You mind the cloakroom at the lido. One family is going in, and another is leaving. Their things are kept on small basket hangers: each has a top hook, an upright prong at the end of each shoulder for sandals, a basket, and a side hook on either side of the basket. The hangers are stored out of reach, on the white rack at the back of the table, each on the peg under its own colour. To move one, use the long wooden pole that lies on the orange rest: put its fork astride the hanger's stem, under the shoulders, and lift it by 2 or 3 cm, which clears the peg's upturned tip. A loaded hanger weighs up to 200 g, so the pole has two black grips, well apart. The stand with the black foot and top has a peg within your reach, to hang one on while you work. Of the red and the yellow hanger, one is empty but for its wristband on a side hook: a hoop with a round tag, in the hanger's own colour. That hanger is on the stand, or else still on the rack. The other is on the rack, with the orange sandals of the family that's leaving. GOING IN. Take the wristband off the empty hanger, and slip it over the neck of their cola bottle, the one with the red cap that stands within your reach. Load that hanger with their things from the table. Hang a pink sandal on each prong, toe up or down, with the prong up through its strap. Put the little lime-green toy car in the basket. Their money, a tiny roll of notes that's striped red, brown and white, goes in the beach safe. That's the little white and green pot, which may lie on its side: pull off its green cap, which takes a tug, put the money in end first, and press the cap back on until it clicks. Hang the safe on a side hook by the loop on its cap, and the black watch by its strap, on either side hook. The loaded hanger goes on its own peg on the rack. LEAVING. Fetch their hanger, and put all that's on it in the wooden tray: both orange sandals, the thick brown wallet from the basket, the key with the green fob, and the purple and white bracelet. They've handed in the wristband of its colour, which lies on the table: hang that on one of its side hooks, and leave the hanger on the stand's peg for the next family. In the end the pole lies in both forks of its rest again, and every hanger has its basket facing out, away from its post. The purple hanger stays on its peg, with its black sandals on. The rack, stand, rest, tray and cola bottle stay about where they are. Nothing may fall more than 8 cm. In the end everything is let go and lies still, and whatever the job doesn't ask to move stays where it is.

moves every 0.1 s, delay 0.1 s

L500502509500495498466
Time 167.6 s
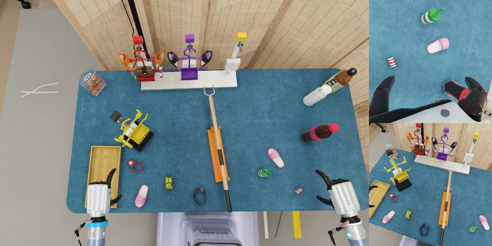C576 R628733244471586543478451584104e656664173 L432736246542576550488450586104e415670169

L501505517499490496466
L504508529499484491486
L504510538499479489500
L505511543499476487500
L506511544499475486500
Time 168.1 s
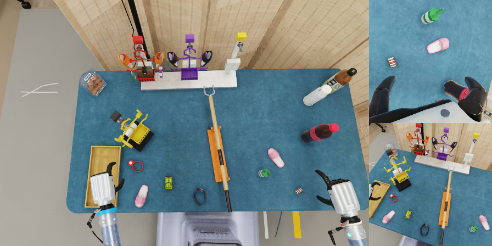C576 R628733244471586543478451584104e656664173 L432740261533572560457455578069e418679175

L505510540499478487500
L505509535499481488500
L502507525499486492500
L503505517500491495500
L500502507500495498500
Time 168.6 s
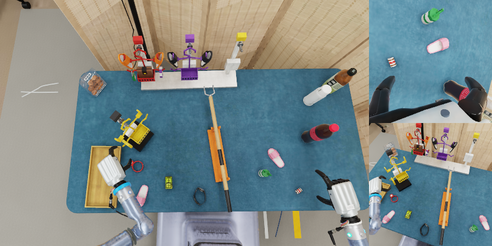C576 R628733244471586543478451584104e656664173 L434744275526569568430465563069e425692186

L500500502
hold
hold
hold
L501503508500497498500
L503507515499494497500
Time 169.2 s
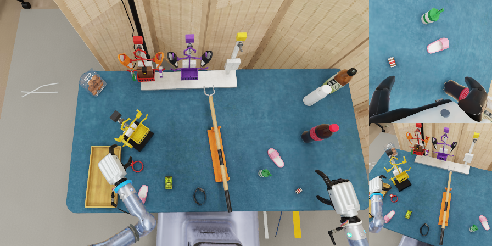C576 R628733244471586543478451584104e656664173 L434744278524569569427466559069e428694189

L504509516499496497500
L503508512500498498500
L502508509
L503505507500499500500
L502505505
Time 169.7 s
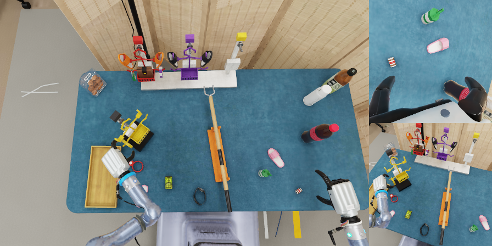C576 R628733244471586543478451584104e656664173 L435748284523568569423469556069e433697194

L501505505
L501505505
L502505505
L502505505
L501504504
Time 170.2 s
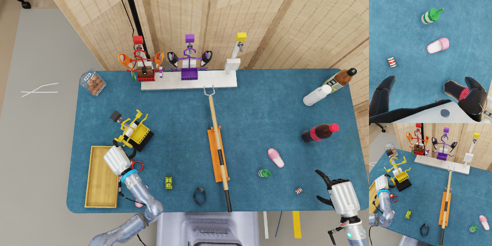C576 R628733244471586543478451584104e656664173 L436750286522568569423468556069e435698196

L500501502
hold
hold
hold
L500500500500500499460
L500500500500500499460
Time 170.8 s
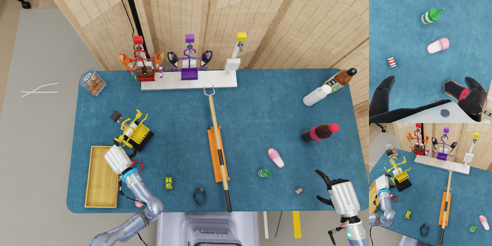C576 R628733244471586543478451584104e656664173 L436751286523568569423469556052e435699196

L500500500500500500460
L500500500500500500460
L500500500500500500460
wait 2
L496494493
L491486486
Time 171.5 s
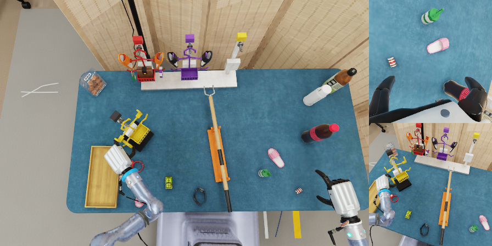C576 R628733244471586543478451584104e656664173 L436750286523568569423469556052e434698195

L487481484
L488480485
L489480486
L488480485
L488480486
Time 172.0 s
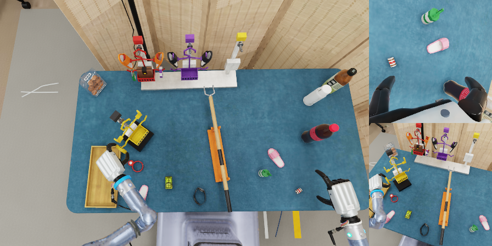C576 R628733244471586543478451584104e656664173 L431741279523568569423469556052e427692190

L489482487
L493489492
L497497497
hold
hold
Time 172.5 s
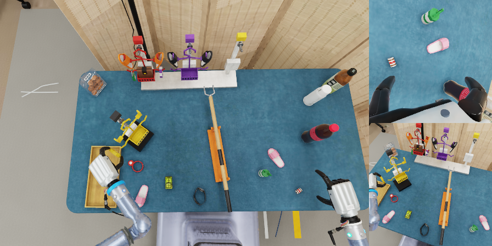C576 R628733244471586543478451584104e656665173 L428736275523568569423469556052e423687186

R497499502503497496460 L508504492497501498490
R494497503506495492460 L516508484495503496490
R488495505511491488460 L533506486493506491490
R485494507514489486464 L546503490491508487490
R483493508515488484480 L558495501492511484490
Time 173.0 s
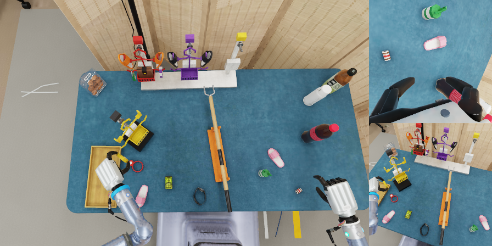C576 R625732245480583551460445574029e656667174 L440738269536571560425484564052e422685187

R483493508516487483500 L562492508493511483490
R483493508516487483500 L563489512494511483490
R483493508515487483500 L563489513494512483490
R482493508515487483500 L562488514494512483490
R483493508516487482500 L563487514494512483490
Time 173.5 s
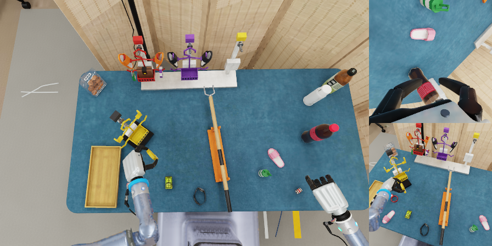C576 R618729249491573568431446549025e654672179 L468734274564564543437511577052e424680195

R483493508516486483500 L562487514494511483490
R483493508515486483500 L562487514494511483490
R483493508515487482500 L562487513494511483490
R483493508515487482500 L562486513495511483490
R484493508516487482500 L563486511495511483490
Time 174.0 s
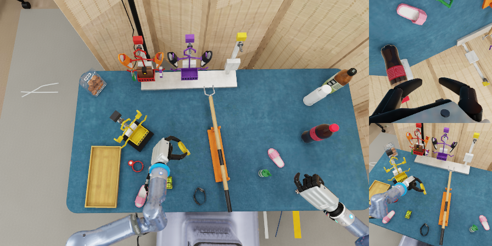C576 R609725253494551586407467514025e652672187 L503728281588542520463538585052e431676207

R484494508516487482500 L564486509494511483490
R484494508515487482500 L564486506494510483490
R484493509515487482500 L565486505495510482490
R484493509515487482500 L565486502495511482490
R484494508515487481500 L564485500495510482490
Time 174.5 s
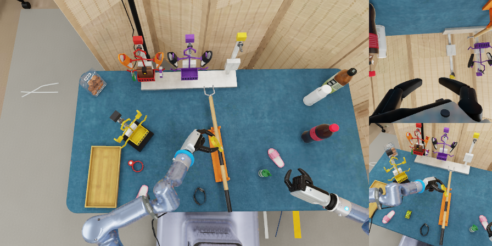C576 R601722257486528595401499486025e650666195 L535721284599515499493553585052e442677216

R485494508516487481500 L564484498495510483490
R485494508515487482500 L564485496495510483490
R484493508515487482500 L561486495496509483490
R484493508516487481500 L557487495496508484490
R484493508516488481500 L545489496496506488490
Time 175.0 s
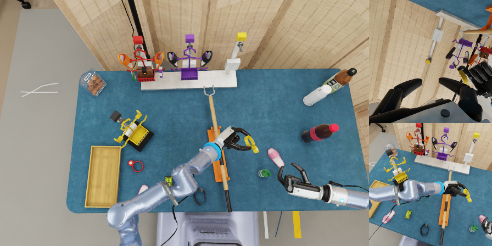C576 R593719261470508595413537469025e646656202 L565714282597486482522557579052e455680223

R485493509515488481500 L534491497497505491490
R486494508514488483500 L518496499498502495490
R486494508514488484500 L506498500
R489496506511491487500
R492496505509494490500
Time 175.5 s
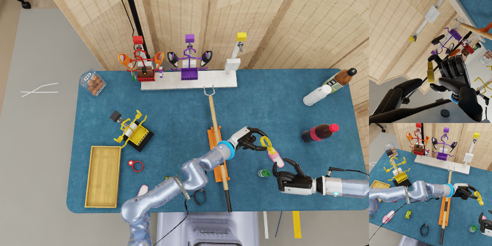C576 R586716265452497588435568467025e641645206 L573712281595477480530557576052e463681225

R496498502504497495500
R499498501
hold
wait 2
R496497507499498499500
R493495513499497498500
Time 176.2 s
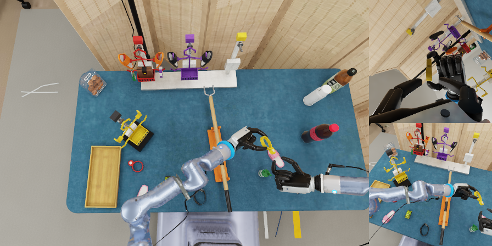C576 R585715266450497586439572467025e640642207 L574712281595477480530557576052e463681225

R491495514499496499500
R495498507
R495500505
R495501505
R495501506
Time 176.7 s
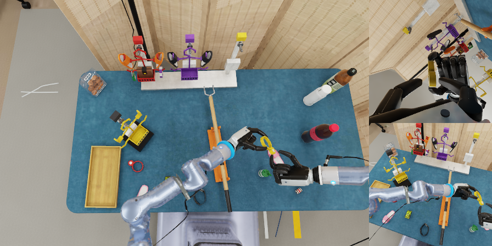C576 R582714271447499585441572464025e636643211 L574712281595477480530557576052e463681225

R496501506
R495500506
R495500506
R496500505
R497500502
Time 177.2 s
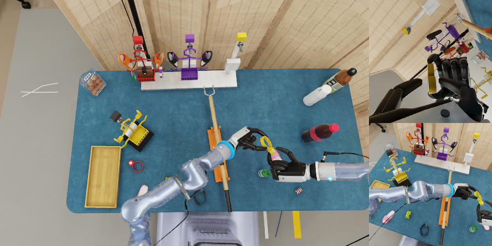C576 R581714275447499585441572464025e635645213 L574712281595477480530557576052e463681225

R498499500
hold
hold
hold
R499500500500500500475
R500500501500500500475
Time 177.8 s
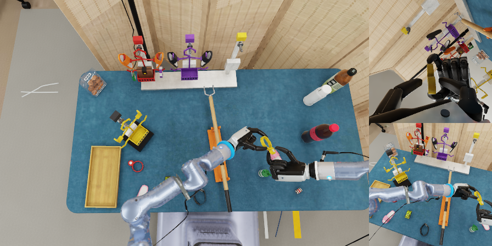C576 R580714275446499584441572464018e635645213 L574712281595477480530557576052e463681225

R500500501500500500493
R500500501500500500493
R500500500500500500493
hold
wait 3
L500500500500500500523
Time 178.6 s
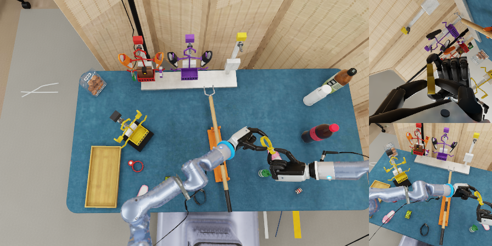C576 R580714275446499584441572463010e635645213 L574712281595477480530557576052e463681225

L500500500500500500523
L500500500500500500519
L500500500500500500506
hold
hold
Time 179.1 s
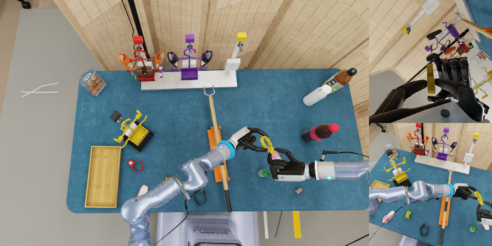C576 R580714275446499584441572464010e635645213 L574712281595477480530557576064e461681225

hold
L490503502
L481505504
L472504507500499500500
L469503507
R512500503501502496493 L455494501503496505500
R524500506503504493493 L444485495506494509500
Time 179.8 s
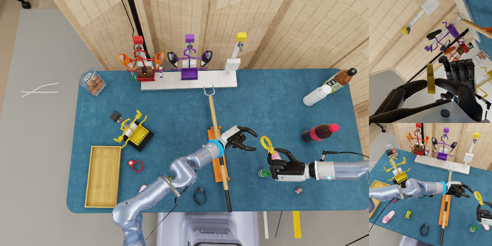C576 R581714275447499585442573464010e635643212 L560713282596479482527558577064e452679221

R542500511504507488493 L437483491512495514500
R554500512505509485493 L436484490511494514500
R562497514506510482493 L437482490512494514500
R564496514506510480493 L437481490511494514500
R565494515505510480493e494479493 L437481490510494514500
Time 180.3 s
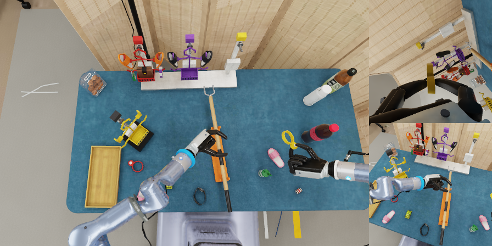C576 R607713281460504591460589479010e636635208 L529704277599505489508545589064e430666207

R564494516505509480493e492483496 L438481490510493513500
R564495516506509480493 L442482490509493512500
R564498515506509480493 L446484490508494511500
R560504513504508481493 L459487493507496508500
R555509512504507482493 L471491494505497506500
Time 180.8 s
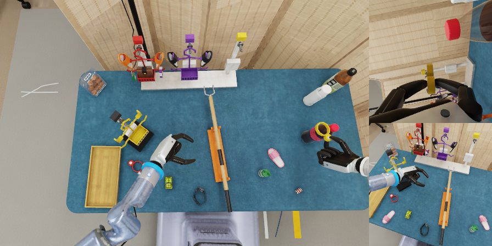C576 R635712287475507596487599490010e634629205 L503696272597524500491532594064e420651189

R540510508503504486493 L486495497502499503500
R530509505501503490493e494504509 L496498499
R516505502500502495493e494503508
R505501502
hold
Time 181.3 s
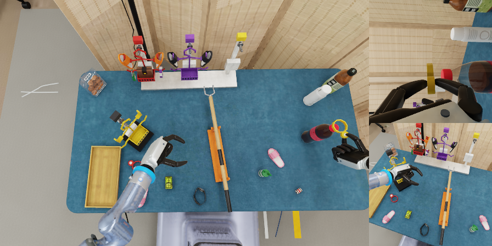C576 R651715290482508598505600493010e633631208 L498694271596528503489529595064e418647184

hold
hold
R501508500500500502493
R501515500499500503493
R500513499
R499510500
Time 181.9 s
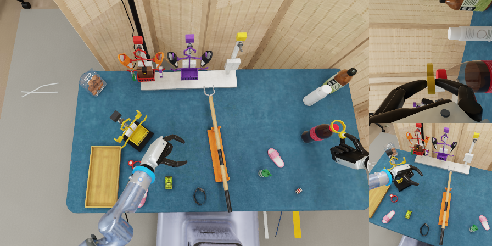C576 R651719290481509598503600492010e634634209 L498694271596528503489529595064e418647184

R500510500500500501493
R501512499
R501507500
R500505501
R500506501
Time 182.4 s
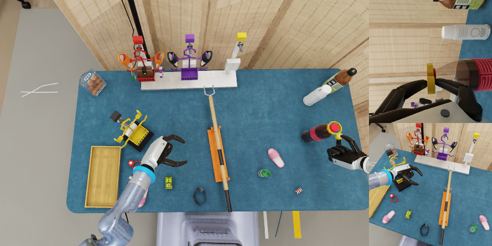C576 R651723290481509598502600492010e635637210 L498694271596528503489529595064e418647184

R500508500
R501507500
R501507500
R501505500
R500502500
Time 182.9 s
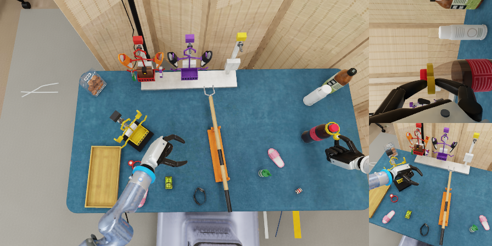C576 R651727290481509598502600491010e635639210 L498694271596528503489529595064e418647184

hold
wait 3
R500500500500500501523
R500500500500500501523
R501500500500500500513
hold
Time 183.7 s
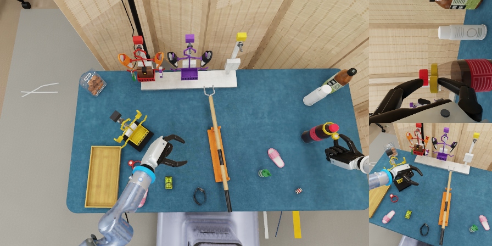C576 R651727290481508598501600492022e636639210 L498694271596528503489529595064e418647184

hold
hold
hold
R502499490
R504499480
R501500473500505505500
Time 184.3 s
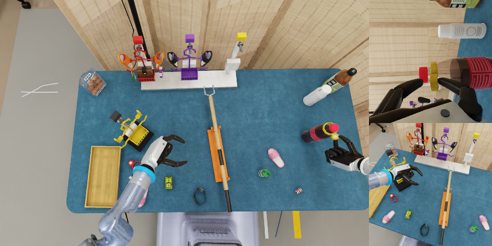C576 R651727286480509598501600491022e637637208 L498694271596528503489529595064e418647184

R496502471500508509500
R486507470500512516500
R481510471500516520500
R477512471499517522500
R478512471499517522500
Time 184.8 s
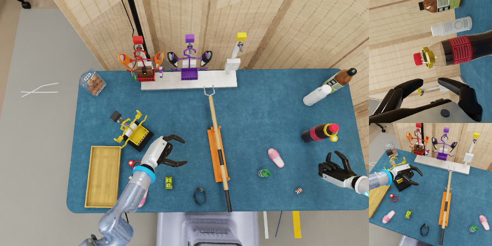C576 R643731271499506600471596494022e642634198 L498694271596528503489529595064e418647184

R476513471500517522500
R473514469500517522500
R467517467499517522500
R462519465499517522500
R457521465499517522500
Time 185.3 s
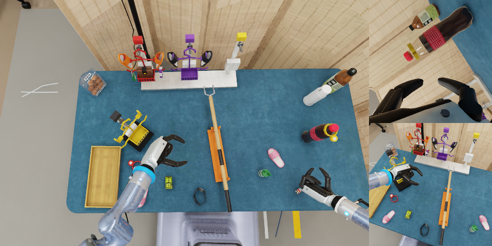C576 R626738255524509597438578508023e650643187 L498694271596528503489529595064e418647184

R455523464498517521500
R452524466497516520500
R450525468497515520500
R453525477498516522500
R457526485498518523500
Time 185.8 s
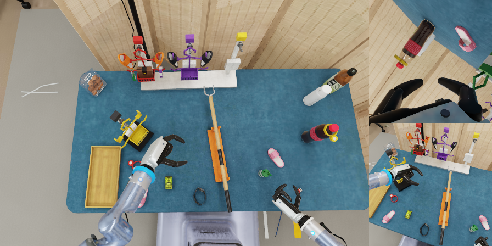C576 R604749241541521589421556523023e655664175 L498694271596528503489529595064e418647184

R466524497499518523500
R472523504499518523500
R479520513500518522500
R482519517500518522500
R488517518500515518500
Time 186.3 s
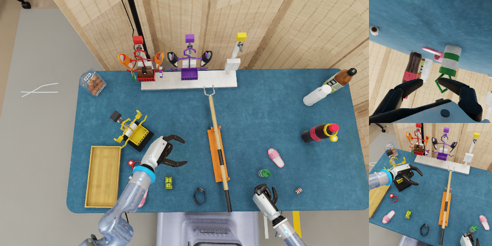C576 R589761243555544571417520552023e646694166 L498694271596528503489529595064e418647184

R490515516500513516500
R494510512500509511500
R495506509500506507500
R498503505500503503500
R499501502
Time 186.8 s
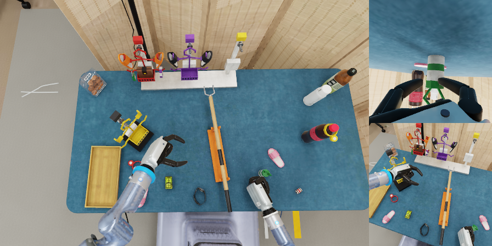C576 R586766248556554563423506563023e638705166 L498694271596528503489529595064e418647184

hold
hold
hold
hold
R499503504500502503526
R499507507500503506526
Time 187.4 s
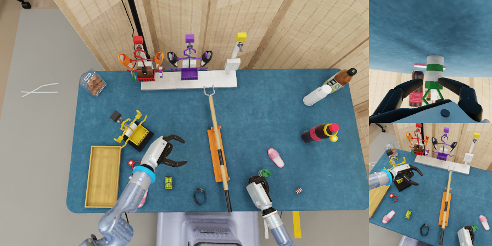C576 R586767249556555562424505564034e637705167 L498694271596528503489529595064e418647184

R502508509501503505515
R505507509501501502505
R505506508
R503504506
R503503505
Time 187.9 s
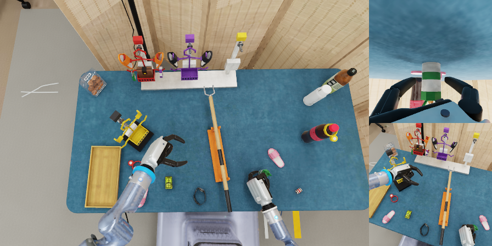C576 R587771252554557561425501566045e635707170 L498694271596528503489529595064e418647184

R503503505
R504504505
R504504504
R503503504
R502501503
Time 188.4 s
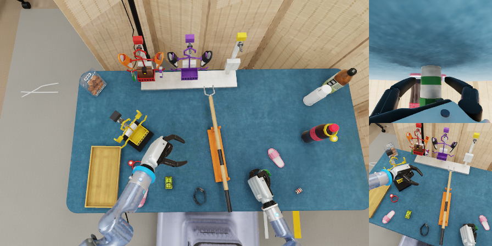C576 R589773254554557561425501566045e635707171 L498694271596528503489529595064e418647184

hold
hold
hold
R500500500500501500460
R500500500500501500460
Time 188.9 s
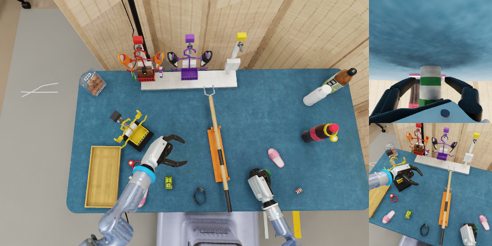C576 R589773255555557561425500566031e635707172 L498694271596528503489529595064e418647184

R500500499500500500473
R500500499500500500473
R500500499500500500473
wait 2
R500490500
R500479500
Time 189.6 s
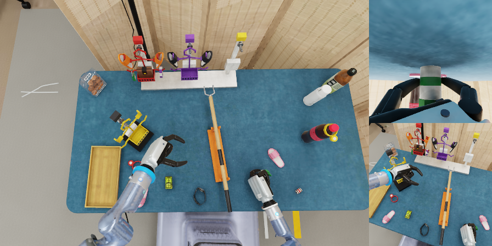C576 R589771255555557561425501566031e635707171 L498694271596528503489529595064e418647184

R501475501
R502477500
R501487500
R501497501
hold
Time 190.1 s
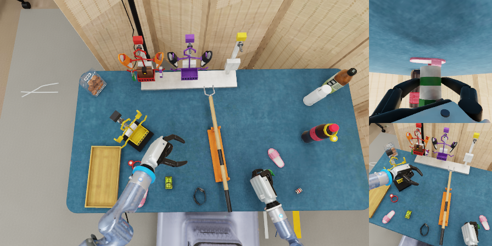C576 R589763255554557561425500566031e639703170 L498694271596528503489529595064e418647184

hold
hold
hold
R504501492500495500490 L507506496502505501484
R507502483500490501490 L514513493504509501484
R512503472501482499490 L524523488505516501493
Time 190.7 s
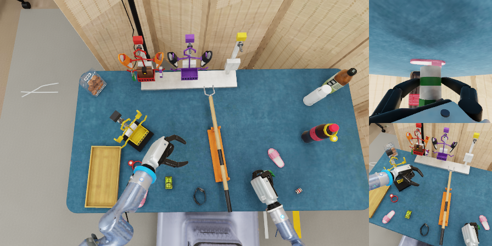C576 R590763251549559564421499562031e642699171 L501697270596529497495526596053e419650185

R513502465502476499490 L530530484507520502500
R500498461503472497490 L536533482507523502500
R485493461503471498490 L538534481508525502500
R467490463502471499490 L539534480508525502500
R458490466501472498490 L540535479508525503500
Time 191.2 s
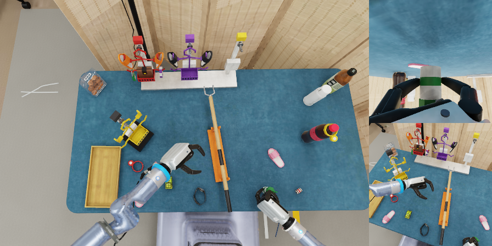C576 R587763235519557580403498524031e648689178 L516712262587536468529515595053e421659194

R457494475500472499490 L540535479509525503500
R464500484500472499490 L539535479509526503500
R473506496502472498490 L539536478508526503500
R476509501502472498490 L539535478508526503500
R480513504502475498490 L539536478508526503500
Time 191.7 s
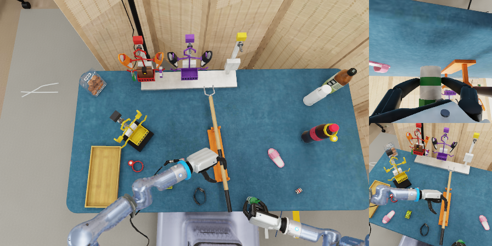C576 R569763226477557579404501471031e643686196 L537731252561549438570503571053e437668213

R483516504501478499490 L539536478509526503500
R490518501501487500490 L539536477509526503500
R494518499501495501490 L539535476509526503500
R497511496 L536533478508524503500
R498503497 L534531479507523503500
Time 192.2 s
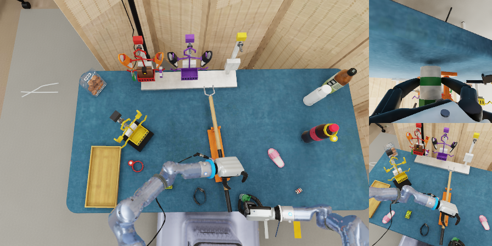C576 R564771228462556574412503453031e633693204 L555749242528563427594499535053e461678225

R500500498 L526524483505518503500
L519518485504513502500
L509510493502507501500
L503504496
hold
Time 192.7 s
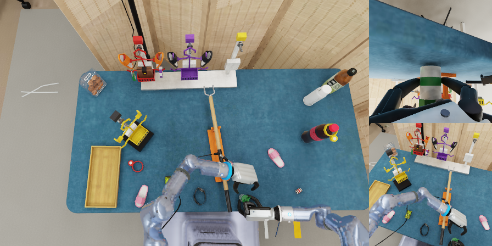C576 R564771228462556574412502453031e632694204 L563756238512568427599500517053e480685226

L500501498
L500501498
hold
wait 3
R500502501499499500490 L500506494
R499505502498499501490 L501512488
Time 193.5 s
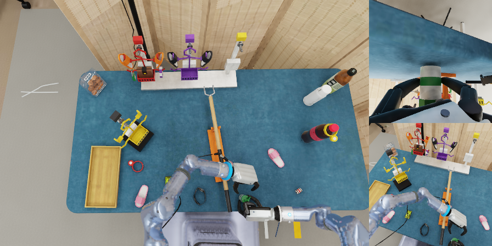C576 R565772228462557573412502453031e632694204 L564757236512568427599500516053e480686226

R499503502 L501509491
L501507493
L501508493
L501508491
L501505495
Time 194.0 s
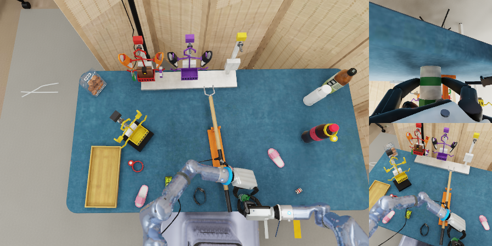C576 R564773228461557572412501452031e631696204 L564762232511568427599500516053e478688225

L501504496
L501504495
L501505495
L501505496
L501505495
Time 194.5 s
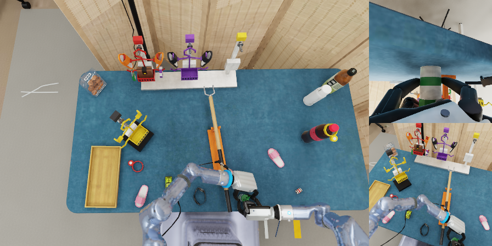C576 R564773228461557572412501452031e631696204 L564765229511568427599500516053e478689224

L501503497
L501501498
hold
hold
hold
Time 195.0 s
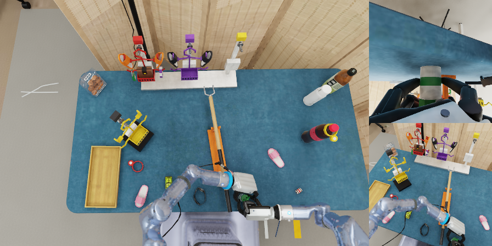C576 R564773228461557572412501452031e631696204 L565765228512568427599500516053e477690224

hold
L500500500500499500460
L500500500500500500460
L499500501500500500473
L500500501500500500473
L500500501501500500473
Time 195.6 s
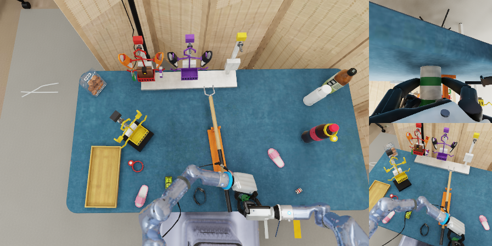C576 R564773228461557572412500452031e631696204 L565765228512567427599500516031e477690224

hold
hold
hold
hold
L500494500
L500488500
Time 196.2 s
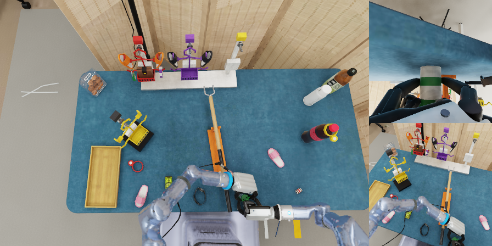C576 R564772228461557572412500452031e631696204 L565765228512568428599500516031e476689224

L500484501
R501504499 L501482501
R501503499 L501482500
R503505499 L502480500
R505508500 L504484500
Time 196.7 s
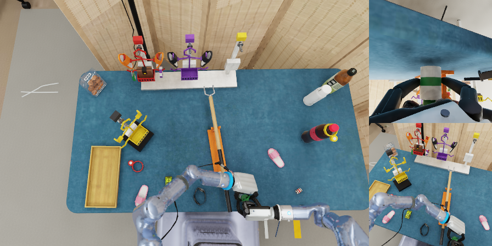C576 R563770228459556572412498452031e631696204 L563760228511569428599502516031e473685226

R505507501 L505491499
R502504501 L503496496
R502504500 L503496496
R502504501 L503496496
R502504501 L503496496
R502504500 L503496496
R502504500 L503496496
R502504501 L495494505
R502504501 L488492514
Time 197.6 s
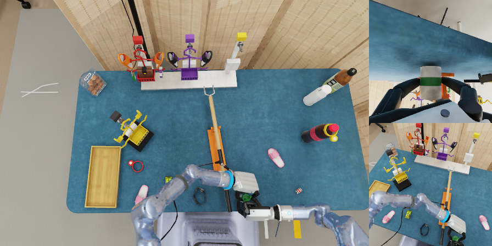C576 R563771227459556572413499451031e631696204 L564757229511569428599501516031e471682227

R504505502 L477488510
R503503502 L468488502
L463490499
L463492501501498502490
L476498502
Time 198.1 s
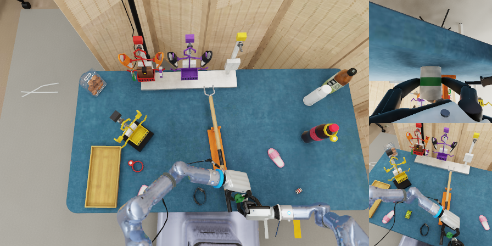C576 R564773228461557572412501452031e631696204 L551748229513566426599498516031e461677226

L479499502
L478497500
L477497501502500502490
L483500502
L486501502
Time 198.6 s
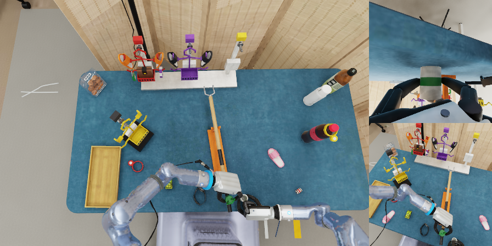C576 R564773228461557572412500452031e631696204 L543744228512566426599499516031e453672224

L487501502
L488502502
L489503502
L489503502
L489502502
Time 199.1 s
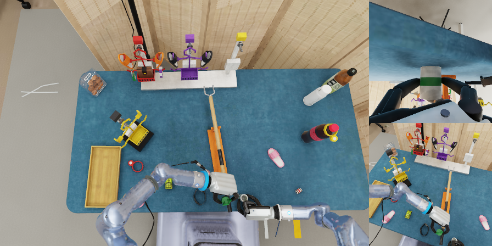C576 R564773228461557572412500452031e631696204 L539742227512567426599499516031e450670223

L489502502
L491503503
L493505503
L495506503
L496506503
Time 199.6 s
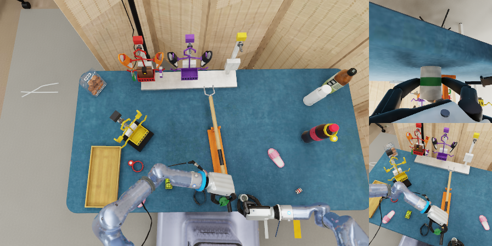C576 R564773228461557572412500452031e631696204 L537741227512567426599499516030e448669222

L496506503
L496506503
L497505503
L498503502
L499502502
hold
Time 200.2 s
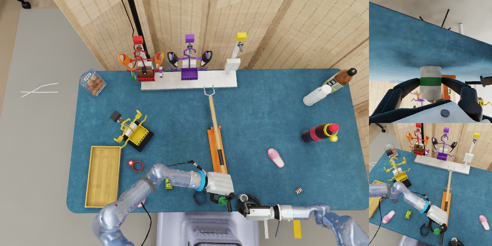C576 R564773228461557572412500452031e631696204 L536742228512568427599500516030e448669222

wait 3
R508495500
R515491501502500500490
R519492504
R517496504502500501490
R514498503
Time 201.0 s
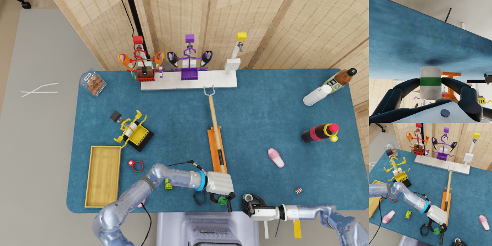C576 R571771229461556573412502452031e632695202 L536743228512568427599500516030e448669222

R508499500502500501490
R506500501
R506502501
R505502501
R505502500
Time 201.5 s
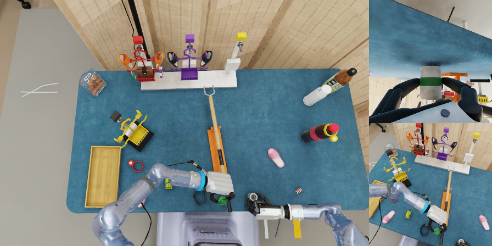C576 R575772229461555574412502452031e631699200 L536743228512568427599500516030e448669222

R505502501
R504501501501499500490
hold
hold
hold
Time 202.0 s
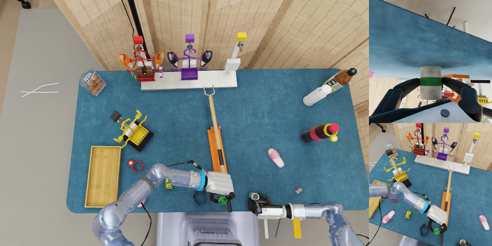C576 R577773230461554574413503452031e629702198 L536743228512568427599500516030e448669222

hold
R499499500500500500523
R499499500500500500523
R501500501501500500518
R501500501501500500505
hold
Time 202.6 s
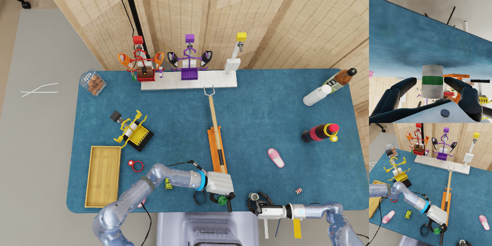C576 R577772230460554574413503452043e630701198 L536743228512568427599500516030e448669222

hold
hold
R504495493
R508489485
R517487480499504500500
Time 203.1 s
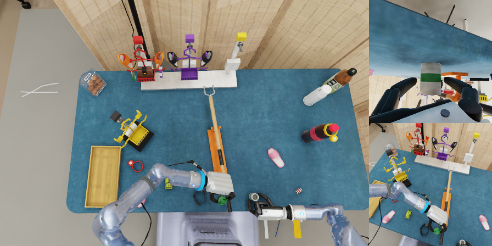C576 R577770227460553575413502452043e634698196 L536743228512568427599500516030e448669222

R522486480499508500500
R531489482500517500500
R537490485501525501500
R540492486501528502500
R540491488501528502500
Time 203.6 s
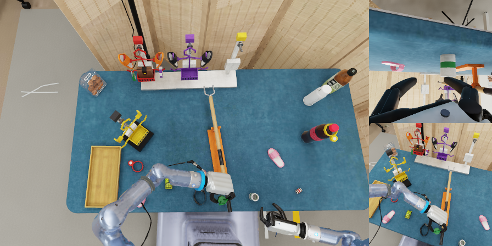C576 R593764218485550585402502481043e646690184 L536743228512568427599500516030e448669222

R538490489501528502500
R537489489501529502500
R528495498499529503500
R521502508498528503500
R518509516497528503500
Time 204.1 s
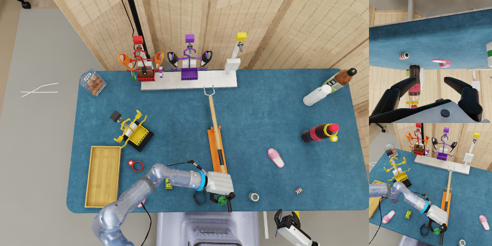C576 R608760216526550583405498531043e649689164 L536743228512568427599500516030e448669222

R517513518496528503500
R517515519495528503500
R517515520495528504500
R516514518496525504500
R514513515497522503500
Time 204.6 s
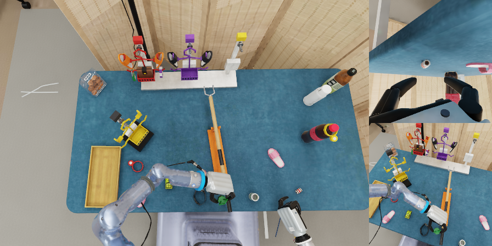C576 R617767226558557558430498572043e645694155 L536743228512568427599500516030e448669222

R510510510498515502500
R506507507498510502500
R503503503499505501500
hold
hold
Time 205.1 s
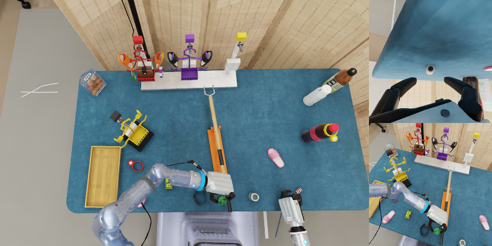C576 R621770229565559547442498582043e642698153 L536743228512568427599500516030e448669222

hold
R504504503500503501490
R508508507499506501490
R511509508499506501500
R509508507500503500500
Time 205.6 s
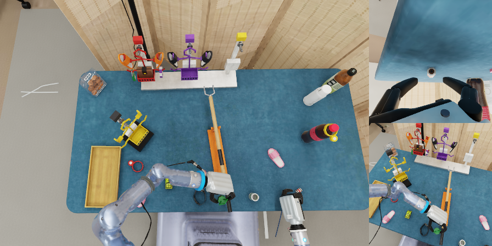C576 R623772231567561542448498585039e640699153 L536743228512568427599500516030e448669222

R508507506
R505505505500501500500
R504504504
R504504503
R504504503
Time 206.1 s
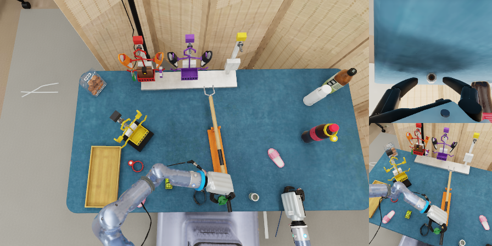C576 R626775233568561541449498586039e639701155 L536743228512568427599500516030e448669222

R504504504
R504504504
R503502503
R501501502
hold
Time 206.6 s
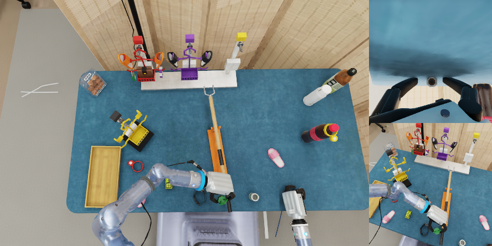C576 R628777234568561541449499586039e639702156 L536743228512568427599500516030e448669222

hold
hold
R500500500500500500463
R500500500500500500463
R500500500500500500489
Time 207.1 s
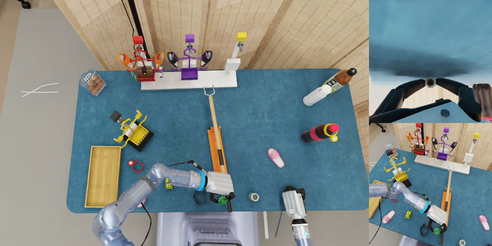C576 R628777234568561541449498586015e639701156 L536743228512568427599500516030e448669222

R500500500500500500489
R500500500500500500489
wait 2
R500489500
R500479500
R502475500
R503477499
R502486499
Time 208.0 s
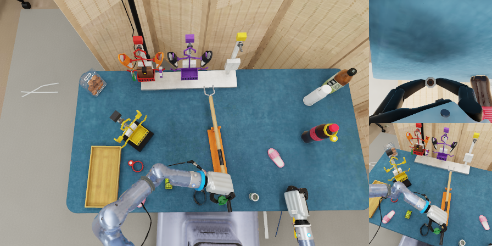C576 R627768235568561542449498586015e643697155 L536743228512568427599500516030e448669222

R502496499
hold
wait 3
R497499500497500504490
R494498501494501509490
R488495503491501516490
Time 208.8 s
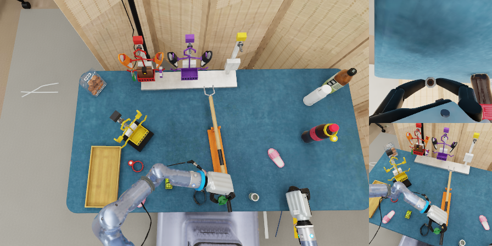C576 R627767234565565539450499586015e646692155 L536743228512568427599500516030e448669222

R485494503489501520490
R482492503488501521490
R480491502487502522490
R477488500487502523490
R476487499487501523490
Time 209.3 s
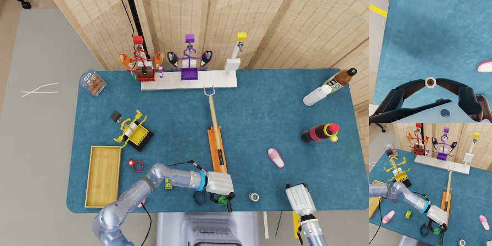C576 R616763235532593518454498589015e653677161 L536743228512568427599500516030e448669222

R475486498487501522490
R474485498487501521490
R471486497487501522490
R469487496487501522490
R465491495487501521490
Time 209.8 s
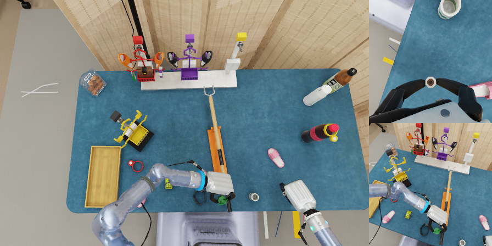C576 R603757234493600497458500591015e656665168 L536743228512568427599500516030e448669222

R460494494487501522490
R454499492488501521490
R451505492490501519490
R458505493491501516490
R469505494493500511490
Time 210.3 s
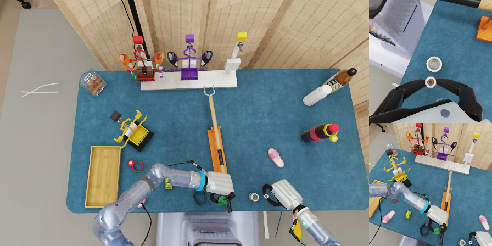C576 R582756230457587478461504592015e656667174 L536743228512568427599500516030e448669222

R485503497497500505490
R494501498
hold
hold
R498506499
R498511499
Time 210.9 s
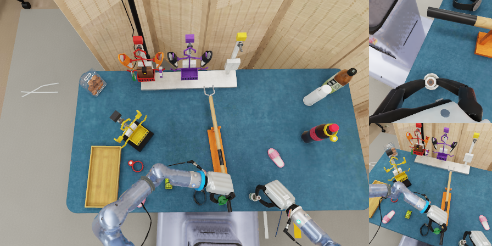C576 R576757229451583474461505592015e655671175 L536743228512568427599500516030e448669222

R498512498
R499507499
R499505499
R499506500
R499507499
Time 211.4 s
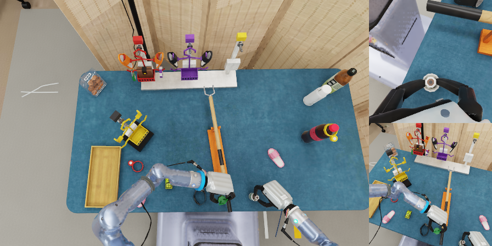C576 R576761229451583474460505592015e654675175 L536743228512568427599500516030e448669222

R500507499
R500507499
R500505500
R499502500
hold
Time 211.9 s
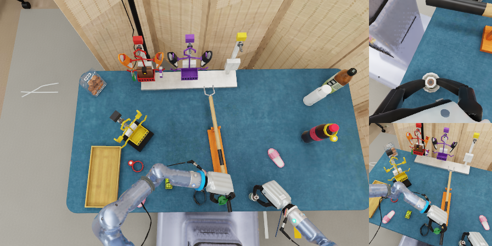C576 R576764229451583474461505592015e654677175 L536743228512568427599500516030e448670222

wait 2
R499500499499500500519 L512499498499496499490
R499500499499500500519 L524498497498493499490
R504492502500500500511 L542503497495488498490
R510484505 L554509500494483497490
R522482504 L559517500494480497490
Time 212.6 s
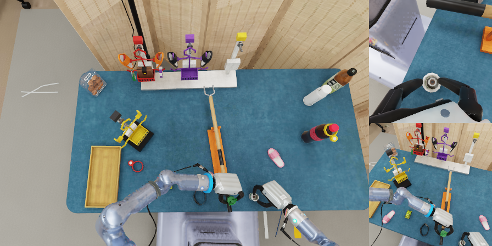C576 R577762229450583473461506592024e654674175 L548744228523564427596499529030e450675222

R532485500 L559524503494478498490
R549497491501498497500 L554526503494480499490
R560505485502497496500 L549525502495482499490
R564508480503497494500 L529523502497489499490
R561503481504497494500 L510521501498496499490
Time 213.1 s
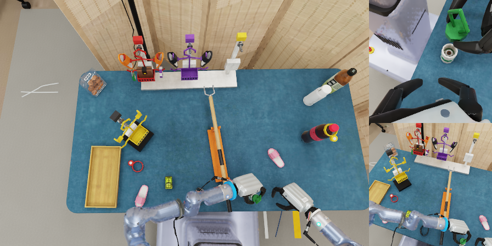C576 R597759226450583473461506592024e656660173 L575755228547557433582500558030e460698216

R529484487506499490500 L501512503
R499468492508500486500 L500503500
R489465496505502493500
R501475493501504496500
R505488496501502497500
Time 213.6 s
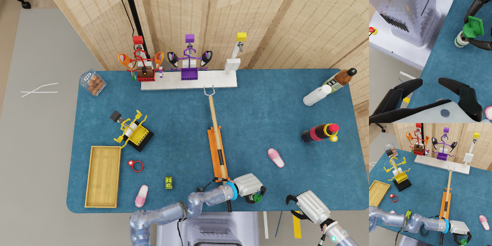C576 R606749220465592481460503592024e655648166 L576760228549556433580501560030e462703213

R502495499
hold
hold
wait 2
L501503500
L501506500501500500490
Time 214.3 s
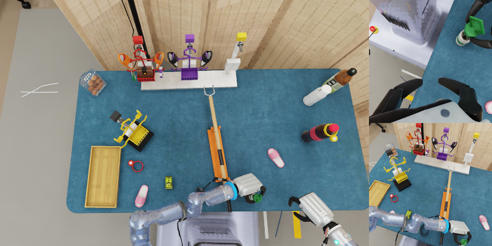C576 R607747219466592482461503592024e655645165 L576760228549556433580500560030e462703213

L500506500
L500505500
L500506501
L500506501
L499506501
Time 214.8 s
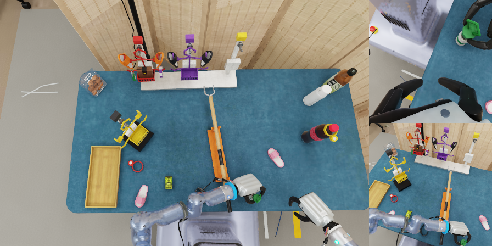C576 R607747219466592482461503592024e655645165 L577762228549557434580500560030e463705211

L499507501
L499506501
L499504501
hold
hold
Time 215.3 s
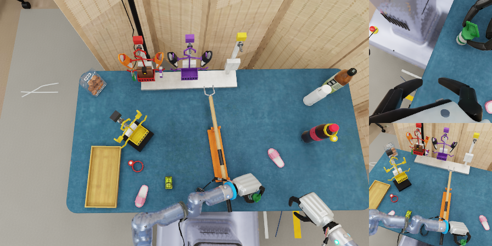C576 R607747219466592482461503592024e655645165 L576764229549557434580500560030e464706210

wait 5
L500502500
L500504500
L500504499
L500503499
L499504501
L499505501
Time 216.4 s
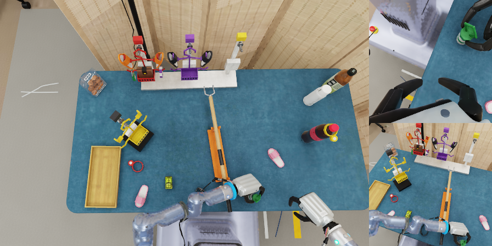C576 R607747219466592482461503592024e655645165 L577765228550556434580500560030e465707210

L498506501
L497506502
L497506502
L497506502
L497506502
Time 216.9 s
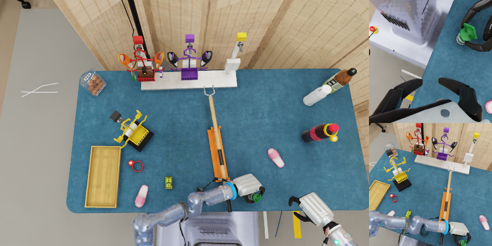C576 R607747219466592482461503592024e655645165 L577765228550555433580499560030e465707210

L500500500500500500490
hold
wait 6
L500493500
L500485500
L500479500
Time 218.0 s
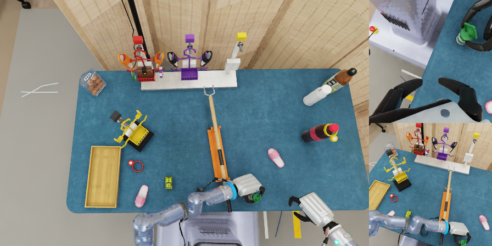C576 R607747219466592482461503592024e655645165 L577763228550556434580500560030e464706211

L500478500
L500480500
L501481500
L501488500
L501494499
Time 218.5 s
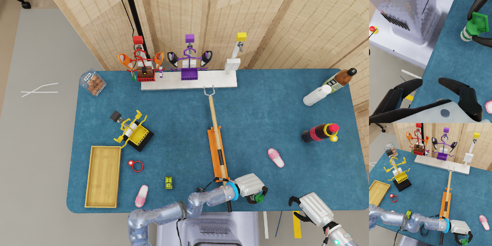C576 R607747219466592482461503592024e655645165 L577755229550556434580499560030e461701214

L501497499
L501497499
L501498499
L501498499
L501498499
L501498499
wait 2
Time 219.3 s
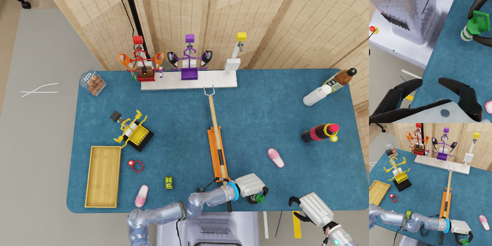C576 R607747219466592482461503592024e655645165 L577754228550556433580499560030e460700214

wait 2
L489493506498496500490
L479486512497492500490
L464480521496487501490
L455474525494484500490
L449471528494482500490
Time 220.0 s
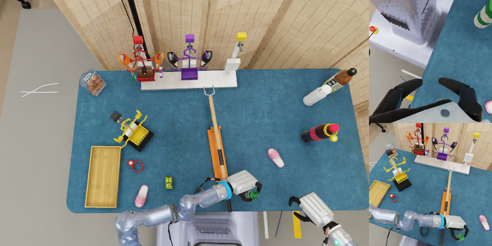C576 R607747219466592482461503592024e655645165 L565745235560550438570503571030e449695211

L448470528494481501490
L447472527494482501490
L444474526494482501490
L440478524494482501490
L439481521495483501490
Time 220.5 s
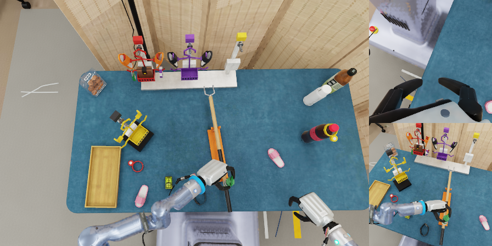C576 R607747219466592482461503592024e655645165 L538730248578544455544513589030e429681202

L436487517495484502490
L436490514496485502490
L435495511496485502490
L434497509497486502490
L433501506497487502490
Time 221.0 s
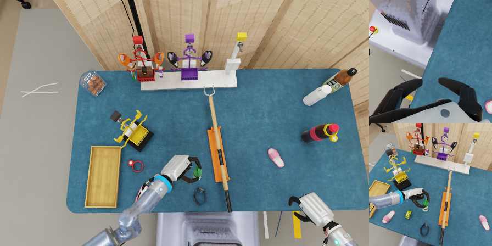C576 R607747219466592482461503592024e655645165 L509726255586543472521520596030e418666187

L432503506498487502490
L432507504498488502490
L432508503498489503490
L433510503499489503490
L434510504499489503490
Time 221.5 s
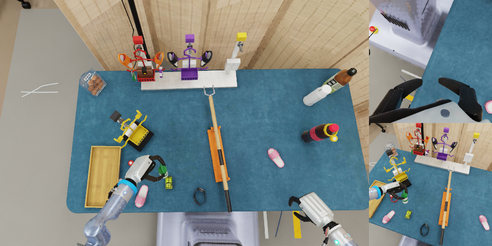C576 R607747219466592482461503592024e655645165 L476728257589545489499524597030e415656171

L434512507499489504490
L435514509500489505490
L438519513502489505490
L441523518502490506490
L454527526504493508490
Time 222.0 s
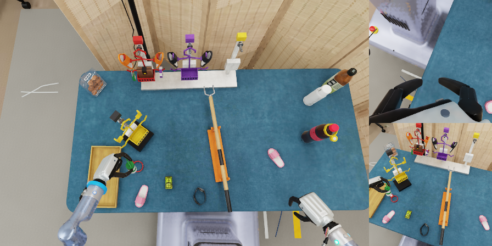C576 R607747219466592482461503592024e655645165 L440736264585553509477522595030e415661167

L466529533506495509490
L480524528505496506490
L484518521503497505490
L492510511502499503490
L497504504
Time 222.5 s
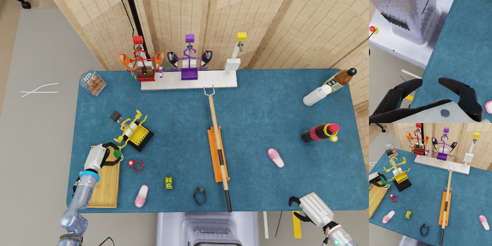C576 R607747219466592482461503592024e655645165 L429746276578561518469512594030e416674172

hold
L498501499
hold
hold
L503498501500501501490
L506495503501502502490
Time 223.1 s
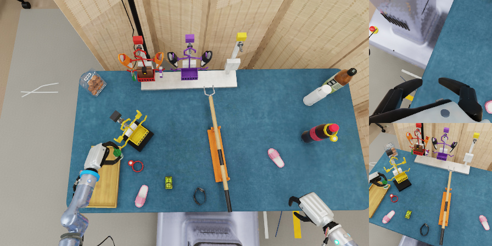C576 R607747219466592482461503592025e655645165 L429746276577561518470511595030e416676172

L508501507
L507508509
L507512510
L507512510
L505507506
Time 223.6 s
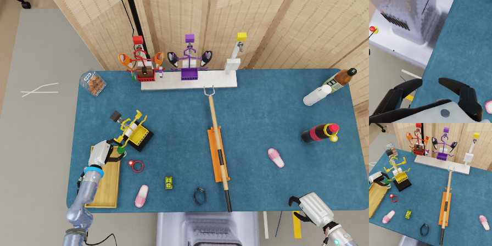C576 R607747219466592482461503592025e655645165 L433749280577562517471510595030e417679175

L504506505
L502507506
L504508506
L503505504
L502505502
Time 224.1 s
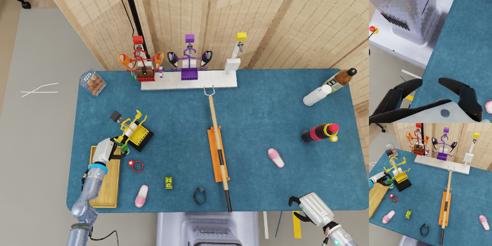C576 R607747219466592482461503592025e655645165 L434752282577561517471510595030e419682178

L500506502
L500507502
L502506502
L502505502
L501502501
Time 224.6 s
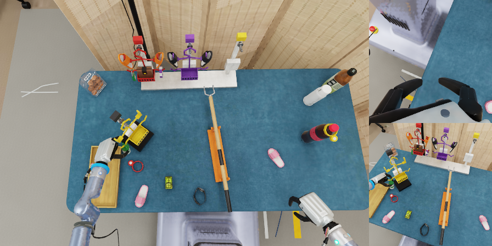C576 R607747219466592482461503592025e655645165 L435755283577562517471510595030e420684178

hold
hold
hold
L501500500500500500526
L500500500500500500526
L500500500500500500520
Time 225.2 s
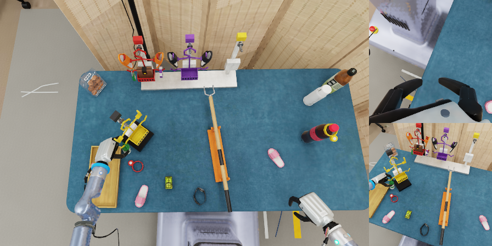C576 R607747219466592482461503592025e655645165 L435755283577562517471510595036e420685179

L500500500500500500506
hold
hold
hold
L491494498
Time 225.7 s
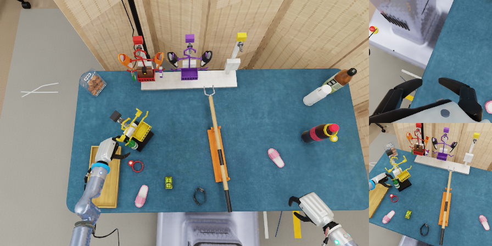C576 R607747219466592482461503592025e655645165 L435755283577562517471510595045e420684178

L483487496
L478481483502504502500
L481478469503509504500
L485477452506516506500
L491475442508522508500
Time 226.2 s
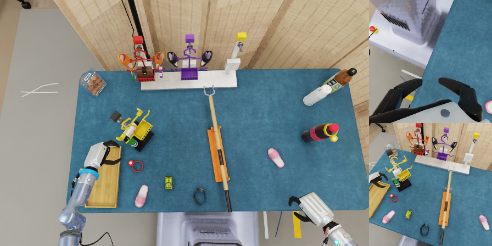C576 R607747219466592482461503592025e655645165 L427746272575565510484503599045e417679171

L509482442509525507500
L525487449509525506500
L547497460508526504500
L557504468507525504500
L566509476506523503500
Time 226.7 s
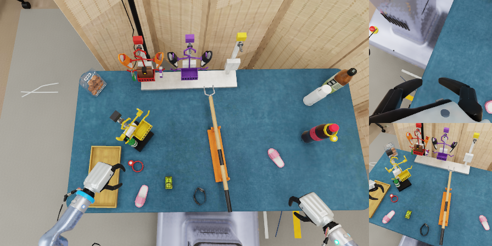C576 R607747219466592482461503592025e655645165 L439741250567573490525490596045e417679160

L565512482506521503500
L565515485506521503500
L566515487505521503500
L566517489505523503500
L564518489506526503500
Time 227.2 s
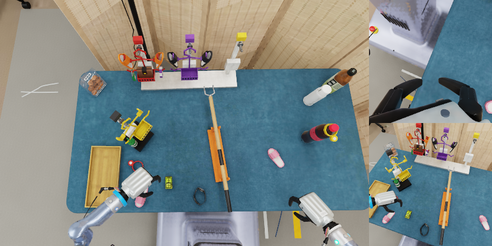C576 R607747219466592482461503592025e655645165 L475749241554580473564483575045e420687165

L561519490506528503500
L556520491506528503500
L544519494505525502500
L534516495503522502500
L522511497502515502500
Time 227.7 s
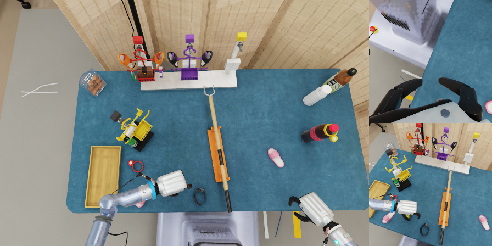C576 R607747219466592482461503592025e655645165 L500759237534585461591481538045e426694183

L516507497502511501500
L507504498501505500500
L503501499
hold
hold
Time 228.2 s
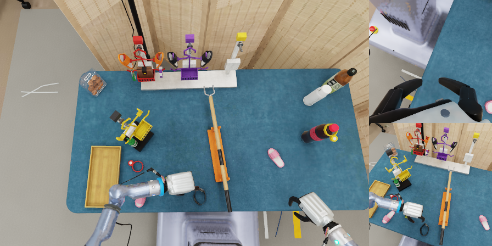C576 R607747219466592482461503592025e655645165 L503760236530586460594481529045e430696191

hold
hold
L510507497501506501524
L520515494503512502524
L523518492503513502513
L518517492502510501505
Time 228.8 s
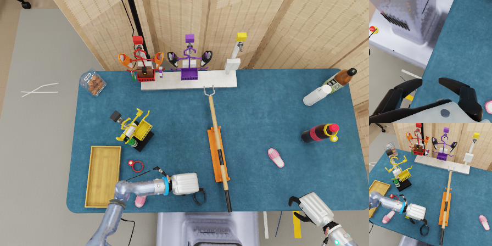C576 R607747219466592482461503592025e655645165 L509765235524588459597482517065e434698196

L514514494501507501500
L511512494501506501500
L508508496501505501500
L504508496
L502507497
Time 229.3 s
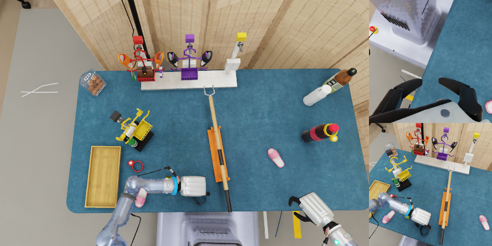C576 R607747219466592482461503592025e655645165 L514770232519589459598483507065e441701200

L501508496
L502507496
L501507496
L501507496
L500506497
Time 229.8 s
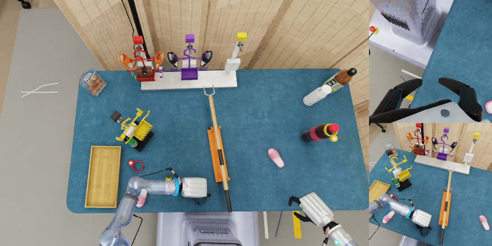C576 R607747219466592482461503592025e655645165 L515774231519589459598483507065e442702200

L499503498
hold
hold
hold
L500500499500500500460
L500500500500500500460
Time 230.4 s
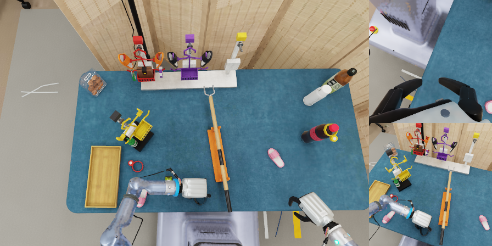C576 R607747219466592482461503592025e655645165 L515774230519589459598483507053e443703200

L500500500500500500460
L500500500500500500460
L500500500500500500460
L500500500500500500460
hold
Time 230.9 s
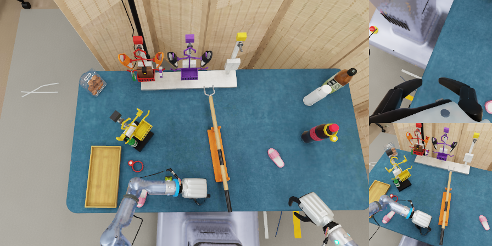C576 R607747219466592482461503592025e655645165 L515774230519589459598483507052e441702200

hold
L500490501
L500480501
L499476501
L499477501
L499487501
L499496502
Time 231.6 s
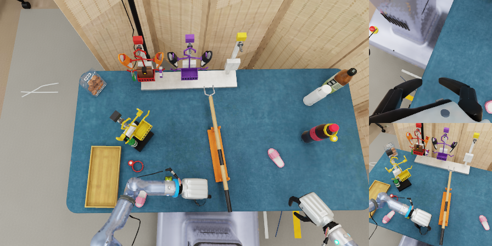C576 R607747219466592482461503592025e655645165 L515765230518589459598483507052e437698199

hold
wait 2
L496496509504501505490
L492492517508503509490
L489487527513505514490
L486485533515506518490
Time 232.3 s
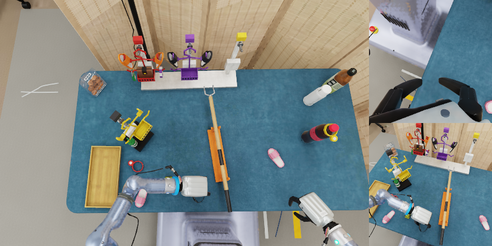C576 R607747219466592482461503592025e655645165 L513763235509593465600491504052e435692201

L485483537517508519490
L483483538518508520490
L483482538518508521490
L483482539518508521490
L484482539518508521490
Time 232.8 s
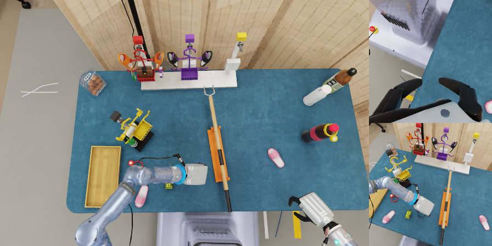C576 R607747219466592482461503592025e655645165 L503753255469595498595530494052e436670213

L484483539518508520490
L484483539518509520490
L484483539518509521490
L485483539518509521490
L485483540518509521490
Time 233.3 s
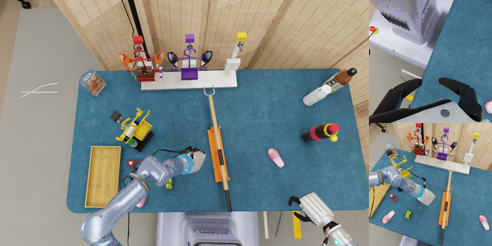C576 R607747219466592482461503592025e655645165 L495745275440574531577564497052e447653221

L484484540518508521490
L485484540518509521490
L486484541517509521490
L486485541517509521490
L486485542517509521490
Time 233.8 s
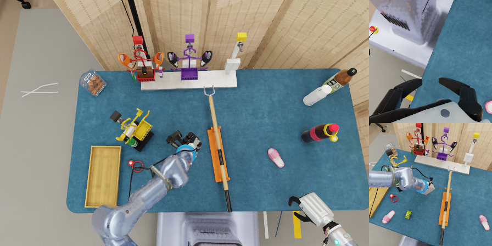C576 R607747219466592482461503592025e655645165 L486737296425535556549586513052e461646226

L485486541517509521490
L485487541517509521490
L484489539517509522490
L483491536517508521490
L482493534517508521490
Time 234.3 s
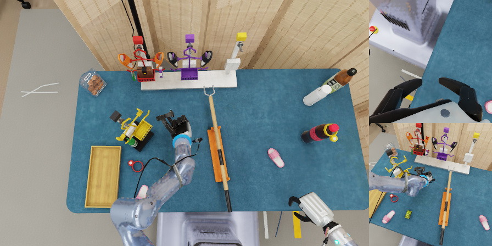C576 R607747219466592482461503592025e655645165 L478731316430487570520591536052e470654229

L478500525515508520490
L476507516514507519490
L480510507510505515490
L485509502507504511490
L493505501504503505490
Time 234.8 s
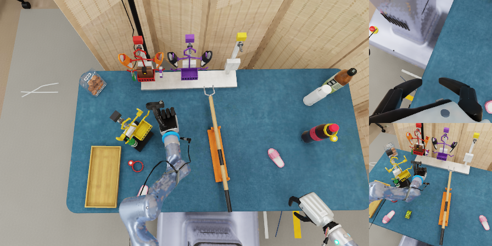C576 R607747219466592482461503592025e655645165 L467733324445454570500583555052e471669230

L497503499
hold
hold
hold
L499500499500497504490
L498499499499495508490
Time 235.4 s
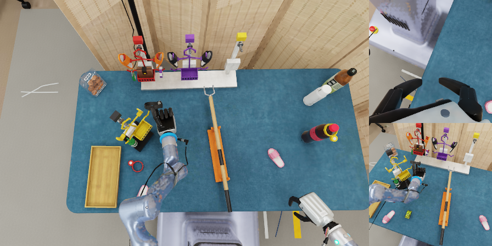C576 R607747219466592482461503592025e655645165 L466733324447452569498583556052e470672229

L497505497500496506490
L495510494500497503490
L494514491
L494513492
L496508495
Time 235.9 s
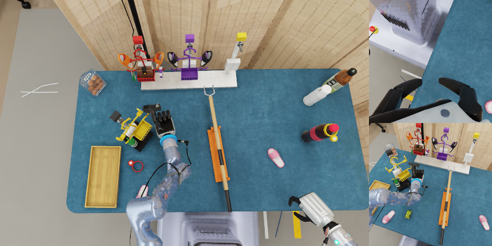C576 R607747219466592482461503592025e655645165 L464737321447448567489583555052e474677229

L497507496
L497507496e505503499
L496509495e506504499
L499505497
L501504500
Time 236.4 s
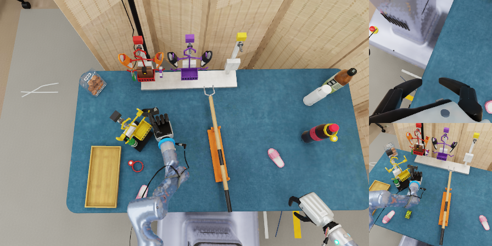C576 R607747219466592482461503592025e655645165 L462741319447448567489583555052e475679228

L502506502
L502508503
L501507502
L500504501
hold
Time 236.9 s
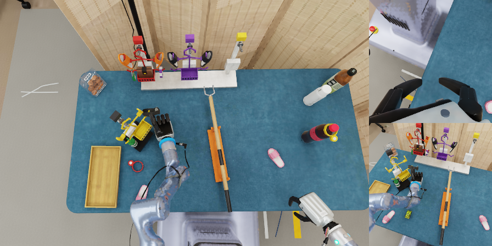C576 R607747219466592482461503592025e655645165 L463743320447448567489583555052e476682227

hold
hold
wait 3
L500500499500500500527
L500500499500500500527
L500500500500500500520
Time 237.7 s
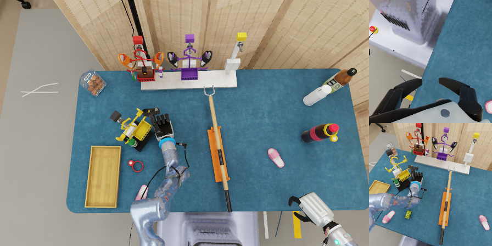C576 R607747219466592482461503592025e655645165 L463744320447448567489583555065e476682227

L500499500500500500506
L500500500
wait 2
L505505493
L511510487
L516516482
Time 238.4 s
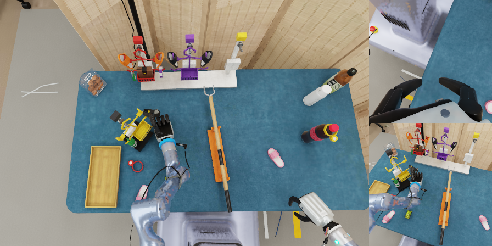C576 R607747219466592482461503592026e655645165 L463744318447448567488583555067e476682227

L518515482
L518515475497500494500
L517515469494500488500
L512510468491500482500e491467510
L508505469490499478500e483459509
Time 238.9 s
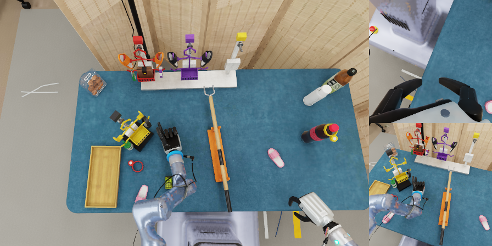C576 R607747219466592482461503592026e655645165 L471754303438464570503588548067e475679227

L507503470489500478500
L507505469488500476500
L505506468488499476500
L505506468488499476500
L505507467488499476500
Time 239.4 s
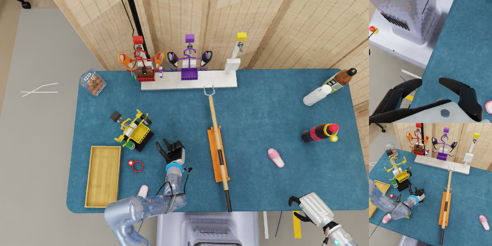C576 R607747219466592482461503592026e655645165 L474757286430508571540587529067e457665225

L505506467488499476500
L505506467488500476500e432510455
L504507466488498474500e442510451
L504508465488496474500
L506507466488498475500
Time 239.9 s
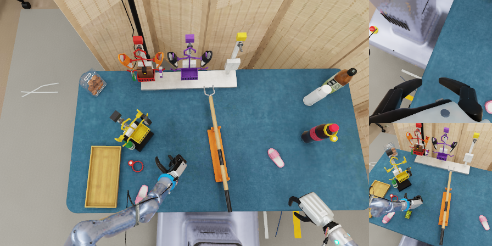C576 R607747219466592482461503592026e655645165 L476761269442551563574566514067e430664208

L506506466488499475500
L504506467488499475500
L504507467488499475500
L504507467488498475500
L505506470490498478500e497505491
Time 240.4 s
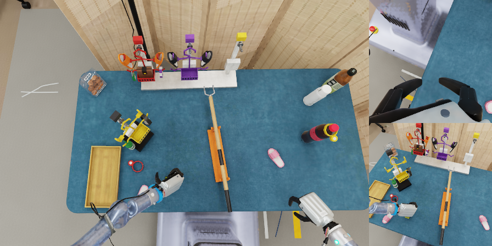C576 R607747219466592482461503592026e655645165 L478765252471584547595530504067e420668192

L506505474491499481500e501504502
L504504482492498485500
L504502489496500490500
L503501494498500495500
L501500498e501498504
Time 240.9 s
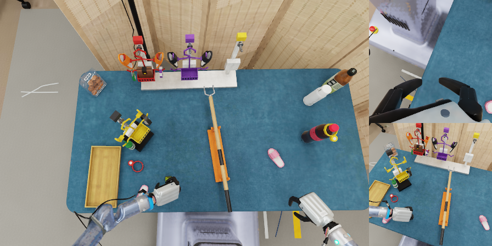C576 R607747219466592482461503592026e655645165 L480767244490592538600509503067e419671190

Le501497505
hold
hold
hold
hold
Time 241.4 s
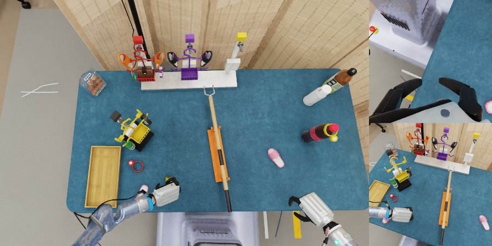C576 R607747219466592482461503592026e655645165 L480767244490592538600509504067e420671191

hold
L501504497498500497483
L502508494497499494483
L503512495497500494493
L502513497498500496500
L501512499499500498500
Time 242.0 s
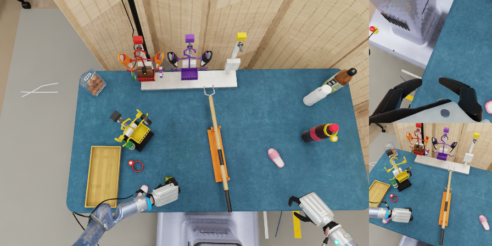C576 R607747219466592482461503592026e655645165 L480771243496594535600503504055e421675192

L502508498e505507507
L502507499499500499500e505504508
L502506501
L501507502
L501507502
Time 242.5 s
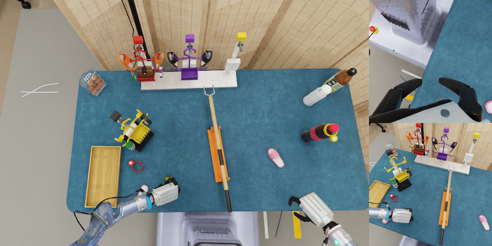C576 R607747219466592482461503592026e655645165 L480774243497594534600501504055e423679194

L502506501
L502503500
L501501499
L501501499
hold
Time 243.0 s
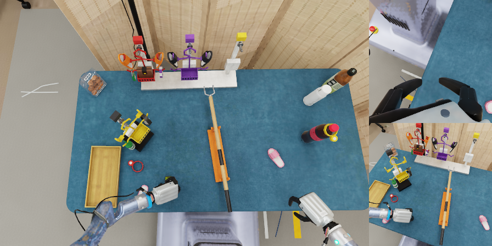C576 R607747219466592482461503592026e655645165 L480776243498594534600501504055e424681194

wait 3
L501500500500500500460
L500500500500500500460
L500500500500500500473
L500500500500500500473
L500500500500500500473
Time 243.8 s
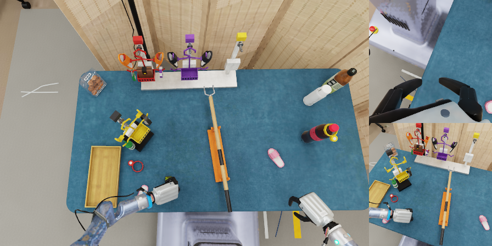C576 R607747219466592482461503592026e655645165 L480776243498594534600501504032e423679194

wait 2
L500490500
L500479500
L499474502
L498475502
L499486502
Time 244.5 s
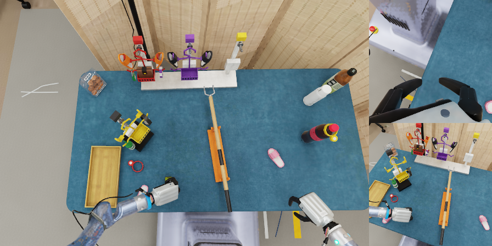C576 R607747219466592482461503592026e655645165 L481767243498594533600501504032e422674194

L499495502
hold
hold
L496495509502502503490
L492490518504504506490
L485482531507506510490
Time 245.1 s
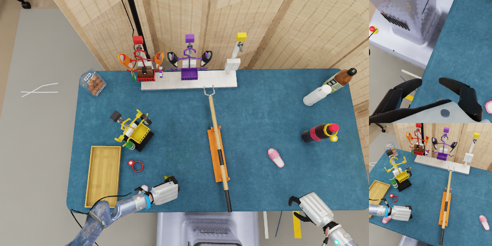C576 R607747219466592482461503592026e655645165 L480765245496594535600503502032e422669195

L480478540509508513490
L478473547511509516490
L479471548512511517490
L479468548513511518490
L481467545513512519490
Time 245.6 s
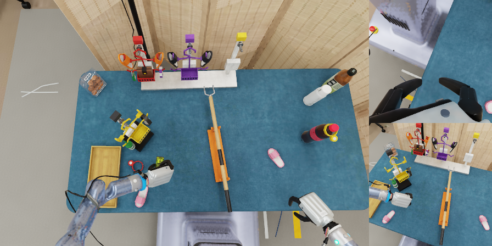C576 R607747219466592482461503592026e655645165 L469751269479581555594532488032e428655205

L479468543512512519490e524470521
L475470543512512520490e526475520
L473475539511510517490
L472480536510510515490
L477488525506507512490
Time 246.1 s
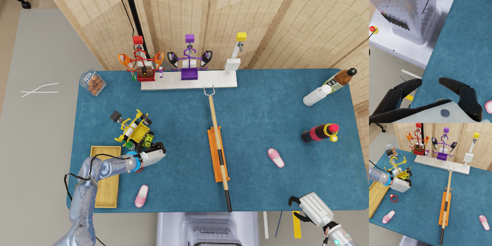C576 R607747219466592482461503592026e655645165 L458738288470561573578560482032e437646213

L485492517504505509490e514499511
L494497508502503504490e510498508
L498499503
hold
hold
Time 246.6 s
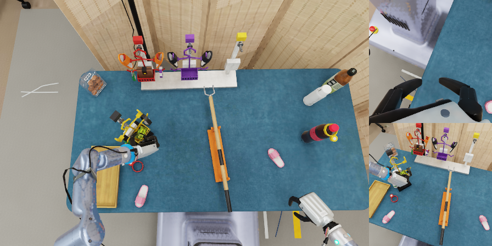C576 R607747219466592482461503592026e655645165 L453735294468554578570569481032e440647216

hold
L498500500502500495490
L495501500503500491490
L492504500502499492490
L494505502501499494490
L495504503501499495490
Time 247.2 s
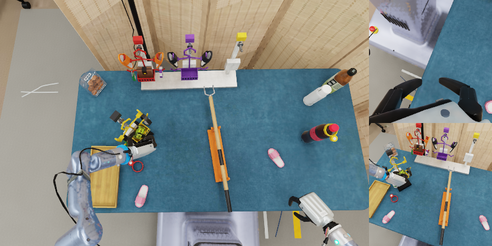C576 R607747219466592482461503592026e655645165 L451736295474554580576562483032e438652215

L496503501
L499502499
L500500500
hold
hold
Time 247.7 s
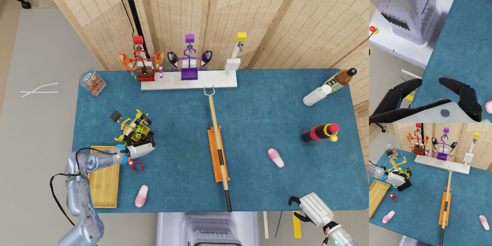C576 R607747219466592482461503592026e655645165 L450737295475554580578561484032e437656215

hold
hold
L500500499500500500519
L500500499500500500519
L499500500500500500515
L499500501500500500506
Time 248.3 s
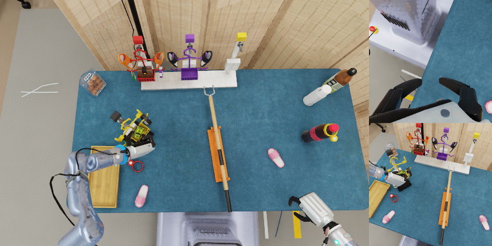C576 R607747219466592482461503592026e655645165 L450737295475554580578561484040e437656215

hold
hold
hold
L503494491
L506489482
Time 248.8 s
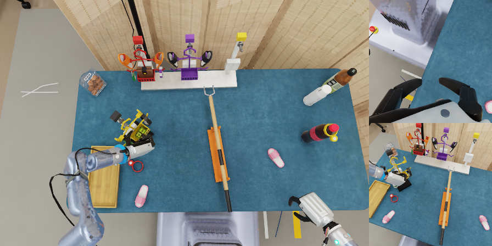C576 R607747219466592482461503592026e655645165 L451736294475555580578560483041e436654214

L503490477497494496500
L499496475494489492500
L496505474492485488500
L494511475490481485500
L493514474488480484500
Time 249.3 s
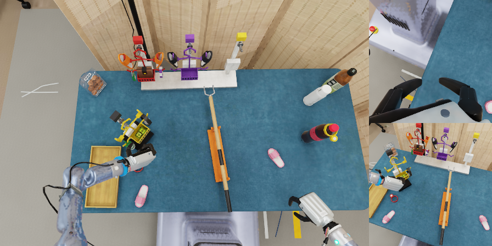C576 R607747219466592482461503592026e655645165 L451737280471568567589545494041e431646207

L493514475488480484500
L493514475489480483500
L493514475489480483500
L494515474488480483500
L496515474488480483500
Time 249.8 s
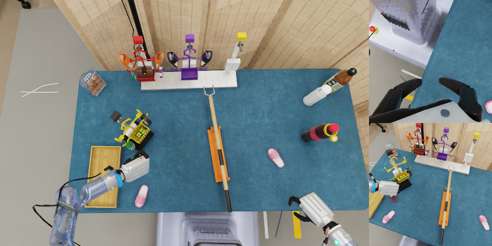C576 R607747219466592482461503592026e655645165 L448743269474587542596520518041e425649200

L495515475488480484500
L494515475488480484500
L494515474488480483500
L494516473488480483500
L495516474489480484500
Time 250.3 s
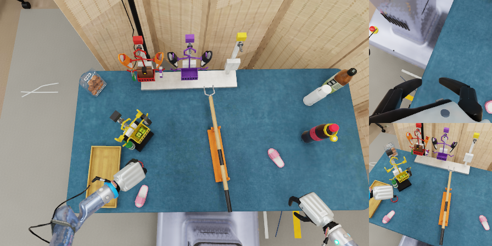C576 R607747219466592482461503592026e655645165 L446751255492599514587500550041e421654193

L495516474489480484500
L494516473488480483500
L494515473488481483500
L493515474488481484500
L493516474488480484500
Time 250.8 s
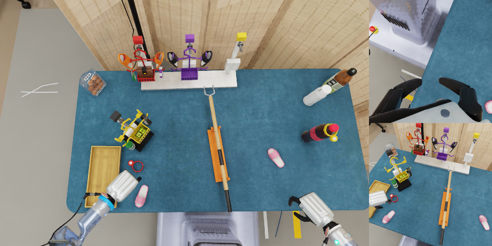C576 R607747219466592482461503592026e655645165 L443758242521598494562491578041e417661185

L494515477490482486500
L495513480492485488500
L496509486494490492500
L497506491496493495500
L498503496498496498500
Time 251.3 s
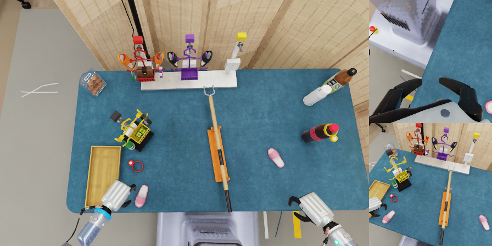C576 R607747219466592482461503592026e655645165 L441764232544589488537494593041e416667179

L498502498
hold
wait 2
L500504496499498498500
L500508492497495495500
L503512491497495496500
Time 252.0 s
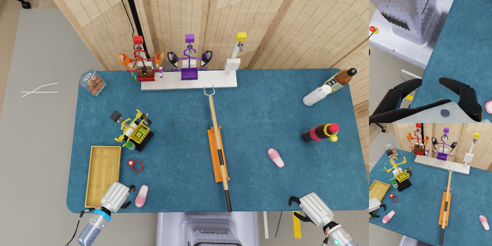C576 R607747219466592482461503592026e655645165 L441766230549587487532496595041e416668178

L504513494498497498500
L505511496498498498500
L503507497
L502506498
L503507499
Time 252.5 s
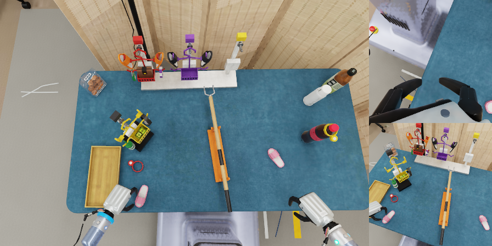C576 R607747219466592482461503592026e655645165 L443771228551585487529497596041e416672177

L503507499
L503506499
L503506500
L502505500
L501502500
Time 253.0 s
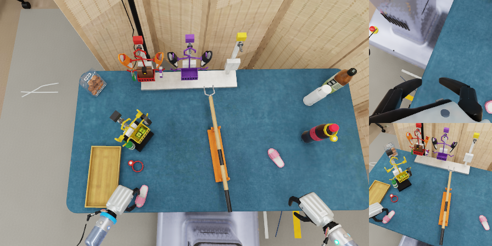C576 R607747219466592482461503592026e655645165 L445774227551585487529497596041e416675177

hold
hold
hold
hold
L500500500500499499460
L500500500500499499460
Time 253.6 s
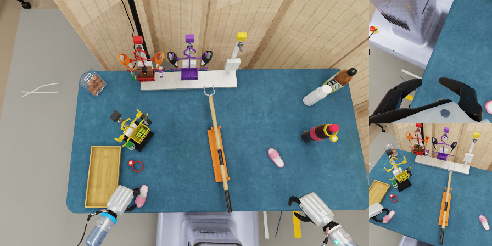C576 R607747219466592482461503592026e655645165 L445774227551585487529497596033e416675176

L500500501500500500480
L499501501500500500481
L499501500500500500481
hold
hold
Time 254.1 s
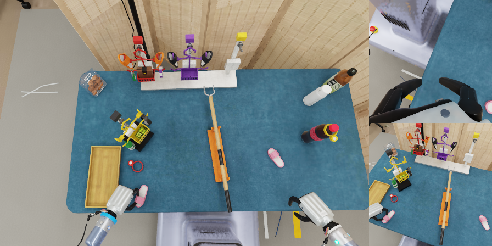C576 R607747219466592482461503592026e655645165 L445774227552585487528497596023e416674176

L500490500
L500479500
L500474501501500500485
L500475502
L500484501
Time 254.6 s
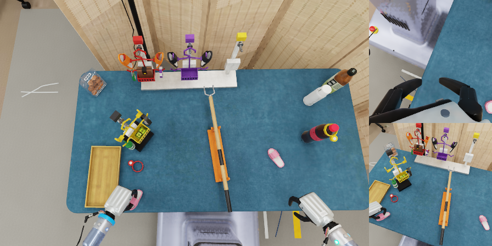C576 R607747219466592482461503592026e655645165 L445766227551585487529497596000e415668176

L500494502
L501498501
L501498501
L502498501
L502499501
hold
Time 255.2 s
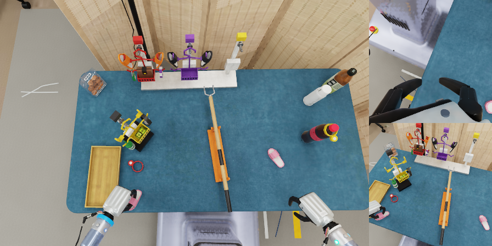C576 R607747219466592482461503592026e655645165 L445764227551585487529497596000e415666176

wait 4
L503502507
L505503512
L505503513
L503503507
L502505504
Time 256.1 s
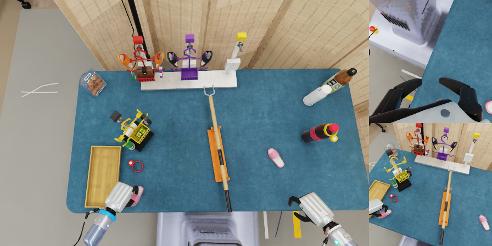C576 R607747219466592482461503592026e655645165 L446765231552585488529496596000e416667178

L501507503
L502507503
L502506503
L501506503
L501507503
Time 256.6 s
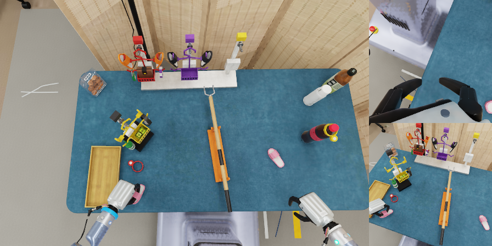C576 R607747219466592482461503592026e655645165 L447768233552585488529496596000e416669179

L501504502
hold
hold
hold
hold
L499501499500500500540
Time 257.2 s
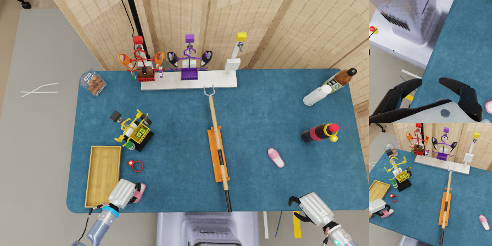C576 R607747219466592482461503592026e655645165 L448769234551585488529496596000e416670180

L500500500500500500540
L500500499500500500540
L498508491496501502529
L498510489496501502521
L498511488496500502514
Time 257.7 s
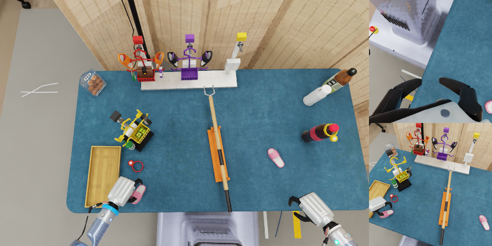C576 R607747219466592482461503592026e655645165 L448766237553584491528492596047e416670180

L498512487495500502512
L498512488495500501512
L498512488495501501511
L498512488496501502511
L498513487496501503511
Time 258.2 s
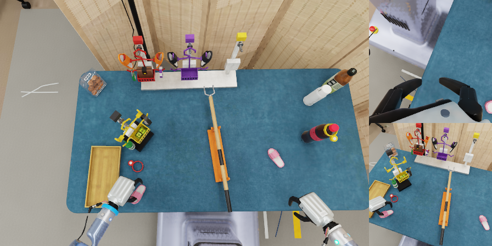C576 R607747219466592482461503592026e655645165 L448765238554584492527492596048e416670180

L498513486495501502511
L498513487495501502510
L498513487495501502510
L498513486495501502510
L498513486495501502510
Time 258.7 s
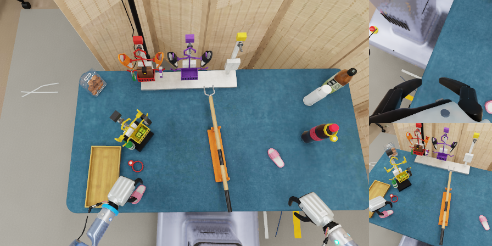C576 R607747219466592482461503592027e655645165 L448765238554584492527492596048e416670180

L498513486495501502510
L498513486495501502510
L498513486495501503510
L498513486496501503510
L498513487495501502510
L497513487495500502510
L498513487495501502510
L498513486495501502510
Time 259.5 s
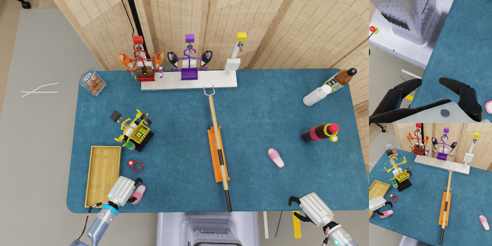C576 R607747219466592482461503592027e655645165 L448765238553584492528492596049e416669180

L497508487495501502510
L497503487495501502510
L498499487496501502509
L498498488496501502505
L498495492497500502500
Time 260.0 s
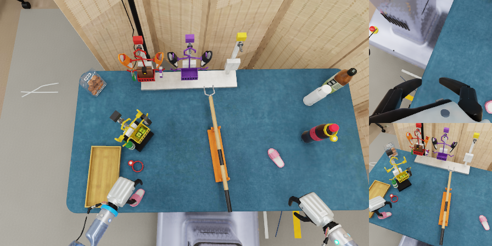C576 R607747219466592482461503592027e655645165 L448763235552585489529495596056e416666180

L498491496
L499488499
L499487501
L500493501
L500498500
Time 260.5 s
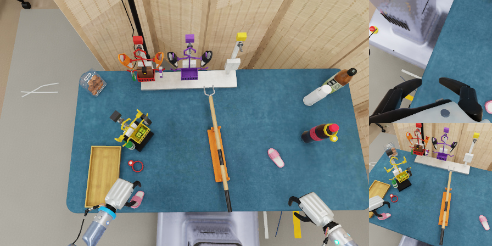C576 R607747219466592482461503592027e655645165 L448759234551585488528497596056e416660179

hold
hold
L499503494
L497507489
L495510487
L496510488
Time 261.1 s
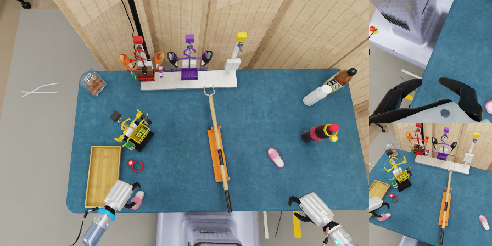C576 R607747219466592482461503592027e655645165 L446761232551585488528497596056e415662178

L498506492
L498505492
L497505492
L497505490
L498503494
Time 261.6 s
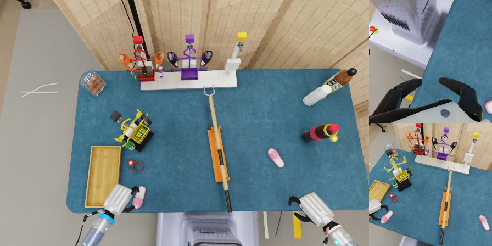C576 R607747219466592482461503592027e655645165 L445763228551585488528497596056e415664176

L497498493
L496494490
L497495492
L500498496
hold
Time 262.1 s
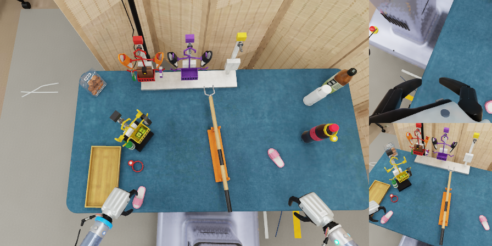C576 R607747219466592482461503592027e655645165 L444762225551585488528497596056e415663175

hold
hold
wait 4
L494508502499500499485
L489515503498500499485
L492512503499501501493
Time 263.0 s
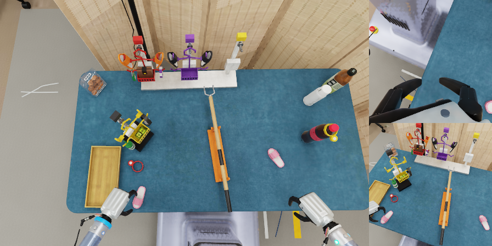C576 R607747219466592482461503592027e655645165 L442764225552584487528498596050e415665175

L497510503
L496512503499500500500
L496513502
L498509502
L501507501
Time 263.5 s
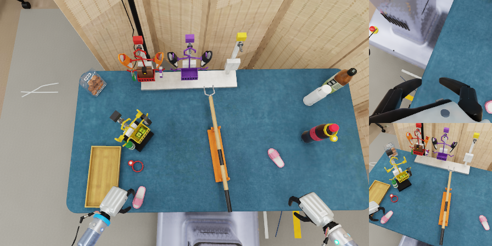C576 R607747219466592482461503592027e655645165 L440770226552584486528499596046e416671176

L503506500
L504507500
L503507500
L502507500
L501506500
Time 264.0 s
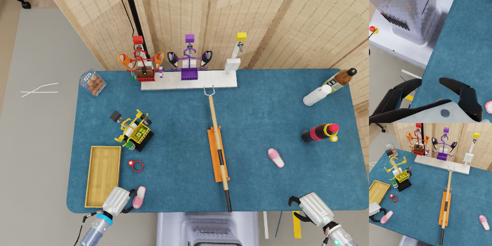C576 R607747219466592482461503592027e655645165 L442773226552584485529499596046e416673176

L500504500
L499501501
hold
hold
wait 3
L500500501500500500474
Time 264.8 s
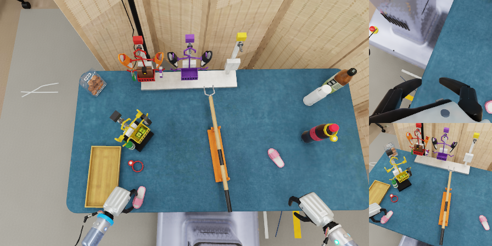C576 R607747219466592482461503592027e655645165 L442773226552584486528499596046e416674176

L500500500500500500474
L500500500500500500491
hold
hold
hold
L500500500500500500507
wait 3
L500493500
L500485500
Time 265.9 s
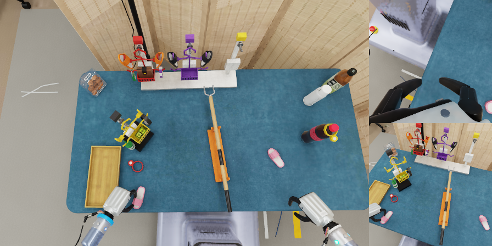C576 R607747219466592482461503592027e655645165 L442773225552584485528499596026e416673176

L501481501
L501481501
L500489501
L500496501
hold
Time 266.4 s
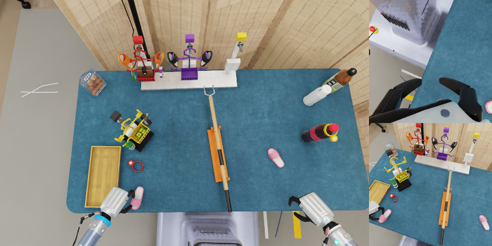C576 R607747219466592482461503592027e655645165 L441766226552585486528499596026e415667176

hold
L503496505498497495500
L505492509496493491500
L505488515495488488500
L507486519493484484500
L508484523493483482500
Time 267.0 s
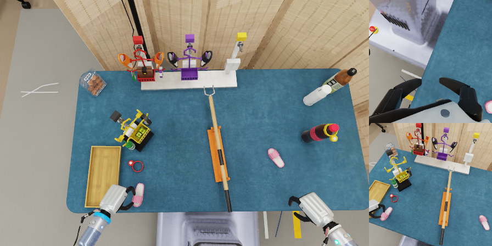C576 R607747219466592482461503592027e655645165 L444762231569572489512504599026e415665178

L508483523493482482500
L509481525492482482500
L510480526492482481500
L511477529493482482500
L512477529492482482500
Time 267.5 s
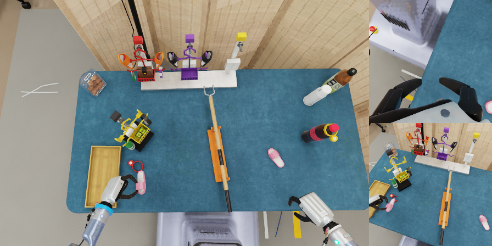C576 R607747219466592482461503592027e655645165 L449752244589544507482519597026e416659181

L513475532492481481500
L514475533492481482500
L515473534492482481500
L516472535492482481500
L515473534492483483500
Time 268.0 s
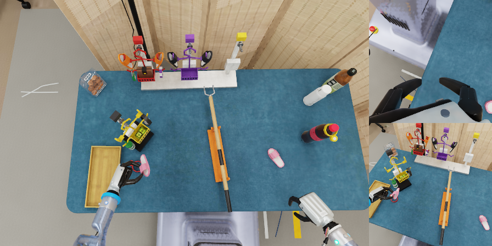C576 R607747219466592482461503592027e655645165 L456739261593516534462543582026e419650187

L516473533492483483500
L514474532492484483500
L514475531493484484500
L513476531493484485500
L514476531493484484500
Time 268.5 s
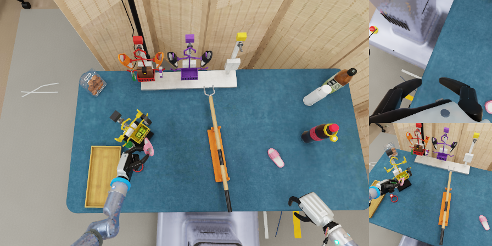C576 R607747219466592482461503592027e655645165 L462727276582498557456563564026e426640195

L512476530492484484500
L511477530492484483500
L507477530493484484500
L506479527493485485500
L503481525493485485500
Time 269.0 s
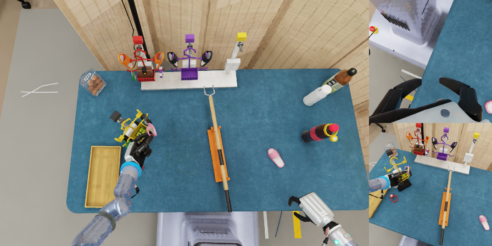C576 R607747219466592482461503592027e655645165 L467715291559487580462583541026e439629204

L501483524493486485500
L499485521493486486500
L497487519493487487500
L494490517493487487500
L489491516493486486500
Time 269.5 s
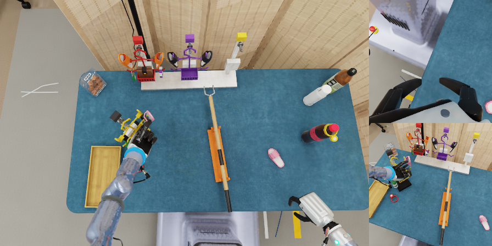C576 R607747219466592482461503592027e655645165 L465707304529487595479596520026e455621210

L487492516492486485500
L486493516491485485500
L489495512493489489500
L493497508495493492500
L496499504497496496500
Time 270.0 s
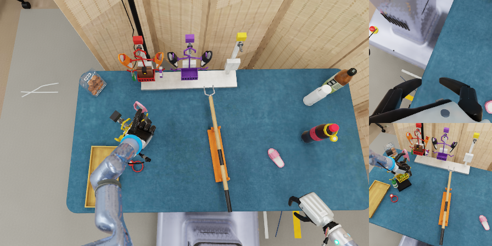C576 R607747219466592482461503592027e655645165 L459703311503495600500600505025e464621214

hold
hold
hold
hold
L497501499502501502500
L495501497503503504500
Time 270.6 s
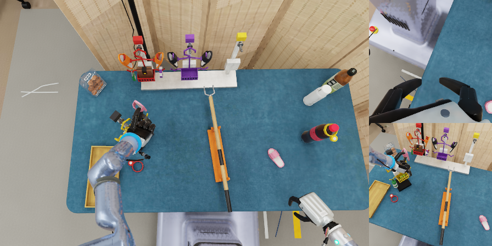C576 R607747219466592482461503592027e655645165 L459703311504495600499600505025e464622214

L494504496
L496506498
L498508498
L498508498
L498509497
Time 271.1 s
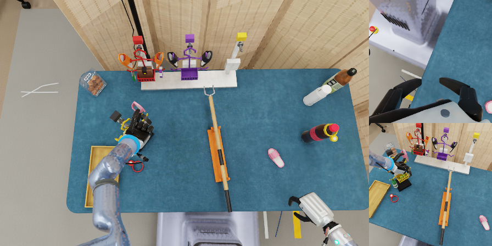C576 R607747219466592482461503592027e655645165 L457706310506493600497600507025e462622214

L499509498
L500509499
L500508500
L500508499
L499508499
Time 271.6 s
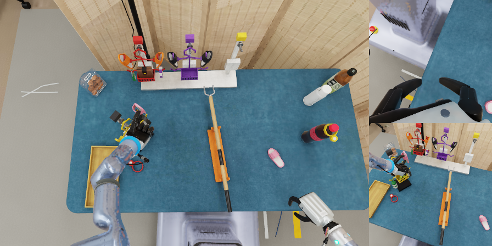C576 R607747219466592482461503592027e655645165 L457709310506493600497600507025e461624215

L499507499
L499507499
L500508500
L500509500
L500508500
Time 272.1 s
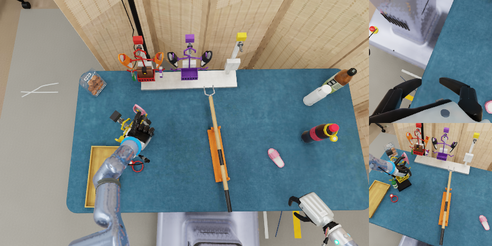C576 R607747219466592482461503592027e655645165 L458713310506494600497600507025e460626216

L499507500
L499505500
L499502500
hold
hold
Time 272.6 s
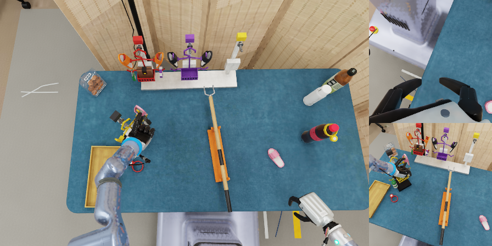C576 R607747219466592482461503592027e655646164 L458714310506494600497600507025e460627217

hold
R500503508500506501536 L499501500500499499519
R500506515500511501536 L499501500500499499519
R498510525500519502520 L499501491500500500510
R498512531500525503505 L499501481501500500505
R496513534500529506500 L499498471500498497500
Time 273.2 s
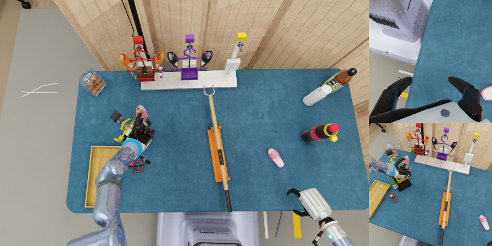C576 R608750227466593490478502598058e655654162 L458715307506493600497600507034e458625215

R497513537501530506500 L500493467499496495500
R496513539501530506500 L504481459498493489500
R496514539501529505500 L508473452497491484500
R496514538501529504500 L509471454497491483500
R497514538502529504500 L510473459497493485500
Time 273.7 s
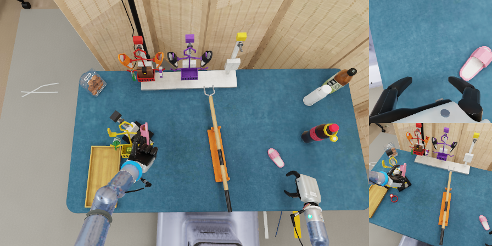C576 R608757246461591512529500596058e651684170 L460708287495497600514599503035e451615200

R496515538502529504500 L508480469498495489500
R497515538501528503500 L507486477499497493500
R496513533501525503500 L504493488499498496500
R496512529501522502500 L502497496
R497509520500515501500
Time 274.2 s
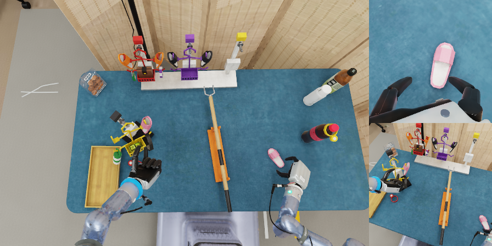C576 R608765266469589533573500569058e628708187 L463700275487502599529596502035e450608187

R497506513500509501500e481501523
R499503506500505501500e493496515
hold
hold
hold
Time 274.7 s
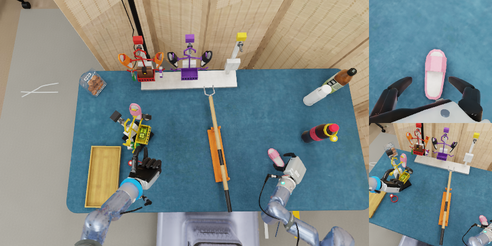C576 R607766269471589536578501563058e621710194 L463700275487502599529596502035e450608187

hold
hold
hold
hold
hold
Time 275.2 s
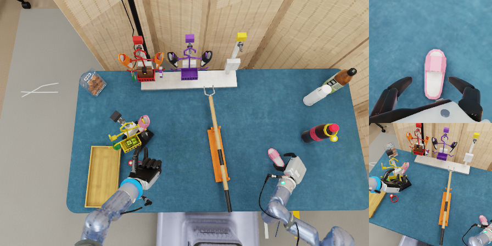C576 R607766270471589536578501562058e621710194 L463700275487502599529596502035e450608187

hold
hold
hold
hold
hold
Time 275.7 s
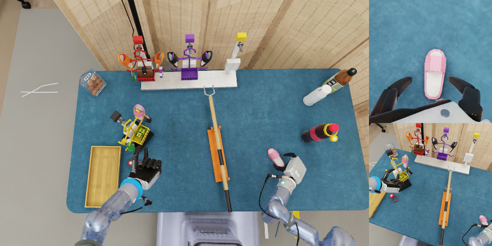C576 R607766270471589536578501562058e621710194 L463700275487502599529596502035e450608187

hold
hold
hold
hold
hold
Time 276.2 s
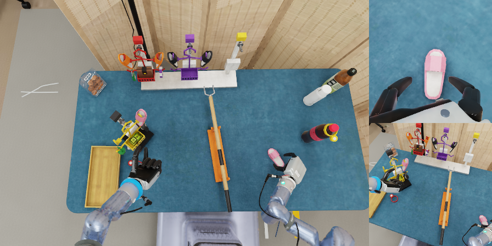C576 R607766270471589536578501562058e621710194 L463700275487502599529596502035e450608187

hold
hold
hold
hold
hold
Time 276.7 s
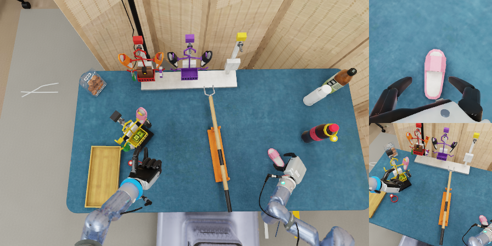C576 R607766270471589536578501562058e621710194 L463700275487502599529596502035e450608187

hold
hold
hold
hold
hold
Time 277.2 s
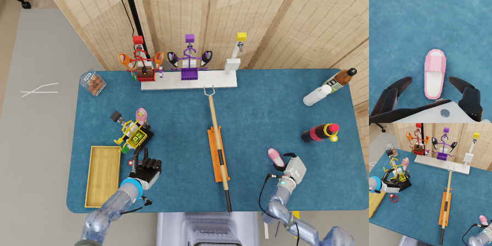C576 R607766270471589536578501562058e621710194 L463700275487502599529596502035e450608187

hold
hold
hold
hold
hold
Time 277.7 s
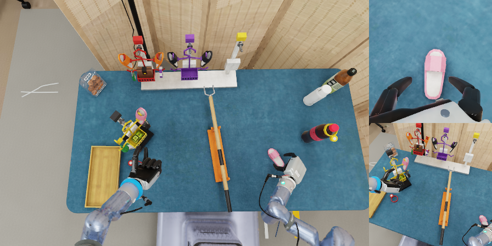C576 R607766270471589536578501562058e620710194 L463700275487502599529596502036e450608187

hold
R500503505500504500500
R499507511501507500500
R494511511500506501500
R493512509500504501500e487495517
R494511507e491493518
R497507505499500499500
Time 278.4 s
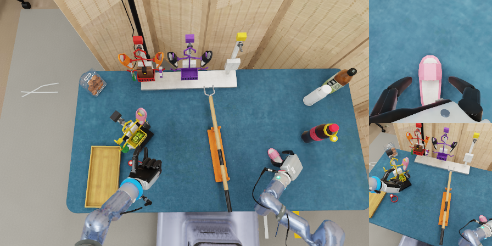C576 R607771274474588540584501554058e614710200 L463700275487502599529596502036e450608187

R498506503
R497506503
R496507502e496495510
R496507503e496493512
R498507503
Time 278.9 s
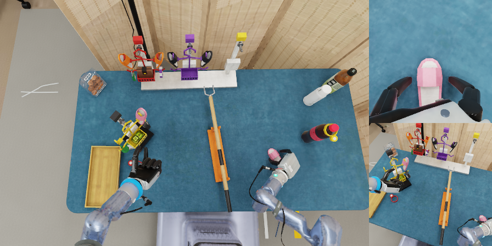C576 R606774276474588539584501554058e612709203 L463700275487502599529596502036e450608187

R498505502
R497503500
R497501499e498498504
R498501499e499497504
hold
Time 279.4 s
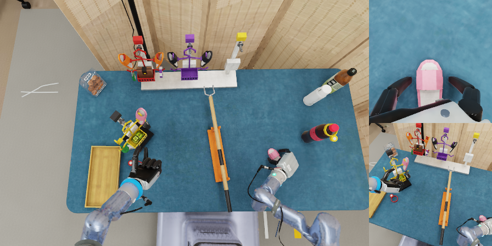C576 R605775276474588539584501554058e611708205 L463700275487502599529596502036e450608187

hold
hold
R499500500500500500460
R499500500500500500460
R500500500500500500464
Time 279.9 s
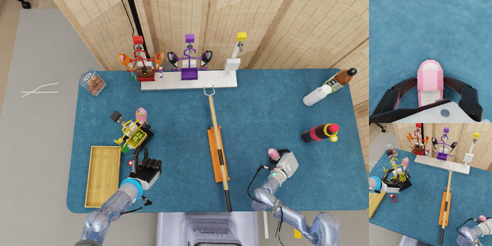C576 R605775276474588539584501555039e611707206 L463700275487502599529596502036e450608187

R501500500500501500464
R501500500500501500464
hold
hold
R499490500
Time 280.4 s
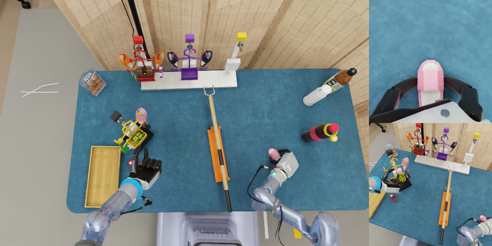C576 R605775276474588539584501554039e612707206 L463700275487502599529596502036e450608187

R499479500
R501474502
R501475501
R501486500e505490508
R501495501e503493506
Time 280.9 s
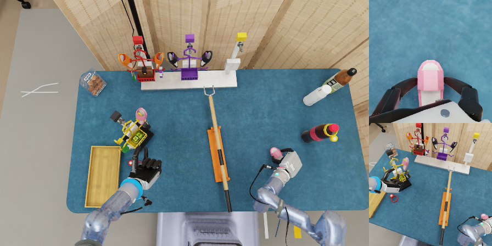C576 R605765276474588540584501554039e614704208 L463700275487502599529596502036e449608187

hold
hold
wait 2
R489493500500495502490 L504497499500499495509
R477486499500491504490 L508495499499498490509
R463477499500487508490 L512491498498495482506
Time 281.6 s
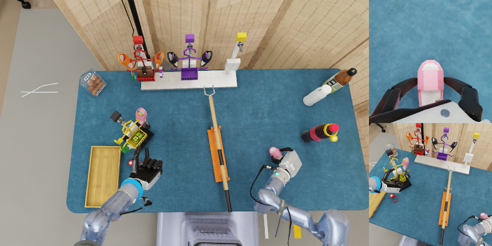C576 R600762277469587537580503559039e616701210 L465699275486504599535594501040e449609186

R454471499499484511490 L514488498498493478500
R448466500500481512490 L513487498497493475500
R445465500500480513490 L511487498497493473500
R443465500500480513490 L508488498497492473500
R443464500500481513490 L507491497497492473500
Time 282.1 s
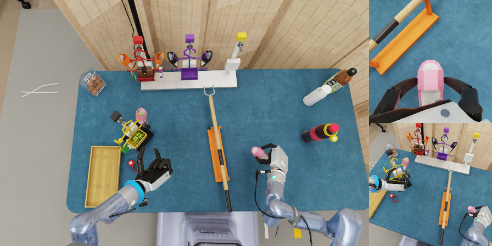C576 R574746276442579521554518582039e621695212 L471693273479517596572569503040e445611186

R443464500500480513490 L505491498497492474500
R443463500500480513490 L503492498496492474500
R442463500500480513490 L502492498497492473500
R442463499500480513490 L501493497497492474500
R443464500500480514490 L501493497496492473500
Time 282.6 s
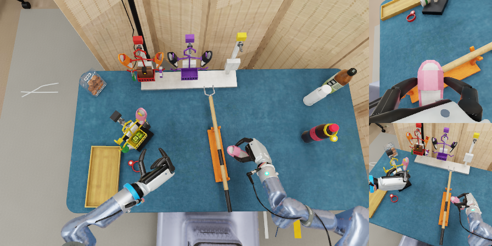C576 R544729275423564495517527595039e622687217 L473689271478534591595530512041e440616189

R443463500500481514490e497480512 L502493497497492473500
R442463500499481514490e492479514 L502495497497492474500
R442463500500480513490 L503496496496492473500
R442462500500480514490 L505496496496492473500
R442462499499480514490 L506497497497492473500
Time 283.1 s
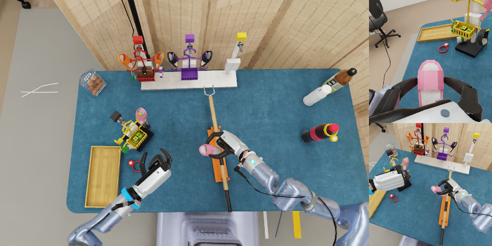C576 R516712275418546465476527593039e617678223 L475686270485549586596485525041e434625194

R444463500498482514490 L508499497497492473500
R447464500498483513490 L510501497496492473500
R458471500498487511490 L516503497496492473500
R468477499498492509490 L520506497496492473500
R484489499498496505490 L523508496495493474500
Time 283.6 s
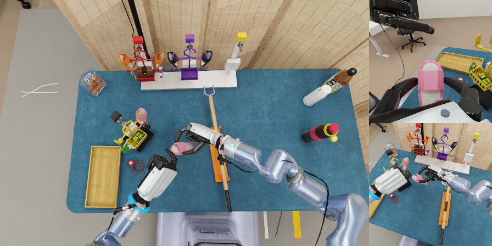C576 R493697275424532443447520582039e606673229 L482686268499557582574446539041e429640200

R494495499498499502490 L523509497495493476500
L519508498497494481500
L514507498497496485500e500539506
L506503499498498492500e499520500
hold
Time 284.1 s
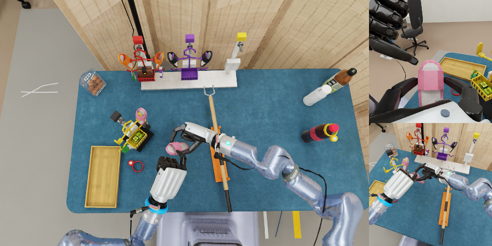C576 R491696275424530442446521581039e603673229 L490689267509560579553430547041e428659206

hold
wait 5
L501505504501497501500
L501509509502495502500
L501510512502497500500
L501508511
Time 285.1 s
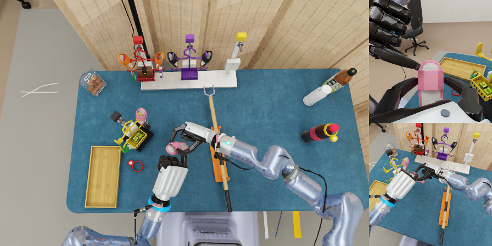C576 R491696275424530442446521582039e603673229 L491692270505560580551430549041e430665208

L501506509501499501500
L501504506
L501503506
L501503506
L501503506
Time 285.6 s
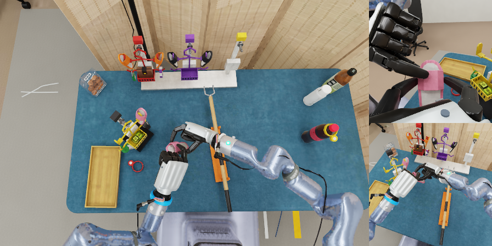C576 R491696275424530442446521581039e603673229 L491695273504559581551430549041e431667209

L501504506
L501503506
L501501503
hold
hold
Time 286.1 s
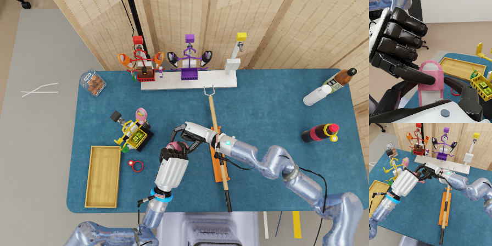C576 R491696275424530442446521581039e603673229 L491696275504559581551430549041e432668210

hold
L500500501500500500460
L500500501500500500460
L500500500500500500480
L500500500500500500480
L500500500500500500480
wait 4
R500500500500500500523
R500500500500500500523
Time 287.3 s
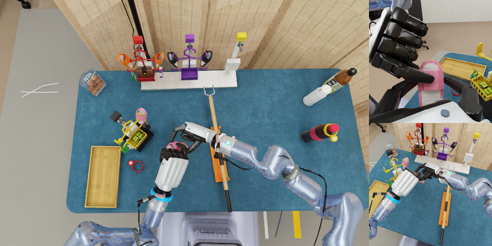C576 R491696275424530442446521581039e603673229 L491696275504559581551430549025e432668210

R500500500500500500519
R500501500500500500506
hold
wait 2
R508497506
R516494512
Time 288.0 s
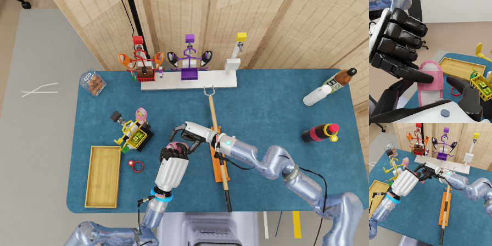C576 R492696275425531442445520581051e604672229 L491696275504559581551430549025e432668210

R525491515
R529490513500501500500
R545492499504502499500 L489501502498499503490
R558494486507503497500 L479502505496499506490
R566498479509503495500 L462503508493498511490
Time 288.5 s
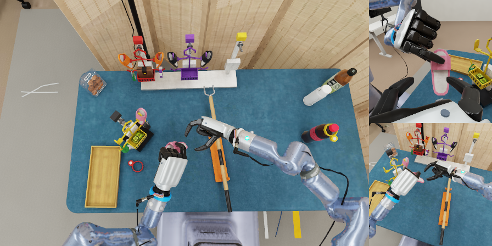C576 R508692278424533444447518583051e614672225 L489696276503561580553432550025e431664209

R566498478509503495500 L452505510490497514490
R565497478508503496500 L442504508489496518490
R564497478508503496500 L440502504488496520490e496443465
R564497478508503496500 L439498495489495523490e501445461
R564497477508503496500 L441497487488494523490
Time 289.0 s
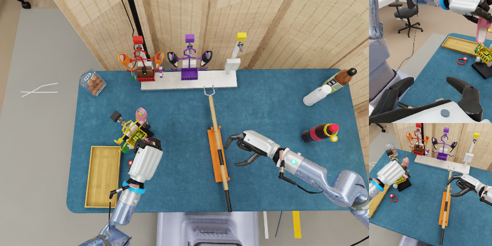C576 R544690265426549455452507587051e643672203 L460698279477572565566463565025e428636196

R560497478507503497500 L446499485488493522490
R556497479506503498500 L449500487489493523490
R542497484503503499500 L460507501491493520490
R530497488502502499500 L469513513493492518490
R514498493 L481514517495494513490
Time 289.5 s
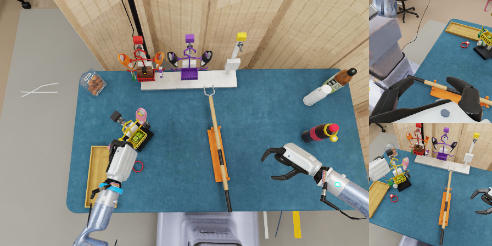C576 R569689256427558463455500589051e653674181 L437700277442566548564500577025e433621187

R504499497 L490513515497496508490
L495507509499498504490
L499503502
hold
hold
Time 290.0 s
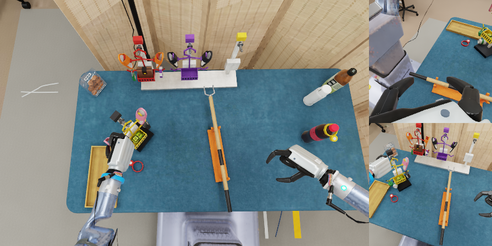C576 R570689255427558464455500590051e654675178 L434703281436563544561507579025e434623191

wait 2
L502501502498500500490
L504501504497500500490
L505499506497500500490
L504499504
L502501503
L501505502
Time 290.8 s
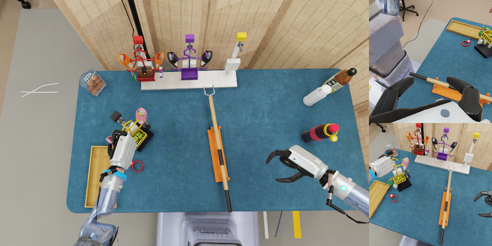C576 R570689255427558464455500590052e654675178 L436704282436564541561510579025e435622192

L501507502
L501507501
L499507501
L499505501
L498505500
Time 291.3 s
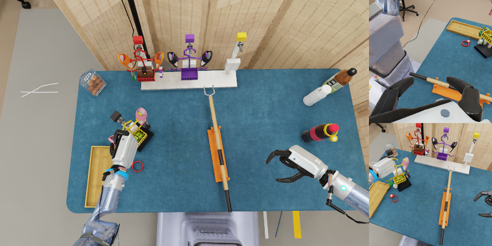C576 R570689255427558464455500590052e654675178 L437707283436565541561510579025e434625194

L498506500
L498508499
L499507499
L499507499
L498506500
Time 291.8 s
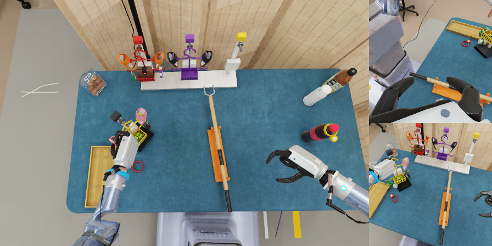C576 R570689255427558464455500590052e654675178 L437710283436564542561510579025e434627196

L498506499
L498507499
L499508499
L498507500
L498507500
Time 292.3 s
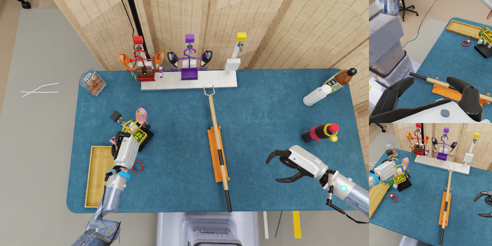C576 R570689255427558464455500590052e654675178 L436713283436565541561510579025e433629198

L498505499
L500503499
hold
hold
hold
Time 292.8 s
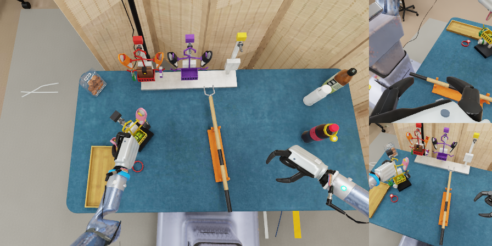C576 R570689255427558464455500590052e654675178 L436715283436564542561510579025e432631198

hold
L499500500499500500518
L499500500499500500518
L500499501500501500516
L501500500500501500505
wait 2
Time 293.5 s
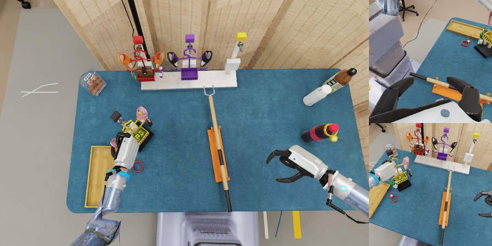C576 R570689255427558464455500590052e654675178 L436715283436565542561510578032e433630198

hold
L507492495
L515485490
L521484489
L519489490
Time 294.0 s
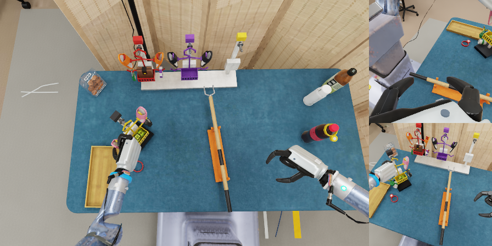C576 R570689255427558464455500590052e654675178 L440711279436565541561511578032e434627196

L516492491
L513494492
L509495496
L507498497
L507499496
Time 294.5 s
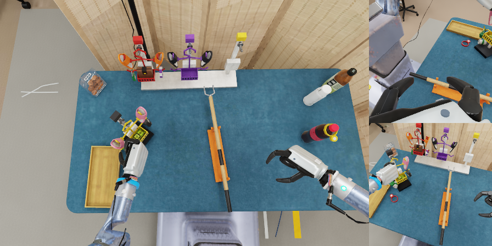C576 R570689255427558464455500590052e654675178 L445708276436565541561511578032e435624195

L508500496
L508500496
L508500496
L508501496
L506501497
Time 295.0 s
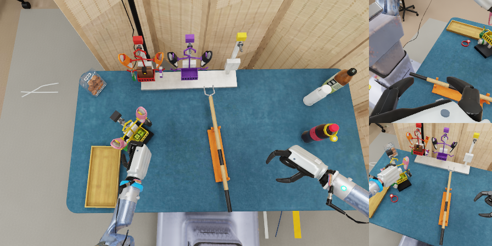C576 R570689255427558464455500590052e654675178 L449708274436565541561511578032e436624196

L503500499
hold
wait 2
L502501500e500501501
L506505500499503502500e500502502
L512509500497507504500e500502503
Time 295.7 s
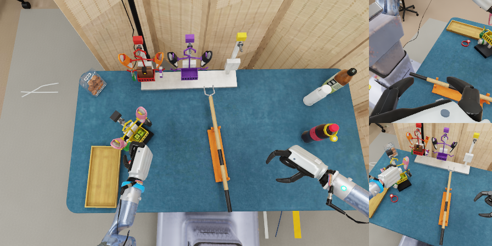C576 R570689255427558464455500590052e654675178 L450709273436564542562512578032e436625197

L518514500495511506500e501502504
L522517500494514509500e501503506
L526521498493517512500e501505507
L529524496492520513500e502505508
L531528493492523515500e502506509
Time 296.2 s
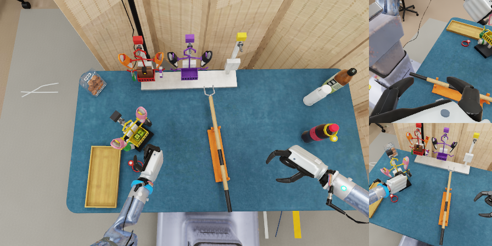C576 R570689255427558464455500590052e654675178 L461718272437558552576532557032e437627200

L529530490492526518500e503507510
L528532487491528519500e503507510
L524532486492530521500e504507511
L519534483493531523500e504508512
L513535481493532524500e505509512
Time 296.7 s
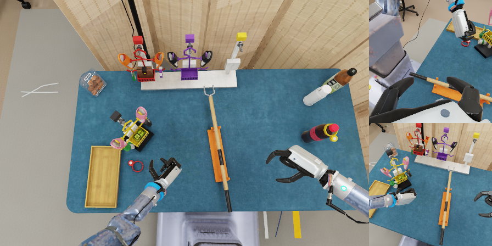C576 R570689255427558464455500590052e654675178 L473732266448546572577563515032e438629204

L507534480493533525500e505508512
L501532483494534526500e506508512
L494531483494533527500e507509512
L487528486494534528500e507508512
L478525488493531527500e503510509
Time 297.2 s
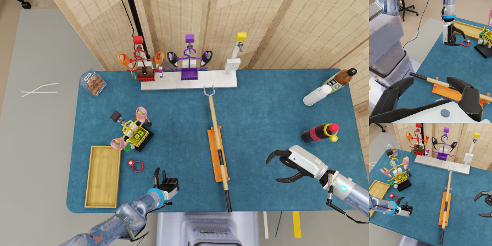C576 R570689255427558464455500590052e654675178 L474749257480537591534589471032e442633211

L473519495496533528500e504510509
L469517496495529527500e507509510
L469511502496530527500e508509510
L467506506496526526500e508508510
L468502509496524525500e508508509
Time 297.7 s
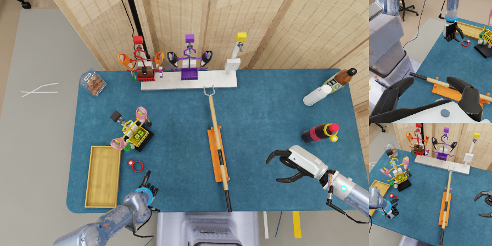C576 R570689255427558464455500590052e654675178 L457758255514544589463585463032e445638216

L468498511496521524500e508507508
L469494513497519523500e507507507
L472492514497516521500e507506506
L477491513497514518500e506505506
L481491512498511515500e505504504
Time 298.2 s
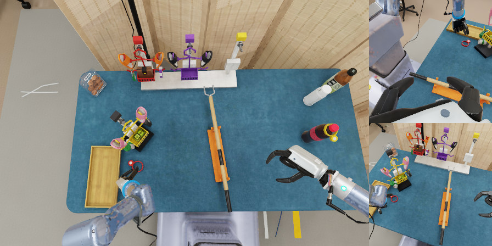C576 R570689255427558464455500590052e654675178 L442755261522557579424561477032e448641219

L485491511499508512500e504503503
L490493508499506509500e503502503
L495496505500504505500e502501502
L498499503e501500501
hold
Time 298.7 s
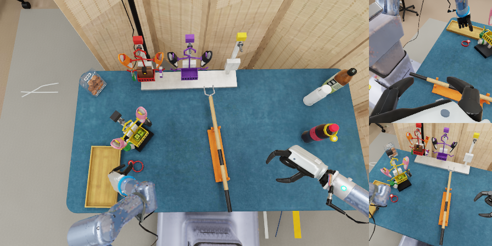C576 R570689255427558464455500590052e654675178 L437752265521561577415550484032e450643221

hold
hold
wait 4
L499506507500497503515
L498512515501494506515
L499517518501493508509
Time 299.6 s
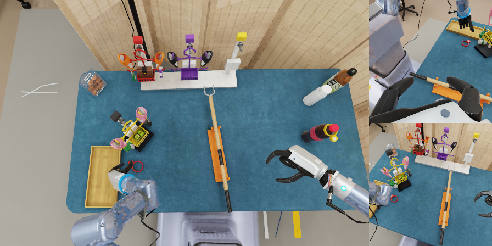C576 R570689255427558464455500590052e654675178 L437754268516561578413546481043e453646223

L498518518501493508500
L499511510500496505500
L500509508500497503500
L498509510500497503500
L500510510500497502500
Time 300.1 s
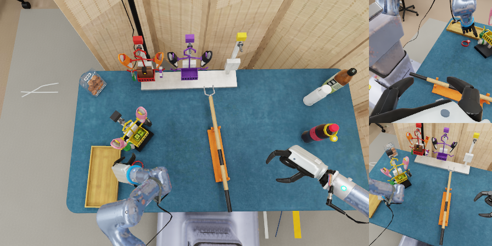C576 R570689255427558464455500590052e654675178 L436760275504561579411539475044e461658228

L500507506
L500506505
L500505505
L500505505
L500506504
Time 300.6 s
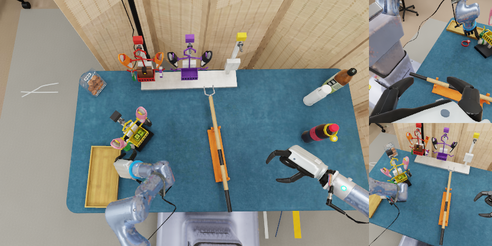C576 R570689255427558464455500590052e654675178 L436763279503561579411538474044e464663229

L499506503
L499506503
L500504502
L500502500
hold
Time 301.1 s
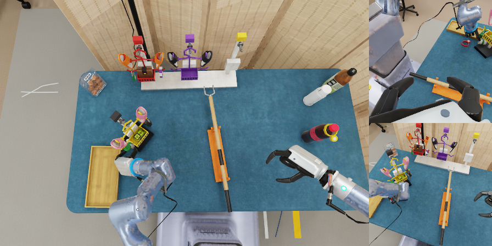C576 R570689255427558464455500589052e654675178 L436765281502561579411538474044e465666229

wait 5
L499504504
L499506508
L500507508
L501504504500500500500
L501504503
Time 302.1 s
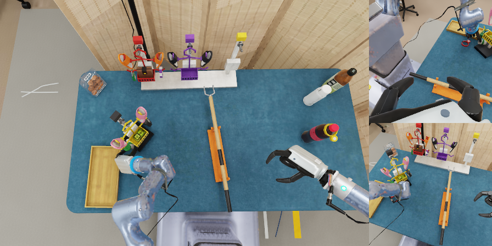C576 R570689255427558464455500589052e654675178 L436767284502561579411538474044e466670229

L500504505
L500505505
L500505505
L501504504
L501502502
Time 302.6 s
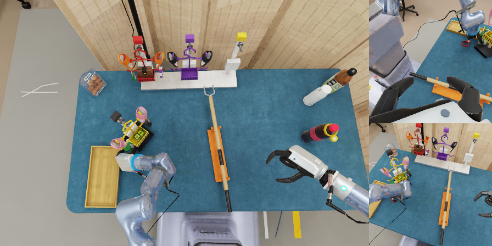C576 R570689255427558464455500589052e654675178 L436769286502561579411537474044e468673229

hold
hold
hold
hold
L500500500501500500460
L500500500501500500460
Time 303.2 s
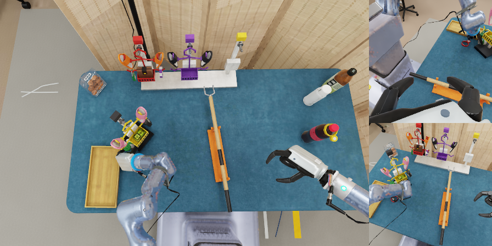C576 R570689255427558464455500589053e654675178 L436769286502560580411538474031e468674228

L500500500499501501474
L499500500500501501474
L500500500501500500474
hold
hold
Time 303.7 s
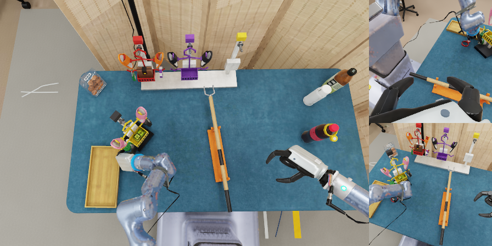C576 R570689255427558464455500589053e654675178 L436769286502560580411537474031e468673229

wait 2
L500497492
L500493484
L500493480
L500495481
L500498488
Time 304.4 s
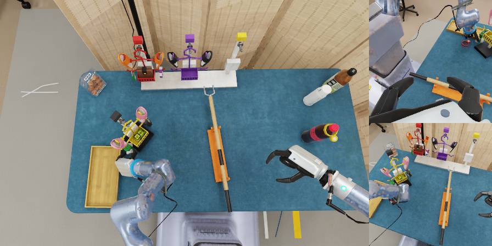C576 R570689255427558464455500589053e654675178 L436768279502560580411538474031e465668229

L501498490
L501497489
L501498487
L500498494
L500498495
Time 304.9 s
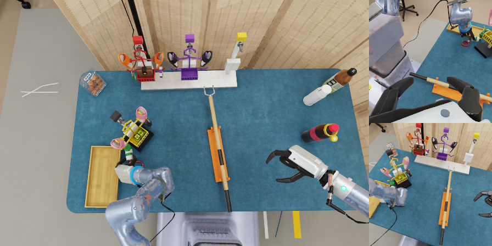C576 R570689255427558464455500589053e654675178 L436767273502561580411538474031e463664229

L500498494
L500498493
L500498494
L500498494
L500498494
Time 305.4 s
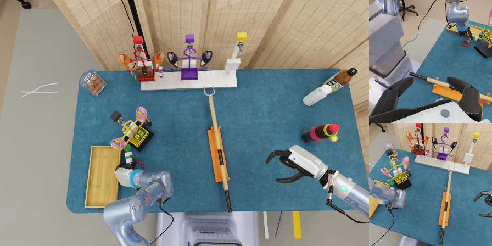C576 R570689255427558464455500589053e654675178 L436767270502560580411538474031e463663228

L499499497
hold
hold
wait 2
R489510499500497501494 L511495495496501497490
R477520497501494501494 L522491490492502493490
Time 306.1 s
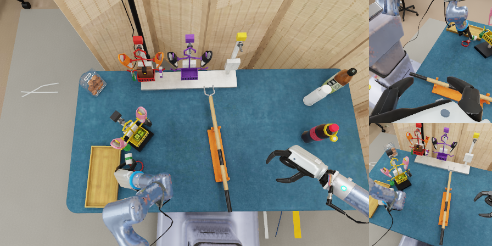C576 R568690255427558463454499589053e653676179 L437766268504563578411538474031e462661228

R480517496500495501500 L520491493494501494490
R480516496501495501500 L519491492494500495490
R476520497502494501500 L524491488492501493490
R471524495501493501500 L528489488492502491490
R482514498500496501500 L517493493495501495490
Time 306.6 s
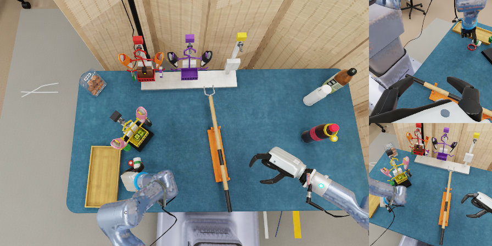C576 R556701253431557456445497583053e649685184 L449761262515572568415545471031e461653227

R483514497500495501500 L517493493495501495490
R478520497501494501500 L523492488492502493490
R471524495500493501500 L527489487491501492490
R482515498501496501500 L517493492494500495490
R482514497501495501500 L516494493495500495490
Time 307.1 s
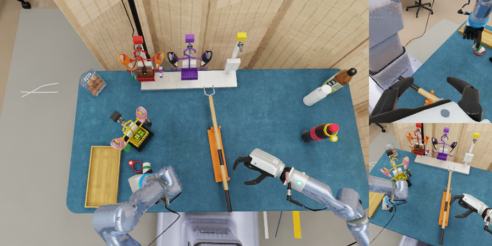C576 R546710251435557451437496578053e642693189 L459758257524578558419549468031e460648226

R477520497501494501500 L521493488493502493490
R471524494500493501500 L526491486491501492490
R481514497500496501500 L516494491495500495490
R482514497500495501500 L516495491495500495490
R477520498501494501500 L521494486492502493490
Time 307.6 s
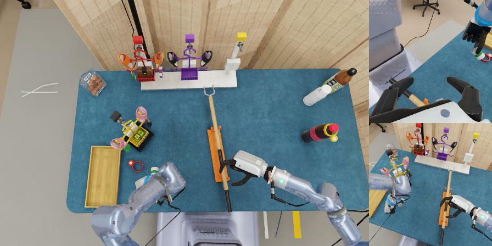C576 R536719250439558446430493571052e635699193 L468755251534581547423553464031e459646226

R471524494500493501500 L525493484491501491490
R481514495500495501500 L515495491495500495490
R481514496500495501500 L514496490494500495490
R477519497500494501500 L520495486492502493490
R471523493499493501500 L525495483491501492490
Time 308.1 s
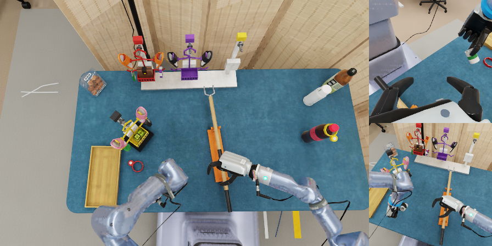C576 R526727249444559442424491565052e627704197 L477752245544582537428556459031e459646225

R481514495499495501500 L515497489494500495490
R481514495500495501500 L515497490494500495490
R477519497501494501500 L519496488492501493490
R473521494500493502500 L523495487491501492490
R481512496499496502500e487498511 L515497492494500495490
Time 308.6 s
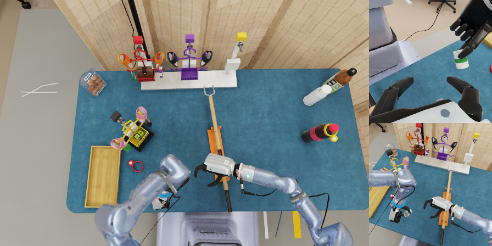C576 R514739247451560437417489555052e615709201 L487750238555580523434559452031e460649226

R485509496499497501500e492495511 L516497494494501494490
R487512499500497500500 L518496495493501493490
R487511498500497500500 L518497495493500494490
R488507497500497501500 L514498496494500495490
R492504498 L510498497496500496490
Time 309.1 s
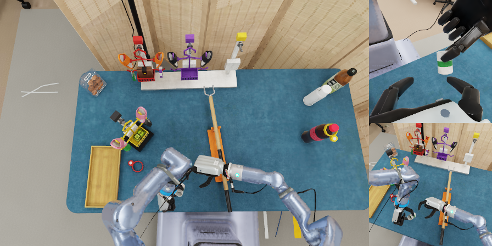C576 R507744246454559434414488550052e609708205 L495748236563576514439559447031e462653228

R496502499e501494507 L508498499497500497490
Re506492508 L509498499497501497490
R501501502 L509498499497501497490
R501500501 L509498499496500497490
L508498499497500497490
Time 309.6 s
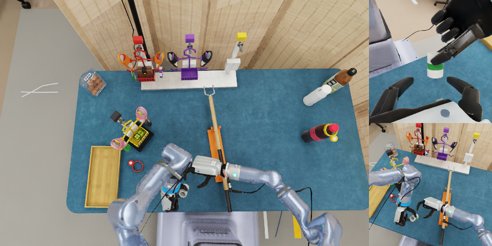C576 R506744245454559434414488550052e609707207 L498748236567574509442559444031e464656228

L509498499497500497490
L506499499
Re503496504 L503500499
Re502496504
hold
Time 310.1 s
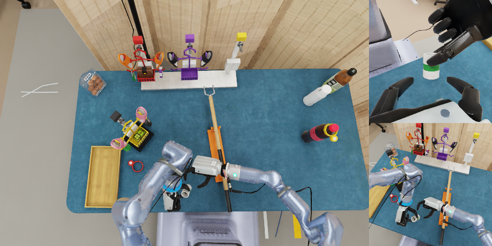C576 R507745245454559434414488550052e609706207 L500747235568573507443559443031e465658229

hold
hold
hold
hold
hold
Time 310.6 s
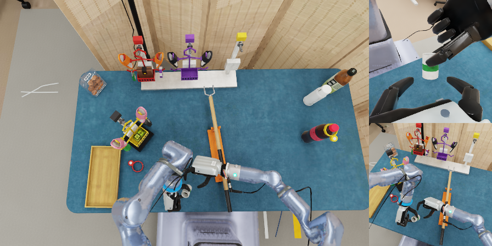C576 R506744245454558433414488550052e610706208 L500747235568573507443559443031e465658229

hold
R497504495499501498500
R493508490499503497500
R495507493
R497507495
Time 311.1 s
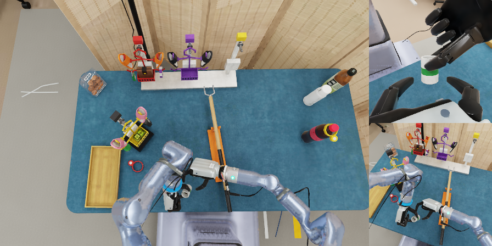C576 R504746243454559434415491551052e611706207 L500747235569572507443559443031e465658229

R496507494
R495508491e501498501
R496505494500500499500e503496504
R497503496
R497504497
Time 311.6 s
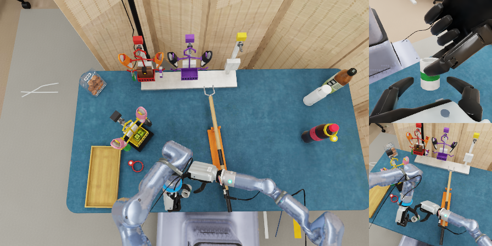C576 R503749240454560434415491552052e611706207 L500747235569572507443559443031e465658229

R497505495
R497505494
R498504496
R498502498
R500502499
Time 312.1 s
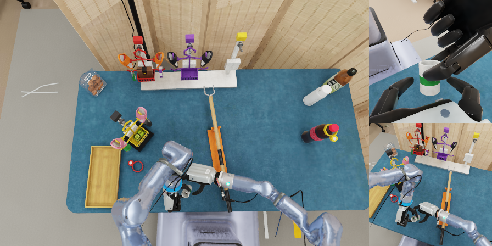C576 R501750238454560434415491552052e610707206 L500747235569572507443559443031e465658229

R500502500
Re502497503
Re502497503
hold
hold
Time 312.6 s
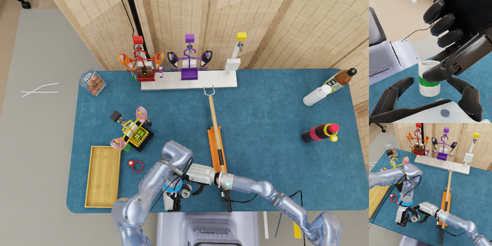C576 R501751238454560434415492552052e610707207 L500747235569572507443559443031e465658229

hold
hold
hold
hold
hold
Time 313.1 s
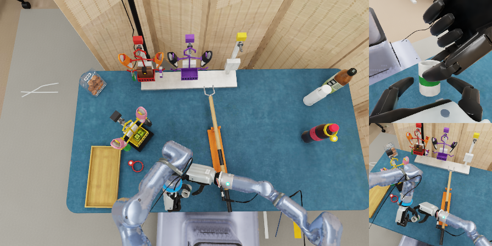C576 R501751238454560434415492552052e610707207 L500747235569572507443559443031e465658229

hold
R500500500500500500460
R500500500500500500460
R500499500500501500473
R500499500500501500473
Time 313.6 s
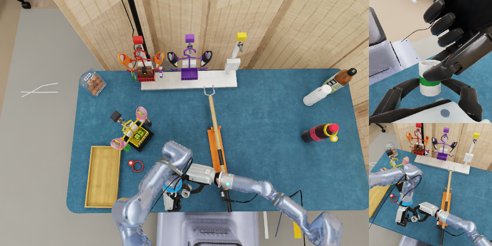C576 R501751238454560434415492552031e610707207 L500747235569572507443559443031e465658229

R500500500500500500473
hold
hold
hold
hold
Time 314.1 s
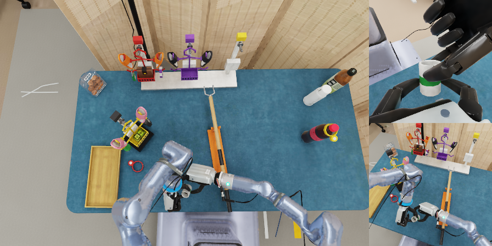C576 R501751238454560434415492552031e611707207 L500747235569572507443559443031e465658229

L500500500500500500525
L500500500500500500525
L500500500500500500520
L500500500500500500505
hold
hold
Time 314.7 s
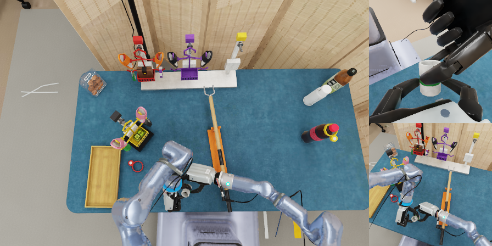C576 R501751238454560435415492552031e611707207 L500747235569572507443559443045e465657229

hold
L493493499
L486486499
L479482500502500501500
L477482501504501501500
R503500512497504502490 L470491509513503503500
R507500524494508505490 L464501516522504505500
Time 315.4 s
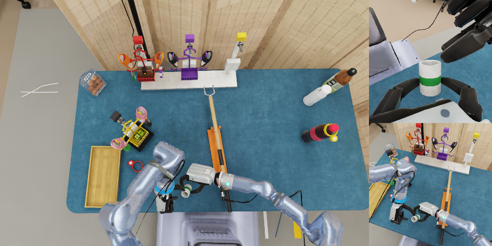C576 R501751239453558434416492553031e610707206 L491740236567573511441562449045e456648224

R510497538489513508490 L463505519526505506500
R509492543486516510490e491504498 L464507520527506506500
R503482538485518512490 L466507520526507506500
R498474530484518513490 L466507519526507506500
R497473527484518514490 L466507519526507506500
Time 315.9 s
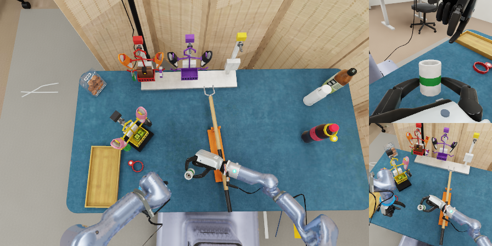C576 R504744257427531440435494576031e607710204 L473744246562568540430571487045e443637214

R498475529484518513490 L466507517525507506500
R500480531485517513490 L467508517525508506500
R502485532487515512490 L468508516525509506500
R503490527489512510490 L468509516525509507500
R502493520492509507490 L467510516525509507500
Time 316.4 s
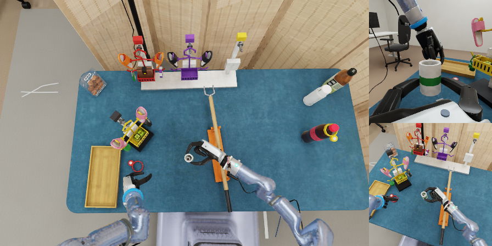C576 R504734272409500459459503591031e605713200 L456747256560551562424560524045e433642205

R501496510496504504490 L466510516526508507500
R501499504 L465509516527507507500
L465509516527507507500
L467510515526506507500
L468510514524506507500
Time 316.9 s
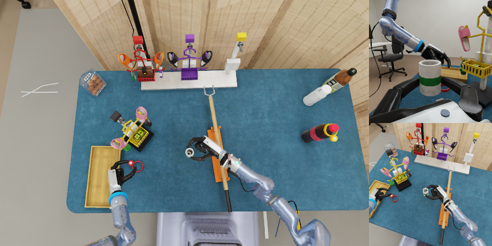C576 R504733274408495462462505592031e603713200 L438751266564525573423532556045e422669193

Re505497504 L469510514524507507500
Re505496504 L474510514521506507500
L481512513518506507500
L495508514511504505500
L507506514505502503500
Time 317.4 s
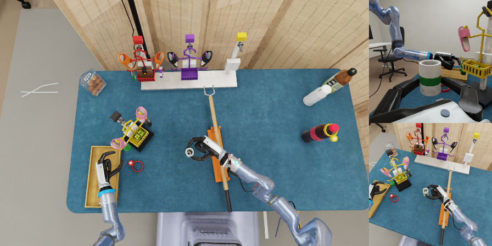C576 R504733274408495462462505592031e604713201 L426755274568505573427503568045e425691186

L508501511
L503500504
hold
hold
hold
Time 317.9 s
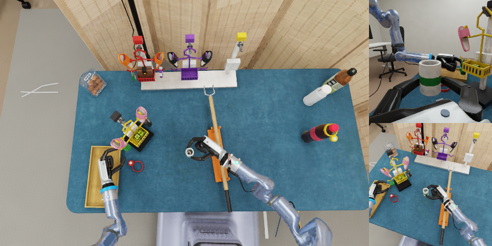C576 R504733274408495462462505592031e604712201 L428755276569503573427501569045e428695187

R500489499 L505501505499501501500
R500477500 L509501509498501501500
R501482500 L507500507
R501486501 L505500506
R500484500 L505501507499500500500
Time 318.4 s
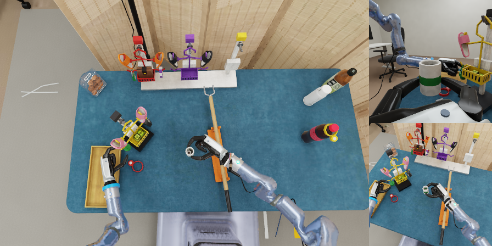C576 R504726274408495462462505592031e609709204 L430756279569505572428502569045e428694189

R500482500 L508501507
R500489500 L506501504
R500491499 L505501503
R500491499 L504501504
R500491500 L504501504
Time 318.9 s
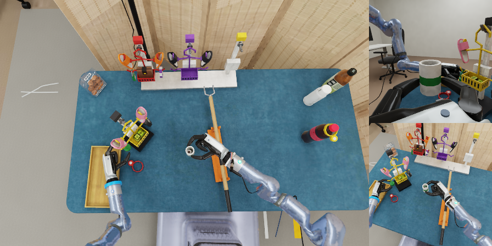C576 R504720274408496462462505592031e612706207 L433756282569506572428502569045e429695191

R500492500 L503501503
R500492499 L503500503
R499492499 L503500503
R499493500 L503501503
R500496500 L503501502
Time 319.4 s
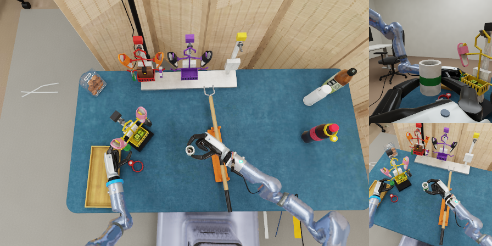C576 R504716274408496462462505592031e614704208 L434756283569506572428502569045e430695192

R500498500
hold
hold
hold
L500500500499500500460
L500500500499500500460
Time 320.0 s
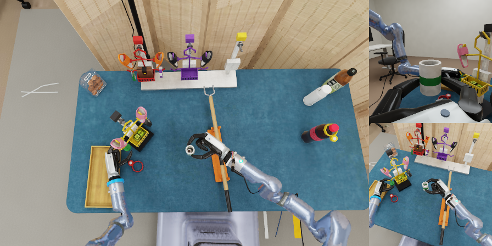C576 R504716274408496462462505592031e614703209 L435756283569506572428503569031e430695192

L499500500500500500474
L500500500500500500473
L500500500500500500473
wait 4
L499494496
L497487493
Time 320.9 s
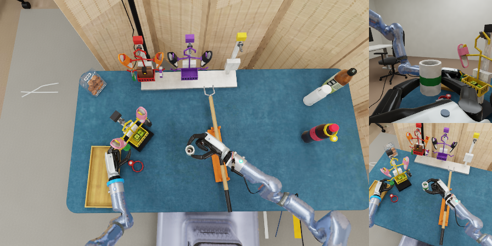C576 R504716274408495462462505592031e614703209 L435755283570506571428503570031e429693192

L493485491
L491486490
L492487489
L492486489
L492486489
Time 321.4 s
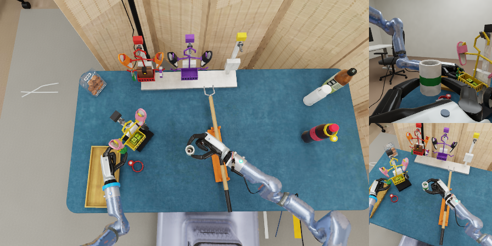C576 R504716274408495462462505592031e614703209 L432748278569506572428503569031e424687189

L492486490
L493486490
L493486490
L495492494
L498497498
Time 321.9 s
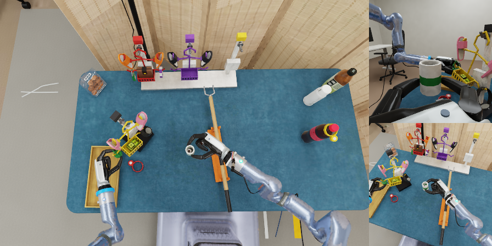C576 R504716274408495462462505592031e614703209 L429742274569506572428503569031e421681187

hold
hold
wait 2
L502503502
L505507505
L507509508
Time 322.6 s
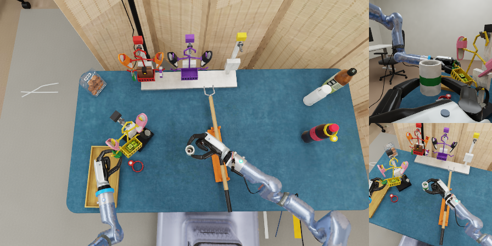C576 R504716274408495462462505592031e614703209 L430743275569506572428503569031e421681187

L507508509
L506508509
L506508509
L507508509
L507507510
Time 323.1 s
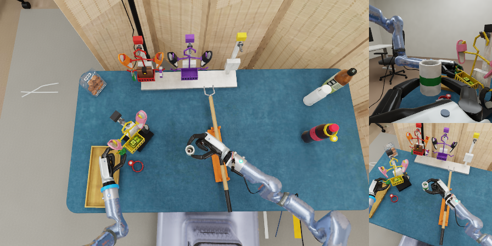C576 R504716274408495462462505592031e614703209 L433747278569506572428503569031e423685189

L504504506
L503504505
L502505506
L504506506
L502504504
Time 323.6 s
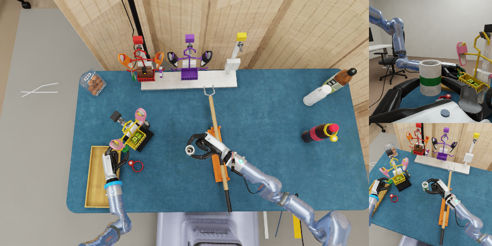C576 R504716274408495462462505592031e614703209 L435749281569506572428503569031e426688192

L502503503
L502504504
L503506505
L503505505
L501502503
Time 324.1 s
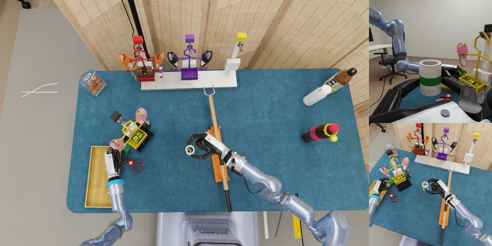C576 R504716274408495462462505592031e614703209 L436751283569506572428503569031e427690193

hold
hold
hold
L497503499
L495506498
L495508495
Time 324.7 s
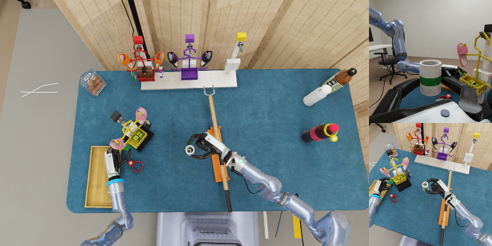C576 R504716274408495462462505592031e614703209 L435752283569505572428503569031e428691193

L494508493
L496505495
L497501494
L497497493
L495494493
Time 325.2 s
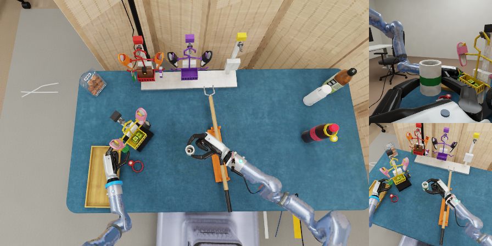C576 R504716274408495462462505592031e614703209 L433753280569506572428503569031e427692191

L496492494
L498495496
L499499498
hold
hold
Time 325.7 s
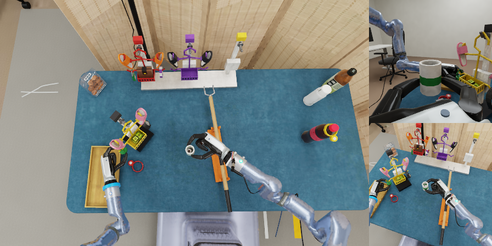C576 R504716274408495462462505592031e614703209 L432751279569506572428503569031e426689190

L498496496
L497491493
L494491491
L493494489
L493498489
L494499491
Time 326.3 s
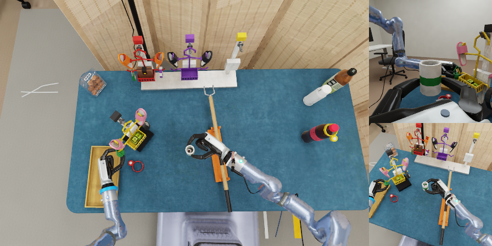C576 R504716274408495462462505592031e614703209 L430748275569506572428503569031e423686188

L495500492
L497500495
L497500496
L497499495
L495499493
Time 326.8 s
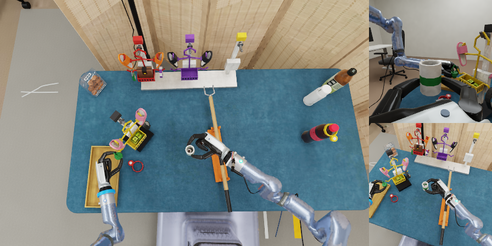C576 R504716274408495462462505592031e614703209 L428748272569506572428503569031e422686187

L496499494
L498500496
hold
hold
hold
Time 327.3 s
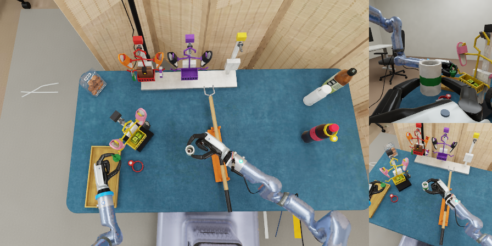C576 R504716274408495462462505592031e614703209 L427748271569506572428503569031e421683185

hold
L508495492500504500490
L516489485499508501490
L528480478499513502490
L537473474500517502490
L545467483500518502490
L549464493500518501490
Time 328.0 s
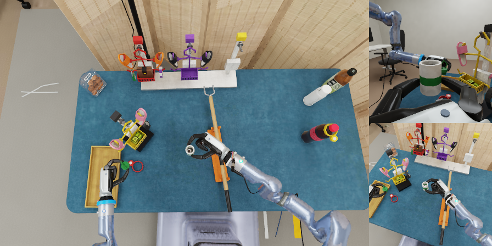C576 R504716274408495462462505592031e614703209 L442738261584509554446503584031e419673185

L553460504501517500490
L552462509501516500490
L553463513501516498490
L553464514501516498490
L553464515501516498490
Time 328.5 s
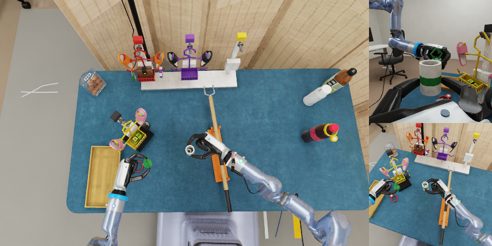C576 R504716274408495462462505592031e614703209 L469719265596506528472502596031e421657193

L553463516501517498490
L554464516502517498490
L554465517502517498490
L551471516502516498490
L546475516502515499490
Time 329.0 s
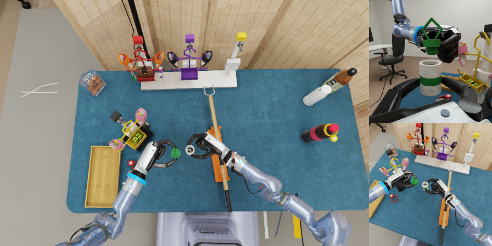C576 R504716274408495462462505592031e614703209 L496701272600500499501501600031e428646203

L528494509501509499490
L513511503501504500490
L503513500
L501504500
hold
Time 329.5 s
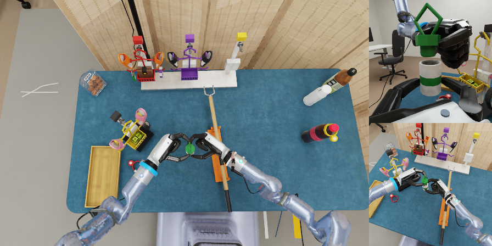C576 R504716274408495462462505592031e614703209 L504701274600499491509501600031e432647208

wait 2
L499502502
L498505503
L498506501
L499507500
L500507500
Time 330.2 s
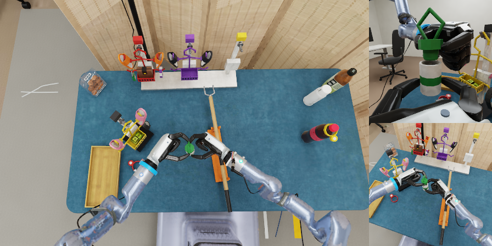C576 R504716274408495462462505592031e614703209 L503703275600499491509500600031e432649208

L500507500
L500507500
L500507500
L500507500
L500508499
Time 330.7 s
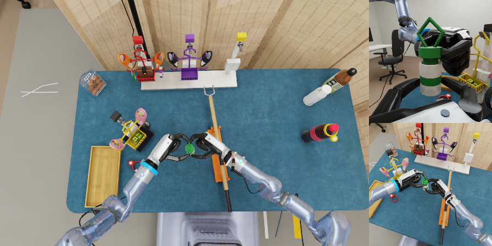C576 R504716274408496462462505592031e614703209 L503706275600498491509500600031e432651209

L500505500
L500502500
hold
hold
L500503500
L500506500
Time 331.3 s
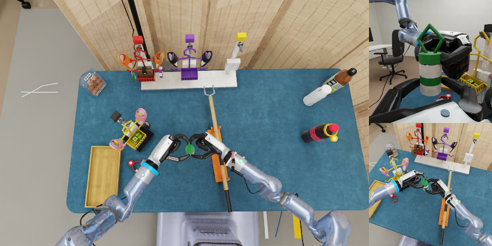C576 R504716274408496462462505592031e614703209 L503708275600498491509500600031e432653210

L500508500
L500509499
R499498498 L499510499
R499498498 L499511499
R499497498 L499512498
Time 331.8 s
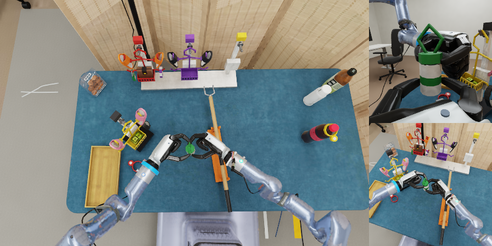C576 R505717275407496463463505593031e614703209 L504708275600497491509498600031e432655210

R498496498 L499514498
R498496498 L500500500500500500490
R498496498 L500500500
R498497498 L500502500
R498499498 L500504500
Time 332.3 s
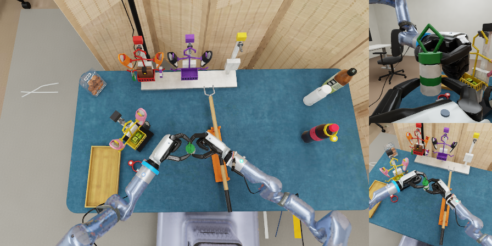C576 R505716275407496463463505593031e614703209 L504708276599496491509497600031e432655210

R498499498 L500504500
R498499498 L499503499
R498500498 L499503499498500502490
R499500498 L498502498497500503490
L498502498497500504490
L499503499498500503490
R500502501 L499504500
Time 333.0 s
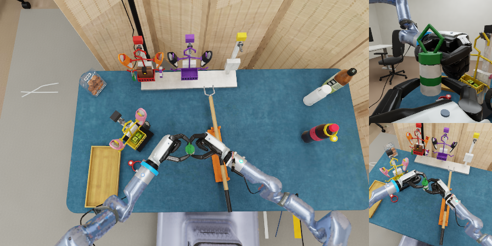C576 R504715274408495462462504592031e614703209 L503707275600499490510499600031e432653210

R500502501 L499504500
R501502501 L499504500
R501502501 L500504500
L500503500
L500503500
L500502500
hold
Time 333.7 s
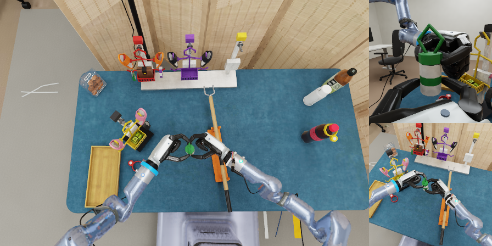C576 R504716274408496462462505592031e614703209 L503708275600499490510500600031e432652210

hold
L499501500
L499499500
hold
L499498500
L500497500
L500496501
L500496501
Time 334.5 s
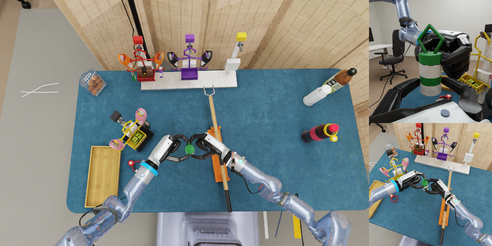C576 R504716274408495462462505592031e614703209 L503708275600500490510501600031e432651210

L500495501
L500495501
L500495501
L500495501
L500495501
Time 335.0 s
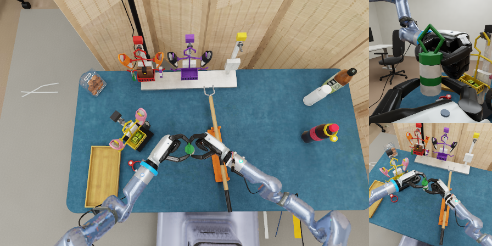C576 R504716274408495462462504592031e614703209 L503707275600501490510501600031e432651209

L500495501
L500495501
L500496501
L500497501
hold
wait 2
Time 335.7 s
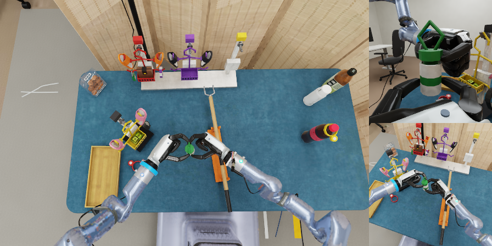C576 R504716274408495462462505592031e614703209 L503706275600500490510500600031e432650209

L500499500
L500498500
L500497500
L500498500
L500498500
L500498500
L500498499
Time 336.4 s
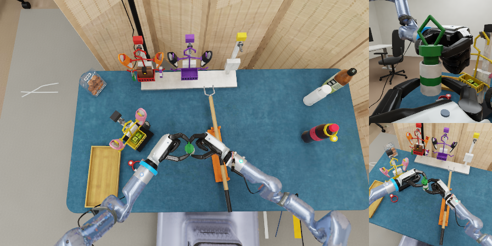C576 R504716274408495462462505592031e614703209 L503705275600500491509500600031e432649209

L501498498
L501497498
L501496499
L501496499
L502496498
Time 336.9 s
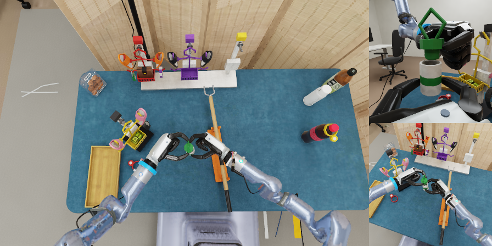C576 R504716274408495462462505592031e614703209 L502702275600500491509500600031e432647208

L502498498
L502500499
L501501499
L501501499
L501502498
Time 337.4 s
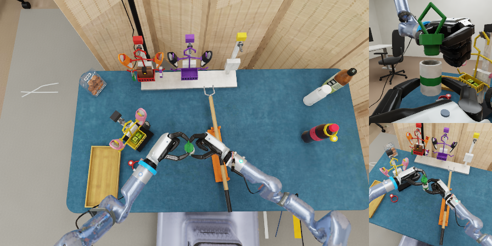C576 R504716274408495462462505592031e614703209 L503701275600500491509500600031e432646208

L501502498
L501502499
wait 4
L501502500
L501504500
L501505501
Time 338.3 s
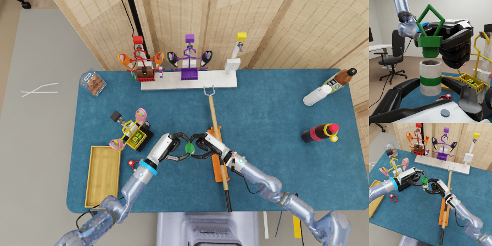C576 R504716274408495462462505592031e614703209 L503703275600500490510501600031e432647209

L499506501
L499505501
L499505501
L499504501
L500500500
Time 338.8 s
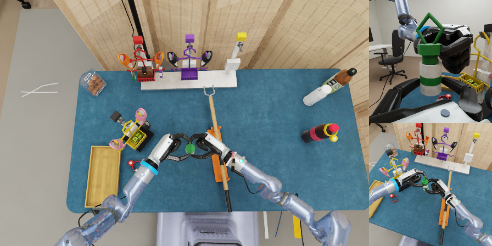C576 R504716274408496462462505592031e614703209 L504705275600499490510500600031e433649209

hold
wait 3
L500501500
L500502500
L500503500
L500504500
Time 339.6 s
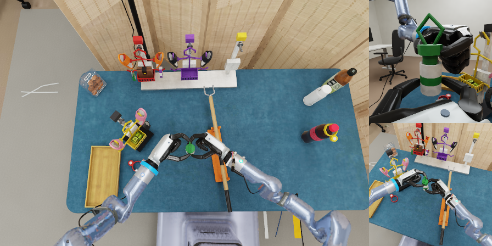C576 R504716274408496462462505592031e614703209 L504705275600500491509500600031e433649209

L500500500
hold
hold
hold
hold
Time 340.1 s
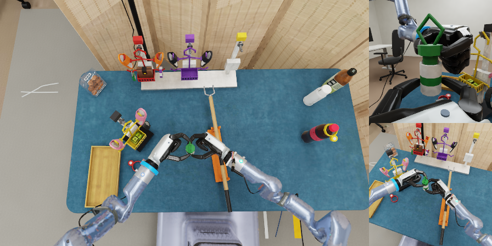C576 R504716274408496462462505592031e614703209 L504705275600500491509500600031e433650210

L500503500
L499505500
L499506499
L499507499
L500507499
L500507500
L500506499
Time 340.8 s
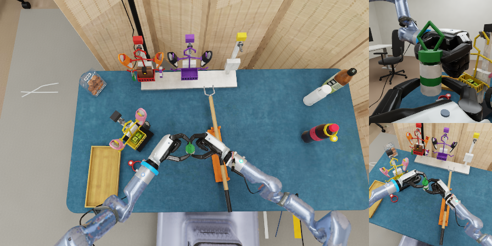C576 R504716274408496462462505592031e614703209 L504707275600500491509501600031e433652210

L500506499
L500506499
L499508499
L499509498
R499498499 L499509498
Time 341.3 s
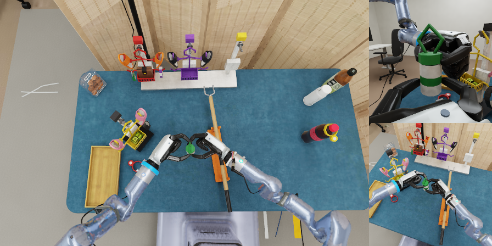C576 R504717275407496462462505592031e614703209 L504708275600499491509499600031e433653211

R499498499 L499509498
R499498499 L499508498
R499498499 L500500500500500500490
R499498499
R499498499
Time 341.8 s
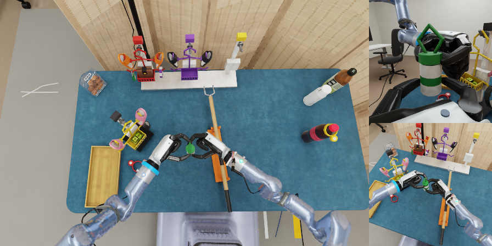C576 R504716275407496463462505593031e614703209 L504708275600498491509498600031e433654211

R499500498 L500503499
L500503499
L499502499
L498500498
L498500498
L498500499
R500502500
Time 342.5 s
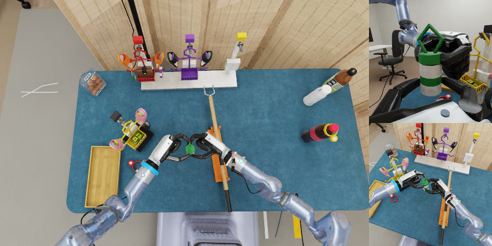C576 R504715274408495462462504592031e614703209 L504707275600498491509499600031e432653210

R500502501
R501502501
R501502501
R501502501
R501502501
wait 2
L500500500
L500498500
L500498500
L500499500
hold
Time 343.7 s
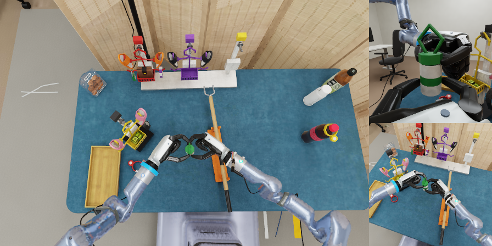C576 R504716274408495462462505592031e614703209 L503707275600499491509499600031e432653210

hold
hold
L500497500
L500496500
L500497500
L501498499
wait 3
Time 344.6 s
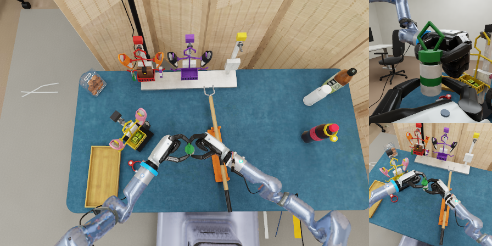C576 R504716274408495462462505592031e614703209 L503707275600499491509499600031e432652210

hold
hold
L501499500
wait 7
L500501500
L500503500
L500503500
L500504500
L500504500
L500503499
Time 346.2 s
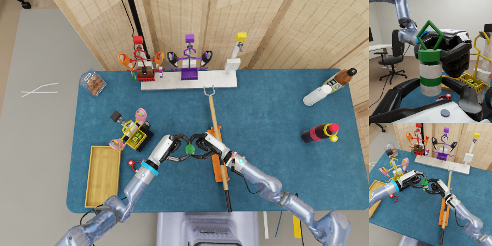C576 R504716274408496462462505592031e614703209 L504707275600498491509499600031e432653210

L499502499
L499502499
L499502499
L499502499
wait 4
L500501500
L500502500
hold
hold
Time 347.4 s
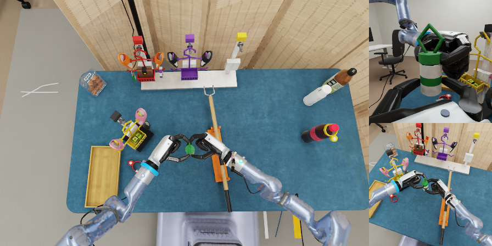C576 R504716274408496462462505592031e614703209 L503708275600498491509499600031e432653210

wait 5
L500499500
L500497500
L500496500
L500494501
L500495501
L501495501
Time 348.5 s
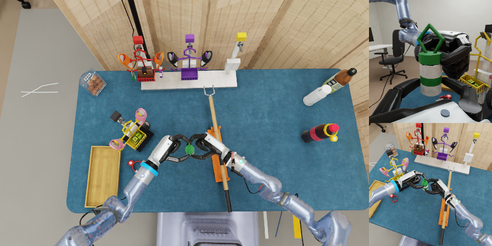C576 R504716274408495462461504592031e614703209 L503707274600499491509500600031e432652210

L501496501
L501496501
L501496501
L501496501
L501496501
L500497501
hold
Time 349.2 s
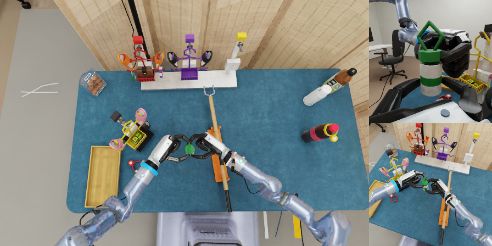C576 R504716274408495462462505592031e614703209 L503706275600498491509499600031e432652210

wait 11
L500500500
hold
hold
hold
hold
hold
hold
hold
hold
L500497500
L500494500
L500492500
L500493500
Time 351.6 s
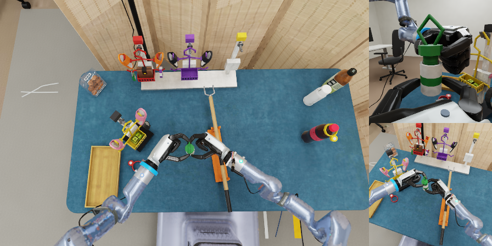C576 R504716274408495462462505592031e614703209 L503704275600499491509499600031e432650209

L499494500
L499495500
hold
hold
hold
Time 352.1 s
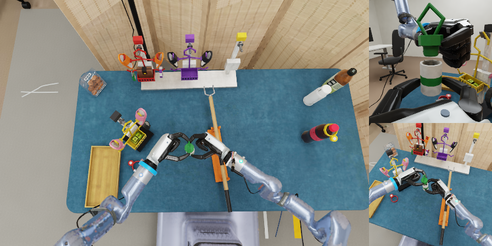C576 R504716274408495462462505592031e614703209 L503702275600499491509498600031e432648209

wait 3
L501504500
L501506499
L500505499
L498505500
L499507501
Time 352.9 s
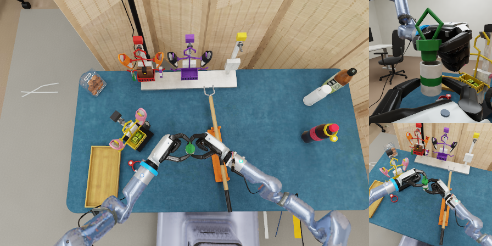C576 R504716274408495462462505592031e614703209 L504703275600498491509499600031e433649209

L499506500
L499506500
L499507500
L499508499
L500508499
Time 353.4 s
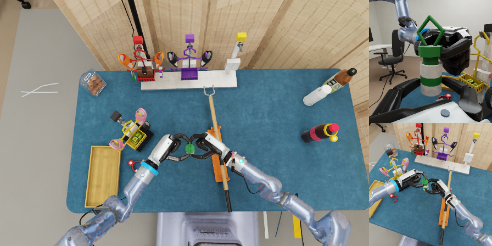C576 R504716274408496462462505592031e614703209 L504706275600498491509499600031e433652210

L500509499
L499508498
L499508498
L499508498
L499510498
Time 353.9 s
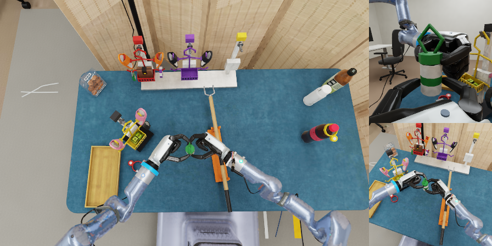C576 R504716274408496462462505592031e614703209 L504708275600497491509498600031e433654211

L498511497
R499498499 L498512497
R499497499 L498513497
R499497499 L498513497
R499497499 L498512497498500502490
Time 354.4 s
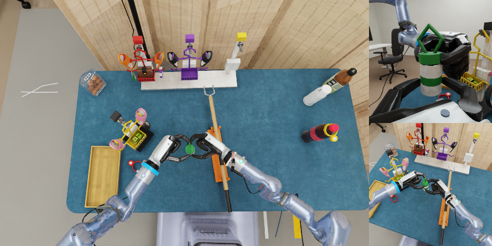C576 R504717274407496462462505592031e614703209 L504709275600496491509497600031e433656211

R499497499 L498512496498500502490
R499497499 L498512496498500503490
R499497499 L498512497497500503490
R500497500 L498512497497500503490
R500498500 L498513497497501503490
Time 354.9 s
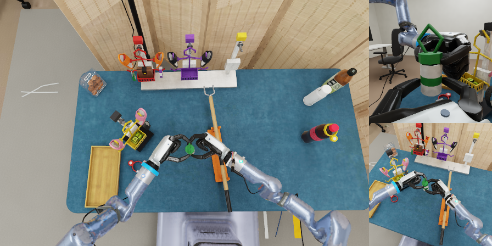C576 R504717274407496462462505592031e614703209 L504708275600496491509496600031e433656211

L498513497497501503490
L498514497498500503490
L498514497497500503490
L498514497497500503490
L498514497497500503490
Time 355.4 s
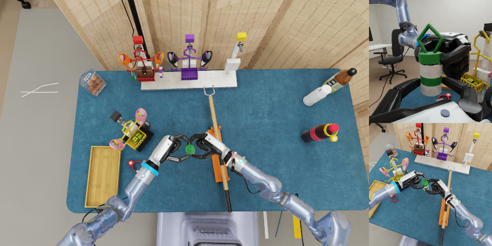C576 R504716274407496462462505592031e614703209 L504708275599496491509496600031e433656211

L498514497497500503490
L498511498497500503490
L499508498497500503490
L499506498497500503490
L499506499498500503490
R500502500 L499506499498500503490
R500503500 L499506499498500502490
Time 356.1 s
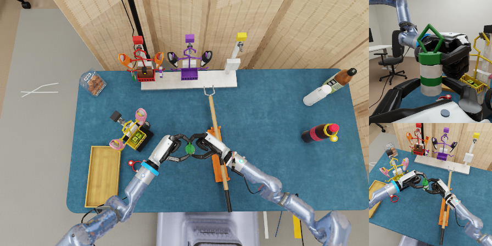C576 R504715274408495462462505592031e614703209 L504707275600497491509497600031e433655211

R500503500 L499506499
R500503500 L499506499
R500502500 L499506499
R500502500 L499506499
R500502500 L499506499
L499505499
L500505499
L500505499
L500505499
L500504499
L500504499
L499502498
L499500498
hold
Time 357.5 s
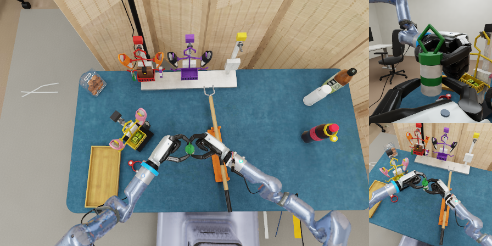C576 R504716274408496462462505592031e614703209 L503708275600498491509499600031e433654211

hold
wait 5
L500499500
hold
hold
hold
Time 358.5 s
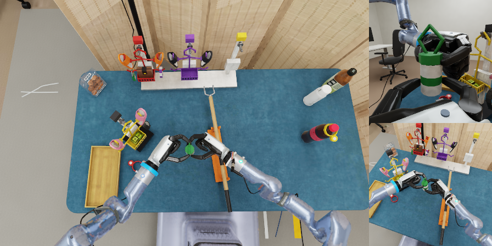C576 R504716274408495462461504592031e614703209 L503707274600498491509499600031e433653210

hold
L500498500
L500498500
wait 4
L500498501
L500498501
L500498501
hold
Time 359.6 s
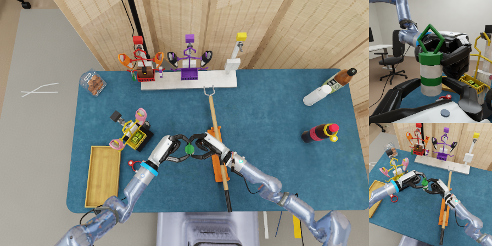C576 R504716274408495462462505592031e614703209 L503707275600498491509499600031e433653210

hold
hold
L501501501
L501503501
L501502501
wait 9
L500502499
L499504499
L499503499
L499502499
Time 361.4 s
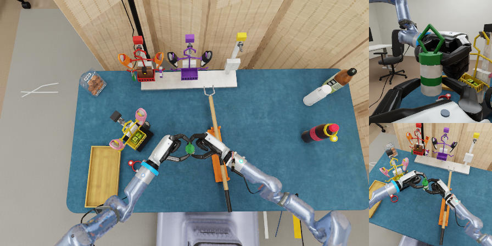C576 R504716274408496462462505592031e614703209 L504708275600498491509499600031e433654211

L499502499
L499502499
L499502499
L499502499
L499502500
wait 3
R500499500500500500525
R500499500500500500525
R500499500500500500518
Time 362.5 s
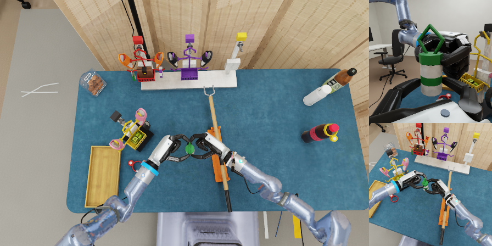C576 R504715274408495462461504592043e614703209 L503709274600499491509500600031e433654211

R501502501500501499505 L500496501
R501503501 L501496501
R500502500 L501497501
R501502500 L500498501
R509502504
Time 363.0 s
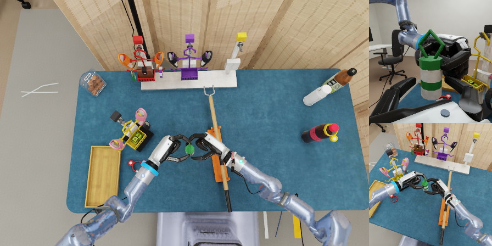C576 R504716274408496462462505592044e615703209 L503709275600498491509499600031e433654211

R518502508
R525501511
R526500512
R524490509508494498500 L491507497499498500490
R522481507516488495500 L482516495498495500490
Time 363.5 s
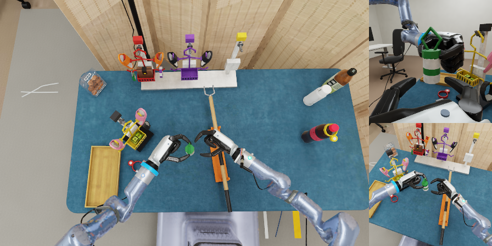C576 R513716278408497461461503592045e619701209 L503709275600498491509499600031e432654210

R512480496518486494500 L467529491496490501490
R503484484517486494500e499495505 L457534488495488501490
R496491483512489495500e497498503 L447532485494487502490
R494496489508492495500 L443527483495487504490
R496498494504496497500 L439519483495487505490
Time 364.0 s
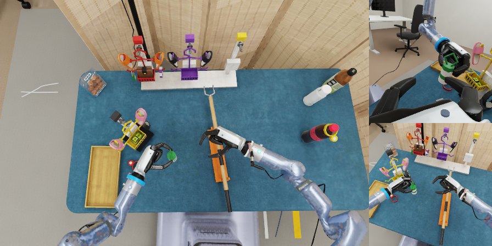C576 R517709274419518444442486580045e620696212 L484722269600501509491506599031e427660204

R499499498 L437515482495487506490
L436514485496487507490
L436516488496487507490
L436518497496486509490
L438521503495486511490
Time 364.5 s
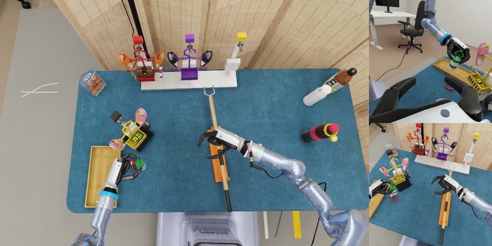C576 R517709273421521443440485578045e620695213 L449731263593515533465511593031e421658195

L445523512495486511490
L450525517495487511490
L465520516496490508490
L476514512497493505490
L489507506498496502490
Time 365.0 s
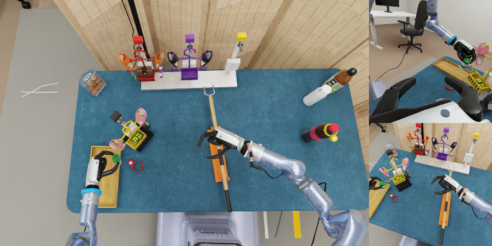C576 R517709273421521443440485578045e620695213 L427740270581532549446509584031e421659195

L496503502
hold
hold
hold
hold
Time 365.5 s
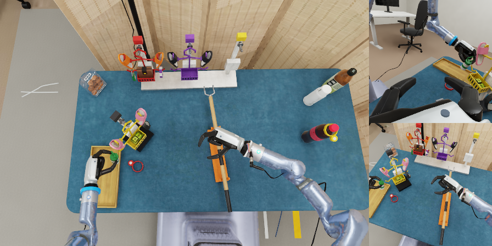C576 R517709273421521443440485578045e620695213 L426741271580533550445510583031e422660196

hold
L503507504501499500490
L506513507501498500490
L509514509
L507513510501499500490
L504508507
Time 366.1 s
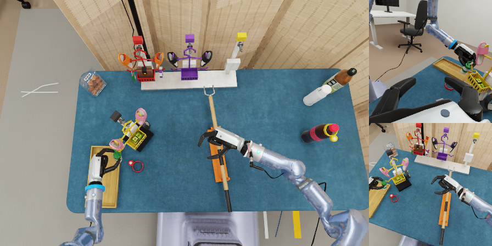C576 R517709273421521443440485578045e620695213 L428746274579533552443508582031e423665198

L505507505
L504507507
L505508506
L503505504
L501505502
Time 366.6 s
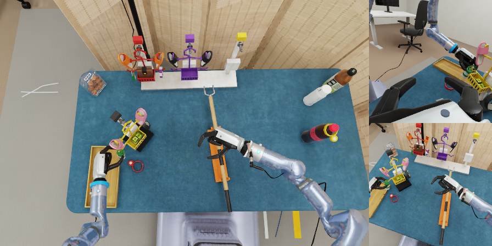C576 R517709273421521443440485578045e620695213 L430749277579532552443508582031e424669200

L501506502
L501508501
L501508501
L500508501
L499505500
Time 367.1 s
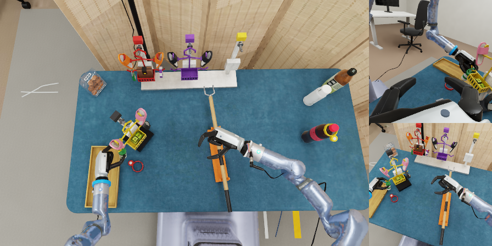C576 R517709273421521443440485578045e620695213 L431753278579532552443508582031e425672200

L499502499
hold
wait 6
L500503499
L499505499
L500504500
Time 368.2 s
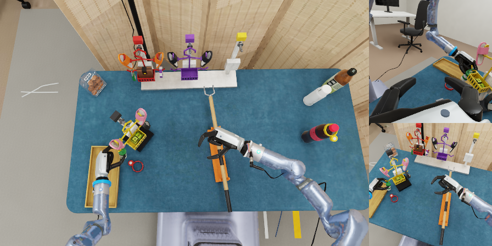C576 R517709273421521443440485578045e620695213 L431754278579532552443508582031e425673200

L500502500
L500500500
hold
hold
hold
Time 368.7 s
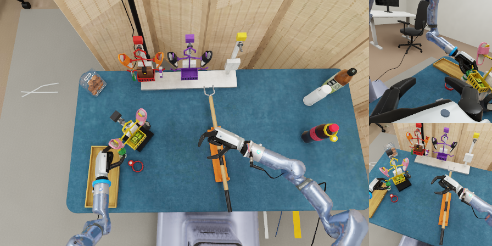C576 R517709273421521443440485578045e621695212 L430754278579532552443508582031e425674200

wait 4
R504506491504498498492 L500500500500500500526
R509512482508496496492 L500500500501500500526
R516520470512492494500 L492497495501500500520
R521525461515490492500 L484494489500500500506
R522527453516489492500 L482489480500504505500
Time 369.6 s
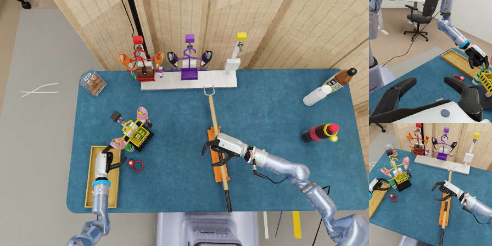C576 R521715264427536441433479571043e624697208 L429753277579532552443509582047e424673199

R521529449517488491500e515515468 L487486473501508510500
R520529448517488491500e513515466 L497485466502513515500
R519527449517488491500 L505485463502517518500
R519526448516488491500 L511484465502519519500
R519527447516488491500 L514484468502519519500
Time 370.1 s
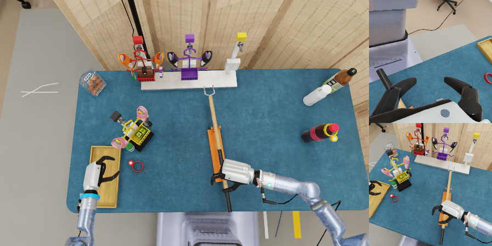C576 R532731236451568445414473544043e633702192 L427746260578553533464493593047e421664194

R518526452517487490500e510505469 L524486476502519519500
R518524458518486489500e507503475 L532488484502519518500
R516519473519486490500 L544488496502519517500
R515516483518486489500 L549489501501519518500
R513511497518485489500 L558490508501519517500
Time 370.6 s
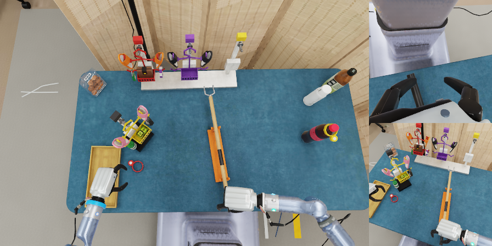C576 R541742218477590463403481513043e637702184 L444741252561578511503485599047e424653198

R511507506518484489500 L561492512501519518500
R510508512517486489500 L564494516501518516500
R509511512516487490500 L563494518501517516500
R505516506509492494500 L564495520501517515500
R502520500503498498500 L564495521501516514500
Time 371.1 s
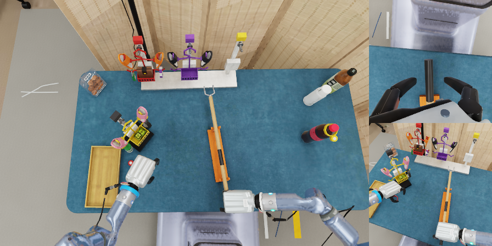C576 R545747222499599485401497489043e638697192 L472739259536593498536488593047e436641209

R500513497e494510494 L565497520500516515500
R499504498 L566498519500517516500
L566499518501518517500
L564500517501519518500
L561501515500519518500
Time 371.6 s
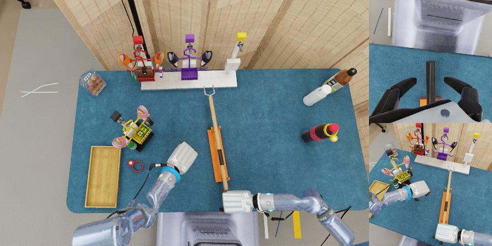C576 R546751221500599487401498487043e637699191 L507738269501600493566505575047e465632220

L557502512501520519500
L551504508501520519500
L548505506501520519500
L541507502501520520500
L537509498500520520500
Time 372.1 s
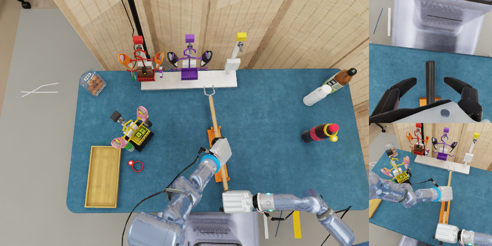C576 R545751221500599487401498488043e637699191 L532740274466594501582529549047e491630220

L529512495500520520500
L526512494501520519500
L524513491501519519500
L524512491500519519500
L519514492500518518500
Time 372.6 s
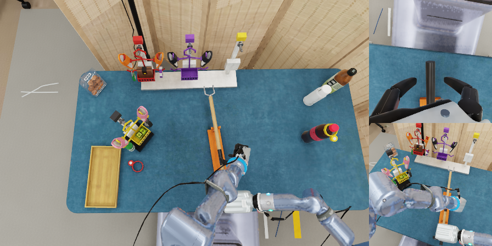C576 R545751221500599487401498488043e637699190 L543745271440578518580556523047e504636219

L515516494500516516500
L501518499500510510500
L491518503499503503500
L490511505
L498503502
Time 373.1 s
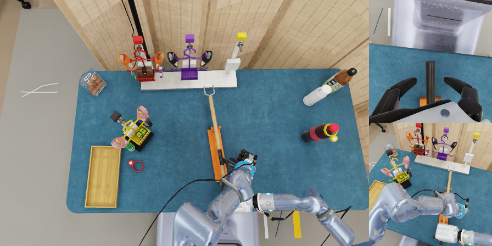C576 R545751221500599487401498488042e637699190 L544753270431566530571570508047e509646220

L502500501
L502500501
hold
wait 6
R501506500 L495504503501500500490
R501511499 L491507505501500500490
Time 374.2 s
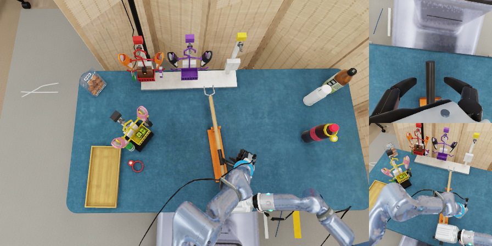C576 R546752222500599487401498488042e637700190 L545753271432567531572569509047e508647221

R500511498 L489509504
R499507498 L493506502
R500506498 L495505501
R500506498 L495505502
R500506498 L493505502
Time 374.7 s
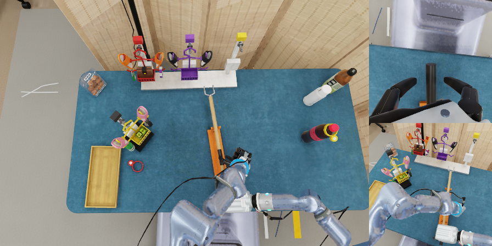C576 R546756221500599487401498488042e636701189 L542756273432566531572569509042e507648222

R500506499 L493505502
R500507499 L494505501
R500506498 L495505500
R500503498 L497503500
L498502500
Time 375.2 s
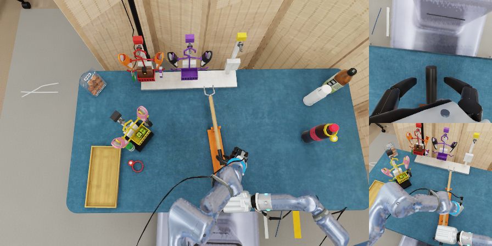C576 R546758221500599487401498488042e635702188 L539758274432566531571569509042e506650223

hold
hold
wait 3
R500500500500499500460 L499500500500500501460
R500500500500499500460 L499500500500500501460
R499500500500500500488 L501500499500500500489
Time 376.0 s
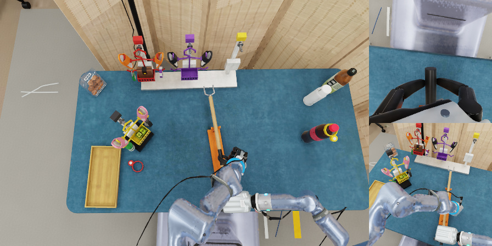C576 R546759221500599487401498487016e635702188 L539759274431566531571570509016e505650223

R499500500500500500487 L501499499500500500488
R499499500500500500487 L501499499500500500488
L501500499
L500500500
hold
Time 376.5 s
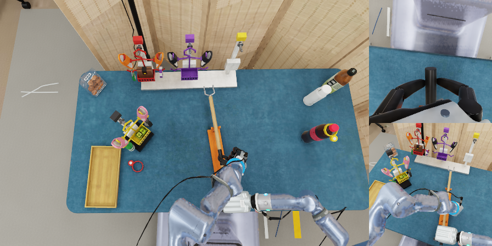C576 R546759220500599487401498487016e636701189 L539759274431566531571570509016e506648222

hold
R500489500 L501489500
R500479500 L501479500
R513474495501495500490 L504472493500495500490
R525474488501490500490 L507472484500490500490
R533480486501487500490 L510477480501488500490
R536486486501485500490 L510483479502486500490
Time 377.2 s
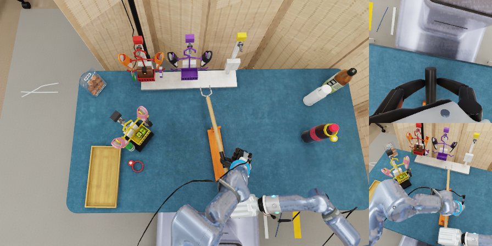C576 R552748217501599487403498477016e639697190 L540748269428566523569570517016e509641218

R536488489500485500490 L510486480502486500490
R534488492499485500490e502491508 L509486482502487501490
R529487495500486501490e499493511 L506486484501487501490
R526487497500486501490 L503486485501487501490
R521486497500487500490 L500486485501488500490
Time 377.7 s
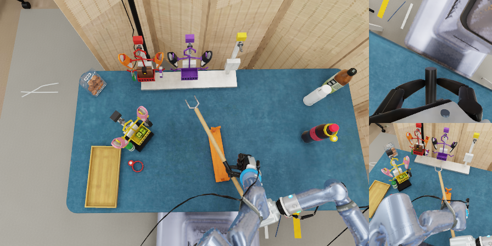C576 R570742212504599490414498449016e642690194 L543740258424565502561570537016e521634205

R516486497500488500490 L498486485501489500490
R510489496501489501490 L493488484501490501490
R506492495501490501490 L490490483501490502490
R501497494501490502490 L487493482502491502490
R499501495502491502490 L485496482502491502490
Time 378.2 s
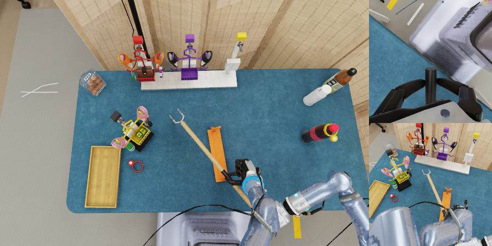C576 R575737209505600492426498433016e640687200 L540735249424564488552570550016e525630196

R496506495502491502490 L484499483502492503490
R494508495502491502490 L483501483502491503490
R492510495502491503490 L481502483503491503490
R490510497502492503490 L480502484503492503490
R481508505501494502490 L474502496502495503490
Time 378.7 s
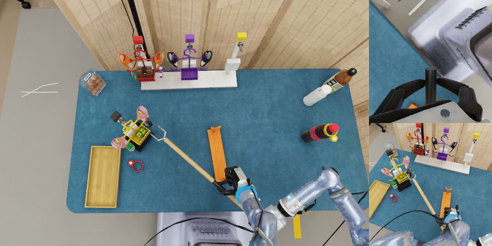C576 R571741207501600497438498422016e635689205 L530736240425562478539569561016e528628188

R473506514501496502490 L468502508501496502490
R474503516 L472500513
R480501514e479505514 L479499513
R490500508e487504507 L490500508
R496501503 L497500504
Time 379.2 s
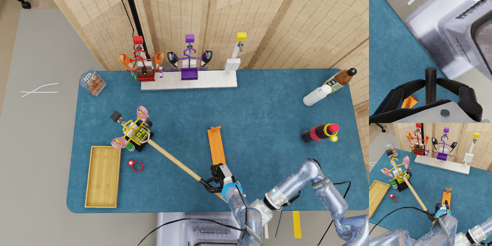C576 R562742212500600498441498419016e627690212 L519736244424561476536569562016e528627188

hold
hold
R494500506 L494499506
R489500511 L488499511
R485500513 L485499512
R485500513 L484499512
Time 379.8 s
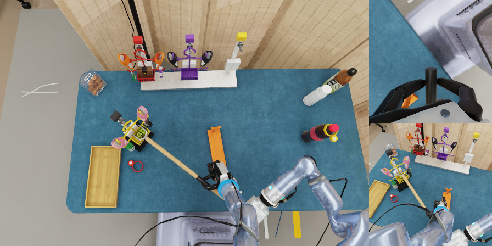C576 R558742215500600498441498420016e623690214 L516736247424561476536569562016e526627191

R488493509 L487492509
R492487506 L491486505
R496483503 L495482502
R499481501 L498481500
R500480500 L499480499
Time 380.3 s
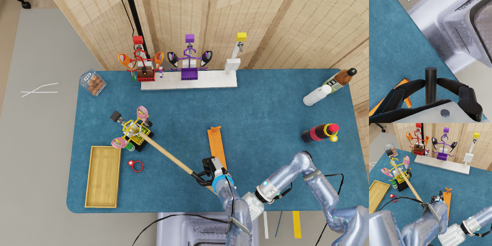C576 R554736218500600497440498420016e620687218 L512730250424561476536569562016e521622192

R500480500 L499480499
R499481500 L499480499
R500482500 L499481499
R500489501 L499488499
R500497501e497502501 L499495500
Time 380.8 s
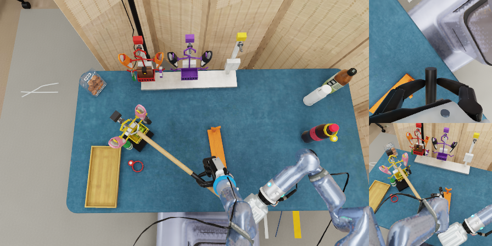C576 R554728218500600497441498420016e621684219 L511721249425561476536569562016e517617191

Re497503500
hold
hold
hold
hold
hold
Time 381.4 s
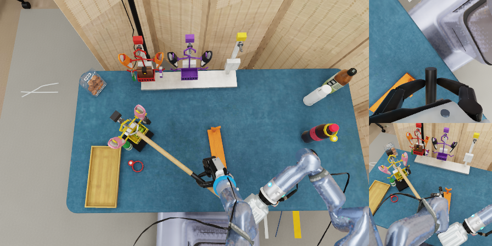C576 R554727217499600497441498419016e621685219 L511721249425561476536569562016e516616190

hold
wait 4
R509501495501499500490 L509500494
R518501489 L518501488501499501490
R524501485 L524502485
R524501484 L524501484
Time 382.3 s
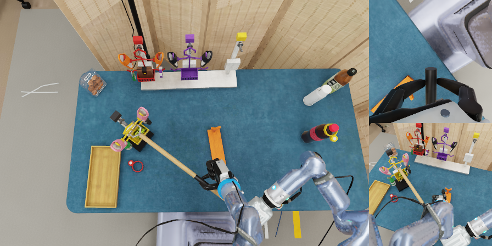C576 R559728214499600499441499419016e626685215 L517721246424560476535569563016e520618188

R528502489 L529503490500501500490
R533504494499502500490 L535505497500502500490
R524503497 L526505500
R521505503500502500490 L524506506500502500490
R524507509500502501490 L527508512500502500490
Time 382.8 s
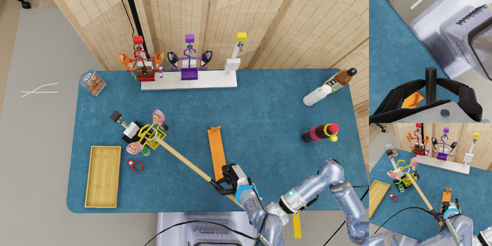C576 R571730211499600499440498420016e634686209 L529722244423560478536569563016e525623186

R522505507 L524508511e506517515
R520505505499503499490 L524508510499503500490e505518515
R523506507500505500490e512491493 L528508514500505501490
R517504504500503500490e510490495 L520506509
R512502500499505500490 L517505507500504499490
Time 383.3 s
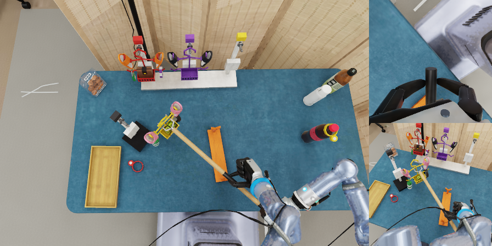C576 R582733215499600499436499424016e638684205 L542725250422560483539569561016e529632192

R510503500500508501490 L519505510500506500490
R508502498500510500490 L521504511500509500490
R502500496500511500490 L517503510500510500490
R495499495500513501490 L512501510500512500490
R490498494500514501490 L509500510500513500490
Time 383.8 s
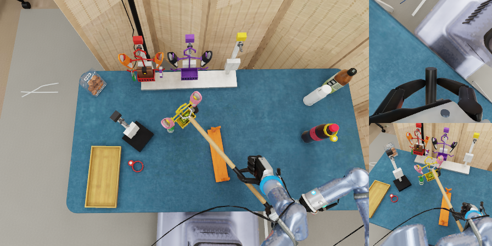C576 R585735214499600499423498437016e644684196 L552727255420559497549569553016e530637194

R483497495501514501490e512502473 L504498510500513500490
R479496497501515501490e510502474 L501498511500513499490
R474495499500516500490 L498497513499514499490
R471495501500516500490 L497497514499515499490
R467496505501516501490 L495496516500515499490
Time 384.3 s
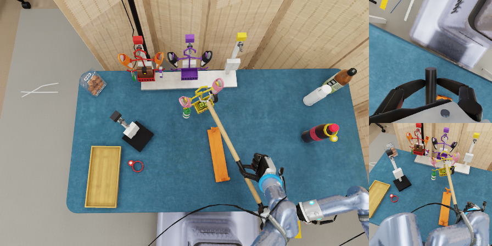C576 R574733212499600499408498460016e648687184 L553725261422559519561570537016e524631198

R466496507501516501490 L494496517500516499490
R465496509501516500490 L494497517500515499490
R465496510501515500490e494513497 L493498516499514499490
R476497507501510500490e494512499 L495499511499509499490
R475498506501510500490 L495499507499509499490
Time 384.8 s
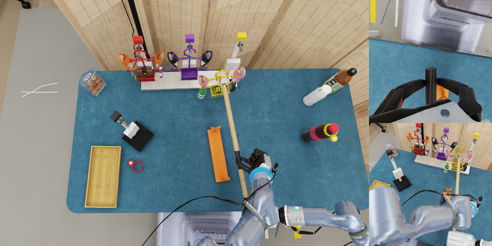C576 R558731216498600499401498484016e647690180 L550723268429559538569570521016e514626205

R469497505500514500490 L495498506499514499490
R473497504502511500490 L494499505499511499490
R481499510502507500490 L496500509499507499490
R484499514500506500490 L497500513499506499490
R486499514501505500490 L497500513499504499490
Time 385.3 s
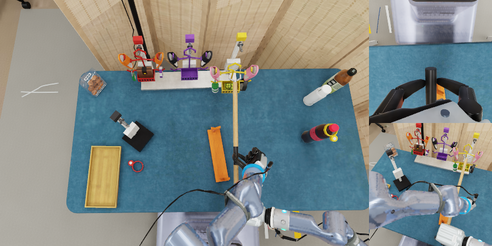C576 R545729220498600498400498505017e645693183 L548723274438559551571570506016e504625212

R489500511501504499490 L498500510499503499490
R493500507 L499501506
R497501507 L500501506
R499501507 L502501506
R500501507 L502501506
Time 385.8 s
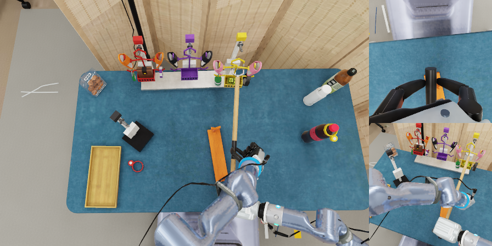C576 R542729225498600500400498509017e642693189 L546722278439559553571570503016e500628216

R500501506 L502501505
R500501506 L502501505
R500501506 L502502505
R501501504 L502502503
L502502500
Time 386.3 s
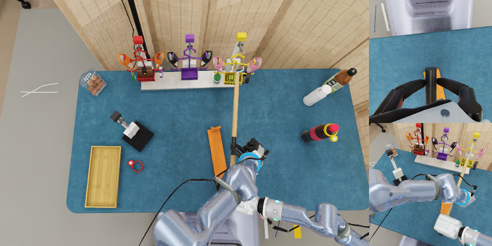C576 R542729228498600500400498509017e642693191 L546722282439559553571570503016e499630218

L502501499
L502501499
L502501499
L502501498
L502501499
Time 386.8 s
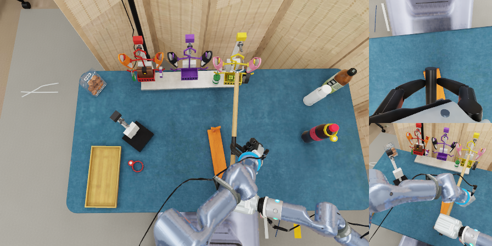C576 R542729228498600499400498508017e642693191 L546722282439559553571570503016e499631218

L502500499
L502500499
L502500499
hold
hold
R503499506500501500490 L506499505499501499490
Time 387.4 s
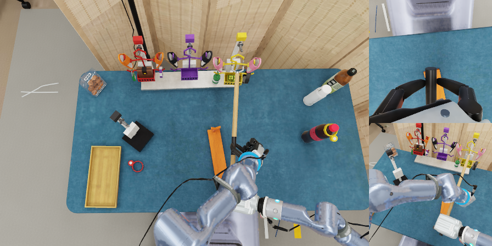C576 R542729228499600499400499508017e642693191 L546723281439560553571570503016e499632219

R506497511 L510498510499502499490
R506497515500502500490 L509498514
R504498517 L506500516
R501499519 L502501518
R499500520 L499502519
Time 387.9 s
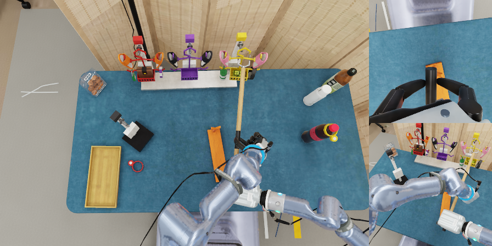C576 R545728235499600500401499511017e641692193 L550721288441560554572569501016e501637221

R499507515 L498509514
R499513510 L498515509
R498518503 L498521503
R498520501 L498522500
R499512500 L499514499
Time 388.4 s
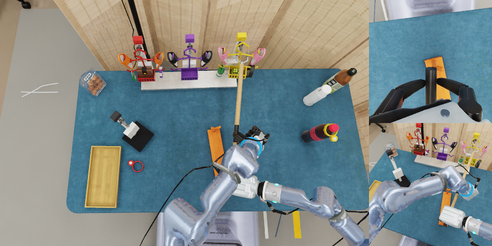C576 R544735241499600500401499510017e638695195 L550728294441561553572569502016e503646224

R499510500 L499511499
R498512500 L498513500
R498512499 L497514499
R498507499 L497510498
R498506499 L497509499
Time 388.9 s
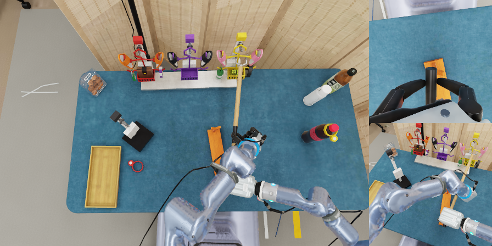C576 R544740241499600500401499510017e637698193 L550732294441561553573569502016e503649224

R498506499 L497509499
R498507499 L497510498
R498507499 L496510499
R498507498 L496511498
R498505498 L497508498
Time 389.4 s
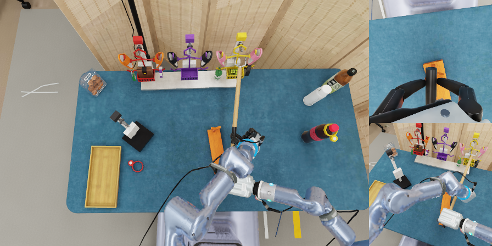C576 R544743241499600500401499510017e636699192 L550736294441561553573568502016e503650225

R498502499 L497505499
L497504499
L497503499
L497503499
L497503499
L497502499
L497502499
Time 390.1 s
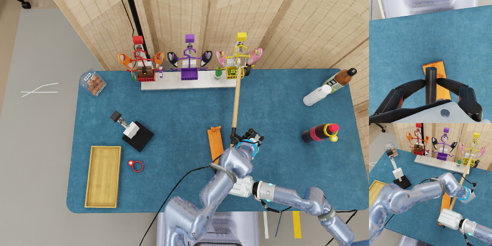C576 R543745241499600499401499510016e635700192 L550737294441561553573569502016e503651225

L498501500
hold
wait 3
Re492511495
Re482522490
Re476526488
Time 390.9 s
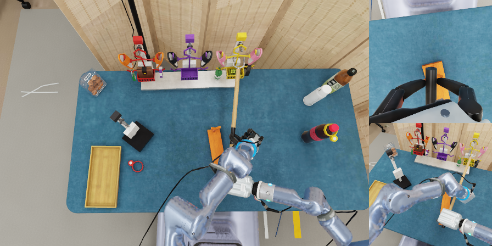C576 R543744241498600499401499510016e633703191 L549737294441561553572569501016e503651225

Re473525489
Re469526489
Re465525490
hold
R501501499 L502501499
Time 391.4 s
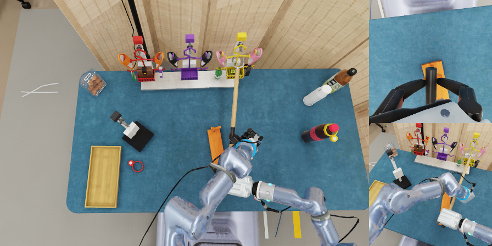C576 R543744241498600500401498510016e623712187 L549737294441560553572569502016e503651225

R502501499 L502501499
R502501499
hold
hold
hold
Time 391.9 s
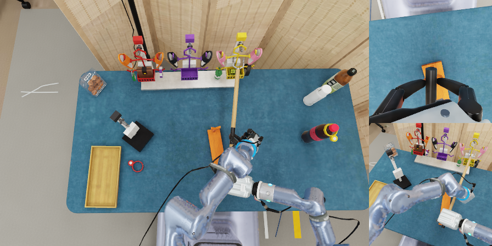C576 R543744241498600499401498510017e620714186 L549738294441561553572569501016e503651225

hold
hold
hold
Re512492503
Re524484506
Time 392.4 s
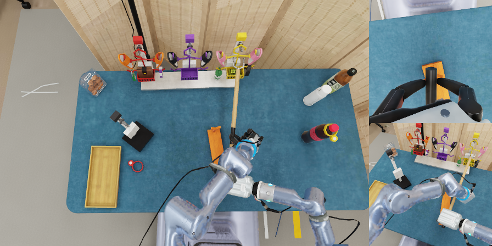C576 R543744241498600499401498511017e622712187 L549738294441561553572569501016e503651225

Re529478509
Re528475511
Re529471513
Re529467515
Re528463516
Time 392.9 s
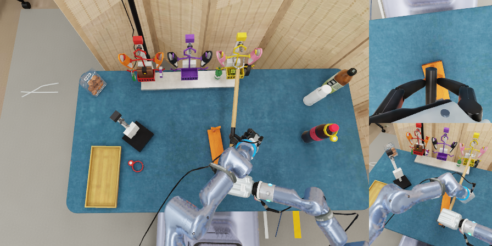C576 R543744241499600500400499510017e632703191 L549738294441561553572569502016e503651225

Re525461517
R502501500e522459519
R503502500e519457520
R504502501e513466515
R505503501
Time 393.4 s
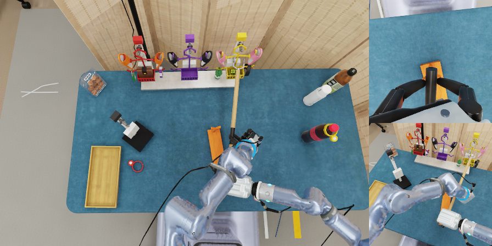C576 R542743240498600500400498509017e640691196 L549738294441561553572569501016e503651225

R505503502
R504503502
R503502501
R503502501
R502502501
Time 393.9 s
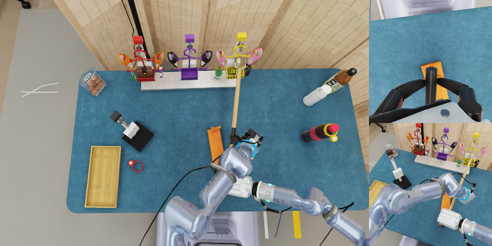C576 R543744241498600499401498510017e641687198 L549738294441561553573569501016e503651225

R502502501 L498500500
R502502501
R502501501
hold
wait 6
R499497490500499500490 L498498490
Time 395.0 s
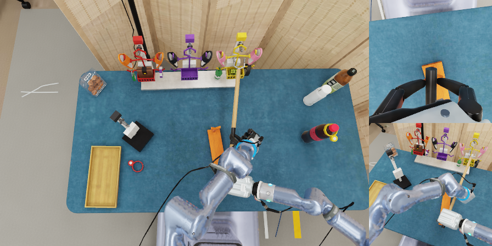C576 R543744241498600499401498510017e642686198 L549737294441561553572569502016e502650224

R499495481499498500490 L496496480499499501490
R498495475 L496496475
R498497474 L498497474
R501495470500496500490 L496496470499497500490
R505493468500493501490 L494494468499494500490
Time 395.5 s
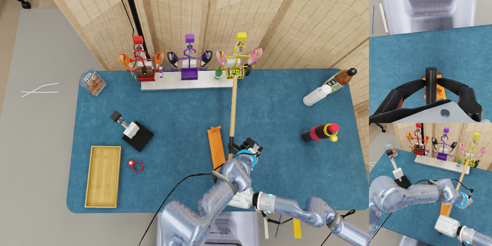C576 R543742228499600498400499507017e645683196 L546736281438561549572570503016e502639221

R506490479498491501490 L491493479499492500490
R505487490497489500490 L488493490498490500490
R492488499498491500490 L478493498499491499490
R478492500498493501490 L469497499499494499490
R465495502499496501490 L461499501499496499490
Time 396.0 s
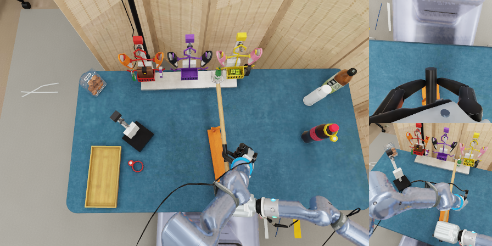C576 R543738222499600495400499492017e644682197 L538733276432562540571570511016e502630216

R457496501499497501490 L457500501499497499490
R455494500501497501490 L455498500499497499490
R455493499500497501490 L455497499498497499490
R456491498500496501490 L455496497498497499490
R456490496500496500490 L456495496498497499490
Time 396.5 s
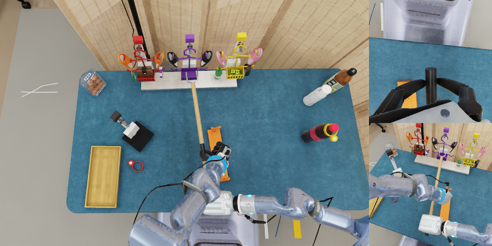C576 R520736223499600491401498488017e628679216 L512732276430563535570570513016e485624217

R457489495499497500490 L457495495497497499490
R458488495499496500490 L457494495497496498490
R458488494499496500490 L457494494497496498490
R458488494499496500490 L457494493497496499490
R458487494498496500490 L457494493497496499490e464499487
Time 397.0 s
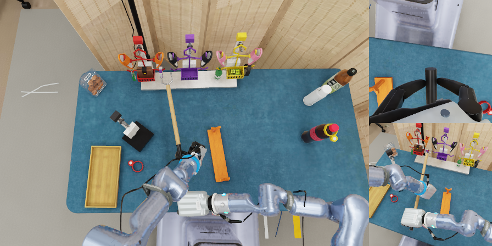C576 R502731222501599489401499484017e611674227 L492729275429564530570571514016e466622215

R459487494497496500490 L458495494497496498490
R465490507498497500490 L465497506497496498490
R471493520 L472497520497496498490
R482496522 L486499523498497498490
R491498517 L495502518498498498490
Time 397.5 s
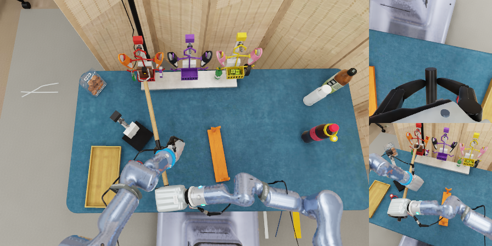C576 R484726229501599487402499480017e593675230 L472726281428565525569571515016e452626212

R496499508 L501503509
R497499501 L503502501
R498499498 L503502498
R498499498 L504501499
R498499498 L504501499
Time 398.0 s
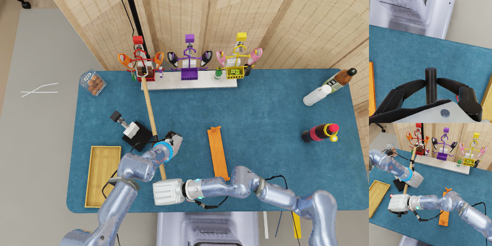C576 R483726231502599486402499480017e589676229 L471726284428565525569571514016e451630215

R498499498 L504501499
R499499499 L503501499
R499499499 L503501499
R497498504 L505500505500501498490
R496498509500501501490 L506499510
R495497514 L503499515500501499490
R495497516 L501499517
R495492513 L501494514
R496486509 L501489509
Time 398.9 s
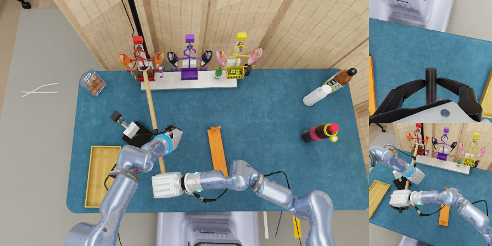C576 R482725238501599486402498481017e586675229 L471725291429565526570571513016e452632217

R498481504 L503483505
R499479501 L504480502
R499478500 L503479500
R499478500 L503478500
R499479501 L504477501
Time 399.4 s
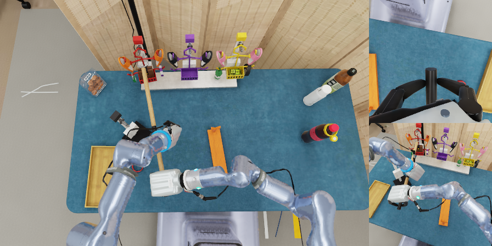C576 R482716238501599485402498481017e585671230 L471716291429566525570571512016e453631216

R499480502 L504477502
R500487502 L504486502
R500495502 L505493502
L505497501
L504497501
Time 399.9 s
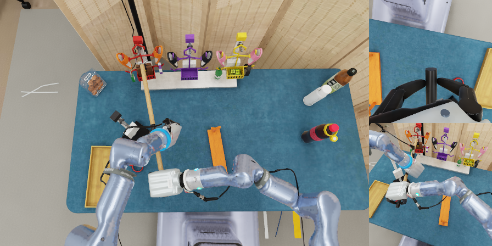C576 R482711239501599485402498481017e585667231 L471711291429565526570571513016e454628215

L504497501
L504497501
L504497501
L504497501
L504497501
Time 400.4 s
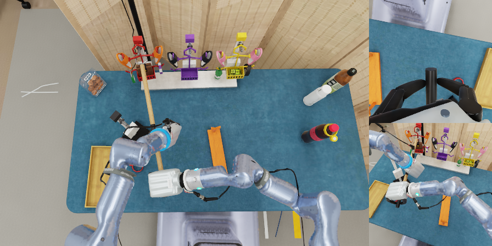C576 R482711239501599485402498481017e585667231 L471711291429565526570571513016e454628215

L504498501
L504498501
L504497501
L504497501
L504498501
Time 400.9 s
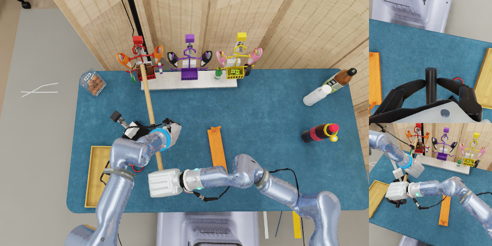C576 R482711238501599485402498481017e585667231 L471711291429565526570571513016e454628215

L504498501
L504497501
L504497501
L504498501
L504498501
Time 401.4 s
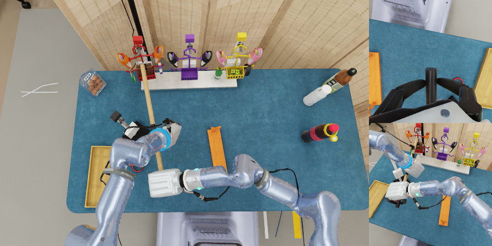C576 R482711238501599485402498481017e585667231 L471711291429565526570571513016e454628215

L504497501
L504497501
L504497501
L504497501
L504498501
L504497501
L504497501
L504497501
L504497501
L504497501
L504497501
R500503490501501500490 L505499491
R501506478502501500490 L505501481502500499490
R502508474503500500490 L504502476
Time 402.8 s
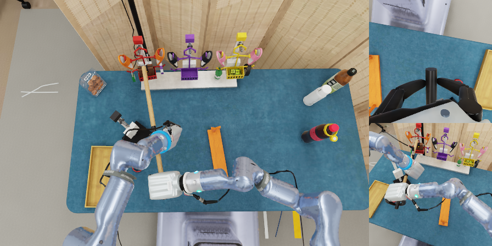C576 R481711234501599485402498482017e588667231 L471712287429566525570571512016e453626213

R501507475503500500490 L502500477503500500490
R513511480504497501490 L509502480504498500490
R525515484505495501490 L517504483505496500490
R522512490502497500490 L518502491504498500490
R523513497502497500490 L518502497504498500490
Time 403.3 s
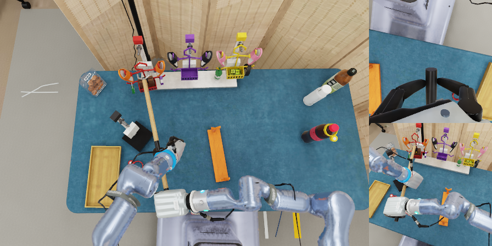C576 R488716223500599489403498477017e597668230 L476716275428565524569570518016e454619207

R530517499504495501490 L521505498505496501490
R532518498502495500490 L524507497504497501490
R531517499502495500490 L524508498504497501490
R533519501502495500490 L524509499504496501490
R532518501501495501490 L525508500504497502490
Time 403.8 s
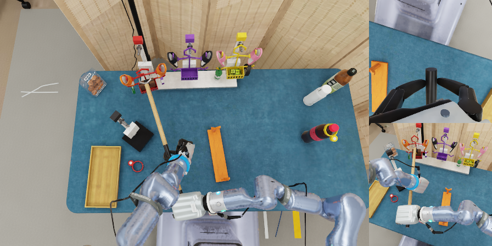C576 R503724222499600496406498467017e609676226 L485720273424563519565570530016e469615208

R532517501501495501490 L525508499504497502490
R532517500501495500490 L526508498504497502490
R531516500501496500490 L525507499504498502490
R532515498501496501490 L526507497503498501490
R534515497501495501490 L528508495503497501490
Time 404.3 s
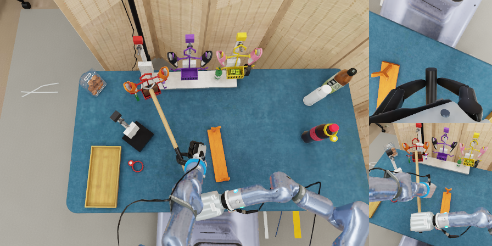C576 R519732222497600500409498458017e621684219 L496725271421560515560570539016e495615206

R532514496501495500490 L527508494503497501490
R532512494500496500490 L527506493503497501490
R533511492500496500490 L529506491502497500490
R532509491500497500490 L529505490502498500490
R532507487500497500490 L529504487501498500490
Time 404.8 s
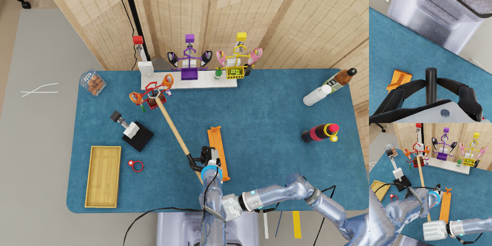C576 R535738219497600502413498450017e630688210 L508730265419558510556569545016e514620199

R532506484499497500490 L530504484501498500490
R531506484499497500490 L528504484501498500490
R531503483499496499490 L528502483500498500490
R531501481499496499490 L528501481500498499490
R530501481499496499490 L527501481500498499490
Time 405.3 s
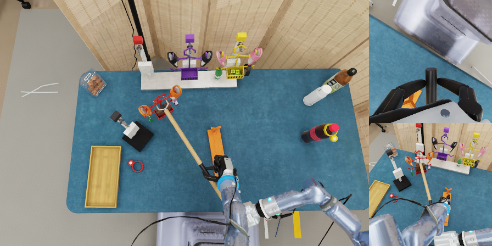C576 R549740212497600502416498445017e638688202 L520732256419558504553570549016e524624191

R531498482498495500490 L525498480500496500490
R532495482498493500490 L524495478500494500490
R527494485499493499490 L520494481500495499490
R523490489499491499490 L514490484500493499490
R522485493499489499490 L510485484501490499490
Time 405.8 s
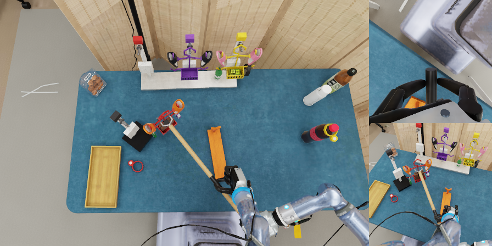C576 R565738204497600500424498435017e644684197 L530731244420559493547570554016e528625183

R518481497499487499490 L504481485501489500490
R513480501499487499490 L499479489500489500490
R501484507499490500490 L492482498500492499490
R494489510500493500490 L488487505501495499490
R491493510500494500490 L488491507501496500490
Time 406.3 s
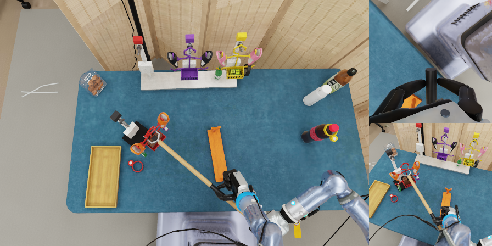C576 R569730206498600499437498423017e641679204 L527723239422560479537570561016e526622180

R494495506499496500490 L492493506
R493497504 L493496506e492494509
R493499503 L495497507e492494510
R493500502 L495498508
R494500502 L496498508
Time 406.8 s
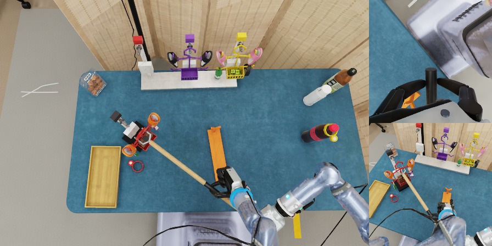C576 R565729209498600498439498421017e636678210 L523722241423559477535570562016e524620183

R494500502 L497498507
R494500502 L496498508
R495501501 L498498507
R497501500 L500498505
L502498504
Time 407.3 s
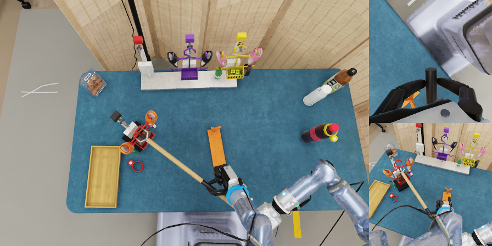C576 R563729211498600498439497421017e635678212 L520722243423559477535570562016e523619184

R500500498 L502498503
R500500498 L502498503
R500500498 L503498503
R500500498 L503498503
R500500498 L502498503
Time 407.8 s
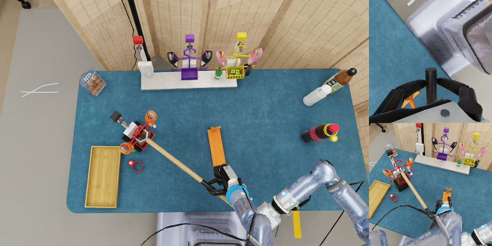C576 R563729211498600498439497421017e634678212 L520722243423559477535570562016e522619184

R500500498 L502498503
R501500498 L502499502
R501500498 L502499501
R501500498
R501500498
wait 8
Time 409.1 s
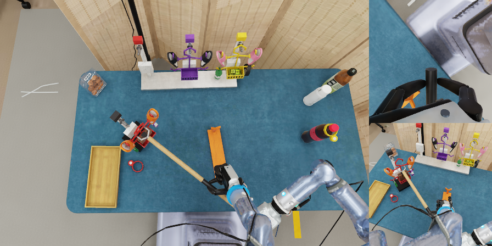C576 R563729211498600498439498421017e634678212 L521722243423559478536570562016e522619184

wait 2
R494500501 L493501502500499499490
R487500504500499499490 L486501504
R483500508 L480501507
R482500510 L480501509
R483500512 L480501510
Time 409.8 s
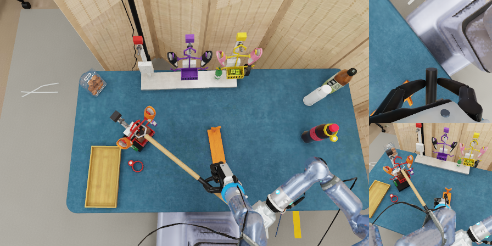C576 R558729213499600498440498420017e630678216 L516722246424561478537569562016e520618186

R483500513 L480502511
R487507510 L484508508
R491513506 L488515505
R496518503 L492519501
R498519502 L495520499
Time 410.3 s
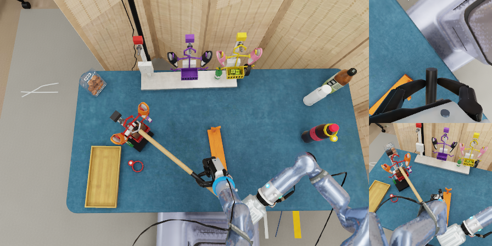C576 R553734217499600498440498420017e624680219 L511726250424561478537569563016e520619190

R499511501 L496513499
R499510501 L496512499
R500511502 L496513499
R500512501 L496513499
R500507501 L497509499
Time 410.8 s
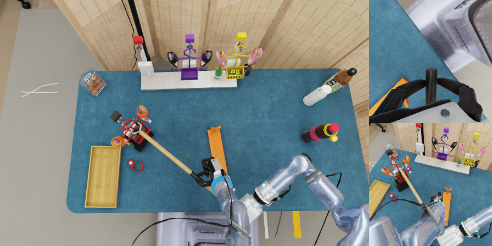C576 R552740217499600499440498420017e622683219 L511732250424561478537569563016e524624191

R500506501 L496507498
R500506501 L496508498
R500507501 L496509498
R500507501 L496509498
R500507501 L496509498
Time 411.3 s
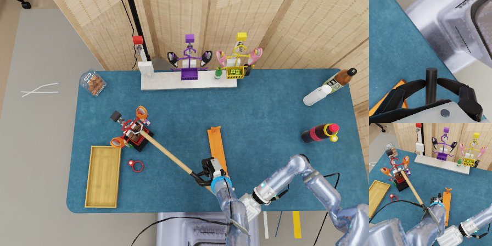C576 R552743217499600498440498420017e621685219 L511736250424561479537569563016e525626191

R500505501 L496507498
R500502501 L496504498
L496502498
L496502498
L496502498
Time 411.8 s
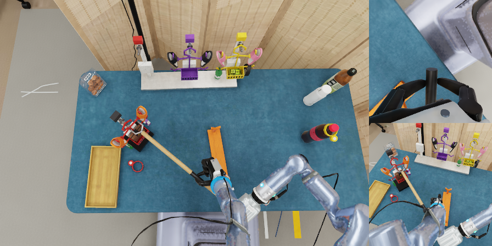C576 R552744217499600498440498420017e621685219 L511737250424561478537569563016e526627192

L496502498
L496501498
L497501498
L497501498
L497500499
L498500499
L498500499
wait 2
R510498497500498500490 L507498494499498500490
R519496493500497500490 L516496489499497500490
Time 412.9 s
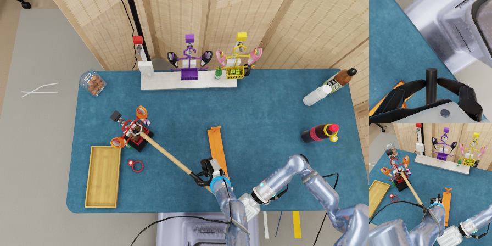C576 R553744217498600498440498420017e623685218 L511737249424560476535570563016e527628191

R526496489 L523495486
R527497487500498499490 L525496485500499500490
R530498485 L530498486500501500490
R532500484500501499490 L534499488
R526500492500504499490 L532500501500506499490
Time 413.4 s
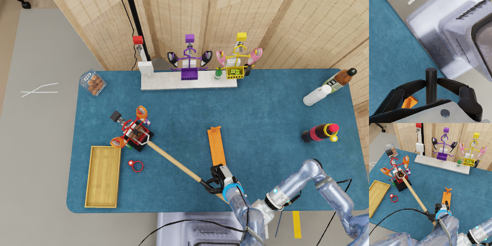C576 R566742210499600498441498419017e631684212 L523736242424560474534570563016e529629188

R518500502499507499490 L527501514500508498490
R513500508500508499490 L523501522500509499490
R512500509500508499490 L522501523500508499490
R509500510500508499490 L520501523500508499490
R507501510499508499490 L519502523500509499490
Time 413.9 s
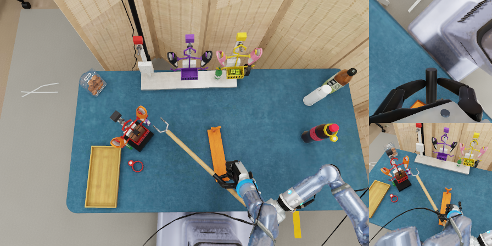C576 R573742213500600497432498427017e638683206 L534736249422560484543570557016e529632192

R504502508499509499490 L517502522500509499490
R501502507500510499490 L516503521500510498490
R491504503500512500490 L510504519500512498490
R483506500500513500490 L506505517500514499490
R477505497500514499490 L502506514500515499490
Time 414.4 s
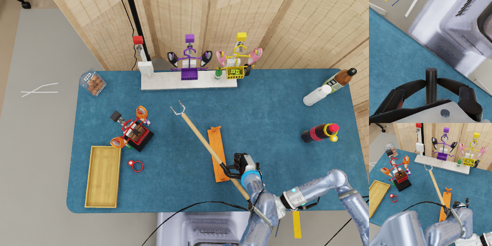C576 R570743216500600495418497444017e642684200 L540739260421561500554571546016e525635200

R474504496499515499490 L501506513499516498490
R471502498498516499490 L501505514498516497490
R471501501498516499490 L501504516497515497490
R470500506498515499490 L500504518497514497490
R469500509498514499490 L500504520497514497490
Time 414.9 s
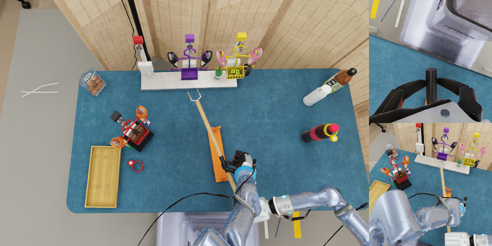C576 R558744215501599490406497467017e644687193 L539742266424562518565571527016e517635209

R471506513498513499490 L500508521497513497490
R473511514499511500490 L500513520497510497490
R484518508500506500490 L502518512498505497490
R494521503 L503520504
R498513500 L506511502
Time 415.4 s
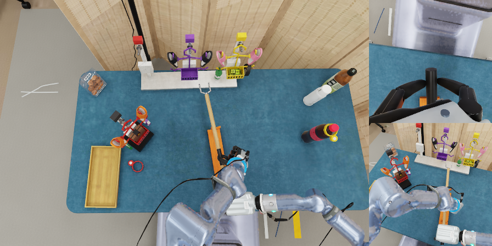C576 R546750220499599486401497484017e641691195 L536750273429565528569572511016e505641221

R499504501 L507501503
R499500502 L507497503
L506497503
L506497503
L506497503
L506497503
L505498502
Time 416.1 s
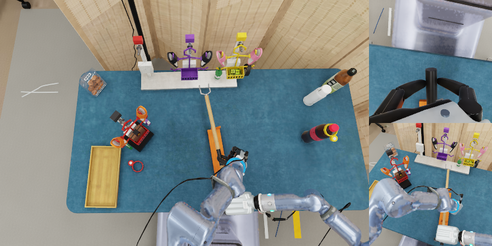C576 R547751220500599487401498485017e640692194 L537751273429565528569571511016e505643221

L504498501
L503499500
L503500500
hold
hold
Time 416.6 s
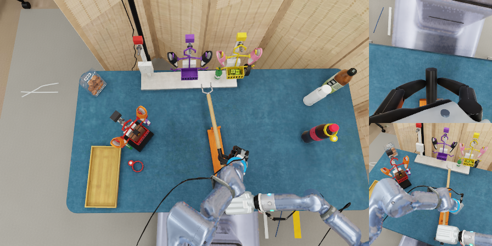C576 R547751220500599487401498485017e640692194 L538751274430565529570570511016e505643221

hold
hold
R499503499 L501504500
R498507499500502500490 L502508500500502500490
R499510499 L501510500
R500510500 L500510500
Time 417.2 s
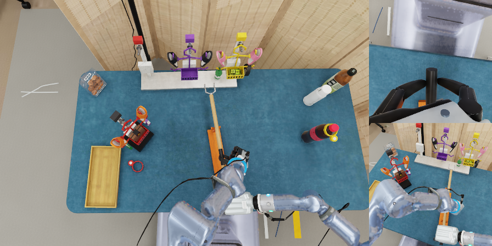C576 R546753220499599487401497486017e640693194 L539753273431566530571570510016e506645222

R500509501 L499509501
R500508501 L499508501
R501508500 L499508501
R501508500 L499508500
R501508500 L498507500500501500490
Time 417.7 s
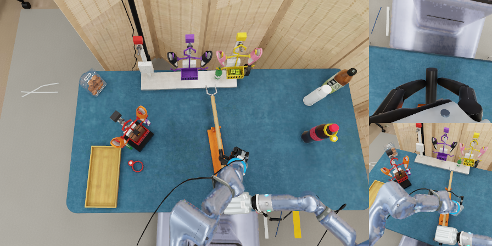C576 R546757220499599487401497486017e639696193 L539757273431566530571570510016e507648222

R501505500 L498505500
R502502500 L499504499
R502501499 L498503499
R501501499 L498503499
L498503499
L498503499
L498503499
L498503499
R501501499499501500531 L498503499500500501532
R501501499499501500531 L498503499500500501532
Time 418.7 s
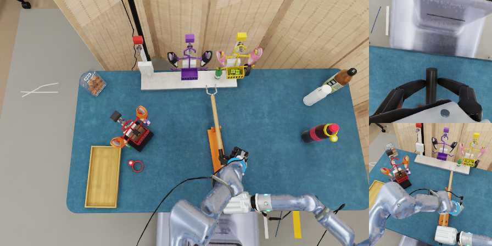C576 R546758220499599487401497487019e638696192 L539757274431566530571570510018e506649222

R500500500500500500521 L497502499499500501521
R501501503501500499505 L495501500499500502506
R501501502 L496501500
R501501502 L498501499
hold
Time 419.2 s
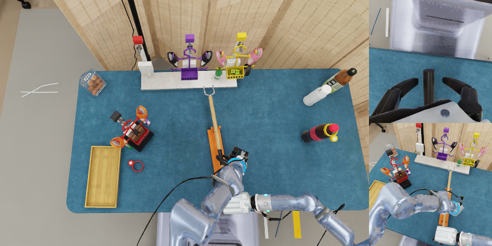C576 R545758220499599486401497487037e638696192 L539758274431566530571570509038e507649222

hold
hold
R501493499 L507495500
R501485498 L515489501
R501486498 L516490501
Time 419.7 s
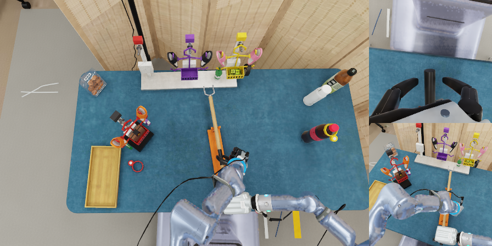C576 R546756219500599486401498487037e639695192 L541756274430565530570571509038e507650222

R501491499 L510495500
R500493498 L506498499
R500493498 L507497500
R501494498 L507496500
R501495499 L506497499
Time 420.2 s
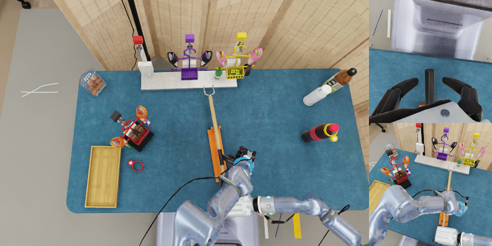C576 R546752218500599486401498487037e641693192 L545754274430565530570571509038e509650221

R500497500 L504498499
L501500500
L501500500
hold
L493490505504498497506
L486480511508497495506
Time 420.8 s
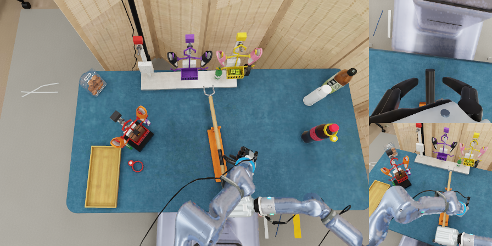C576 R546751218500599486401498487037e642692192 L545753273431566529571569511039e511646219

L475464521514497493505
L470455524517496490500
L458454522520495490500
L451458517522494489500
L443466510522493489500
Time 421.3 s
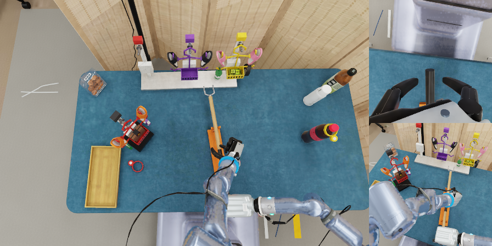C576 R546751218500599486401498487037e642692192 L527734282439566543579550535041e514633211

L439472504521492488500
L435479498520491489500
L434483496519491490500
L433487493519491490500
L433489493519492490500e450552544
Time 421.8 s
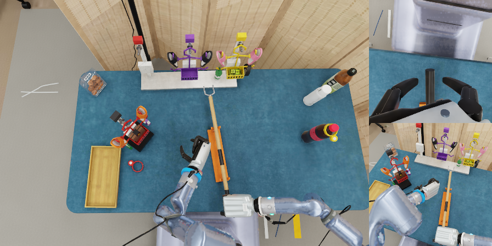C576 R546751218500599486401498487037e642692192 L498724283444560557580521557041e513643215

L432490492518492490500e440555537
L431490492518491490500
L434491494518491491500
L435492494518491492500
L442493495516492493500
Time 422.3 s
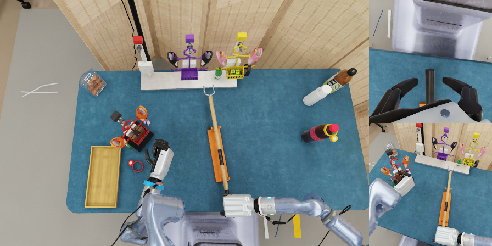C576 R546751218500599486401498487038e642692192 L462719280442546567570486570041e481668229

L447491497515493489500
L463495498511495494500
L475497498507496497500
L490498499503499498500
L496498499e491498496
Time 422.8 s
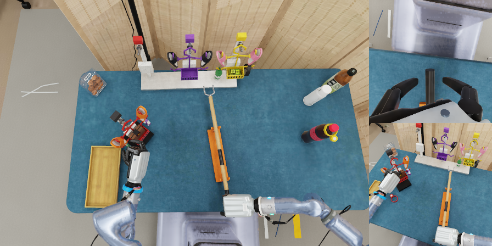C576 R546751218500599486401498487038e642692192 L445717279442541570562467571041e453672224

Le494498497
hold
hold
hold
L491501501502498499500
L483501502504497498500
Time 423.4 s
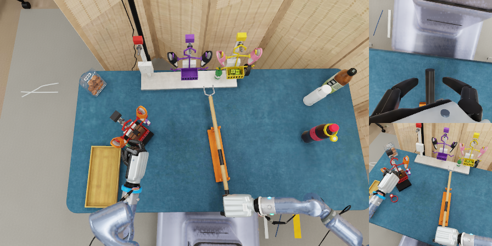C576 R546751218500599486401498487038e642692192 L444716279442541570561465571041e450672223

L487501502503498499500
L491503504502499499500e483501490
L492504506e481501489
L490503506501499499500
L493502505
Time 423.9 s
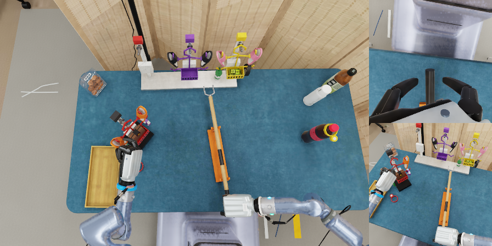C576 R546751218500599486401498487038e642692192 L438718281441540570559462571041e444674219

L495502504
L496503505e489500492
L496503505e487500491
L495502505
L495502505
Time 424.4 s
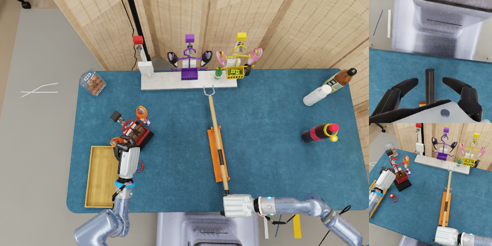C576 R546751218500599486401498487038e642692192 L436719283441540570558461571041e441674217

L497501504
hold
Le495501496
Le495501496
hold
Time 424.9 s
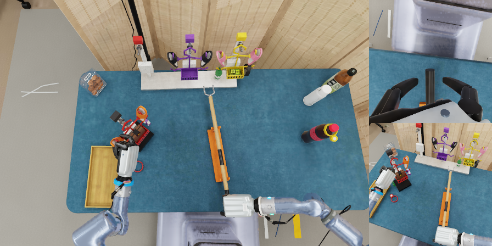C576 R546751218500599486401498487038e642692192 L435720285441539570558461571041e440674216

hold
hold
L501500500501500500460
L501500500500500500460
L500501499500500500480
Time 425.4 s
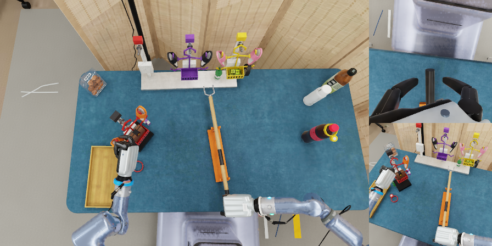C576 R546751218500599486401498487038e642692192 L435719285441539570559461571025e439674216

L500501500500500500480
L500501500500500500480
hold
hold
L500498499495499503490
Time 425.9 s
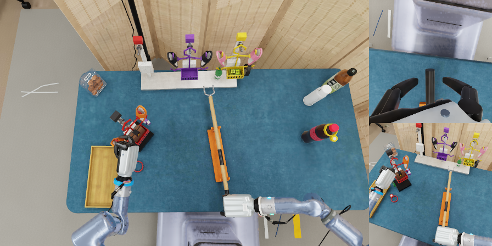C576 R546751218500599486401498487038e642692192 L435719285441539571559461571025e440672216

L500497500491499506490
L500494501488500509490
L500492501486500510490
L500488501486500510490
L501486501486499511490
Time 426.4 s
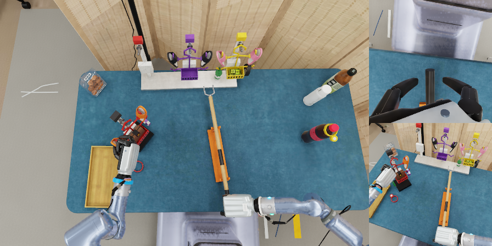C576 R546751218500599486401498487038e642692192 L435717284434544561562486577025e442657218

L501478501492499507490
L501472500
L500470500
L501470500
L501472499
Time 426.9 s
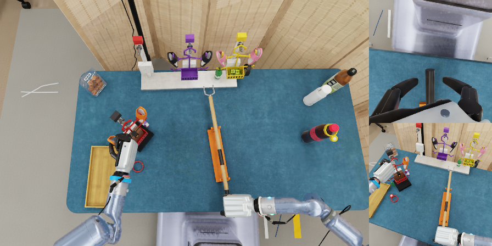C576 R546751218500599486401498487038e642692192 L435707284430544557562496579025e445641217

L500473497
L500484498
L500493500
hold
hold
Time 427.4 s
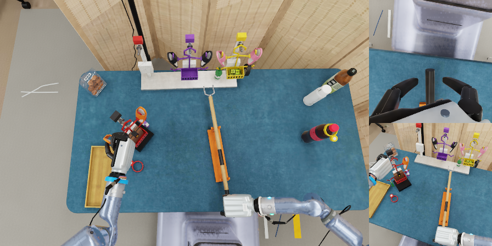C576 R546751218500599486401498487038e642692192 L435699283430544557562496579025e446633213

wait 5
L490505497499499495490
L479510494498497489490
L460517490496493484490
L452522488495491480490
L451530486495490478490
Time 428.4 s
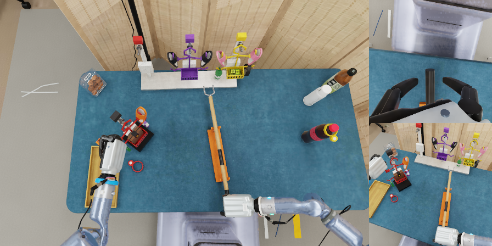C576 R546751218500599486401498487038e642692192 L422705280440563549553485584025e441635211

L457536485495490477490
L470549484493489477490
L481556486492489477490
L489555490492489476490
L489548493492489477490
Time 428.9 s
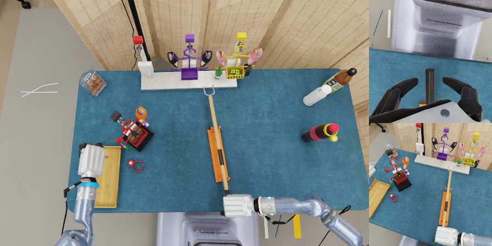C576 R546751218500599486401498487038e642692192 L409729274468590530527478594025e433646208

L489543496492489477490
L488541497492489478490
L488538498492489478490
L490538498491489477490
L490539499491489478490
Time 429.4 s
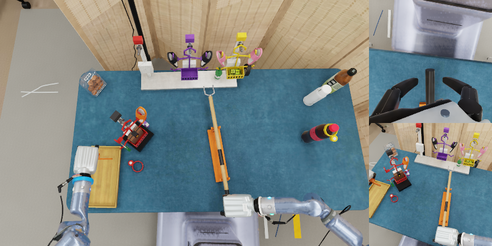C576 R546751218500599486401498487038e642692192 L404749273507599514498486599025e430657207

L489541498491490479490
L492539497494494487490
L495537496497498496490
L500531498
L500526499
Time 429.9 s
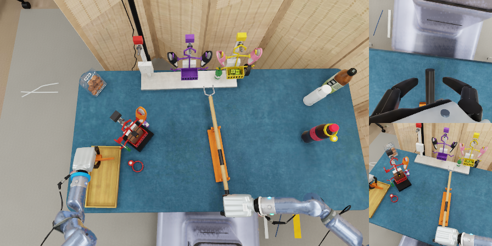C576 R546751218500599486401498487038e642692192 L402765273526596507487496599024e429670206

L500514500
L500506499
hold
hold
hold
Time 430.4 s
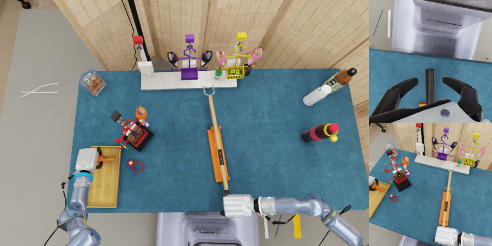C576 R546751218500599486401498487038e642692192 L402770272526596507487496599024e429676205

L499500499500500500518
L499500500500500500518
L499500500500500500514
L500500500500500500505
hold
hold
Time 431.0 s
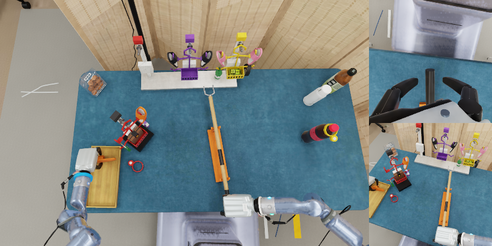C576 R546751218500599486401498487038e642692192 L402770272526596507487496599032e429675205

hold
L497491499
L495481498
L496465500500502504500
L501458501499505507500
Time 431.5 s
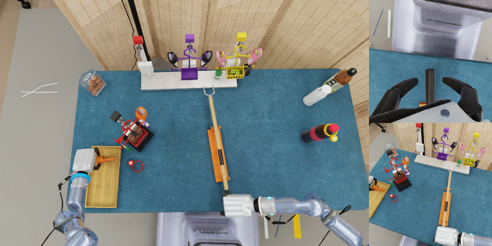C576 R546751218500599486401498487038e642692192 L400766271526596506487497599032e429669205

L509445503499508511500
L515437502498512516500
L518432504498513517500
L518433503498513517500
L521436502497513517500
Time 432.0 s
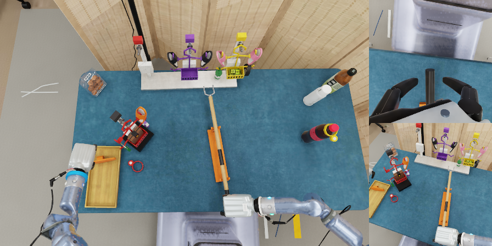C576 R546751218500599486401498487038e642692192 L407734271498600499508501600032e436637205

L524437502497513518500
L531441504497513518500
L538446504497513518500
L548455507498513518500
L554463508499512517500
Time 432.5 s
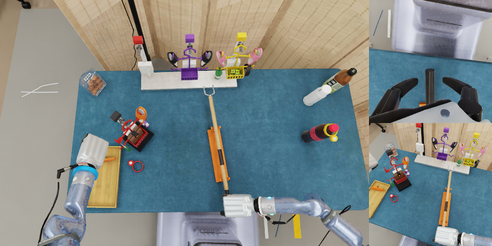C576 R546751218500599486401498487038e642692192 L421708272466594498528512595032e450613196

L562475511499511514500
L564484513499510513500
L562496521499511515500
L558502530500512517500
L543514542500514519500
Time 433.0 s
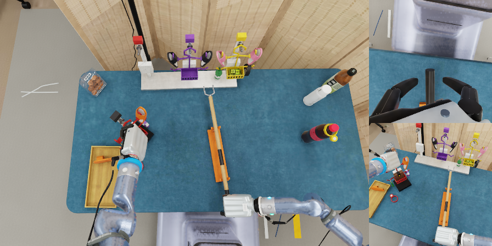C576 R546751218500599486401498487038e642692192 L453700281437578508543527586032e474608198

L529522551501515520500
L515527546501512517500
L508527541501510514500e526542534
L503520529501507510500
L502513519501505507500
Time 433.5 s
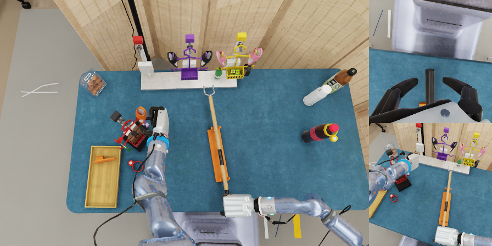C576 R546751218500599486401498487038e642692192 L462711303422557524551538577032e494622214

L501505510501502503500
L500501504
hold
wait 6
L498504506500501501512
L496509512500503503512
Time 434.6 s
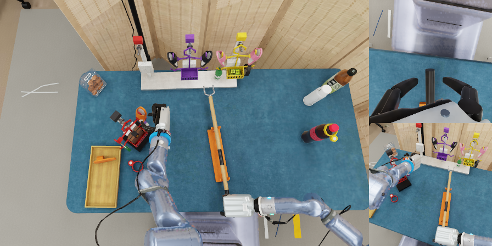C576 R546751218500599486401498487038e642692192 L462713306420554526552539576036e496628218

L497508508500502502508
L495507505499501501500
L494506506
L492507504500501501500
L495506502
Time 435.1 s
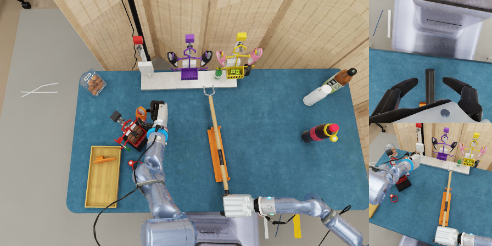C576 R546751218500599486401498487038e642692192 L459716310420552528552540575041e493631221

L496505502
L495503502
L495504502
L495504502
L496504502
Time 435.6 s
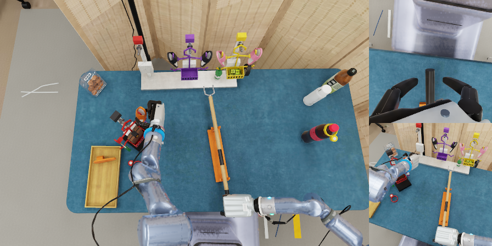C576 R546751218500599486401498487038e642692192 L456718311419552528552540575041e491634222

L498503500
hold
hold
hold
hold
L501501500499500500460
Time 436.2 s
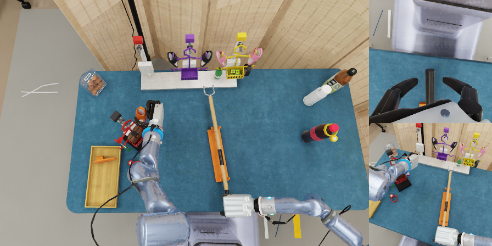C576 R546751218500599486401498487038e642692192 L455719311419552528553540575041e490634223

L501501500499500500460
L500499500500500500480
L501499501501500499480
L500499501500500500480
L500500500
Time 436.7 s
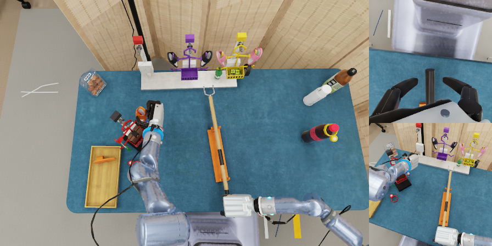C576 R546751218500599486401498487038e642692192 L455719311419552528552541575025e490634223

hold
L500498500505501496490
L500496500509501493490
L499495499512500490490
L497495498514500489490
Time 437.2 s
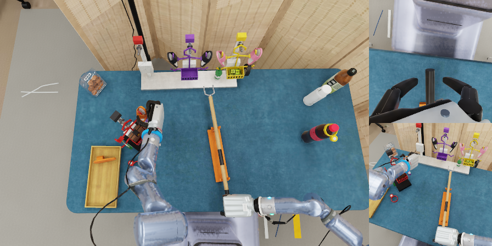C576 R546751218500599486401498487038e642692192 L456717312425556535557528578025e488636224

L497494498515500489490
L498493498515500489490
L499485498509500493490
L499478498503499497490
L501470500
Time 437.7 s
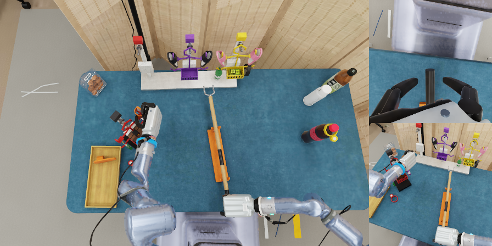C576 R546751218500599486401498487038e642692192 L456710311433558546559504581025e483638225

L501471500
L501474501
L502476502
L502487501
L500496499
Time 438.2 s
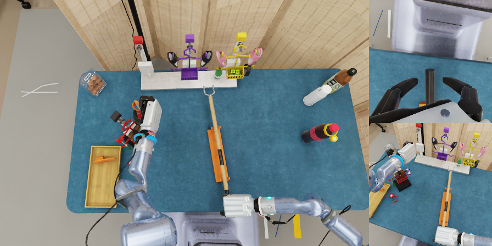C576 R546751218500599486401498487039e642692192 L457698312433558547559503581025e484628221

L498502498
L498501499
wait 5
L510504494500500496490
L520507487500499492490
L524515473501497486490
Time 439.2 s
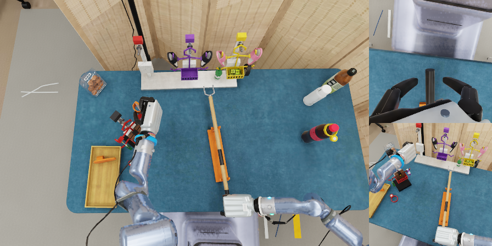C576 R546751218500599486401498487039e642692192 L460700309436562545558501581025e483628221

L520521462501495481490
L499530454499494479490
L481531452499493479490
L469533451498492480490
L469532453499493481490
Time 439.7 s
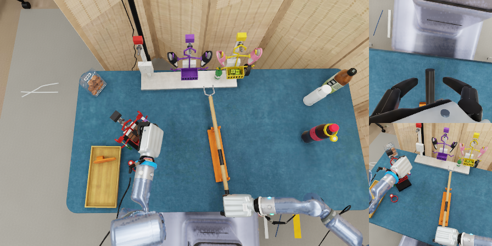C576 R546751218500599486401498487039e642692192 L459712289455580539548484587025e476633223

L466533455499493481490
L464533456498493481490
L460534459498493482490
L458534462498493481490
L454536468497493480490
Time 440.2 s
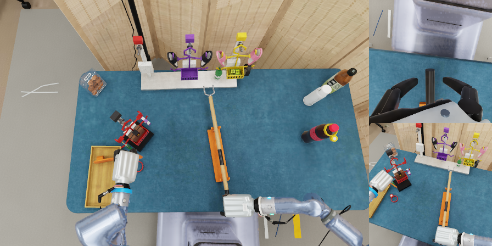C576 R546751218500599486401498487039e642692192 L439731265486594532526473593025e449653221

L451537474497492481490
L450536483496492483490
L451534491496493483490
L455530498497494485490
L458529499497494487490
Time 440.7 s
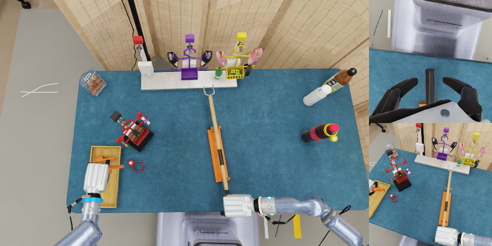C576 R546751218500599486401498487039e642692192 L417746259513596527505473596025e432665211

L464528501498495489490
L467528501498496490490
L481529500498498494490
L491530499
L500528500
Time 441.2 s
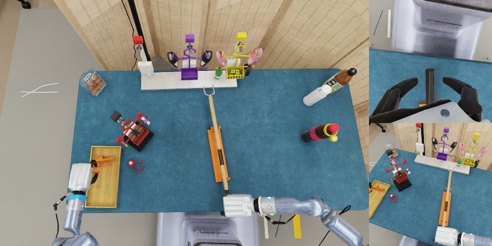C576 R546751218500599486401498487039e642692192 L402762259527593524494477597025e427680200

L500524499
L500513500
L500504500
hold
hold
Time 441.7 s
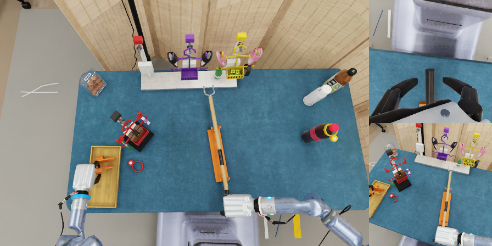C576 R546751218500599486401498487039e642692192 L402768259527593524494477597025e428687197

hold
L500500501501500499519
L500500501500500499519
L500501500500500500515
L501500500500500500505
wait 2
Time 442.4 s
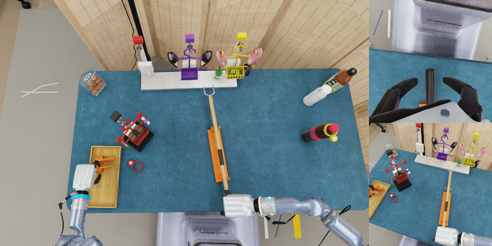C576 R546751218500599486401498487039e642692192 L402768259528593524494477597033e428687197

hold
L497491498
L494482496
L501475495501501504500
L511473495501503508500
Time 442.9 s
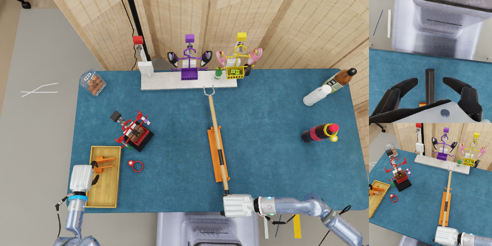C576 R546751218500599486401498487039e642692192 L401762257525594525495476597033e428681200

L531472500502505514500
L545472502503507520500
L556471504504508520500
L555470504504508521500
L556471509504508521500
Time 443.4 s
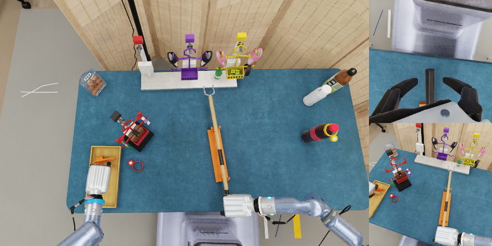C576 R546751218500599486401498487039e642692192 L422748257493596528517473595033e436668213

L556472513503508521500
L550476524502509521500
L543479535502510522500
L534483543501510523500
L529487545500509523500
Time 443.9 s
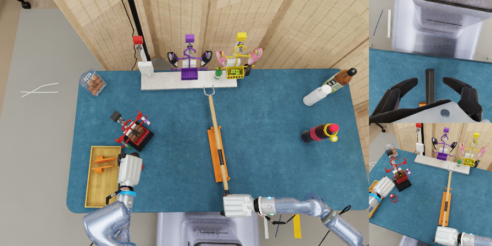C576 R546751218500599486401498487039e642692192 L443737269463586536540480589033e453662225

L523490541501508520500
L519492536501507517500
L512495525500505513500
L509496517500504508500
L503499507499501504500
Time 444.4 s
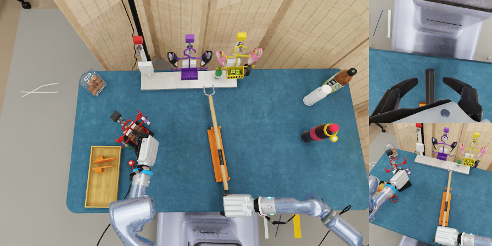C576 R546751218500599486401498487039e642692192 L453732288443570543556494583033e470655229

L501500502
hold
hold
hold
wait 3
L499500500500500500540
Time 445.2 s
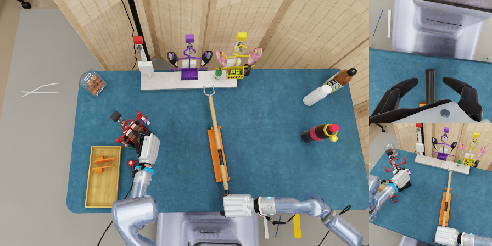C576 R546751218500599486401498487039e642692192 L454732288442569543556495583033e471654230

L499500500500500500540
L500500500500500500526
L500501500500500500512
L500501500500500500507
hold
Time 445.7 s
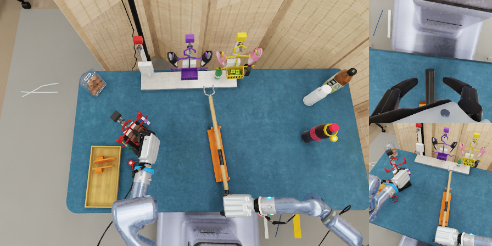C576 R546751218500599486401498487039e642692192 L454732288442569543556495583075e471654230

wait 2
L499502508500502503500
L498503514500504505500
L498504514500504505500
L499503507500502502500
L497504504
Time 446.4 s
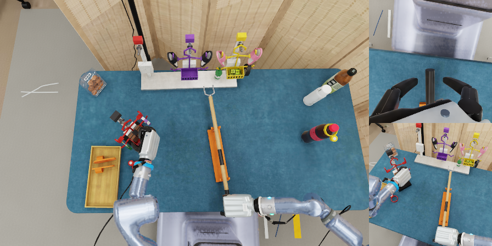C576 R546751218500599486401498487039e642692192 L453733293440566546559498581075e472656230

L495505504
L495506503
L496506503
L496505503
L496505503
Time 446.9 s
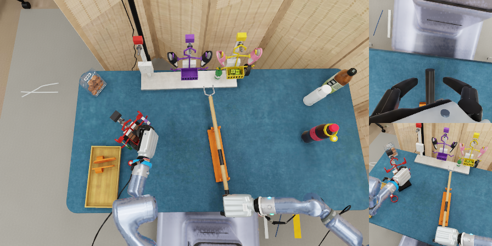C576 R546751218500599486401498487039e642692192 L451735295440566546559498581075e470658230

L497505502
L498503501
hold
hold
hold
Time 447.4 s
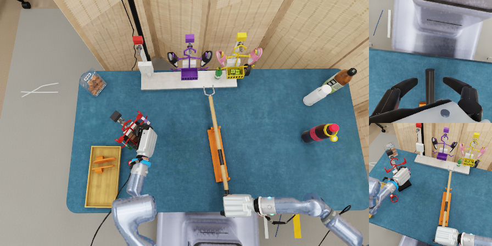C576 R546751218500599486401498487039e642692192 L450737296440566546559498581075e470659230

L500500500499501501460
L500500500500501501460
L501499500500500500460
L501499500500500500460
L500499500500500500460
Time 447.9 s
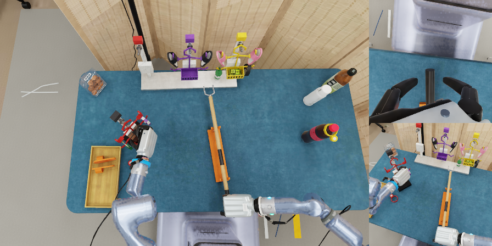C576 R546751218500599486401498487039e642692192 L450737295440566545560499580063e470658230

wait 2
L502490499
L503481497
L507477496
L509479494
L509487494
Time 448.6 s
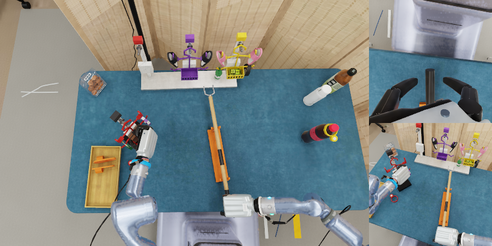C576 R546751218500599486401498487039e642692192 L452729293440566545559499580063e472653229

L507494496
L506498496
L506498496
L506498496
L506498496
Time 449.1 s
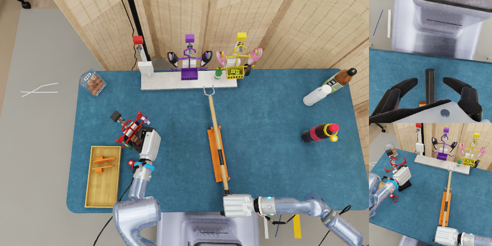C576 R546751218500599486401498487039e642692192 L455727291440566545560499580063e474650229

L504498498
hold
hold
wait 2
L496497489499498496490
L492494478498497492490
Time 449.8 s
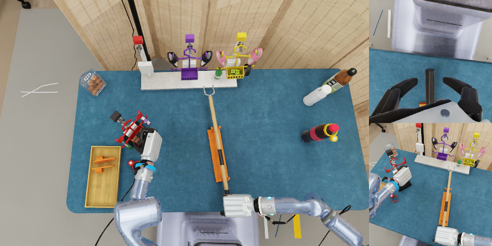C576 R546751218500599486401498487039e642692192 L456726289441568545559498581063e471648228

L484493463497494486490
L478492452495493481490
L468501449494491479490
L461510451494490479490
L457520453494490479490
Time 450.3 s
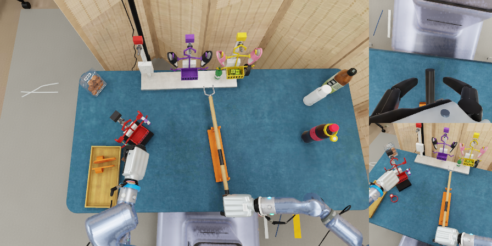C576 R546751218500599486401498487039e642692192 L443726267463588531545488589063e456646223

L456523458494491479490
L455527460494491479490
L455529461493490480490
L458530463492489479490
L462528467492490478490
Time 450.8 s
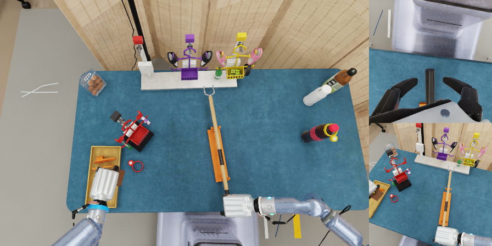C576 R546751218500599486401498487039e642692192 L422739248499599516521484597063e434655212

L466527470492490479490
L469527472492490479490
L472527475492490478490
L473527476492490479490
L477528479493491482490
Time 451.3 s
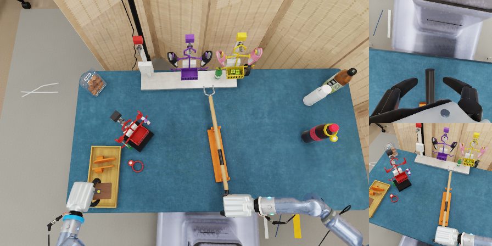C576 R546751218500599486401498487039e642692192 L407752235538592507497494600063e424665199

L480529481494492484490
L488530488496496490490
L494531492498499497490
L500527497
L500524498
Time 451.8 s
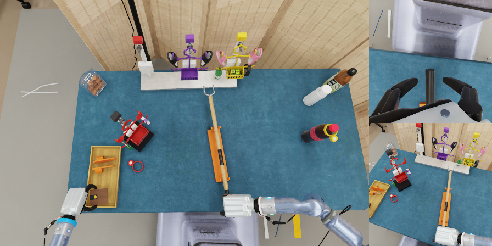C576 R546751218500599486401498487039e642692192 L401764231551586505490501599063e421678189

L500514499
L499505499
L499501499
hold
hold
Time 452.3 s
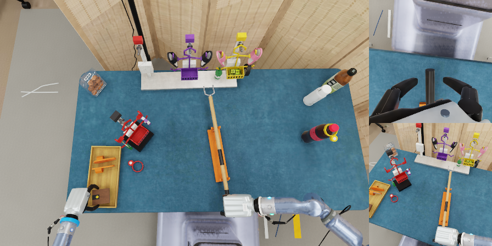C576 R546751218500599486401498487039e642692192 L401769230552585505489501599063e421683187

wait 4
L500500500500500500519
L500500500500500500518
L500500500500500500516
L500500500500500500506
hold
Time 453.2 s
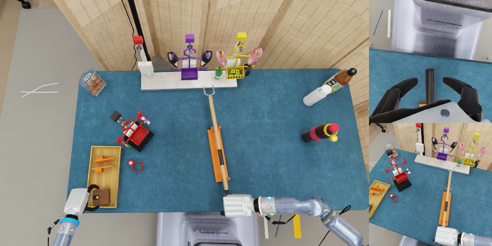C576 R546751218500599486401498487039e642692192 L401769230552586505489501599070e421682187

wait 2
L494491500
L489482499
L498477506503495497500
L512477512505491493500
L531480524509486489500
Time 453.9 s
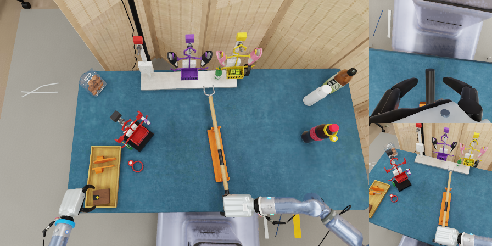C576 R546751218500599486401498487039e642692192 L401762232555583511482499598070e421678189

L541482532512482487500
L550485535512480484500
L549483537513479484500
L539489541511479484500
L530497545508479483500
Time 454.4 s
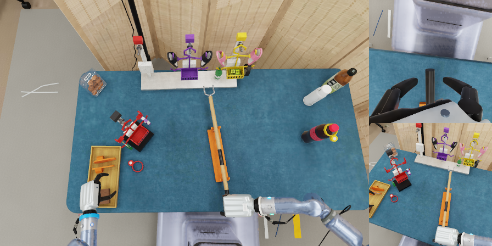C576 R546751218500599486401498487039e642692192 L423754249563561548447489584070e425675199

L520504546506479483500
L516508545506480482500
L511508539505482484500
L510507535504484486500
L506505525503488491500
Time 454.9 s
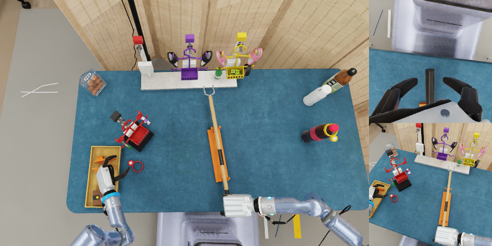C576 R546751218500599486401498487039e642692192 L430757270556539573420501560070e431679206

L506503517502493494500
L502501508501497497500
L502500503
hold
hold
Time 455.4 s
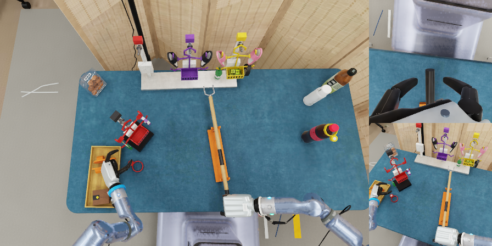C576 R546751218500599486401498487039e642692192 L431758274553534577417504555070e434681209

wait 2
L503502508501499498471
L505504515501498495471
L506503512501499496487
L505503509
L506504510500499499500
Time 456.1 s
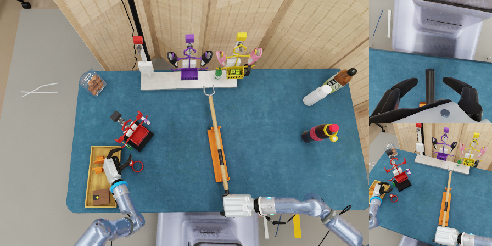C576 R546751218500599486401498487039e642692192 L432760279553531579416507554044e436683210

L507504511
L505503507
L504502505
L504502506
L505502507
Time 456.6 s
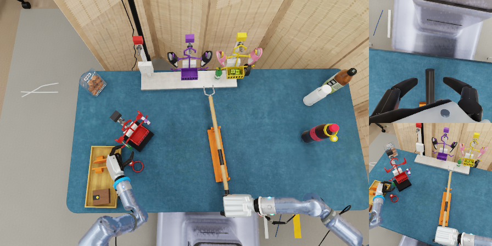C576 R546751218500599486401498487039e642692192 L435761282553531579416507553044e438684211

L505502506
L505502506
L503502504
L501501501
hold
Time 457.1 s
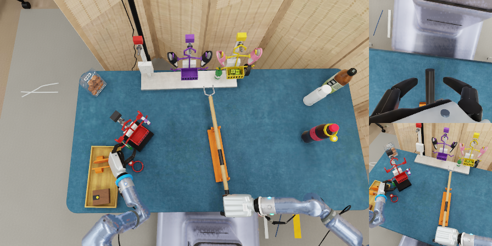C576 R546751218500599486401498487039e642692192 L436762285553531579416507553044e440685212

hold
hold
L500498500
L500496500
L500497500
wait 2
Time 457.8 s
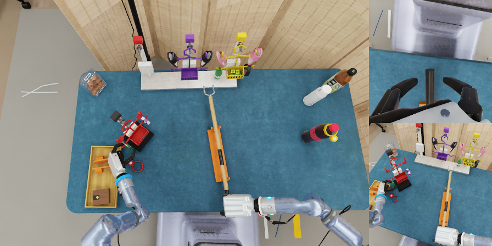C576 R546751218500599486401498487039e642692192 L436761284553531579416508553044e439684212

hold
L501499500500500499460
L501499500500500499460
L500500501500500500482
L500500501500500500482
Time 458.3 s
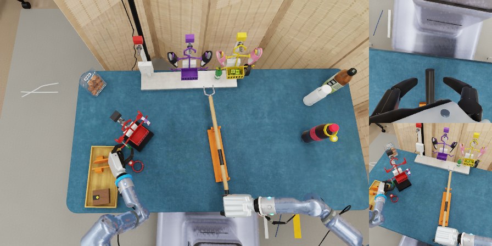C576 R546751218500599486401498487039e642692192 L436761284553530579416508553022e439684212

L500500500500500500482
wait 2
L498498497
L496495494
L494493493
L494494492
L496496495
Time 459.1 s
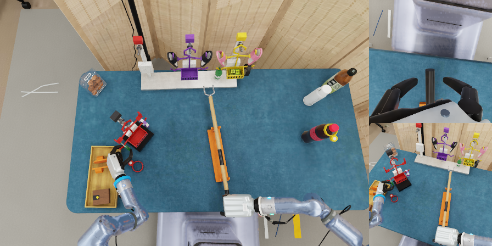C576 R546751218500599486401498487039e642692192 L435759282553530579416508553022e438682212

L497499498
hold
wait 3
L495494495
L492488491
L490484489
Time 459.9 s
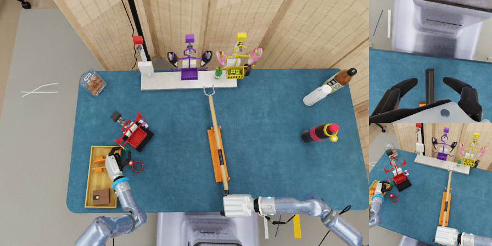C576 R546751218500599486401498487040e642692192 L433756280553530579416508553022e436679211

L492483489
L492484488
L492484488
L492485489
L492484490
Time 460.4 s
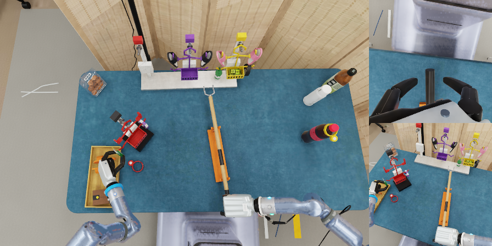C576 R546751218500599486401498487040e642692192 L429748274553530579416508553022e431672209

L495491493
L498497497
hold
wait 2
L498502496496500503490
L495504493491500506490
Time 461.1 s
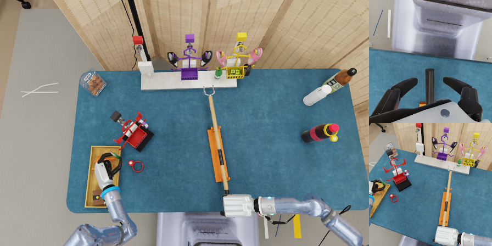C576 R546751218500599486401498487040e642692192 L428747272552533578416508553022e431668208

L492506489485500510490
L490508486481500512490
L489509484479500513490
L488509483479500514490
L489509483479500514490
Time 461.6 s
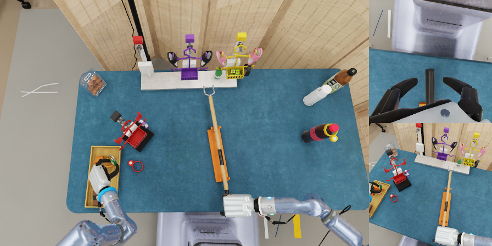C576 R546751218500599486401498487040e642692192 L422751264541568561415505552022e435658213

L489509482478500514490
L489509483478500514490
L489509483478500514490
L490509484478500515490
L490510484479500515490
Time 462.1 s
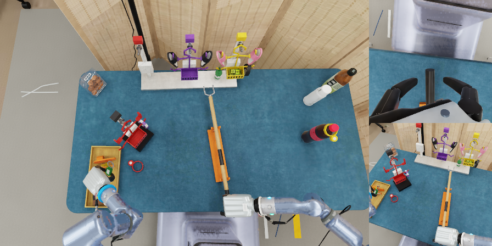C576 R546751218500599486401498487040e642692192 L416756255520593529414503551022e446652220

L490511484479499514490
L490511483479499514490
L491513484479500514490
L491516483479500514490
L495522489487499509490
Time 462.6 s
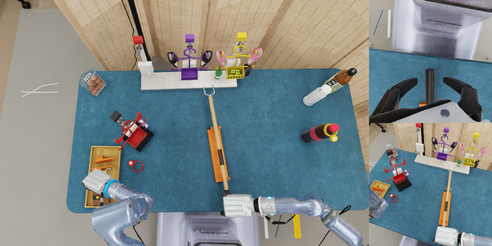C576 R546751218500599486401498487040e642692192 L409763245490598485415499552022e460660227

L499528495495499504490
L499527497
L500524498
L500513499
L500505499
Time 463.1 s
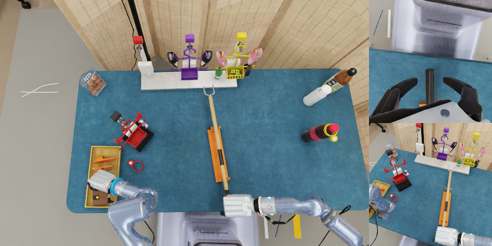C576 R546751218500599486401498487040e642692192 L409774244487597481414498552022e464672228

hold
hold
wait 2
L500501499500500500519
L500500499500500500519
L500500500500500500515
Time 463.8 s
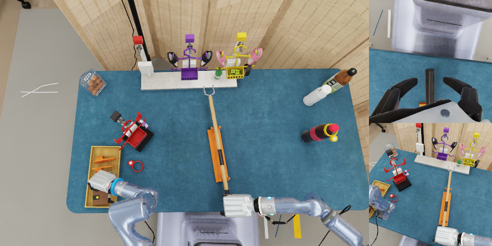C576 R546751218500599486401498487040e642692192 L409774244486597481414498551026e464673228

L500500500500500500505
hold
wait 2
L502490502
L503481504
L513474510499504500500
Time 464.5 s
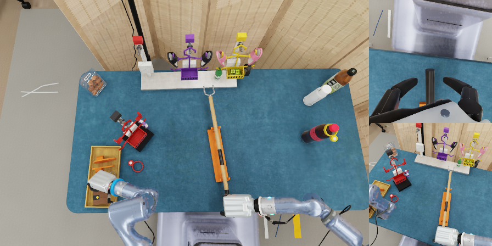C576 R546751218500599486401498487040e642692192 L409771244487597480414498551031e466669228

L522473511497509500500
L540475515494517501500
L552477518492523502500
L559479521491526501500
L557478520491525502500
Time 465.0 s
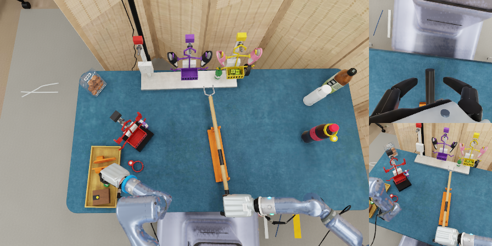C576 R546751218500599486401498487040e642692192 L429759251478594474434505575031e476656230

L557477521491525502500
L558478521491525501500
L556478524492525500500
L556478526492525500500
L552478533493523500500
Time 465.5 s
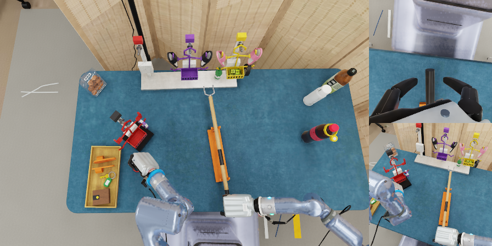C576 R546751218500599486401498487040e642692192 L457747262462588472472518594031e488643227

L549479538493522500500
L535481549494522499500
L523484556495522497500
L502490551496520498500
L490496543496518498500
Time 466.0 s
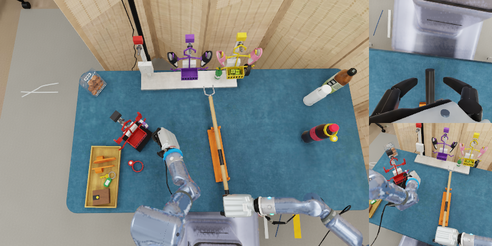C576 R546751218500599486401498487040e642692192 L472739286452585480512529595031e486634223

L487500528496513498500e469502503
L491499520498509499500e477503501
L498500509499504499500
L500500503
hold
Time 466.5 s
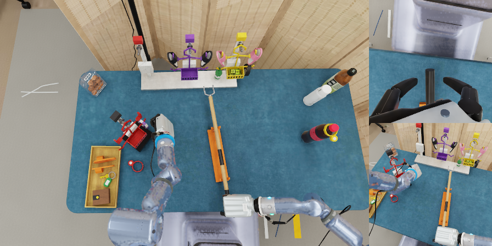C576 R546751218500599486401498487040e642692192 L468739294450585484525532591031e475634224

hold
L495501509499505499490
L489502518499509499490
L481503524498511499500
L482504523498512499500
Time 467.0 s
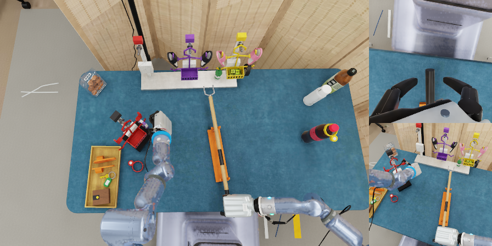C576 R546751218500599486401498487040e642692192 L465740301450585487535534587026e470637225

L486503517498509499500
L489506511498506499500
L491509509499505499500
L490510506499504499500
L492508505499504499500
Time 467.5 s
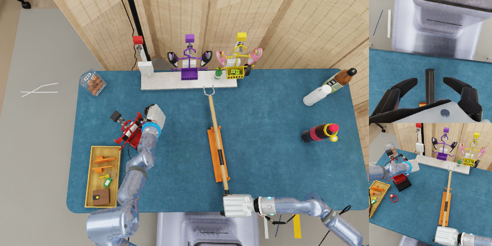C576 R546751218500599486401498487040e642692192 L458742307450586492546535582026e460643225

L496505504
L498506500
L498506499
L496507499
L496506500
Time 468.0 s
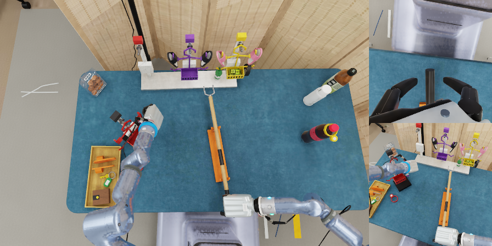C576 R546751218500599486401498487040e642692192 L456745308450586492548535581026e457647225

L497506500
L498504500
L499502500
hold
hold
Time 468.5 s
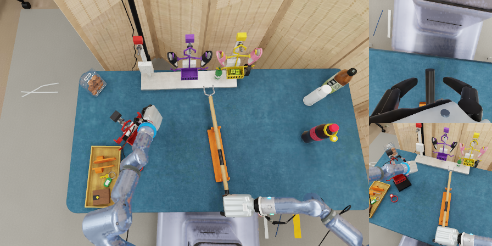C576 R546751218500599486401498487040e642692192 L456747308450586492548535581026e456649225

hold
L499500501500500501476
L500500500500500501476
L501500500500500500494
L501500500500500499495
L500500500500500500495
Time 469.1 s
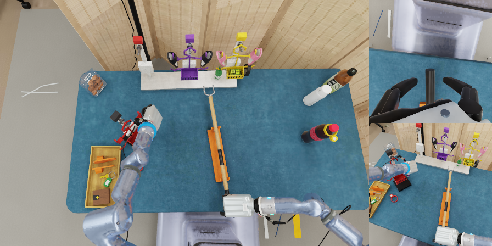C576 R546751218500599486401498487040e642692192 L456747308450586492547535581008e456649225

hold
hold
L503498503
L505495507
L507493509
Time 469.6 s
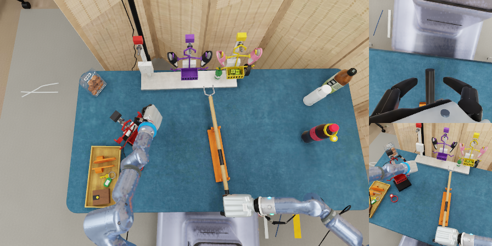C576 R546751218500599486401498487040e642692192 L456746309450586492547535581008e457649225

L506493509
L503496506
L501498503
hold
hold
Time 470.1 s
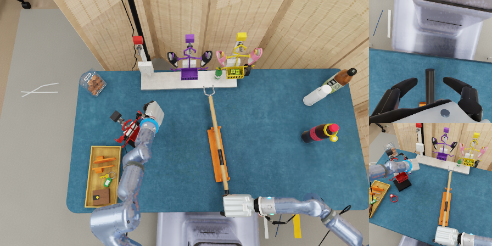C576 R546751218500599486401498487040e642692192 L458744311449586492547535581008e462648227

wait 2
L503492504
L506486507
L509483511
L508484512
L509489512
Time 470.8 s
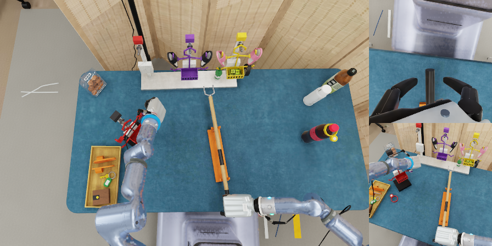C576 R546751218500599486401498487040e642692192 L461739315450586492547535581008e466646227

L508493511
L507495508
L504497505
L503497504
L503497504
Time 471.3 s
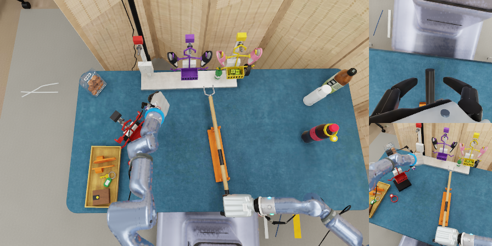C576 R546751218500599486401498487040e642692192 L464736318449586492547535581008e472648228

L504496506
L504497505
L504497505
L502497503
L501498502
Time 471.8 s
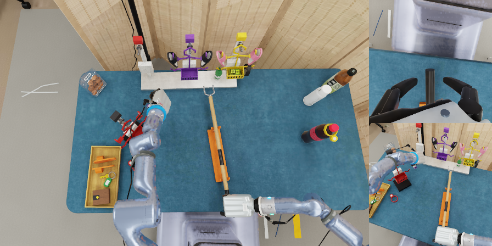C576 R546751218500599486401498487040e642692192 L466734321449586492547535581008e474649229

hold
hold
hold
hold
L505492491500499499496
L511483482500498499496
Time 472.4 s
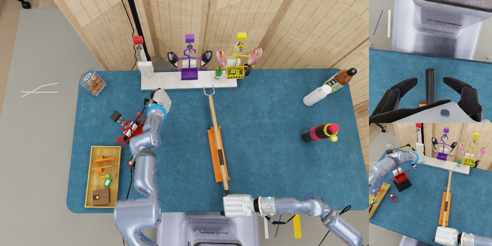C576 R546751218500599486401498487040e642692192 L466734319450586491547536581007e475645227

L518471474500497498497
L520464467500496498497
L510469460501496497497
L499476456501496497497
L483489450501495497497
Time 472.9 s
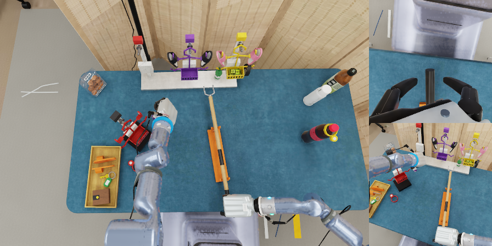C576 R546751218500599486401498487040e642692192 L472722303454588488544534583007e475626219

L475495449502497498497
L463504447501496498497
L459507449502496498497
L457511452502497498497
L458511456502497498497
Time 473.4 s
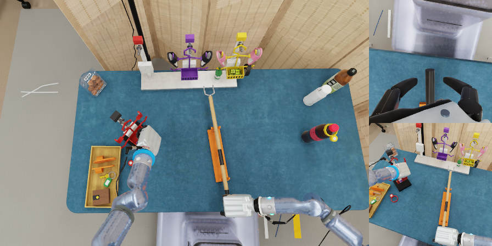C576 R546751218500599486401498487040e642692192 L455723274459590487540531586007e450618202

L460512463502497498497
L463513467502497498497
L463515473502496498497
L463517477503496497497
L459524487505493494497
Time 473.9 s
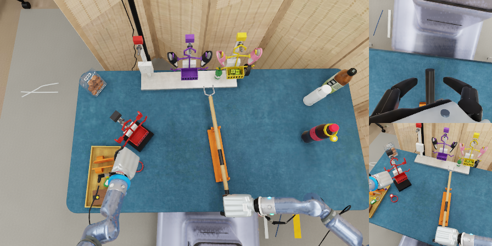C576 R546751218500599486401498487040e642692192 L436731259465593488535525590007e431627189

L455530495506490492497
L458535517508486489497e473550494
L464538535509484487497e479559505
L472538544509485488497
L475539543509485487497
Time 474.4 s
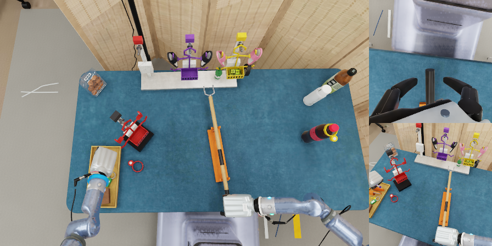C576 R546751218500599486401498487040e642692192 L418746268486599494517508598007e419647184

L486537528506491492497
L493537511502496497497
L500532502
L499525500
L499513500
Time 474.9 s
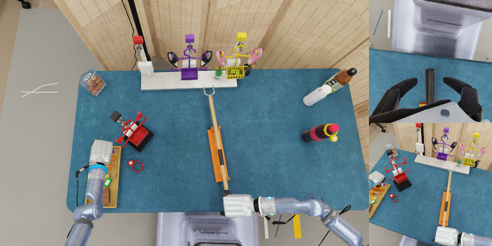C576 R546751218500599486401498487040e642692192 L413763278497600500505500600007e418671187

L499505499
hold
hold
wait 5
L500500500500500500525
L500500500500500500525
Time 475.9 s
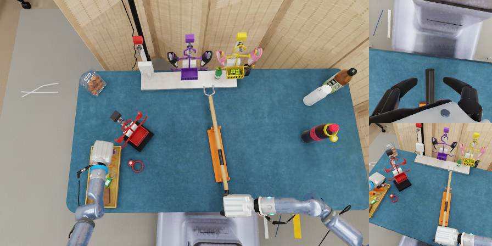C576 R546751218500599486401498487040e642692192 L413765278496600500505500600009e419674187

L500500500500500500516
L500500500500500500505
hold
hold
hold
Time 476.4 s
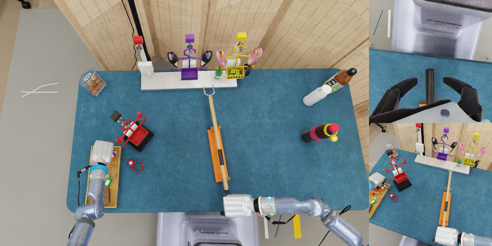C576 R546751218500599486401498487040e642692192 L413765278496600500505500600021e418672186

L501491500
L501482500
L504478493502501501500
L508480484503501502500
L519494467504501504500
L528504458506501506500
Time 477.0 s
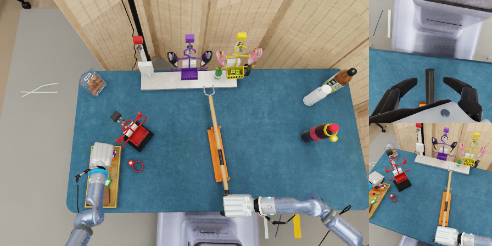C576 R546751218500599486401498487040e642692192 L416757272491599505508496600021e417667185

L538511471503500506500
L540510491501499506500e506518518
L535506501501500503500
L524506500500500502500
L510503500
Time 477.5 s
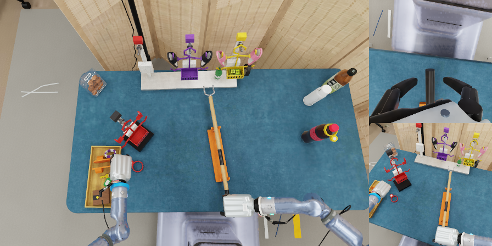C576 R546751218500599486401498487040e642692192 L432761264480598508509494599022e418672185

L506501500
hold
hold
hold
L514508499498500503540
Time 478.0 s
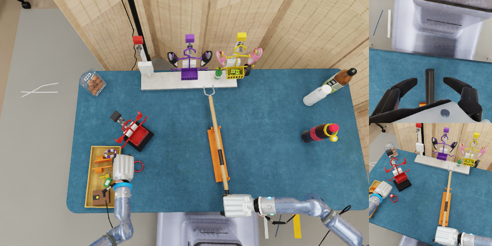C576 R546751218500599486401498487040e642692192 L433762264481598508509494599022e419675187

L525514499497500505540
L525512499498500501527
L516512499498500502511
L512514499498500503507
L515515500498500502500
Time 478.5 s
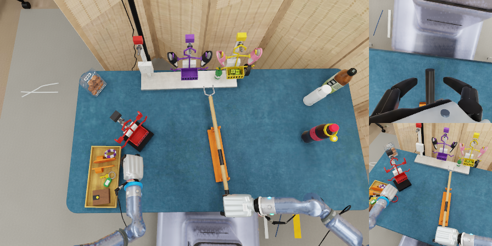C576 R546751218500599486401498487040e642692192 L442768263474597504509498600063e423681192

L510512500499499503500
L509509500
L503508500
L498507501
L498507500
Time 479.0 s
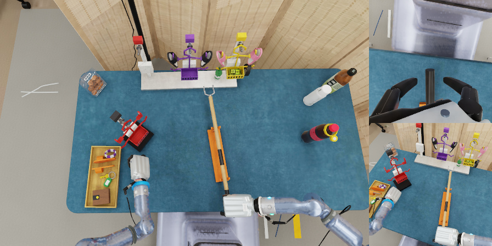C576 R546751218500599486401498487040e642692192 L445772264472596503508499600063e427687195

L499508499
L498508499
L498507500e502501503
L499504500e502499504
hold
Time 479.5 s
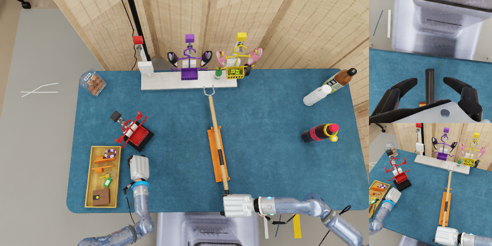C576 R546751218500599486401498487040e642692192 L444776263472596503508499600063e427689195

hold
hold
hold
L499500500499500500460
L500500500499500500460
L500500500500500500460
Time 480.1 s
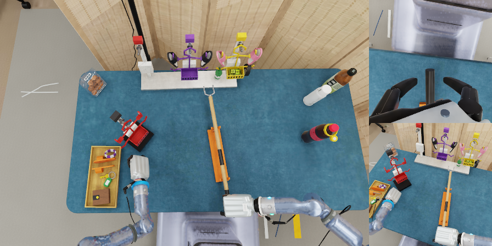C576 R546751218500599486401498487040e642692192 L444776263471596502508500600052e428688196

L501500500500501500460
L501500500500500500460
hold
hold
L500490500
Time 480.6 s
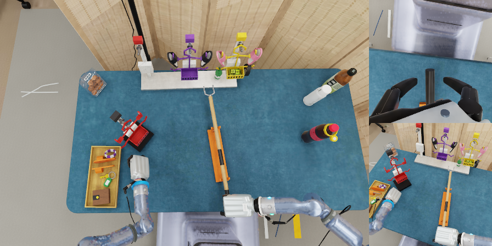C576 R546751218500599486401498487040e642692192 L444776263471596502509500600052e428688196

L500479500
L498474502
L498475502
L499485502
L499494502
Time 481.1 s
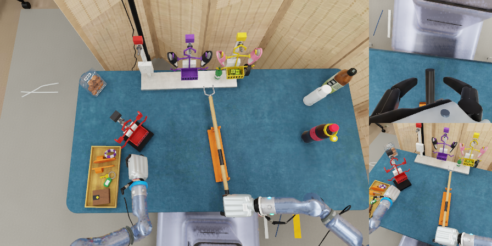C576 R546751218500599486401498487040e642692192 L444766264472596503508500600052e425681196

hold
hold
hold
L497492499502498496490
L494485498504496492490
L487475496507493486490
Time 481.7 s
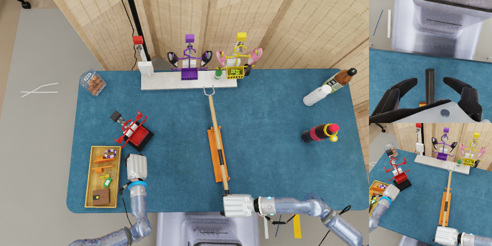C576 R546751218500599486401498487040e642692192 L443763263477597504505497600052e423678192

L486469495509490482490
L483470496510489481490
L486474498511489479490
L486480500510488479490
L488484502509488479490e495494479
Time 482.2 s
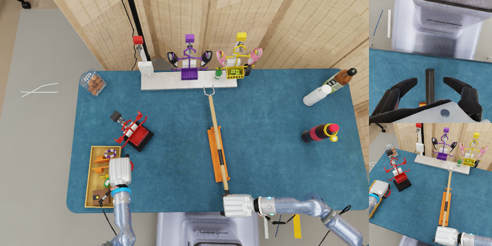C576 R546751218500599486401498487040e642692192 L438750262510598519484482597052e416671180

L489487503509489479490e497498482
L487489504510489480490
L488490506509488480490
L489490508509488479490
L490489512509488478490
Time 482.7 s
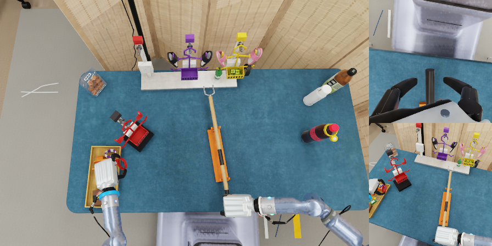C576 R546751218500599486401498487040e642692192 L433742266544579543453479586052e415673170

L489489514509488478490
L491489517508489479490
L491490517507490480490
L493492514506492485490
L495495511504494490490e501503506
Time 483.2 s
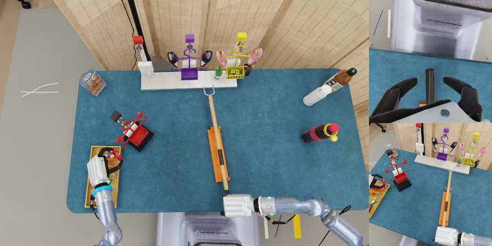C576 R546751218500599486401498487040e642692192 L428736274558553562432489573052e416677168

L498498506502497495490e500499506
L498500502
L498501500
hold
hold
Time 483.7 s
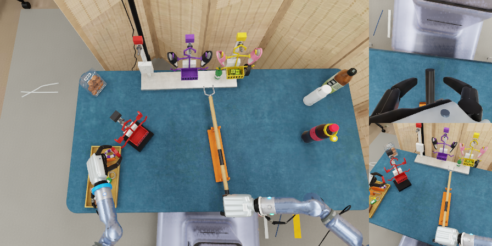C576 R546751218500599486401498487040e642692192 L428736275559549564430491571052e417678170

hold
L502504504
L505509508500498499490
L508512509
L508512509500497499490
L507511510
L508511510501498499490
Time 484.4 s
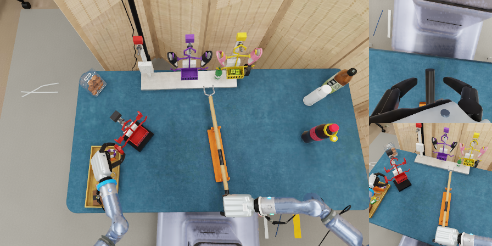C576 R546751218500599486401498487040e642692192 L431741280557549566427492568052e419683174

L504507505
L504507504
L502508506
L503508506
L502505503
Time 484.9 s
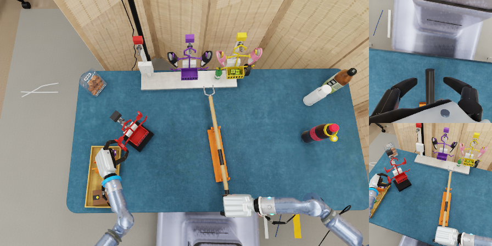C576 R546751218500599486401498487040e642692192 L433745283556548568426491567052e421688177

L501505501
L500507501
L500508502
L500507502
L501505501
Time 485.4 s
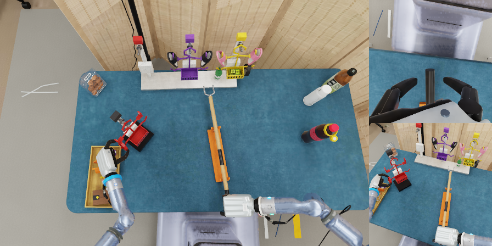C576 R546751218500599486401498487040e642692192 L432748284556548568426491567052e422690178

L501503500
hold
hold
hold
L501501500500500500527
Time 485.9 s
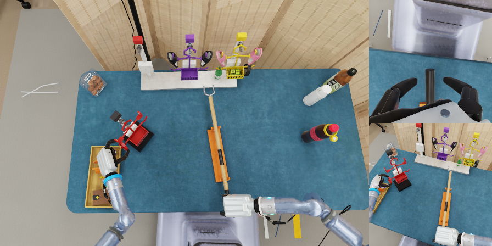C576 R546751218500599486401498487040e642692192 L432748284556548568426491567052e422690178

L501500500500500500527
L500500500500500500522
L500500500500500500506
hold
hold
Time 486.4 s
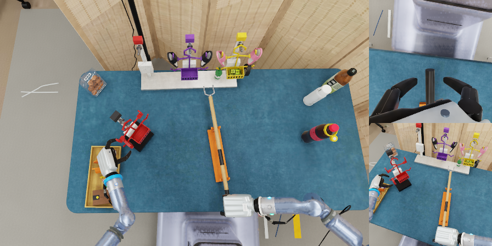C576 R546751218500599486401498487040e642692192 L432748284556548568426491567067e422690178

hold
L494495494
L489490487
L481484476
L479480470
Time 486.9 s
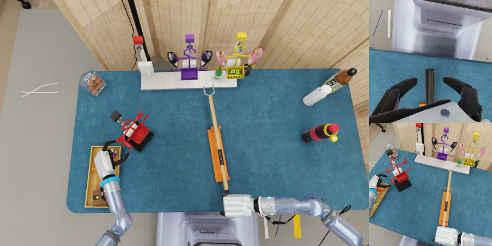C576 R546751218500599486401498487040e642692192 L430746280556548567427492567067e420687174

L476477464
L476475460
L480481467
L486487477
L495493489e499486492
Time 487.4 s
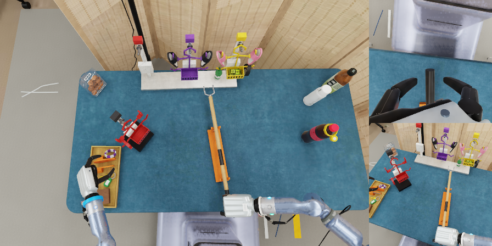C576 R546751218500599486401498487040e642692192 L419734263556548568426492567067e416673159

L498497496e499492499
hold
hold
hold
hold
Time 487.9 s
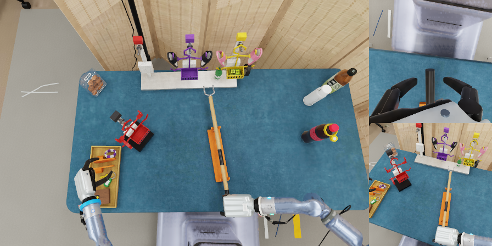C576 R546751218500599486401498487040e642692192 L418734262556548568426491567067e416671157

hold
hold
hold
hold
hold
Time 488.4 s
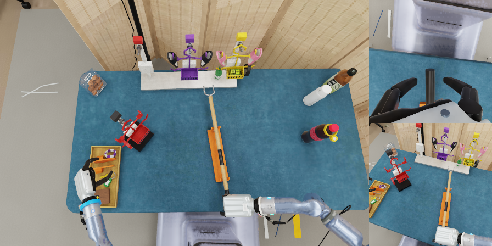C576 R546751218500599486401498487040e642692192 L418734262556548568426491567067e416671157

hold
hold
hold
hold
hold
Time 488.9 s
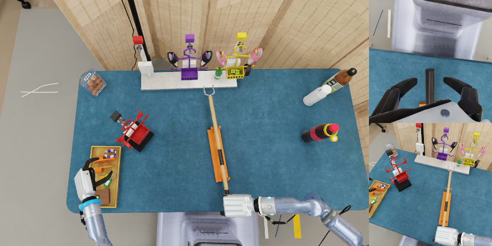C576 R546751218500599486401498487040e642692192 L418734262556548568426491567067e416671157

done
